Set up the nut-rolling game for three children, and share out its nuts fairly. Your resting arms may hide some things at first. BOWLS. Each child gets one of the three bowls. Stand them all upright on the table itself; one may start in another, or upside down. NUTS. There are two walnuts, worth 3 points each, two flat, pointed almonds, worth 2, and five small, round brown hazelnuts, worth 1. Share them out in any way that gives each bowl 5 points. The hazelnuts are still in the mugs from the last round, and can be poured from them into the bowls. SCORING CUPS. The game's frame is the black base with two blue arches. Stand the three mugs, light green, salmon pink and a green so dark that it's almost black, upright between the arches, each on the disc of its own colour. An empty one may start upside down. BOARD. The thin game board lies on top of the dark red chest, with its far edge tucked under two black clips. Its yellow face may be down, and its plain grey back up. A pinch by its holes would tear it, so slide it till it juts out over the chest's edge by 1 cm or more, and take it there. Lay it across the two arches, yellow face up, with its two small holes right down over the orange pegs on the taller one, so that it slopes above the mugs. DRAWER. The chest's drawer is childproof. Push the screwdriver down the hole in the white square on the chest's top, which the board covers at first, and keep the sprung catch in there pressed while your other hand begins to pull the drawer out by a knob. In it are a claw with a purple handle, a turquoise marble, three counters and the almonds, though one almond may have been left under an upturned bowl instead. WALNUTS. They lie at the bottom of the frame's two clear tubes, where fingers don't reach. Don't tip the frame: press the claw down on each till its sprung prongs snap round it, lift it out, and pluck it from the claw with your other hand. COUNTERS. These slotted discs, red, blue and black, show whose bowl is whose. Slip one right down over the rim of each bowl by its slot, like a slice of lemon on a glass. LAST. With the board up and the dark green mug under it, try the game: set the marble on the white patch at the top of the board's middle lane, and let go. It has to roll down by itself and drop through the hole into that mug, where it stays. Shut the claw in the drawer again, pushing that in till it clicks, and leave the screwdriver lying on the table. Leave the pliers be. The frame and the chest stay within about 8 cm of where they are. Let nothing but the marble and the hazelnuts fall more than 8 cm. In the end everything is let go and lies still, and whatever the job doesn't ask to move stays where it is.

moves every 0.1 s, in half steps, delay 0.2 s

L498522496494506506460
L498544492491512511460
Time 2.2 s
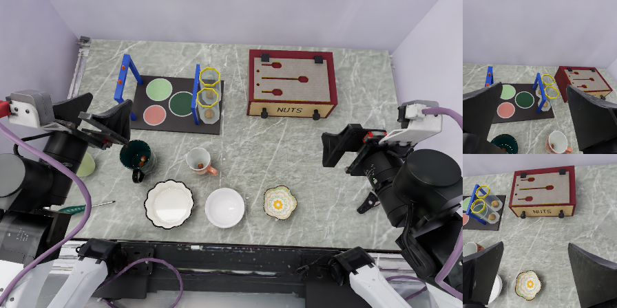C572 R558619299491536593598518502089 L442607313526494596594479474090

L495588482479524521460
L496626474472536532481
L502654464464548538486
L509666455463558542495
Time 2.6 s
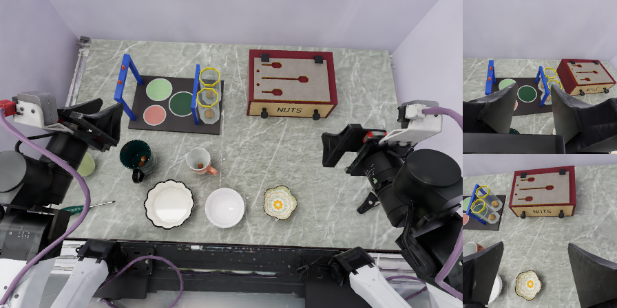C572 R558619299491536593598518502089 L440615313529501596594481472042

L515664451463562542500
L517658449464562540500
L515646453466558536500
L513634455470552532500
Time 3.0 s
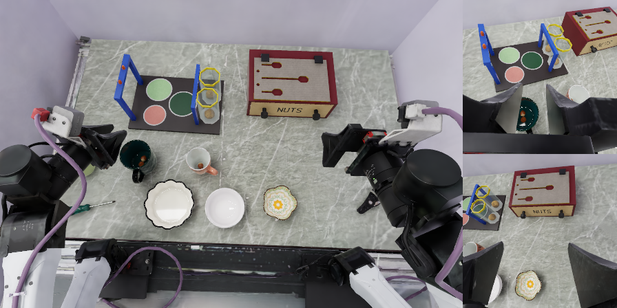C572 R558619299491536593598518502089 L438634310542522588591490459034

L509610459478544527500
L508592463483538523500
L506568470489532517500
L504552476491526513500
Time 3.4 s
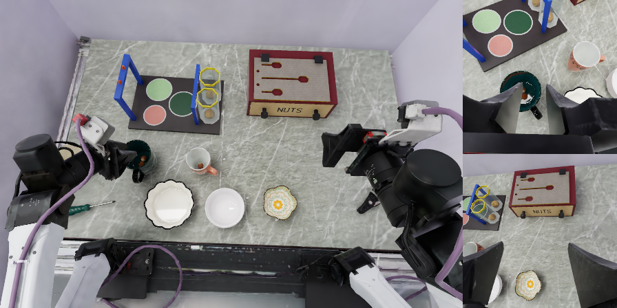C572 R558619299491536593598518502089 L438657305555547569580495440034

L505532480494518506500
L507518482496512502500
L507508486500510498500
L507506488500508496500
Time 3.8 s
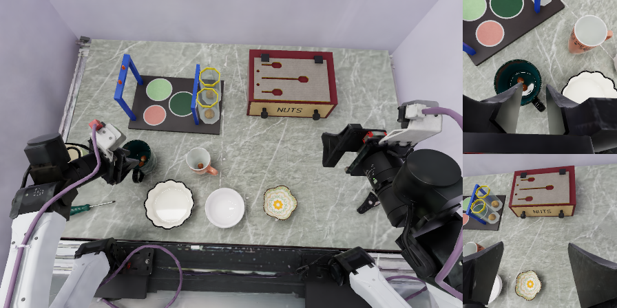C572 R558619299491536593598518502089 L438664303557555561574498433033

L507506488500506496500
L509506487498506496500
L509504487498506496500
L507500492
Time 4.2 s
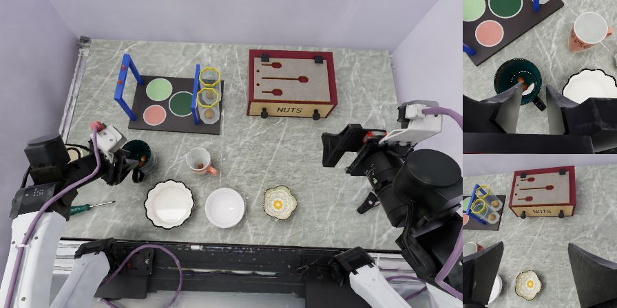C572 R558619299491536593598518502089 L438665302558555560573498431033

L504498496
hold
hold
hold
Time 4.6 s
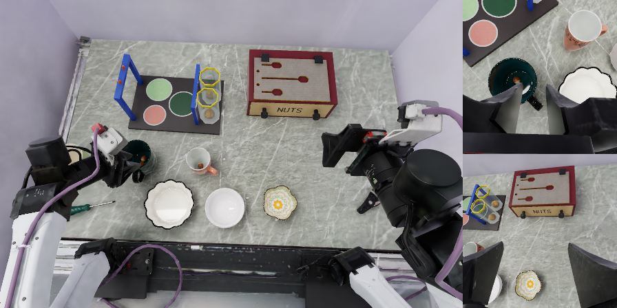C572 R558619299491536593598518502089 L439665301560554558571497430033

hold
L511516513
L522532525
L528548534502498500500
L527554542504494502500
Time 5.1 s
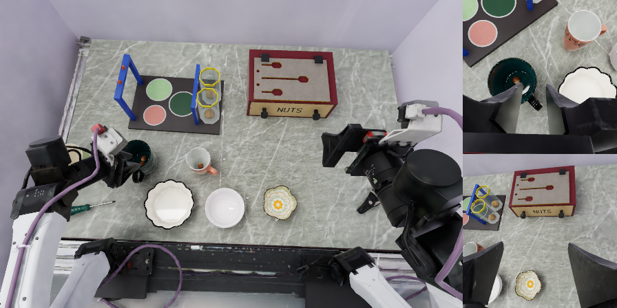C572 R558619299491536593598518502089 L439666301561554558570496429033

L513548543506490502500
L503540542510490503500
L494532538510490503500
L494530532510492503500
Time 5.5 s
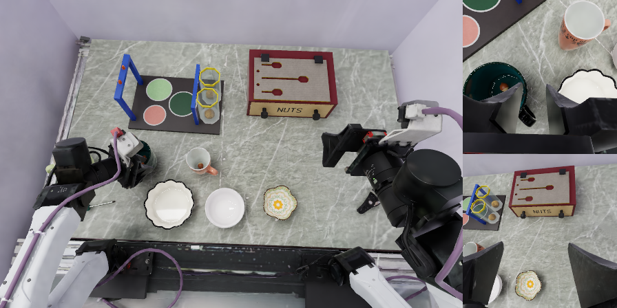C572 R558619299491536593598518502089 L444676302563555554569493428033

L496516528510492503500
L496504524508494503500
L495494522508494503500
L495494520506494504500
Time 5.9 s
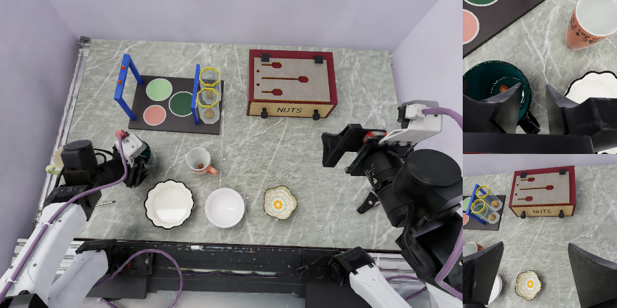C572 R558619299491536593598518502089 L444681304562555556570494429033

L495496516504494504500
L497496516504494504500
L497498512502496502500
L497498510
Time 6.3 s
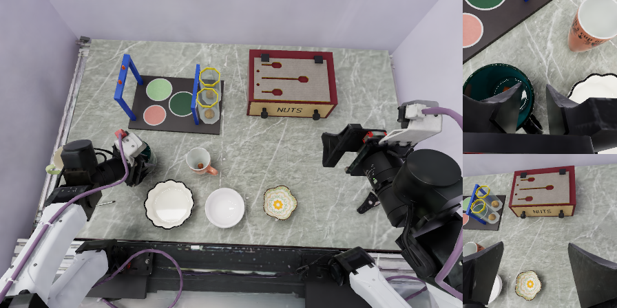C572 R558619299491536593598518502089 L444681305561554558570496429033

L496500506
L498496504
L498494504
L500494502
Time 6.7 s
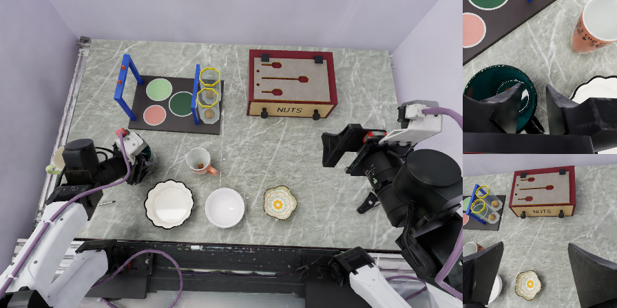C572 R558619299491536593598518502089 L444681306560554559571497430033

L500494502
L500494502
L500496502
L500494502
L502496502
L502496502
L502496502
L500496502
L500496502
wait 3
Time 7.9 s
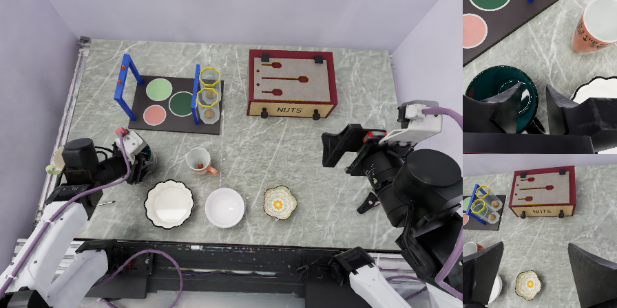C572 R558619299491536593598518502089 L444681307560554559572497430033

hold
L500500500500500500467
L500498500500500500467
L500498500500500500480
L500502498500500500495
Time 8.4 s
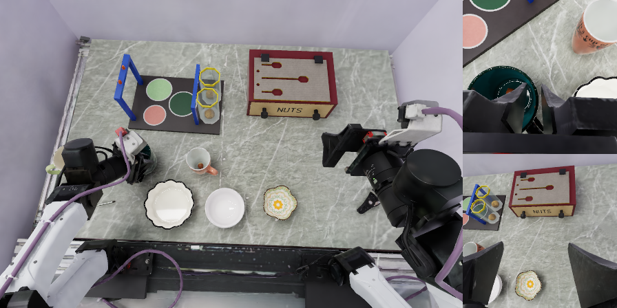C572 R558619299491536593598518502089 L444681307560554559571497430014

L500500500502500500495
L500500500502500500495
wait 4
L500496500
L500494500
L500466500
L502440500
L510410493498496498495
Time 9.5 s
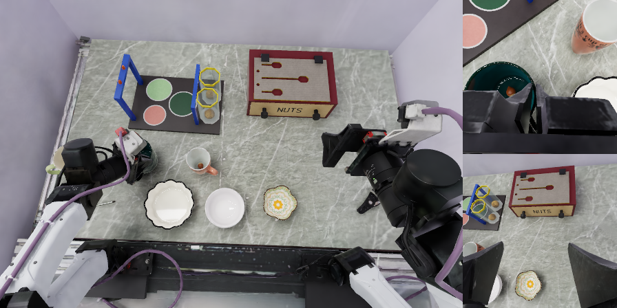C572 R558619299491536593598518502089 L444681306560554559572497430006

L516384493498490494495
L538378472485476487495
L559384446471462478495
L573406423456450471495
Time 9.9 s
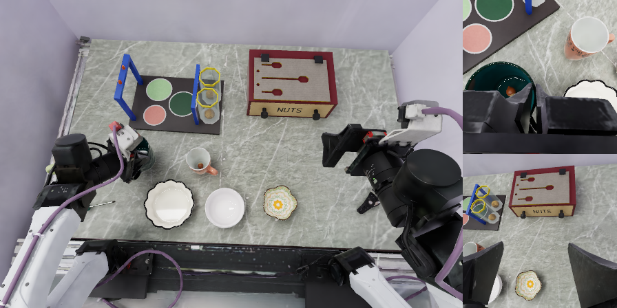C572 R558619299491536593598518502089 L445669305560553560573496432006

L573424417446438465495
L565452422442426464495
L560472430442418466495
L556492438444414467495
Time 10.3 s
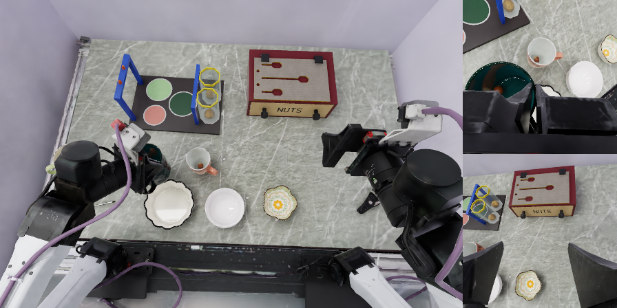C572 R558619299491536593598518502089 L460653292559555559578476443006

L553500449450412467495
L542504469460414470495
L535508484468418472495
L524502500479430477495
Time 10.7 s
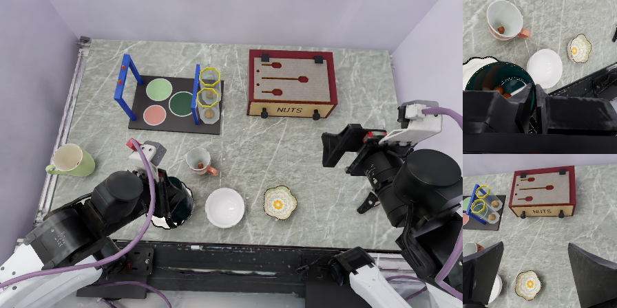C572 R558619299491536593598518502089 L472654277554564554584456469006

L519494509487440479495
L507488520495454484495
L501484522501466490495
L498482524506476494495
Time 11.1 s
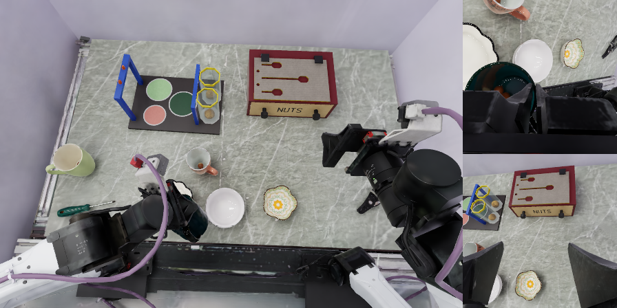C572 R558619299491536593598518502089 L479658271544570556584446501006

L497482522506482498495
L497482520508486498495
L497484518508488499495
L499482516508492499495
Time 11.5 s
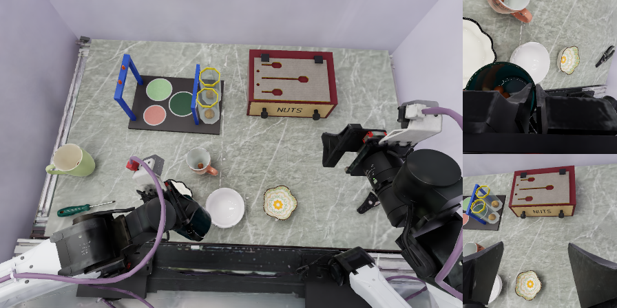C572 R558619299491536593598518502089 L479658271541570558582444509006

L501484512506494500495
L501490508
L498498504
hold
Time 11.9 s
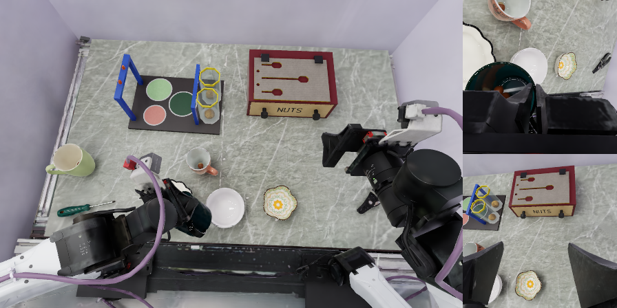C572 R558619299491536593598518502089 L479656273539568562582443511006

hold
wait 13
L496506500491502487495
L490510503484502475495
L484516507478502461495
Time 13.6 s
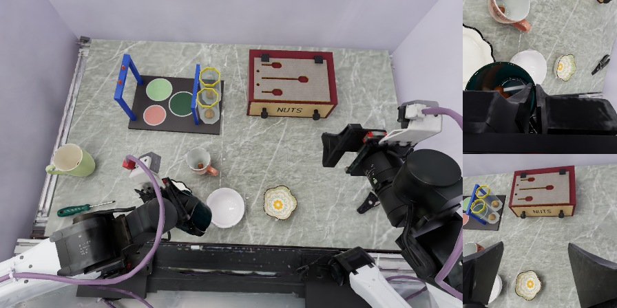C572 R558619299491536593598518502089 L479656274539568562581443511006

L488516507473504452495
L500514504473510446495
L508512501472514442495
L514508499472516438495
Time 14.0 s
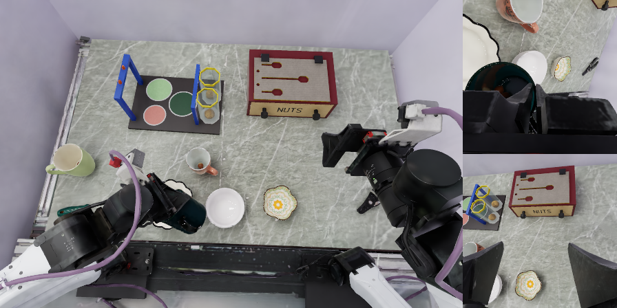C572 R558619299491536593598518502089 L472659276545568558571433523006

L514504495474520436495
L518500493478522437495
L517494491482522439495
L519492489484524441495
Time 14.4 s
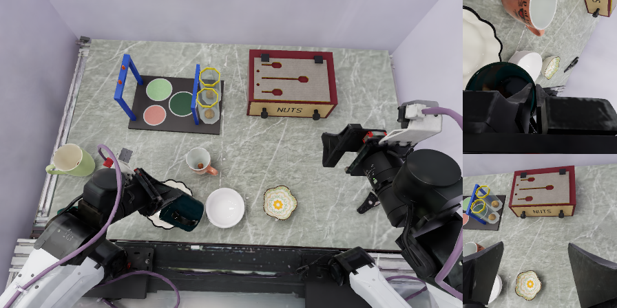C572 R558619299491536593598518502089 L468665280558564551552423537006

L515490489484524443495
L511494489485522447495
L509496487485520447495
L507494486485520447495
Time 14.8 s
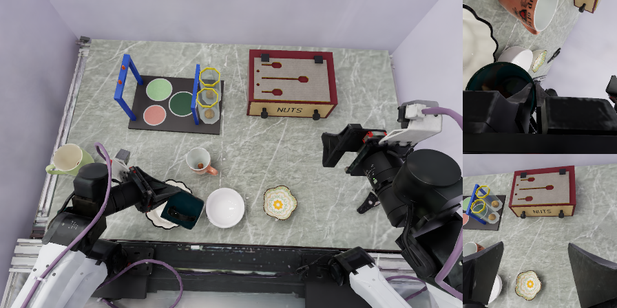C572 R558619299491536593598518502089 L466667282571554546534417544006

L505492486485520447495
L501488486483518445495
L501488486483518445495
L499490482481516445495
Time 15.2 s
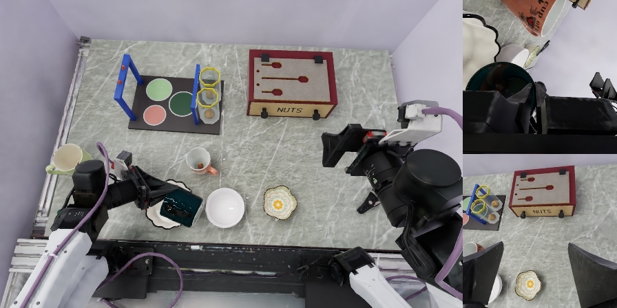C572 R558619299491536593598518502089 L465671283579546542522416550006

L499490482482516443495
L499486480485516447495
L499484480485516449495
L502474476491516458495
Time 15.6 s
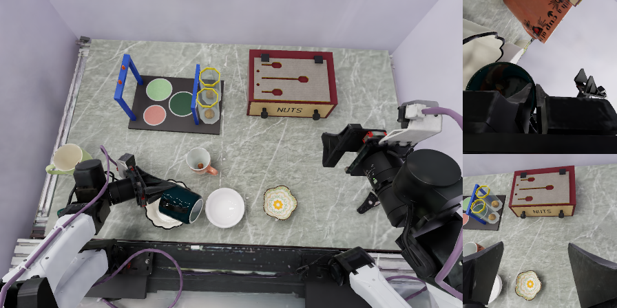C572 R558619299491536593598518502089 L463675286586533538505419559006

L504468474496516466495
L506468468496516474495
L506472468493516476495
L506478466487514479495
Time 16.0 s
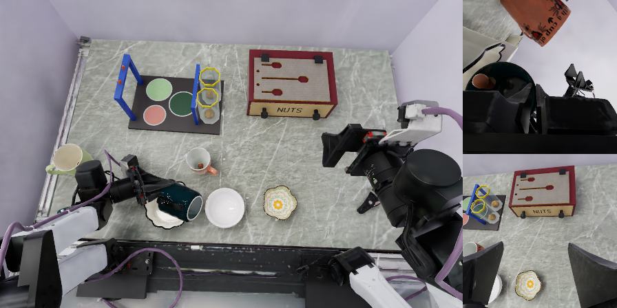C572 R558619299491536593598518502089 L462676287589524538497419559006

L506480468487514481495
L506484470487512483495
L506488472489512485495
L504490476491510489495
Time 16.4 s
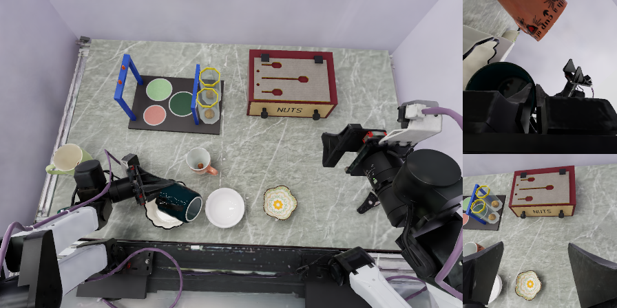C572 R558619299491536593598518502089 L462674287591522536496419559006

L503492484493508490495
L501496492498504494495
hold
hold
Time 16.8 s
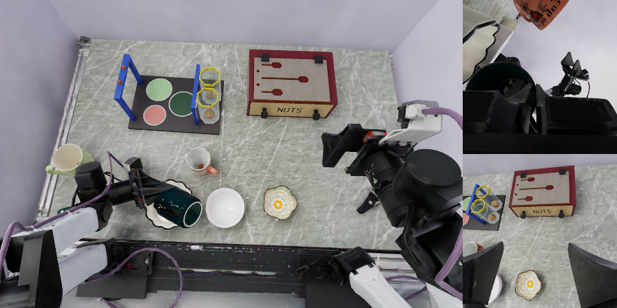C572 R558619299491536593598518502089 L463673284593517531493422563006

hold
hold
hold
hold
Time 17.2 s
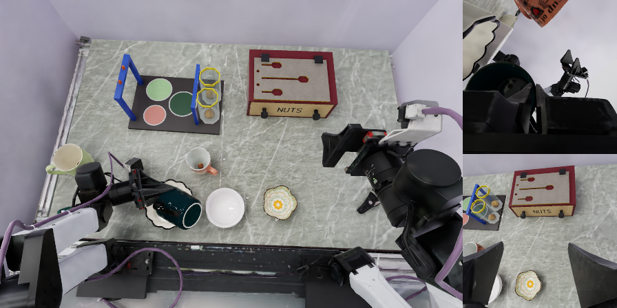C572 R558619299491536593598518502089 L463672283594516530493423563006

hold
hold
hold
L508490496505498516495
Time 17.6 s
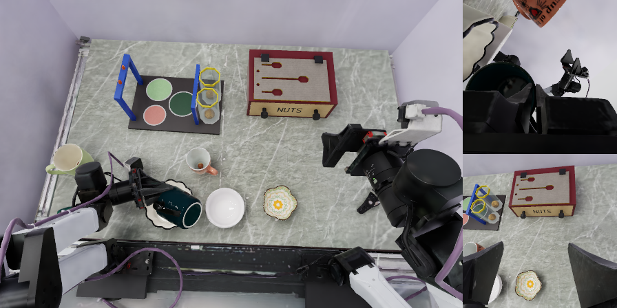C572 R558619299491536593598518502089 L463672283594516531493422562006

L515480491514498527495
L525466486525498545495
L529460490530498556495
L528462496526494564495
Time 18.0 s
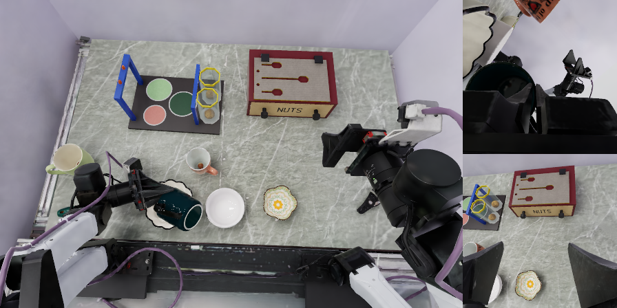C572 R558619299491536593598518502089 L463671282593518531495421561006

L524470500524490569495
L517460515530492568495
L510448531538494568495
L496420570552506557495
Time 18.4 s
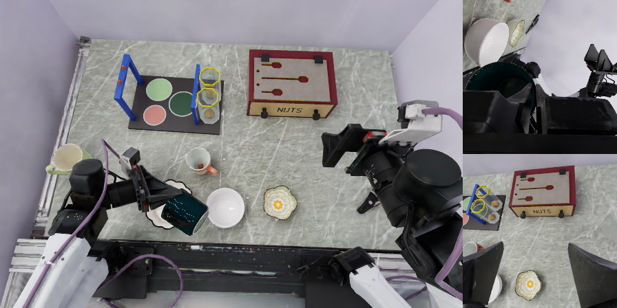C572 R558619299491536593598518502089 L471660278588534533520411540006

L486398599563516548495
L481394617571528540495
L479396620576538537495
L483406607580546533495
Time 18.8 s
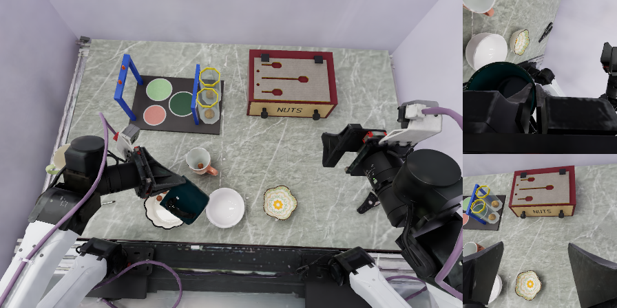C572 R558619299491536593598518502089 L473649283582547534540412525006

L488410597582554531495
L490430593580558529495
L492446591580558527495
L490466591578558527495
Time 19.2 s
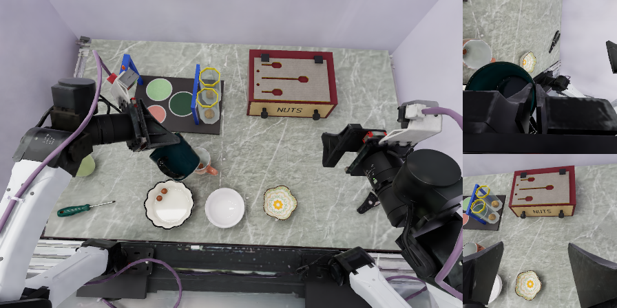C572 R558619299491536593598518502089 L471635306581549533555418487006

L490478591580558527495
L490492593580558527495
L490502595582560527495
L490520597582560525495
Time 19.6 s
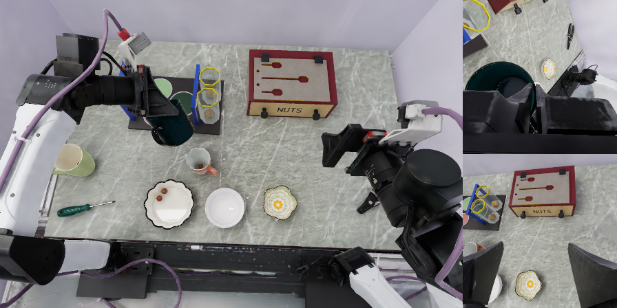C572 R558619299491536593598518502089 L470633322583549526555433450006

L490532599582560525495
L488548599584560525495
L490558601584560525495
L491562585575552521495
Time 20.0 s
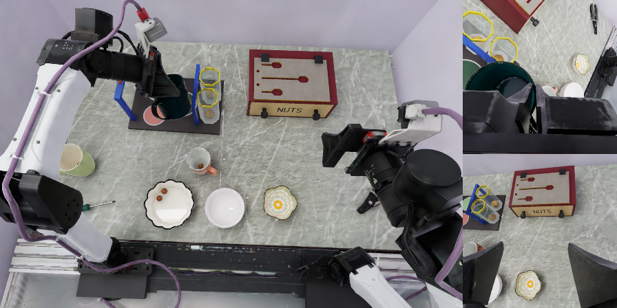C572 R558619299491536593598518502089 L469640338584551519544457421006

L492560569567544518495
L493560543553530511495
L494560530543520507495
L495562522534514504495
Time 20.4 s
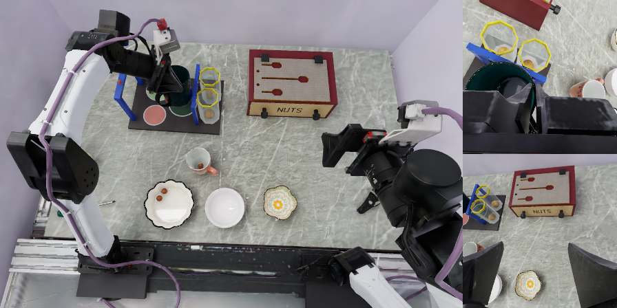C572 R558619299491536593598518502089 L469656349583554512527480406006

L497556522530510504495
L498534530532508502495
L498522532530506502495
L498504530528506502495
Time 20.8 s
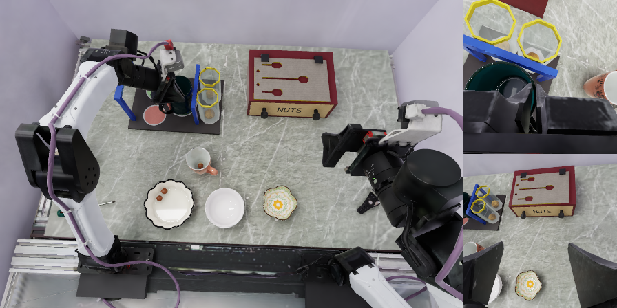C572 R558619299491536593598518502089 L468669349583555510522484404006

L498492526524506502495
L497486522522506503495
L497484518520504503495
L497484518520504503495
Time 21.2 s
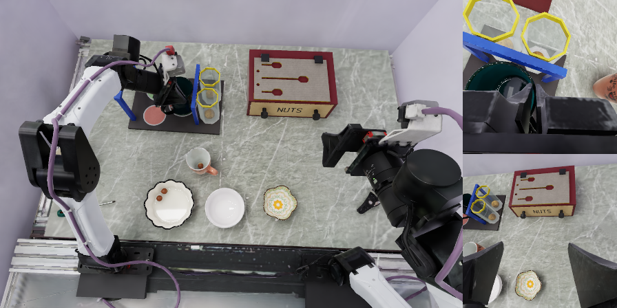C572 R558619299491536593598518502089 L468673350583554512522488403006

L497484518520504503495
L497484514518504503495
L497486510514504503495
L496488506508502501495
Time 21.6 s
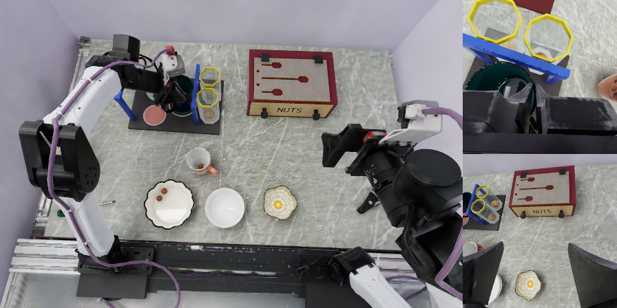C572 R558619299491536593598518502089 L469673351583554513521492402006

L496488504
L498488502
L498488502
L500488502
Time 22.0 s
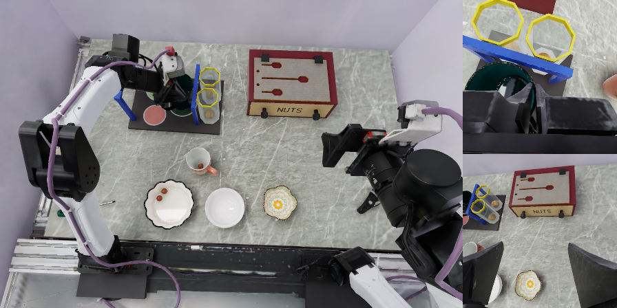C572 R558619299491536593598518502089 L468673352583554514519496402006

L500488502
L500490502
L500490502
L500490502
L500490502
L500492500
L500496498
hold
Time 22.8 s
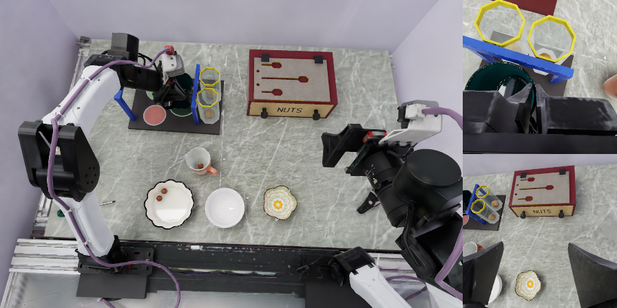C572 R558619299491536593598518502089 L468672353583554514519496402006

hold
hold
hold
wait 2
L500504498
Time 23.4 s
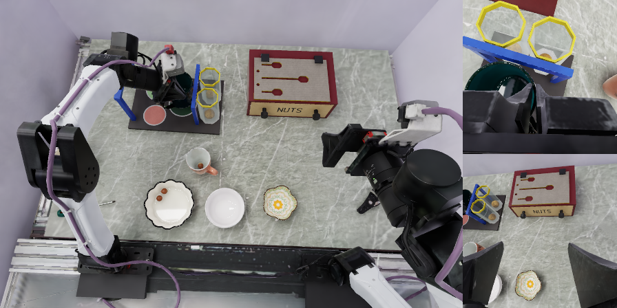C572 R558619299491536593598518502089 L468671353583554515519497402006

L500504498
L500504498
L500518496
L499532492502500500495
L499538492
L500540494
L500530504
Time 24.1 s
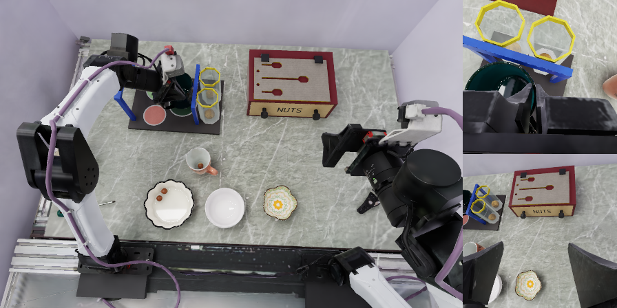C572 R558619299491536593598518502089 L468672352583554514519496402006

L503526510
L502522508
L500520506
L500520502
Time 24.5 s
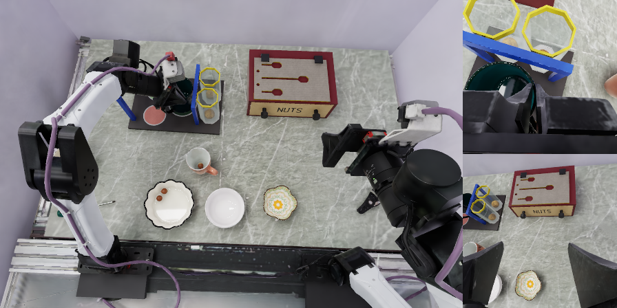C572 R558619299491536593598518502089 L468675351583554515520497402006

L500518502
L500520500
L500518500
L500518500
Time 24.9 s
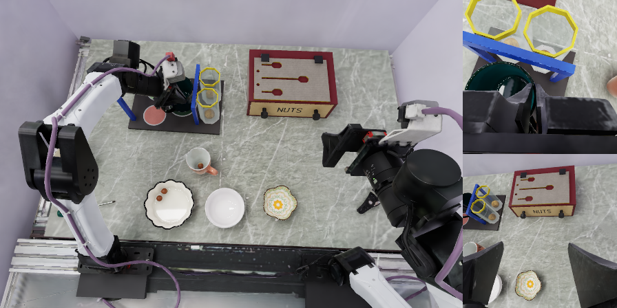C572 R558619299491536593598518502089 L468676352583554515520498402006

L500514500
L500510502
L500508502
L502508500
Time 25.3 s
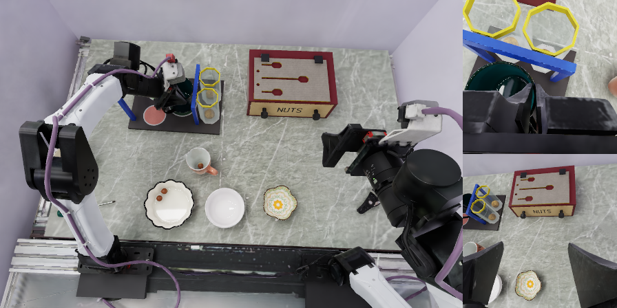C572 R558619299491536593598518502089 L468677351583553516520498402006

L500508500
L500508500
L500508500
L500508500
L500508500
L500508500
L500506500
hold
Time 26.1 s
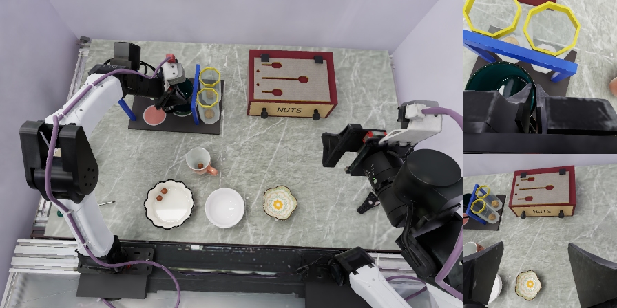C572 R558619299491536593598518502089 L468677352583553516520498402006

hold
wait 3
L500498500500500500517
L500498500500500500517
L500498500500500500516
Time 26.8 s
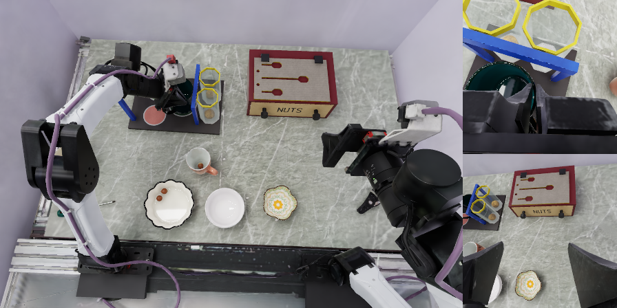C572 R558619299491536593598518502089 L468678352583554515520498402006

hold
L500498496
L500498496
L500498496
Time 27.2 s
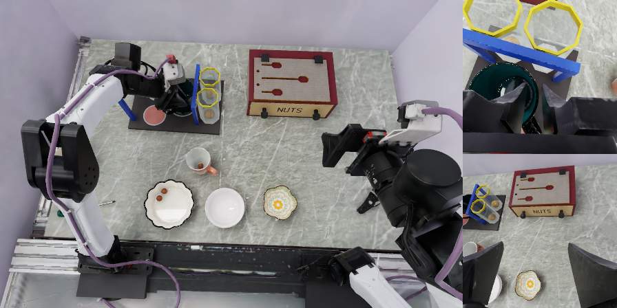C572 R558619299491536593598518502089 L468678352583553516519499402022

L500496496
L500494496
L500468496
L500444496
L487430489498492500500
L476430475498484500500
L443448451496462500500
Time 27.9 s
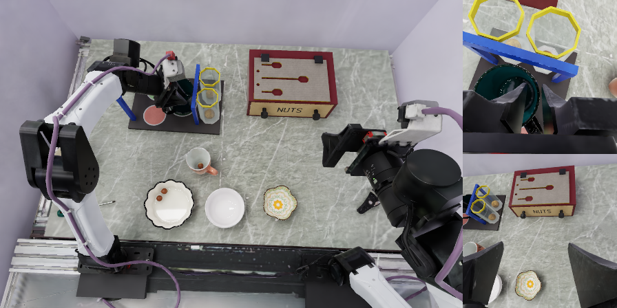C572 R558619299491536593598518502089 L468674353583553516519499402022

L412466437494442498500
L379484429494420500500
L364488440500406500500
L356490447502398502500
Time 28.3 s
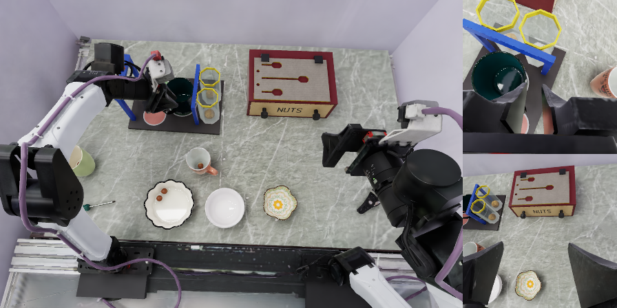C572 R558619299491536593598518502089 L461667343581553527534496406022

L355488449504394502500
L351488451504392502500
L346494446502390500500
L346500440500390498500
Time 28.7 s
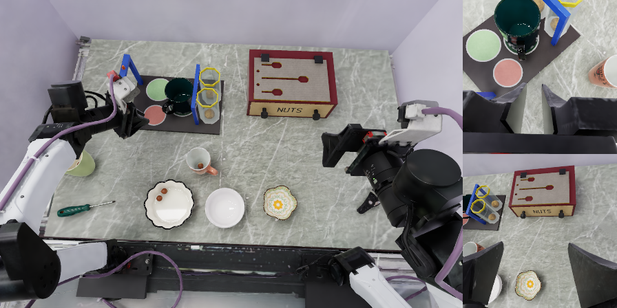C572 R558619299491536593598518502089 L440664330560553559572497430022

L344504434498392498500
L354508435496398496500
L364514434494406496500
L386524439490418495500
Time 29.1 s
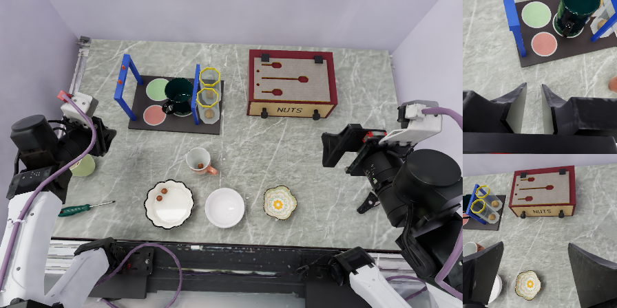C572 R558619299491536593598518502089 L419659320525550583596498473022

L402532442488428495500
L423534453490442495500
L435532460490452497500
L456532473492466497500
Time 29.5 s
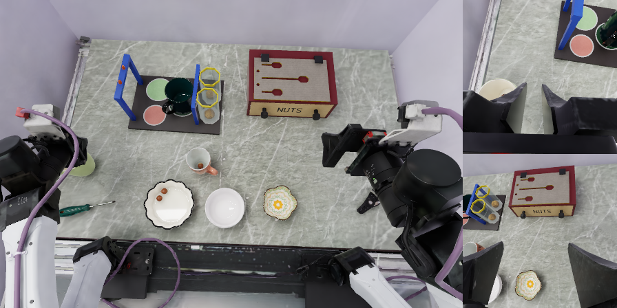C572 R558619299491536593598518502089 L403657312494550587600497508022

L471528482492476499500
L479528489494484498500
L483526491494486498500
L483526491496488498500
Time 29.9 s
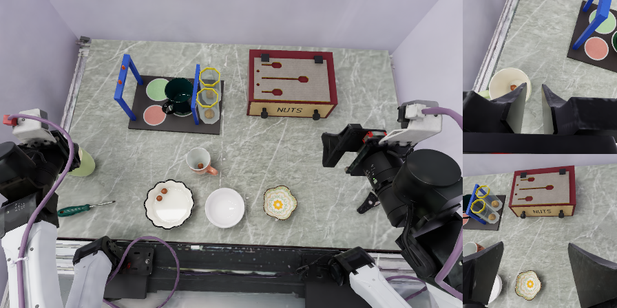C572 R558619299491536593598518502089 L399658308484551584598497520022

L485526491496488498500
L486520493496490500500
L490506499500492502500
L492496504
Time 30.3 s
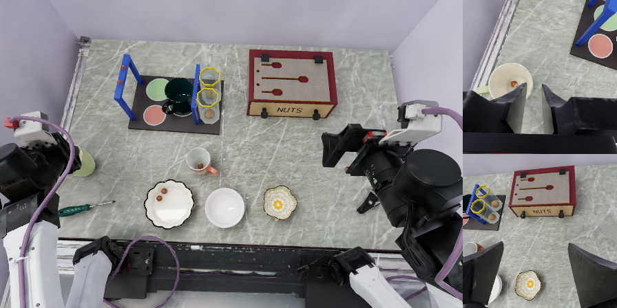C572 R558619299491536593598518502089 L398660307483553583597496522022

L496496506
L500496506
L502498504
hold
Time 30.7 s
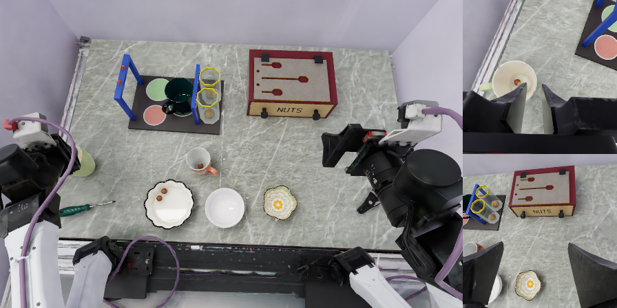C572 R558619299491536593598518502089 L396662307479554582596497527022

hold
hold
hold
L499516514500502498510
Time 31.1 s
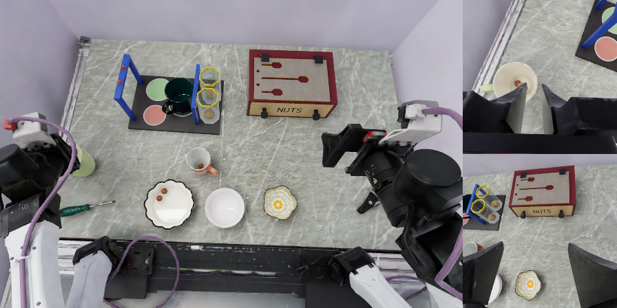C572 R558619299491536593598518502089 L396661307479553582596497527022

L496534528500502498510
L492552539500502498508
L493558543
L494550532
L494536526508500503500
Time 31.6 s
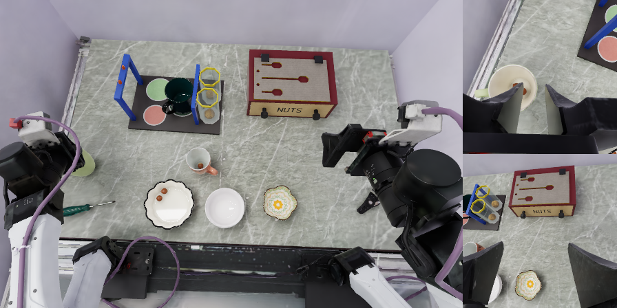C572 R558619299491536593598518502089 L396668310480555581596496527032

L493522520510500505500
L493522516508500503500
L495512512506500504500
L497502510
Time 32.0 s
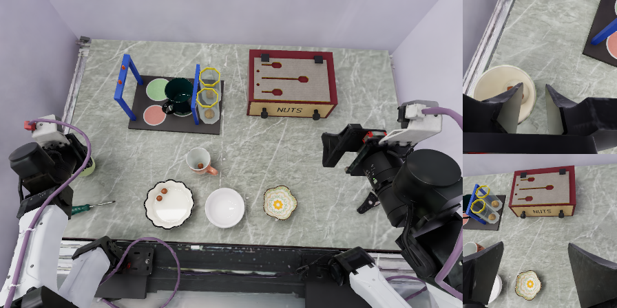C572 R558619299491536593598518502089 L395676312481555581596496526032

L497494508
L498494506
hold
hold
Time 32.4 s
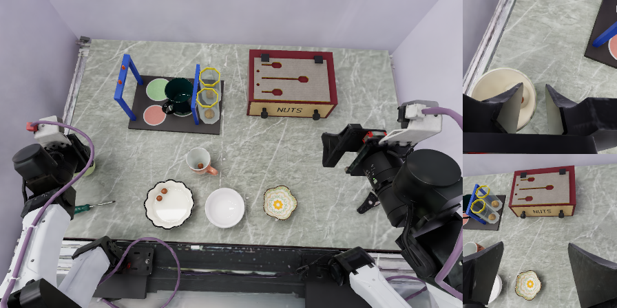C572 R558619299491536593598518502089 L395677313480553582597496526032

hold
hold
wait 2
L498502500500500500469
L498500500500500500469
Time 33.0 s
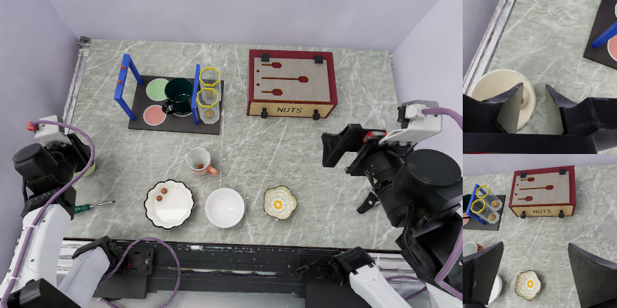C572 R558619299491536593598518502089 L395677314480553582597496525032

L500500500500500500480
L500500500498500500495
L500500500500500500495
L500500500500500500495
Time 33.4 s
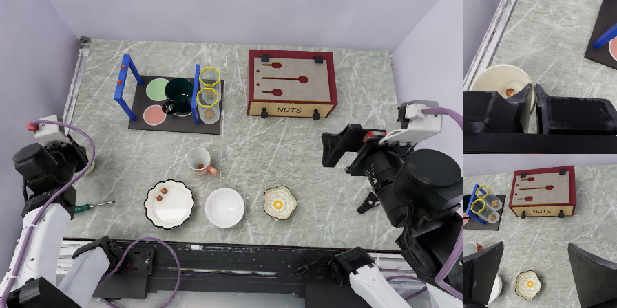C572 R558619299491536593598518502089 L395677314480553582596497526007

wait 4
L500494500
L500488500
L502458500
L502428498
L517408491496502498494
L527390488500504498495
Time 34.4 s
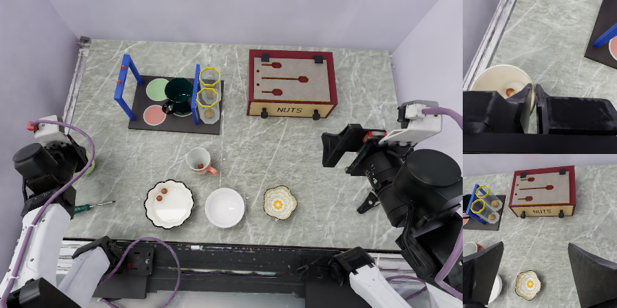C572 R558619299491536593598518502089 L395677313480555581596496526007

L562388474498508494495
L591400452489508489495
L624418428479510481495
L637432411473508478495
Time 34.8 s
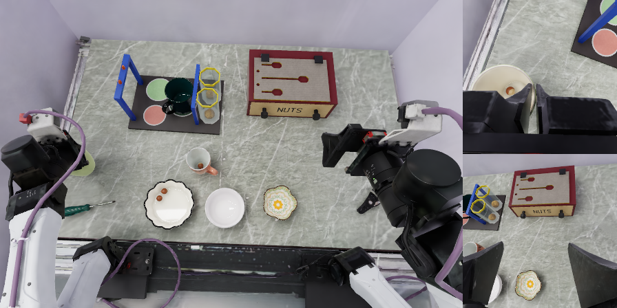C572 R558619299491536593598518502089 L401666310485559579597494523007

L640450401468506476495
L636462395464502476495
L634476393462498476495
L630482396462494476495
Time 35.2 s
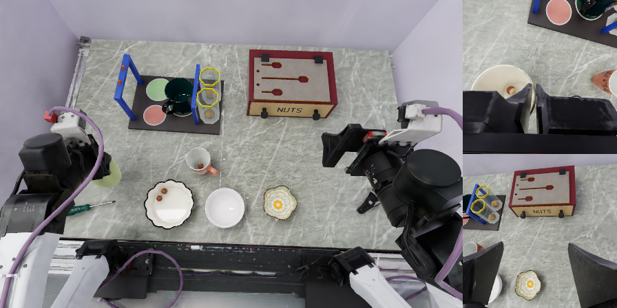C572 R558619299491536593598518502089 L426657299503570572599486509007

L622492402464490476495
L615500411466486476495
L602502425473482478495
L594502438477482479495
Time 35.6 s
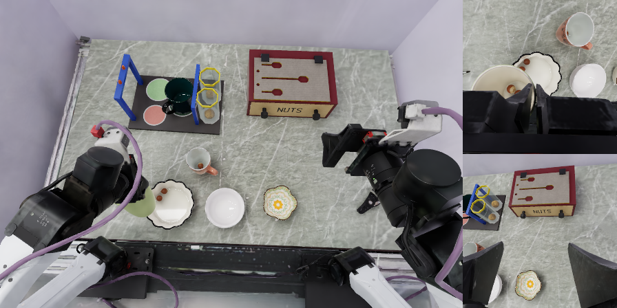C572 R558619299491536593598518502089 L451656282519582554597477501007

L579496455483482481495
L570492468487484481495
L555488481493486482495
L548484491497488484495
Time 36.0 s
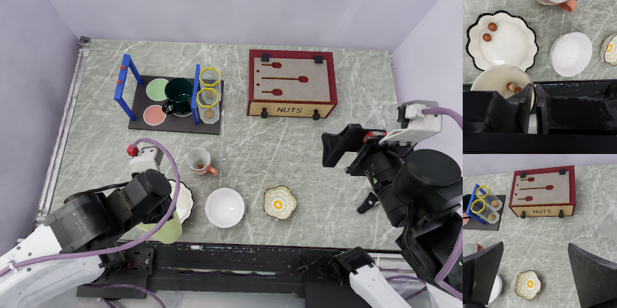C572 R558619299491536593598518502089 L467661270524588541596472504007

L534480500501490486495
L520478507503490490495
L513476511505492492495
L509476511505494492495
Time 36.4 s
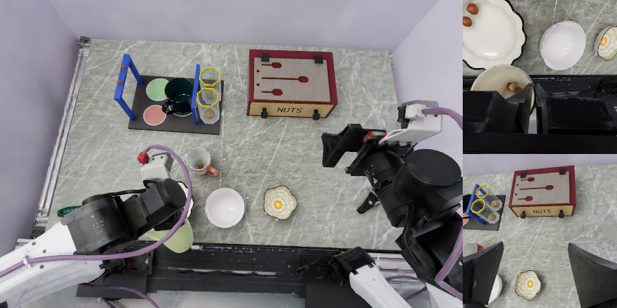C572 R558619299491536593598518502089 L472662266526589537595469509007

L509478509506496494495
L509478509506496494495
L507478510506496494495
L506482508504498494495
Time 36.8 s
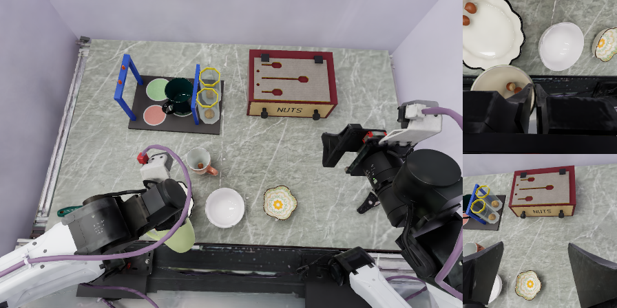C572 R558619299491536593598518502089 L473662267526589538594468511007

L502490504
L500496502
hold
hold
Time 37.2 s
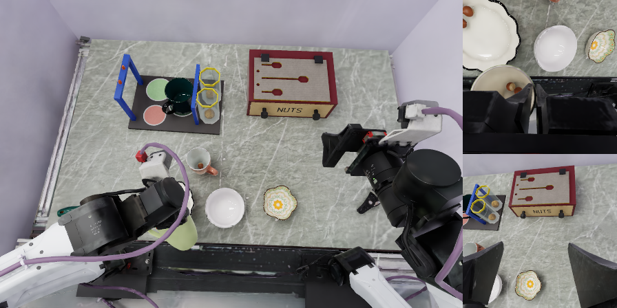C572 R558619299491536593598518502089 L474660268528588540593466511007

L498504504488500493495
L497510508475502486495
L495518510461502478495
L496526504452508473495
L502536494446514471495
L505546484440520468495
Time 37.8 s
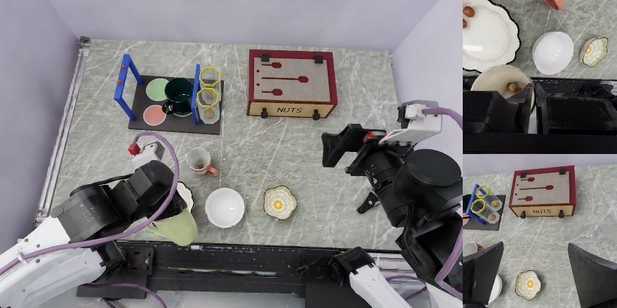C572 R558619299491536593598518502089 L472659271530588536590461519007

L507548478438522466495
L506542474435522462495
L508532471439520462495
L510526467443518461495
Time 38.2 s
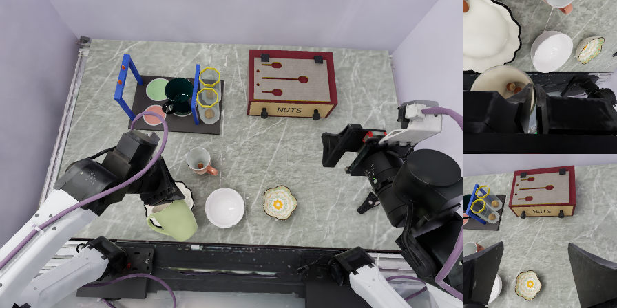C572 R558619299491536593598518502089 L469664277542590515584456531007

L510518463445516461495
L510514461445514461495
L508510461446512463495
L507504459444510463495
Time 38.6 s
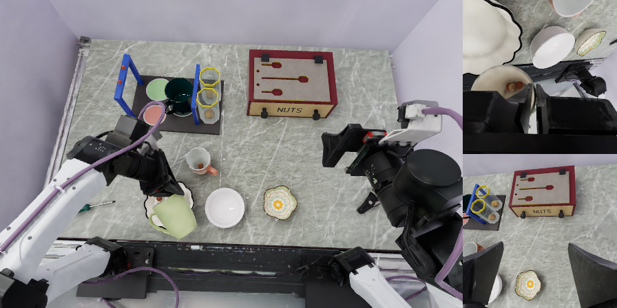C572 R558619299491536593598518502089 L469669280552585497580453537007

L507496459443508461495
L508486463441506462495
L508480467441504460495
L508476467439502460495
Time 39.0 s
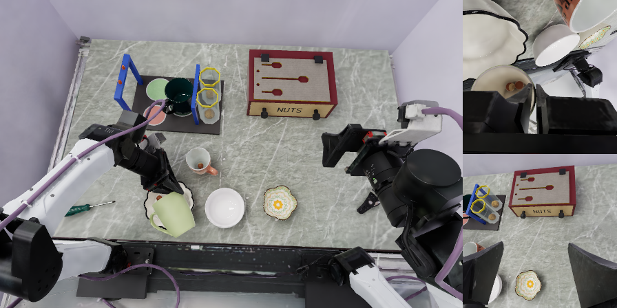C572 R558619299491536593598518502089 L468674281558580483577452541007

L508472465437498460495
L508470463435498460495
L510464463438496464495
L510460465440494466495
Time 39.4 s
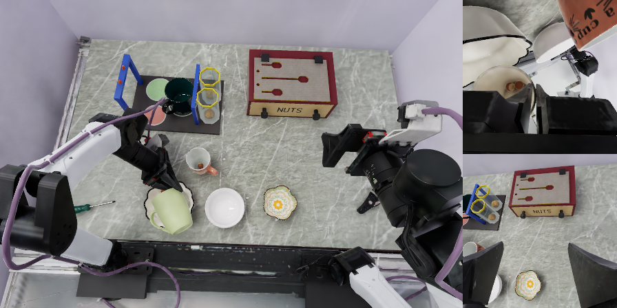C572 R558619299491536593598518502089 L467678283565569468574451546007

L512452463448492471495
L514446463454488477495
L514444465459488481495
L514444465459486483495
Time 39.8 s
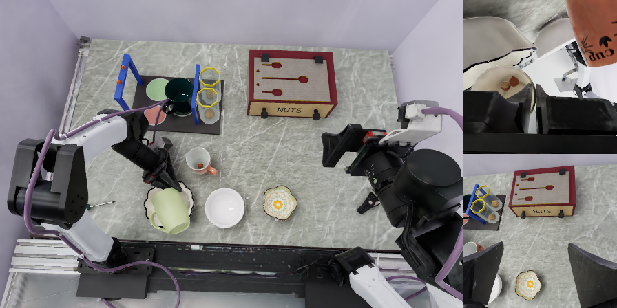C572 R558619299491536593598518502089 L466681283569560459572450549007

L514446465459488485495
L512446465459486485495
L512450467459488487495
L510456469463490488495
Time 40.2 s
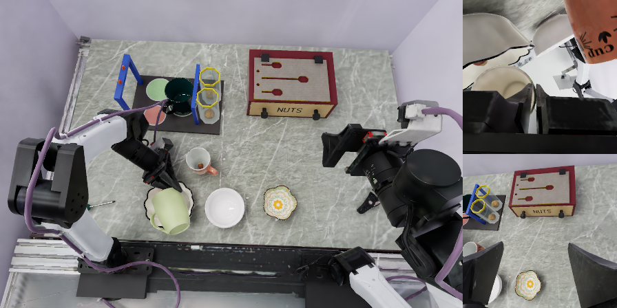C572 R558619299491536593598518502089 L466680283570558459571449549007

L508464471467492492495
L506472474472494496495
L503480480478496499495
L501486486486498501495
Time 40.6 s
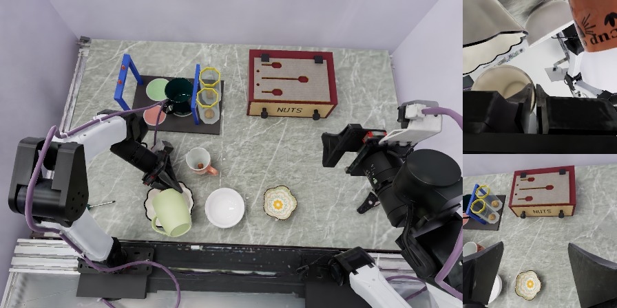C572 R558619299491536593598518502089 L468676281575551457566450556007

L499494492492500502495
L498498496
hold
hold
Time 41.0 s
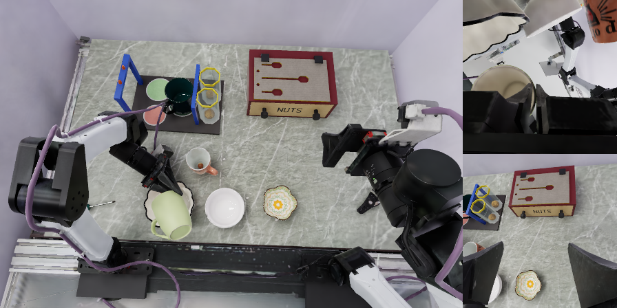C572 R558619299491536593598518502089 L468673279576546454564454561007

L498504500
L498504500
L498504500
L498504500
L498504500
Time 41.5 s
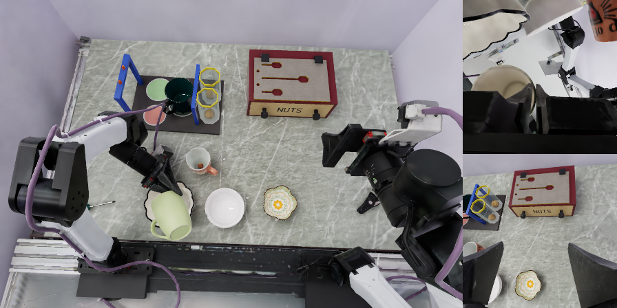C572 R558619299491536593598518502089 L468673278576545454564455562007

L498504500
L498504500
L498504500
L498504500
L502496496514500507495
L505488492527500514495
L509476485546500523495
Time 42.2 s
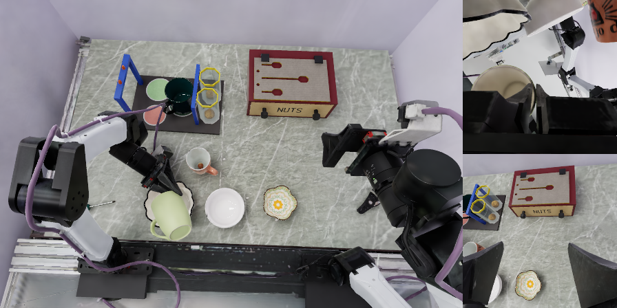C572 R558619299491536593598518502089 L468673278576546454565456562007

L513464485558500528495
L513462489564498532495
L512468497562496534495
L507470518561492538495
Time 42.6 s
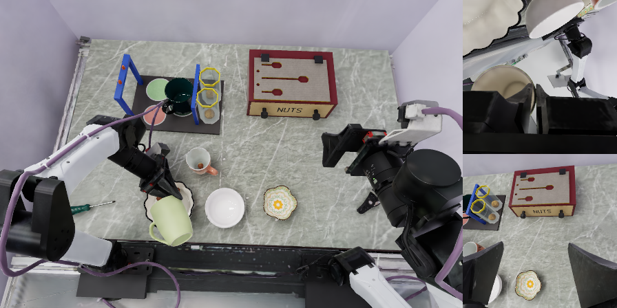C572 R558619299491536593598518502089 L469669275570562464570451552007

L504466538561488538495
L493452587557484539495
L486430633556480537495
L477418672557476539495
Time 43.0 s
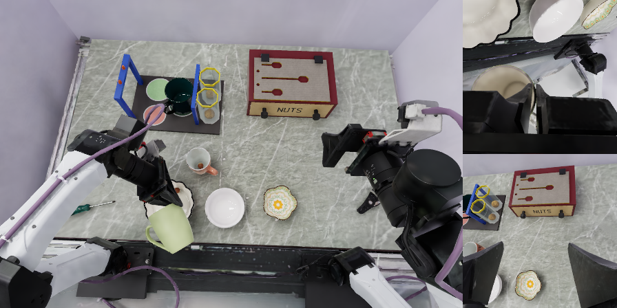C572 R558619299491536593598518502089 L469664272556581482580454539007

L468422684555474541495
L458434689553474547495
L452438689555474549495
L450444696557474551495
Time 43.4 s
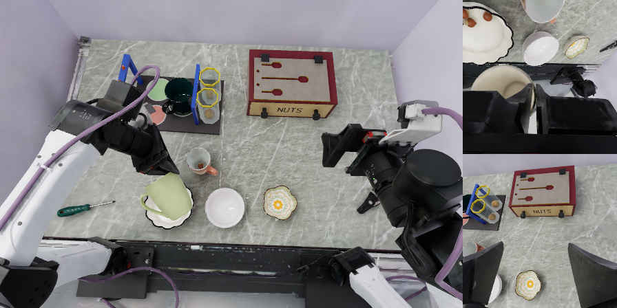C572 R558619299491536593598518502089 L467652292540591505584461538007

L447448702561472550495
L443454708563472552495
L441456714568470554495
L440460718570470554495
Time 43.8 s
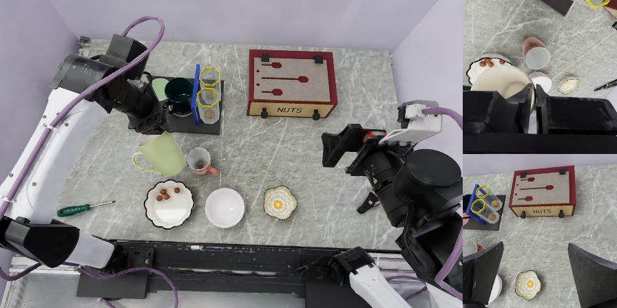C572 R558619299491536593598518502089 L462646317517595525587474541007

L438458722574470555495
L440458724576472555495
L442454724577472553495
L445448710577476551495
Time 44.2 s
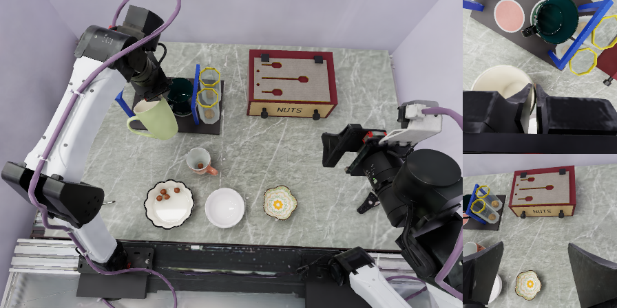C572 R558619299491536593598518502089 L457648338494592539588486546007

L446442696575478549495
L449434670569480544495
L452424653567480540495
L460426631562482530495
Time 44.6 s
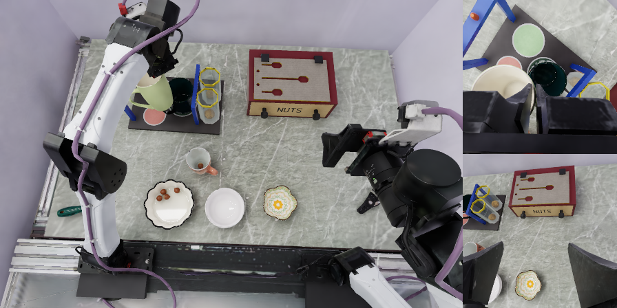C572 R558619299491536593598518502089 L452654364470578554586497552007

L463428609554484527495
L467428580545486521495
L472426566541488517495
L473426554537490514495
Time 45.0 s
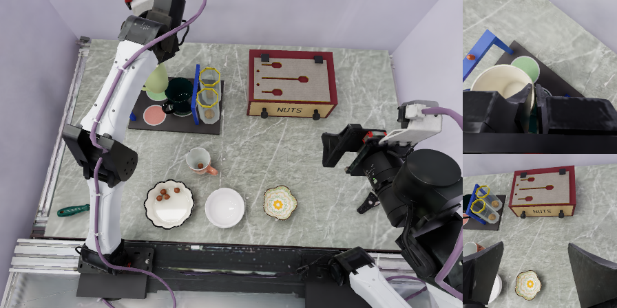C572 R558619299491536593598518502089 L449654376460567562584499555007

L475426548537490512495
L477426548537490512495
L477426548537490512495
L477428546535490512495
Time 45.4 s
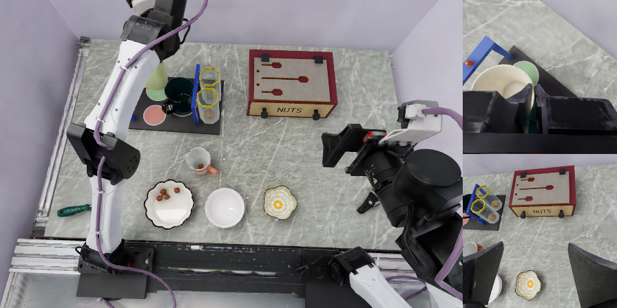C572 R558619299491536593598518502089 L449654378459565563584500555007

L480434539533490508495
L486442535528492504495
L492458529522494503495
L497468520518496499495
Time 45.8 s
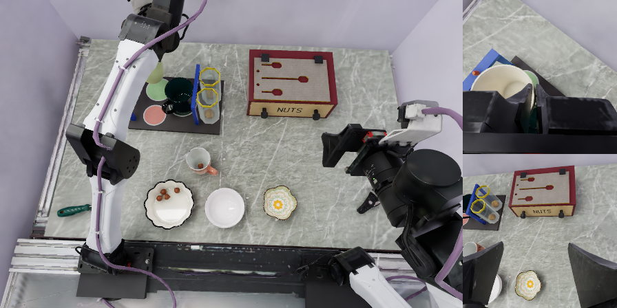C572 R558619299491536593598518502089 L446650381455559567583500556007

L503478516514498497495
L505490510508500498495
L504498502
L504502496
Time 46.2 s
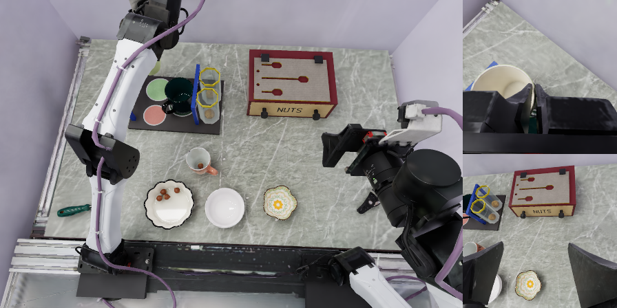C572 R558619299491536593598518502089 L445645384453553571582496558007

L504504494
L501502492
L502496494
L502496494
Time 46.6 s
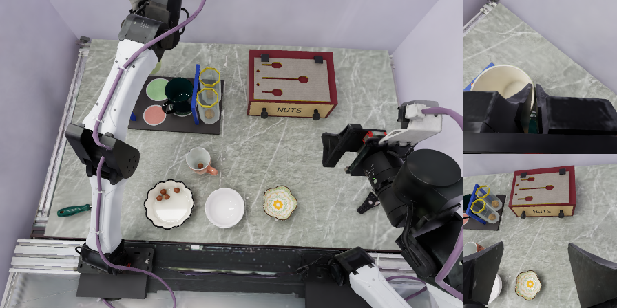C572 R558619299491536593598518502089 L445646385453552571581496558007

L502490496
L502488496
L502488496
L502488496
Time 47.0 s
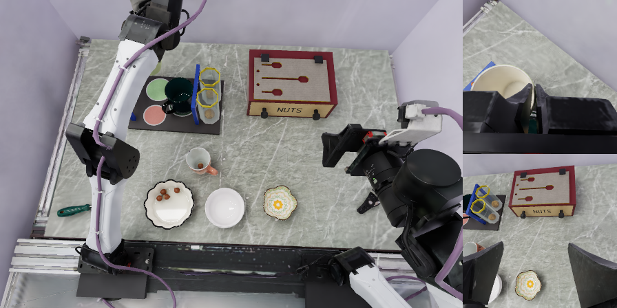C572 R558619299491536593598518502089 L445647385452553570581496558007

L502488496
L502492496
L502496498
hold
L504504500
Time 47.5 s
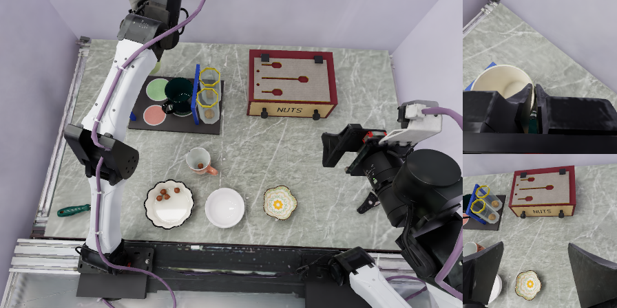C572 R558619299491536593598518502089 L445645384453552571581496558007

L504506500
L504526502
L504546504
L504572504
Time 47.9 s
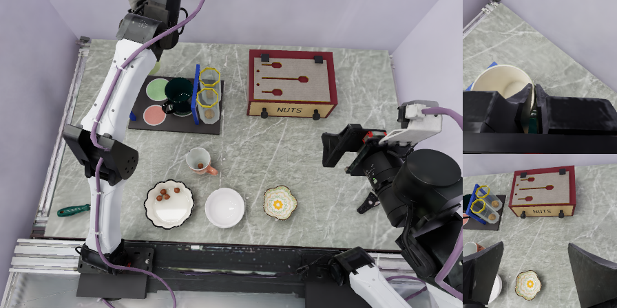C572 R558619299491536593598518502089 L445645384453553571582496558007

L507582510
L509582515510500495495
L503586518510498495495
L501582520510498497495
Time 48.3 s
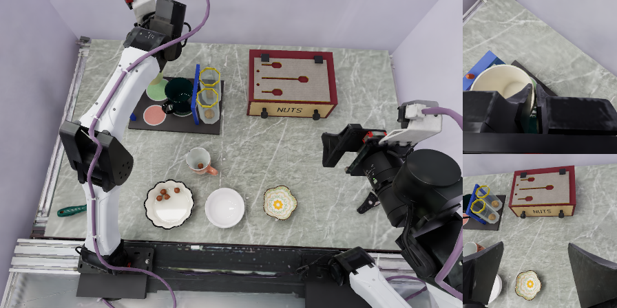C572 R558619299491536593598518502089 L446656382453555569582499557007

L501570520512496495495
L501548522514496495495
L501536522514498495495
L499530518512498497495
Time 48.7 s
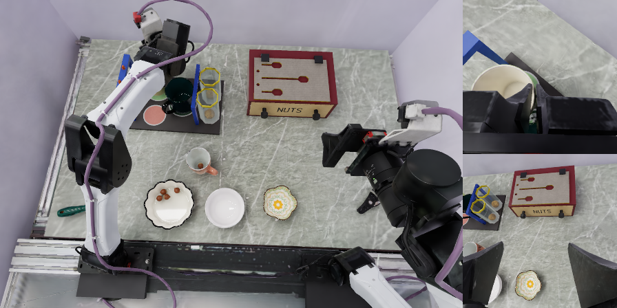C572 R558619299491536593598518502089 L446670381453556568582500557007

L499532514508498498495
L497524512506498498495
L497516512506496500495
L497516510
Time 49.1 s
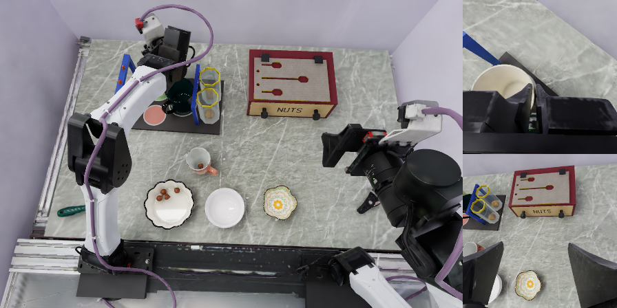C572 R558619299491536593598518502089 L446673382454554570582497557007

L496518506
L494520506
L494520506
L494520504
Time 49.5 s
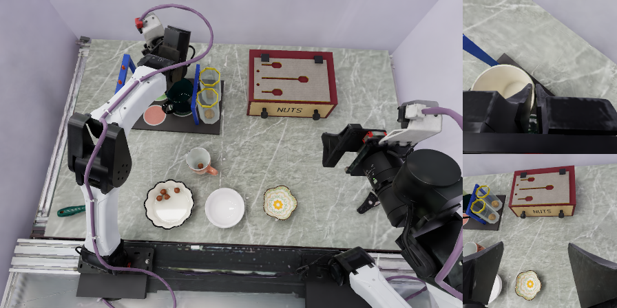C572 R558619299491536593598518502089 L447673383454553571582495557007

L494520502
L494520500
L494518500
L494516500
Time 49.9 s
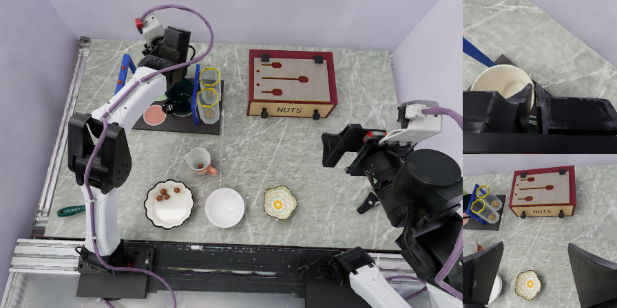C572 R558619299491536593598518502089 L447673384454552572582494557007

L494516498
L496516498
L498510498
L498508498
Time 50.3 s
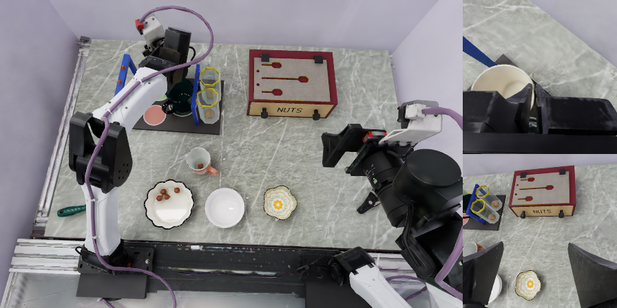C572 R558619299491536593598518502089 L446674384453552572582494558007

L498508498
L500508498
L500508498
L500508498
L500508498
L500508498
L500508498
L500506498
L500506498
L500506498
L500506498496502500517
L500506498496502500517
L500506498498502500515
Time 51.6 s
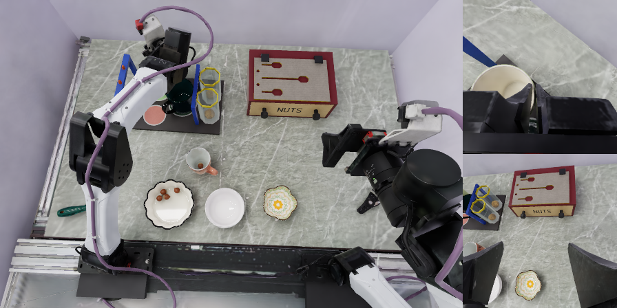C572 R558619299491536593598518502089 L446674384453551571581494558007

hold
L506494498
L506494498
L506494498
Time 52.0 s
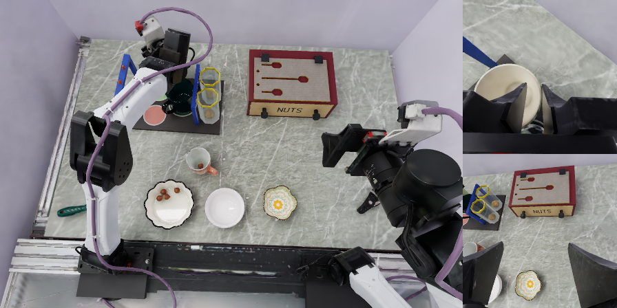C572 R558619299491536593598518502089 L445676384452552571581495558022

L506492498
L506490498
L506466498
L504440496
L511420483
L518402473
L538400439504502496500
L552398411508502494500
L574404375509502491500
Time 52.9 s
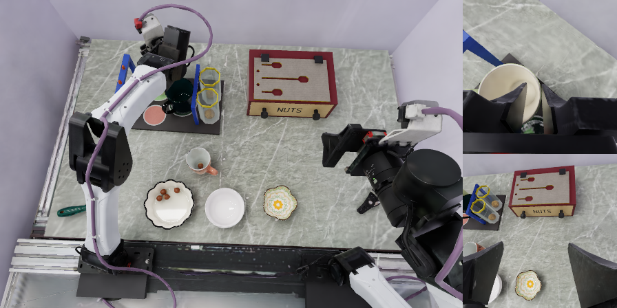C572 R558619299491536593598518502089 L445673382452554569581499558022

L581424351509500491500
L580446343509496491500
L574466341507494492500
L568482343506490494500
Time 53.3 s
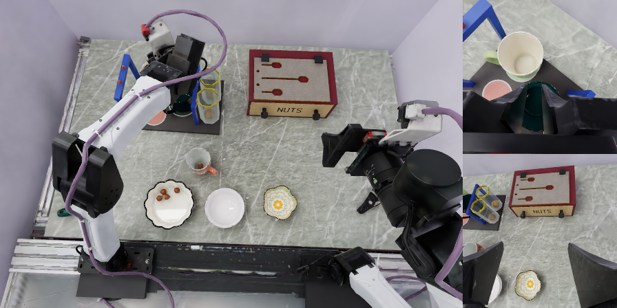C572 R558619299491536593598518502089 L457662364457554572584496554022

L564490342506490494500
L558498346506488494500
L552504346506488494500
L541506363508488496500
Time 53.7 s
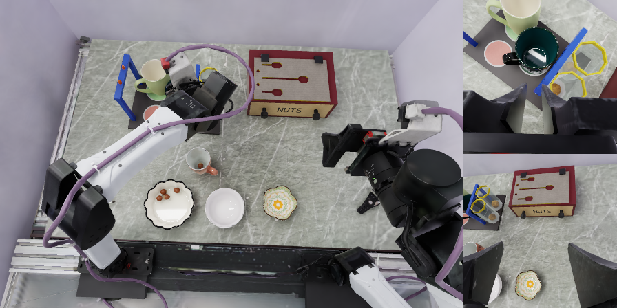C572 R558619299491536593598518502089 L472660340460555573585493552022

L530508378508486498500
L518506399508486498500
L509504417508486499500
L500504438506488502500
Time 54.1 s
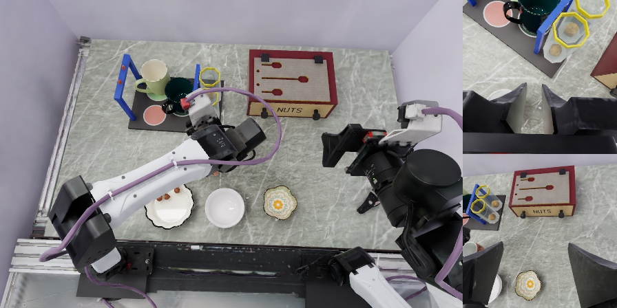C572 R558619299491536593598518502089 L484663319462556574585489551022

L497506454506490504500
L492504472504492508500
L489504487504494508500
L486502495503496510500
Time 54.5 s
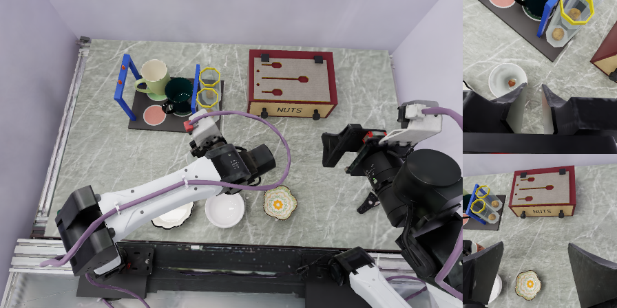C572 R558619299491536593598518502089 L487664310463556574583485553022

L488498499503496510500
L488498499503498510500
L488498499503498510500
L492496499502498508500
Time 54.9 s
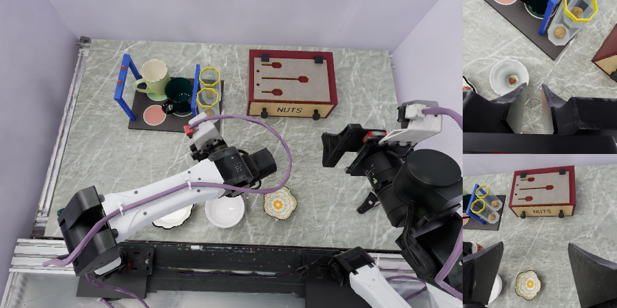C572 R558619299491536593598518502089 L487665308461556573582485555022

L496494500502500506500
L500494500
L504494502
L506494502
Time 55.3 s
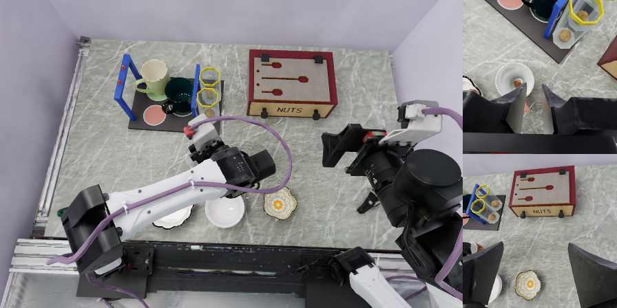C572 R558619299491536593598518502089 L485665308458554573582488556022

L504496502
L504498500
hold
hold
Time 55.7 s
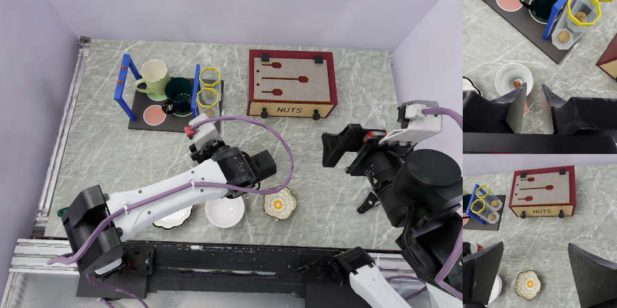C572 R558619299491536593598518502089 L485664308458553574582488556022

L493516512500500500511
L486534527500500500511
L478552535500500500508
L470566540
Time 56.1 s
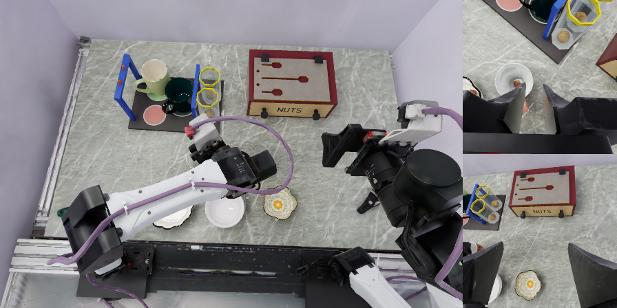C572 R558619299491536593598518502089 L485665308459553574582487555028

L478564533
L490558525
L499550514
L499550508
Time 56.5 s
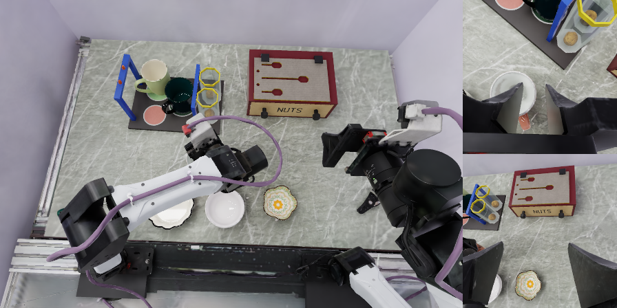C572 R558619299491536593598518502089 L482673313457553573582489556032

L496538506
L492530504
L492522502
L488518503
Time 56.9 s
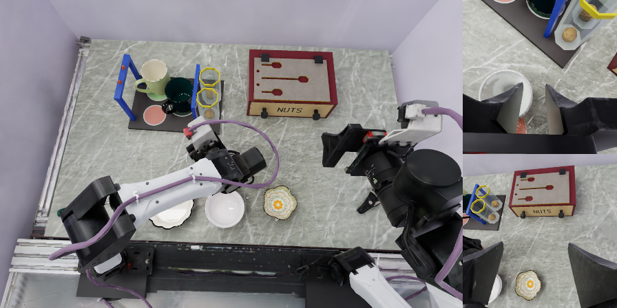C572 R558619299491536593598518502089 L483678314459553574583487555032

L486518501496498506500
L486518501496498506500
L486516499496498506500
L488512499
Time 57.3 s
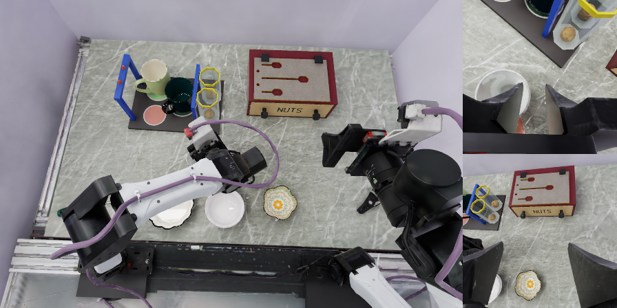C572 R558619299491536593598518502089 L483679314460553575583486555032

L492504501
hold
hold
hold
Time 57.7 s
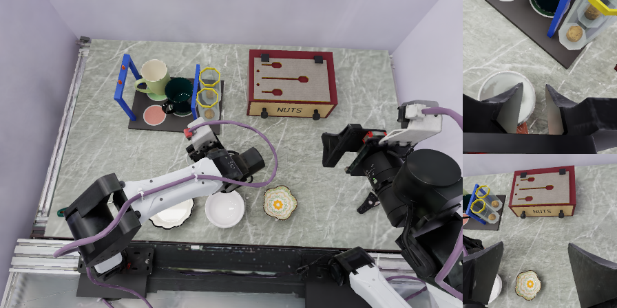C572 R558619299491536593598518502089 L482681314458553573582489556032

hold
L502498500500500498468
L502500500500500498468
L502500500500500500480
L504502498498500496494
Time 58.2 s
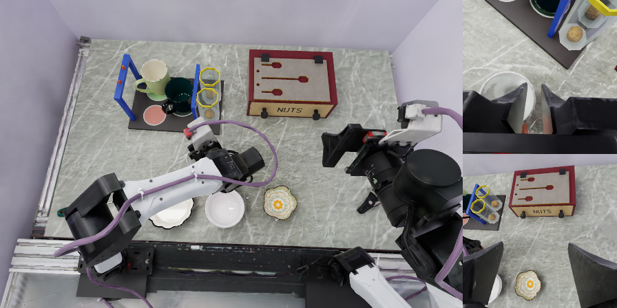C572 R558619299491536593598518502089 L481680314458553574583489555014

L504502498500500496494
L504502498500500496494
L504502498
L504502498
L504502498
hold
L502500498
L502498498
L502474498
L502448498
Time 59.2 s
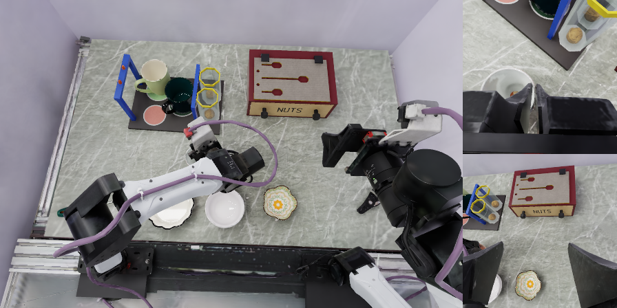C572 R558619299491536593598518502089 L481680314457552574583489555007

L499420490496502494494
L499390482495502490494
L489366453490504475495
L477356425486504463495
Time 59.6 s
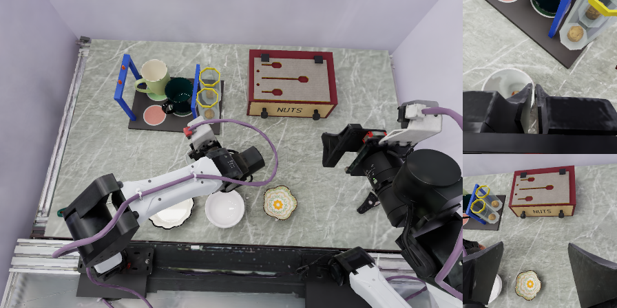C572 R558619299491536593598518502089 L481679313458555572583490555006

L467376390475506449495
L462404368468508444495
L461460360465510446495
L465500364461512450495
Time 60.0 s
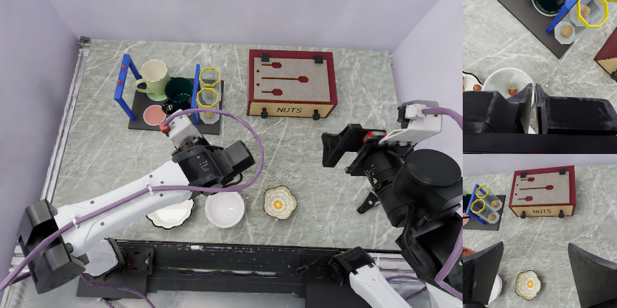C572 R558619299491536593598518502089 L479660304472567569580476555006

L477526387465510456495
L490528406469508460495
L504520432478506465495
L513508449486504469495
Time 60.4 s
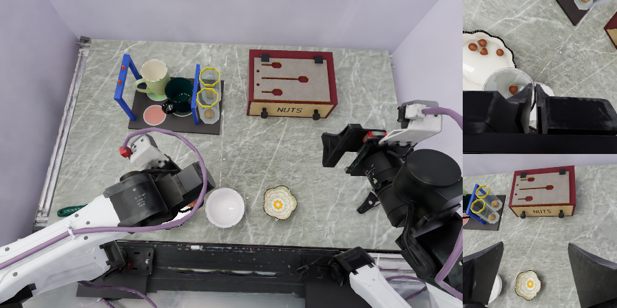C572 R558619299491536593598518502089 L471659285493581558575467557006

L520498473493502476495
L521490487497502482495
L520486497499502488495
L516486499501500490495
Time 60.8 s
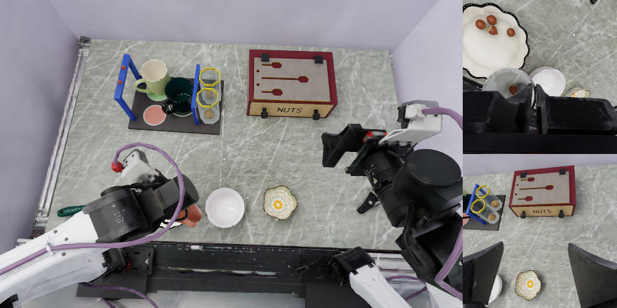C572 R558619299491536593598518502089 L470663277502586550572464559006

L514486499501500492495
L512486499501500492495
L510486499502502494495
L508486501502500494495
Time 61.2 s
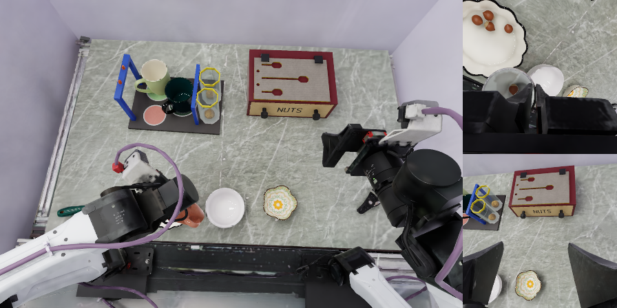C572 R558619299491536593598518502089 L471663277504587550571463559006

L508488501
L506488502
L506490504
L504490504
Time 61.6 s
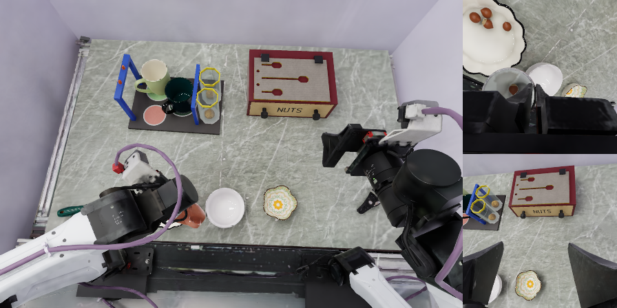C572 R558619299491536593598518502089 L471663277505587550571462559006

L504490504
L502492504
L500496502
hold
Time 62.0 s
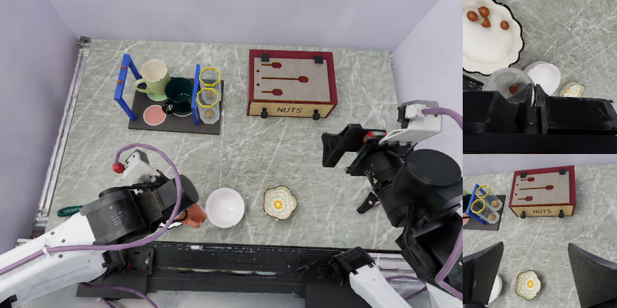C572 R558619299491536593598518502089 L472662277506586550570460559006

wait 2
L496508500493500488495
L496516500487502477495
L492526502478502463495
L490540499471506458495
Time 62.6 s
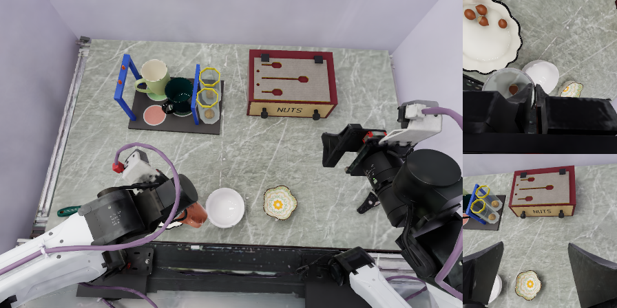C572 R558619299491536593598518502089 L473661277509586550569458560006

L498546492467510454495
L507544490467516450495
L515536489469518446495
L517530489470520444495
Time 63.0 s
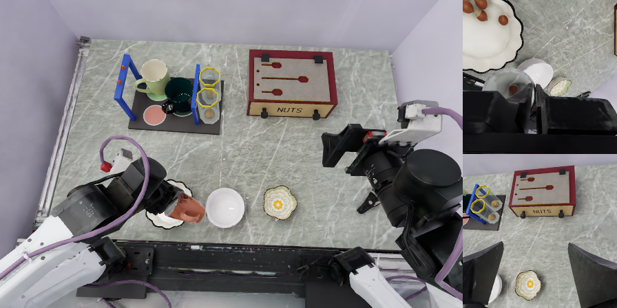C572 R558619299491536593598518502089 L468664280524588541555453569006

L519522487472520444495
L521516485475522445495
L521514483477522447495
L519516481477520449495
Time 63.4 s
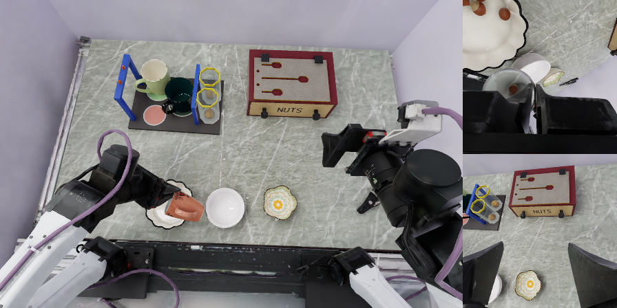C572 R558619299491536593598518502089 L466669281543585530543452576006

L517516479477518451495
L515512479477516451495
L515508479477516449495
L513504479477514449495
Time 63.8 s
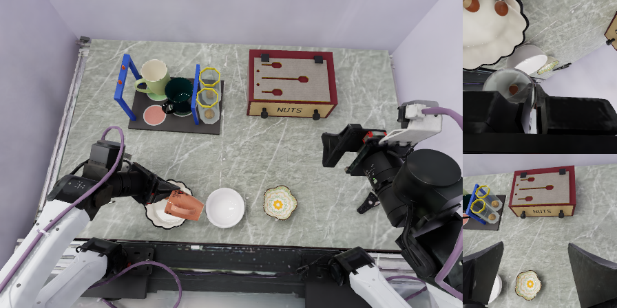C572 R558619299491536593598518502089 L465672282559578521535452580006

L511502477477514447495
L510500475477514447495
L510498473477512445495
L510496473476510443495
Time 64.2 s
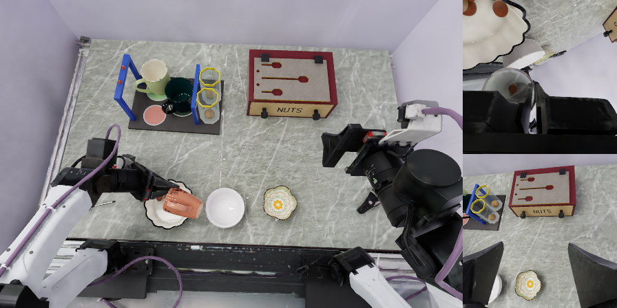C572 R558619299491536593598518502089 L465674284570570514530454584006

L510492471477510447495
L510488473479508449495
L510482471483506459495
L512476473488504467495
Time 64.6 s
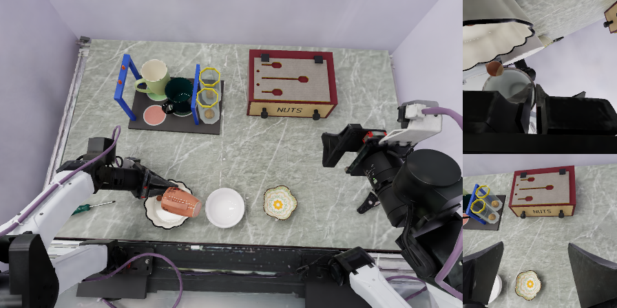C572 R558619299491536593598518502089 L464677284581558506524458587006

L512474473490502473495
L510476473488502475495
L510478475486502475495
L510480475487500477495
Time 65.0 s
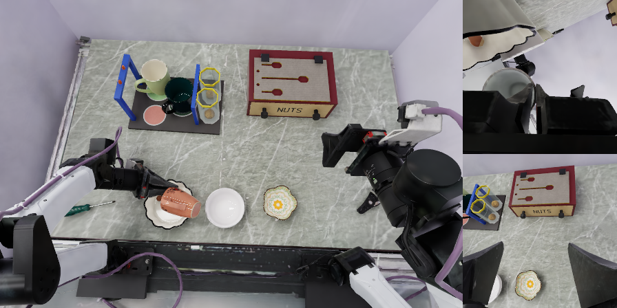C572 R558619299491536593598518502089 L464677284585553504523457587006

L509482477487500479495
L507484480487500483495
L505486488491500487495
L504488494493500490495
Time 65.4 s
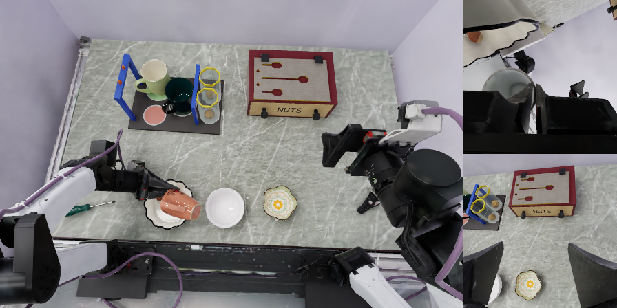C572 R558619299491536593598518502089 L465676282587549502522457588006

L504494498498500494495
hold
hold
hold
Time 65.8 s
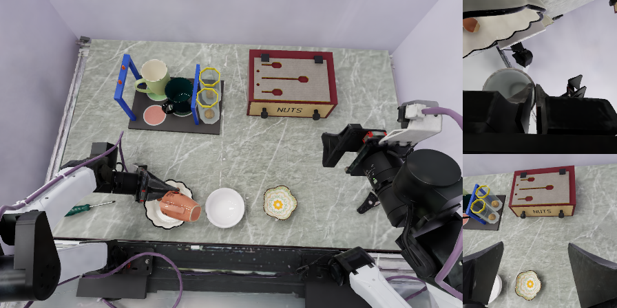C572 R558619299491536593598518502089 L465674281590544501519459589006

hold
L504496500507500514495
L508490496516500527495
L512482493527498544495
L512482493534498558495
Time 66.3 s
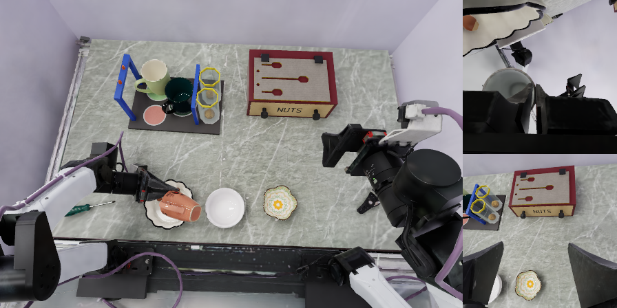C572 R558619299491536593598518502089 L466673281590544501519459589006

L508488499532494566495
L501494512531488572495
L492488539535486576495
L484480561543484575495
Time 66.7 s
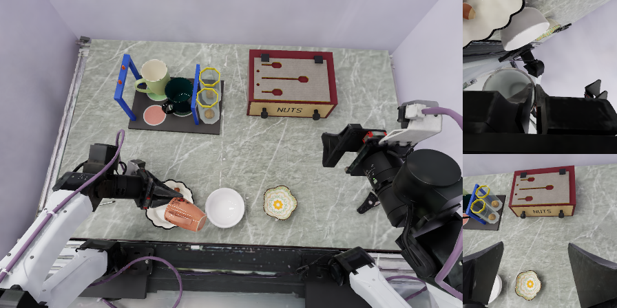C572 R558619299491536593598518502089 L469668276579561506533449580006

L465476606551486573495
L447478640557488573495
L432476669563492574495
L425472683569498576495
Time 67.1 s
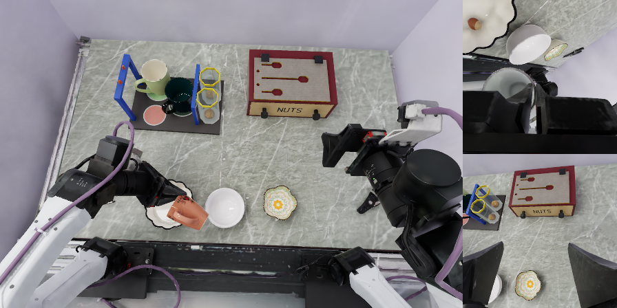C572 R558619299491536593598518502089 L471665278561578514548449572006

L422460687573504576495
L420452691575506575495
L418446694577508577495
L418440700579508577495
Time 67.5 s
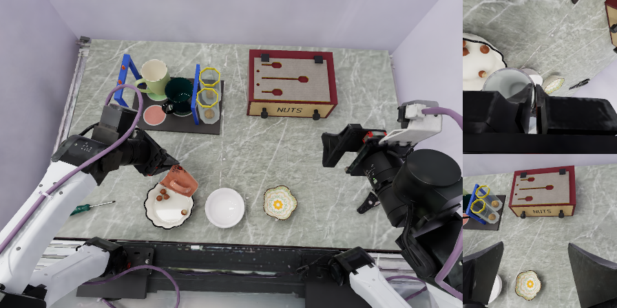C572 R558619299491536593598518502089 L465664298538588530563452561006

L418430702581508577495
L419422706583506577495
L420416697583504573495
L422408689580502569495
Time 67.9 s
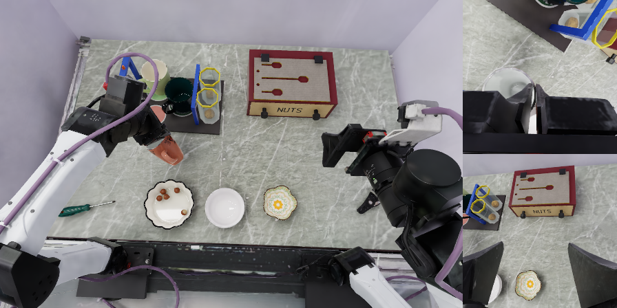C572 R558619299491536593598518502089 L457663322515586550583462540006

L429404671576498559495
L434398656572496554495
L442396632565492544495
L449396613558490536495
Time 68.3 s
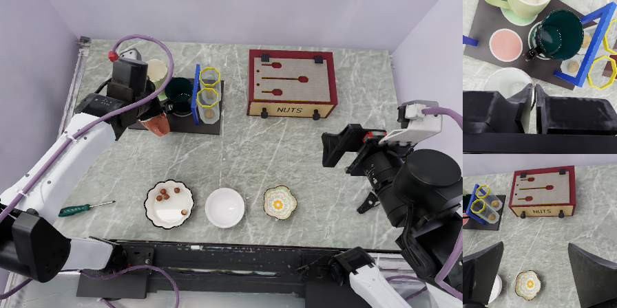C572 R558619299491536593598518502089 L450663341501575566594477524006

L458398591552486527495
L460404573545484519495
L466408560541482513495
L465412556539482512495
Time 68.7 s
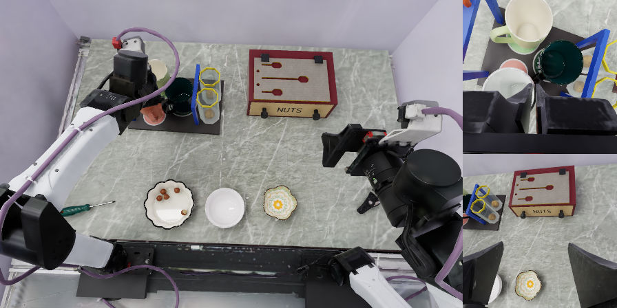C572 R558619299491536593598518502089 L448661350497567574598486517006

L465414554537480512495
L467414552537480512495
L469420548535482510495
L472436538529482508495
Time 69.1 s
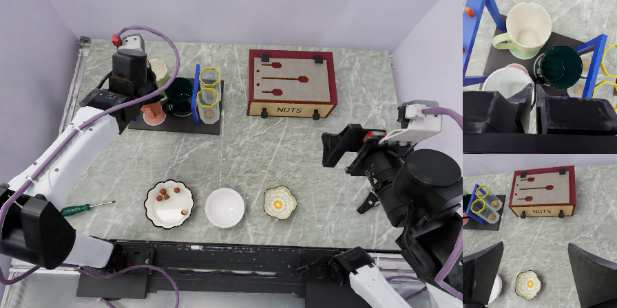C572 R558619299491536593598518502089 L447659352495564576598487517006

L475458524520486507495
L479472513512488505495
L486482507508492503495
L492488502504494502495
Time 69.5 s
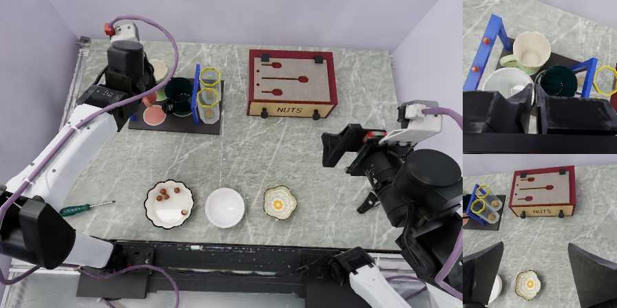C572 R558619299491536593598518502089 L445652357490555583597488520006

L496492500
L500494498
L502496498
L504498498
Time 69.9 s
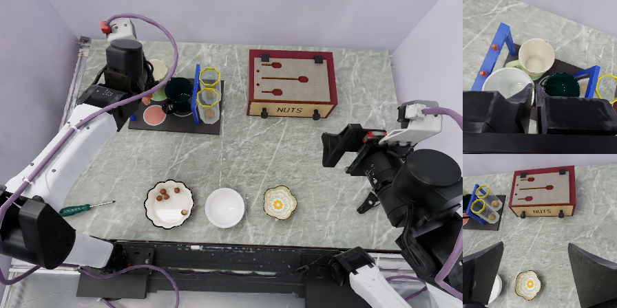C572 R558619299491536593598518502089 L443650358486553584597489523006

L504500496
L504500496
L502500496
L502500496
L502500496
L502500496
L502500496
L502500496
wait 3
L502504500
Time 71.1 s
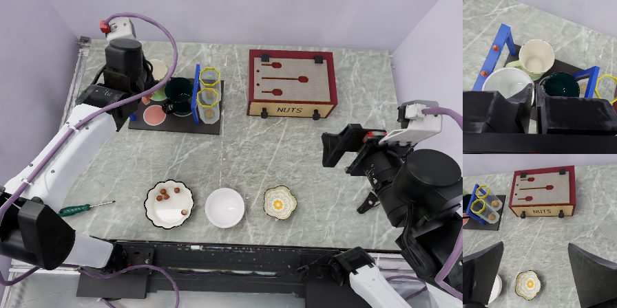C572 R558619299491536593598518502089 L443650357486553584597489523006

L502504500
L502522500
L500542502
L500570502
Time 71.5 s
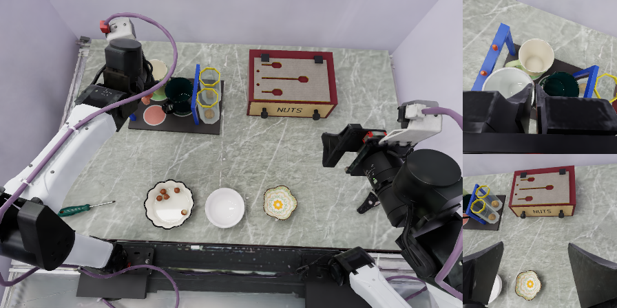C572 R558619299491536593598518502089 L443650357487553584597489523006

L498596502
L498610502
L501612508
L501606514
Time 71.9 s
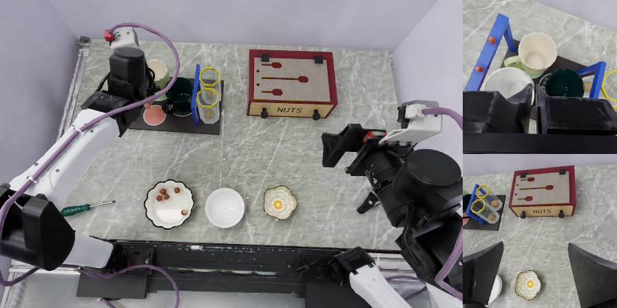C572 R558619299491536593598518502089 L443657356487554583597489522006

L501606514
L499592512
L499574508
L499560508
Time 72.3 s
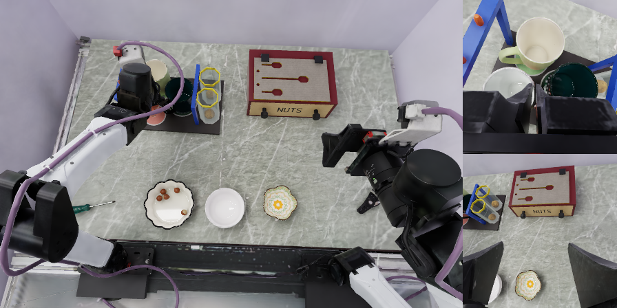C572 R558619299491536593598518502089 L443668357487553584597489522006

L496556504
L496554502
L496556498
L494552496
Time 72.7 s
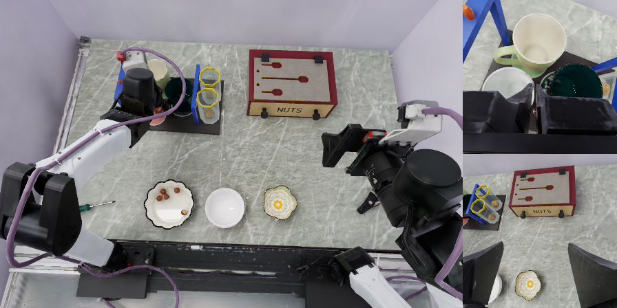C572 R558619299491536593598518502089 L444672358487551585597487522006

L494550494
L494548494494498502495
L494550492494498502495
L494546492492498502495
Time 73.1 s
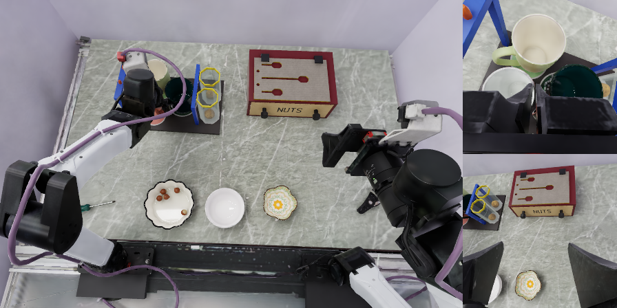C572 R558619299491536593598518502089 L444672358488550586597487522006

L494530494
L496514496
L496514494
L496514494
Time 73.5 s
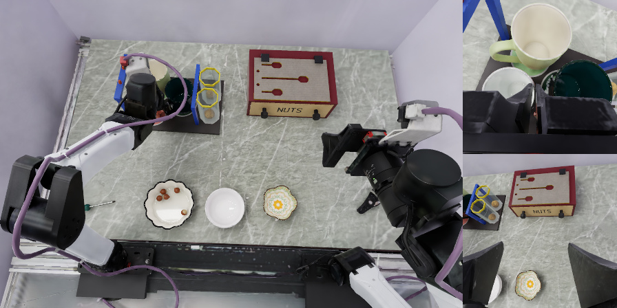C572 R558619299491536593598518502089 L444677358487551585597487522006

L496514494
L496514494
L496512494
L496512494
L496512494
L498512494
L498512494
L498512494
R497512522498500498460 L498512494496500502517
R495524544496500498460 L498512494496500502517
R488548589492500495463 L498510494496500502516
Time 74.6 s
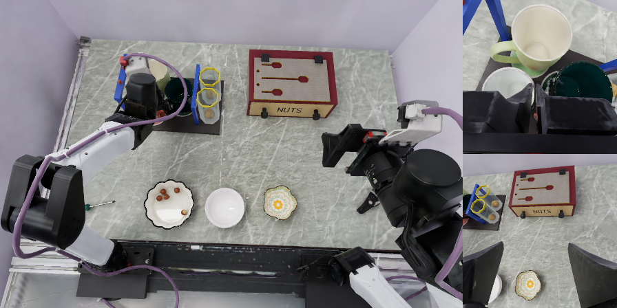C572 R558619299491537593598518502084 L444677358487551585597487522006

R484568625490500493489 L498494496
R477580650487498491493 L500464498
R476582660490498493500 L500440498
R474570662494498492500 L495416490504504500500
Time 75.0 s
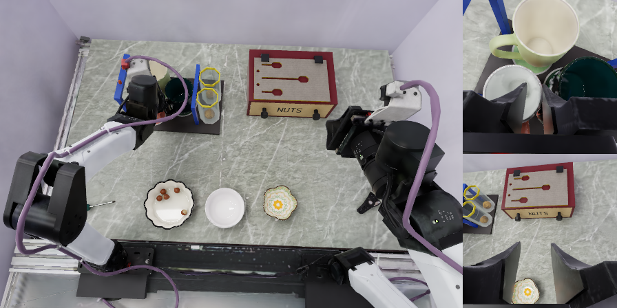C572 R558625309494541591599515499042 L443680358486553584597489523022

R474552666500498494500 L495386486508506499500
R475532672504498496500 L484372461512514499500
R477526674506498496500 L478370439514524501500
R481532670504500496500 L470378406512536503500
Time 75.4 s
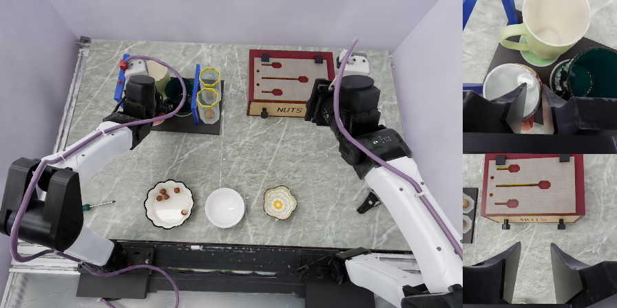C572 R555645332498556583600508497041 L441680354484558580597492525022

R482540661500500494500 L462402374506544506500
R483540643498500494500 L463416360502550508500
R488538627498500494500 L467422358501554510500
R492532599496500494500 L473428361501556510500
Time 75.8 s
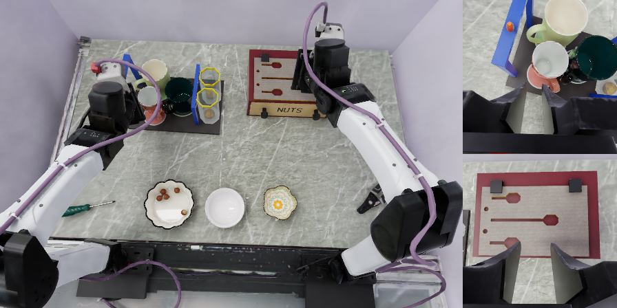C572 R550656361500558581600505496041 L432663339491556583599492515022

R497532578494500492500 L479436365499556510500
R502526556492500493500 L488452374497554508500
R505524540492500495500 L495462382495554508500
R509516519492502495500 L504466402496550506500
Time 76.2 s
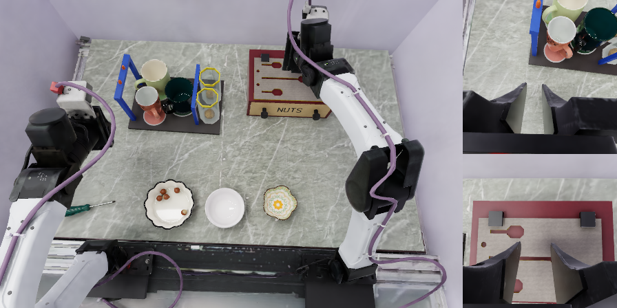C572 R548662378501559581600503497041 L421652318501555583600497500022

R510510505494502496500 L511458417500548504500
R510504499 L518448443506544504500
R508500499 L523444458510540503500
R508500499 L529450478514534503500
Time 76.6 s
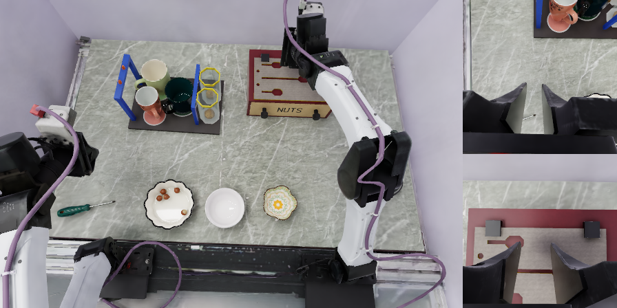C572 R547664382501561579600502497041 L415652302510562578599498489022

R508498501 L529454490514528503500
R508500501 L528456498516522503500
R506502502 L522452505518518503500
R504504500 L521452509520516503500
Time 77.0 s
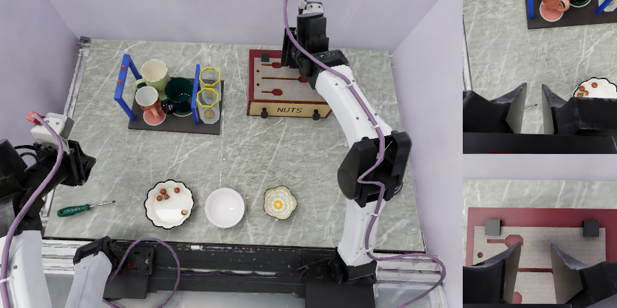C572 R548664382502561579600501497041 L416651298517564575598497480022

R502506500 L519450509520514503500
L517454509518512501500
L512468507512508501500
L506488506506506500500
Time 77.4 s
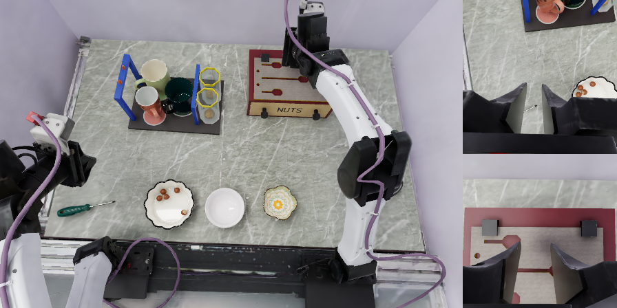C572 R548665382503562578600500496041 L417647298520561577597499476022

L502500504
L500504504
L498504504
L496502502
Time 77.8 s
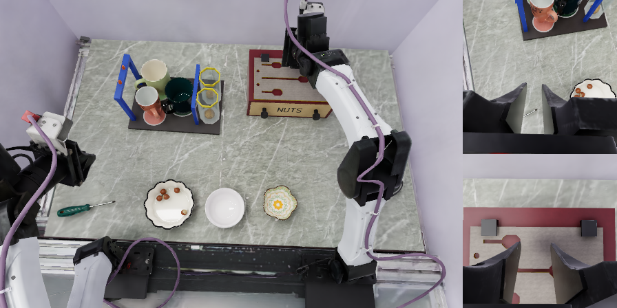C572 R548665382503562578600500496041 L419644298522558579596500473022

L496502502
L498502500
L498502500
L498504500
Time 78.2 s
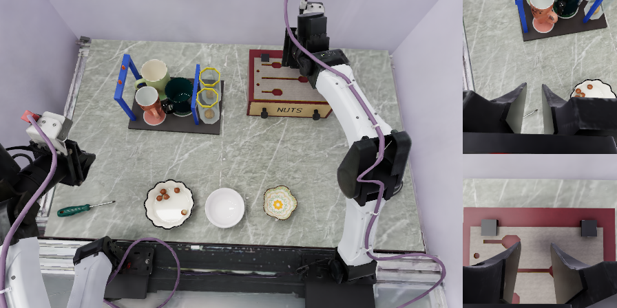C572 R548665382503562578600500496041 L419644298522557579596500473022

L498504500
L498504500
L498504498
L498504498
L500504498
L500504498
L500504500
L500504500
R499506520 L500504500
R500514538 L498504498
R502524556 L498504498
R506546556494500498500 L500504498
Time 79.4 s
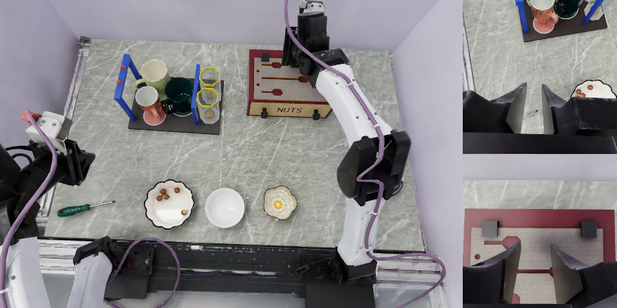C572 R548663384503561579600501496041 L419644298522557579596500473022

R508558538490500497500
R507560518488500497500
R504552498488498497500
R502538494492498499500
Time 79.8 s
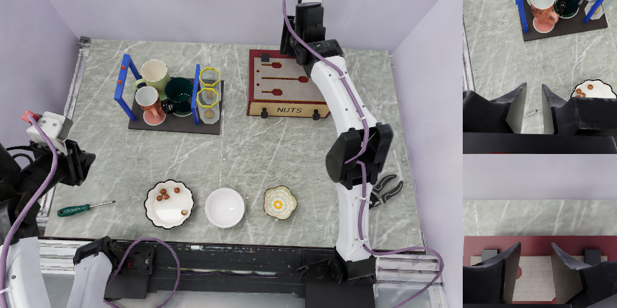C572 R548667394503558581600501495041 L419644298522557579596500473022

R500528494
R500530494
R500536494
R500538494
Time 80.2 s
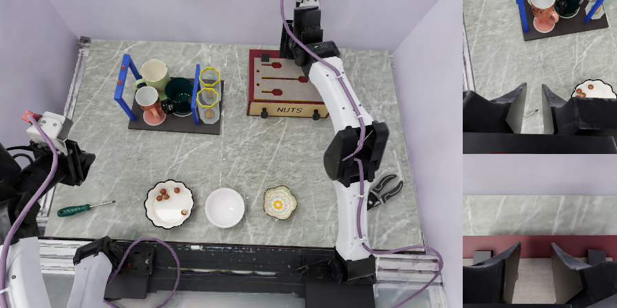C572 R549670394504560580600500495041 L418644298522557579596500473022

R499536490
R499532486
R498528474
R500500500500500500500
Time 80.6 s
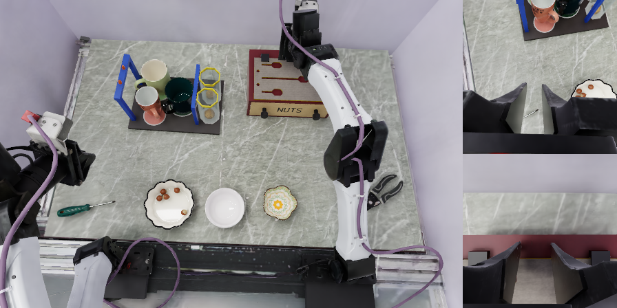C572 R549673394504561579600500495041 L418644298522558579596500473022

R500500500
hold
R500508496
R501522490492500499500
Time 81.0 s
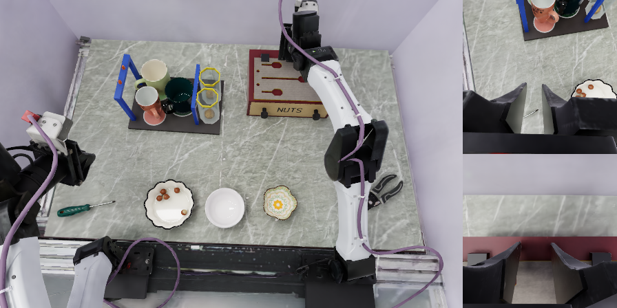C572 R549672395504558581600500495041 L418644298522558579596500473022

R501526490492500499500
R501524492494500498500
R500520494
R500516494
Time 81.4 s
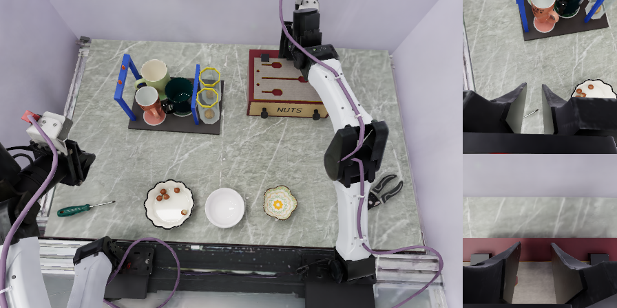C572 R549672395504559581600500495041 L418644298522558579596500473022

R500516494
R502514496
R502508498
hold
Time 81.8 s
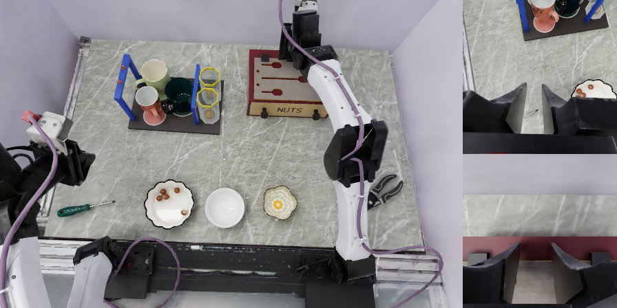C572 R549673394504560580600500495041 L418644298522558579596500473022

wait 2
R500504498
R500510496
R500516494
R501522488
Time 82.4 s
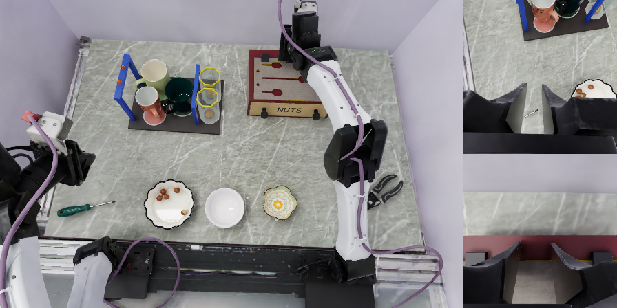C572 R549674395504560580600500495041 L418644298522558579596500473022

R501528478494500500500
R500534472492498501500
R500534462488498501500
R501534452486498499500
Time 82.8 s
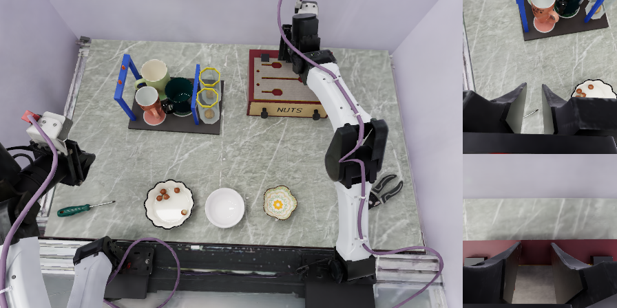C572 R549674396504555583600500495041 L418644298522558579596500473022

R500534442482498499500
R502536432480500497500
R500536430480500497500
R498534430480500499500
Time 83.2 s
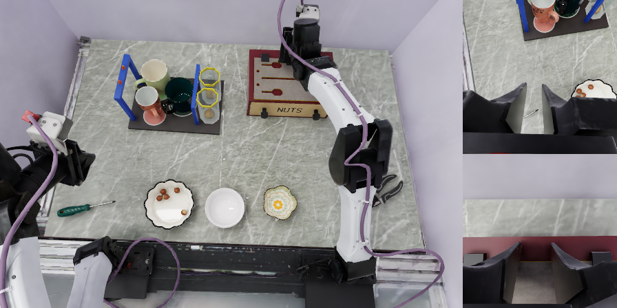C572 R549674394504553585600501495041 L418644298522558579596500473022

R494534430480498499500
R492534430480498499500
R490526438480498501500
R489516447480498501500
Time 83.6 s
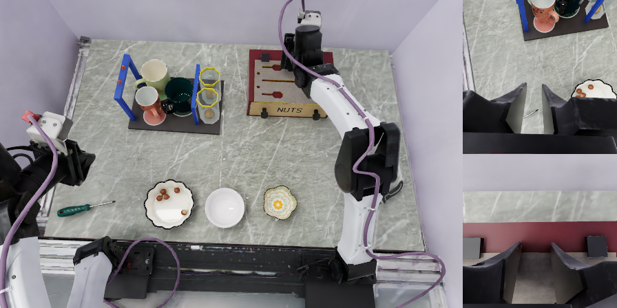C572 R550674388505553585600500494041 L418644298522558579596500473022

R489502459480498501500
R490488463480498501500
R490464461480498499500
R490440461484496499500
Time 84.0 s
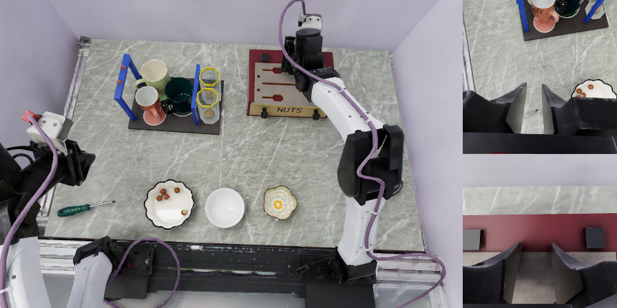C572 R551674386505554584600500494041 L418644298522558579596500473022

R495422446489488483500
R500404432496480468500
R506384405503468446500
R513372389510460429500
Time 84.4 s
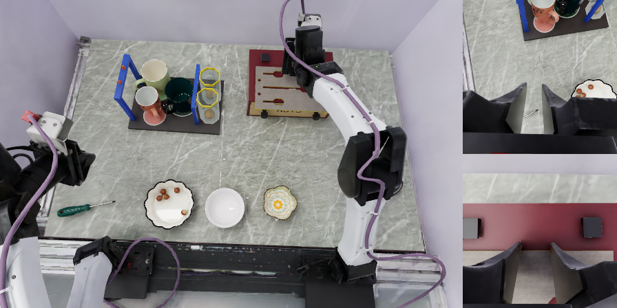C572 R551673381506561579600495495041 L418644298522558579596500473022

R514372375515454417500
R512378373521454413500
R506398369524454410500
R502412370528456408500
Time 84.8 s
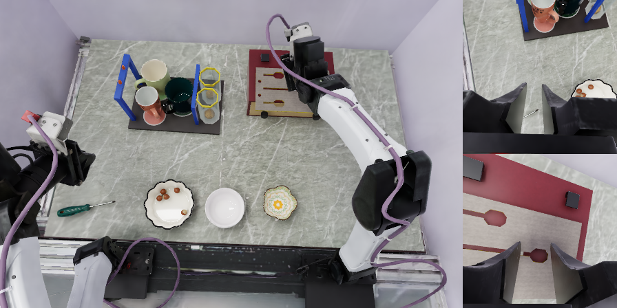C572 R553664363511562578592464516041 L418644298522558579596500473022

R494436372534460408500
R490452378540464409500
R490478404545472417500
R489494429549478423500
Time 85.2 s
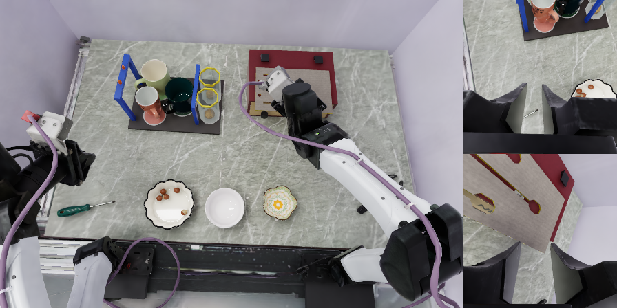C572 R552661338515552584560427534041 L418644298522558579596500473022

R493510476552488437500
R493520508555494448500
R490522537552498465500
R491514541551500477500
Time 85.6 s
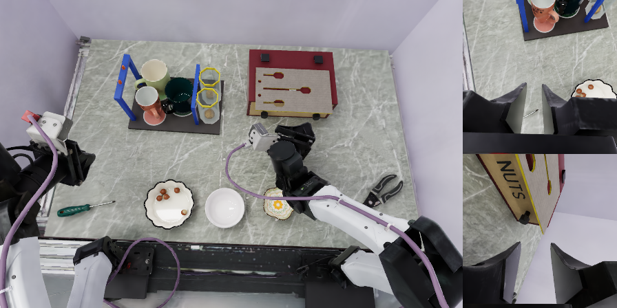C572 R551671324518535592518407532041 L418644298522558579596500473022

R486490537547498489500
R488470533544498497500
R492450525538500506500
R491444519531500510500
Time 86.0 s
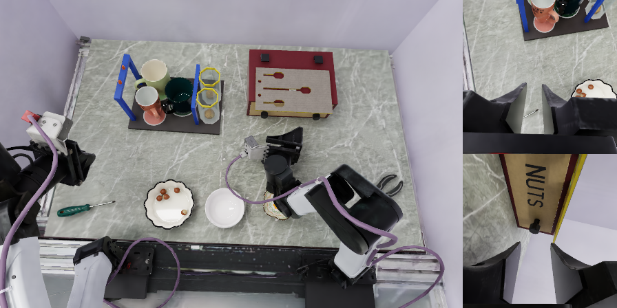C572 R551684328521521596497403522041 L418644298522558579596500473022

R491450515523500511500
R493460512517500511500
R493468512515500509500
R493470510513500509500
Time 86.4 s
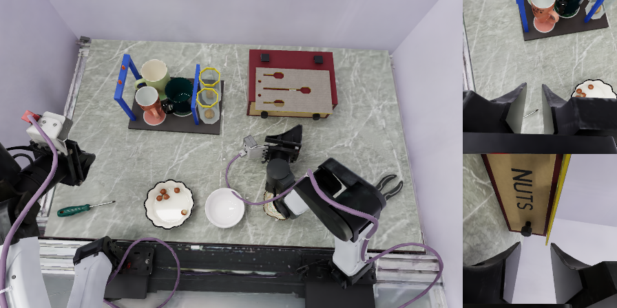C572 R550682329520512597496401513041 L418644298522558579596500473022

R493474510511500509500
R495480508506500506500
R496488506
R498492502
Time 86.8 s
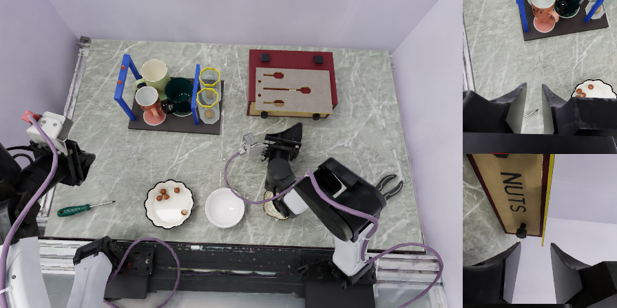C572 R549679330520508598499400509041 L418644298522558579596500473022

R500494502
R500494500
R500494500
R500494500
hold
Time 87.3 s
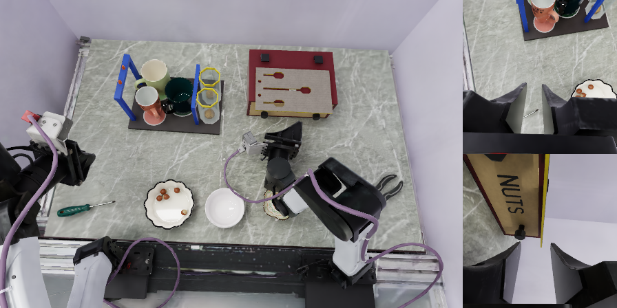C572 R549678331520508598499400508041 L418644298522558579596500473022

hold
R500504500
R500506500
R500506500
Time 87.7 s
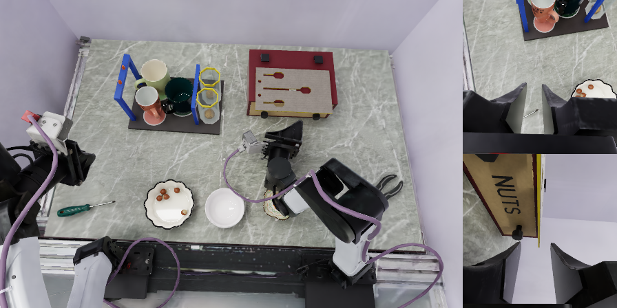C572 R549677331520507598500400507041 L418644298522558579596500473022

R500506500
R500504500
R500504500
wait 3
R503500516502502502492
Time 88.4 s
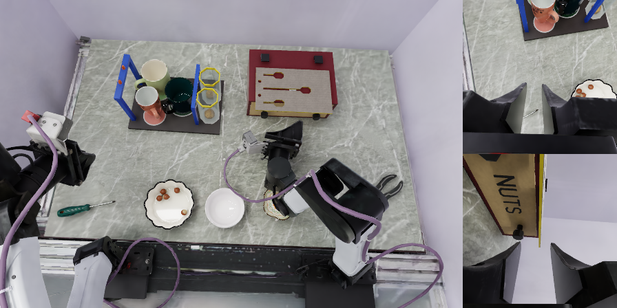C572 R549678331520507598500400508041 L418644298522558579596500473022

R506500532504502502492
R507500548506504502494
R503506554
R497518552502498496500
R495522550502496494500
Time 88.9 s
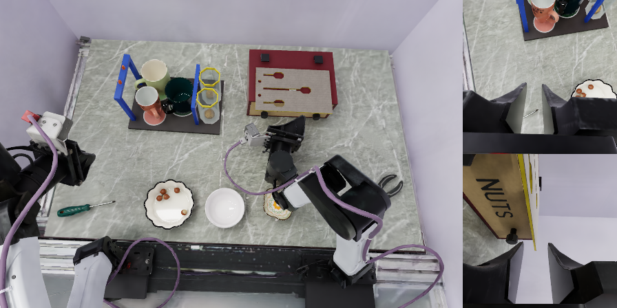C572 R551675336524504597503400503034 L418644298522558579596500473022

R493522545501494492500
R492520539501494490500
R492514525501494492500
R491510513502494494500
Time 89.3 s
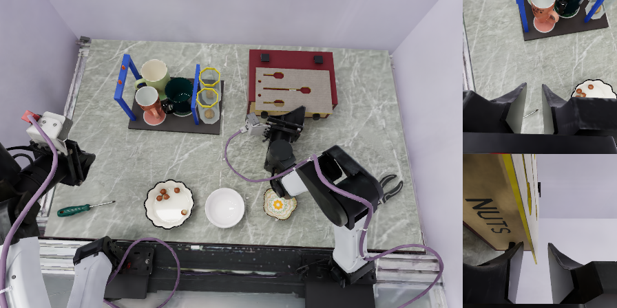C572 R552676343525502597503400501034 L418644298522558579596500473022

R492510504502496494500
R492512502502496496500
R494512502
R494514502
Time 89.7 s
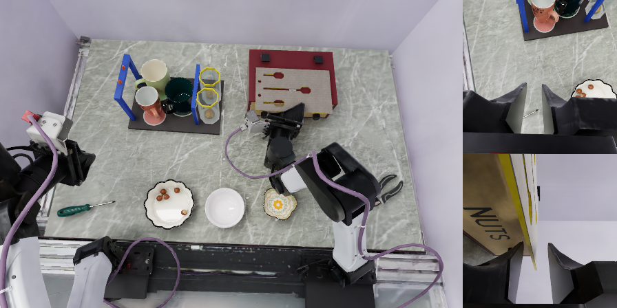C572 R551676345524501597502400501034 L418644298522558579596500473022

R494512502
R496504502
R496498502
R498496500
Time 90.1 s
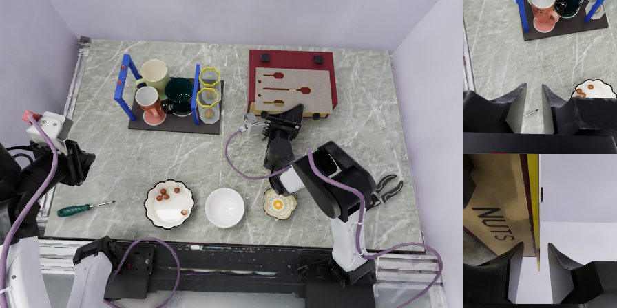C572 R551678345523501597501400501034 L418644298522558579596500473022

hold
hold
hold
hold
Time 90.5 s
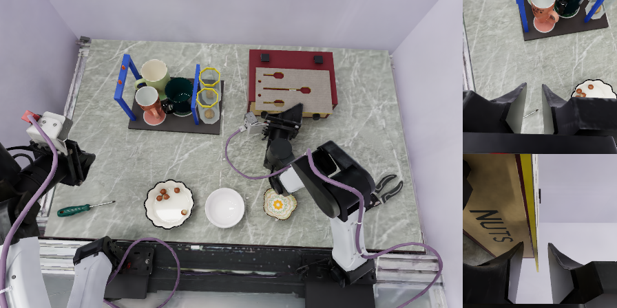C572 R551677346522500597501400499034 L418644298522558579596500473022

R500502498498500498467 L515500509503500484518
R500502498498500498467 L531500518504500470518
R500502498498500498480 L558500532506502443513
R502508500 L579494547511506423500
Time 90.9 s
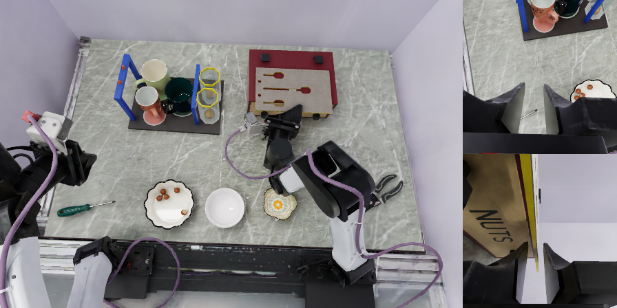C572 R551677346522499597501400499013 L419645298523557579596498474033

R502506500 L594486556508512409500
R502506500 L600480562506516403500
R500506498 L602468564500522404500
R500504498 L604464562496526404500
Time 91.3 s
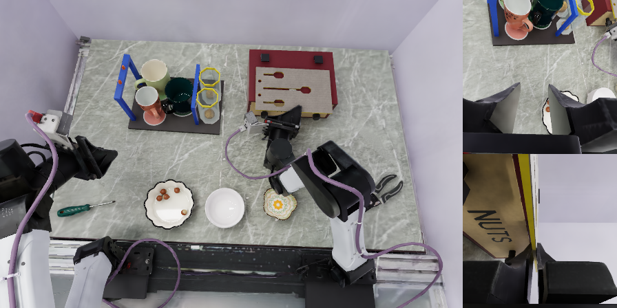C572 R551677346522499597501400499004 L429649303541548578590465474040

R499488492 L602458560488532409500
R501470486 L600456556484538413500
R493452476498492500497 L598454554479544419500
R488434469498484500497 L597456548475548423500
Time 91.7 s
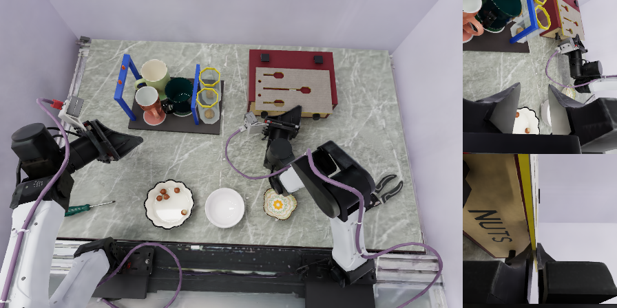C572 R551677346522500597500400500004 L444652312567531568561425474040

R464430464502464502497 L591456540470550434500
R442430464504446504497 L584450537470552444500
R426440463504434504497 L570440534477548457500
R418446463504426504497 L558436532484544465500
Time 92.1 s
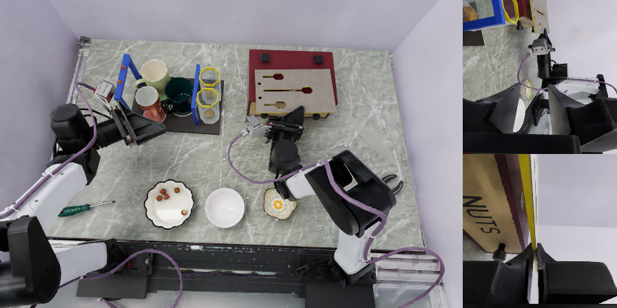C572 R550670341515502599498400503004 L460654320587515547523403488040

R414446463504424506497 L543446519490534475500
R413444461506422506497 L531458512493528482500
R415444459506422506497 L516466505499518490500
R419446459504422504497 L506468504506510494500
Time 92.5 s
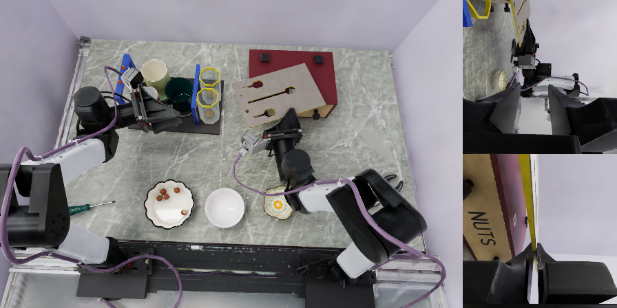C572 R540664336482503598498400503004 L469651325596504528504400501040

R419448455504422504497 L500474504508506498500
R419450451502420504497 L500480504510504497500
R419454447502420502497 L500484506510502499500
R418458445500420502497 L501484508510502499500
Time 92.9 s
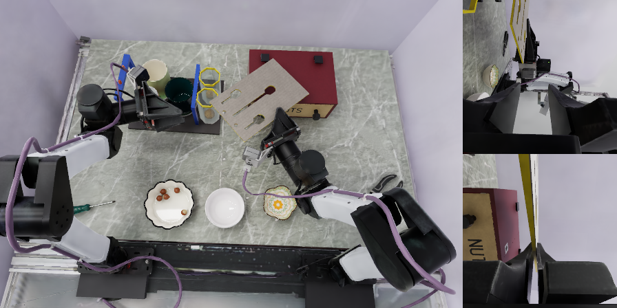C572 R531658332453502588499400502004 L471648325597501523500400504040

R423458447502424502497 L501488508508500499500
R427450451504430504497 L500492506
R439446460506442506497
R454448465506454506497
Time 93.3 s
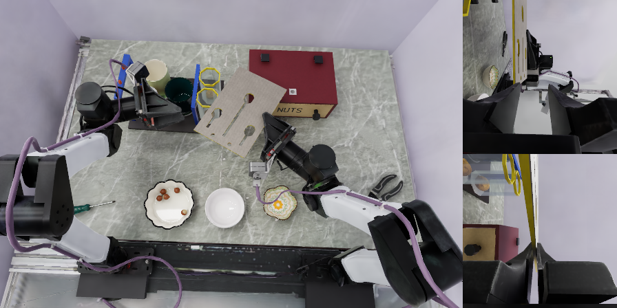C572 R520655326423503563499400504004 L471646326598500522500400500040

R470454476506470504497
R485462485506482504497
R494464492506490504497
R498464496508496503497
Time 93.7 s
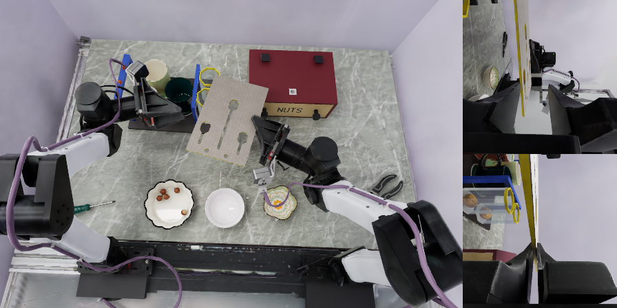C572 R513652321411503545499400505004 L471646326598500522500400500040

R500464500508498505497
R500462502508498505497
R500466502508500505497
R500474502506500504497
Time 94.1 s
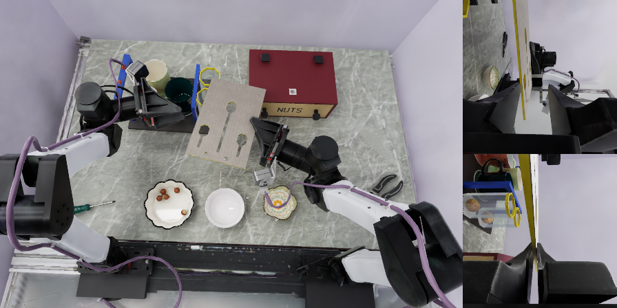C572 R513652321410503543499400505004 L471646326598500522500400500040

R502488500
R500496500
hold
hold
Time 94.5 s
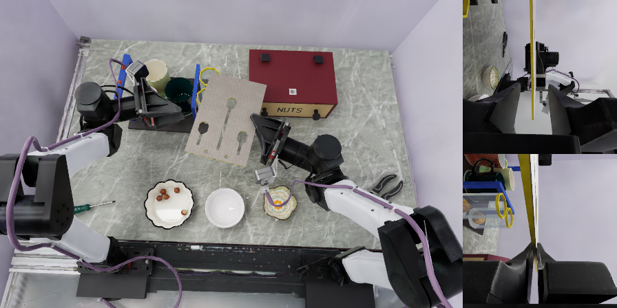C572 R513648321409500542501400502004 L471646326598500522500400500040

L516502503
L532502506
L549504509
L555504515
L553502519
L551502521498492500500
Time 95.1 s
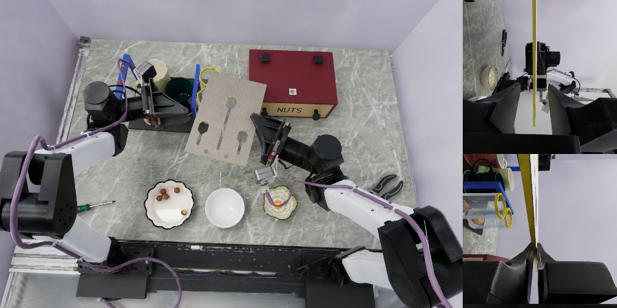C572 R513648321409500542501400502004 L476647325598500519500400500040

L543500521498492500500
L535502520498492500500
L519502517498492500500
L507502514498494500500
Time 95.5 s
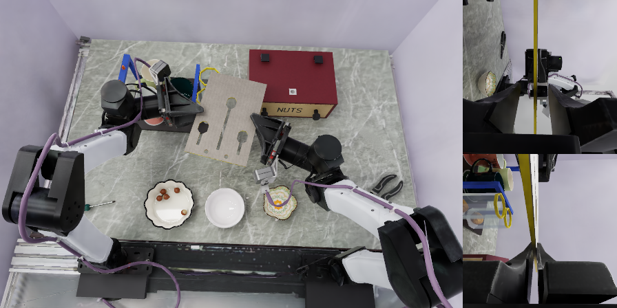C572 R513648321409500542501400501004 L484647326598500519500400500040

L499500512498494500500
L499500508
L499500508
L499500508
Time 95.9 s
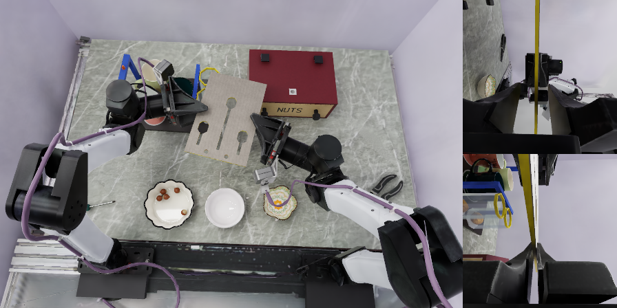C572 R513648321409500542501400501004 L486648327598500520500400500040

L498500506
L498500504
hold
hold
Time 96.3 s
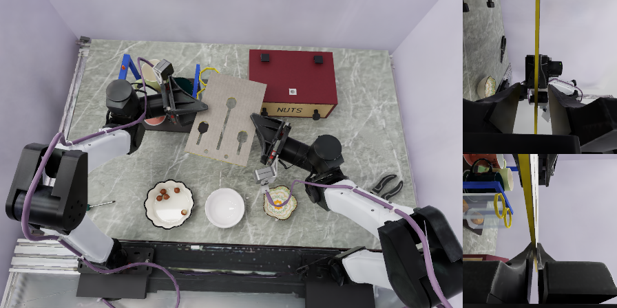C572 R513648321409500542501400501004 L486648328598500522500400501040

L500500500500500500461
L500498500500500500461
L500498500500500500475
hold
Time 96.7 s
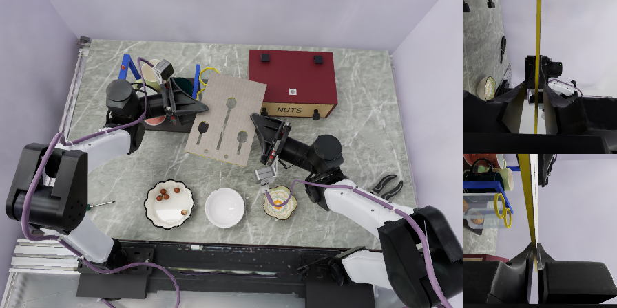C572 R513648321409500542501400502004 L486648328598500522500400501015

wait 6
R500500500500500500537
R500500502500500500537
R500500500500500500531
hold
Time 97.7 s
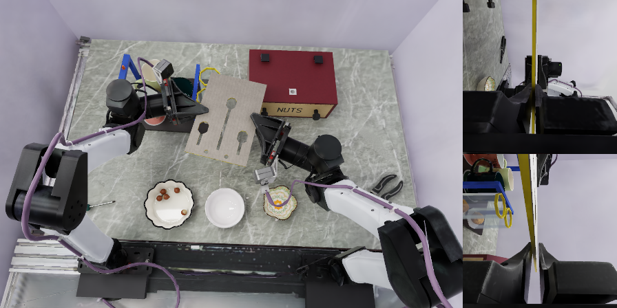C572 R513648321409500542501400501023 L486648328598500522500400502004

R500504500
R500506500
R500504500
R502506500
R504506500
R527506488
R551506477
R568502466480504507500 L494478502516496505497
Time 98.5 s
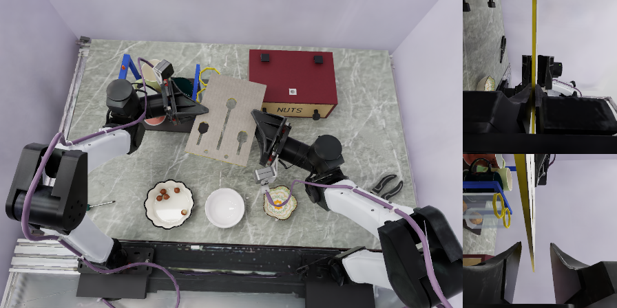C572 R513647321409499543501400501040 L486648328598500522500400502004

R569492450463504514500 L488458505533494508497
R541482453441506526500 L480434507551488513497
R518488463422510533500 L475410510565486516497
R504510474404512536500 L469406514571482520497
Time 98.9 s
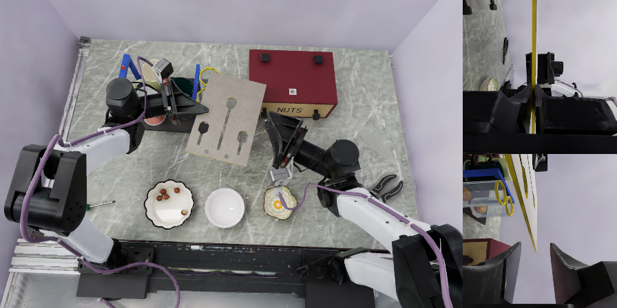C572 R522647319412499547504400505040 L486648329597501523501400500004

R501520486392516539500 L467414516572480524497
R501508492392520539500 L467434516566480528497
R503500490394522541500 L467448516564480528497
R503500486394524541500 L467456518562480530497
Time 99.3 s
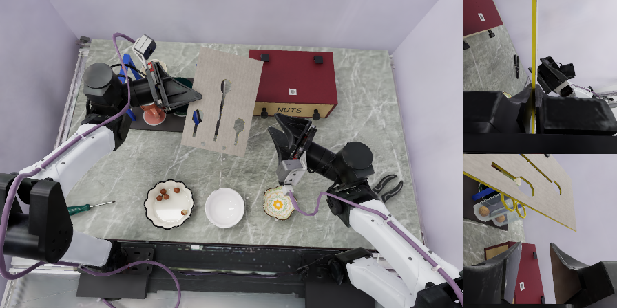C572 R524642315414502551523412542040 L483631330595499530511408462004

R503504482392524539500 L467460518564480532497
R503506482396522539500 L467462518564478534497
R503506480400520536500 L467462516564478534497
R503508478414518531500 L465466516564480536497
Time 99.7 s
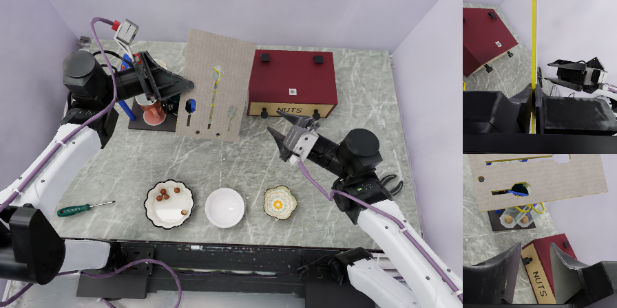C572 R525638316419511557543445571040 L479623333593500538526427437004

R503508478422516529500 L463470516565480538497
R503510482439512522500 L463476518565480540497
R503512486449510517500 L463480516565480540497
R505514492467508510500 L465486516565480542497
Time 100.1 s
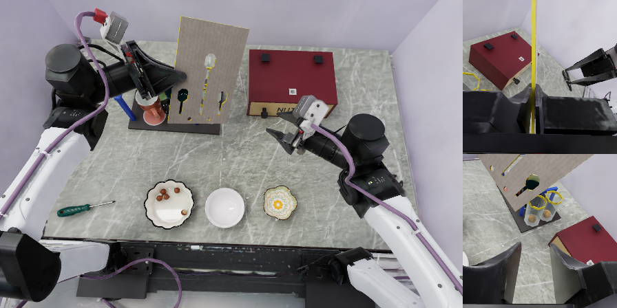C572 R524636314421520558555482582040 L475617335589501546541455421004

R504510494478504505500 L463488516565480544497
R502506494488502503500 L463494518565480544497
R502502498494502500500 L463500516563480546497
L465512516561480548497
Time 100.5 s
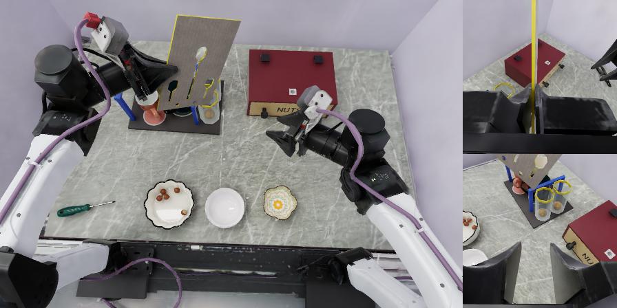C572 R524638312422525557558498581040 L471615337584502554553489416004

L465528514557480549497
R502496500 L467542514553480551497
L467546516553482553497
L469544516556482555497
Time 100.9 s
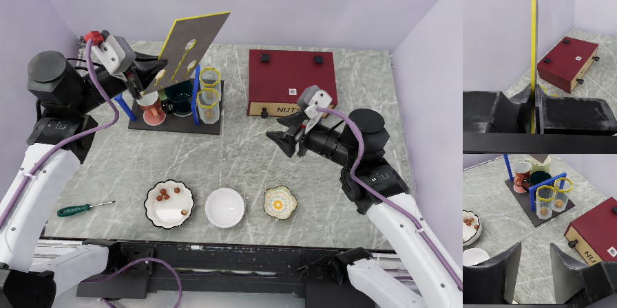C572 R524638312422526557559500581040 L466614339579502562559526424004

L471540514558484554497
L473540512558484554497
L473540512560484556497
L471544514560484556497
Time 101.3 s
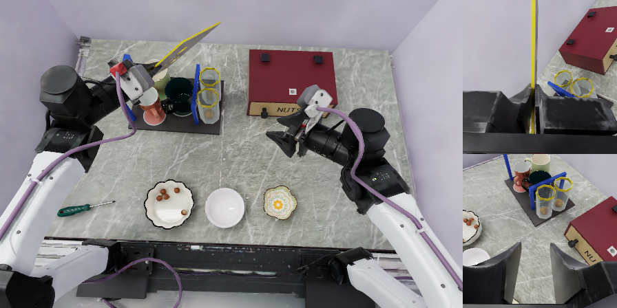C572 R524638312422526557559500581040 L461622342573506569554556438004

L471546514560486558497
L471550514558486558497
L473552514558486560497
L475566516556486563497
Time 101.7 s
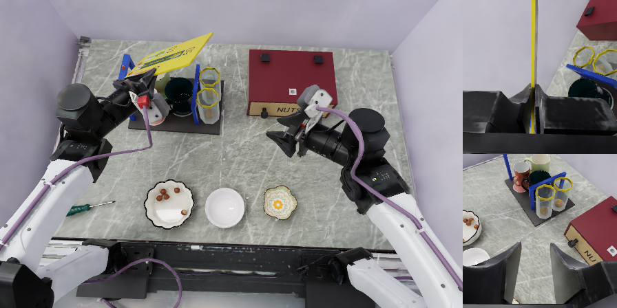C572 R525638312422526557559500581040 L457630343566508575539582457004

L475576518552486563497
L475582516550486561497
L475576514550488559497
L480560507543490547497
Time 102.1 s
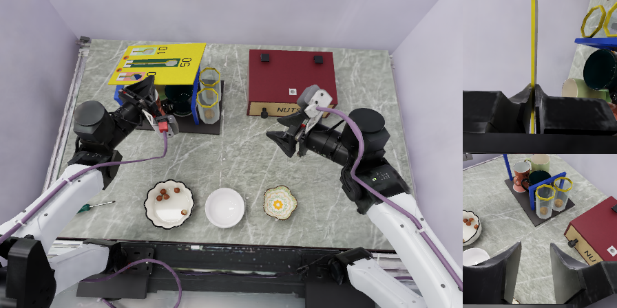C572 R525638312422526557559500581040 L453642346559509580514597479004

L486544503536494536497
L492530499529496520497
L496528496523498513497
L498532494516498505497
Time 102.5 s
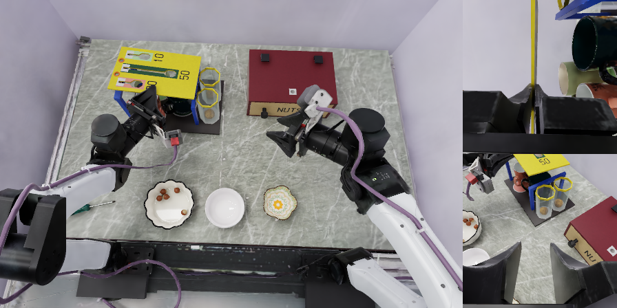C572 R525638312422526557559500581040 L451655348554511583492599492004

L499532492512500503497
L499518490510500501497
L501506490508500499497
L501498490506500500497
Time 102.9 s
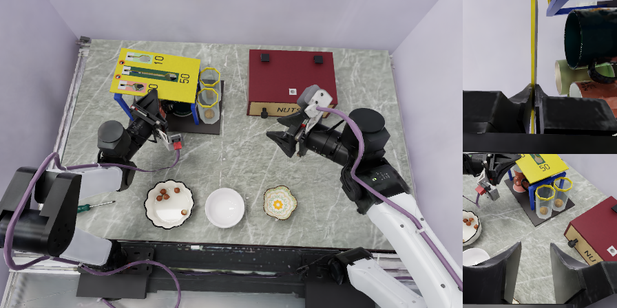C572 R525638312422526557559500581040 L450661348553508584488599498004

L501500490
L501506490
L501508488
L501508490
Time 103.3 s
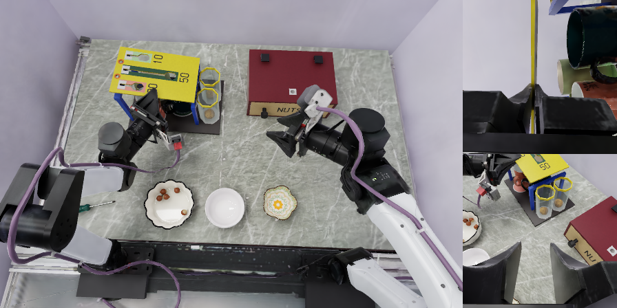C572 R525638312422526557559500581040 L450660348553506585488599501004

L502506494
L502504498
hold
L500504500
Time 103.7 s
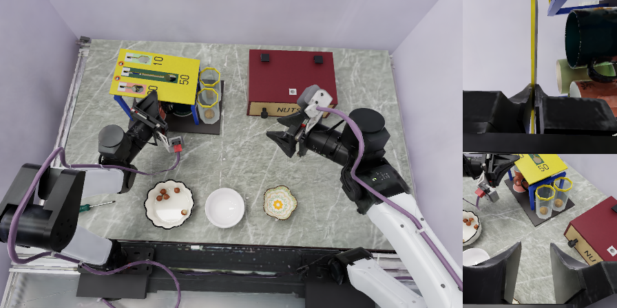C572 R525638312422526557559500581040 L450661347553506585488599501004

L500506500
hold
hold
hold
hold
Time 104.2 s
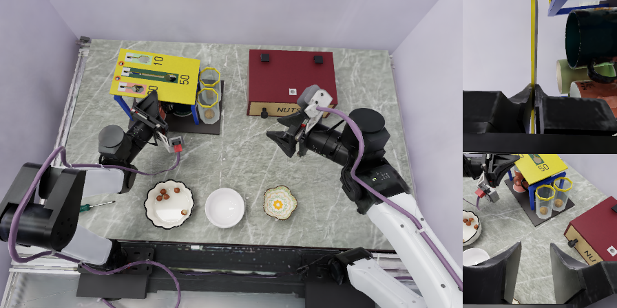C572 R525638312422526557559500581040 L450661347553505585488599501004

hold
L498506500
L496510502498498498497
L496516502
L496516502
L498516502
L498512502
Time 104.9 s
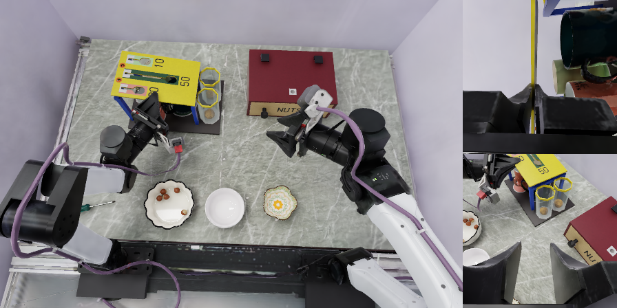C572 R525638312422526557559500581040 L450664347553507585488599499004

L498504500
hold
hold
hold
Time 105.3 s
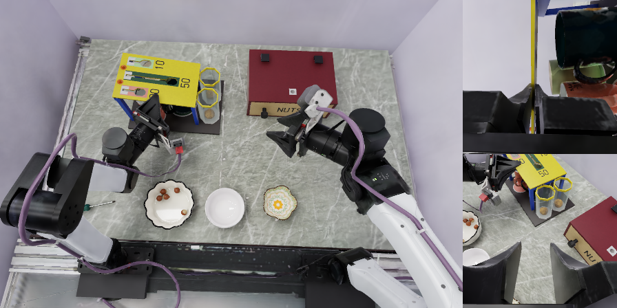C572 R525638312422526557559500581040 L450666347553506585488599500004

hold
L498500502500500498521
L498500502500500498521
L500500502500500498519
hold
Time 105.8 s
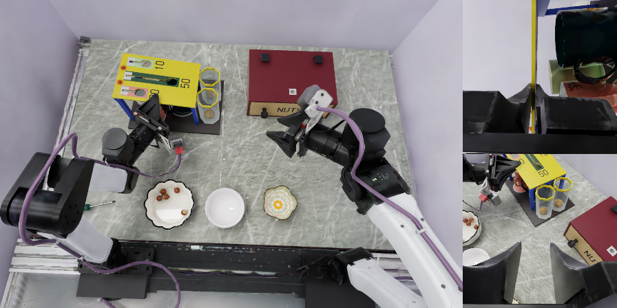C572 R525638312422526557559500581040 L450666347553506585488599500014

hold
hold
hold
L500498498
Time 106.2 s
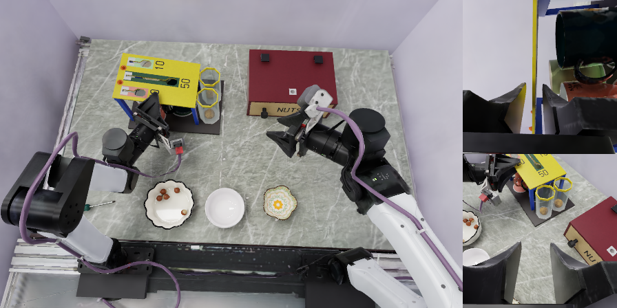C572 R525638312422526557559500581040 L450666347553506585488599501024

L500494496502500500500
L496496476
L495496456
L494496440498496494500
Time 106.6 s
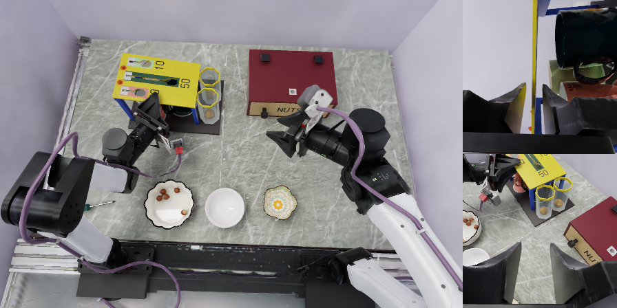C572 R525638312422526557559500581040 L450666347553506585489599500024

L496480438497492488500
L499478454486484475500
L496480472478476463500
L491488491469468454500
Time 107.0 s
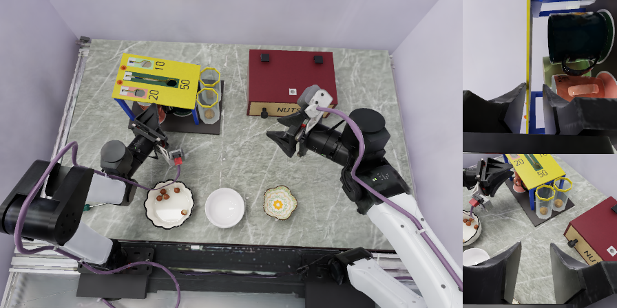C572 R525638312422526557559500581040 L450668339552507585491600497024

L486506497461462448500
L484520501457460447500
L482522503456458445500
L482512507462454442500
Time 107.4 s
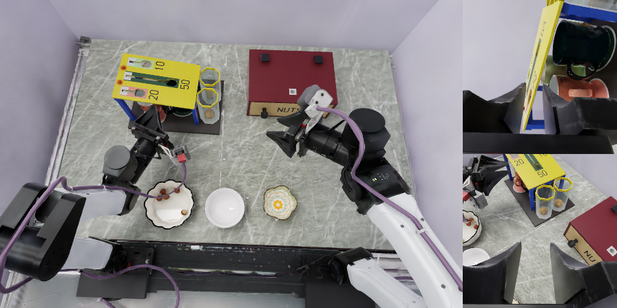C572 R525638312422526557559500581040 L451664336543507590513598486024

L483504509468452442500
L484504507472450440500
L484506505474450440500
L484506503478448437500
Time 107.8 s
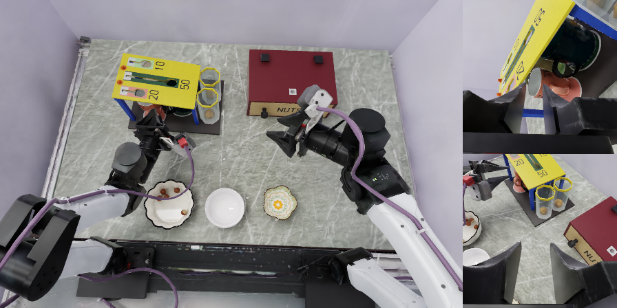C572 R525638312422526557559500581040 L450667336530514594537589474024

L484504503482446435500
L486504503488442431500
L486510503491438428500
L486522501495434426500
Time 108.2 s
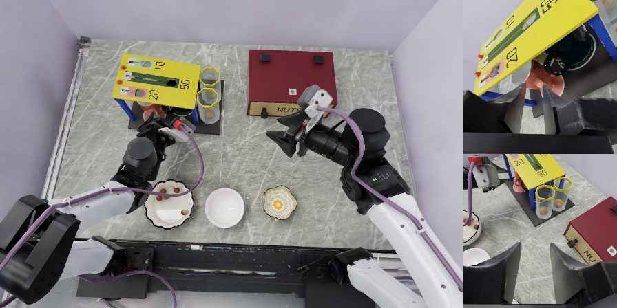C572 R525638312422526557559500581040 L450670336511521597569568477024

L486536501499430426500
L486544499505430428500
L486544501514430429500
L486538501518438439500
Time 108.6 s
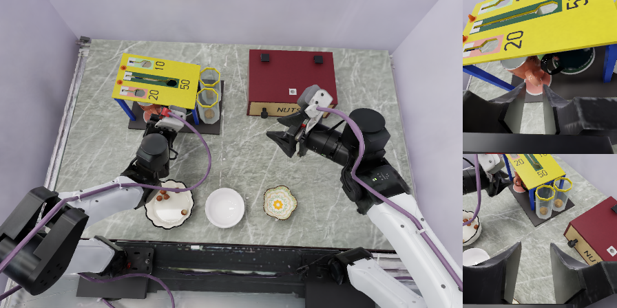C572 R525638312422526557559500581040 L449675336491524597592540499024

L488526505525444444500
L490508507525454456500
L495496508526462464500
L497486510521474477500
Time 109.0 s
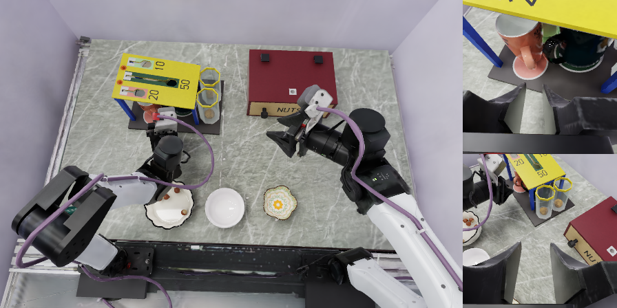C572 R525638312422526557559500581040 L448685334471526592595515526024

L499482508515484485500
L499482508510490493500
L500482506506492498500
L500484506504494500500
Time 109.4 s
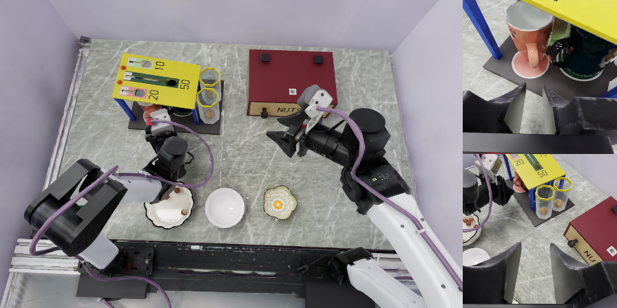C572 R525638312422526557559500581040 L447686335464523590593501537024

L500486506
L500490504
L498496500
hold
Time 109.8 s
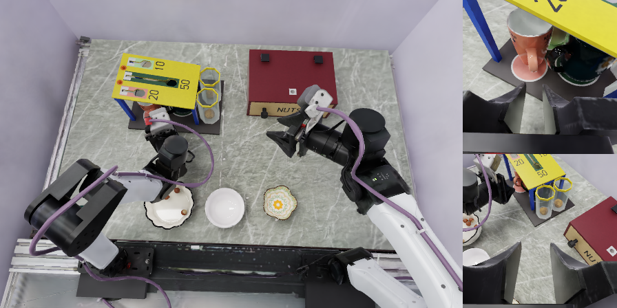C572 R525638312422526557559500581040 L448684336462521590592499539024

hold
hold
hold
hold
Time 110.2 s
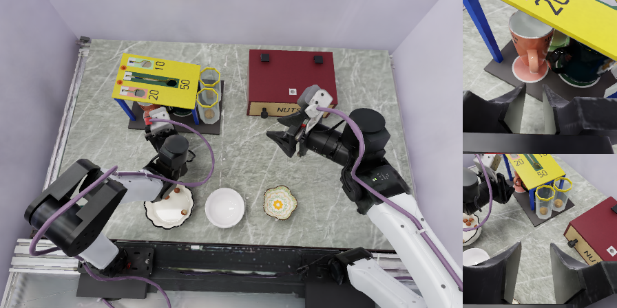C572 R525638312422526557559500581040 L447684336461521590592499540024

hold
hold
L502496502
L497498510
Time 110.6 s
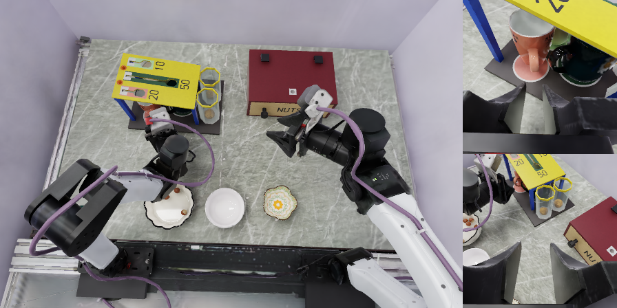C572 R525638312422526557559500581040 L447684335461521590592500540024

L491498521
L488500527
L484504533
L482510535
L484516535
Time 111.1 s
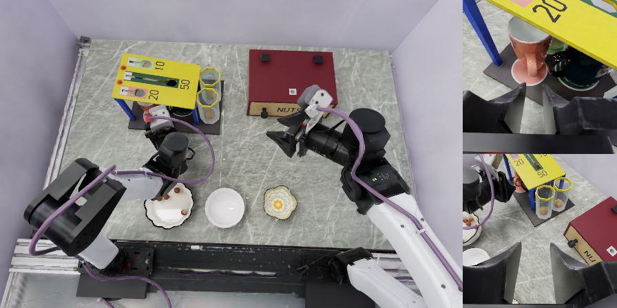C572 R525638312422526557559500581040 L447683337461520590592499540024

L486516533
L488512533
L494508524
L497508518
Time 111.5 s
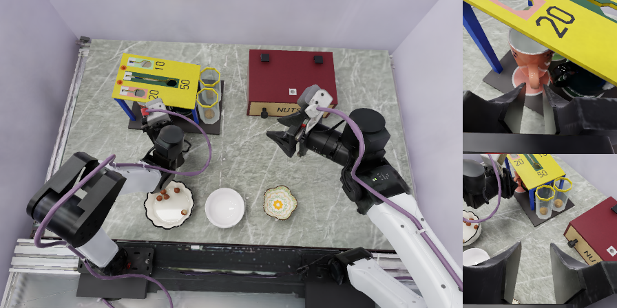C572 R525638312422526557559500581040 L444684342460521589591500541024

L501508510
L501508508
L499508508
L499508508
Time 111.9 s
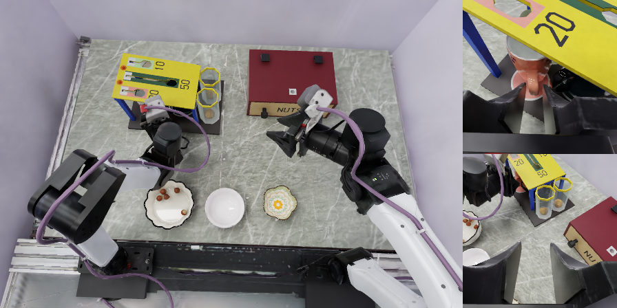C572 R525638312422526557559500581040 L444684343461521589592500540024

L498508506
L498504504
hold
hold
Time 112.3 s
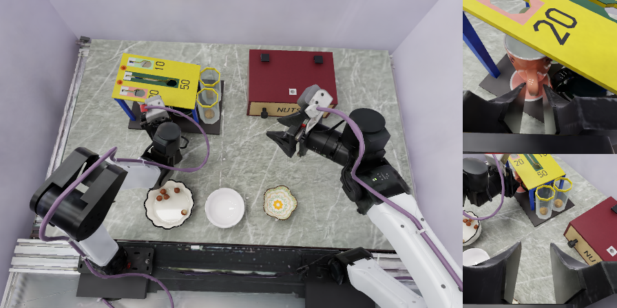C572 R525638312422526557559500581040 L443685344462522590592500539024

hold
hold
hold
L500502498500498502476
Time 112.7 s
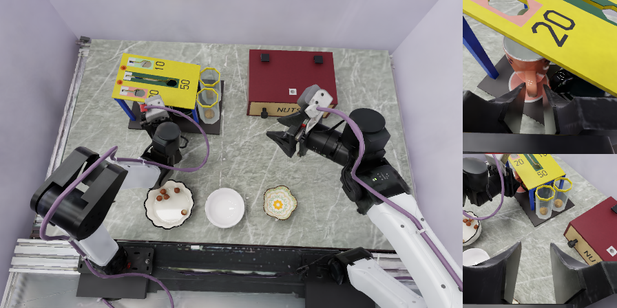C572 R525638312422526557559500581040 L444685345462521590592499539024

L500502498500498502476
L500502498500500500486
L498500498500498500488
L498502498500498502488
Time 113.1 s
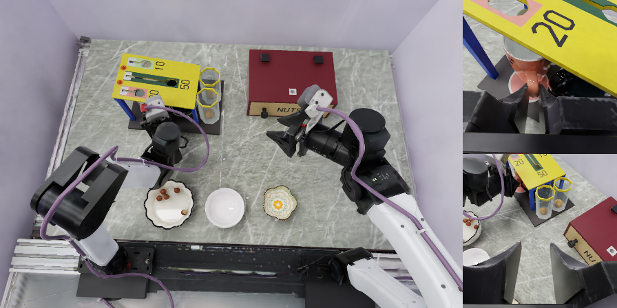C572 R525638312422526557559500581040 L444685345462521590592499539014

L498502498500498500488
hold
hold
L500500496
L500500494
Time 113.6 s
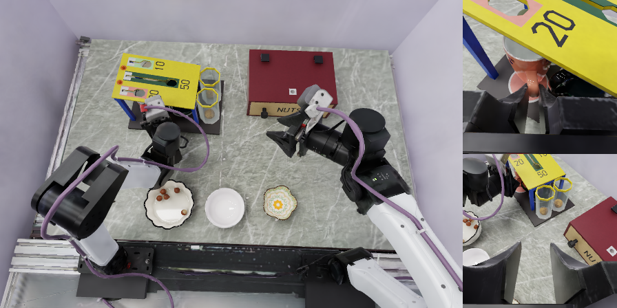C572 R525638312422526557559500581040 L444685345462521590592499539014

L499498488
L497496482
L496496476
L496498472
L496500468
L496502468
L496502474
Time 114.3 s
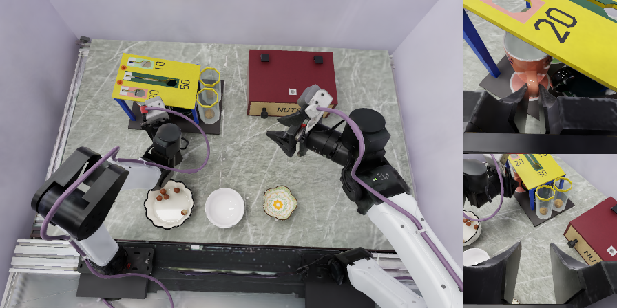C572 R525638312422526557559500581040 L443685343461520590592500540014

L497500480
L497500484
L497500484
L497500484
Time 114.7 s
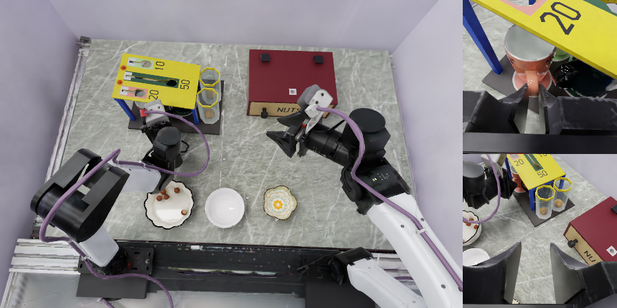C572 R525638312422526557559500581040 L443685342461520590592499540014

L497500484
L499500486
L500500494
hold
hold
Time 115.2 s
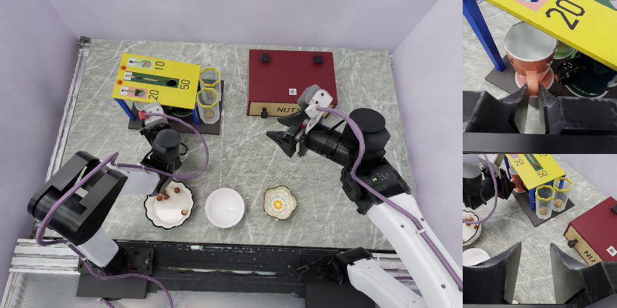C572 R525638312422526557559500581040 L443685340461520590592500540014

hold
L500500500498502500514
L500500500498502500514
L500500500498502500513
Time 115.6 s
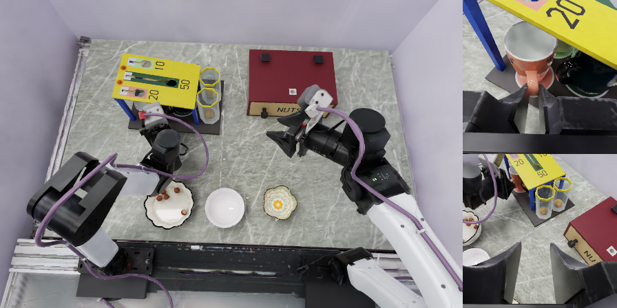C572 R525638312422526557559500581040 L443685340461521590592500540014

hold
hold
L502498504
L504498504
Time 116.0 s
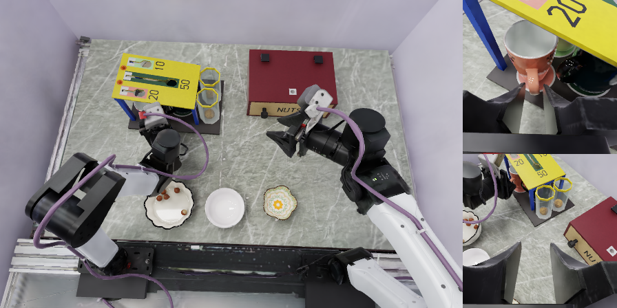C572 R525638312422526557559500581040 L443685339461521589592501540026

L504498502
L504498500
L511496483
L516496465
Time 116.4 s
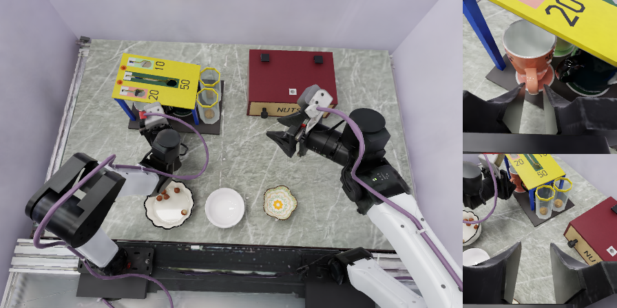C572 R525638312422526557559500581040 L443685339462522590592500539026

L517488447
L512478439
L488468433500488498500
L468462430498480496500
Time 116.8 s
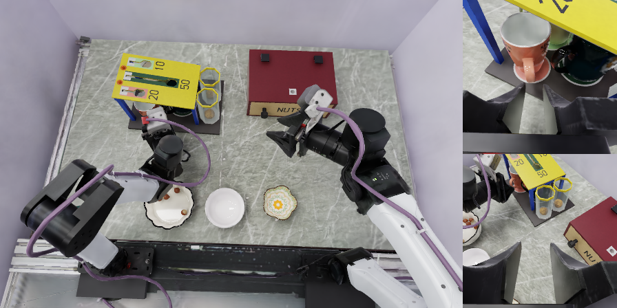C572 R525638312422526557559500581040 L446684335465522591593500536026

L431480418489460487500
L406502408481444479500
L379528393472428474500
L366538384466420470500
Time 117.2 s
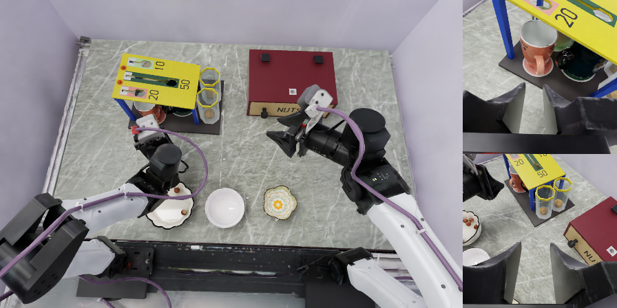C572 R525638312422526557559500581040 L444676325461523589590491542026

L352536375466412468500
L341530362464406464500
L344522353465406460500
L354520353465408458500
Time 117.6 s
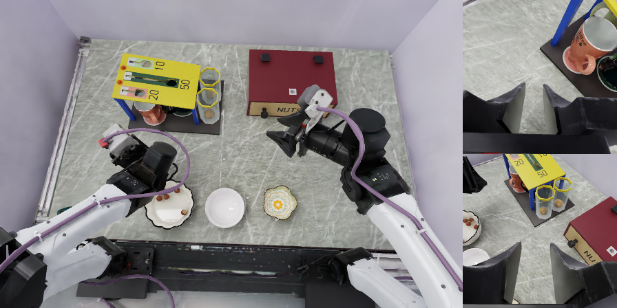C572 R525638312422526557559500581040 L428678312441542569570484570026

L373518360465416460500
L387518367465424460500
L405512384468434462500
L419508399472444464500
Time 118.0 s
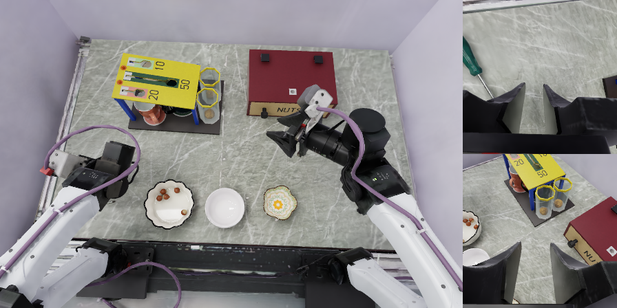C572 R525638312422526557559500581040 L404680293428563530524483595026

L439504420474458468500
L450504435476468471500
L465502454480480475500
L474502466483488481500
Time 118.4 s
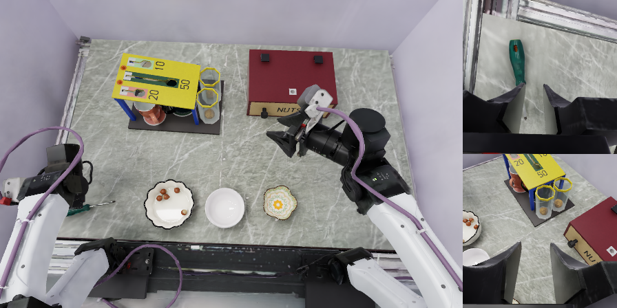C572 R525638312422526557559500581040 L390682277436576499486490598026

L487500481485496487500
L495498488487502491500
L498496496488504495500
L498496496490504497500
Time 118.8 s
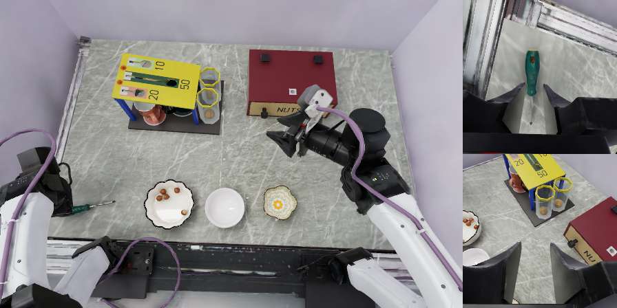C572 R525638312422526557559500581040 L386683272443581490476494597026

L496496494490502499500
L496496494490502499500
L496496496492500499500
L496496496494500500500
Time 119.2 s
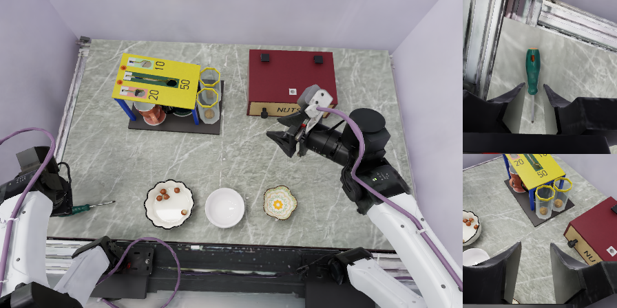C572 R525638312422526557559500581040 L386683272444582490477497597026

L498498496
L498498496
L498498496
L496498498
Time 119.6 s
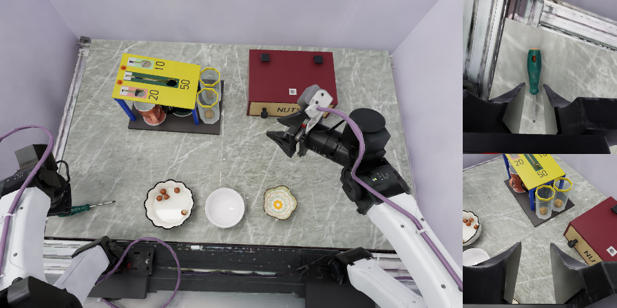C572 R525638312422526557559500581040 L386682272445583488478500597026

hold
hold
hold
hold
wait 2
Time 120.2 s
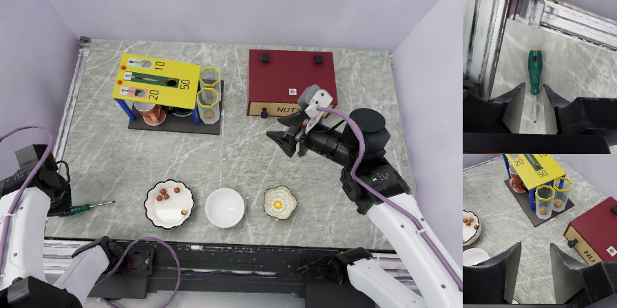C572 R525638312422526557559500581040 L386682272445582487477500597026

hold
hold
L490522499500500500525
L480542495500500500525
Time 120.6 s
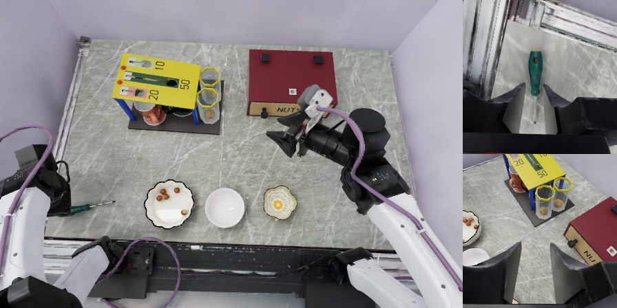C572 R525638312422526557559500581040 L386682271444582487477500597026

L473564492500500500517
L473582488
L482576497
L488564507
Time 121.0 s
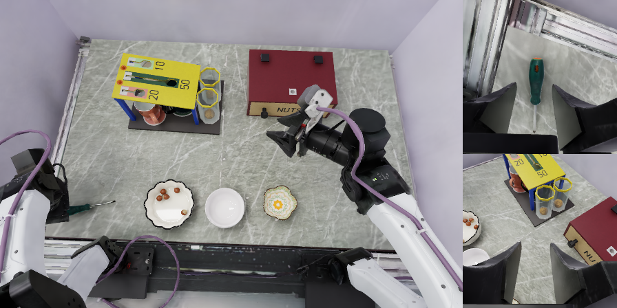C572 R525638312422526557559500581040 L383685270444582486475499597050

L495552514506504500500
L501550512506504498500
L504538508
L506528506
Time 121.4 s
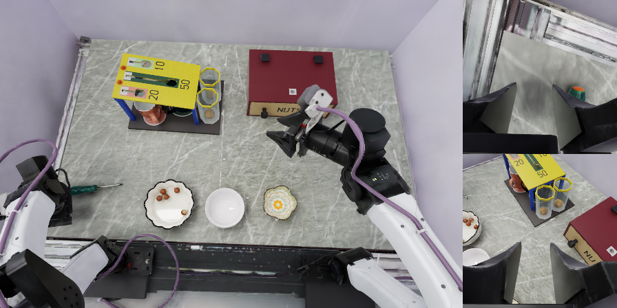C572 R525638312422526557559500581040 L380694269443581485476501597050

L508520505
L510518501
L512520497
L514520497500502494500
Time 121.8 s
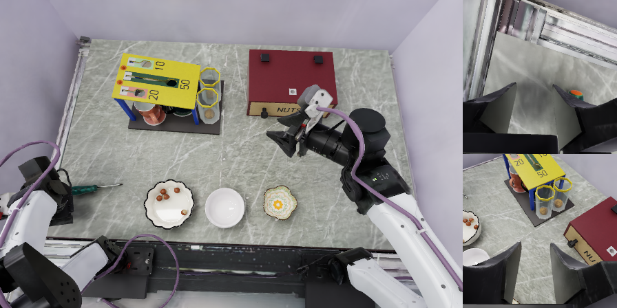C572 R525638312422526557559500581040 L379696270442581486476499597050

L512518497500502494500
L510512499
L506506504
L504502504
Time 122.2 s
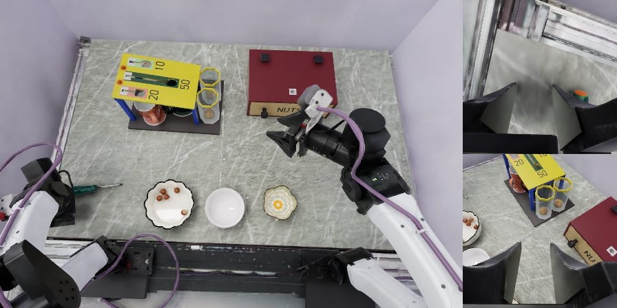C572 R525638312422526557559500581040 L380698270443581486476500597050

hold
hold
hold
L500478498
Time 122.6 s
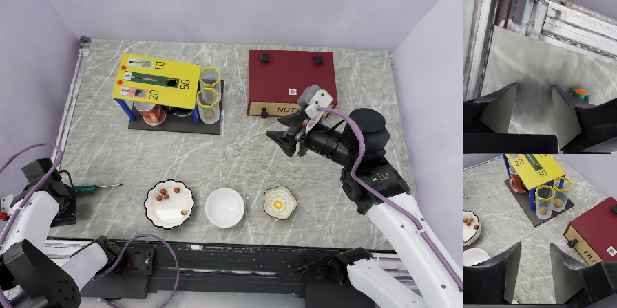C572 R525638312422526557559500581040 L380699270444582487477500597050

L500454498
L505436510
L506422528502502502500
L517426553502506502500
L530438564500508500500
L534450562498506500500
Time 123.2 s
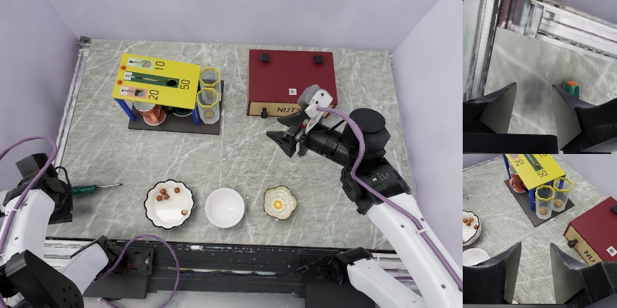C572 R525638312422526557559500581040 L381692272444582489479499598050

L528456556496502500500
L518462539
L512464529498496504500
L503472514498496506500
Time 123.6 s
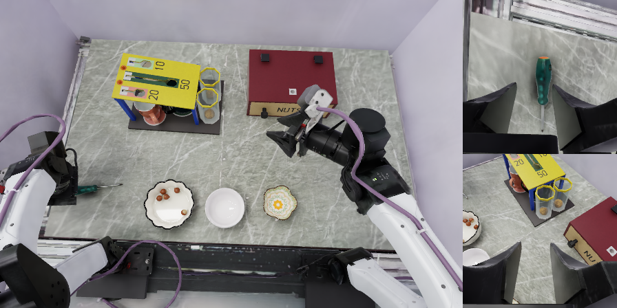C572 R525638312422526557559500581040 L387686284445583493486499599050

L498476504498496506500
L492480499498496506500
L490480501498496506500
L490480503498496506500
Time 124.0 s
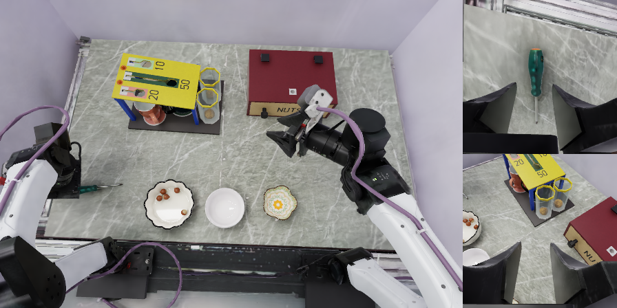C572 R525638312422526557559500581040 L389684286446584493486500599050

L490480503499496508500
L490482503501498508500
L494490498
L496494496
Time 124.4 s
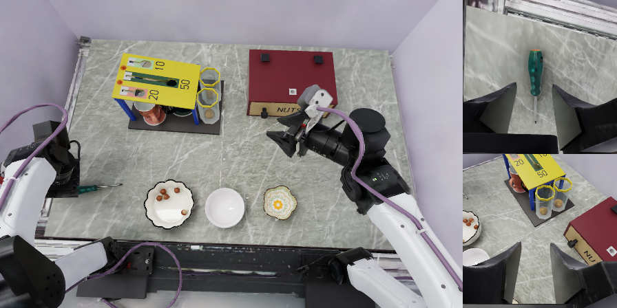C572 R525638312422526557559500581040 L388683287446583492485500599050

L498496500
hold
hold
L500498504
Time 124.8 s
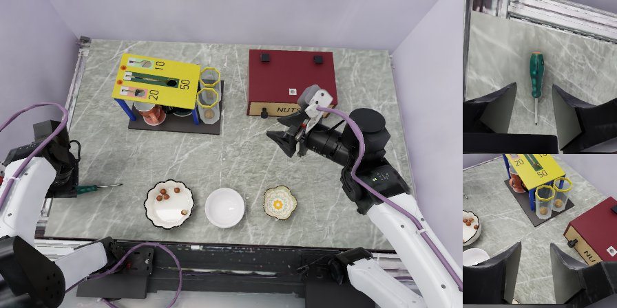C572 R525638312422526557559500581040 L388682286443582491485501599050

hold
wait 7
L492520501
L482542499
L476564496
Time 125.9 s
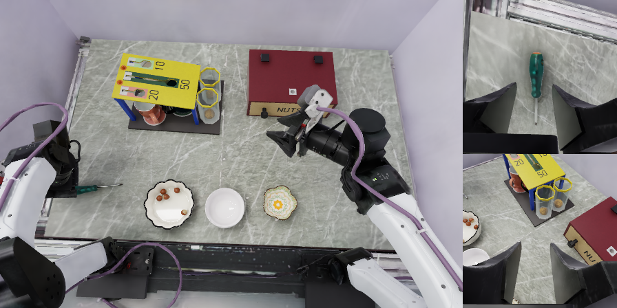C572 R525638312422526557559500581040 L388682286443582491485500599050

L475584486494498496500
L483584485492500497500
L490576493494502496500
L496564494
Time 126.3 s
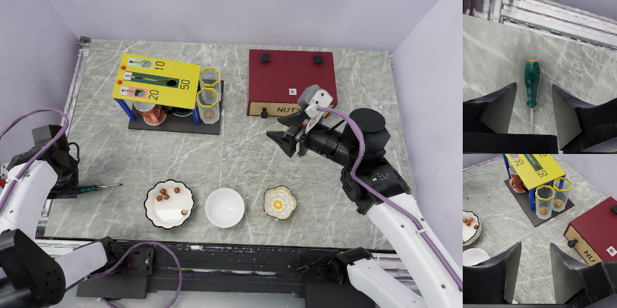C572 R525638312422526557559500581040 L384688287442581492483498599050

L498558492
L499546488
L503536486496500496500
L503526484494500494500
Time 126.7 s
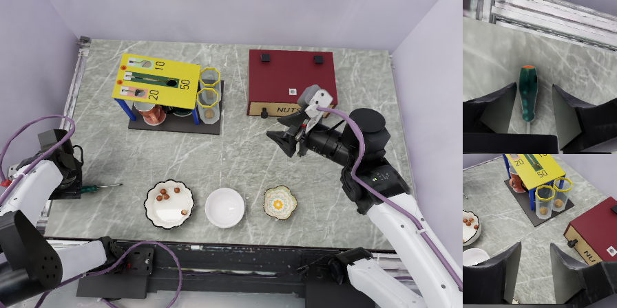C572 R525638312422526557559500581040 L383695288442581493484497599050

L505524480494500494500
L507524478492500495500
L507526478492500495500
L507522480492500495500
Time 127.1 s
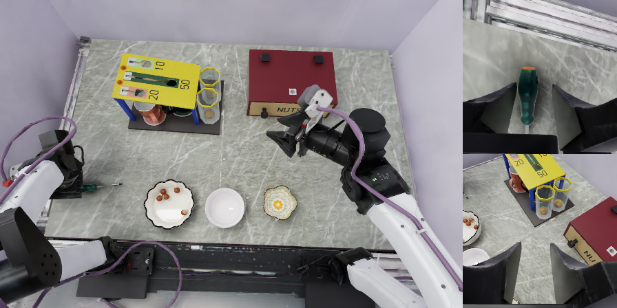C572 R525638312422526557559500581040 L383696289441581494484495599050

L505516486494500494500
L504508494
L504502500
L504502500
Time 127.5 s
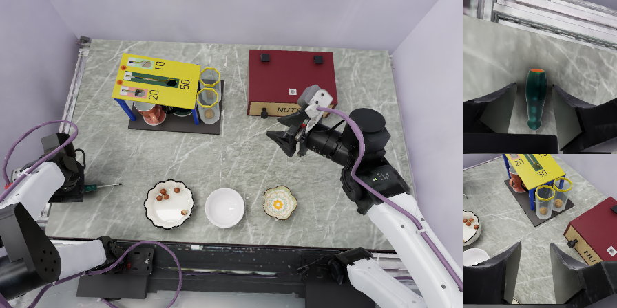C572 R525638312422526557559500581040 L383699286443581491484499599050

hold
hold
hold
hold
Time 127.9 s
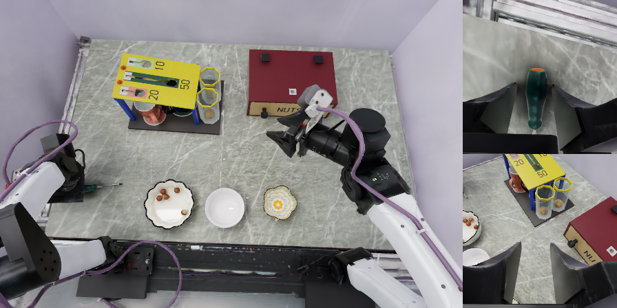C572 R525638312422526557559500581040 L383699286443582491484500599050

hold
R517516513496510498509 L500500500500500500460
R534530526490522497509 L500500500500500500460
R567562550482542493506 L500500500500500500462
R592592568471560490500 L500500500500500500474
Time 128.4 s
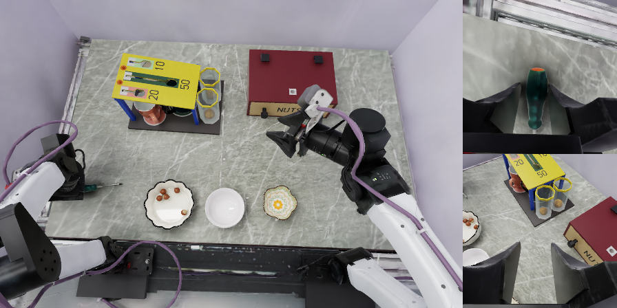C572 R525638313423526558560500580045 L383699286444582491484500599033

R613624583463574486500 L500500500500500500474
R624640588457582485500 L500500500500500500474
R628640586457584485500 L500492500
R629628582461584486500 L500484500
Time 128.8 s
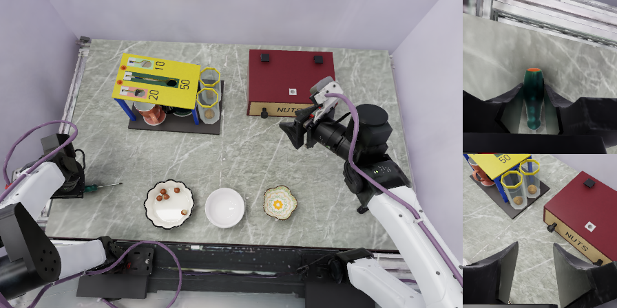C572 R538647322441536573578503562048 L383699286444582491484499599028

R619608575469578488500 L506452502502502502490
R609582573477574487500 L512422505504506502490
R590552568485562489500 L542392523516516507490
R578536563489556491500 L567374546529526510490
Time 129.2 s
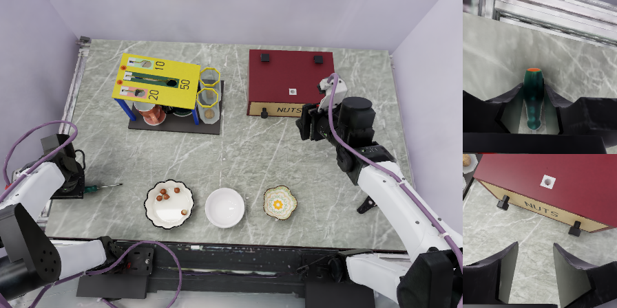C572 R555669332474557578596505528048 L384698285444582490484501599028

R563528548494544494500 L600370556535536514490
R552526535494536494500 L612370553537536514490
R535520520496526496500 L616372553541536515490
R523510513498518498500 L614370553545534519490
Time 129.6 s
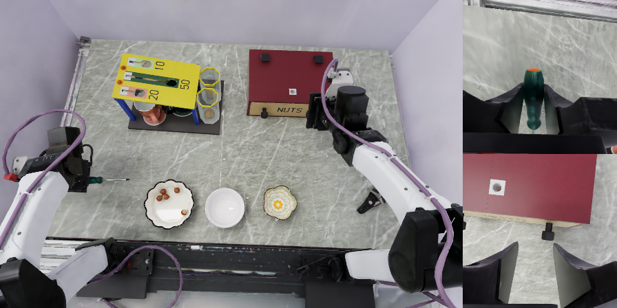C572 R565676341495563577600501506048 L396682292442580512503488599028

R515504509500512500500 L614374555549532521490
R510500507500510500500 L614374559553532521490
R508500507500508500500 L614376565557532520490
R508500507500508500500 L615376571561534520490
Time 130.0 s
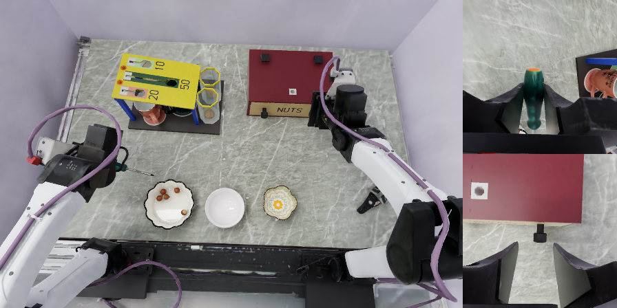C572 R567677342500564577600500500048 L418666300445572542531470590028

R506502508 L621382579565536520490
R506506504 L630382588569540518490
R504506500 L638380592573542515490
L644380593575544513490
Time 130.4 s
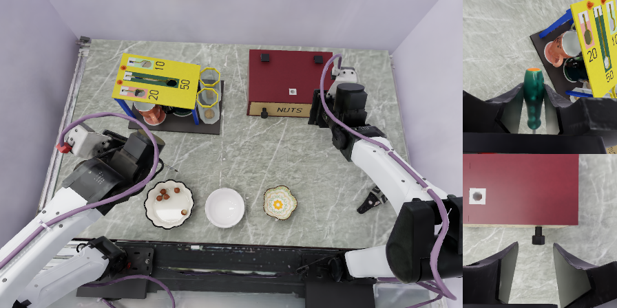C572 R568677343502564577600500497048 L439654308455555570555456571028

L646392591573546515490
L650398589573548515490
L660396588575550513490
L674388587579556511490
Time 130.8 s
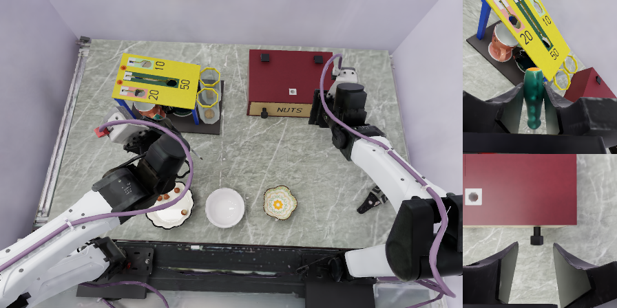C572 R568677343503564577600500496048 L460646320473531591574446540028

L692388586583566509490
L706386583585574509490
L711386579589580508490
L713376573593582506490
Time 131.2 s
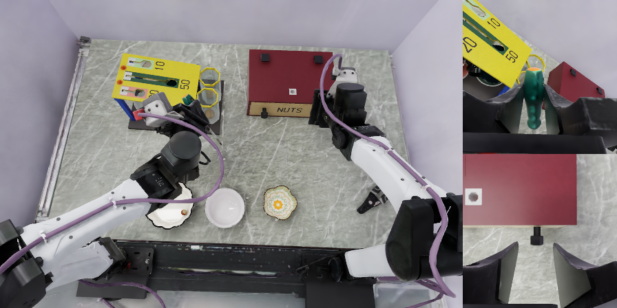C572 R568677343503564577600500496048 L479643332491509599585449513028

L704356563594580500490
L679344549592576496490
L667344542590574496490
L665364536586572501490
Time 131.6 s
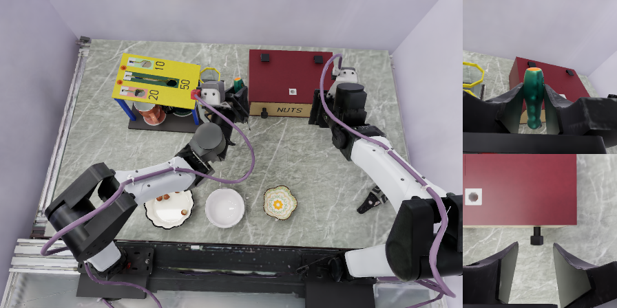C572 R568677343503564577600500496048 L510644346528486595586461468028

L658392528580570505490
L652416521575566507490
L621440506563556508490
L590458496552546505490
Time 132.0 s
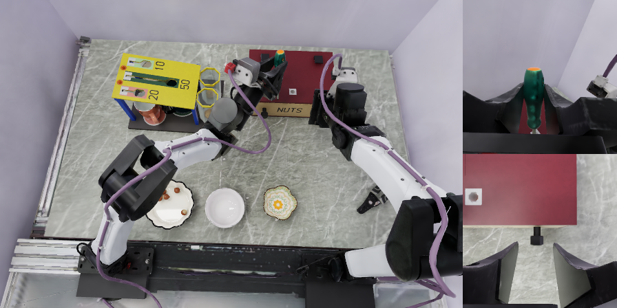C572 R568677343503564577600500496048 L535634357556459572571478433028

L553484485536532504490
L531498482526520500490
L513502481520512499490
L503492484518508493490
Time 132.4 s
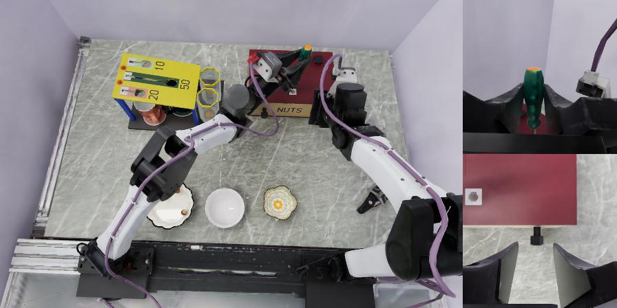C572 R568677343503564577600500496048 L549636360571451551556494417028

L497466484519506489490
L497464488515504491490
L497464490513504491490
L497462490513504491490
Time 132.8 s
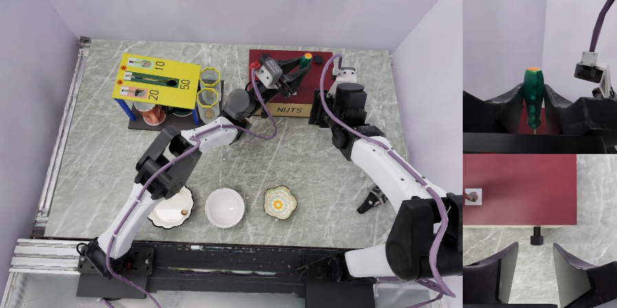C572 R568677343503564577600500496048 L550641359573451548553497416028

L497462490513504491490
L497464490513504491490
L498464492511502491490
L496466494510502493490
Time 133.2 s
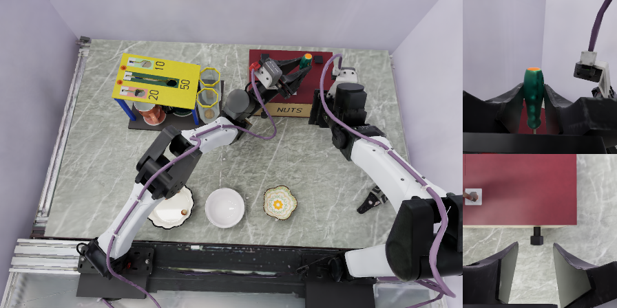C572 R568677343503564577600500496048 L550641359573451547553498415028

L496472496506500494490
L496482498
L496490500
L498494502
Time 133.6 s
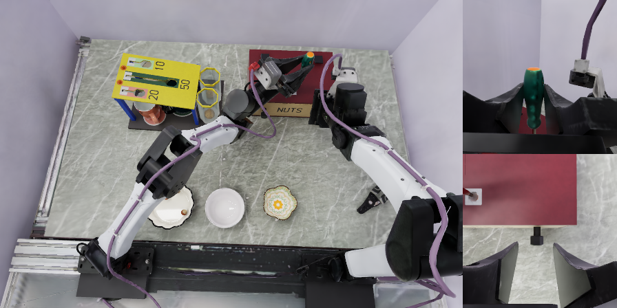C572 R568677343503564577600500496048 L550637358573447543551501414028

L498496502
L498496502
L498496502
L498496502
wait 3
R500516506 L494500502
R501532512 L490502505
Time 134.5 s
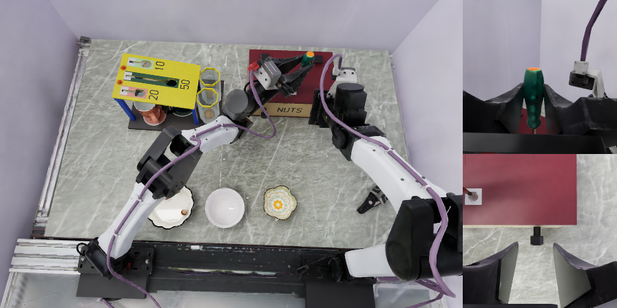C572 R568677343503564577600500496048 L550637358572446543551501414028

R501548518 L490502505
R502564524 L492502502
R503566522 L496506498
R503556520 L500510494
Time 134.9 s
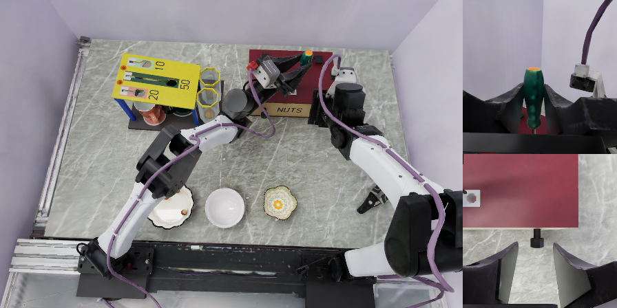C572 R568680344503564577600500496048 L549637359572446544552500415028

R503532518 L502514494
R501516514 L502518494
R501510510 L502522494
R500512506 L502528494
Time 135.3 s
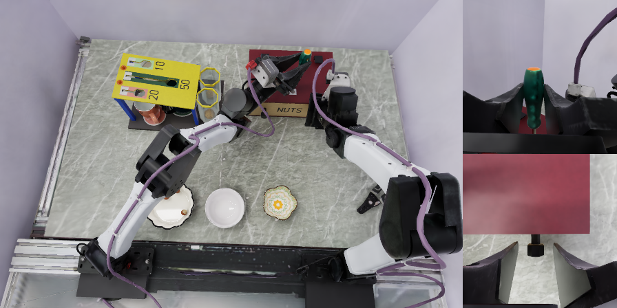C572 R569687345504566575600500495048 L548637359572446544553500415028

R500514504 L502532494
R502516502 L502540494
R502514502 L504550496
R500512502 L504562498
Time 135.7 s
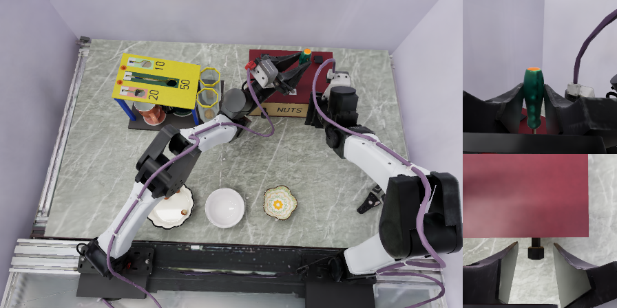C572 R569686346504564577600500495048 L548636359571444543553501415028

R500504502 L506572498496502504490
L508578499494502506490
L508574499494502506490
L506566498496502504490
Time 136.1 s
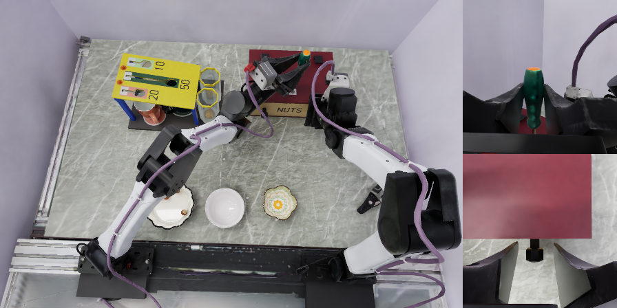C572 R569688346504564576600500495048 L548638359570443543553501415028

L504560496
L504560496
L504554496
L506554498494502506490
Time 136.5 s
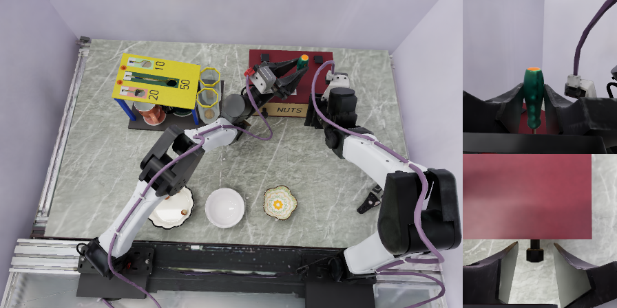C572 R569688347503564577600500495048 L548642359571444543553501415028

L508554499494502506490
L508554501492502506490
L508554501492502506490
L508554501492502506490
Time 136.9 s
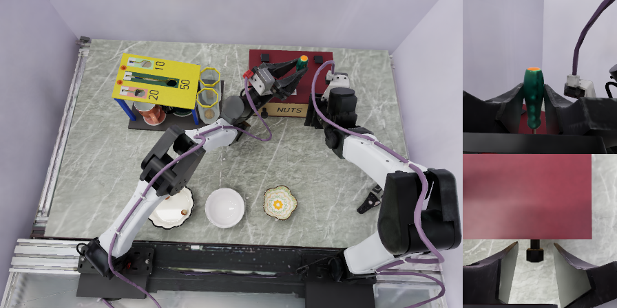C572 R569688347503564577600500495048 L548642359570442542553501415028

L508552501493502508490
L510550503493502508490
L508538501495502508490
L506514498
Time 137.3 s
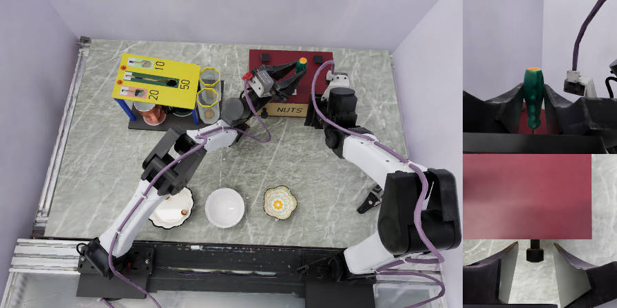C572 R569688347503564577600500495048 L548644358570442542552501415028

L506512498
L506512500496502504490
L506512500
L504512500
L504512500
L504512500
L504508500
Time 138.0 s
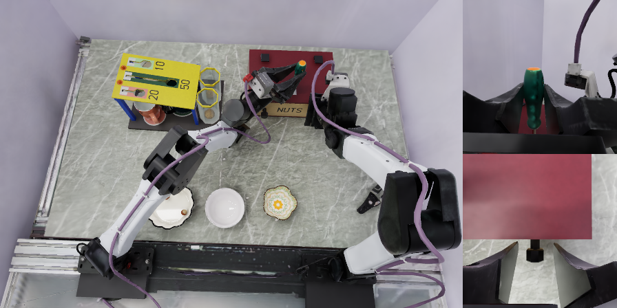C572 R569688347503564577600500495048 L548647359571444543552501415028

L504508502
L504508502
L502508502
L502506502
L502506502
L502504500
R500498500500500500460 L502504500
R500498500500500500460 L502504500
R500498502500500500464 L502504500
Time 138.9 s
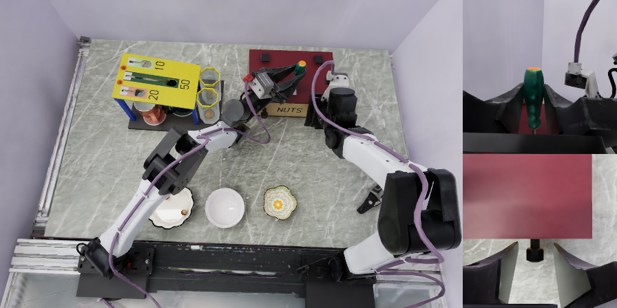C572 R569688346503564576600500495042 L548647359571444543552500415028

R500498502500500500479 L502506500
R500498502502500500479 L502504502
R500498502502500500479 L502504502
L500504502
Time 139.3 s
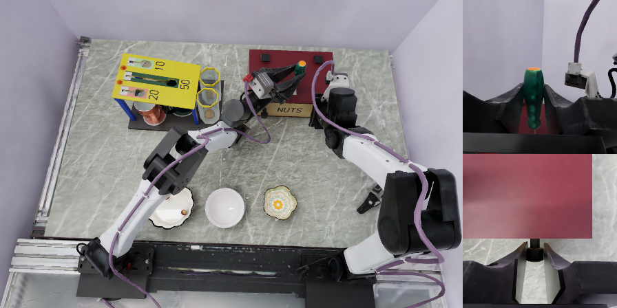C572 R569688346503565576600500495022 L548647359571444543552500415028

L502504502
L502504500
L502504500
R500498498 L502504500
R500498496 L500504502
R499498486 L502504502
R498500476 L500504502
R498500464 L502504500
R497500458 L502504500
R497500452 L502504500
R497500446 L502504502
R495500428 L498488498502500500490
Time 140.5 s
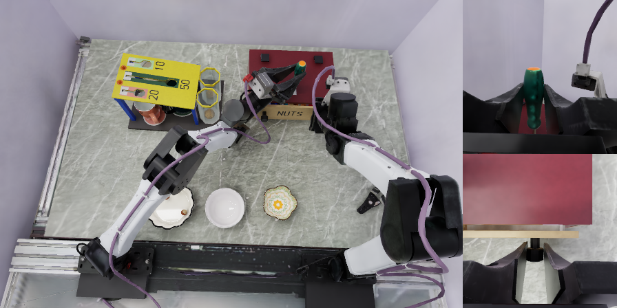C572 R569688343503564577600500496022 L548647359571444543552500415028

R496500412 L494470494506500496490
R498500402 L489448491509500491490
R498500400 L487424487515500487490
R498498404 L487402487515498485490
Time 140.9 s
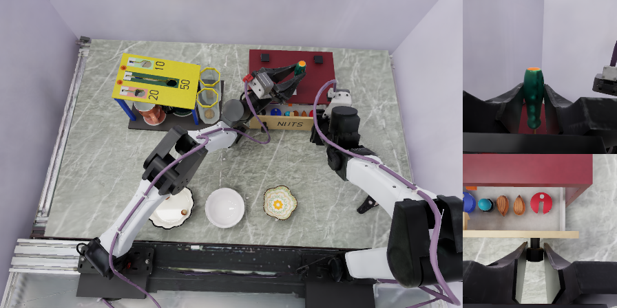C572 R568688332503564577600500496022 L548647359571444543552500415028

R498498404 L485382485517498485490
R499498416498502498490 L483362483517498485490
R499498428 L481348483517498483490
R501498448 L479350481519498483490
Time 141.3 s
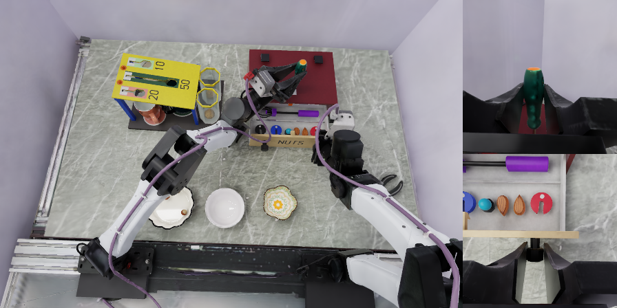C572 R568688317502564577600501497022 L548645359572446544552500415028

R499496458 L475336478523498479490
R500496474 L470338476526498474490
R501496486 L468338472530498472490
R502496496 L468342470532498470490
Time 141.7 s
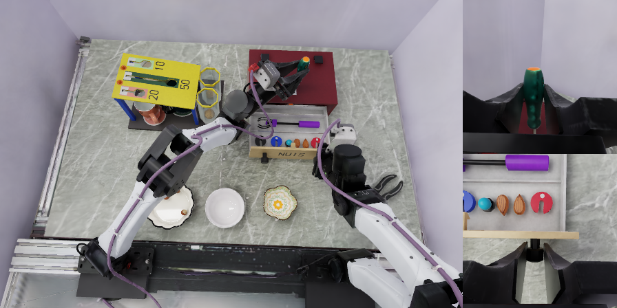C572 R568688308502565576600500497022 L550645360575453546552498414028

R502496500 L468346470532498468490
R502496500 L468348470532498468490
R502496500 L468348472532498468490
R502496500 L468354472532498470490
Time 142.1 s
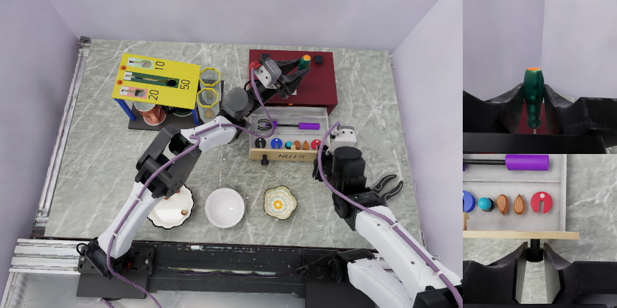C572 R567689307502566575600500497022 L550644360575454547552498414028

R502496502 L470368472530498472490
R502496502 L475396478526498474490
R502496502 L481436483519498481490
R502496502 L490476493511498489490
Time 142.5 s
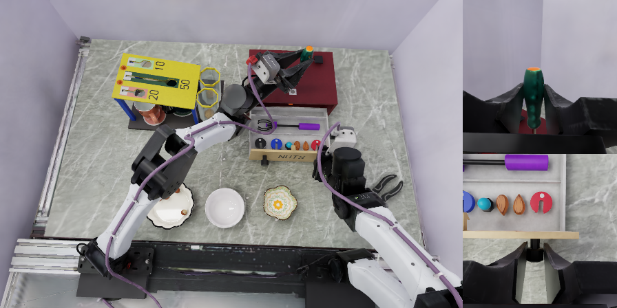C572 R567689307503566575600500496022 L548630358572445543552501414028

R502496502 L496506498
R502496502 L498516504
R502496502 L502520506
R502496502 L502524508
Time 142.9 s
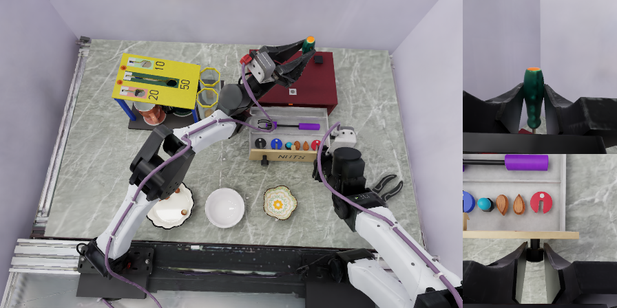C572 R568688307503566575600500496022 L546622356567436538552504415028

R502496502 L504526508494500502490
R502496502 L504526508494500504490
R502496502 L504524506494500504490
R502496502 L506524506
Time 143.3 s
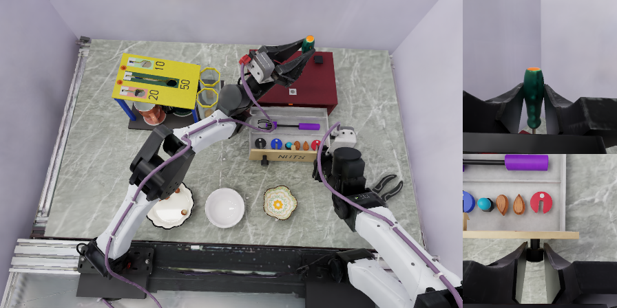C572 R568688307503566575600500496022 L546621356567436538552504415028

R502496502 L504524506
R502496502 L504524506
R502496502 L504522506
R502496502 L506522506
R502496502 L504522506
R502496502 L504520504
R502496502 L502512502
R502496502
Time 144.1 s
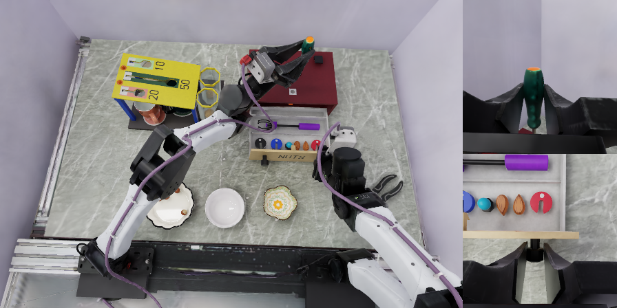C572 R568688307503566575600500496022 L546623356567437539552503415028

R502496502 L500494498
R502496502 L498494498
R502496502 L498494498
R500496502504502500519 L477496491494496502490
R500496502504502500519 L453498485486492507490
R500496502502502500518 L408492470473484514490
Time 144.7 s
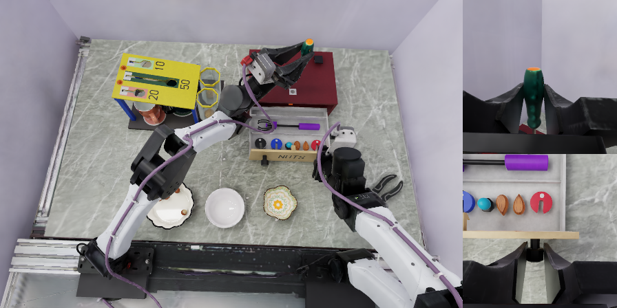C572 R568688307503566575600500496022 L546626357568439540552503415028

L367442456471478512490
R497492488 L332398448471470510490
R497474480 L321402451467468512490
R496444476492500502500 L323438455461466516490
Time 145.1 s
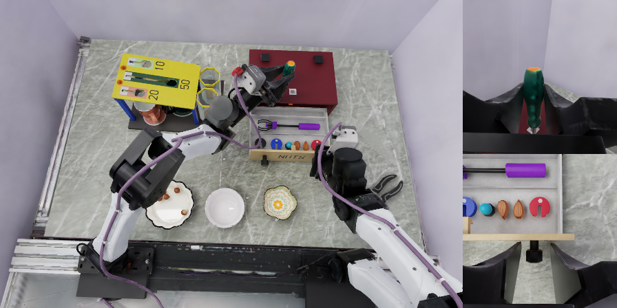C572 R568686308504563578600499495040 L535638352573460556558493419028

R497418478492502502500 L329484457451468523490
R500386502482510505500 L337524458444468530490
R505376514468518508500 L339546456438470532490
R512392527451528511500 L339562454438470532490
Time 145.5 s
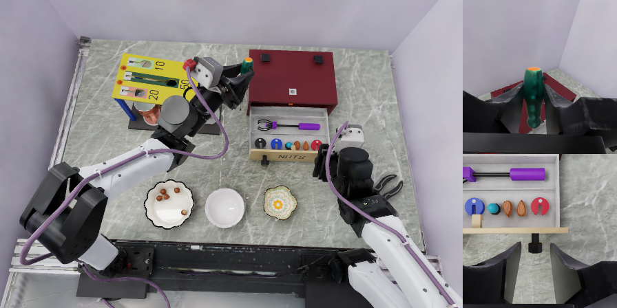C572 R568677306504562578600500494040 L507627344565477573572485432028

R518422529439534512500 L339572450436470532490
R523492517429538513500 L342588446436472532490
R522538507427538513500 L346600442436472532490
R522592501429538513500 L350612437438474530490
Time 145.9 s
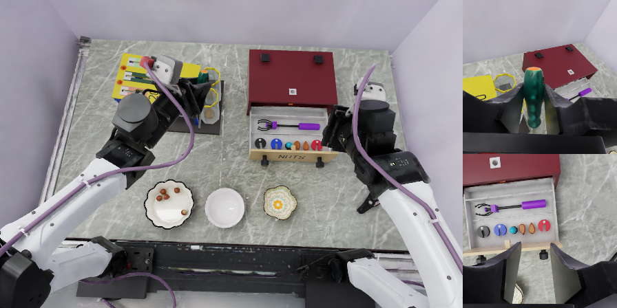C572 R567654318508570571598505483040 L482632338552508585584481450028

R518622505435538514500 L354616435438476530490
R514630507447534513500 L360618437442480528490
R510624507457528513500 L366616436446482527490
R504598508473520510500 L376620436451486525490
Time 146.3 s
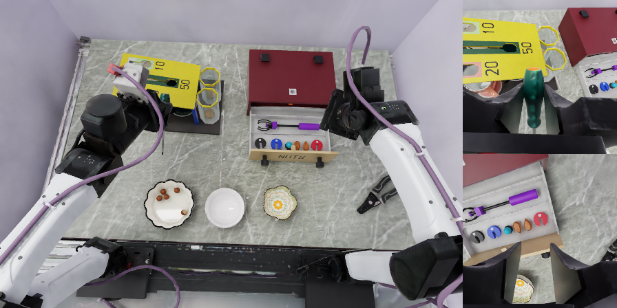C572 R569663323514586548594503467040 L460644332536536586593481469028

R501578510483514509500 L384620437455488523490
R499558510493510508500 L392616443459490521490
R498552504495506508500 L397614450463492520490
R500544496492504506500 L411610461467494518490
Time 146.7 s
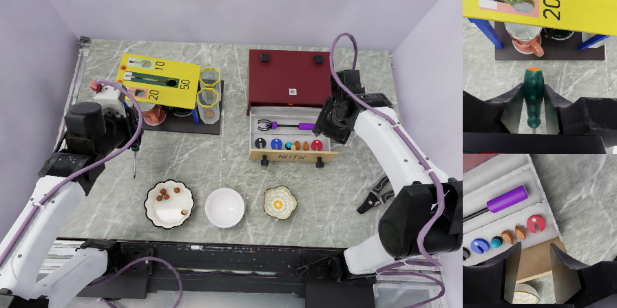C572 R571681324517594531590498456040 L435666322515565574599489490028

R501534490490504507500 L424608467471496516490
R501526490490502507500 L447582479481500511490
R501524488490502507500 L462554494493502510490
R501524484488502505500 L475532510502504508490
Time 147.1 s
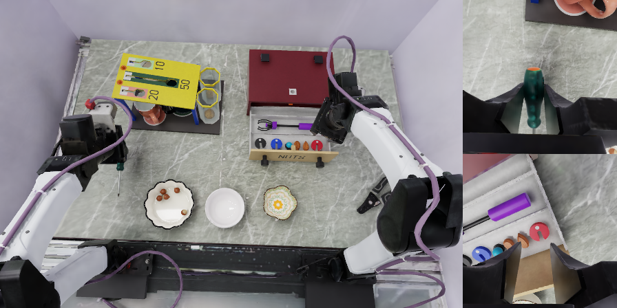C572 R571684326516593532589500455040 L420685314503581559600496500028

R501524482488502505500 L481524517508504505490
R501522482488502505500 L487528519508502503490
R501516484490502503500 L491530519508502503490
R499508488492500502500 L495528518510504501490
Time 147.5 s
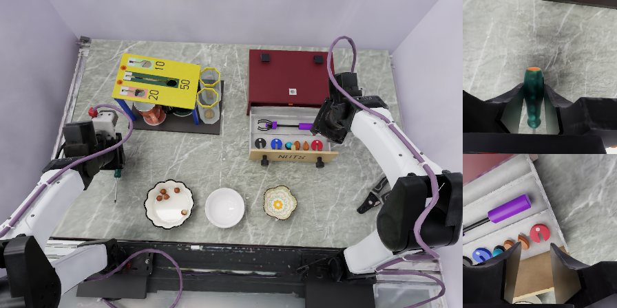C572 R571686326515594531589501454040 L417693311501584554600499500028

R499502492 L497524520510504501490
R500498494 L497510520512504501490
L497500522510502501490
R502496500 L499500512506502502490
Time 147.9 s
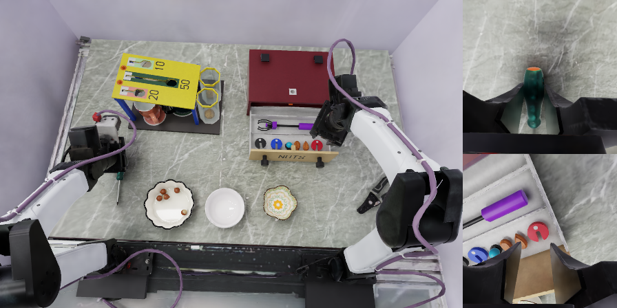C572 R571687325514595528589500454040 L416699311501584554600500500028

R502496504 L499500508
R500496506 L500500506
R500496506 L500500506
R500496506 L500500506
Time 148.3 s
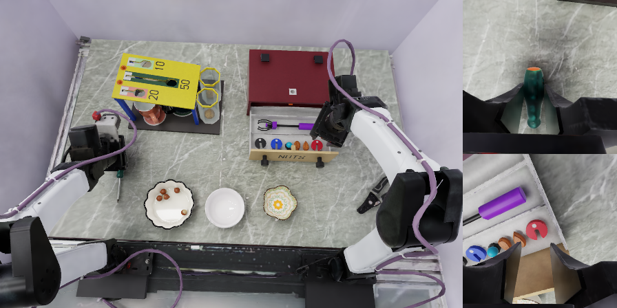C572 R571688324514595527589500454040 L416698313500583556600500500028

R500496506 L500500504
R500496506
R500496506
R500496506
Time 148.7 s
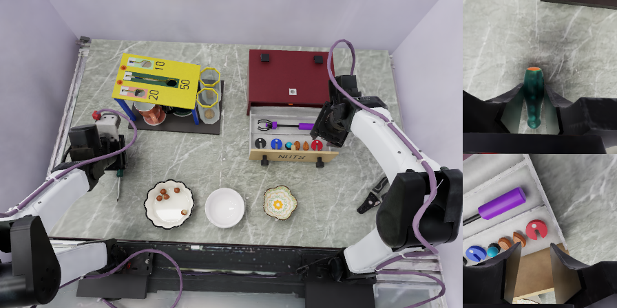C572 R571688324514595527589500454040 L416698314500582557600500499028

R500496504
R500496504
hold
hold
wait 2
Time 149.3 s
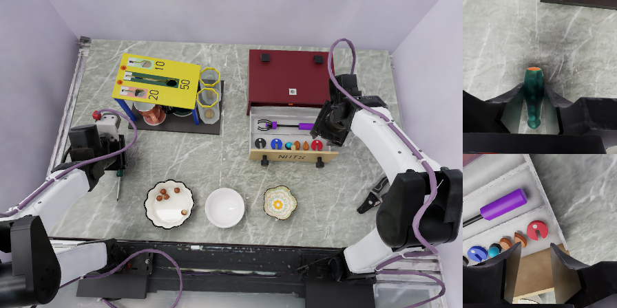C572 R571687324514595527589500454040 L416698314500582558600501499028

hold
R500516500500500500505
R500530500500500498505
R500538500
R502542496
R501542492
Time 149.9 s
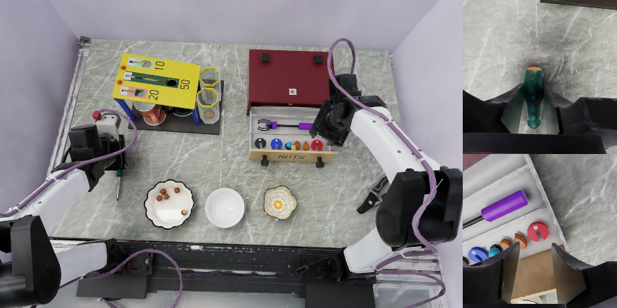C572 R571688325514595528589501454044 L416698314500582558600501499028

R503538492
R502536494
R502536494
R501538492
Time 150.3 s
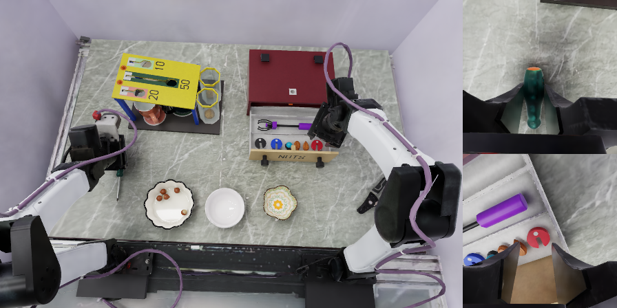C572 R571691325514595528589500454044 L416698314500582558600501499028

R501538492
R501530492
R501524492
R501518492
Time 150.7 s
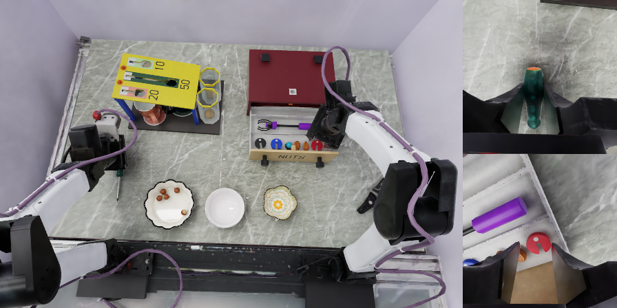C572 R571695325514595528589501454044 L416698314500582558600501499028

R503516490
R503516488
R503516488
R501514488
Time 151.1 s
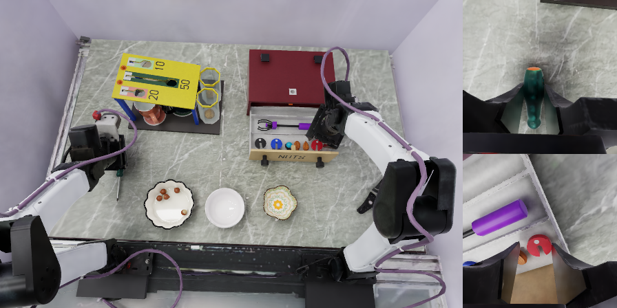C572 R571696326514595528589501454044 L416698314500582558600501499028

R501514488
R503508488
R503500486
R503494486
R503488486
R503488486
R503488486
R503490486
R503488486
R503490488
R501490490
R502490496
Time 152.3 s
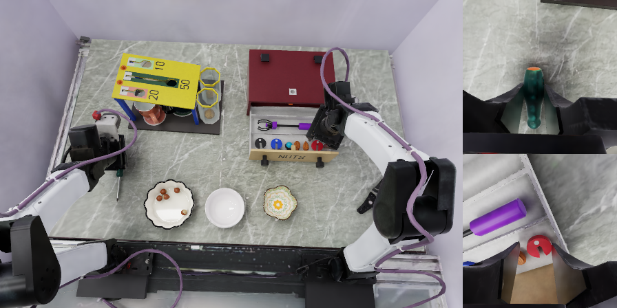C572 R571696325514595528589500454044 L416698314500582558600501499028

R500488504
R501490508506500502500
R500494506
R500500506
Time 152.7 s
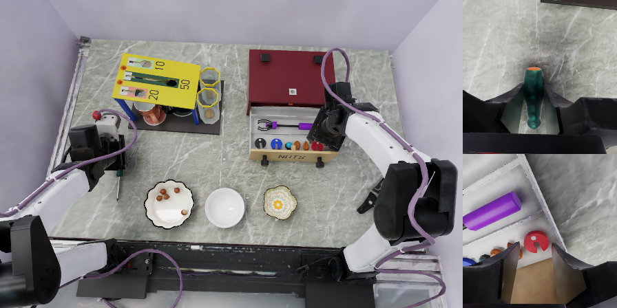C572 R571695323515595526589499454044 L416698314500582558600501499028

R498504504
R496504504
R496504506
R498502506
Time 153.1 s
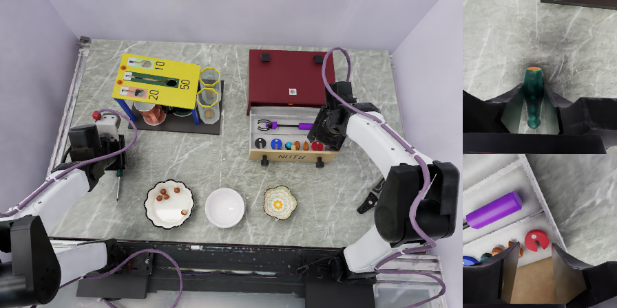C572 R571694323515595526589499454044 L416698314500582558600501499028

R498502506
R498502504
hold
hold
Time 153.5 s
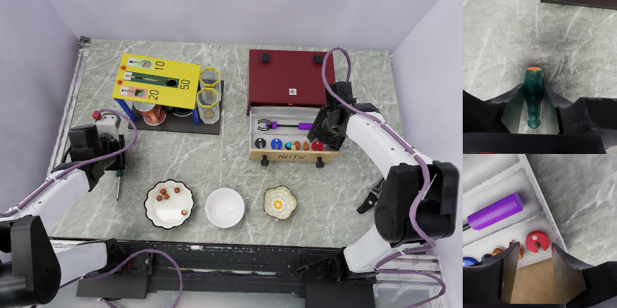C572 R571694324515595528589500454044 L416698314500582558600501499028

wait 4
R500504498494498502500
R500504496490498505500
R502506496486496507500
R504506496482496507500
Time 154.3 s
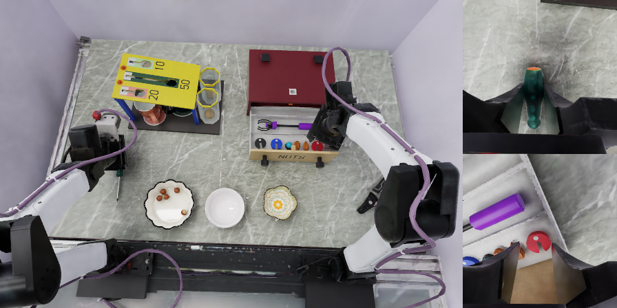C572 R571694324514595528589501454044 L416698314500582558600501499028

R504506498482496505500
R502506496484498505500
R500504494488498503500
R502504494492500501500
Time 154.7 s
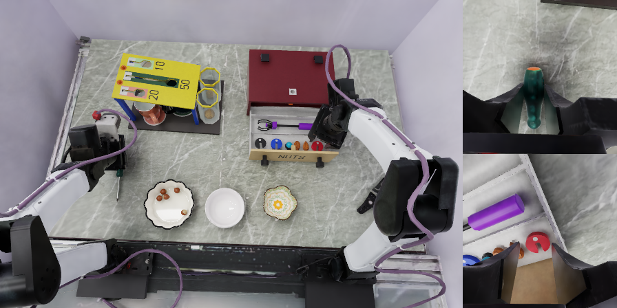C572 R571695324510597523590501456044 L416698314500582558600501499028

R502502496494500500500
R502502498
hold
hold
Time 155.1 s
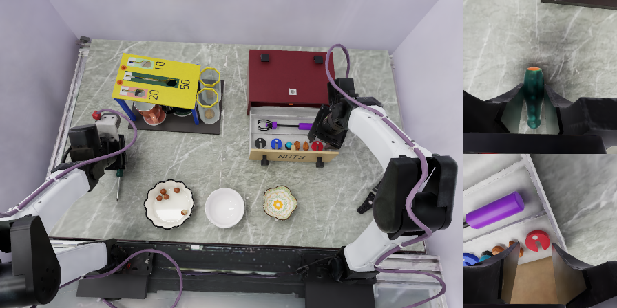C572 R571695324509597521590501456044 L416698314500582558600501499028

hold
hold
hold
hold
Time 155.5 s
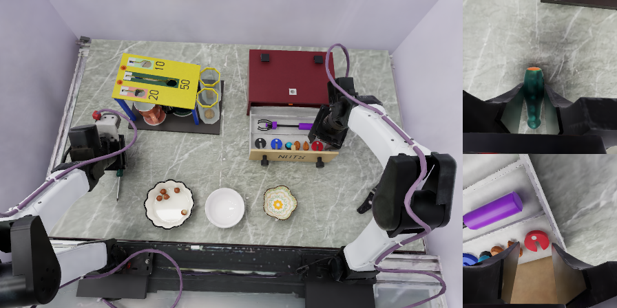C572 R571695323509598519590500456044 L416698314500582558600501499028

R500504502
R500508502
R500512502
R502514502
R500516502
R500518504504500500500
R500516502
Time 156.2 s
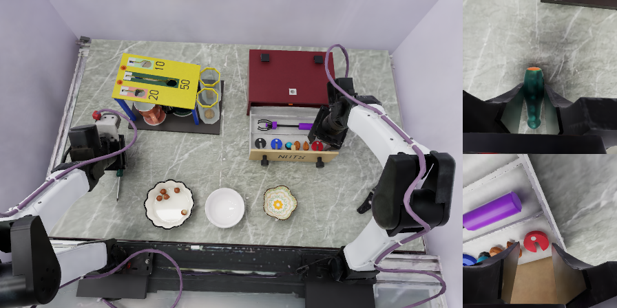C572 R571696323509598518590500456044 L416698314500582558600501499028

R500516500
R500516496
R499516492
R501516490
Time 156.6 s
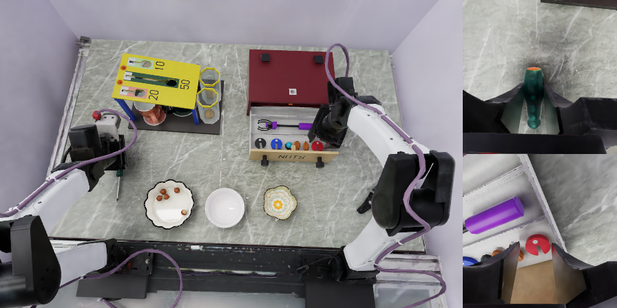C572 R571696325509597520590501456044 L416698314500582558600501499028

R501516490
R499512492
R502506498
R504502498
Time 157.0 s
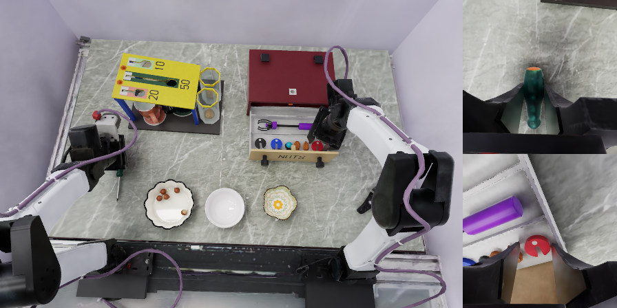C572 R571697324509598520590501456044 L416698314500582558600501499028

R504502498
R504502498
R504500498
R504500498
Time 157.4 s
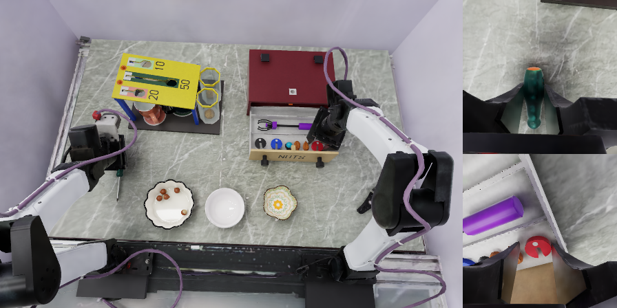C572 R571698324508598520590502456044 L416698314500582558600501499028

R504500498
R504500498
R504500498
R504500498
R504500498
R504500498
R504500498
R504500498
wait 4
R504500498500500500460 L500500500500500500524
R502500498500500500460 L500502500500500500524
R496498500500500504467 L500500500500500500522
R494498500500500504466 L499496512
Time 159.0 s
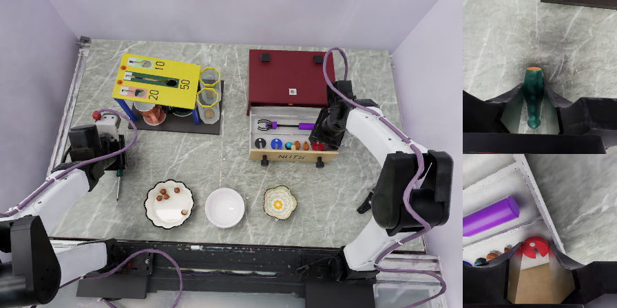C572 R572698323510597520590499456035 L416699313500582557600501499038

R494498502500500504466 L497492516508500499500
R494498500 L497492518508500499500
R494498502 L499492518508500499500
R494498502 L501492516508502499500
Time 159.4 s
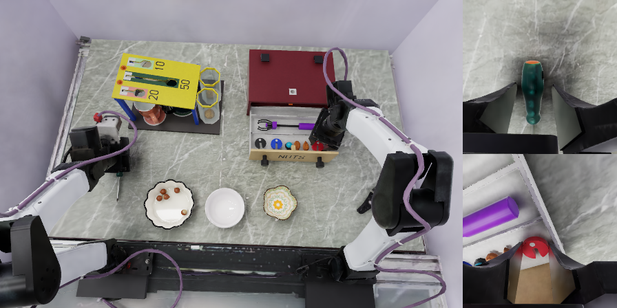C572 R572698323511597520590499456035 L416700312500584554600500499050

R494498500 L503492514506502500500
R494490502 L502472508
R494482502 L502450504
R492454502 L504418498504504500500
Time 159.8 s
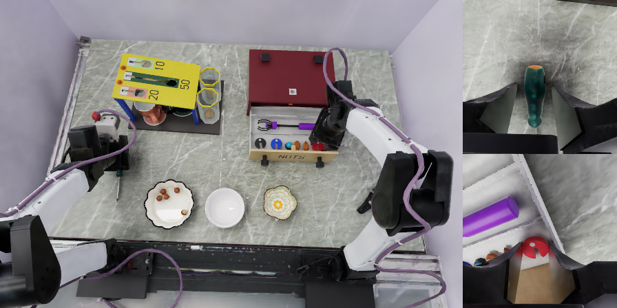C572 R572698323511597520590499456035 L415699313500582557600501500050

R490428505 L504388496510506499500
R489394509 L509360477518514497500
R489370517508498503490 L511352453522522497500
R477362511517488513490 L514352435524528495500
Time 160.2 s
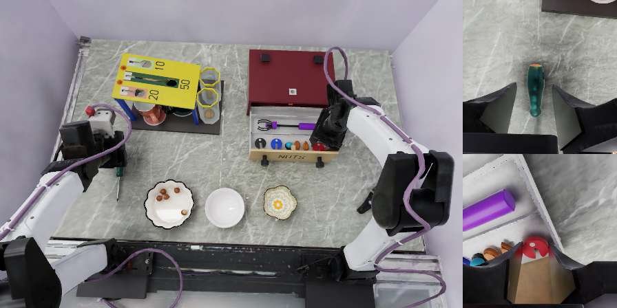C572 R572697322511598516590497456035 L415691314500581559600501499050

R466364500521476521490 L520356431524532495500
R431382488528458532490 L524374434520534495500
R403398484533446542490 L526390440514534495500
R360416479539438548490 L529414446510532495500
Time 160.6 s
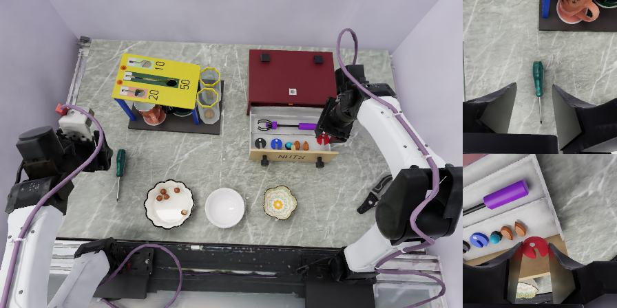C572 R570681323506598521592503460035 L415664308506567574600501491050

R326434471539434552490 L529426452508528494500
R296444471539432552490 L528442460506524494500
R286444477541436552490 L526450466506520496500
R288444481541442552490 L523466477504516496500
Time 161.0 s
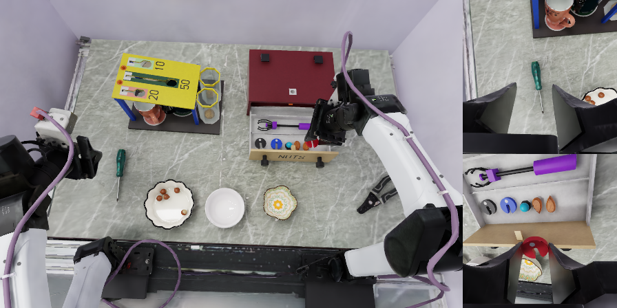C572 R555672317482593531596523485035 L415650302514560579598502481050

R290444481541448552490 L521480483502514498500
R290444481541452552490 L517486489500510498500
R290444479539454554490 L513486491500508498500
R288442477540454556490 L512484493502506498500
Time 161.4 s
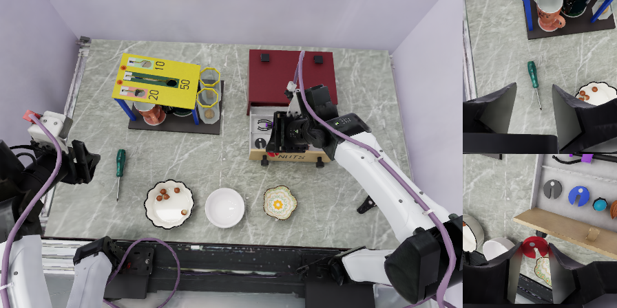C572 R526671310457584533590540516035 L417647299519558579597501476050

R288442477540454556490 L510484493502506498500
R288452475538452558490 L508486496
R286466471536448556490 L506492496
R296476469536444558490 L504496498
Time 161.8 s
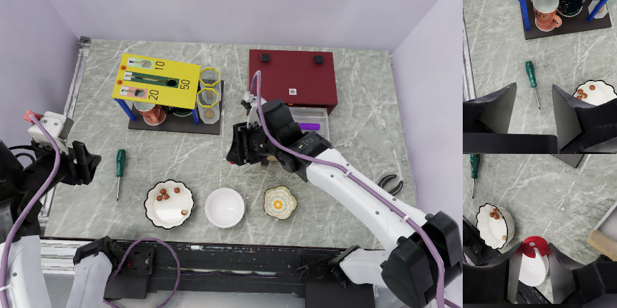C572 R502668305438571532577550539035 L418646299521558579597500475050

R303474466538440562490
R330466473542436565490
R354456475546434569490
R391460485544442563490
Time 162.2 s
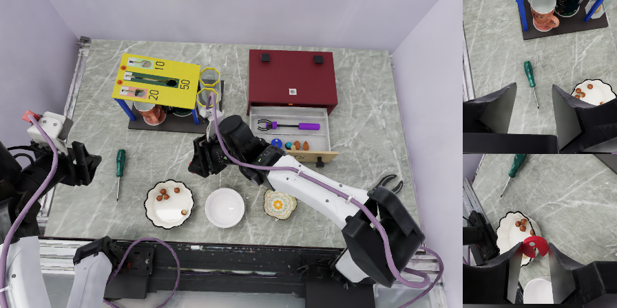C572 R473674299418553520553557563035 L418645298522558578596499473050

R417464489542450557490
R437464490535462546490
R453468491528472536490
R463460490522480529490
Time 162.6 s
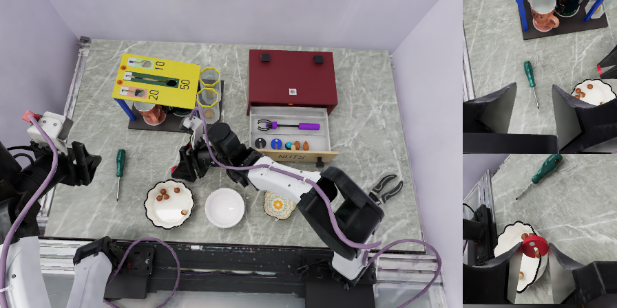C572 R461681297407536506527558577035 L419645298522558578596499473050

R469456492518484525490
R475458490515486519490
R477464489513486517490
R479470487511486515490
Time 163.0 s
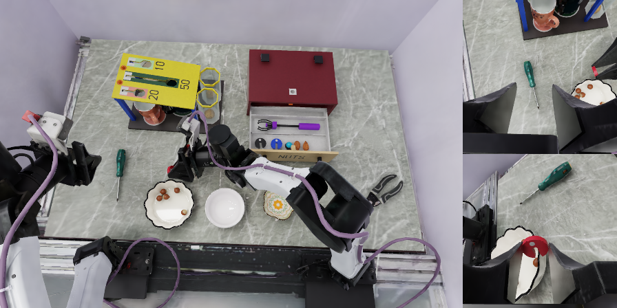C572 R458680297404528504519555581035 L419645298522558578596499473050

R479470487511488513490
R481472491509490511490
R484476493509492509490
R486482497506494508490
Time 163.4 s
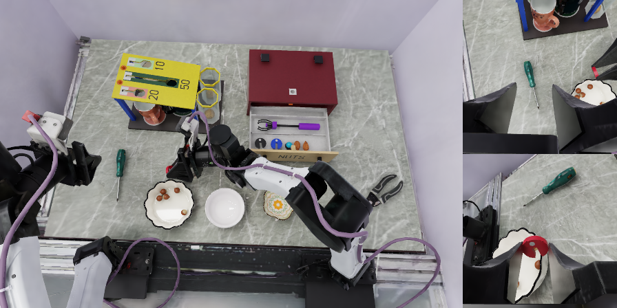C572 R458679297403525502515554583035 L419645298522558578596499473050

R490488501504498504490
R496496502
hold
hold
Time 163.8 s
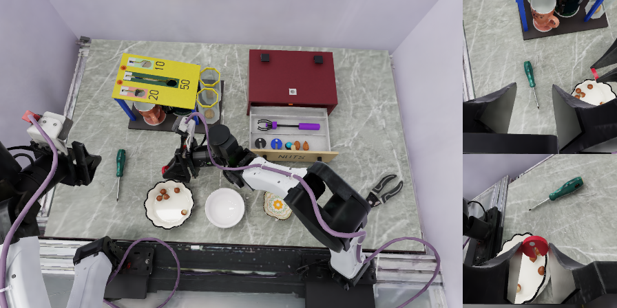C572 R456676296402521499510551585035 L419645298522558578596499473050

hold
R502510500
R502516500
R502522500
R502528498
R502530498498504498490
R504530496
R504530496
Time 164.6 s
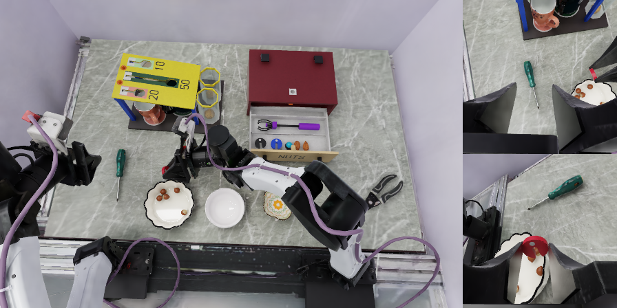C572 R455677296402521499510551585035 L419645298522558578596499473050

R506534496498506496490
R510540493496506496490
R511544491496506494490
R511548491496504494490
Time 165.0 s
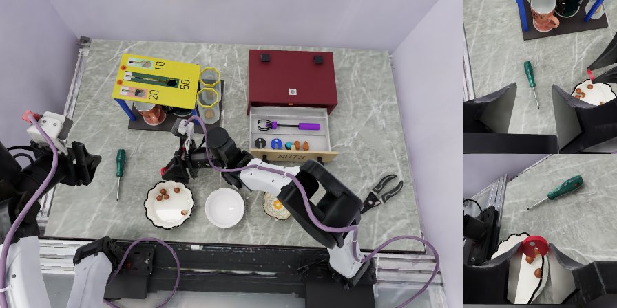C572 R454679296402520499509550586035 L418645298522558578596500473050

R511548491496504496490
R509548489496504496490
R511546489496504496490
R509536489496504496490
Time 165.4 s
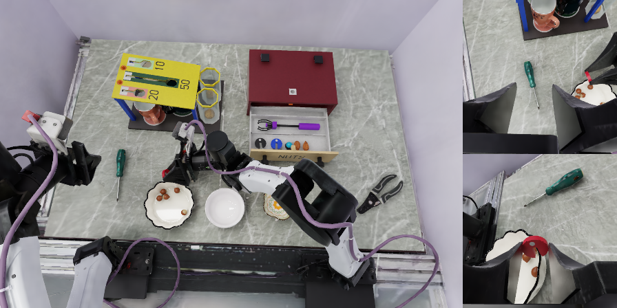C572 R454684295402521499510551586035 L418645298522558579596500473050

R510526493496506496490
R512520495496506496490
R512520497496506496490
R514520497496506496490
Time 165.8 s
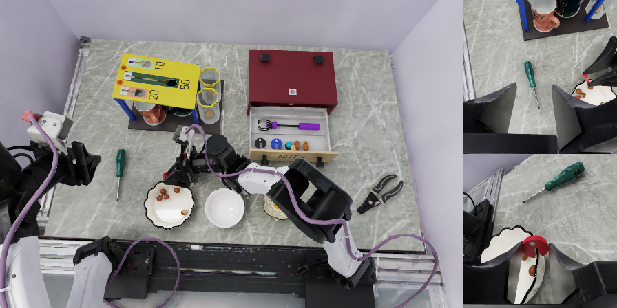C572 R454686294402521499509550586035 L418645298522558579596500473050

R512520497496506496490
R510518497496504496490
R506508500
R502504502
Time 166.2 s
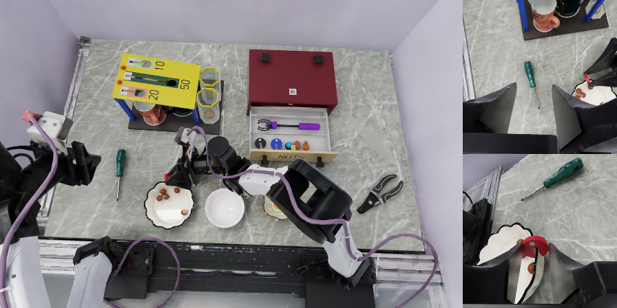C572 R455688294402521500511551586035 L418645298522558579596500473050

hold
hold
hold
R502502500500500498514
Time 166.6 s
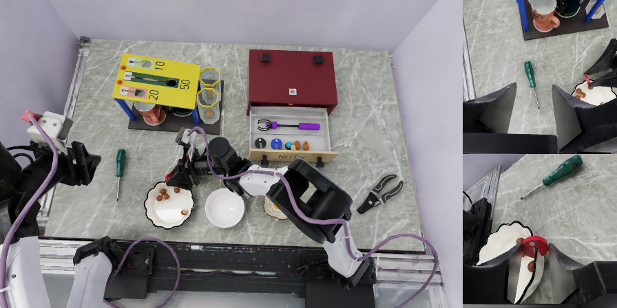C572 R456688293402522500511551585035 L418645298522558579596500473050

R502502500500500498510
R502502500500500498510
hold
hold
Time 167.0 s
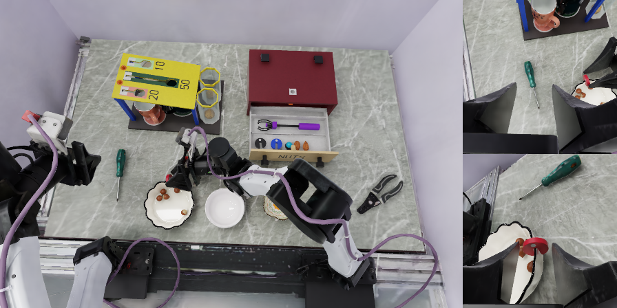C572 R456688294402522501512551585045 L418645298522558579596500473050

hold
hold
hold
R506498500
R510496499
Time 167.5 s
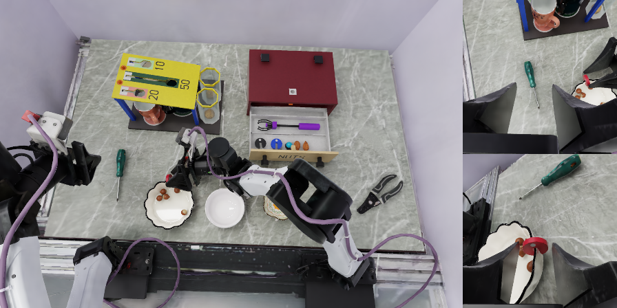C572 R456689294403522501512552585045 L418645298522558579596500473050

R524488500
R532478500
R528448504500500504500
R519410511500502506500
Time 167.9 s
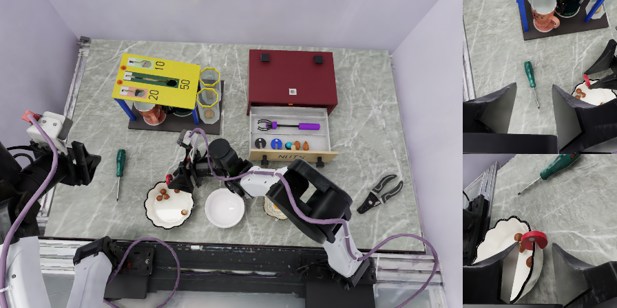C572 R458692292403525500514553584045 L418645298522558579596500473050

R518382531488520505500
R523378545472534500500
R546398563453554491500
R569422578439566484500
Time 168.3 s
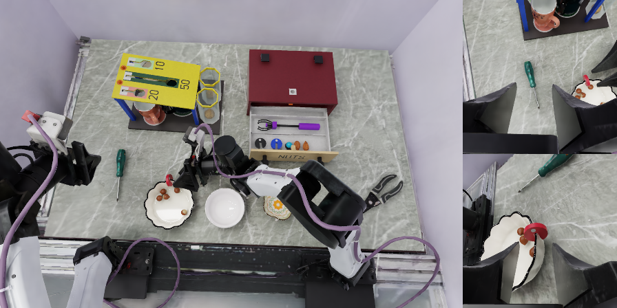C572 R462686294404527503518556581045 L418645298522558579596500473050

R593440582431572480500
R611444583429574480500
R631446580431576482500
R643448575431576482500
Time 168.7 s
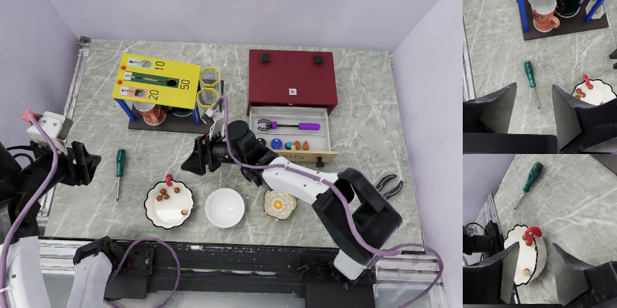C572 R472677304410539522544572554045 L418645298522558579596500473050

R657452568433574482500
R664458562433572482500
R672466551435568482500
R675476539435568482500
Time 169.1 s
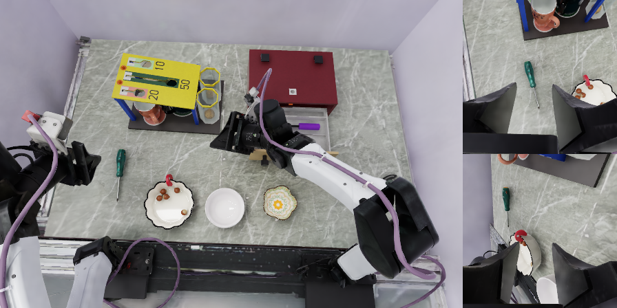C572 R492674314425556536563576514045 L418645298522558579596500473050

R676484529433566482500
R676488521433566482500
R671496513433566482500
R667514508429568480500
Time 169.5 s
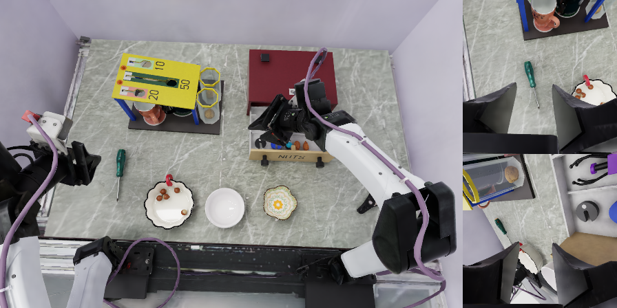C572 R523672325447576538565565461045 L418645298522558579596500473050

R650540493423568479500
R637550481419570479500
R606550469421568479500
R586548463425568481500
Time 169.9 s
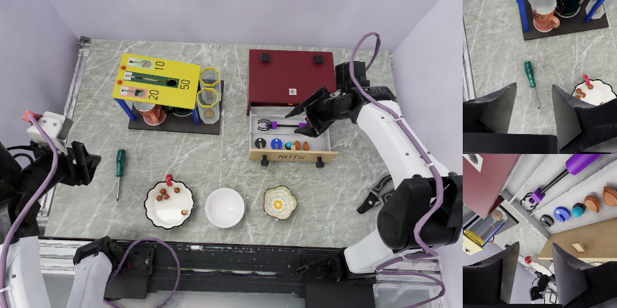C572 R548674330466590528550543425045 L418645298522558579596500473050

R556550458437560482500
R537552458445552483500
R522554463463538488500
R514554471475526492500
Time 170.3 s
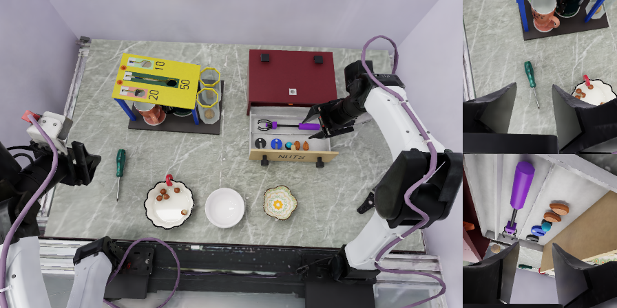C572 R560682328479598506527511404045 L418645298522558579596500473050

R510550475486516495500
R507548482490510497500
R507534492494508496500
R506520496496506496500
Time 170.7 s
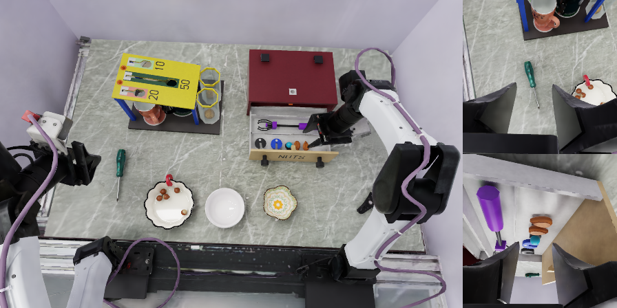C572 R562690323482598496517499401045 L418645298522558579596500473050

R506510498496506496500
R506508494494504496500
R507506492494504496500
R507506492494504496500
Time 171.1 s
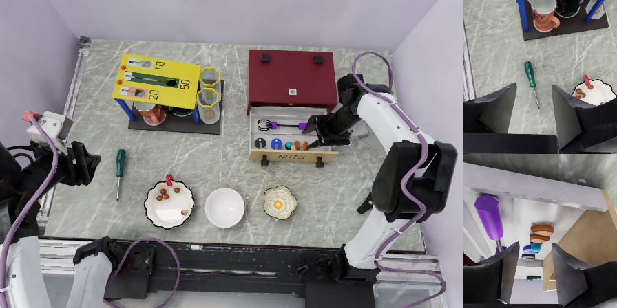C572 R562692324483598497516500401045 L418645298522558579596500473050

R505506492494504498500
R503506490494502498500
R501504490
R501502492
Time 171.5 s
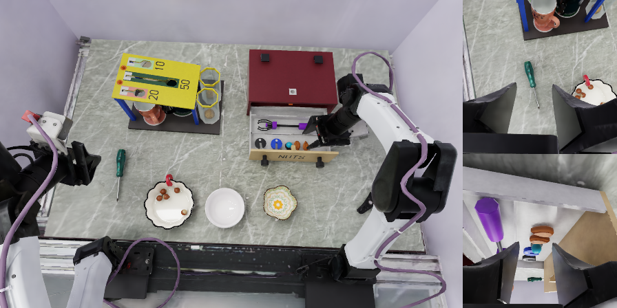C572 R562693324484599497514499401045 L418645298522558579596500473050

R499500492
R500500496
hold
hold
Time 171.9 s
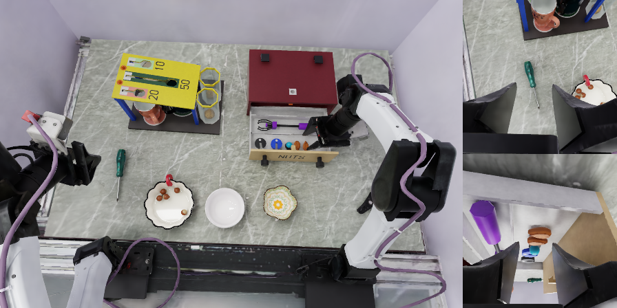C572 R562693323484599495514498401045 L418645298522558579596500473050

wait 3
R500502500
R502506498498500500500
R502510496
R502514494
R502516496
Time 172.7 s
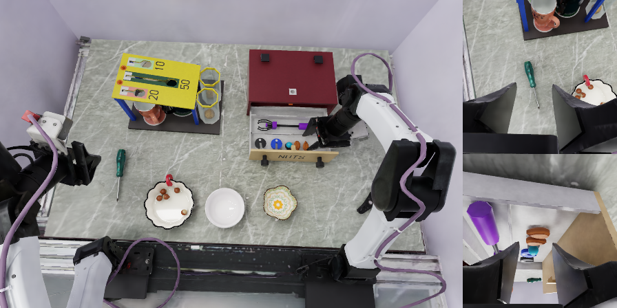C572 R562694323484599494514497401045 L418645298522558579596500473050

R502518498
R502518504
R502520506
R502518506
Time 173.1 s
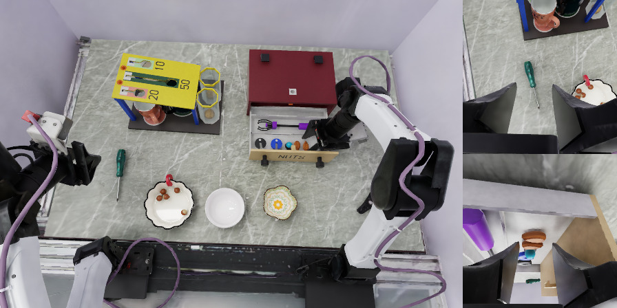C572 R562695321484598492514494401045 L418645298522558579596500473050

R502520506
R502516504
R502512502
R502508502
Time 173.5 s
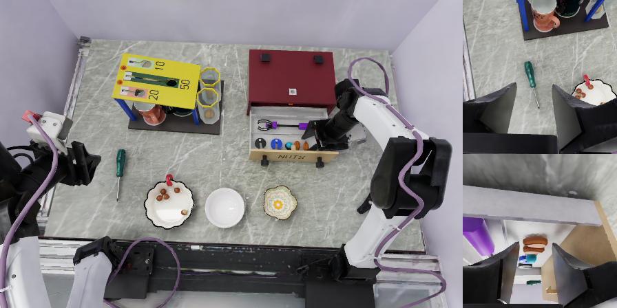C572 R562697322484598493514495401045 L418645298522558579596500473050

R502506502
R502506502
R502506502
R502504502
hold
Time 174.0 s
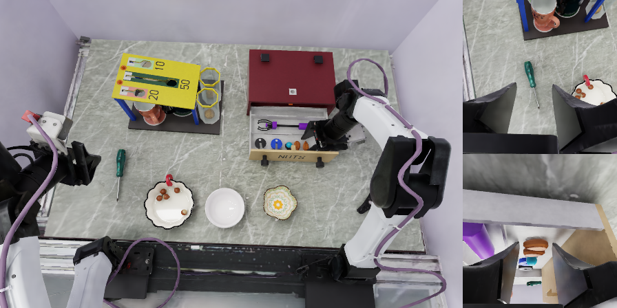C572 R562698322484598493514495401045 L418645298522558579596500473050

hold
hold
hold
R500500502500500500460
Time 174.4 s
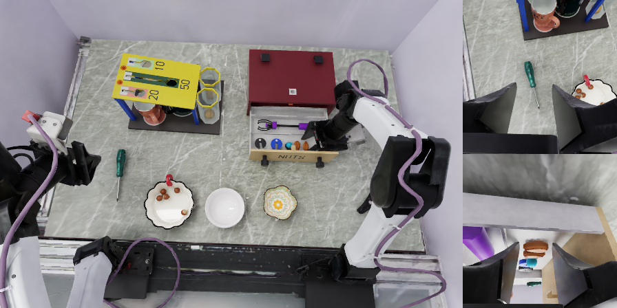C572 R563699322484598493513495401045 L418645298522558579596500473050

R500500500500500500460
R500500500500502500468
R500498502500502500469
R500498500500500500469
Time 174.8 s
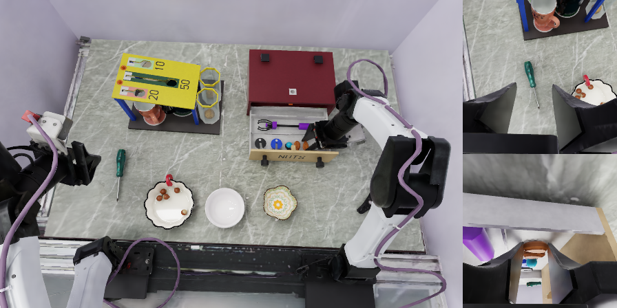C572 R563699322484598493514495401033 L418645298522558579596500473050

R500500500
hold
R500498502
R500496500
R498480504
R498462506
R498450506
R499442510
R498452506
R500462502
R500470500
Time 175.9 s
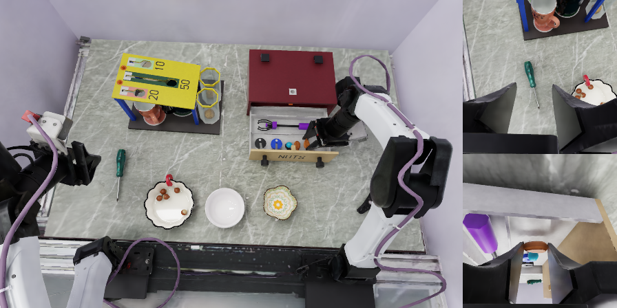C572 R563695323484598493514495401033 L418645298522558579596500473050

R498472504
R498472506
R499472508
R499474508
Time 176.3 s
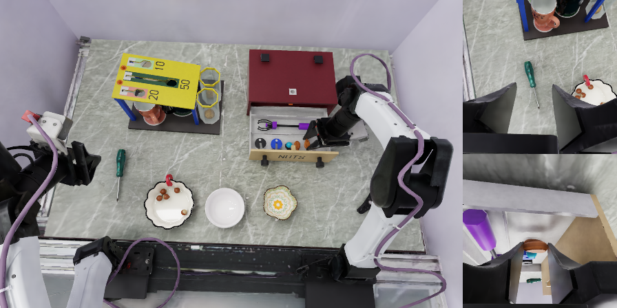C572 R563695322484598491514493401033 L418645298522558579596500473050

R500478506
R500482504
R500486502
R500490502
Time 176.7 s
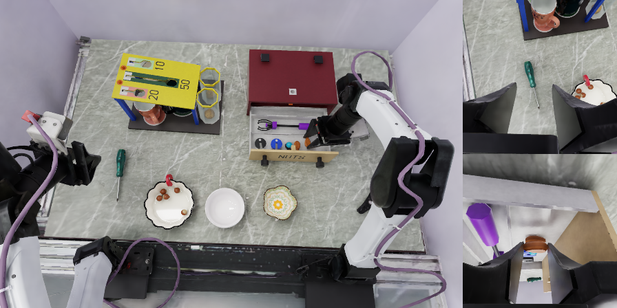C572 R563693322484598491514494401033 L418645298522558579596500473050

R500496502
hold
hold
hold
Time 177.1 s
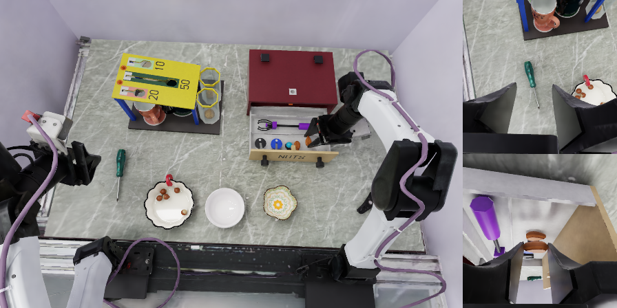C572 R563691323484598493514495401033 L418645298522558579596500473050

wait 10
R498478502
R500454502
R496422500500498498490
R494396494500494498490
R472388472504474494490
R455388449505456490490
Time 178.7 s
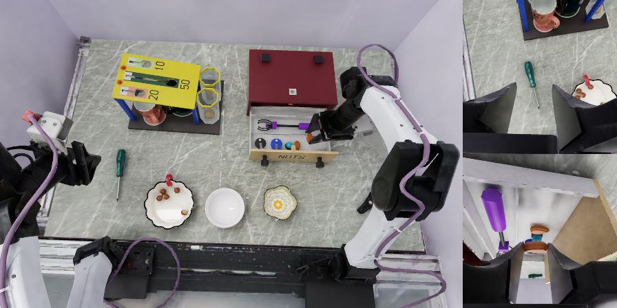C572 R563686325484599495514497401033 L418645298522558579596500473050

R412406413507440486490
R383422393507432486490
R368446380507436486490
R370468374505442484490
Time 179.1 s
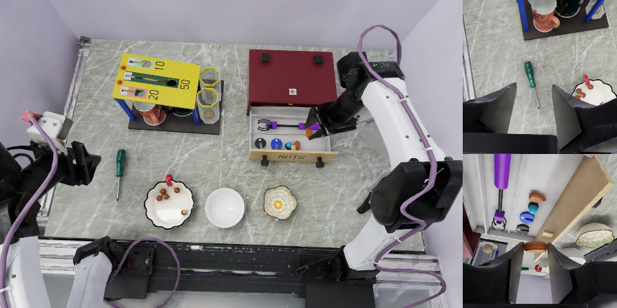C572 R555670320489599499533503406033 L418645298522558579596500473050

R374492376503448484490
R376504384505452482490
R377516388507456484490
R375522394509458483490
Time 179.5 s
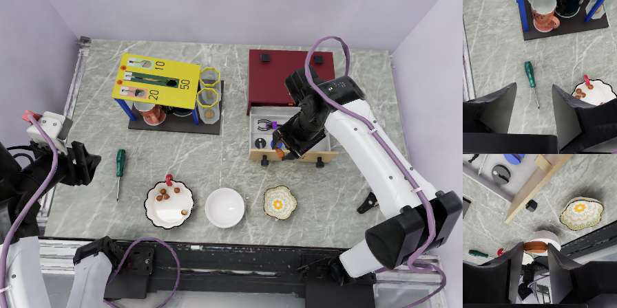C572 R531663302495600503564506423033 L418645298522558579596500473050

R382532401513458483490
R384542413515456485490
R404564434517454483490
R419586453517452481490
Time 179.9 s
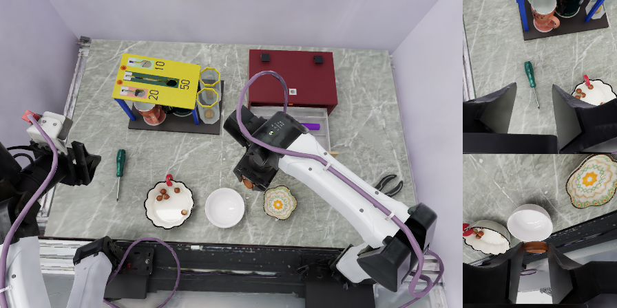C572 R510664283500600507584504446033 L418645298522558579596500473050

R447598479515464485490
R470602494513472487490
R490590507507484490490
R493574510506492494490
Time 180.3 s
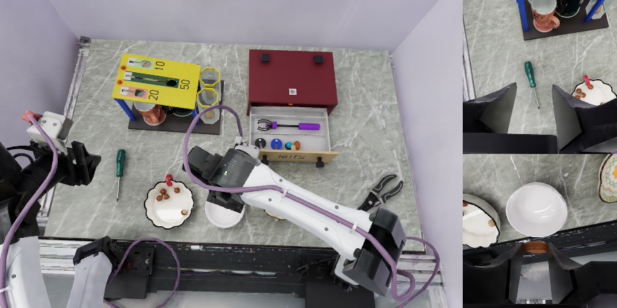C572 R498673273502599514595502468033 L418645298522558579596500473050

R493554512506496494490
R497542508504498494490
R498532504502498494490
R502530502501498492490
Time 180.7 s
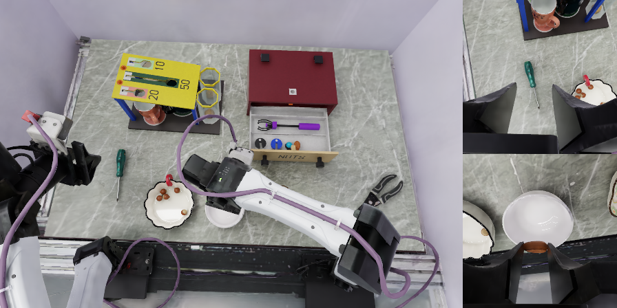C572 R497680274502599516596502471033 L418645298522558579596500473050

R506530500499498492490
R506530500499498490490
R506528498499498492490
R504518498500498494490
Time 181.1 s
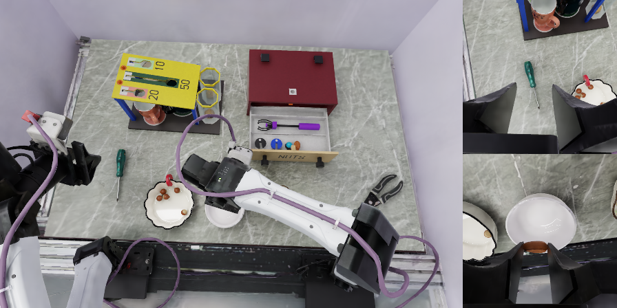C572 R496681274502598517596503472033 L418645298522558579596500473050

R502506498
hold
hold
hold
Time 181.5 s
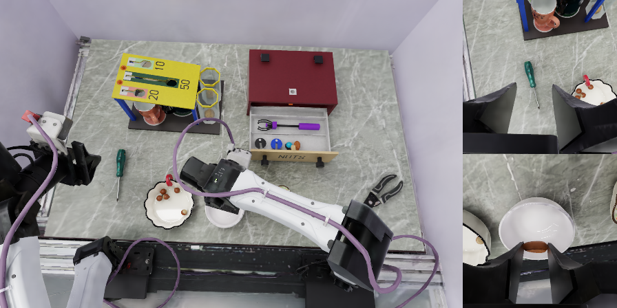C572 R497684274506598517596499472033 L418645298522558579596500473050

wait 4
R498516498
R498532496
R498550496
R500562498
R496556502
R494548502
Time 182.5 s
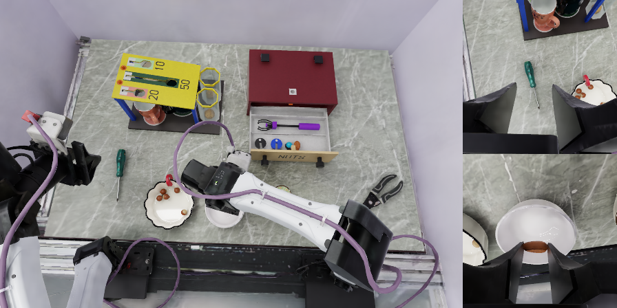C572 R497688273506598517596499473033 L418645298522558579596500473050

R494536504
R494530502
R498524502
R500518500
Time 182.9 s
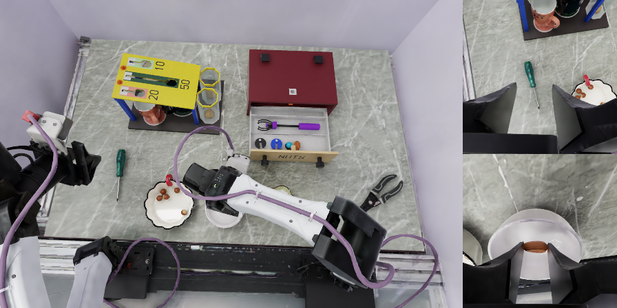C572 R497694274505598517596499473033 L418645298522558579596500473050

R502512500
R502510498
R504510498
R504510498
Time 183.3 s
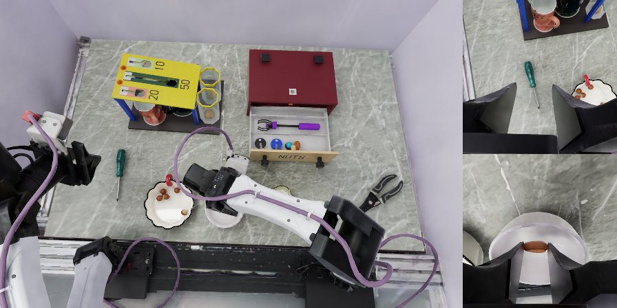C572 R496695274504598518596501473033 L418645298522558579596500473050

R504510498
R504508498
R502504498
hold
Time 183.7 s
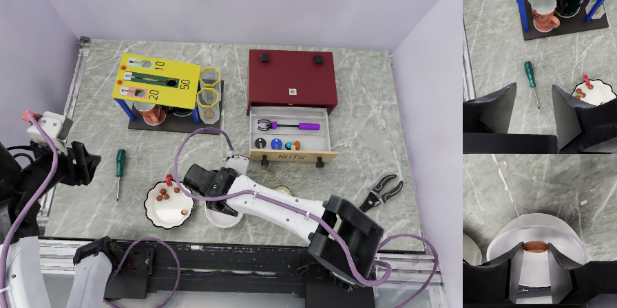C572 R497696274505598517596500473033 L418645298522558579596500473050

hold
hold
R498498500500500500514
R498498500500500500512
R498498500500500500512
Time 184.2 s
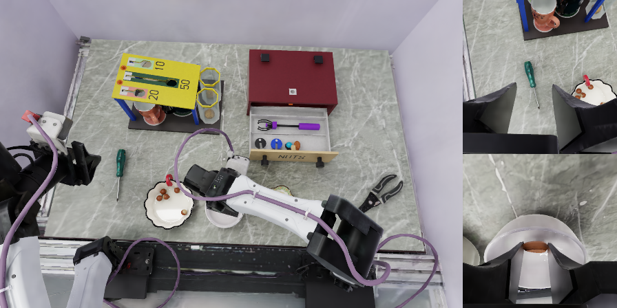C572 R497697274505598517596499473033 L418645298522558579596500473050

hold
hold
hold
hold
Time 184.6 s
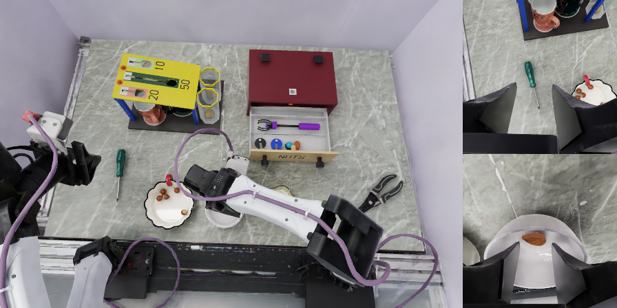C572 R497697274505598517596499473044 L418645298522558579596500473050

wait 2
R498478502
R498456502
R498426504
R502400504500502502500
R525398518498510502500
R548400531496516502500
R586408557490528505500
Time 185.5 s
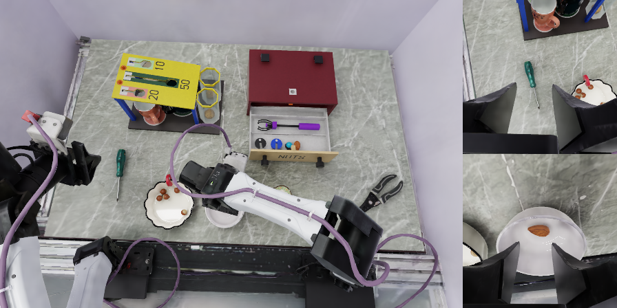C572 R495690274506598517596499473044 L418645298522558579596500473050

R613412583486538507500
R628422598485544509500
R631428602485542511500
R627440600485540513500
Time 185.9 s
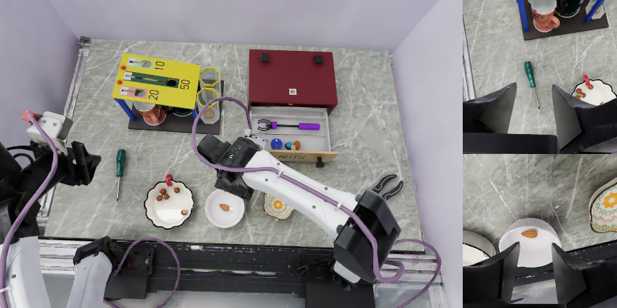C572 R507681285509599512590497457044 L418645298522558579596500473050

R624448598483540515500
R622466599483542517500
R622486597479544517500
R618512589475550520500
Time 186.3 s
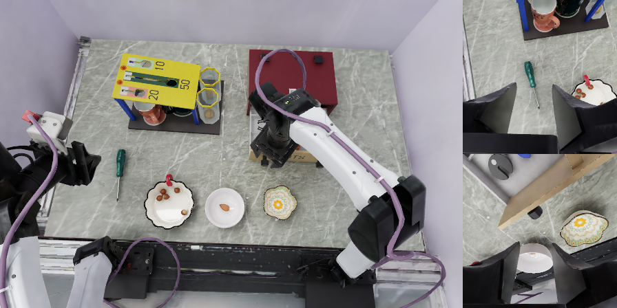C572 R528673306506600506575499434044 L418645298522558579596500473050

R614524585475556524500
R588534559480562527500
R562542532484566529500
R526548502488558527500
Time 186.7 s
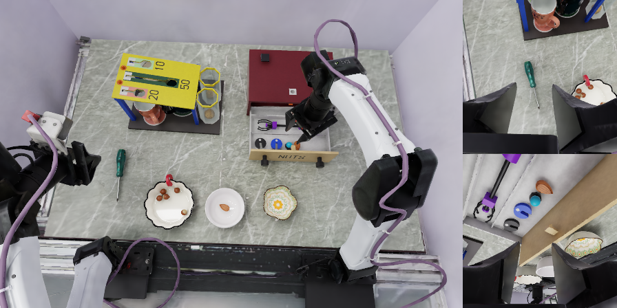C572 R549676323500600496553497415044 L418645298522558579596500473050

R501556490492550525500
R489558489497534520500
R488550499505524516500
R490534507511516511500
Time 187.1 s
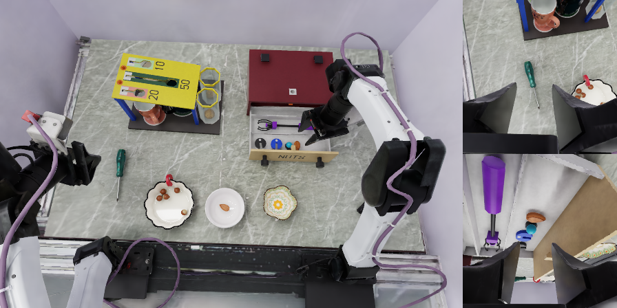C572 R558684323491599489530492405044 L418645298522558579596500473050

R495524510513512509500
R497506512511508509500
R499494512510506507500
R499484510508506507500
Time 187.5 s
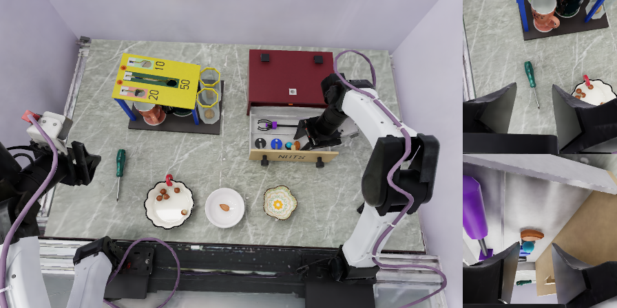C572 R556695321487598488523491403044 L418645298522558579596500473050

R498484504506506508500
R498484500504506508500
R500484500502506508500
R500482500502504506500
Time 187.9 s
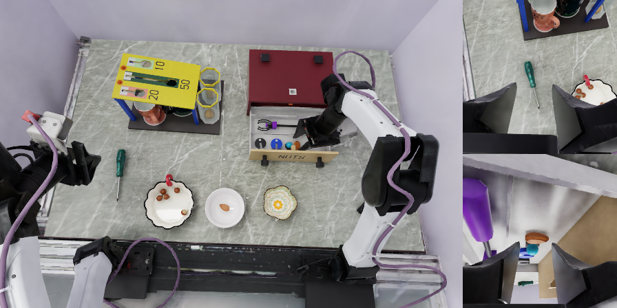C572 R556696322487599490522493403044 L418645298522558579596500473050

R500480502504502504500
R498484500
R498488498
hold
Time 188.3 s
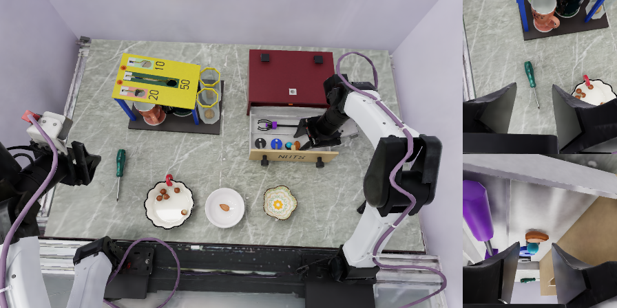C572 R556694322484598491521495402044 L418645298522558579596500473050

R500504496
R500506496
R500506496
R500506498
R500506498
R500506498
R500504498
R500506498
R502504498
R502504498
R502504498
R500504498
R500504498
R500504498
R500508498
R498512496
R498516496
R498520496498500502500
R498522502
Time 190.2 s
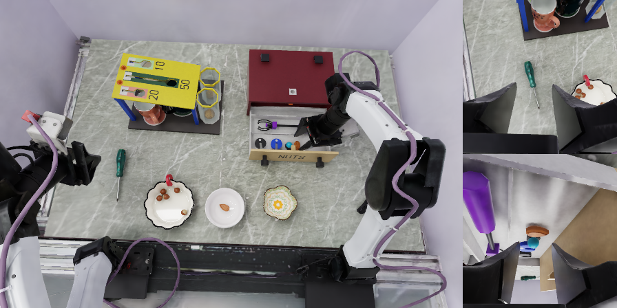C572 R556693322484598492520496402044 L418645298522558579596500473050

R498522506
R499524508
R499524508
R497524508
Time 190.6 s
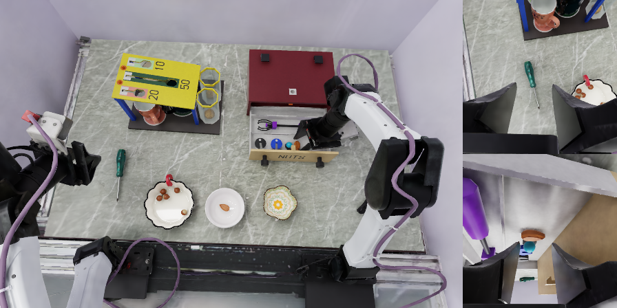C572 R556695321484598491520494402044 L418645298522558579596500473050

R496524506
R498520506
R498518504
R498514504
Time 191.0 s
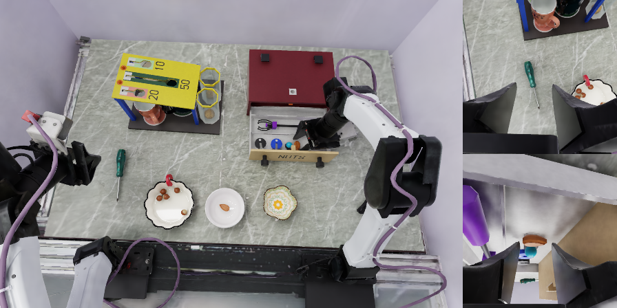C572 R556697321483598492520495402044 L418645298522558579596500473050

R498512502
R498512502
R498510502
R498510502
R498506502
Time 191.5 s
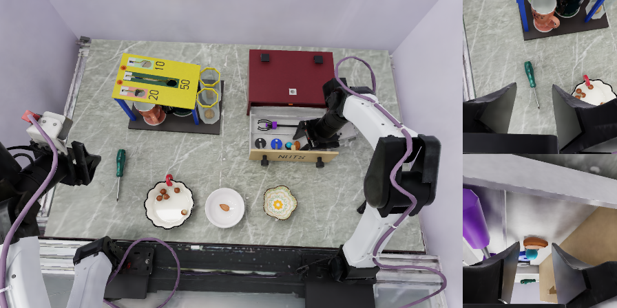C572 R556698322483598492520495402044 L418645298522558579596500473050

hold
hold
hold
hold
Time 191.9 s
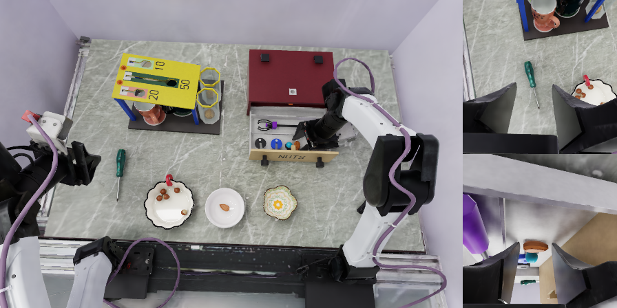C572 R556699322483598491520495402044 L418645298522558579596500473050

hold
hold
R500500500500500500460
R500500500500500500460
R500500500500500500469
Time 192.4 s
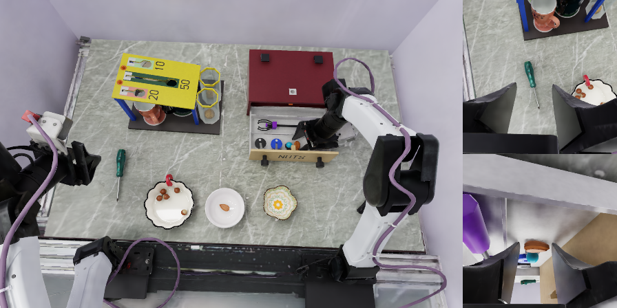C572 R555699322483598492520496402038 L418645298522558579596500473050

R500498500500500500469
R500498500500500500469
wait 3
R500496500
R502472500
R502450502
R502418504
R503390512
R501372508506496498490
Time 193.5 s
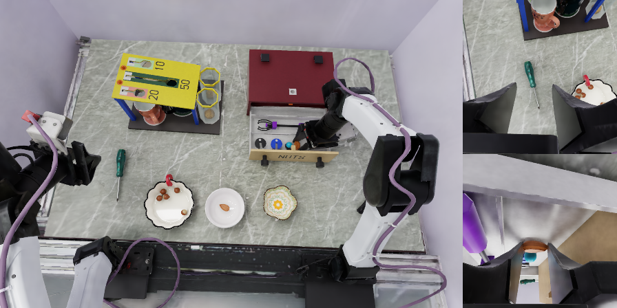C572 R556698321483598490520494402033 L418645298522558579596500473050

R500364496506494498490
R492362462509482491490
R486360439513470485490
R470374398517458479490
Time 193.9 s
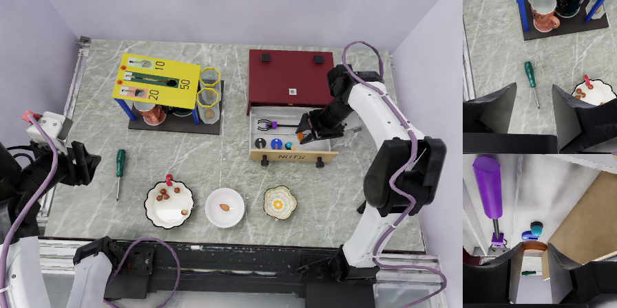C572 R555687324483598491521494402033 L418645298522558579596500473050

R456392371520450475490
R450432345520448473490
R454464335518450471490
R461500352520452471490
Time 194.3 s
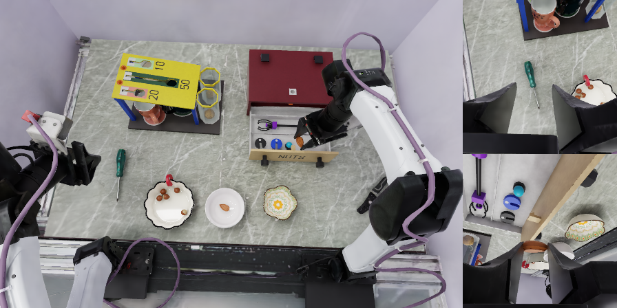C572 R549669310491599496540500409033 L418645298522558579596500473050

R464524374524454472490
R473548414529460476490
R479562445531466478490
R487564485529480486490
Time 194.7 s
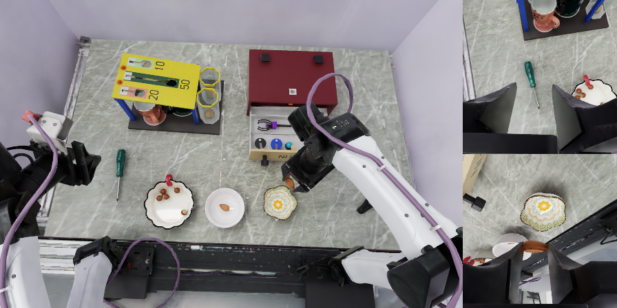C572 R540670282504600498566496425033 L418645298522558579596500473050

R493560508527490490490
R494544524526498496490
R494532530524502500490
R492516529520502501490
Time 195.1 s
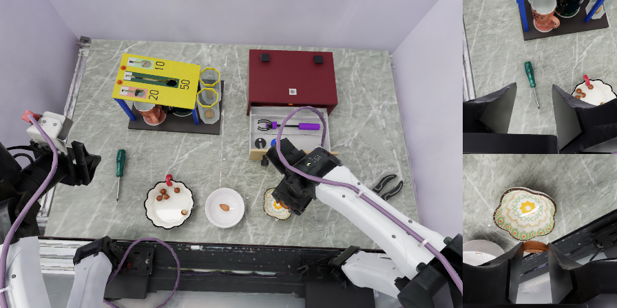C572 R539682274512599504576493436033 L418645298522558579596500473050

R496504526516504501490
R497496522514502499490
R499496518512502499490
R501496516512502497490
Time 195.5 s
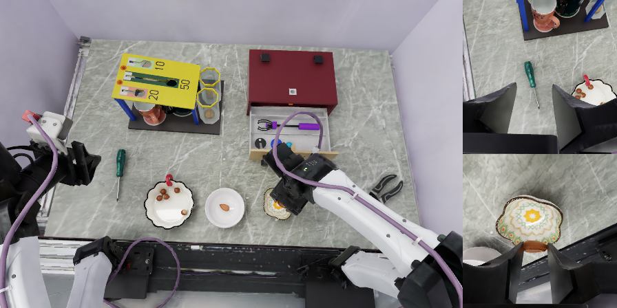C572 R538685275511599508577497436033 L418645298522558579596500473050

R503496514512502497490
R503496512510502497490
R502496508506502500490
R500494504
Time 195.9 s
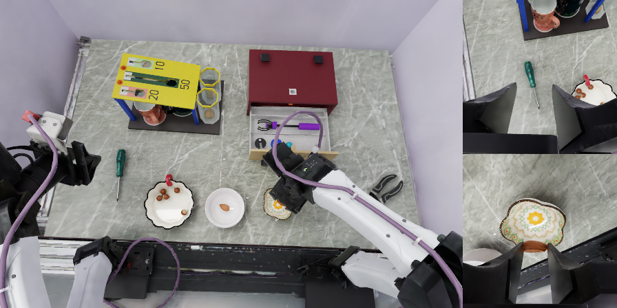C572 R538686276512599511576498436033 L418645298522558579596500473050

R500494502
R500494500
hold
hold
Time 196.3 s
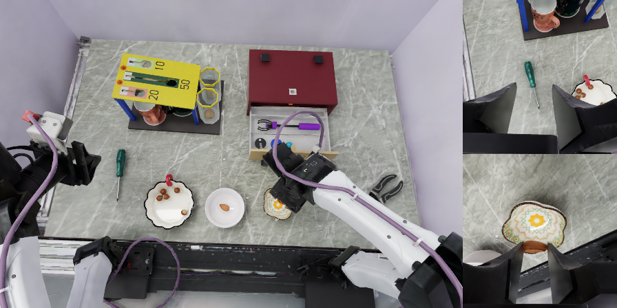C572 R538685277512598513576499435033 L418645298522558579596500473050

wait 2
R500518498
R500534498
R500548498
R496552502
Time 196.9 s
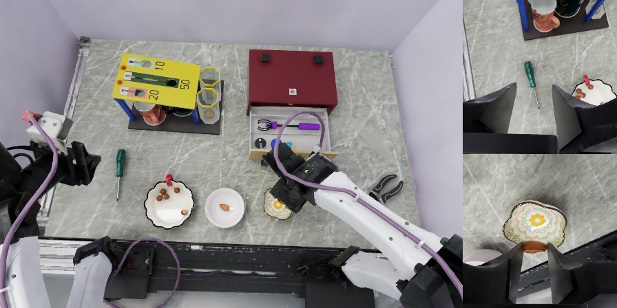C572 R538685277512598513576500435033 L418645298522558579596500473050

R492546506
R493540508
R493534508
R494532506
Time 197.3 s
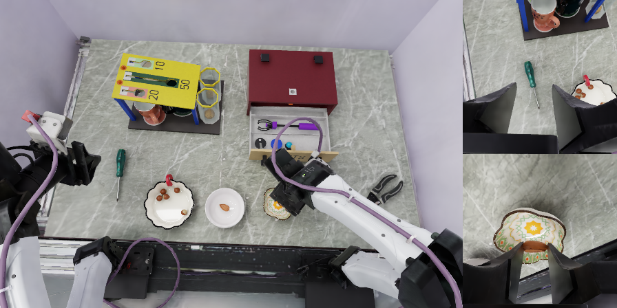C572 R539692276512598513576500435033 L418645298522558579596500473050

R494526504
R496520502
R498514502
R498512500
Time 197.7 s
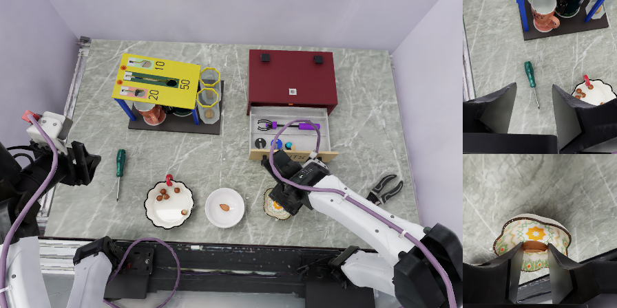C572 R538694277511598514576501435033 L418645298522558579596500473050

R500512498
R500512498
R500508498
hold
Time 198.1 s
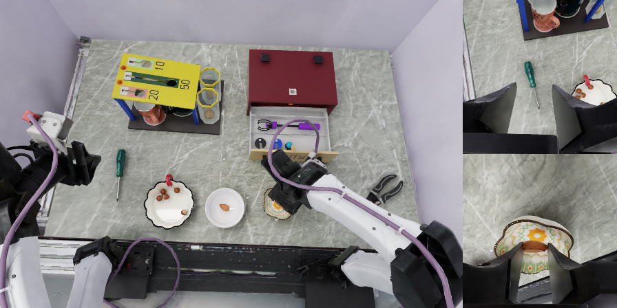C572 R538695277511598514576500435033 L418645298522558579596500473050

hold
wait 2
R500500498500500500514
R500500498500500500509
R500500498500500500508
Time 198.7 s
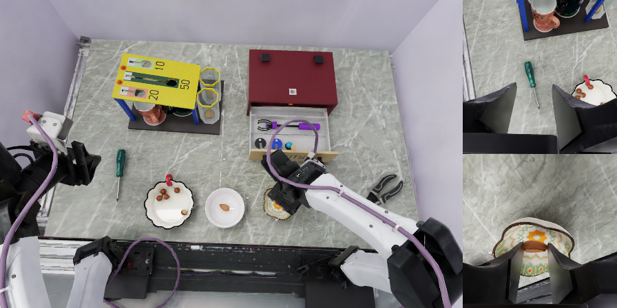C572 R538696277512598513576500435033 L418645298522558579596500473050

hold
hold
hold
hold
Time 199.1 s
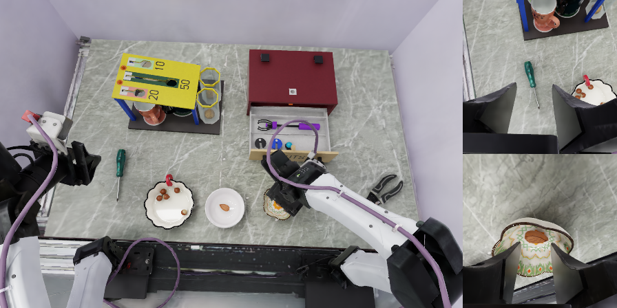C572 R538696277512598513576499435041 L418645298522558579596500473050

hold
R498482500
R498464500
R500432502
R499402508502502502500
R506386534506512508500
R521390549506522508500
R549404577505540510500
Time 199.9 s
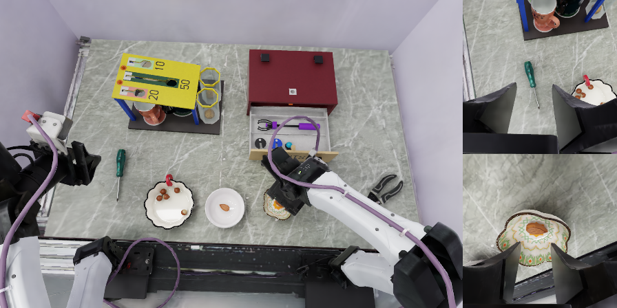C572 R537690278512598513576500435041 L418645298522558579596500474050

R564410600503552514500
R570424624505560518500
R571440636505564520500
R567470638505566522500
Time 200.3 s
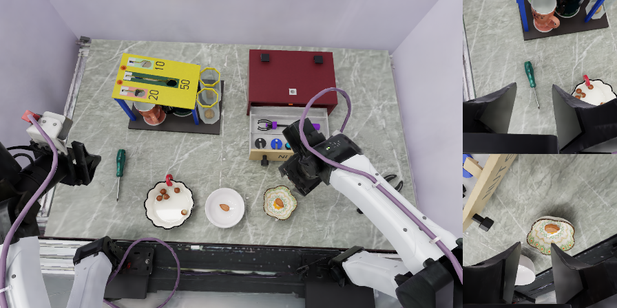C572 R542677289509598516563507423041 L418645298522558579596500474050

R565488644506568526500
R561504640510566525500
R555514643514564525500
R538524622515550521500
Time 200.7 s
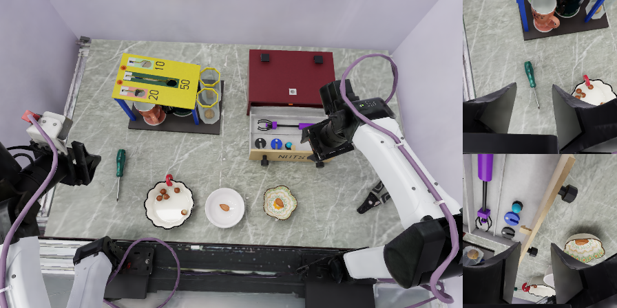C572 R556672312507599515527512405041 L418645298522558579596500474050

R525528605515538517500
R511534581515524511500
R506538568515514509500
R504532556514508505500
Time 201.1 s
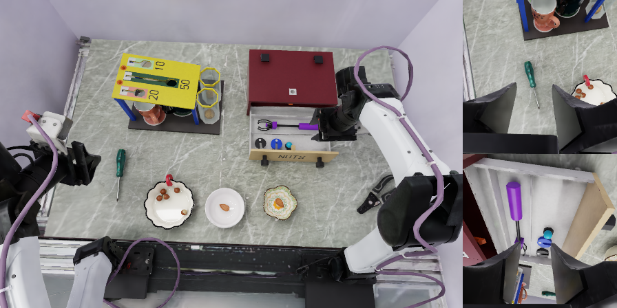C572 R563680327503599514502514401041 L418645298522558579596500474050

R503530544510504505500
R504520528506504504500
R505514518504502504500
R507506512
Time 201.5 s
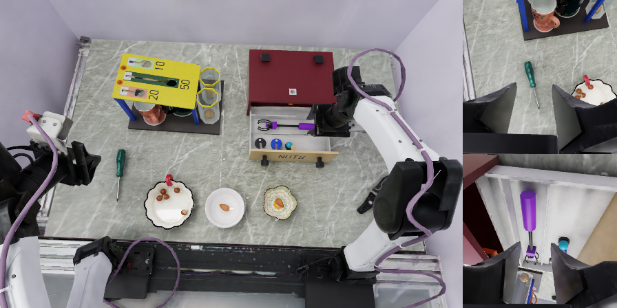C572 R563685333502598519498519402041 L418645298522558579596500474050

R507502510
R507502510
R506500508
R506502506
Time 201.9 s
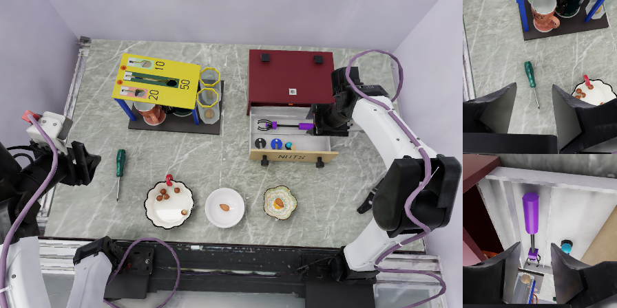C572 R563686334502598520498520402041 L418645298522558579596500474050

R502502504
hold
hold
hold
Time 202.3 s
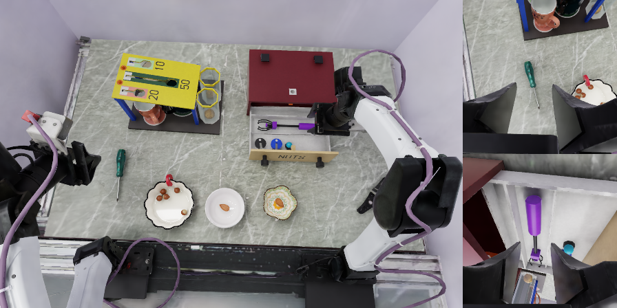C572 R564686335501598520496520402041 L418645298522558579596500474050

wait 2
R502512506500500500493
R503526512500500500493
R505538516500500500495
R505544516
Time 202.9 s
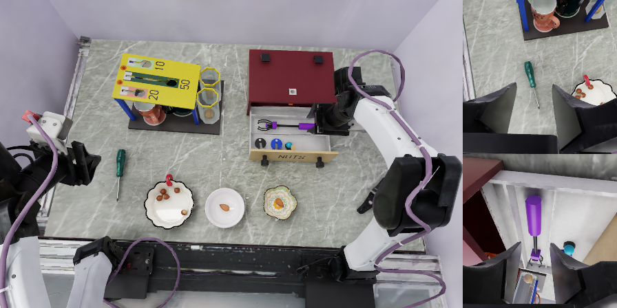C572 R564687335501598520496520402037 L418645298522558579596500474050

R505538512
R505532510
R503528510
R503528510
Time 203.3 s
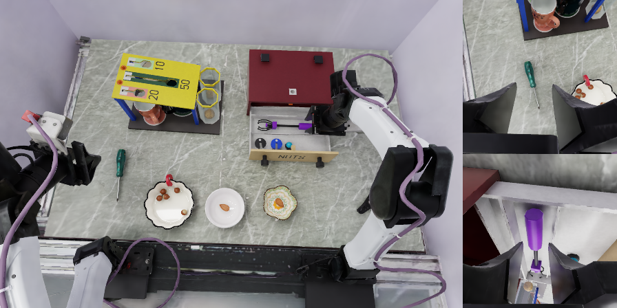C572 R564693337501598519496519402035 L418645298522558579596500474050

R504520506
R504512504
R504502502
hold
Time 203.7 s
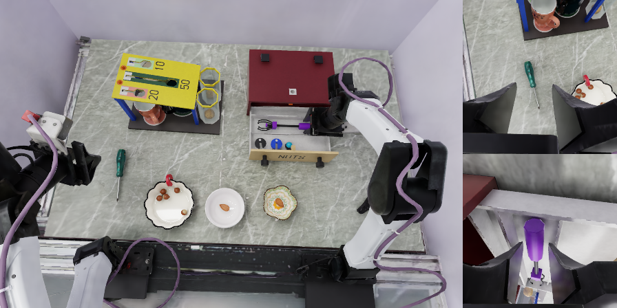C572 R564698338501598520496520402035 L418645298522558579596500474050

hold
hold
R502502498500500500466 L519504515506506498500
R502500498500500500466 L540508530512510495500
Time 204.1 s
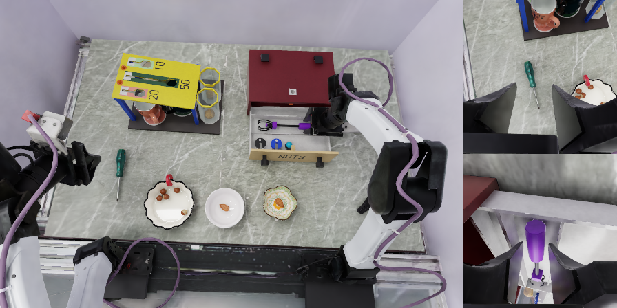C572 R564698338501598520496520402035 L418645298522558579596500474050

R500500498500500500479 L578516557523518491500
R500500498500500498479 L603522580531520486500
R500498498500500498479 L612516597539520482500
R500496498 L609502611547516479500
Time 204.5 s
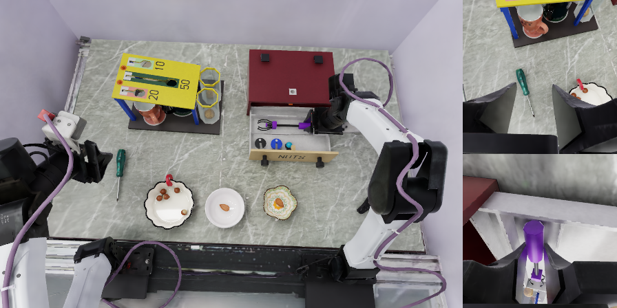C572 R564698338500598520496520402022 L427648302531554578593499464050

R499470492 L595488612549512479500
R499446488 L587484609547510479500
R501414478 L574474594545508481500
R500384472 L565464580545506483500
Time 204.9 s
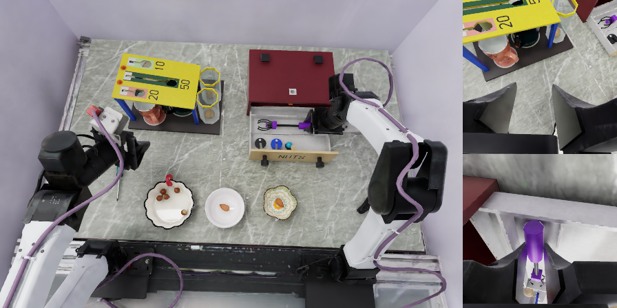C572 R564698338500598520496520402022 L446655314547541578587496450050

R498354476508500499490 L548460563539504486500
R496340476510498499490 L537464548533502488500
R481338489518490493490 L518470531523500491500
R466344498521482487490 L509478517518498493500
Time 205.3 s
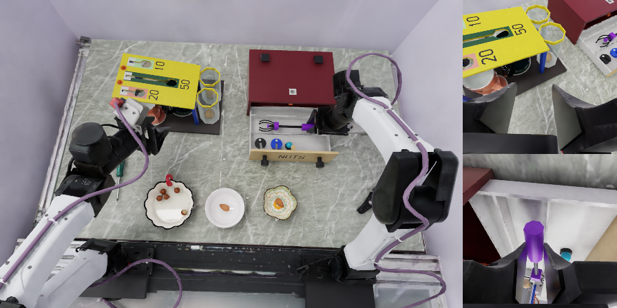C572 R565688334501598518496518402022 L456655324554527580583498444050

R441338514533468476490 L503486510512496495500
R419328523542458467490 L500494506506496496500
R412324532552452463490
R416322535558452460490
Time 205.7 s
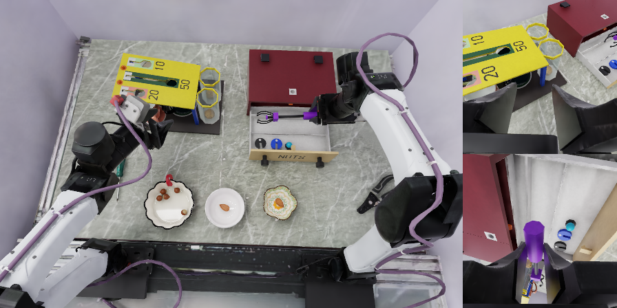C572 R559669335504596527507527404022 L458652327555519581582501443050

R424334539559452458490 L498504502
R429344543561454458490 L498504500
R427356547563452458490
R423362553568452460490
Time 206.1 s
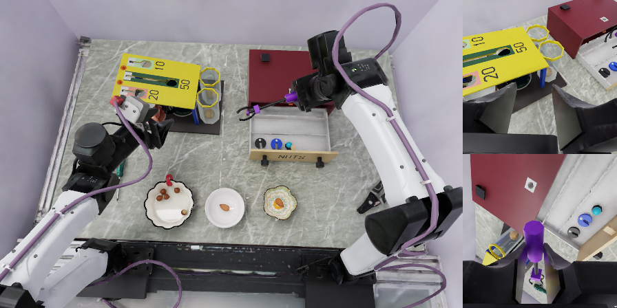C572 R543650340508586550537544418022 L458652327555518582583500444050

R420368559572450459490
R416368563576450461490
R412370568578450463490
R410378566578450465490
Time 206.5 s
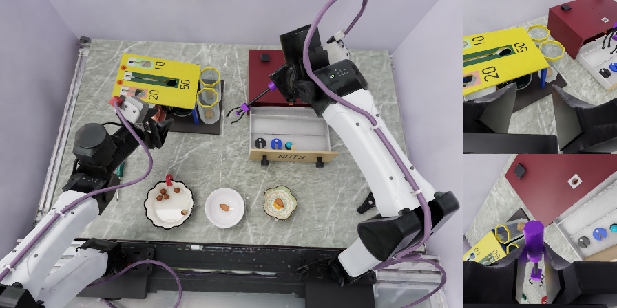C572 R530640345506572569566549444022 L458652328555518582583500445050

R408394564576450465490
R406404562574450465490
R402408560574448467490
R394416561574446467490
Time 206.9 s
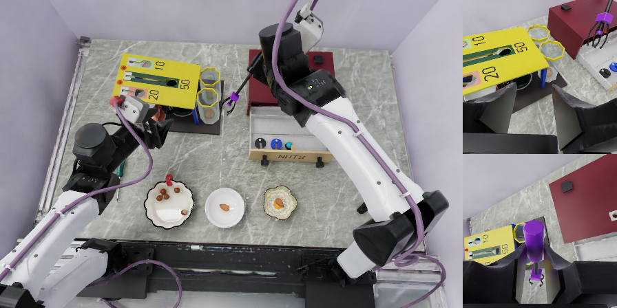C572 R517631353495550587586546479022 L458652328555518582583500445050

R385430559572444467490
R381438556572442467490
R379440550572440467490
R381436544572440469490
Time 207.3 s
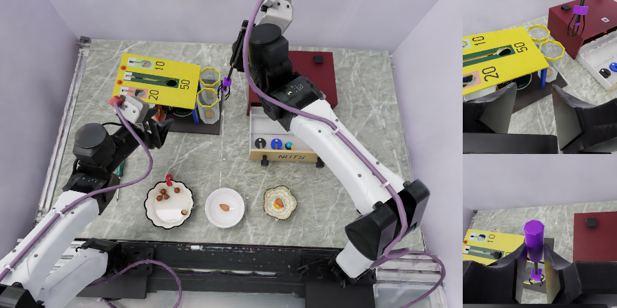C572 R504627361478528593594530513022 L458652328555518582583500445050

R400444530563448478490
R417446519557458488490
R440440506546472499490
R456444501539482508490
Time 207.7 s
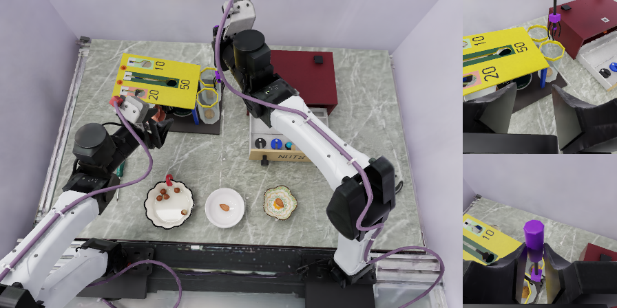C572 R491633368459517589591507541022 L458652328555518582583500445050

R468446500531488512490
R474444500525492512490
R476446500521492513490
R478446499521494513490
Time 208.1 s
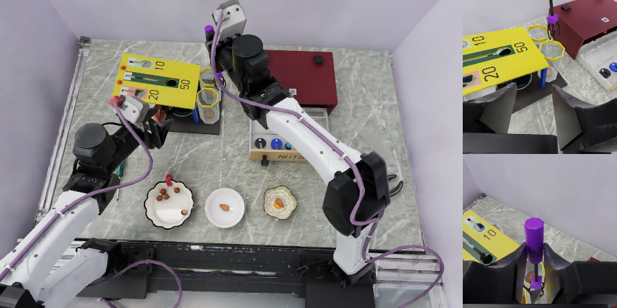C572 R488634369452511587588500548022 L458652328555518582583500445050

R478446499519494513490
R478446499519494513490
R480446499519494513490
R482446499517496513490
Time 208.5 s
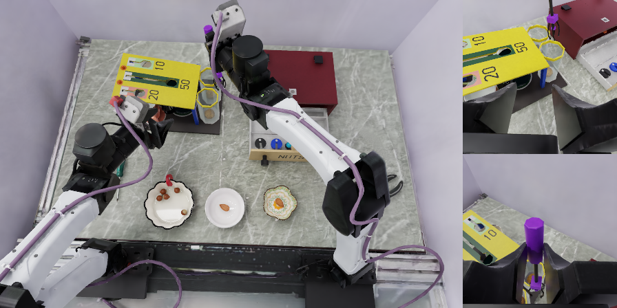C572 R488634369451510587587499549022 L458652328555518582583500445050

R486452497515496511490
R492466499508498507490
R498480500
R504494502
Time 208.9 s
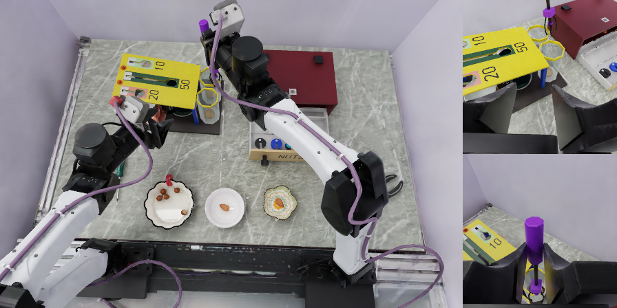C572 R485629369449501586586500551021 L458652328555518582583500445050

R506498502
R506502502
R506504502
R506506502
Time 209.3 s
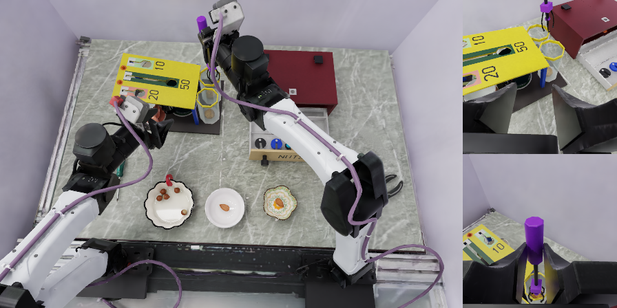C572 R484626369448499586586500552021 L458652328555518582583500445050

R506508502
R506508502
R506506502
R504502502
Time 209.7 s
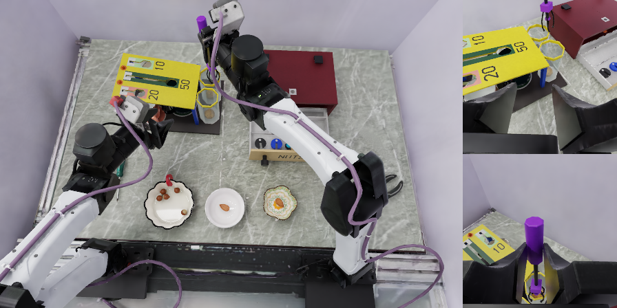C572 R484627369448500586586500552021 L458652327555518582583500445050

hold
hold
hold
hold
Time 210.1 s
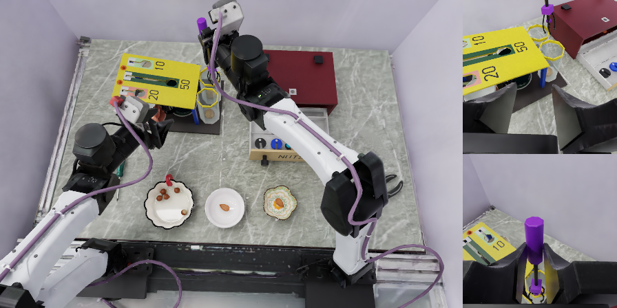C572 R484628369448501586586500552021 L458652327555518582583500445050

hold
R502496500506500504490
R502498498512500507490
R502498498517500509490
R502506498519500511490
R504508498519500511490
R504504498521500511490
R502508496523500513490
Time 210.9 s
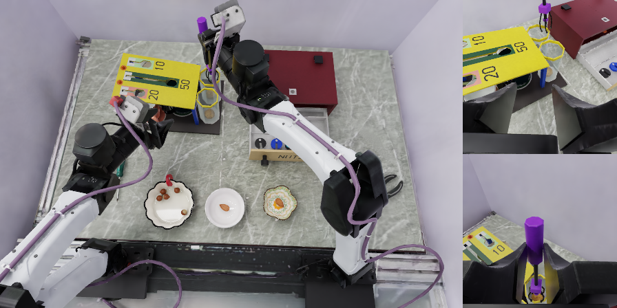C572 R484627369448494585586501552021 L458652327555518582583500445050

R502514498523500513490
R502546502517502509490
R502580506510502503490
R501610508
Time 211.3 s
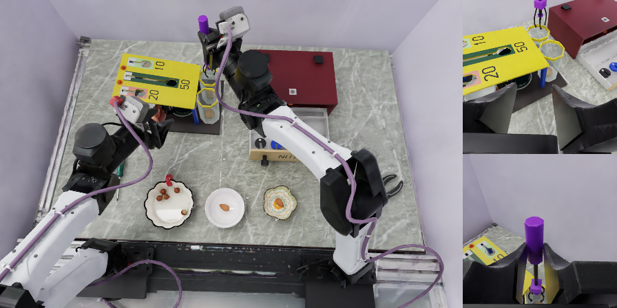C572 R485625368449482584586501552021 L458652327555518582583500445050

R502624508
R502616506
R506602504
R508576499
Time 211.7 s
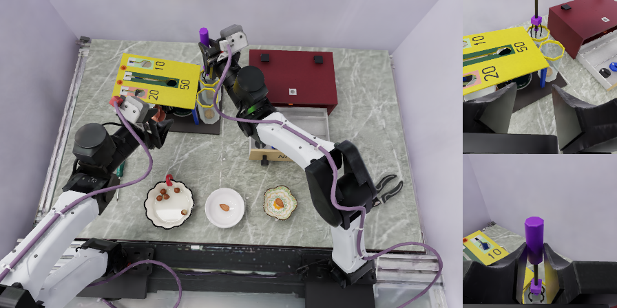C572 R484635369449480584586501552021 L458652327555518582583500445050

R510560497
R510552495
R510554495
R512572495498500494490
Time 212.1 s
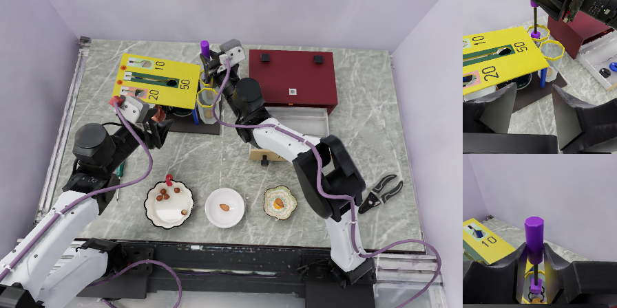C572 R484646370450480584586501552021 L458652327555518582583500445050

R512588493491500491490
R512606493483500485490 L510496525502514502500
R514614493479502483490 L519490549502526502500
R514620493475502482490 L536480594502548502500
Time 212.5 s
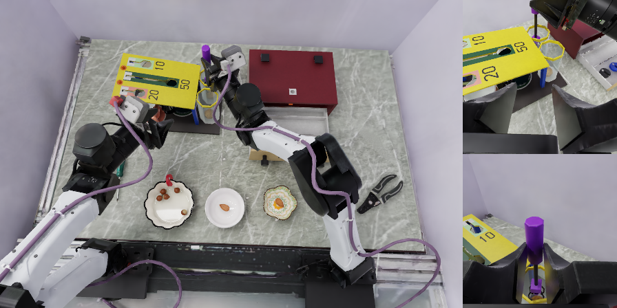C572 R484651369450480584586501552021 L458652327555518582583500444050

R511642491471500478490 L548456627508564499500
R513662487464500474490 L556444633514574499500
R515684485460500470490 L559450615512578499500
R517706483456500469490 L553464583508572499500
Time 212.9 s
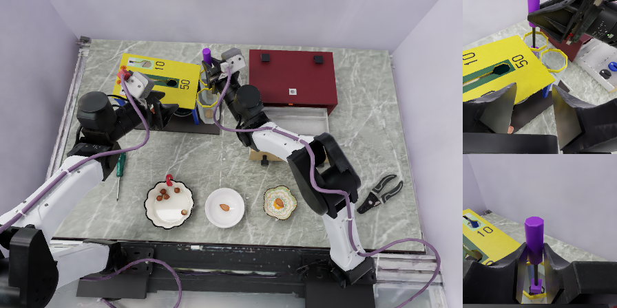C572 R484653369450481584586501552021 L462652343568520570572498431050

R519726481452500465490 L544474563504564500500
R521744479445500461490 L530488538500552500500
R523742477445500461490 L522496525498542502500
R520720475448500463490 L510504507496528500500
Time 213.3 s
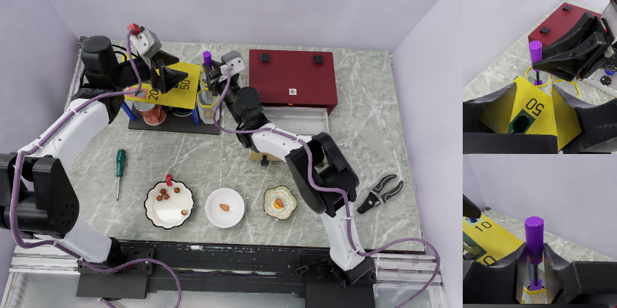C572 R485657369450483585586501551021 L470646361586516548548502412050

R522722475448500463490 L504506498496518500500
R520710475450500465490 L499508492496512498500
R521700477454500467490 L498504496496508498500
R519664479462500472490 L496502500498506498500
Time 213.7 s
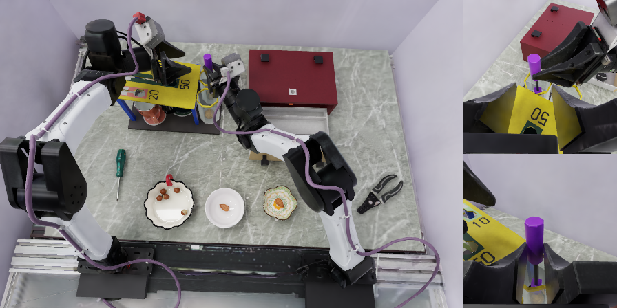C572 R485659369450483585586501551021 L472645363591517537537502407050

R515630481471500478490 L494502502498506500500
R513596485481500485490 L494502502
R511560489489500491490 L496500502
R508524494498500496490
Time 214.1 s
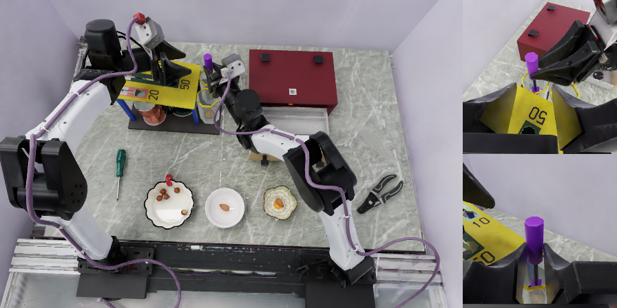C572 R485659369450482585586501551021 L472646363592517535535501406050

R506490498506500502490
R504456496506500502490
R504424496506500502490
R504390494506500502490
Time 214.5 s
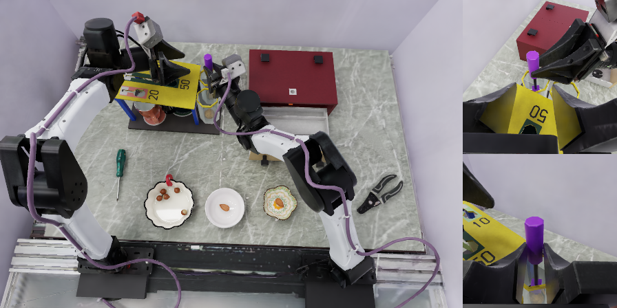C572 R485659369450482584586501551021 L472646363592518534534501406050

R504354494506500502490
R505324490508500503490
R505316488510500503490
R505334486506500502490
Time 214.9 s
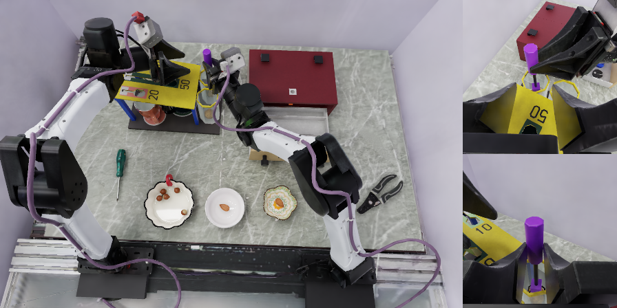C572 R484651370450483585586501551021 L472646363592518534534501406050

R505360488
R503390490
R505408490496500494490
R505426490496500494490
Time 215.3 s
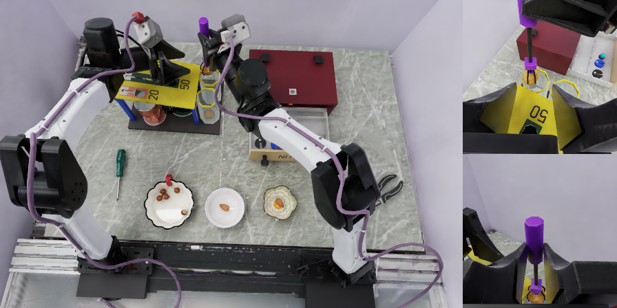C572 R484625370450476583586501552021 L472646363592518534534501406050

R509434487
R509448485
R509458485
R509462485
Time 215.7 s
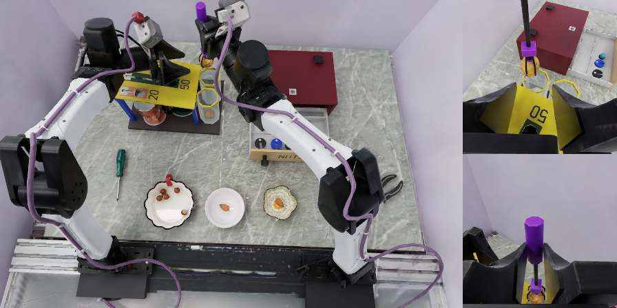C572 R484617370450480584586501552021 L472646363592518534534501406050

R511462485
R511456485506502502490
R511454485508502503490
R511456485508502503490
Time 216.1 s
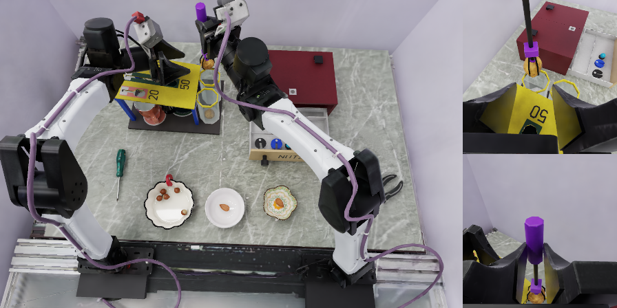C572 R484618370449483584586501552021 L472646363592518534534501406050

R509464489506502502490
R506484496
R500504502
R496518506
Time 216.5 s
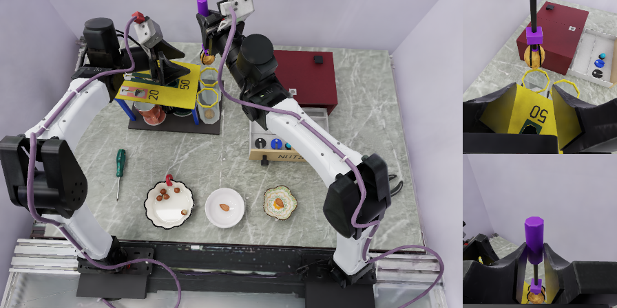C572 R485611368450479584586501551021 L472646363592518534534501406050

R496520506
R494518504
R494518504
R494518504
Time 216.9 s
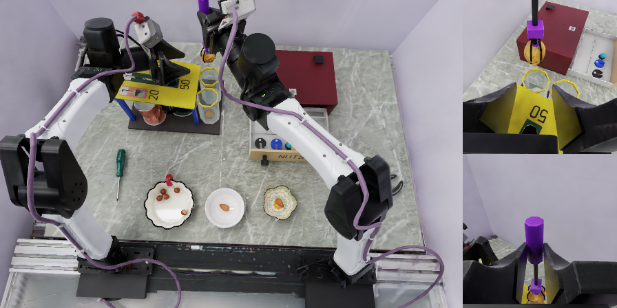C572 R486610368451478584586500551021 L472646363592518534534501406050

R494518504
R494518504
R494516504
R494516504
R496516504
R496516504
R496512502
R498506500
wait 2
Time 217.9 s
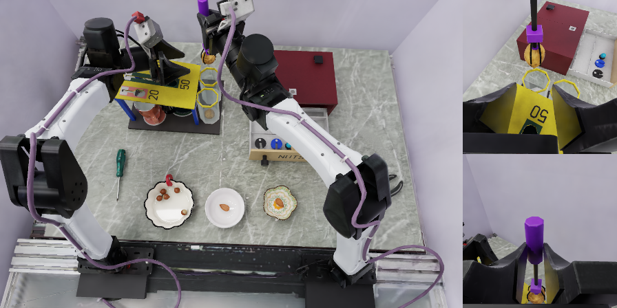C572 R485612369451479584586500551021 L472646363592518534534501406050

hold
L518502507500498498506
L537504516500498498506
L554508523500498498505
L568512522
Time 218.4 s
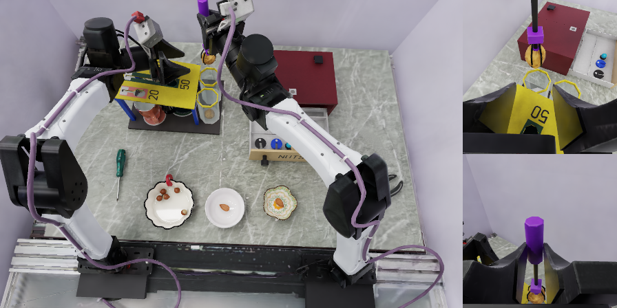C572 R485612369451479584586500551021 L472646363592517535535502406053

L566510522
L556506523
L543502521
L535502518
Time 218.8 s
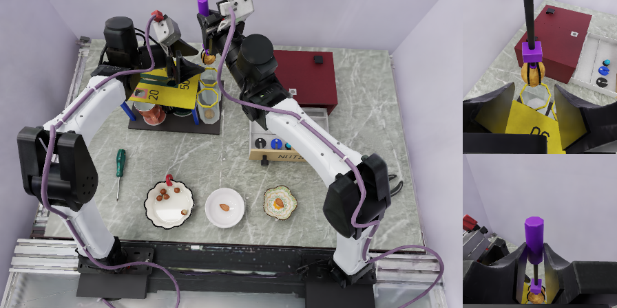C572 R485612369451479584586500551021 L481648366593517534534501406056

L523502511
L512500507
L504500504
hold
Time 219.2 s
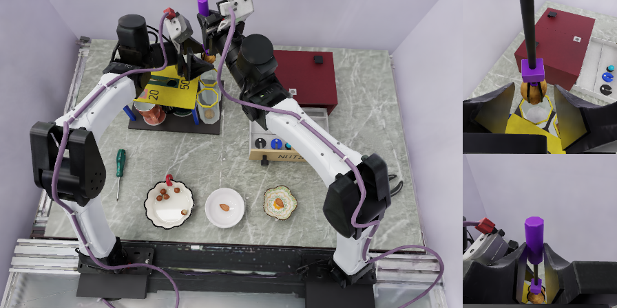C572 R485612369451480584586500551021 L487648369592517534535502406056

hold
L502500500498498498460
L502500500498498498460
L502500500498498498460
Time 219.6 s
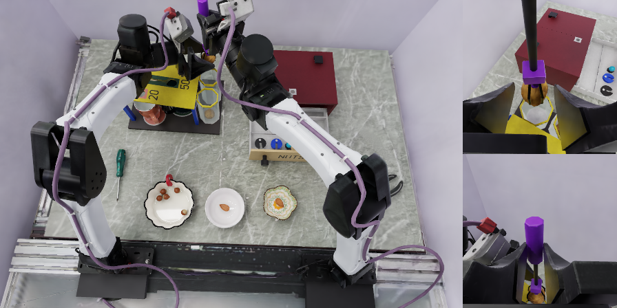C572 R485612369450480584586500551021 L487648369592517535535501406050

L502500500500500500471
L500502500500500500471
L500500500502500500471
hold
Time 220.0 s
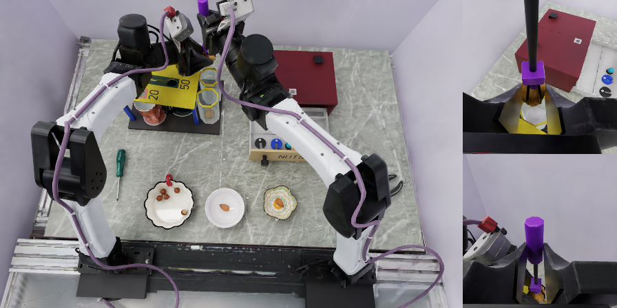C572 R485612369450480584586500551021 L487648369592517535536500407030

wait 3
R500496500 L500504498
R500490500 L500508498
R500482500 L500516498
R500472500 L500522498
R500464500 L500528498
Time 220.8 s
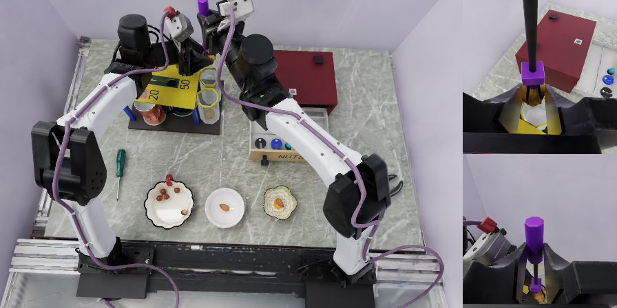C572 R485612369451479584586500551021 L488648370592516536536501407030

R500454500 L498534500
R500446498 L494542500494498502490
R500440498504498506490 L492550501492498502490
R500444496506498508490 L492552501488496505490
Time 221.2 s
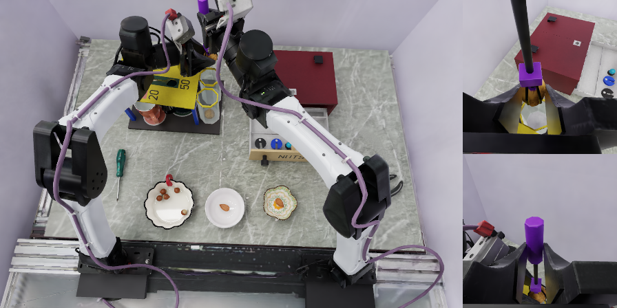C572 R485611369451483585587499550021 L489648369593514534534504406030

R500446496508498507490 L490554501486496505490
R500446496511498509490 L488556503484494505490
R500446496511498509490 L488556503484494505490
R500446496511498509490 L488554503484494505490
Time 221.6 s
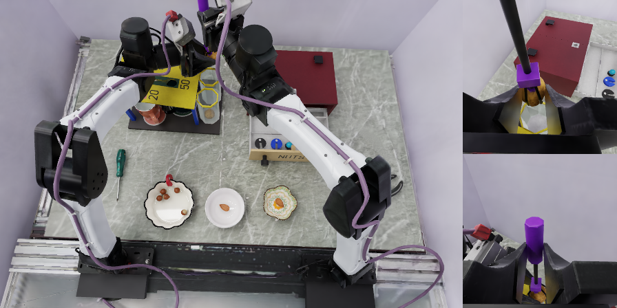C572 R486611369451485586587499550021 L490647369594512533533506406030

R500446496511498511490 L488554501484494505490
R500446496513498511490 L488552501484494505490
R500448496513498511490 L488550501484494505490
R500460496511498509490 L490534501488496505490
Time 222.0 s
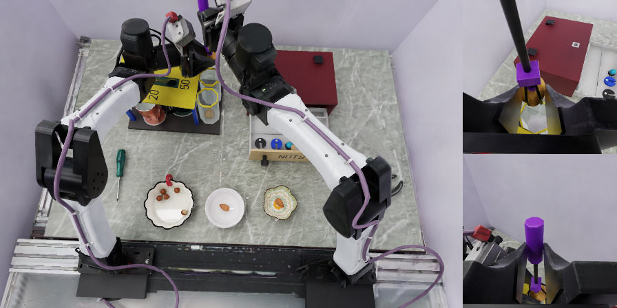C572 R486610369451486586587499550021 L490649369593512534533506406030

L496488498
R498530502494498494490 L502452498512504497490
R498536504492500493490 L504444498516506495490
R498536504492500493490 L506444498514506495490
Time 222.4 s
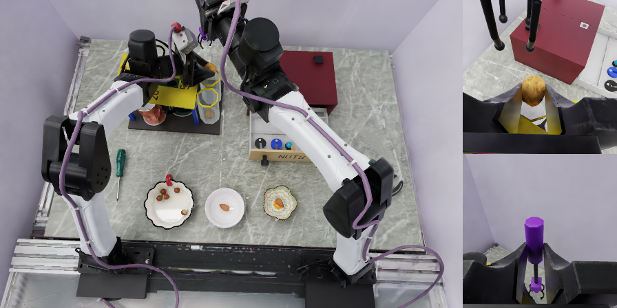C572 R485600368451475584586501551021 L488661369591521536538495408030

R500534504492500495490 L506446498514506495490
R500532504492502495490 L504448500514506495490
R500526504494500494490 L504454500512504497490
R502514502 L502470500508502498490
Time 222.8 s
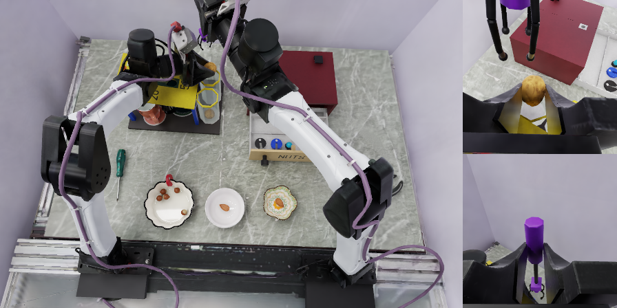C572 R485601368451476584586501551021 L488659369591520536537496407030

R502506502 L502490500
L500508500
L500516502
L500516502
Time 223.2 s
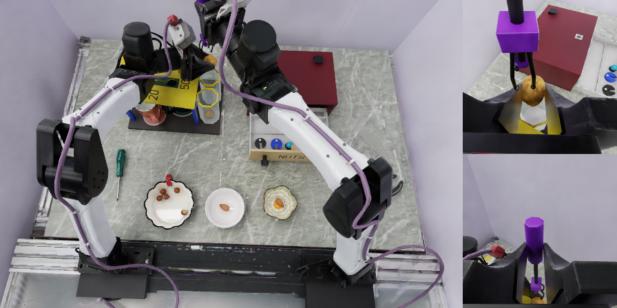C572 R485604369450479584586500551021 L488653369592516535535501406030

L500516502
L500516502
L500516500
L500514502
L477508491
L453502483
L427496456496502504490
L411482429497504508490
R499518482498498500490 L419466385499510516490
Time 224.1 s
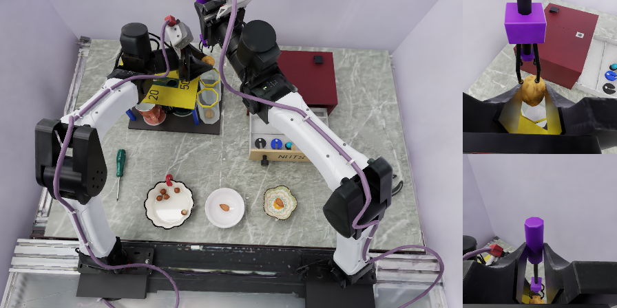C572 R485604369450479584586500551021 L485654369592517536536500407030

R496538466498496498490 L434458348499514522490
R494562442496492498490 L462472316496518528490
R491554422500488500490 L483494299490520531490
R487524415506486506490 L507518295484520533490
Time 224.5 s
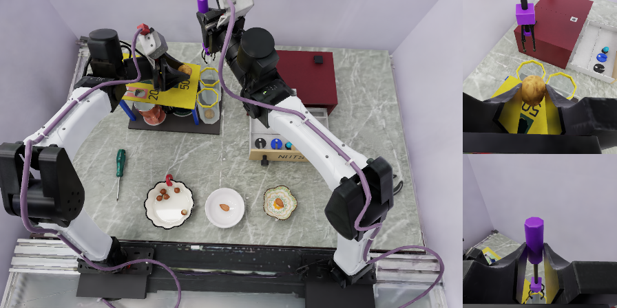C572 R486613367449485585586500551021 L471648356590523537537504407030

R485498419513488509490 L521536294480518535490
R488474439515490513490 L543546299478518539490
R493470454515492513490 L552548302479516541490
R496462472513496511490 L558552314479512543490
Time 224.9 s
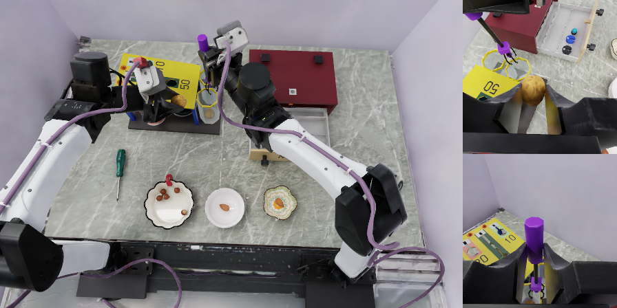C572 R484628356444493582583500556021 L472643327589535529528509404030

R497460480513498509490 L559560322479508545490
R495456486511498509490 L564574334477504550490
R495458486511498509490 L564586346475502554490
R497460488508498507490 L558606372478500562490
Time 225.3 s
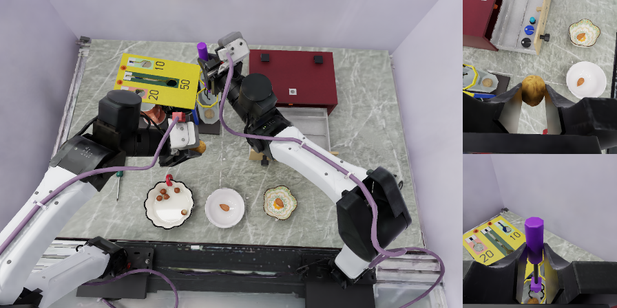C572 R484629353443490581582500558021 L485644298585550516512511401030

R497462488508498507490 L549622395480498565490
R497466488506498508490 L528636438484496567490
R498476492504498506490 L514634471488496563490
R498490496 L498610498495494546490
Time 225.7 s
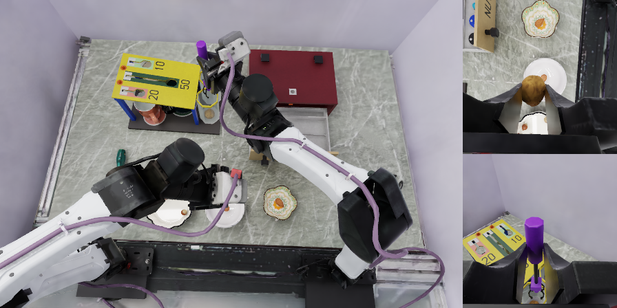C572 R484627353442488581582500558021 L498654276574567503499506400030

L494590506500496532490
R498510502 L492566504503498518490
R498510502 L496558498503500510490
R500510502 L492550495501500508490
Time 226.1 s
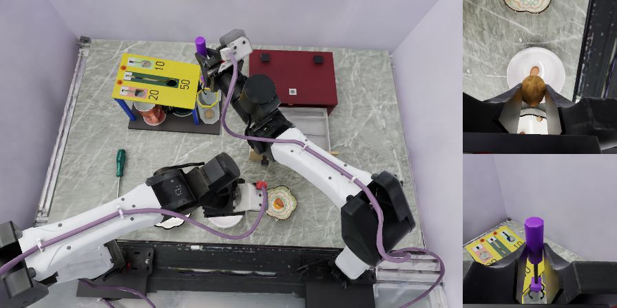C572 R484623351442484580581500558021 L500673273554584500499500400030

R498510502 L492538495499500508490
R500510502 L494528494499500508490
R500510502 L494524492499500508490
R500510502 L492524493499500508490
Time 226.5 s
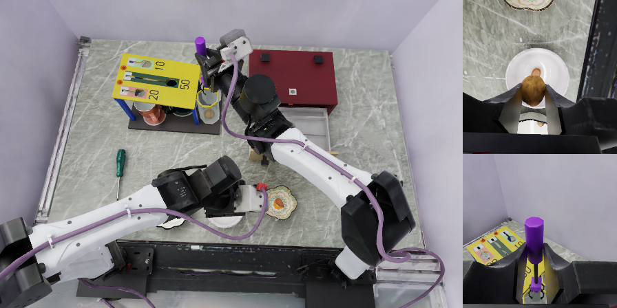C572 R484623351442484580581501559021 L500677273553585500499501400030

R500510502 L490524493499500508490
R500510502 L490522493499500508490
R500510502 L490518493498500506490
R500508502 L494508496
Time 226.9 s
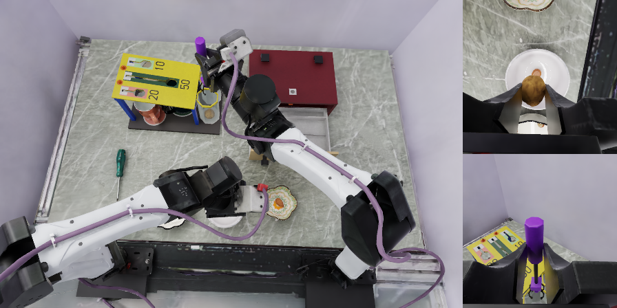C572 R484623351442484580581501559021 L501677273553585501499501400030

R500508502 L496502498
R500506502 L500498500
R500504502
R500504502
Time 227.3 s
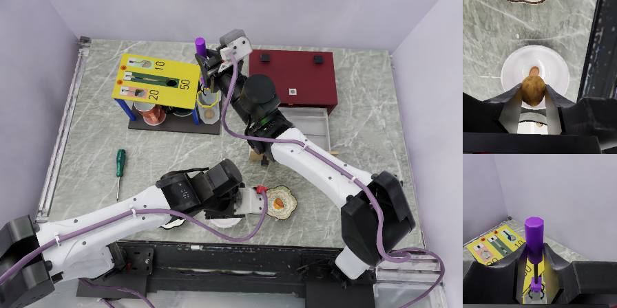C572 R483623351442485580581501559021 L499680272550586500499501400030

R500504502
R500504502
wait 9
L502516500
L502534500
L502554500
L502568500
L504560500
L508544503
L512528505504502494490
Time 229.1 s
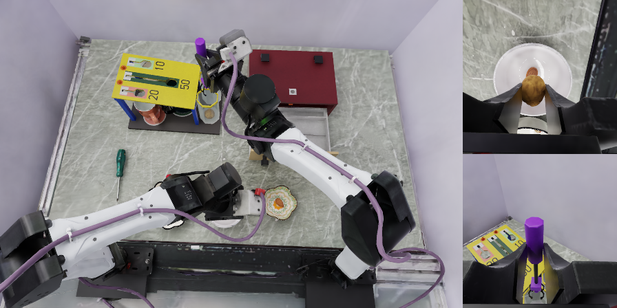C572 R483623351442485580581501559021 L498686272549587499499500400030

L512524505504502494490
L508520503
L504516502
L502512500
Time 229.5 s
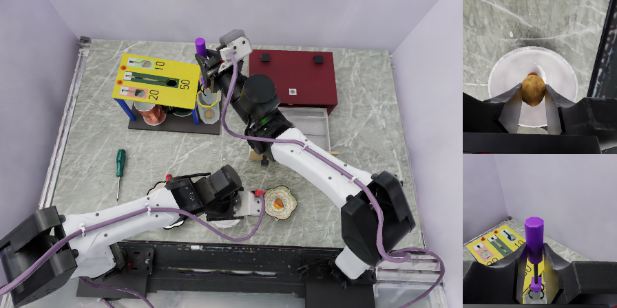C572 R483623351442485580581501559021 L499691272550587500499500400030

L502508500
L500510500
L500508498
L500506498
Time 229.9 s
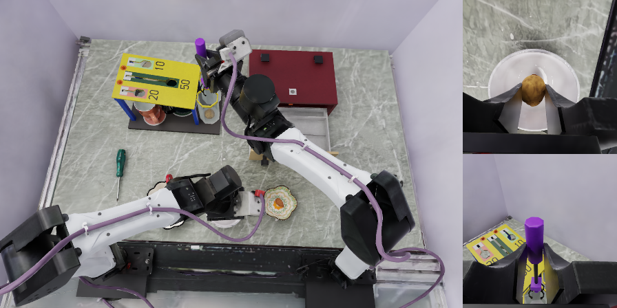C572 R483624351442485580581501559021 L500692272550586500499501400030

hold
hold
hold
hold
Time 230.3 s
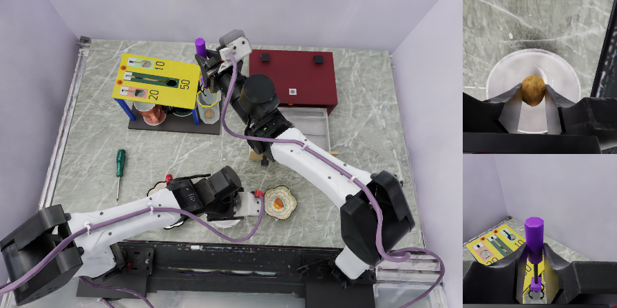C572 R483624351442485580581501559021 L499693272550586500499501400030

hold
R500512500 L500500498500500500514
R500526498 L500500498500500500514
R500548500 L500500500500500500513
R498564502
R496572504 L500480500
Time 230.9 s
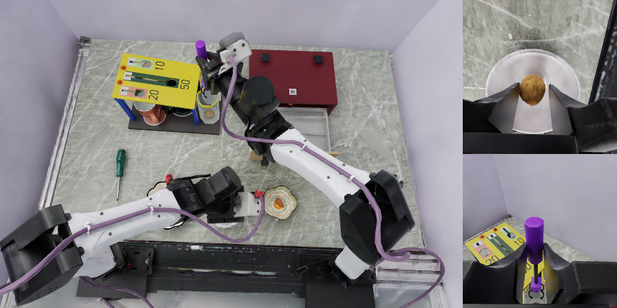C572 R484625351442486580581501559021 L500693272550586500499501400041

R496572504506500504490 L500462500
R496564504508500505490 L498432502
R496552504510500507490 L500398504
R498530502512500507490 L493380522505496486500
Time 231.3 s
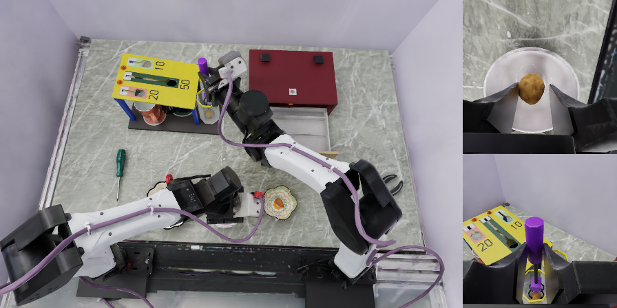C572 R483643352442490581581501559021 L499693272549587499499500400042

R500512500512500507490 L476384538506492476500
R502500498510500507490 L447404553508486467500
R502496498510500507490 L432418570509482459500
R502512498506500504490 L428432571509482455500
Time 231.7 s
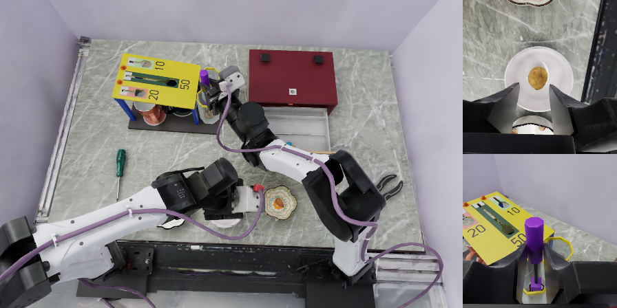C572 R483653352442489581581501559021 L498678275556583503501503400042

R502528498502500500490 L436434572513484451500
R504550496494500492490 L453430579515488447500
R506572494485500487490 L461428583519490445500
R506594494477502481490 L469432586519492445500
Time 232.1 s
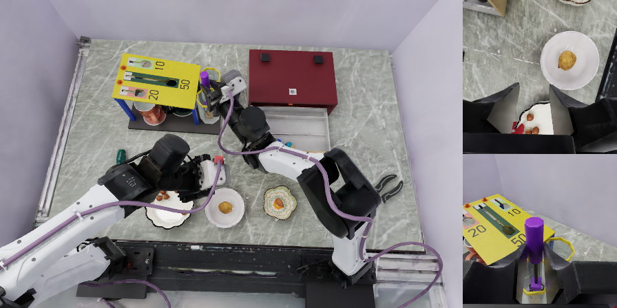C572 R483654351442485580581501559021 L485669288569570516517506402042

R508618494470502476490 L475434586521492445500
R507640492464502472490 L483436585521494447500
R511662489460502468490 L487438587521494449500
R513682485456502465490 L492444589517494451500
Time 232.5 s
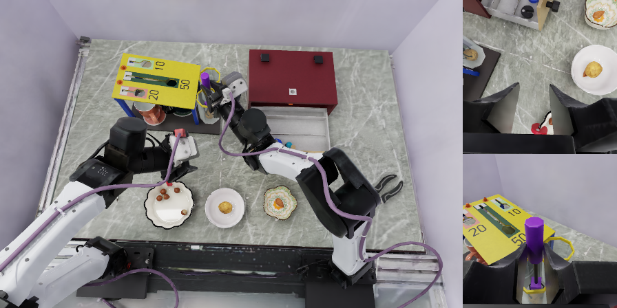C572 R484654351442484580581501559021 L477663302581551529529507405042

R515694483454502463490 L492450591517492453500
R517684481454502463490 L494450593517492453500
R519702477449502459490 L492448595517490453500
R521704477447502459490 L490444597519490455500
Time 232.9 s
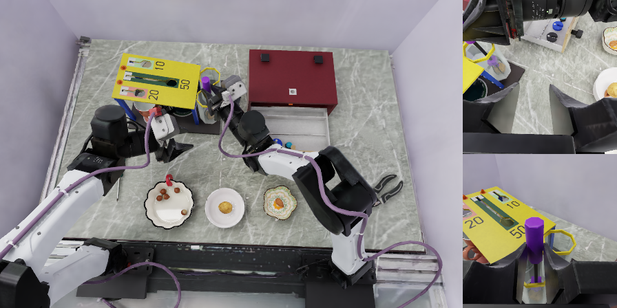C572 R484659351442487580581500559021 L474660316587531537537506407042

R521706477447502457490 L488442597519488455500
R519696477449502459490 L488440591519488457500
R519686479451502461490 L487436587521488459500
R515652483460502468490 L487432573522490465500
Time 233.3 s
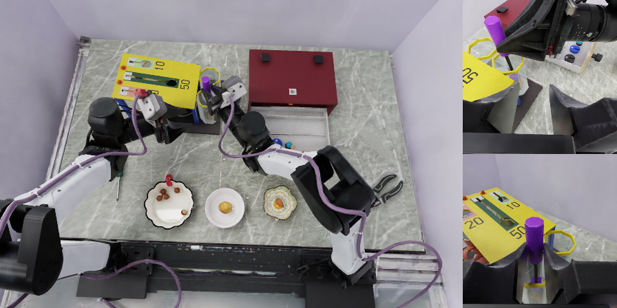C572 R484659351442485580581500559021 L473659330589513544544501410042

R511618487468502476490 L488426565522490471500
R507582492479502481490 L489426545521492479500
R504546496487502489490 L490436531517494487500
R500518500494502494490 L489452523511494491500
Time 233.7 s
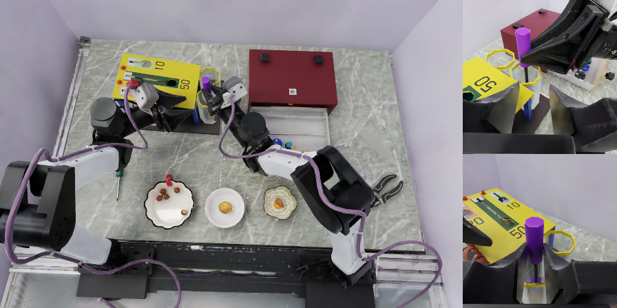C572 R484659351442485580581500559021 L472658338588500548548497412042

R498486504502500502490 L489462521508494494500
R498452504 L489468521508494496500
R498420504 L489470521506494496500
R498386502 L489474517506496498500
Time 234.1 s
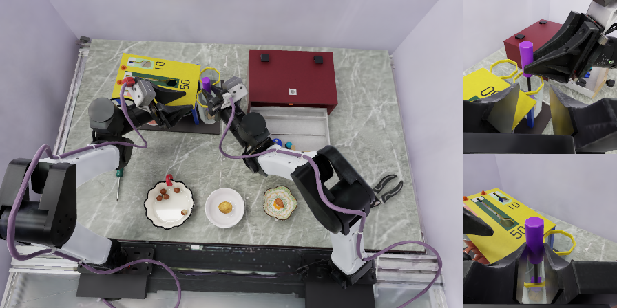C572 R484659351442485580581500559021 L473654340588494548548499412042

R498352502 L493486510
R498320500506500504490 L496494504
R500304500508500505490
R502312496506502506490
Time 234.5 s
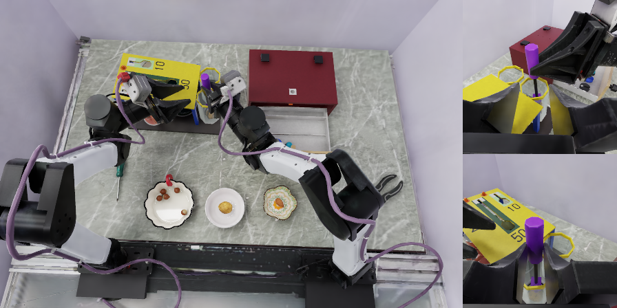C572 R484653351441489580581500559021 L471650342587491549549501413042

R504328496
R506352494
R508368494
R511388489
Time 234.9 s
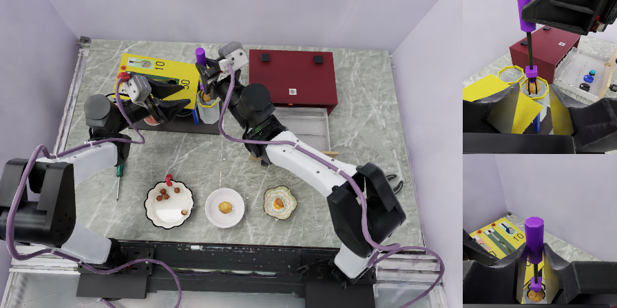C572 R482630352441485580581501559021 L471650342587491549549501413042

R511398489
R513412487
R513420487506502504490
R515422485508502505490
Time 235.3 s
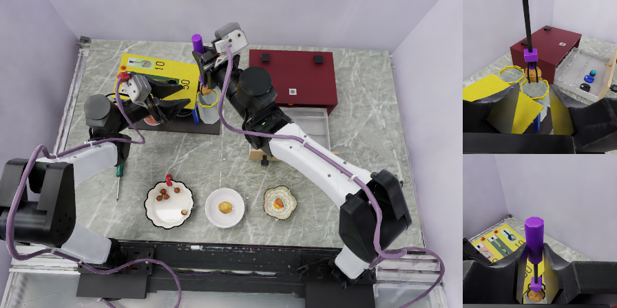C572 R482622353441488580581500559021 L471650342587491549549501413042

R515420487510502507490
R515414485513502509490
R515412485513502509490
R513416487513502509490
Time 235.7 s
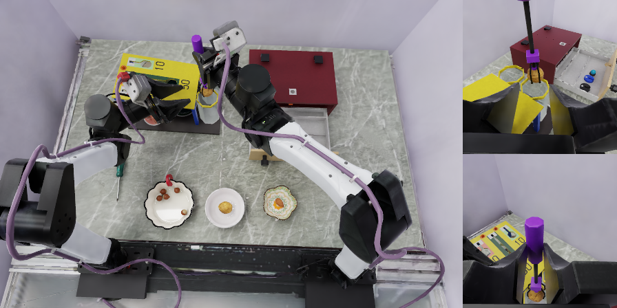C572 R482623353441491580581500559021 L471651342587492549550500413042

R511434491510502507490
R506468496506502504490
R500510504
R497532508496500496490
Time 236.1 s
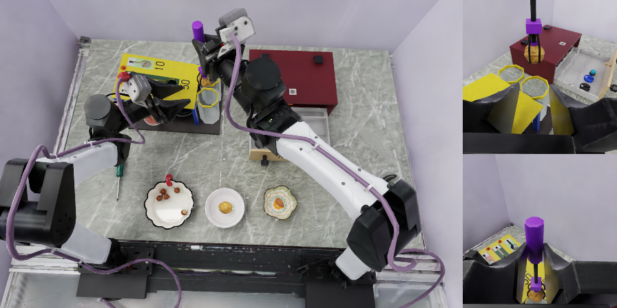C572 R484610351442483579580501559021 L471651342587492549550500413042

R495532508494500496490
R495532508496500496490
R495532508496500496490
R495530508496500496490
R495530508496500496490
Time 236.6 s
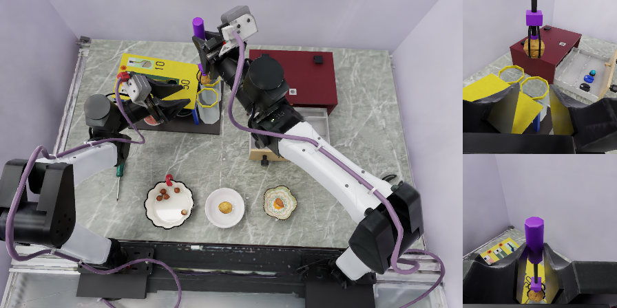C572 R484608350442482579580501559021 L471650342587492549550500413042

R494528506
R498520504
R500508500
hold
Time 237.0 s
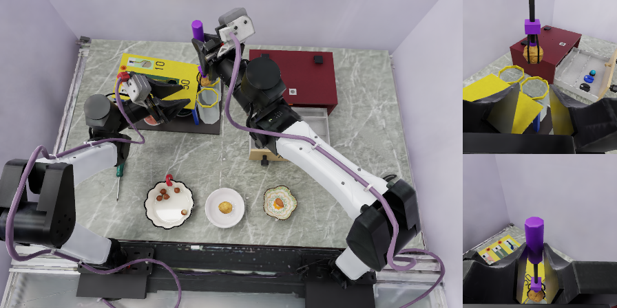C572 R483611351442484579581500559021 L471650342587492549550500413042

R500496498
R502496498
R502496498
R500496498
R500494498
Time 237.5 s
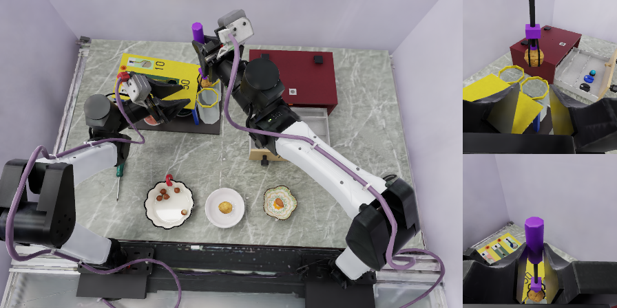C572 R483613351441485580581500559021 L471650342587492549550500413042

R500492498
R502492500
R502494500 L517500511500498498514
R500494498 L533498522498496496514
R500494498 L548498533498496496510
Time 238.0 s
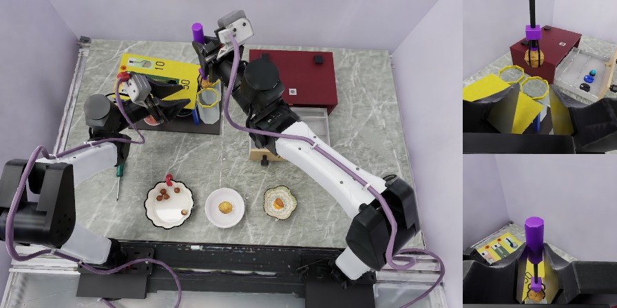C572 R483613351441485580581500559021 L471650342587492549550500413044

R500496498 L559506538494496496500
R502496500 L555522541490494499500
R500496498 L547530541486494499500
R500496498 L538530538488494501500
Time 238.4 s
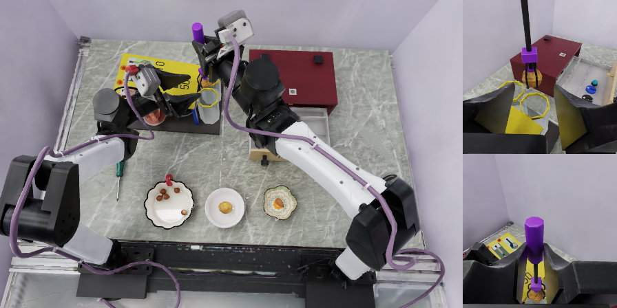C572 R483613351441484580581500559021 L477645345586488549549504413056

R500496498 L532528534488494501500
R502496500 L520530525490496501500
R502496500 L511532515490496503500
R502496500 L503534512492498502500
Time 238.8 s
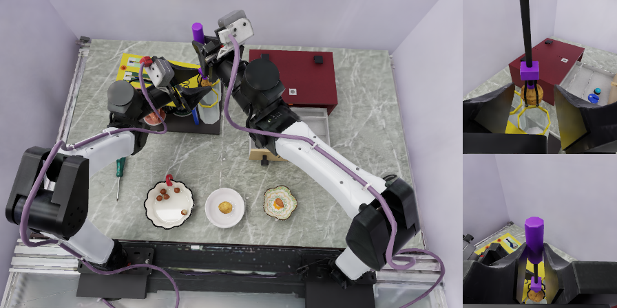C572 R483613351441484580581500559021 L485645350586488550551501414056

L502534508492498502500
R500496498 L502530508494500502500
L502530508494500502500
L502526506494500502500
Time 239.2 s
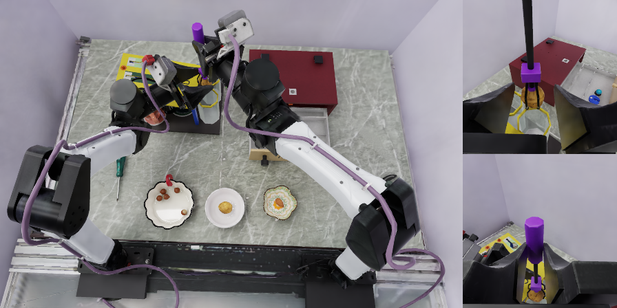C572 R483613351441484580581500559021 L485645350585489551552500414056

L502516504
hold
hold
hold
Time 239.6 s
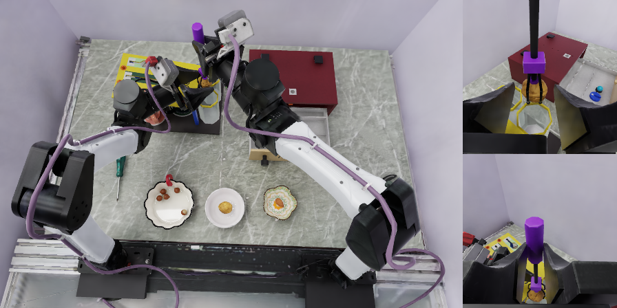C572 R483613351441484580581500559021 L485649351585491552552498415056

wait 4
L500500500500500500460
L500500500500500500460
L500500500500500500460
L500500500500500500471
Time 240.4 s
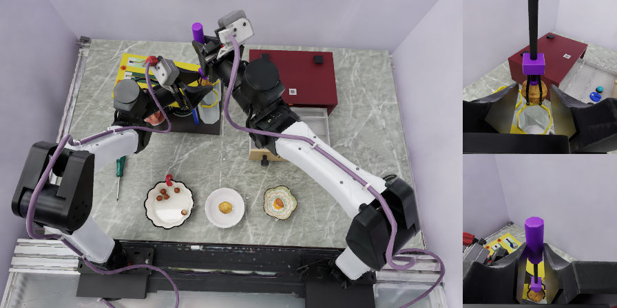C572 R483613351441484580581500559021 L486649351585491552552498414038

L500500500500500500471
L500500500500500500470
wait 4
R500494500 L500502500
R500488500 L500506500
R500480500 L500512500
R500470500 L500520500
R500460500 L500524500
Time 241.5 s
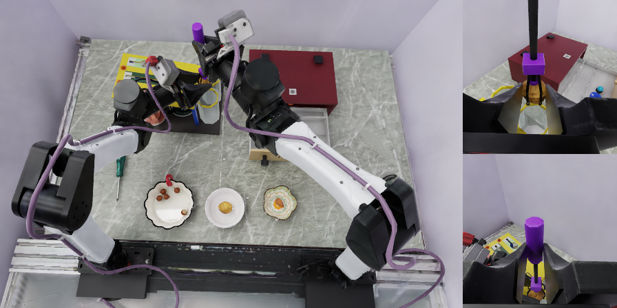C572 R483613351441485580581500559021 L486649351585491552552498414031

R500448500 L498530500
R500442498 L494538500
R500436498504500506490 L494548498494498500490
R500442496506500506490 L492550501490498503490
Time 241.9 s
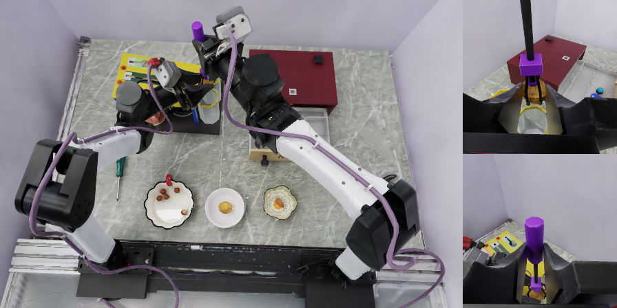C572 R483612352442488580581499559021 L487649351586488550551501414031

R500444496506500508490 L490552499486498503490
R500446496509498509490 L490554499482498503490
R498446496511498509490 L490554499482496503490
R498446496511498511490 L490554499482496503490
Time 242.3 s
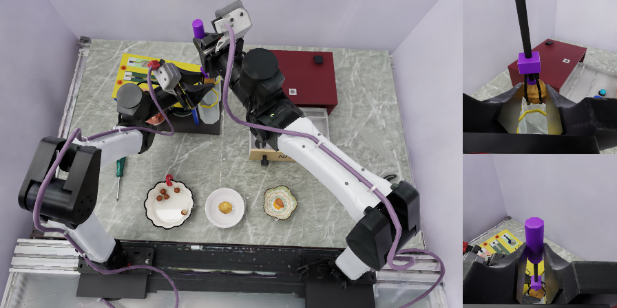C572 R484612352442491581581499558021 L488648351586485549550504414031

R498446496511498511490 L490554499482496505490
R498448496511498509490 L490554497482496505490
R498458496509498509490 L492546499484498503490
R498494496 L494504500
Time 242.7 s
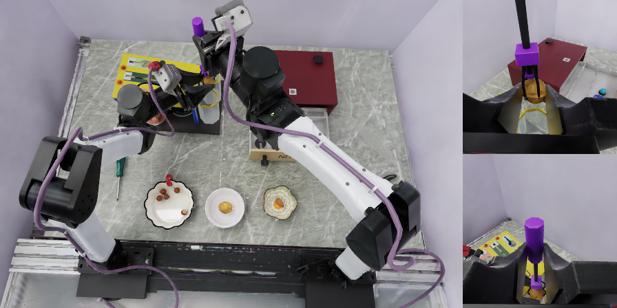C572 R484608352442488581581499558021 L487652351586488550551501414031

R496526498494498496490 L496466502510500497490
R494538502492500495490 L498458502514500497490
R494540502492500493490 L502460500514502497490
R496538502492500493490 L502460500512502497490
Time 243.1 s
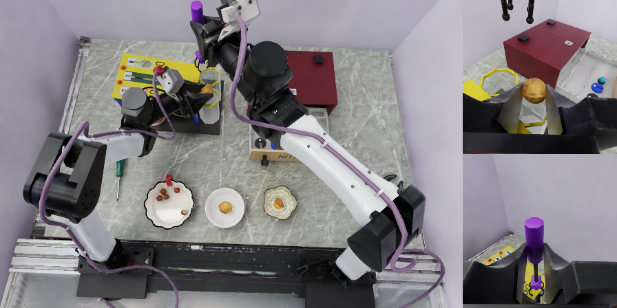C572 R484599351443480579581500559021 L486660351585495552552494415031

R496538502492500493490 L502462500512502497490
R496534502492500495490 L502464500512502497490
R496524502494500496490 L502470500510502497490
R496514502 L502482500506502498490
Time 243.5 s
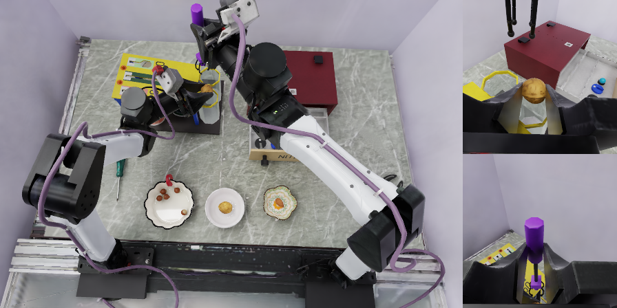C572 R484602351442482580581500559021 L486658351585494552552496415031

R498508502 L502492502
R498506502
R498506502
R498504502 L500506500
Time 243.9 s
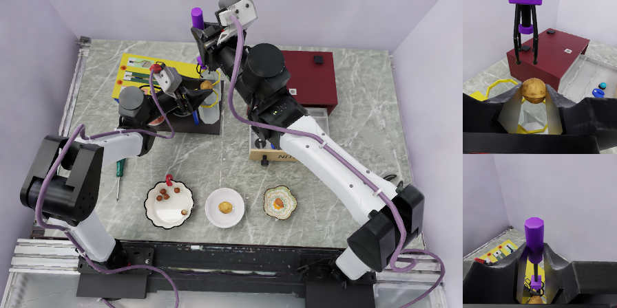C572 R484604351442484580581500559021 L486655351585490552552499415031

R498504502 L500508498
R498504502 L500506500
R498504502 L500506500
R498504502 L500506500
R514506497495498484490 L500506500
R529508490492494468490 L500506500
R553510483487490447490 L500506500
R572490471486486433490 L500506500
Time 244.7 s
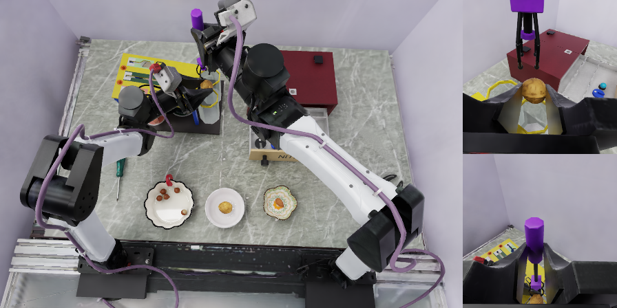C572 R483606351441487580581500559021 L486654351585490552552499414031

R594466466489484427490 L500506500
R601462456491480424490 L500506500
R599494448487478421490 L500506500
R597534446481478415490 L500506500
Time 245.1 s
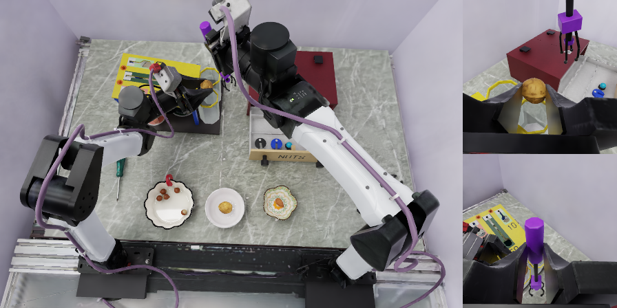C572 R489612351437512577576486564021 L486654351585490552552499414031

R597576448476478411490 L500506500
R595602454474478409490 L500506500
R594646464470478408490 L500506500
R596670470470480406490 L500504500
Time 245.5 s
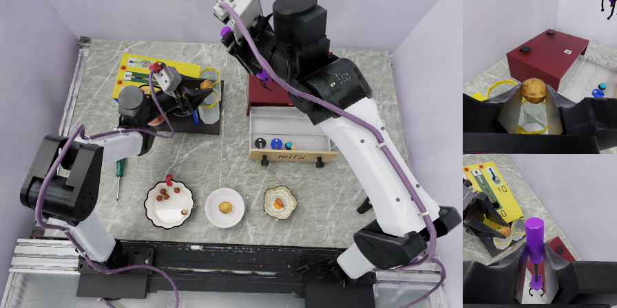C572 R503609343441540570559463572021 L486654351585490552552499414031

R598684472472482410490 L500506500
R599690474477484415490 L500504500
R593688478479484423490 L500504500
R587670484488486431490 L500504500
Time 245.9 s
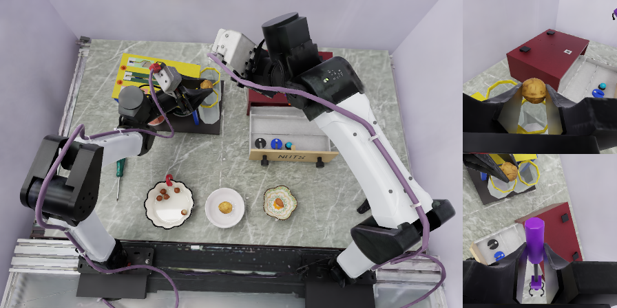C572 R514633338457571556533455583021 L486654351585490552552499414031

R574640497496486444490 L500504500
R559626510503488454490 L500504500
R542602525508490467490 L500504500
R528590536509492477490 L500504500
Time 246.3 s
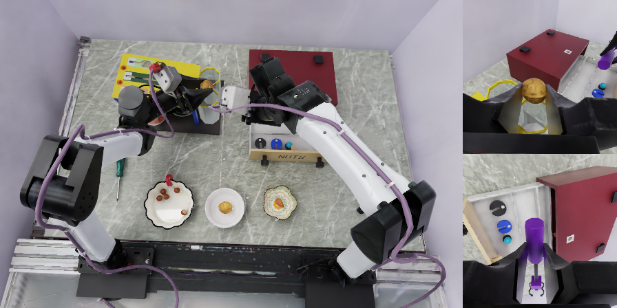C572 R525661332479589541514461591021 L486654351585490552552499414031

R519586545509496485490 L500504500
R513590547507498492490 L500504500
R513588545506498494490 L500504500
R513586545506500496490 L500504500
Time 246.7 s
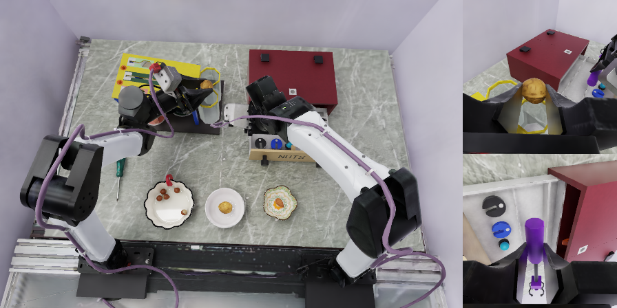C572 R529678333489590541504459591021 L486654351585490552552499414031

R514568539506500496490
R512554531
R512542525
R511538521
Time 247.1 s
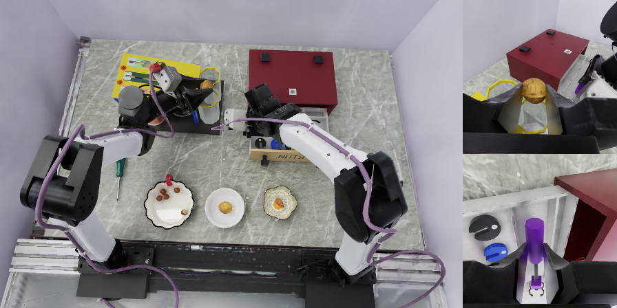C572 R529691337489590542504459591021 L486655351585490552552498414031

R515532515
R517526511
R519516509
R519512509
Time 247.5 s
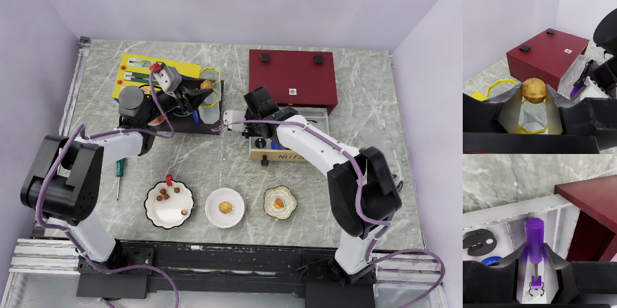C572 R529695339488589543504457590021 L486655351585491552552498414031

R518512507
R518512505
R518512505
R512508503
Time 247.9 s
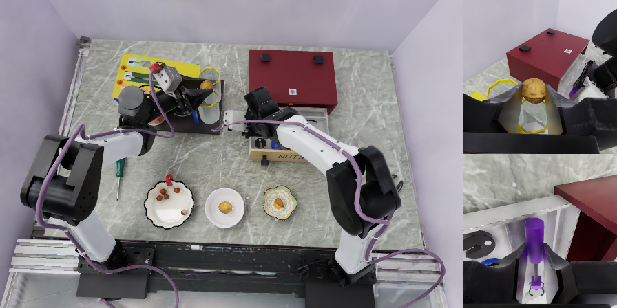C572 R529695339489589544503456590021 L486655351585491552552498414031

R506504500
hold
hold
hold
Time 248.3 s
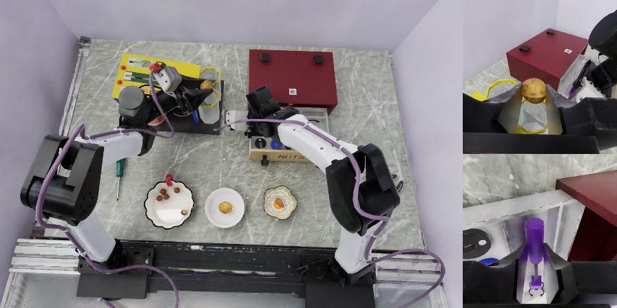C572 R531697340491590543503457590021 L486655351585491552552498414031

R498500498500500502514
R498500498500500502514
R498500498500500502513
hold
hold
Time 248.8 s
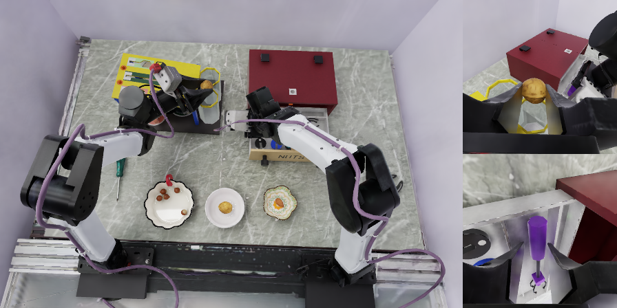C572 R531697340491589544503456590033 L486655351585491552552498414031

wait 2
R500498498
R500494496
R499470492 L479500485
R499446486 L458500473
R501416478 L453502455498500504490
R500386472 L458484444502502506490
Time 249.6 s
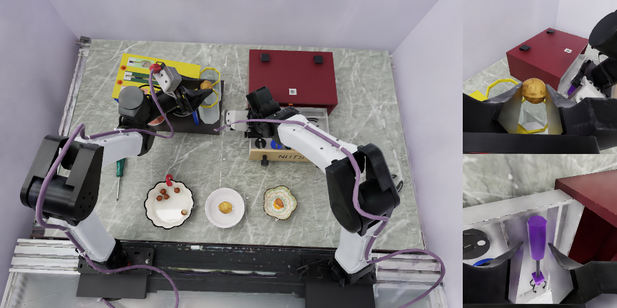C572 R531697340491590544503456590033 L485656351585492552552497415031

R512372473497520510500 L507468427505508516490
R522372475493538516500 L547470415504512526490
R540392471485562523500 L588496394495516542490
R560418462476578528500 L614522375483516555490
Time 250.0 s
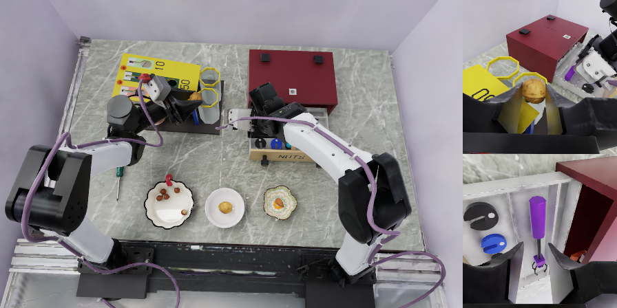C572 R533687336492591541506459591033 L479658344585498553553495415031

R577432455468588532500 L618548366476514564490
R579434453466594534500 L608560371472508570490
R569434452468590534500 L599554382474506572490
R557436450470586534500 L593548386478504571490
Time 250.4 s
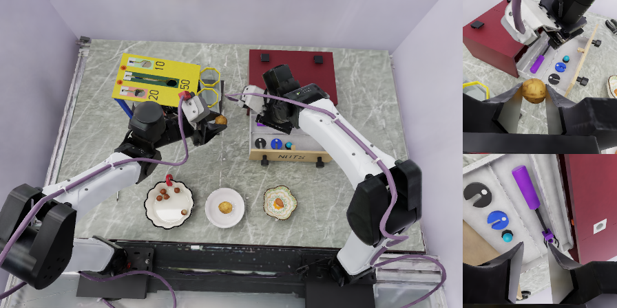C572 R542677334496594535541470586033 L499659323590519540541500409031

R545446451474576530500 L591540382480504571490
R537452454476566528500 L589544382481504573490
R524458462481552523500 L583554387479504573490
R514458471485540519500 L575558387477502574490
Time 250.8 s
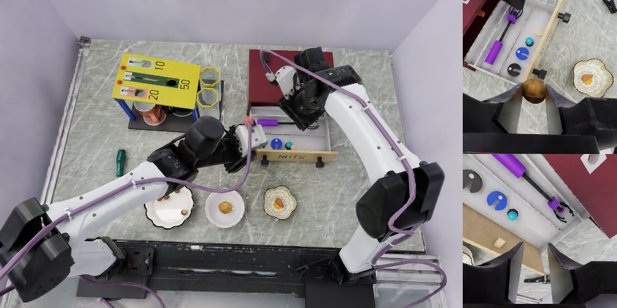C572 R553671330495597525576487564033 L519663303582550528532502405031

R503462482491524515500 L558552398478500566490
R495466488497514510500 L548540407482500559490
R494474492498508506500 L524542430487498545490
R494478492498504504500 L509546451490496535490
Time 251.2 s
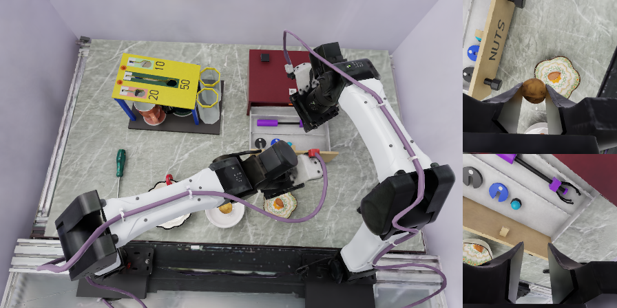C572 R556669326493598519587496550033 L535669287566573518524502403031

R496478494 L490548475493494522490
R496478496 L489540491497494512490
R496480498 L496516498
R496486498 L500504498
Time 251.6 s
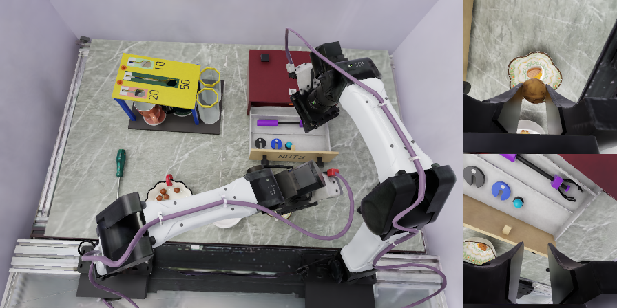C572 R556668325492598518588498547033 L540678277550586511523499403031

R498492498
R500496498
R500496502
R500496502
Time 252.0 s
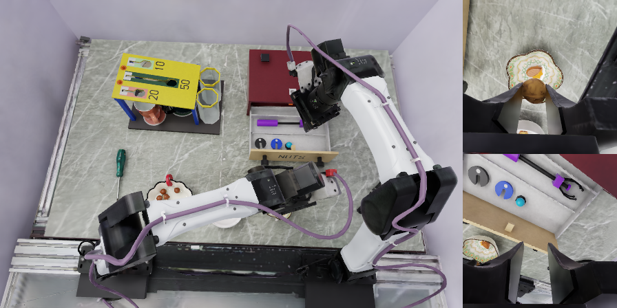C572 R556666325491598518588499547033 L539680277549587511524499403031

R500498502
hold
L502496500
L500496500
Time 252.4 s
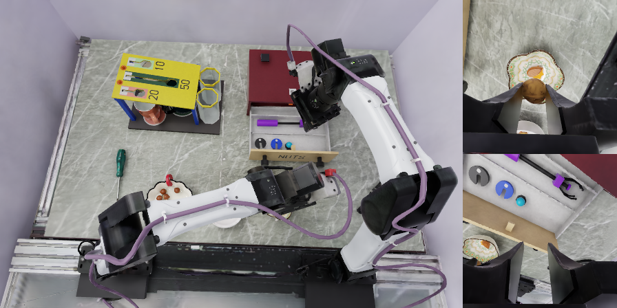C572 R556666325491598518588499547033 L539680277549587512525499403031

L500496500
L500496498
L500494498
L500494500
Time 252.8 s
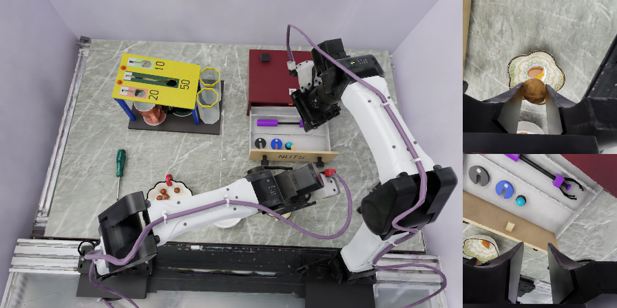C572 R555666325491598518588499547033 L539680277549587512525500403031

L500494500
L500494500
L500494500
L500496498
L500496498
L500494500
L500496500
L500496500
L500496500
L500496500
L500496500
L500496500
L500514500
L500532498
L502550498
L504560500502502500490
L510550501
L512546501
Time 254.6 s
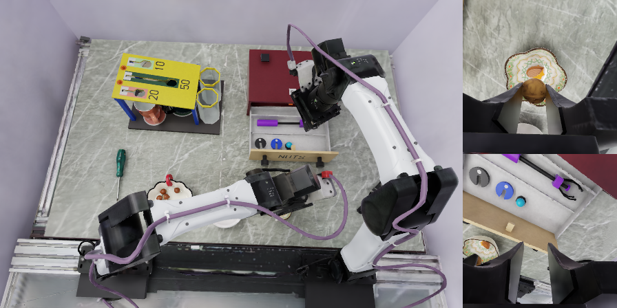C572 R555665325491598519588499547033 L538684277548587512525500403031

L510546501
L508550499
L506546500
L504542500
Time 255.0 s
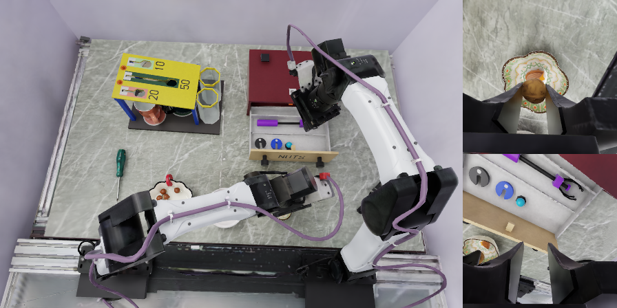C572 R555666325491598518588499547033 L539687277550586513525500403031

L502540500
L500542498498502506490
L498542498498502506490
L496540498499502508490
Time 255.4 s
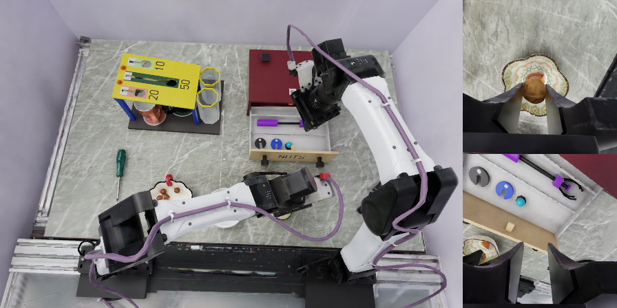C572 R555666325491598518588499547033 L540688277552585513525500403031

L496526498
L500508500
L502494500
L502490500
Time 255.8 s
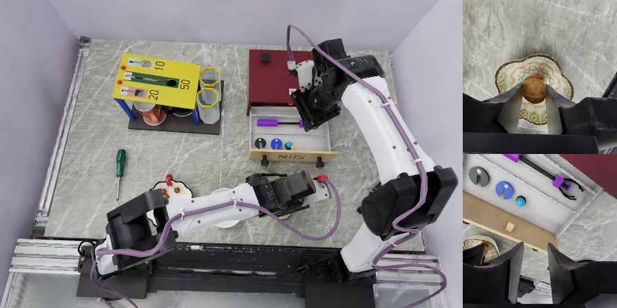C572 R555666325491598518588499547033 L539694277548587512525500403031

L502490502
L502490502
L502492502
L502492502
L502492502
L502492502
L502492502
L502492502
L502492502
L502492502
L502492502
L502492500
L502494500
L500494500
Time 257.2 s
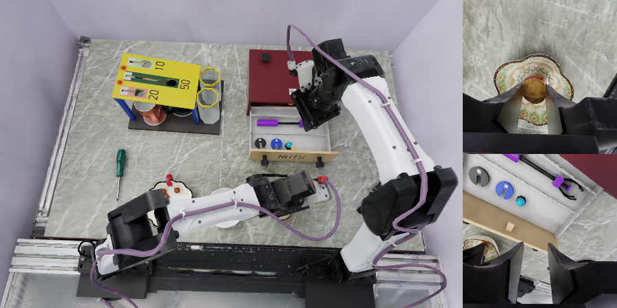C572 R555666325491598518588499547033 L539694277548587512524500403031

L500496500
L494496500
L488496501
L480496501
L474498500
L476504498
L482508497
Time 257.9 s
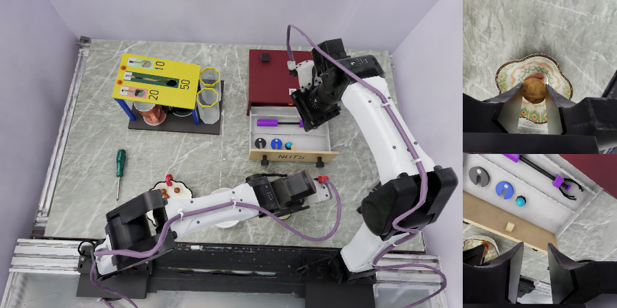C572 R555666325491598518588499547033 L539693277549587512524500403031

L488512501
L488514501
L488514501
L488514501
L490510501
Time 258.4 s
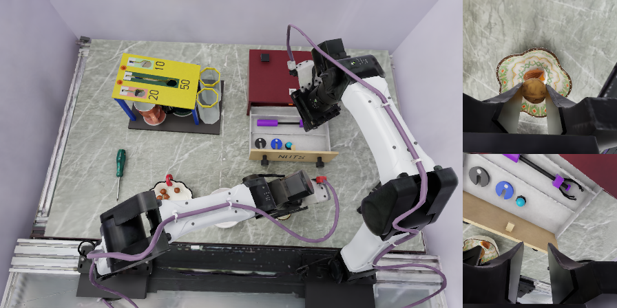C572 R555666325491598518588499547033 L538691276549586512524500403031

L496504504
L500498506
L502494506
L502496502
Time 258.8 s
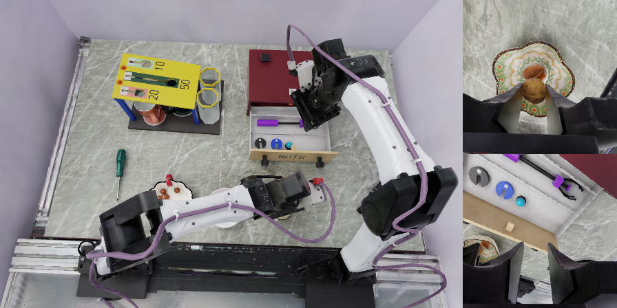C572 R555666325491598518588499547033 L536694276548587512524500403031

hold
hold
L500504498
hold
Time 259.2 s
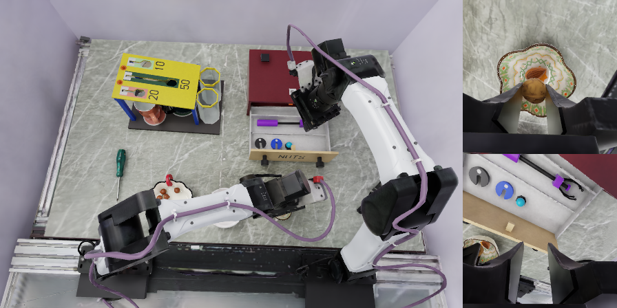C572 R555666325491598518588499547033 L536693277549586513524501403031

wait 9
R500500500500500500511 L500502498500500500514
R500500500500500500511 L500502498500500500512
R500500500500500500508 L500502498500500500511
hold
hold
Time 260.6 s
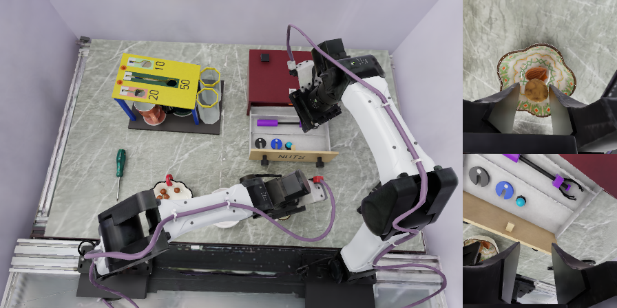C572 R555666325491598518588499547043 L536693277549586513524501403042

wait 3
L496484500
L492466501
L486434501
L478406499500498500500
L458394507502490496500
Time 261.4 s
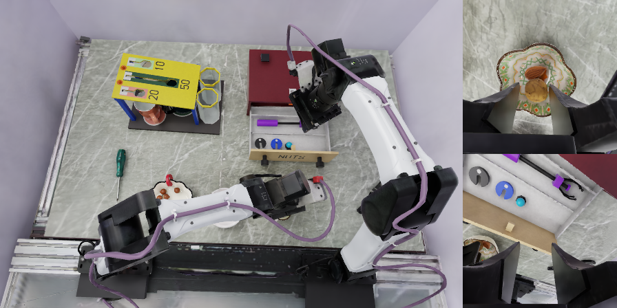C572 R555666325491598518588499547044 L536693277549587513524501403042

L441396516505484490500
L395414525507472490500
L356440531509462491500
R484514503 L336452538509454491500
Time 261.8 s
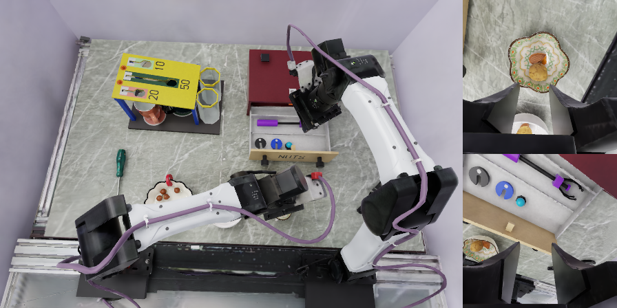C572 R555666325491598518588499547044 L530680276551585515526501403042

R468528504 L340448542513450487500
R440554506500500502500 L347442546515450483500
R412574510 L347442546515450483500
R403584512 L344448544515450485500
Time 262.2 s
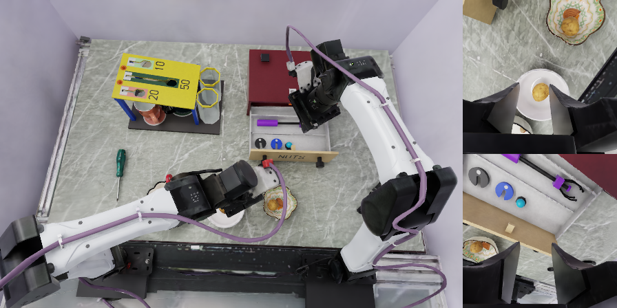C572 R554667325491598519588499547044 L504672280549582529545504411042

R407590518500502502500 L338454540513450487500
R435592516 L332462533509452491500
R459588513498506500500 L327466529508454494500
R478582507500508500500 L329470525506456496500
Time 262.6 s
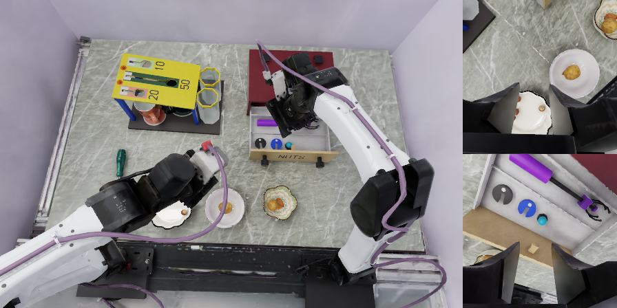C572 R541676325489598519586500550044 L480661288549571550567505426042

R486578507500506500500 L333474521502462498500
R488572505 L345480514500468498500
R488562507 L354480511498474496500
R486548507 L380478506500482494500
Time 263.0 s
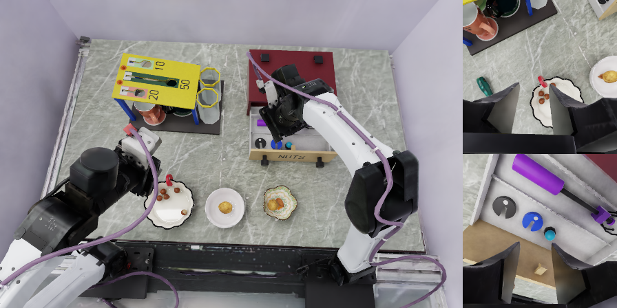C572 R539685325490598519587500549044 L450652295535562570587506451042

R488538505 L400470506501490492500
R490532503 L430462508505500492500
R492532501 L447456511509504491500
R494532496 L467466512507506492500
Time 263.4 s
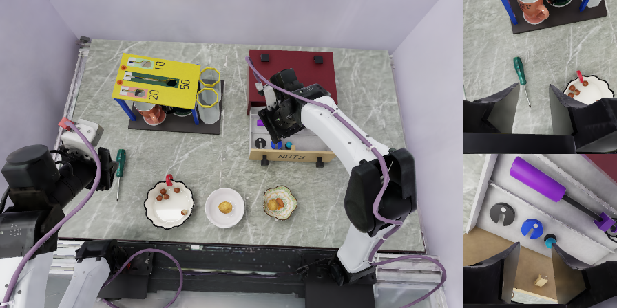C572 R538688326489597521588499548044 L426650296519561577596504473042

R494532496494502498500 L479472509505508492500
R494528494494502498500 L496478506504510494500
R496518496 L504478506504510496500
R498504500 L512482503502510496500
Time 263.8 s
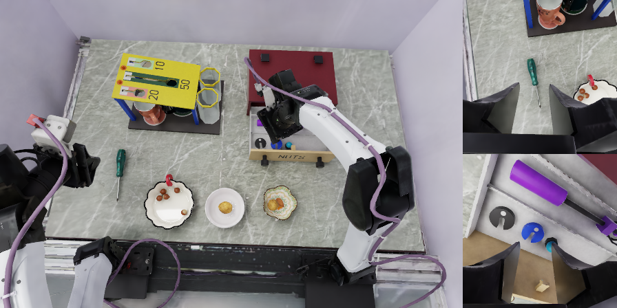C572 R537691326489597520588500548044 L417647298517559579597502478042

L510484503502510496500
R500496502 L508484503502508496500
R500496502 L508484503502508496500
L506486504
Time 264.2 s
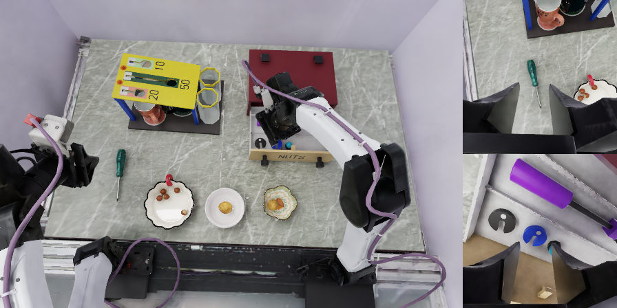C572 R537693325490598519588500548044 L418646298519558579597502476042

L504494502
hold
hold
hold
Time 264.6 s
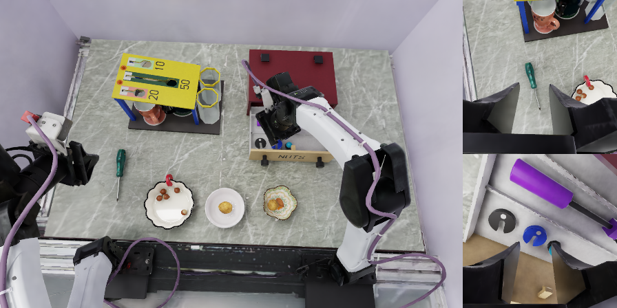C572 R537693325490598519588500547044 L418644298522557579596501473042

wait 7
R500502502500504500500
R498506502498510498500
R498510502498512498500
R496514502498512498500
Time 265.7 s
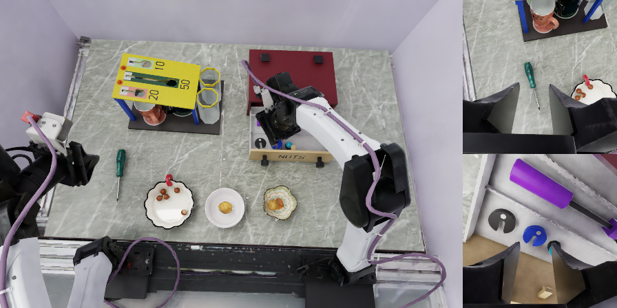C572 R537693325490598519588500547044 L419644298523557579596500472042

R496518502498508500500
R494522502
R494524504
R496528502
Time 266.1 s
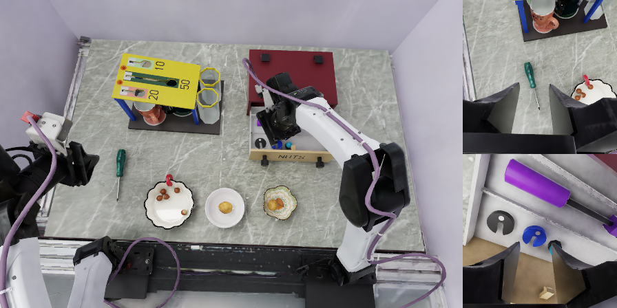C572 R537693325491598519590500543044 L419644298523557579596500472042

R496530500
R498532496
R500530494
R499528492
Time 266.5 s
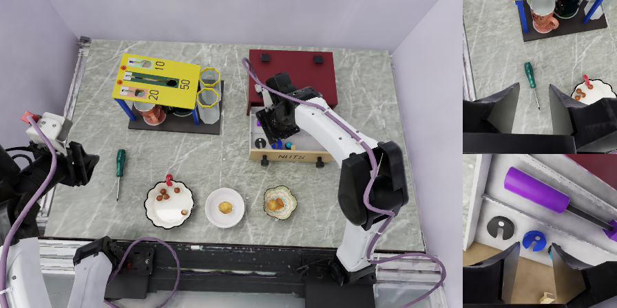C572 R537694327491597520591500542044 L419644298523557579596500472042

R501524490
R501524490494500498500
R501522490494500498500
R501522490494500498500
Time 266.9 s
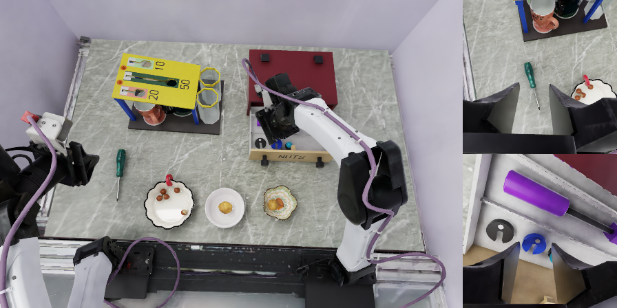C572 R536695327491597521591500542044 L419644298523557579596500472042

R501520490
R499514492
R498504496
hold
hold
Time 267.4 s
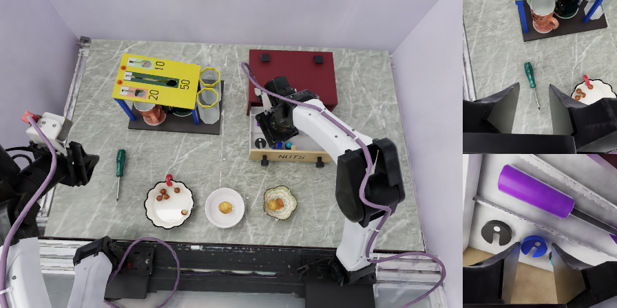C572 R537698326492598518591500542044 L419644298523557579596500472042

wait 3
R500498500500500500460
R500498500500500500460
R500498500500500500466
R500498500500500500466
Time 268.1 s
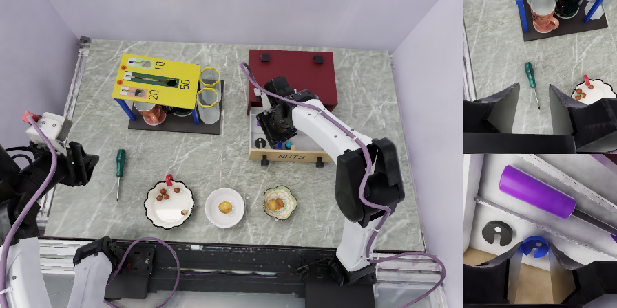C572 R537698326492598518591500542035 L418644298522557579596500473042

R500498502500500500466
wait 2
R500488502
R500480502
R498446502
R498414504
R496386506
R496370502504498502490
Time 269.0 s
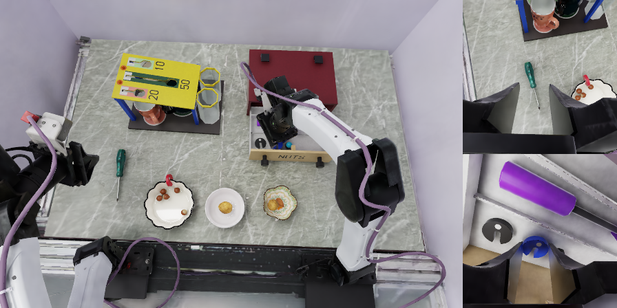C572 R537698325492598517591500542035 L418644298522557579596500473042

R495376482511478509490
R492380466519460519490
R483396447528440526490
R474412440532430532490
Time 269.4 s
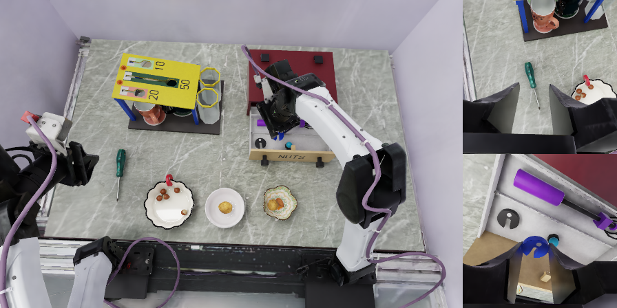C572 R536685328491598518590500543035 L418644298522557579596501473042

R460436434534422536490
R446448433536420538490
R433454424541418540490
R426454414543416541490
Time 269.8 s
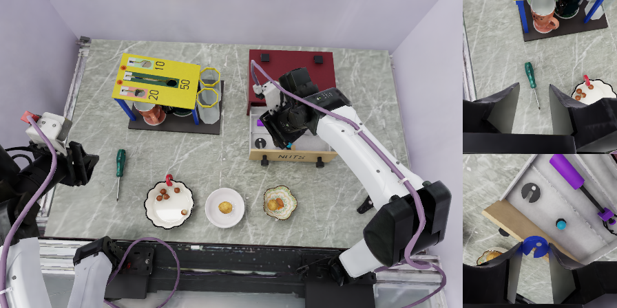C572 R534673316472593523573505568035 L418644298522557579596501473042

R420452407545416545490
R418454403545418545490
R417460399543418547490
R417464393543418547490
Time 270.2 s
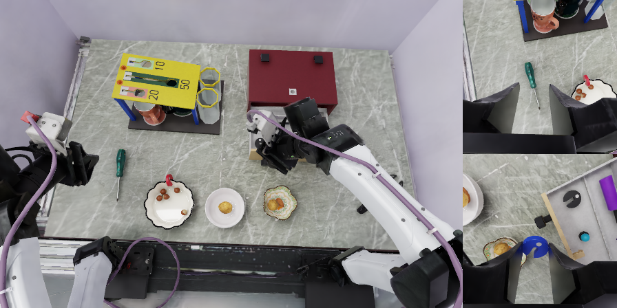C572 R527670300450584521543503590035 L418644298522557579596501473042

R419468393541420548490
R419470391541420548490
R423474397541420548490
R428478402541420548490
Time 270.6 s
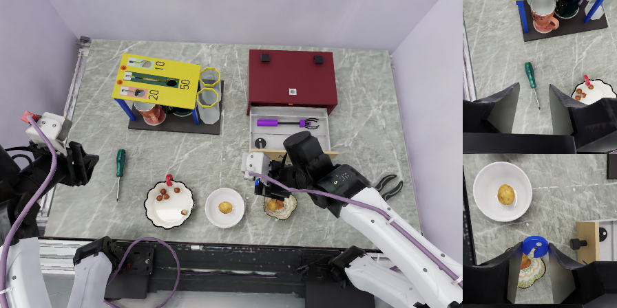C572 R517669282430571510508493599035 L418644298522557579596501473042

R436482412539422548490
R441484420539422550490
R450488433539420550490
R456490443539420552490
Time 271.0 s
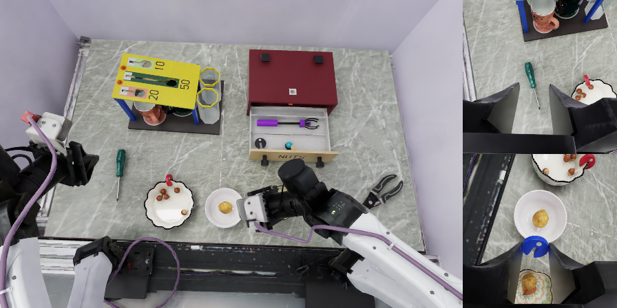C572 R510670268420559494479480596035 L418644298522557579596501473042

R463506454535428546490
R472528462529438540490
R480534471520456531490
R487526481514472525490
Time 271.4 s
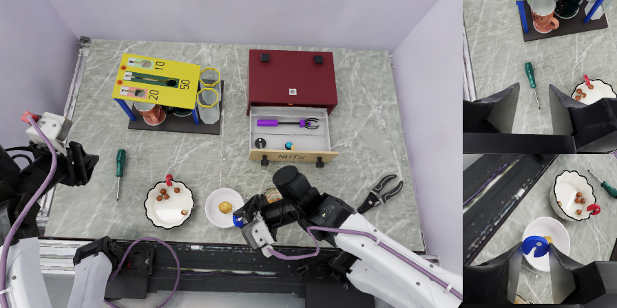C572 R504673260416546472451459577035 L418644298522557579596501473042

R487504489511482521490
R490490493507488520490
R492486493503490516490
R493490490501490512490
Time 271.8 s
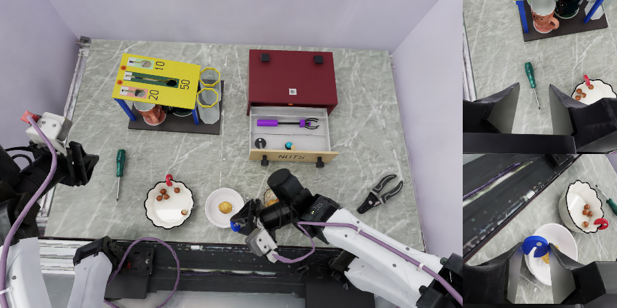C572 R503680258417543465446451569035 L418644298522557579596501473042

R497492488499492510490
R497494488499492508490
R499494490496494506490
R500496494498496504490
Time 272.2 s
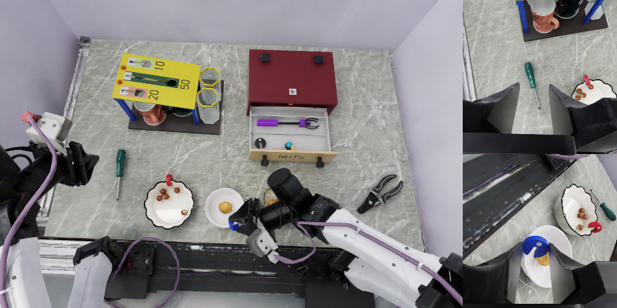C572 R502679258416541464446448566035 L418644298522557579596501473042

R500498496
hold
hold
hold
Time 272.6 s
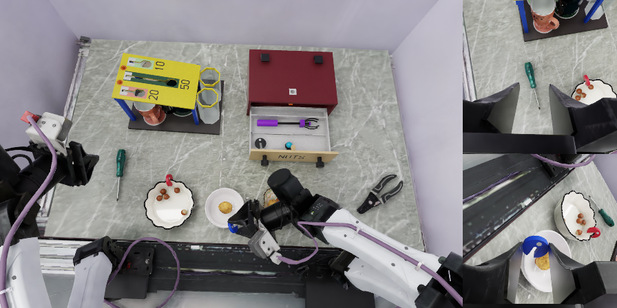C572 R502678256416539462446447565035 L418644298522557579596501473042

hold
R500508502
R500514502500498500490
R500520504
R500522504
R498520504
R496518506
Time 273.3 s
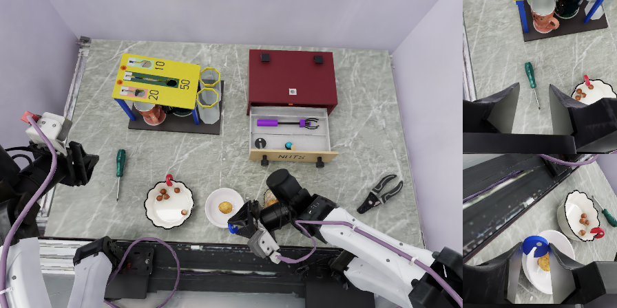C572 R502680256417539460445448565035 L418644298522557579596501473042

R497518508
R497520510
R497520510
R497522508
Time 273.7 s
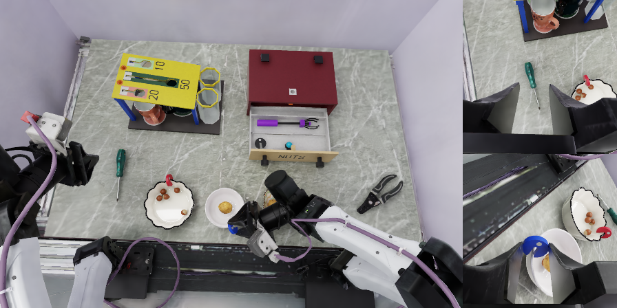C572 R502684256417539460444448565035 L418644298522557579596501473042

R496514506
R498506504
hold
hold
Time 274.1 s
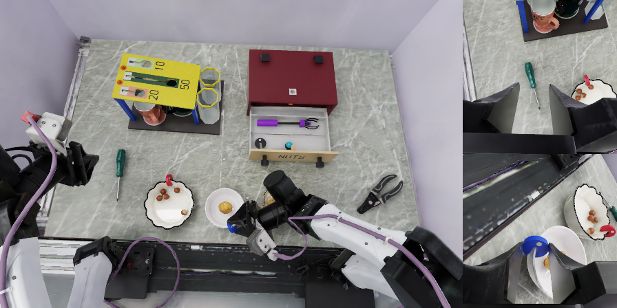C572 R502687257417539460444448565035 L418644298522557579596501473042

hold
R500500504502502500514
R500500502500502500510
R500500502500502500510
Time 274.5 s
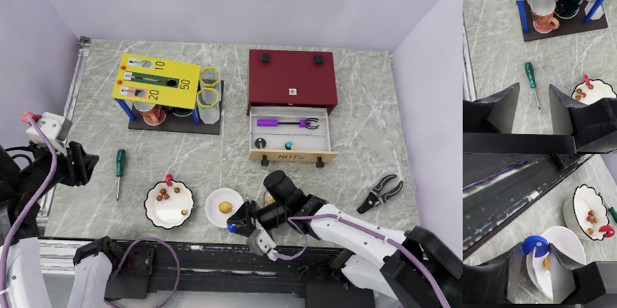C572 R501687257417538460445447565035 L418644298522557579596501473042

hold
hold
hold
hold
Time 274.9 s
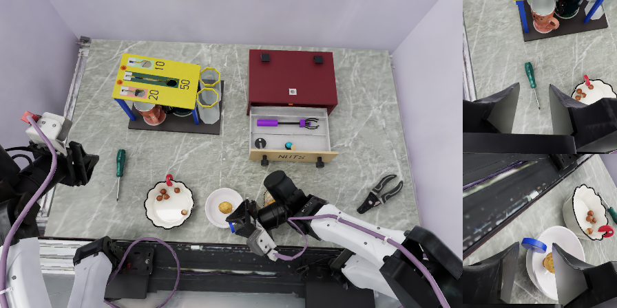C572 R501687257416538460445447564045 L418644298522557579596501473042

hold
R506498504
R512496507
R523486511
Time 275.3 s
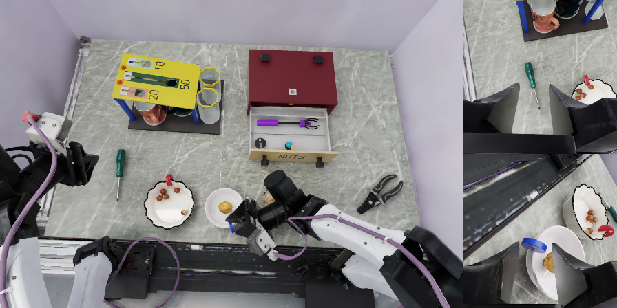C572 R501687257416538460445447565045 L418644298522557579596501473042

R531474510
R523440509498502500500
R508410507496508500500
R503400514486532495500
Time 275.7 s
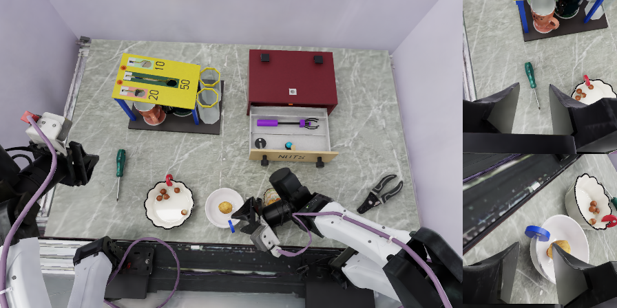C572 R506687260416540463446450568045 L418644298522557579596501473042

R505410524471556486500
R513434547456578477500
R516452567450590471500
R520464593450596469500
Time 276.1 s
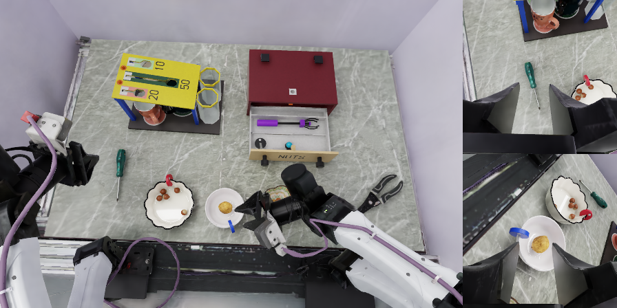C572 R506674262412538472455450574045 L418644298522557579596501473042

R523460613454598471500
R530466626456600471500
R539478636454602471500
R545496641452602469500
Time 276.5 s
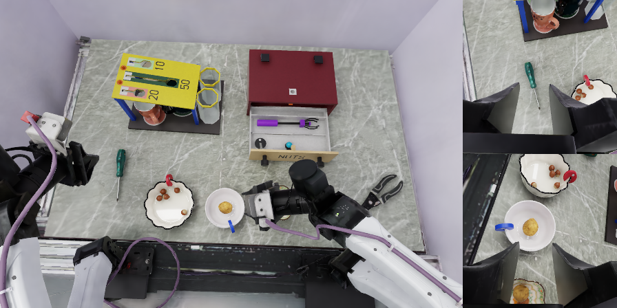C572 R509667273412547502489476597045 L418644298522557579596501473042

R549502641454602469500
R551506639458600469500
R551508635460600470500
R552516629460598470500
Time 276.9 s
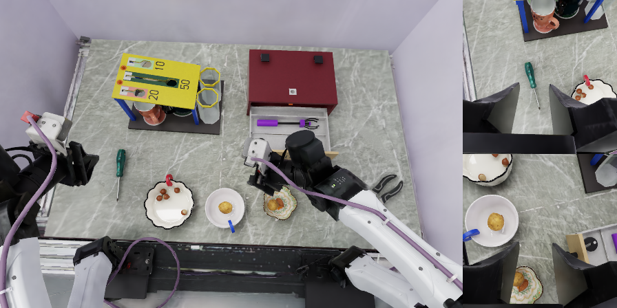C572 R514667293427562527533498594045 L418644298522557579596501473042

R552522623460598470500
R551530609462598468500
R550534595462596468500
R547542573462596468500
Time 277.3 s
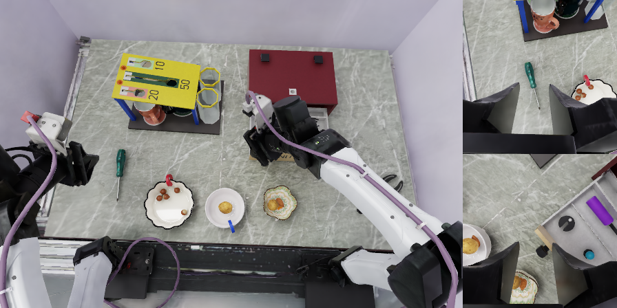C572 R518670313451578539571510570045 L418644298522557579596501473042

R546548559462598466500
R541556540466588468500
R536558524470576472500
R530558506481554477500
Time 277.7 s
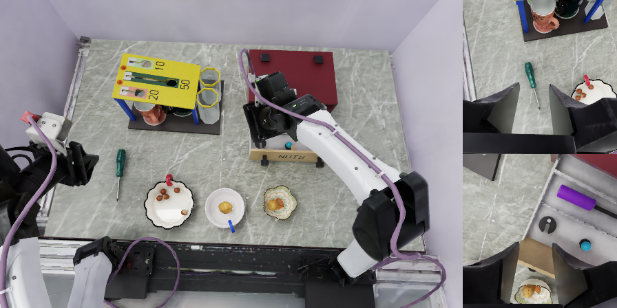C572 R521678325478591536594510531045 L418644298522557579596501473042

R524554498491536481500
R518542501499520486500
R512538501503512488500
R512532505505506490500
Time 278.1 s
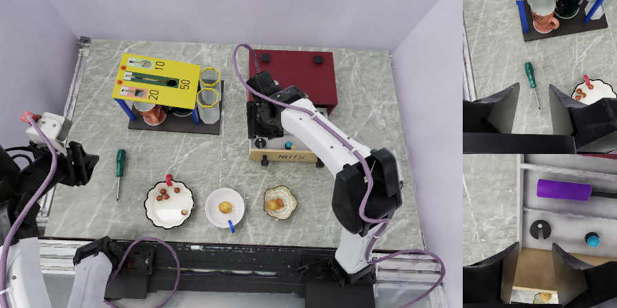C572 R524687326493596528600505506045 L418644298522557579596501473042

R511522509505504490500
R509512511507502490500
R509506513507502490500
R511506511505502490500
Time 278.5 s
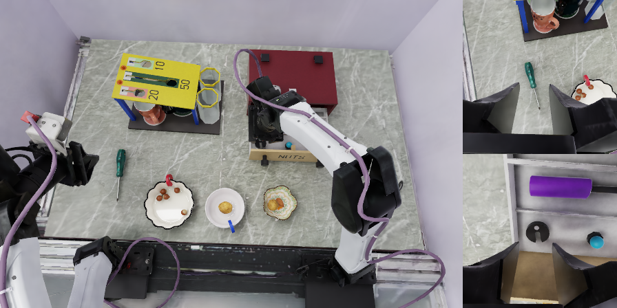C572 R525691325495596527600504501045 L418644298522557579596501473042

R511506509505500490500
R508506507503500490500
R504504506503500492500
hold
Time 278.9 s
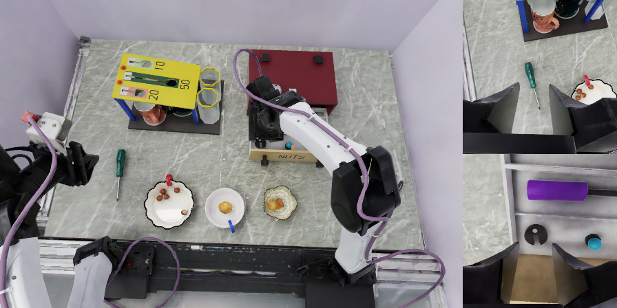C572 R525692326498596528600502501045 L418644298522557579596501473042

R498496502
R496494502
R496494502
R496494502
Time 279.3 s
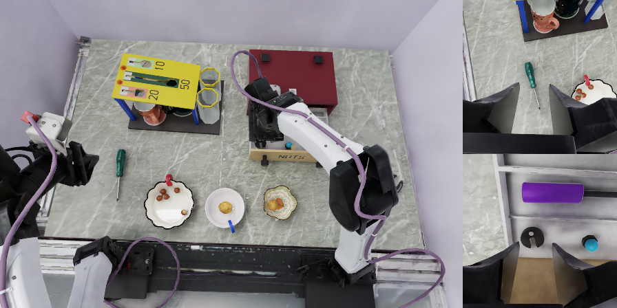C572 R526693326501596529600499500045 L418644298522557579596501473042

R496494502
R496494502
R498494502
R498494502
R498496502
R498494502
R498496502
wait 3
R498504498
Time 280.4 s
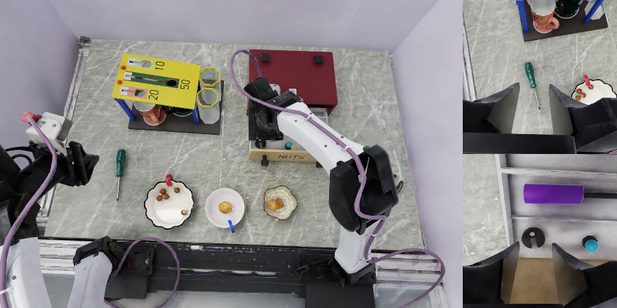C572 R526692326501595530600499500045 L418644298522557579596501473042

R496508498
R496512498
R494516498
R496520498
R498526498
R500530496
R502534494
R503538490494500498500
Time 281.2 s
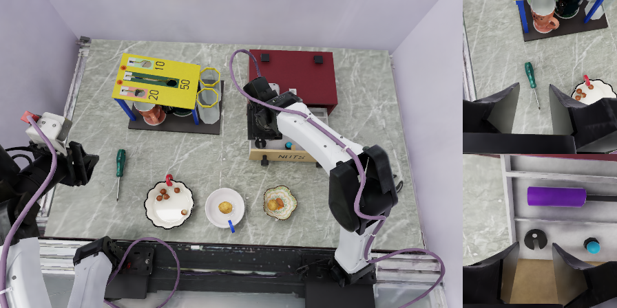C572 R525692327500595531600500501045 L418644298522557579596501473042

R505542488494500498500
R505540486492500499500
R505536484492500499500
R505532486492500499500
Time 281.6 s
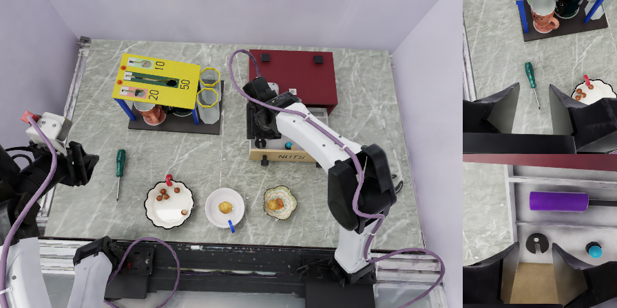C572 R524693328499595532600500501045 L418644298522557579596501473042

R505528486494500498500
R505528486494500498500
R505528486494500498500
R505526486494500498500
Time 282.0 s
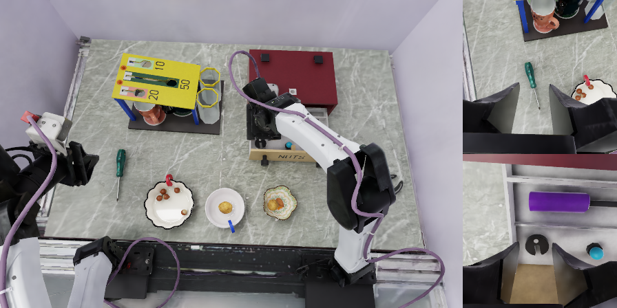C572 R524694328499595532600500501045 L418644298522557579596501473042

R503518490
R502508496
hold
R498496502
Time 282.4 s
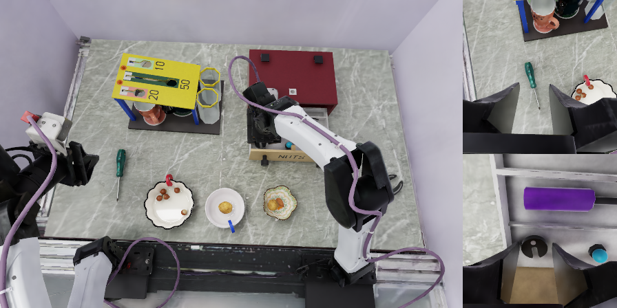C572 R525698326500596529600499501045 L418644298522557579596501473042

hold
hold
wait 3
R500498500500500500460
R500498500500500500460
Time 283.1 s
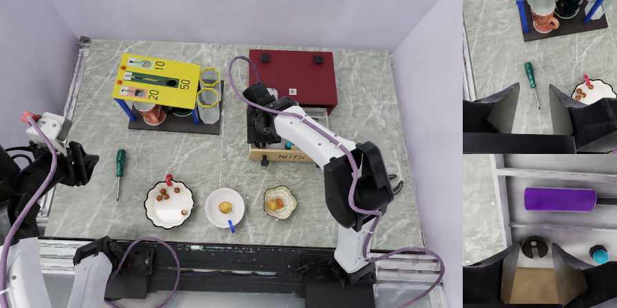C572 R525698326500596529600500501045 L418644298522557579596501473042

R500498500500500500466
R500498500500500500466
R500498500500500500466
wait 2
R502490500
R502484500
R502452500
R504422502
R504390506
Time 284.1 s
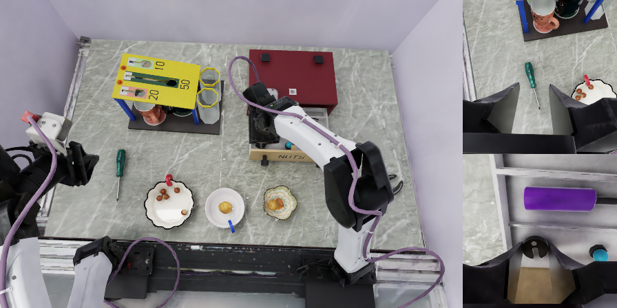C572 R525698326500596529600500501035 L418644298522557579596501473042

R504370508
R515360487509492513490
R526356466515482523490
R536364440522468537490
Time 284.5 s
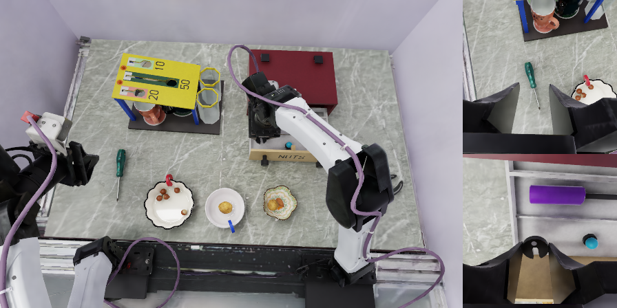C572 R524688327500596528600499501035 L418644298522557579596501473042

R546378427531460546490
R540410427535452554490
R528430438540446560490
R515454447544442563490
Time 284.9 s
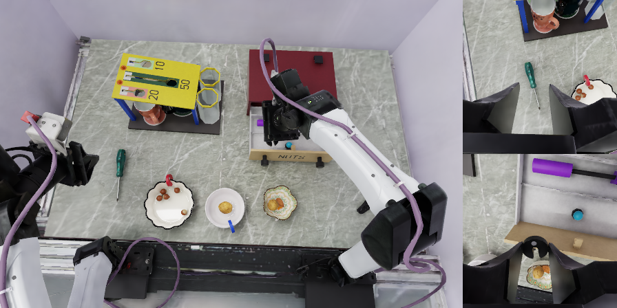C572 R531670317482592535598514513035 L418644298522557579596501473042

R511470449546440565490
R509490445550438565490
R506498443554436567490
R504514444556436567490
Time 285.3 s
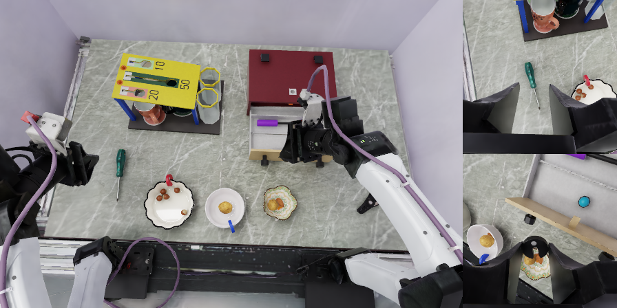C572 R539668305451578539586538534035 L418644298522557579596501473042

R502524444558436564490
R495528458551444553490
R490530473547454543490
R485526491538468530490
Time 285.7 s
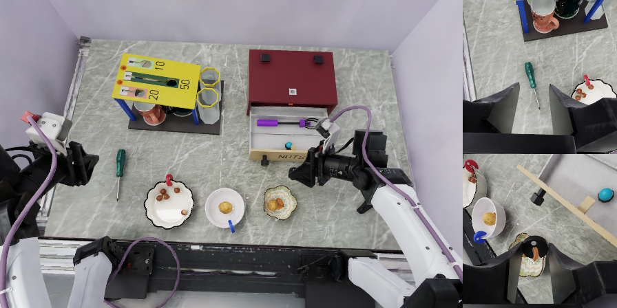C572 R544676294424554536564553556035 L418644298522557579596501473042

R486524497529478520490
R490504505525486514490
R495492508521492511490
R494488506515494509490
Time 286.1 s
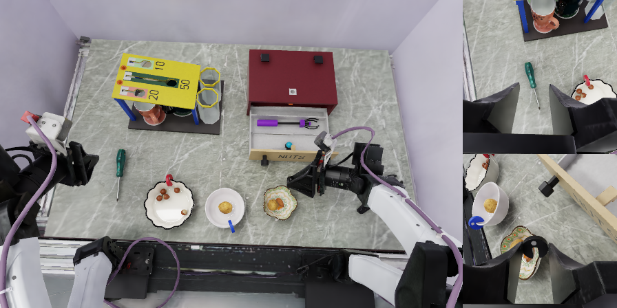C572 R543683291414541530549553569035 L418644298522557579596501473042

R496488500509494509490
R496490498507494510490
R496490496507496510490
R496492496504496508490
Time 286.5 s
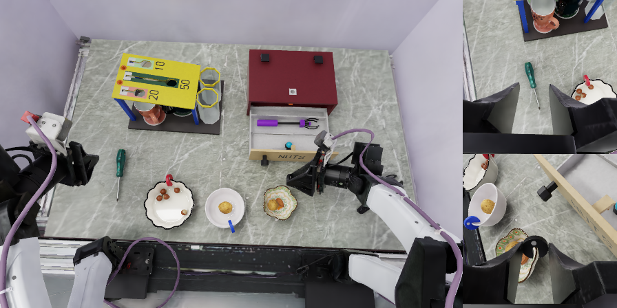C572 R543683292413540531548549572035 L418644298522557579596501473042

R496494496502498506490
R498496498
hold
hold
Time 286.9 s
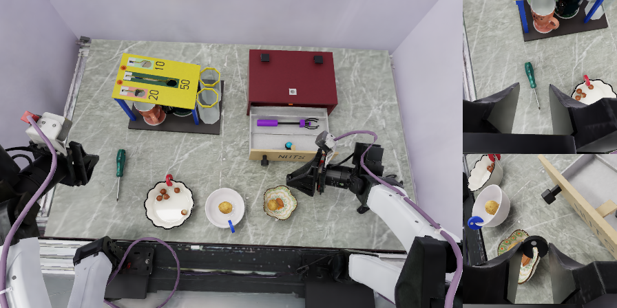C572 R542682292411535530545549575035 L418644298522557579596501473042

hold
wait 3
R500508498498504500490
R500514498496508498490
R500518496496508498490
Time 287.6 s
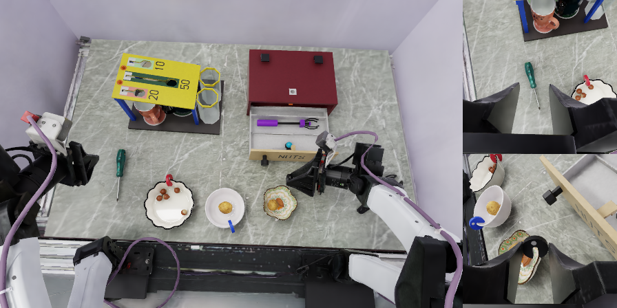C572 R542681292411535530544549575035 L418644298522557579596501473042

R500516500498506498490
R500516504
R500518504
R498524500
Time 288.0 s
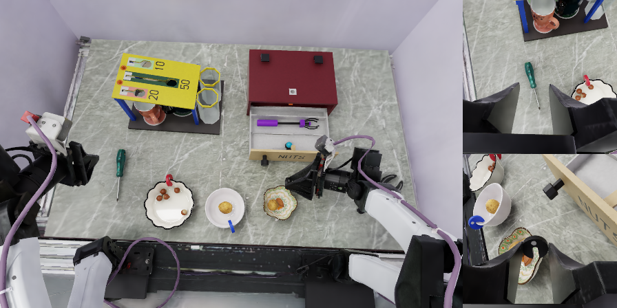C572 R542684290411534531545551573035 L418644298522557579596501473042

R498528498
R498528498
R498528500
R498520502
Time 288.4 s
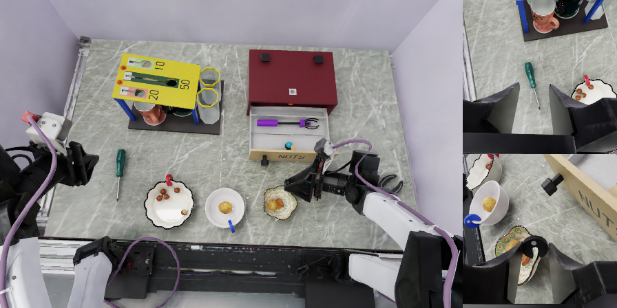C572 R542687289411534532546551573035 L418644298522557579596501473042

R498514504
R498508506
R498506506
R500506504
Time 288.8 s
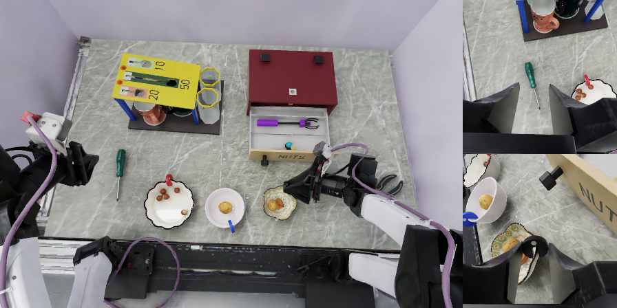C572 R541689289411533532546551573035 L418644298522557579596501473042

R500508504498502494490
R500508504
R500506504
R502504504
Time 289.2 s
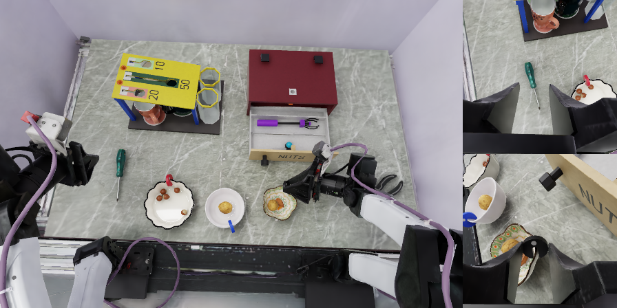C572 R541689289412534532546550573035 L418644298522557579596501473042

R502502504
hold
hold
hold
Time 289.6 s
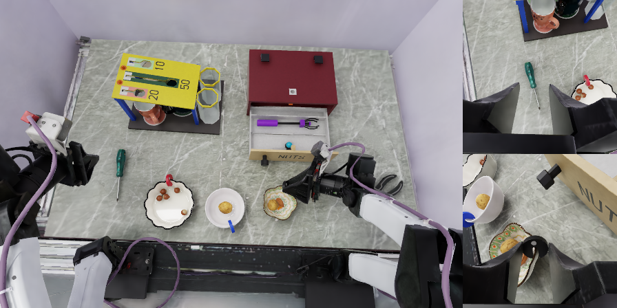C572 R541690289412536532547551572035 L418644298522557579596501473042

hold
R500498502500500500514
R500498502502500500510
R500498502502500500510
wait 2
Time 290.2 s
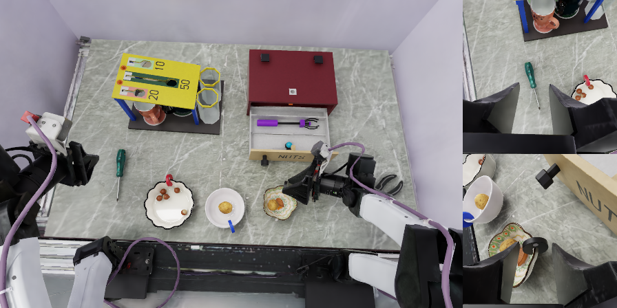C572 R541690289413536533548550572045 L418644298522557579596501473042

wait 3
R504494498
R508492496
R519484489
R527472482
R523444489500500500500
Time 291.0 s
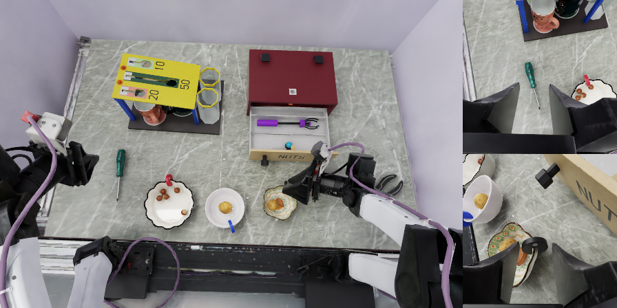C572 R542691289413537533548550572045 L418644298522557579596501473042

R509418491500500500500
R499394516487512485500
R498386538472528470500
R500402562455544453500
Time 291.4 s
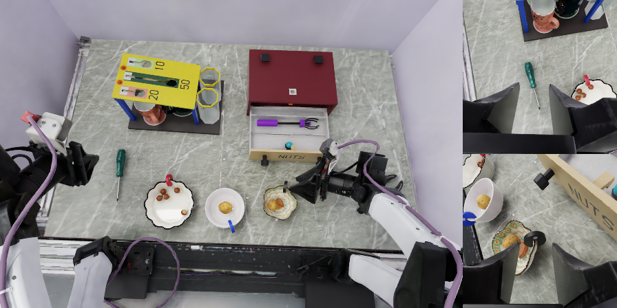C572 R546683290415538536551548571045 L418644298522557579596501473042

R509426574442558444500
R521474573434570436500
R531512572429576430500
R538550568431578426500
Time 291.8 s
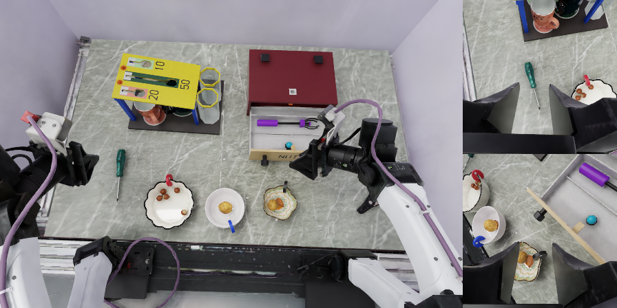C572 R543663303429557542568541561045 L418644298522557579596501473042

R542566567437576424500
R544580563445572427500
R546586557452568431500
R544584535464554444500
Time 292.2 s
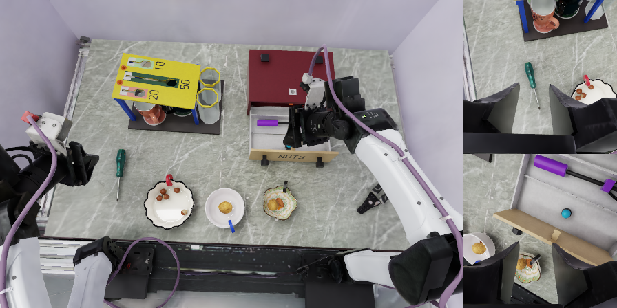C572 R542668317464586536593527526045 L418644298522557579596501473042

R539576518475540455500
R534556498486526471500
R524538498495516480500
R518518501499510488500
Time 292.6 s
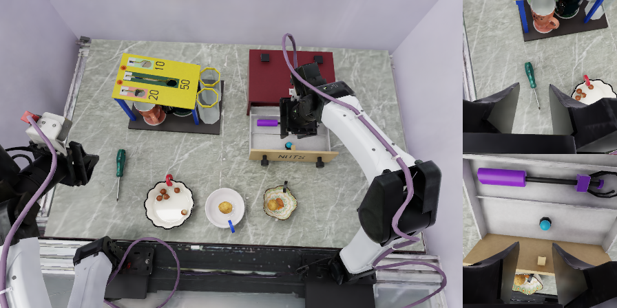C572 R545682324493597524600506501045 L418644298522557579596501473042

R514512499499506490500
R512512495499504492500
R512512493498504492500
R512512493498502492500
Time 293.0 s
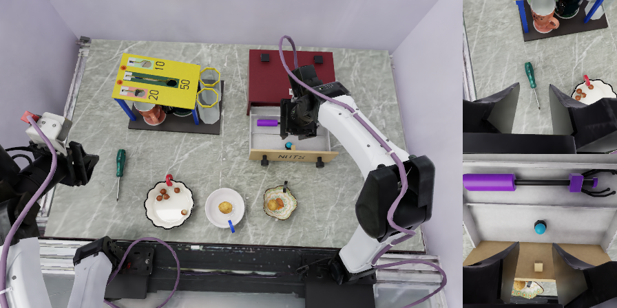C572 R546684325498597523600503497045 L418644298522557579596501473042

R511512491498502492500
R509512491498502492500
R508510494498502494500
R504504498
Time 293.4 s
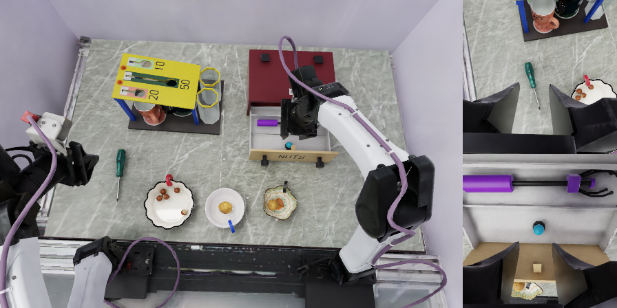C572 R547685325499597523600502496045 L418644298522557579596501473042

hold
hold
hold
R500514500498500502489
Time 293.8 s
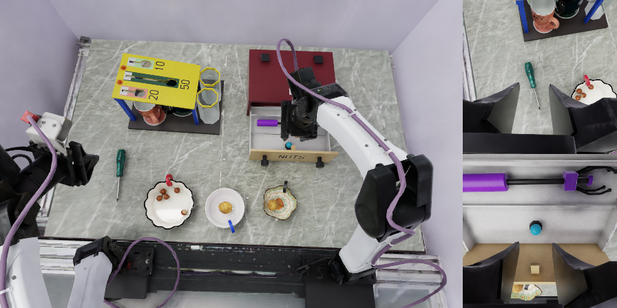C572 R548686324502597523600499496045 L418644298522557579596501473042

R500530500498500502489
R500538500498500502492
R498536500
R496526506
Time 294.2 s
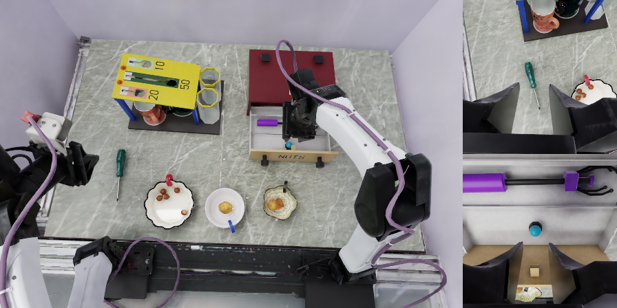C572 R548688324502598522600499496035 L418644298522557579596501473042

R497516510
R497516510
R497518508
R498520506
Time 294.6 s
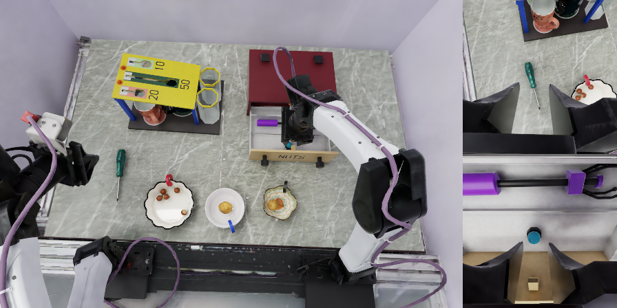C572 R548692323502598521600499496035 L418644298522557579596501473042

R498520504
R498514504
R496506504
R496500506
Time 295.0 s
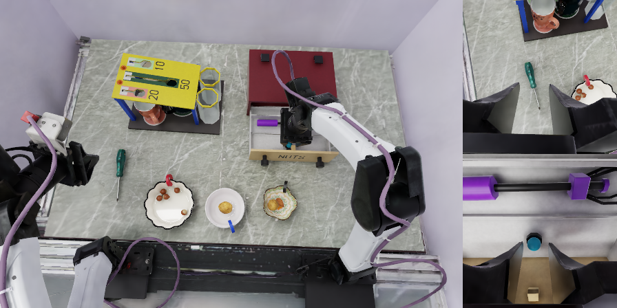C572 R548696323502598521600499496035 L418644298522557579596501473042

R496498506
R498500504
R498498504
R498498504
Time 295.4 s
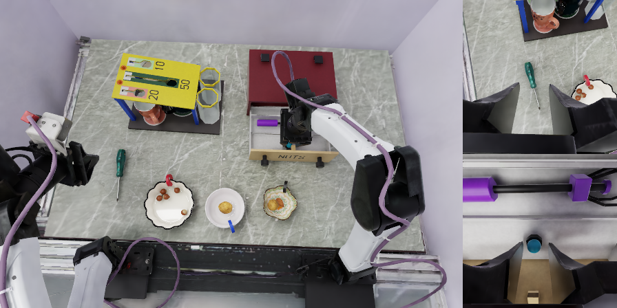C572 R548696324502598522600499496035 L418644298522557579596501473042

hold
hold
R498500502500500502466 L518500505510510505493
R498500502500500502466 L537502510523520509493
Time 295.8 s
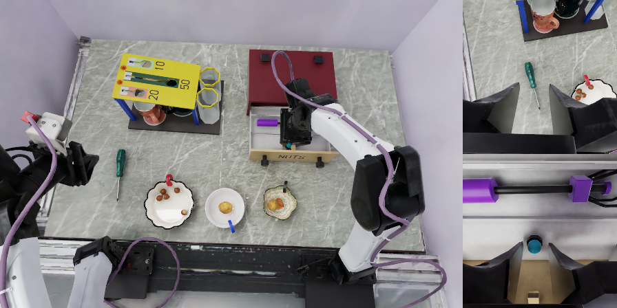C572 R548696324502598522600499496035 L418644298522557579596501473042

R498500502502500500478 L565506516541536515494
R500498502502500500483 L586498523559550520500
R500498502502500500483 L596488532574558523500
R500498502500500500483 L599478540580562525500
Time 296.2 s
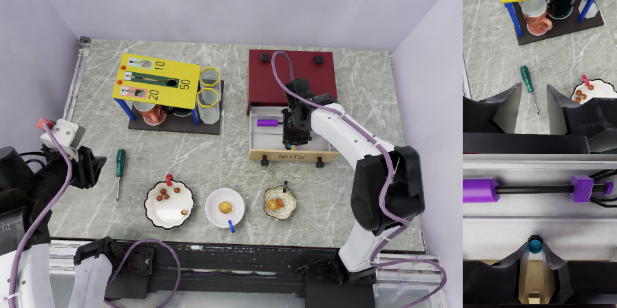C572 R548696324501598522600500496018 L422647298526554580594503467036

R500472504 L601472544584564525500
R498448506 L601466542588564525500
R499414508 L603460540592564524500
R501388508 L602452536596564524500
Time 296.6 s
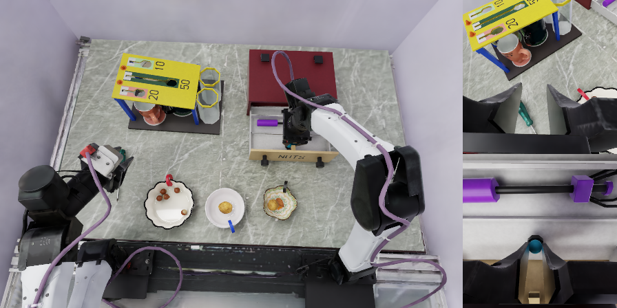C572 R548696324501598522600500496018 L439652302550530581577528442035

R498374500495504508490 L604452534596564524500
R495368490489510515490 L604452528598564524500
R483376477476522532490 L606448523602564524500
R472392468465532544490 L607442517608566521500
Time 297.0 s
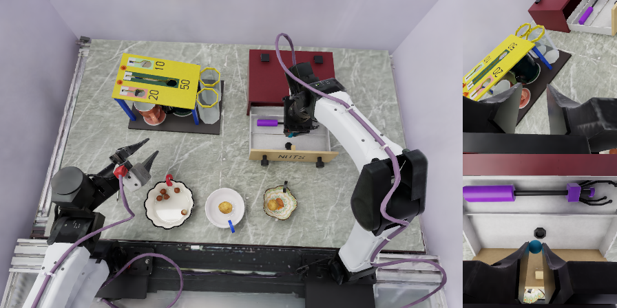C572 R546683328499597524600502496018 L454655307573511568552555435035

R453420457451538553490 L607438513611568519500
R437444448440540558490 L607436507611568517500
R414454443434542558490 L603422508613566515500
R402450444434542558490 L599424508609564513500
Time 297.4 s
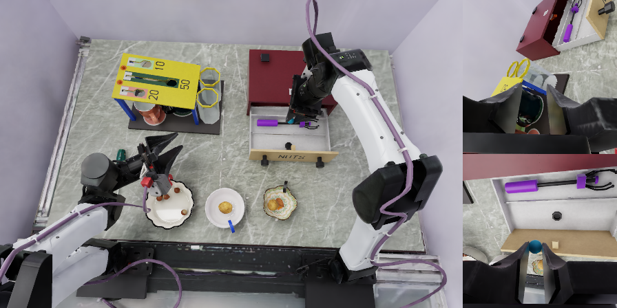C572 R542666331482597518596521481018 L470660312591503542525578443035

R393446449433544556490 L584444503593556512500
R389444453431544556490 L572470499575550513500
R385450457429544555490 L556486496555538511500
R381452459427542553490 L544498497539530510500
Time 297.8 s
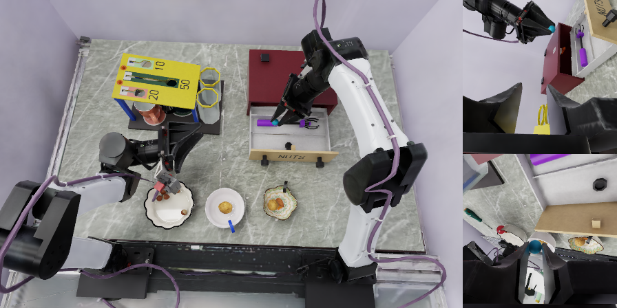C572 R532663328462593500584535458018 L483653315599496515508597475035

R383454463425540551490 L530506496520518507500
R392456467423540549490 L520508497508512505500
R406462472419538547490 L512508497502506504500
R420470475417536545490 L510504499
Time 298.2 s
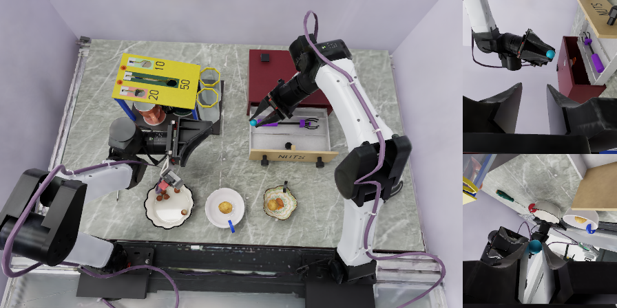C572 R515659324438577484562535429018 L489650315600498498502600501035

R435472482423530543490 L510502501
R447472487428526539490 L510500503
R459470491442520534490 L508500501
R467470492454516529490 L504500502
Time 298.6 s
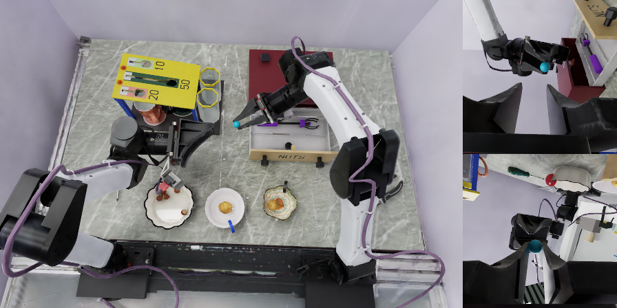C572 R505658322422557474543517411018 L490651314600499497501600502035

R477474489467510522490
R483474491477506515490
R487472491485502513490
R489472489489502511490
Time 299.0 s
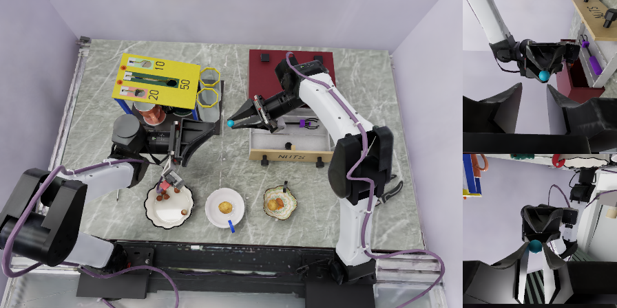C572 R501658322415544471534504406018 L491651314600500496500600501035

R491474487489500509490
R491476487489500509490
R493476486490498507490
R495480488492500504490
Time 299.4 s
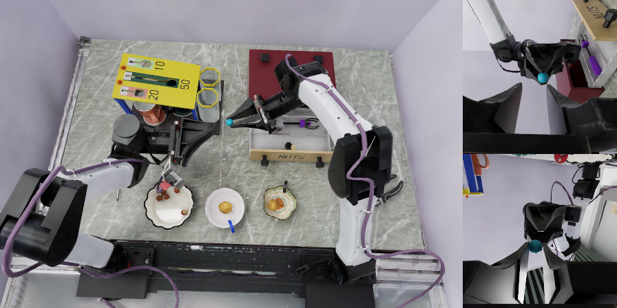C572 R501658322414542471533503406018 L491651314600500496500600501035

R499486492
R502490496
R504492496
R504494496
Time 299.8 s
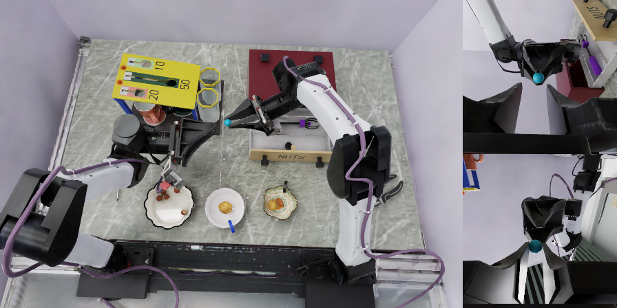C572 R499656321413538469533500406018 L491651314600500496500600501035

R502494498
R502492500
R502490500
R502492500
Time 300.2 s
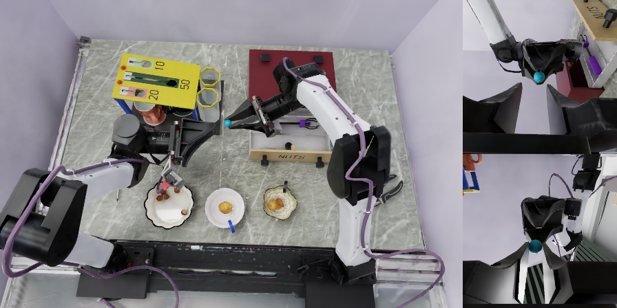C572 R500656320413538469533498406018 L491651314600500496500600501035

R502494500
hold
R500504502
R500506502
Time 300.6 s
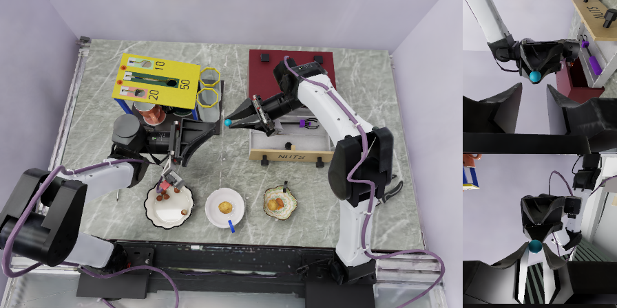C572 R500655320413538469533500406018 L491651314600500496500600501035

R500506502
R500506502
R500506502
R500506502
R500506502
R500506502 L512500505
R500506502 L525500508
R500506502 L535500512
R500504502 L537504516
R500504502 L533506518
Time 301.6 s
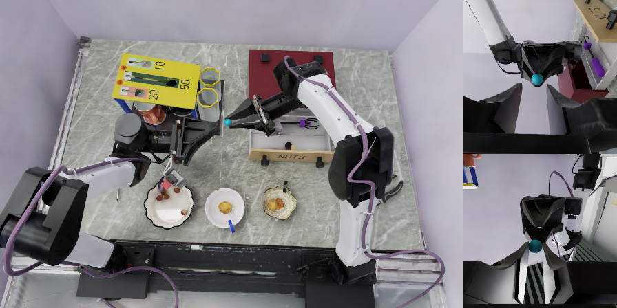C572 R500654320413538470533500406018 L492650314600500495500600502035

R500504502 L529508520494496500500
R500504502 L523510519494496500500
R500504502 L519510517494494500500
R500504502 L511506513496494500500
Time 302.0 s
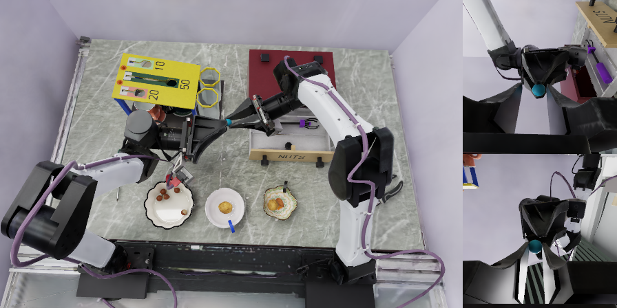C572 R500654320413538470533500406018 L499650316600499492501600503035

R500504502 L505502510498494500500
R500504502 L503502510
R500504500 L501504510
L501504508
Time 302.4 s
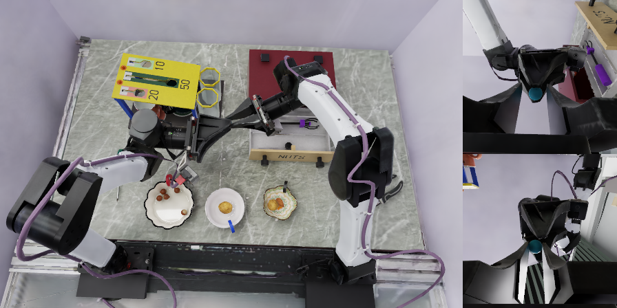C572 R500654320413538470533500406018 L500651316600499493501600501035

L501504508
L500504506
L500502504
hold
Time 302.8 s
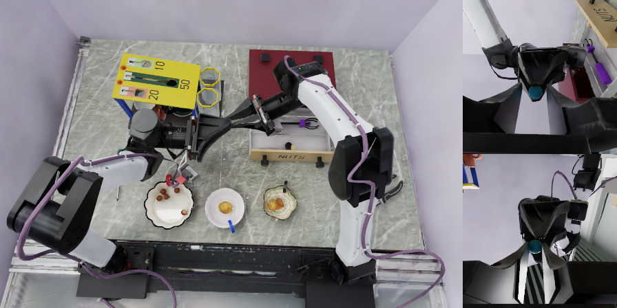C572 R500654320413538470533500406018 L500651317600499494501600501035

hold
hold
hold
L500498498500502500466
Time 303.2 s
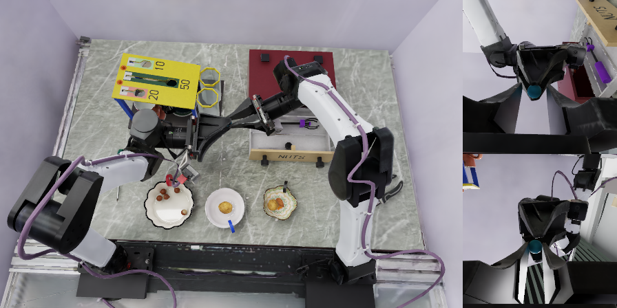C572 R500654320413538470533501406018 L500651318600500495500600501035

L500498498500502500466
L500500498500502500479
L500498498502500500484
L500498500502500500484
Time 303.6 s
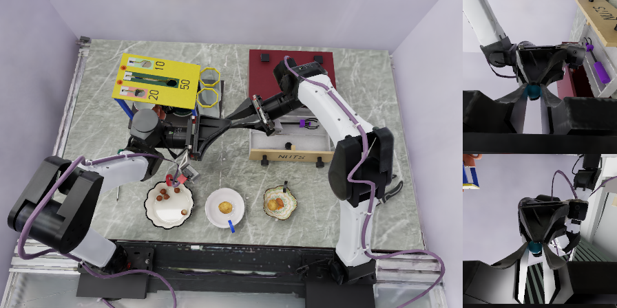C572 R500654320413538470533500406018 L500651318600500495500600500018

L500498500502500500484
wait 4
R500502500500498500517
R502502500500500500517
R500502500500500500516
hold
hold
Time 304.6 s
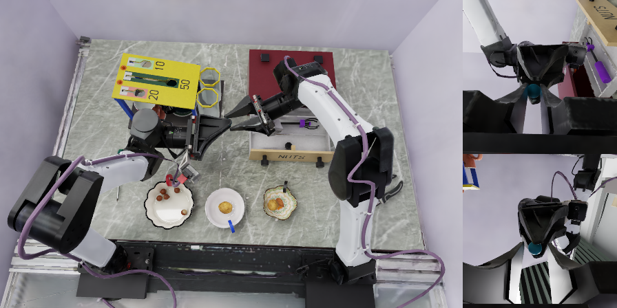C572 R500655320413539470533500406033 L500651318600500495500600501018

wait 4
R516498505502498500500 L492500495
R531498510 L483500491
R549498507521492487500 L464502496492496502490
R560496504541486475500 L450502499484494503490
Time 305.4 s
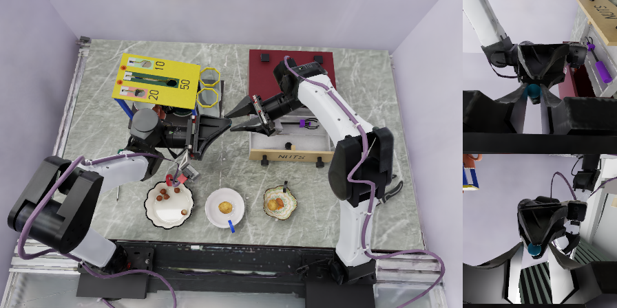C572 R500655320413539469534500406034 L501651318600500495500600501018

R575498485564478462500 L425500521466484506490
R584500471577472453500 L410502538446478509490
R597500454587468446500 L403510550431472512490
R607494445593466444500 L401514556421470511490
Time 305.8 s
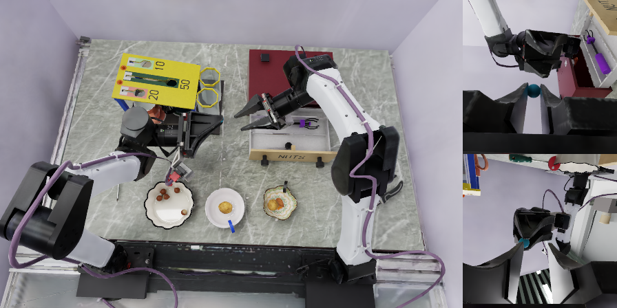C572 R508658321419552472539511409034 L494649321600500501500600497018

R611500451599466444500 L404514562417468511490
R614516463601466444500 L404516560413468512490
R611532473601466442500 L401522558409466512490
R607538485603466441500 L399524554408464510490
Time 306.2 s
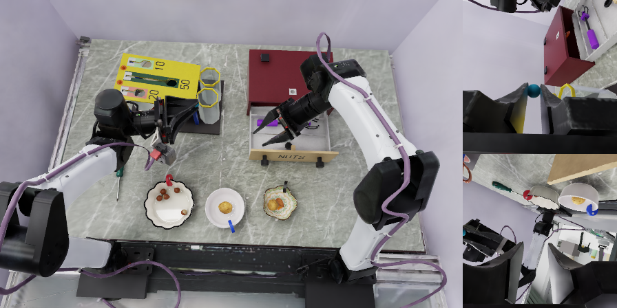C572 R522658311438577485557531424034 L478647332598507517498595469018

R600540500605466441500 L397530551406464510490
R595536510607466443500 L399540546404464510490
R586536523607468443500 L399552546400462510490
R574534531609468443500 L398556540400462508490
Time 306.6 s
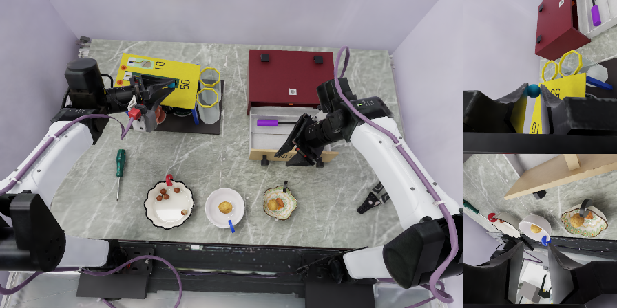C572 R537666300460591510577539450034 L463643344593519530502580440018

R561530542607468443500 L398550534402462508490
R551524553607468445500 L398544532402462506490
R540514566605472449500 L400540528404462506490
R533508572603474451500 L403538522404462504490
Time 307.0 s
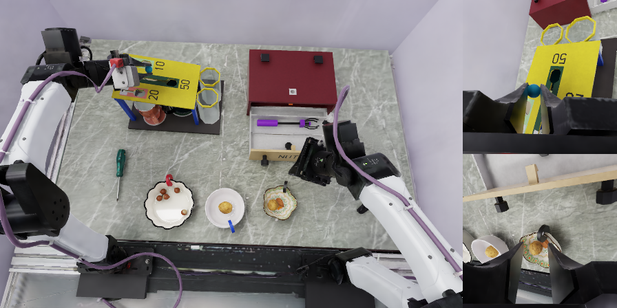C572 R547677294477589540592533480034 L448644357585537537512555417018

R523494577596480458500 L420548505414466503490
R517482577590484464500 L435556490422470501490
R511464577579490475500 L464566466438480498490
R507452572569492482500 L482560463454488495490
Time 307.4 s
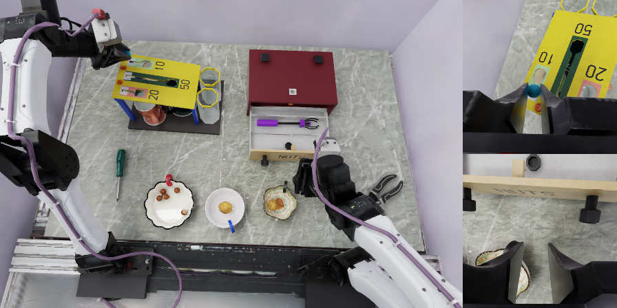C572 R552688294486575565599514506034 L433646368576553538526529408018

R502440564556498490500 L493546460468492494490
R498438556544500495500 L496528472480494493490
R499444544534504500500 L495516480486496495490
R500452536526504500500 L495498488494496496490
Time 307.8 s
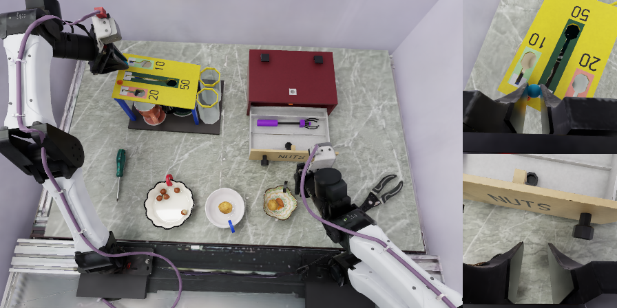C572 R553690298487561578599502515034 L430653366574560531531511405018

R500460528522506501500 L495490490496496496490
R502462526520506501500 L495490490496496496490
R500466524518504501500 L495490490496496496490
R499472518514504503500 L497490490
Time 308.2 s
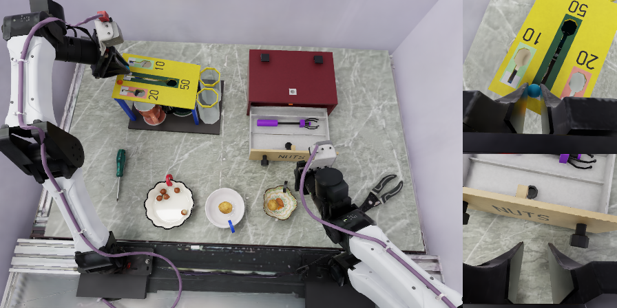C572 R553688301488556582599500515034 L430656365574561529531508405018

R499480512508502501500 L499490492
R498490506 L504490494
R498496502 L506492494
L506492496
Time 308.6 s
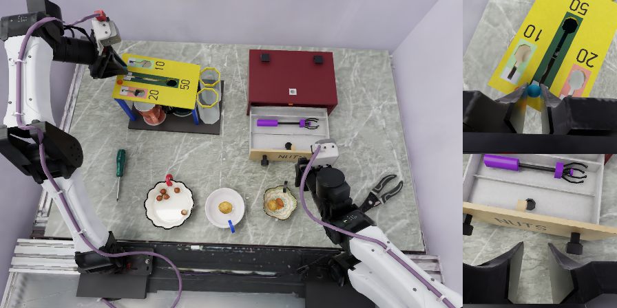C572 R553684303489551586599500513034 L429656364574561530533506406018

L504494498
L504498500
L504502502
L504504502
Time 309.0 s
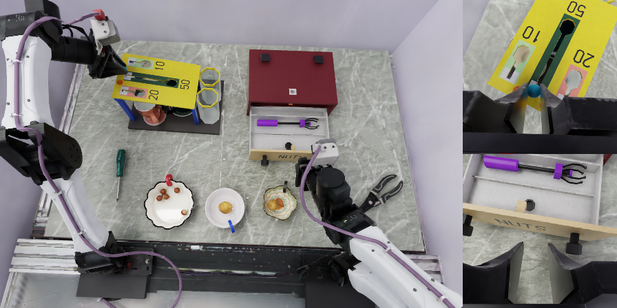C572 R553684303489550586599499513034 L429654364574561530533506406018

L504504502
L504504502
L502504502
L502504502
R498502498 L502504502
R500504496 L502506502
R500504496 L500506502
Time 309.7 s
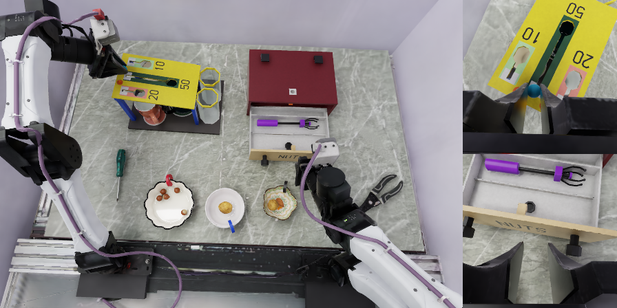C572 R553683304489550586599500513034 L430654364574560530533506406018

L500506502
L500506502
L500506502
L500506502
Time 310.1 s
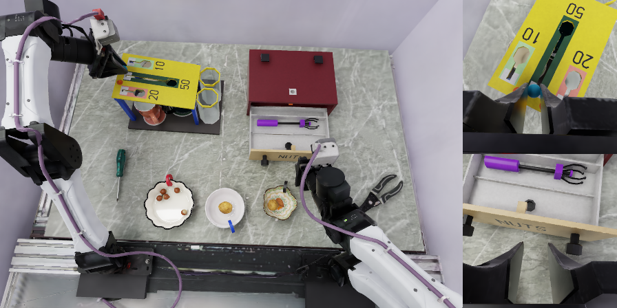C572 R553684303489551585599499513034 L430654364574560530533506406018

L500512502
L500518502
L500522500
L498520502
L498510504
L498500506508500501490
L498498506510500503490
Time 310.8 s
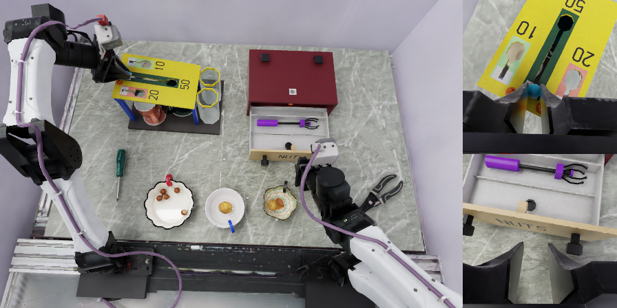C572 R553684303489551585599500513034 L430659363575560528533502406018

L496502504508498505490
L494502504506498506490
L492500502504498506490
L490500503502498506490
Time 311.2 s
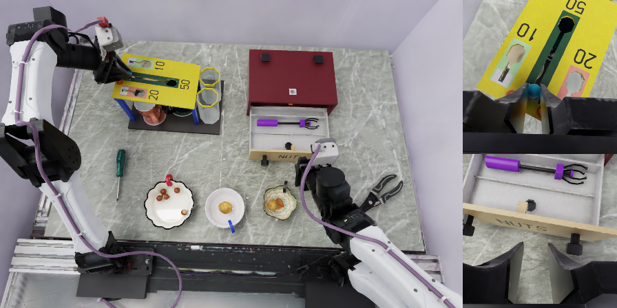C572 R553684303489551585599500513034 L431659363576558529533504406018

L492500502502498506490
L494500502502498506490
L494500502502498506490
L492500501500498506490
L492500501
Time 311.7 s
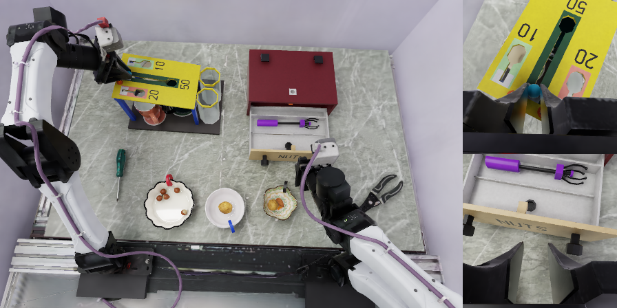C572 R553684303489551585599500513034 L431659364576558529533505406018

L492500501
L494500500
L494500500
L494500500
L496500500
L496500500
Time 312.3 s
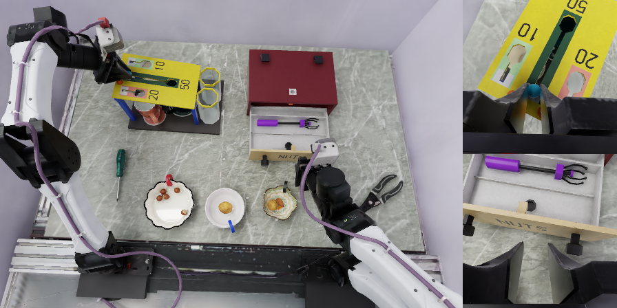C572 R553684303489551585599500513034 L431659364575559530533505406018

hold
hold
hold
L498500500500500500515
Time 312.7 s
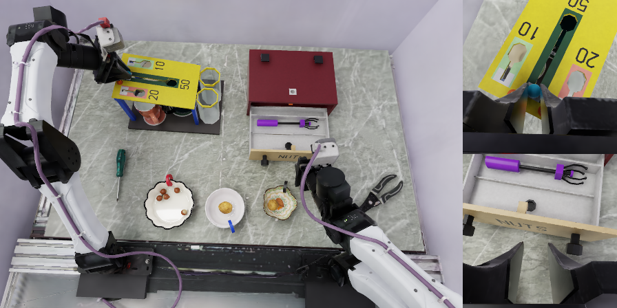C572 R553684303489551585599500513034 L430659364574560530533506406018

L498500500500500500515
L498500500500500500513
L504496500
L504494500
L504496500
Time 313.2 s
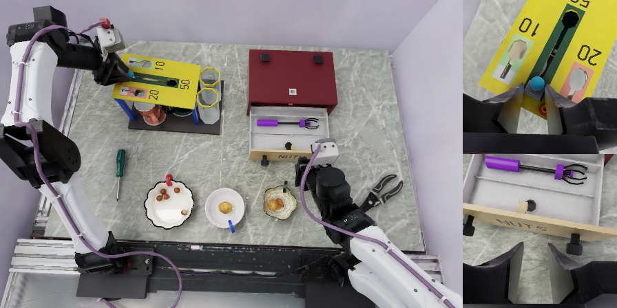C572 R553684303489551585599500513034 L429660364573561530533506406031

L504496500
L504496500
L504480500
L504466500
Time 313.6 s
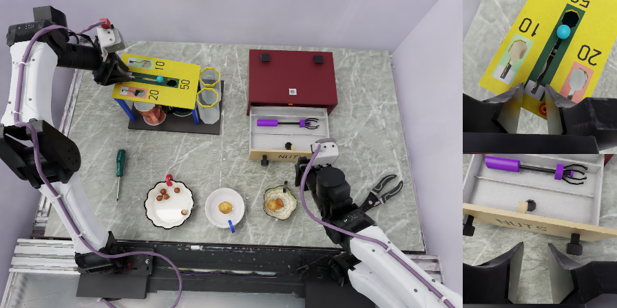C572 R553684303489551585599500513034 L429660364573561530533506406031

L504448500
L506446498
L506468494492502495500
L507490490486502493500
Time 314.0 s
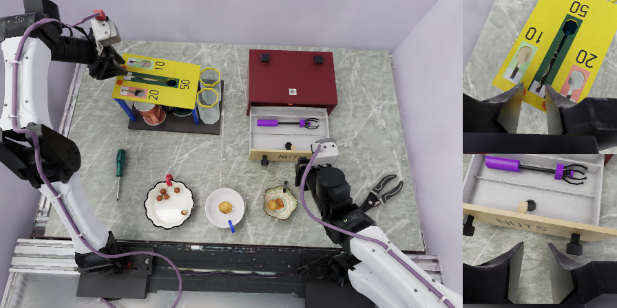C572 R553684303489551585599500513034 L429651365572560533533512406031

L507514488482502493500
L509526485482502493500
L509530485484502493500
L507526490488502493500
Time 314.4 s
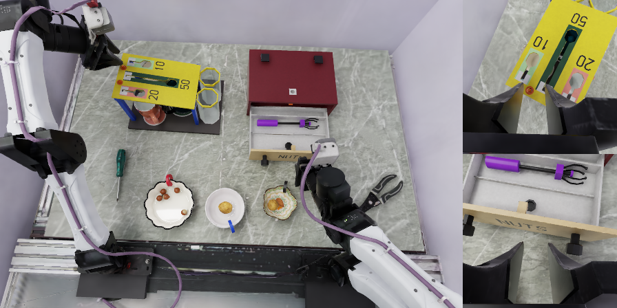C572 R553684303489551585599500513034 L429644365572560534533513407031

L506522496492502495500
L506518498494502494500
L506508500
L504508502
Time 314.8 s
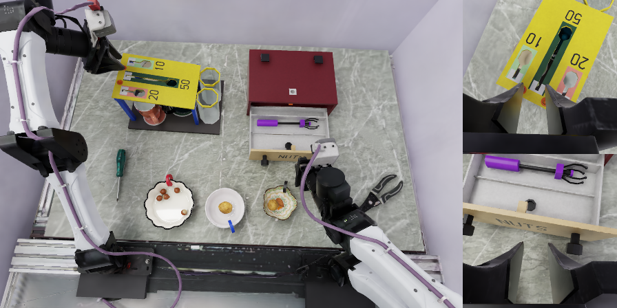C572 R553684303489551585599500513034 L429647364573561531533508406031

L502508502
L500504502
L500504502
L500506502
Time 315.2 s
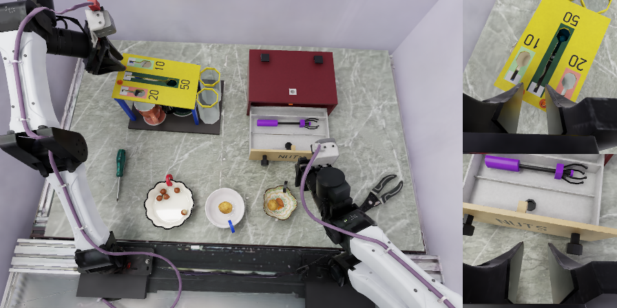C572 R553684303489551585599500513034 L430647363574560530533506406031

L498504502
L498502504
L498492504
L498492504
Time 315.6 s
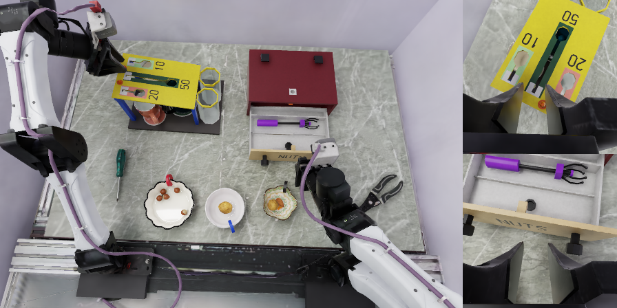C572 R553684303489551585599500513034 L430649363575560529533504406031

L498492504
L498492502
L498494502
hold
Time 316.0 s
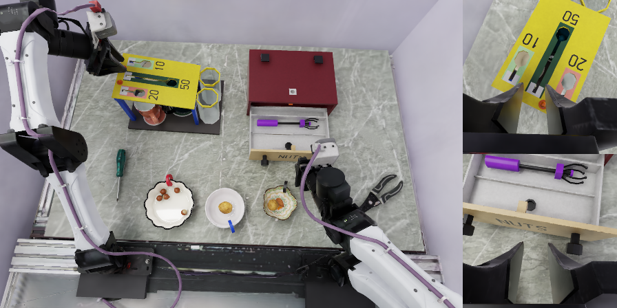C572 R553684303489551585599500513034 L430649363575560529533505406031

hold
hold
R499500512502500500474
R500500524502500500474
R500500536502500502482
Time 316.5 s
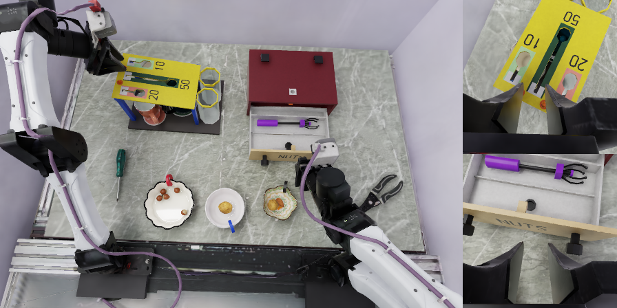C572 R553684303489551585599500513030 L430648364575560530533506406031

R499498542
R498488560506498502500
R493474577514498503500
R490468599520498505500
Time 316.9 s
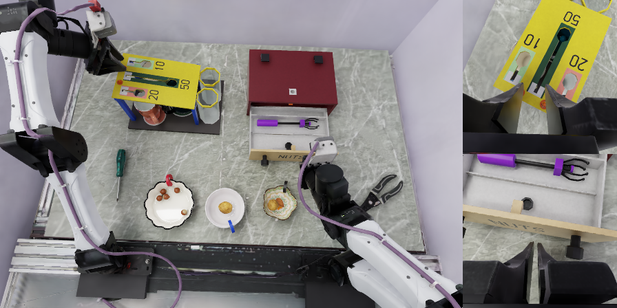C572 R554687305490554584599499513005 L430648364575560530533506406031

R491466609524498506500
R493462619528498506500
R492454627535496508500
R492450631537496508500
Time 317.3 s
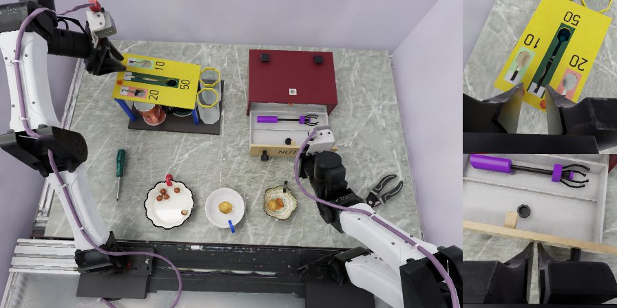C572 R555690314490553584599499513005 L430648364575560530533506406031

R492450631537496508500
R494450627536498506500
R494450621536498506500
R492452601532496506500
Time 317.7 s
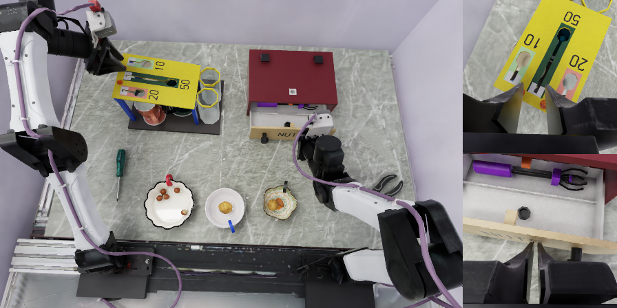C572 R555690329489545588599499512005 L430648364575560530533506406031

R493452585526496506500
R492454567522496505500
R494458559518498503500
R495464550516498503500
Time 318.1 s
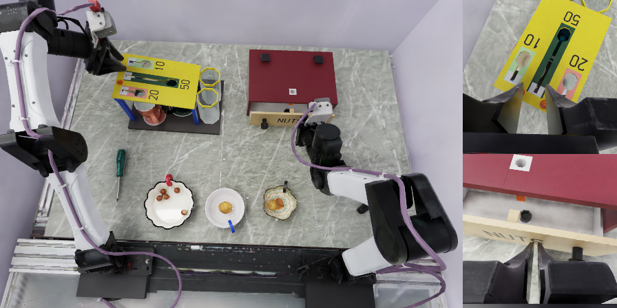C572 R555689339489539591599500512005 L430648364575560530533506406031

R497470544512498503500
R499472542512498503500
R499472540510498501500
R499474540510500501500
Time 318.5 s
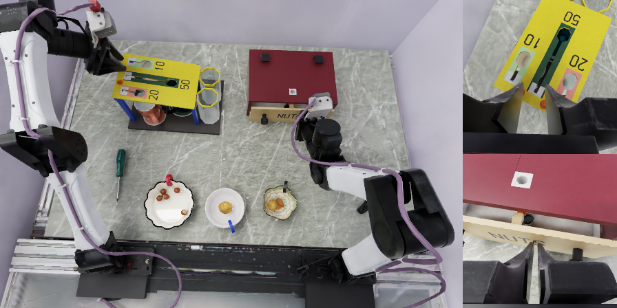C572 R555687343488536593599500513005 L430648364575560530533506406031

R498476538510500501500
R500480536508500501500
R500484536508500501500
R502484532508500501500
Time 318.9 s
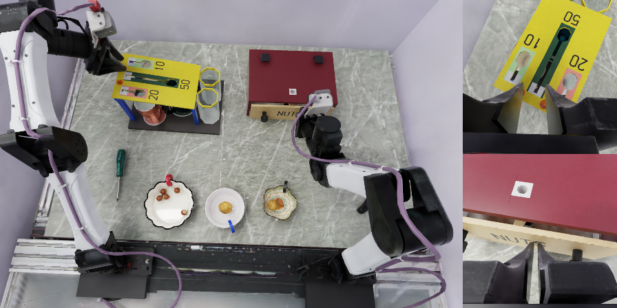C572 R554686345487534593599500513005 L430648364575560530533506406031

R502482530508500501500
R502484526506500502500
R502484526506500502500
R502484526506500502500
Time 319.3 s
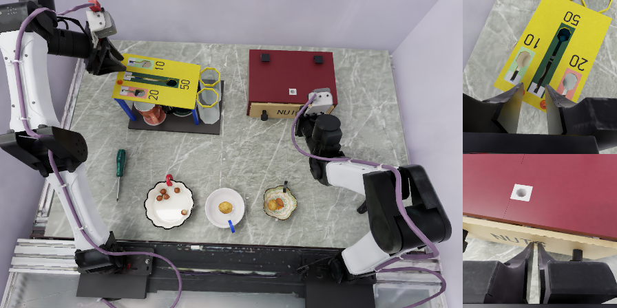C572 R554686346487534593599500513005 L430648364575560530533506406031

R502482526506500502500
R502484524506500502500
R501484518506500500500
R501484514506500500500
R501486510506500500500
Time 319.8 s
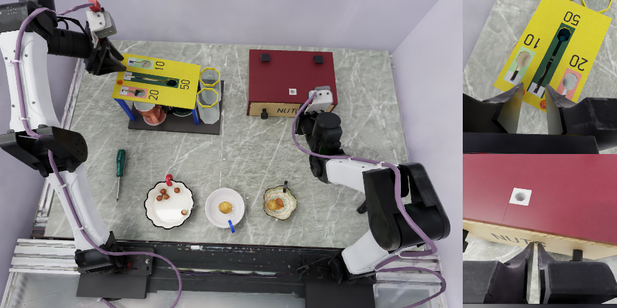C572 R554686348487534593599500514005 L430648364575560530533506406031

R501486508506500500500
R501486508506500500500
R499486486504500500540 L496498474500488498540
R498486464502500500540 L493498450498478498540
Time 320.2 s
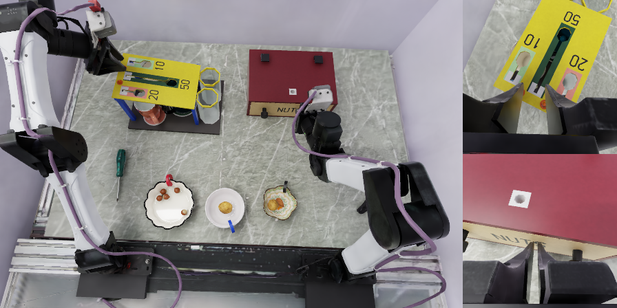C572 R554686348487534593599500514005 L430648364574560530533506406031

R506482434498504498540 L484488403502458498540
R522474410498508496540 L472454400520442501520
R535456392492506497540 L467458384520428501516
R551450387486504497526 L461464382518422499506
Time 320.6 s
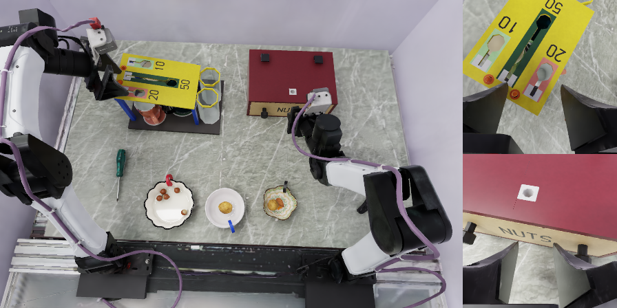C572 R553686346484534593599501516048 L430653352573562529540496408074

R568446375476502496506 L459480388512420497500
R580452363468500494500 L459494386504418494500
R579468349457496493500 L461502394497424490500
R568486339449490493500 L464504400495430490500
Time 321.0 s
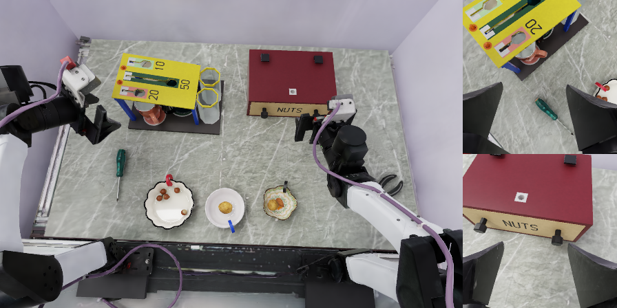C572 R562666333488528595599500512088 L426645323554558560572505430088

R558496346445488493500 L467508418493440488500
R551492353448486497500 L471516428489448489500
R537498363450486499500 L477526445485460489500
R526506372452484503500 L481532455483468489500
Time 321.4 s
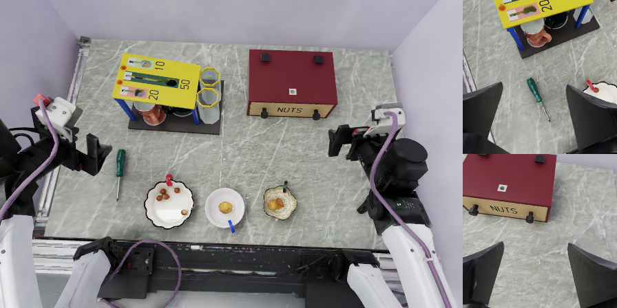C572 R577651315493536593600497509088 L421641305533553578590508457088

R511514387456482505500 L487534477483480489500
R502514400460482507500 L491532491483486491500
R491516418468482508500 L494532502485492491500
R482516433475484510500 L494528504488494493500
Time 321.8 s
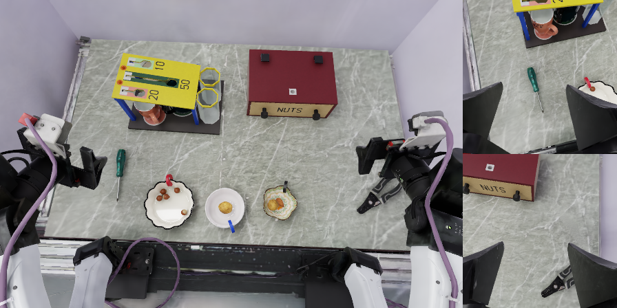C572 R587643303495546589600495508088 L419640298523553582595506470088

R475524451479486509500 L496526506488496495500
R472530464483488511500 L496524506490498495500
R472530474485490511500 L496522506490498495500
R477526479489492511500 L498516504494498496500
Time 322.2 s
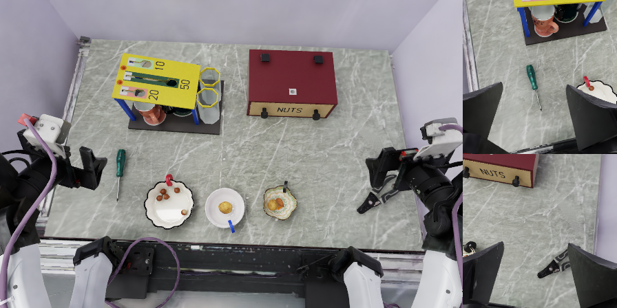C572 R590641294493553584599495512088 L419642298521555581596503472089

R479524481489494509500 L500506502
R479522483491494509500
R481520485491494509500 L500496502
R487516489494496506500 L500494502
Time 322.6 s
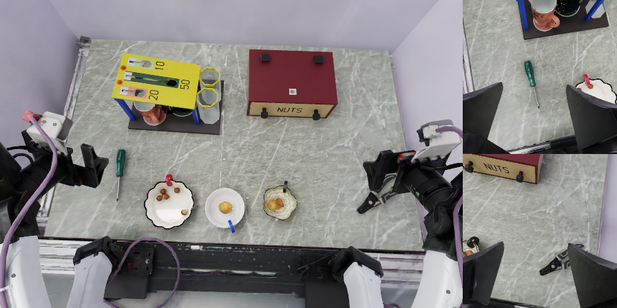C572 R588642293490555583599497514088 L418645298522558578596499474089

R492512493496498504500 L500494502
R496508496 L500494502
R498506498 L500494502
R500506500 L500496502
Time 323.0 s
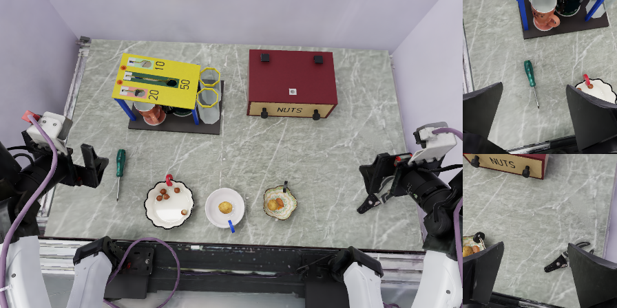C572 R587644292487557581599500516088 L418645298522558578596499474089

R500506500 L500496502
R502506500 L500496502
L500496502
hold
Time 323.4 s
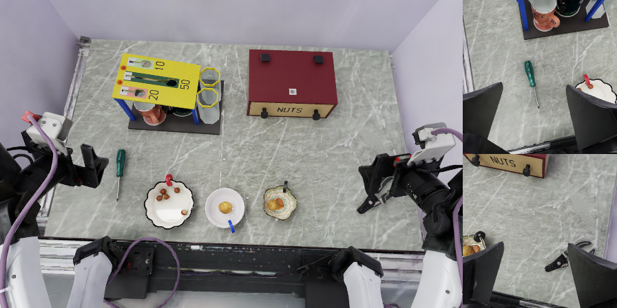C572 R586644291486558581599501516088 L418645298522558579596500474089

R502496502
hold
hold
hold
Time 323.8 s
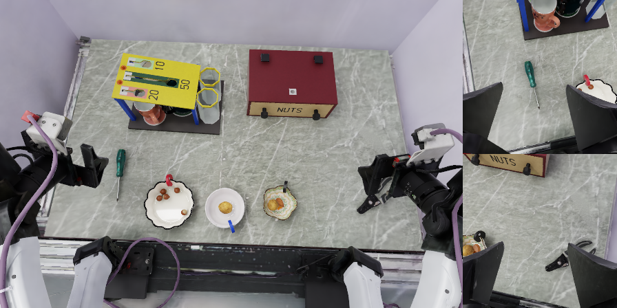C572 R586645291486558580599501516088 L418645298522558579596500474089

hold
hold
hold
hold
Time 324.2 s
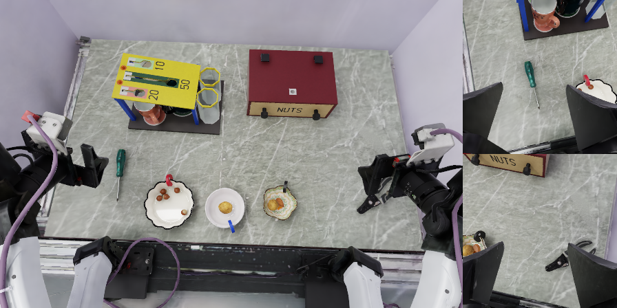C572 R586645291486558580599501516088 L418645298522558579596500474089

hold
hold
hold
hold
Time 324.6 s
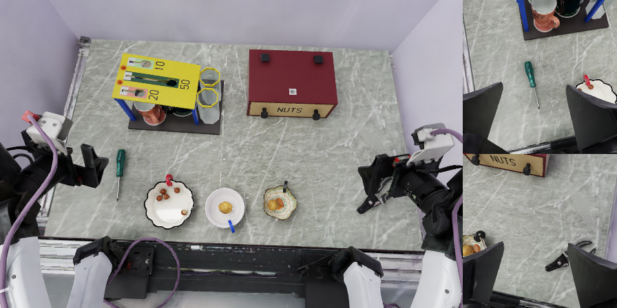C572 R586645291486558580599501516088 L418645298522558579596500474089

done
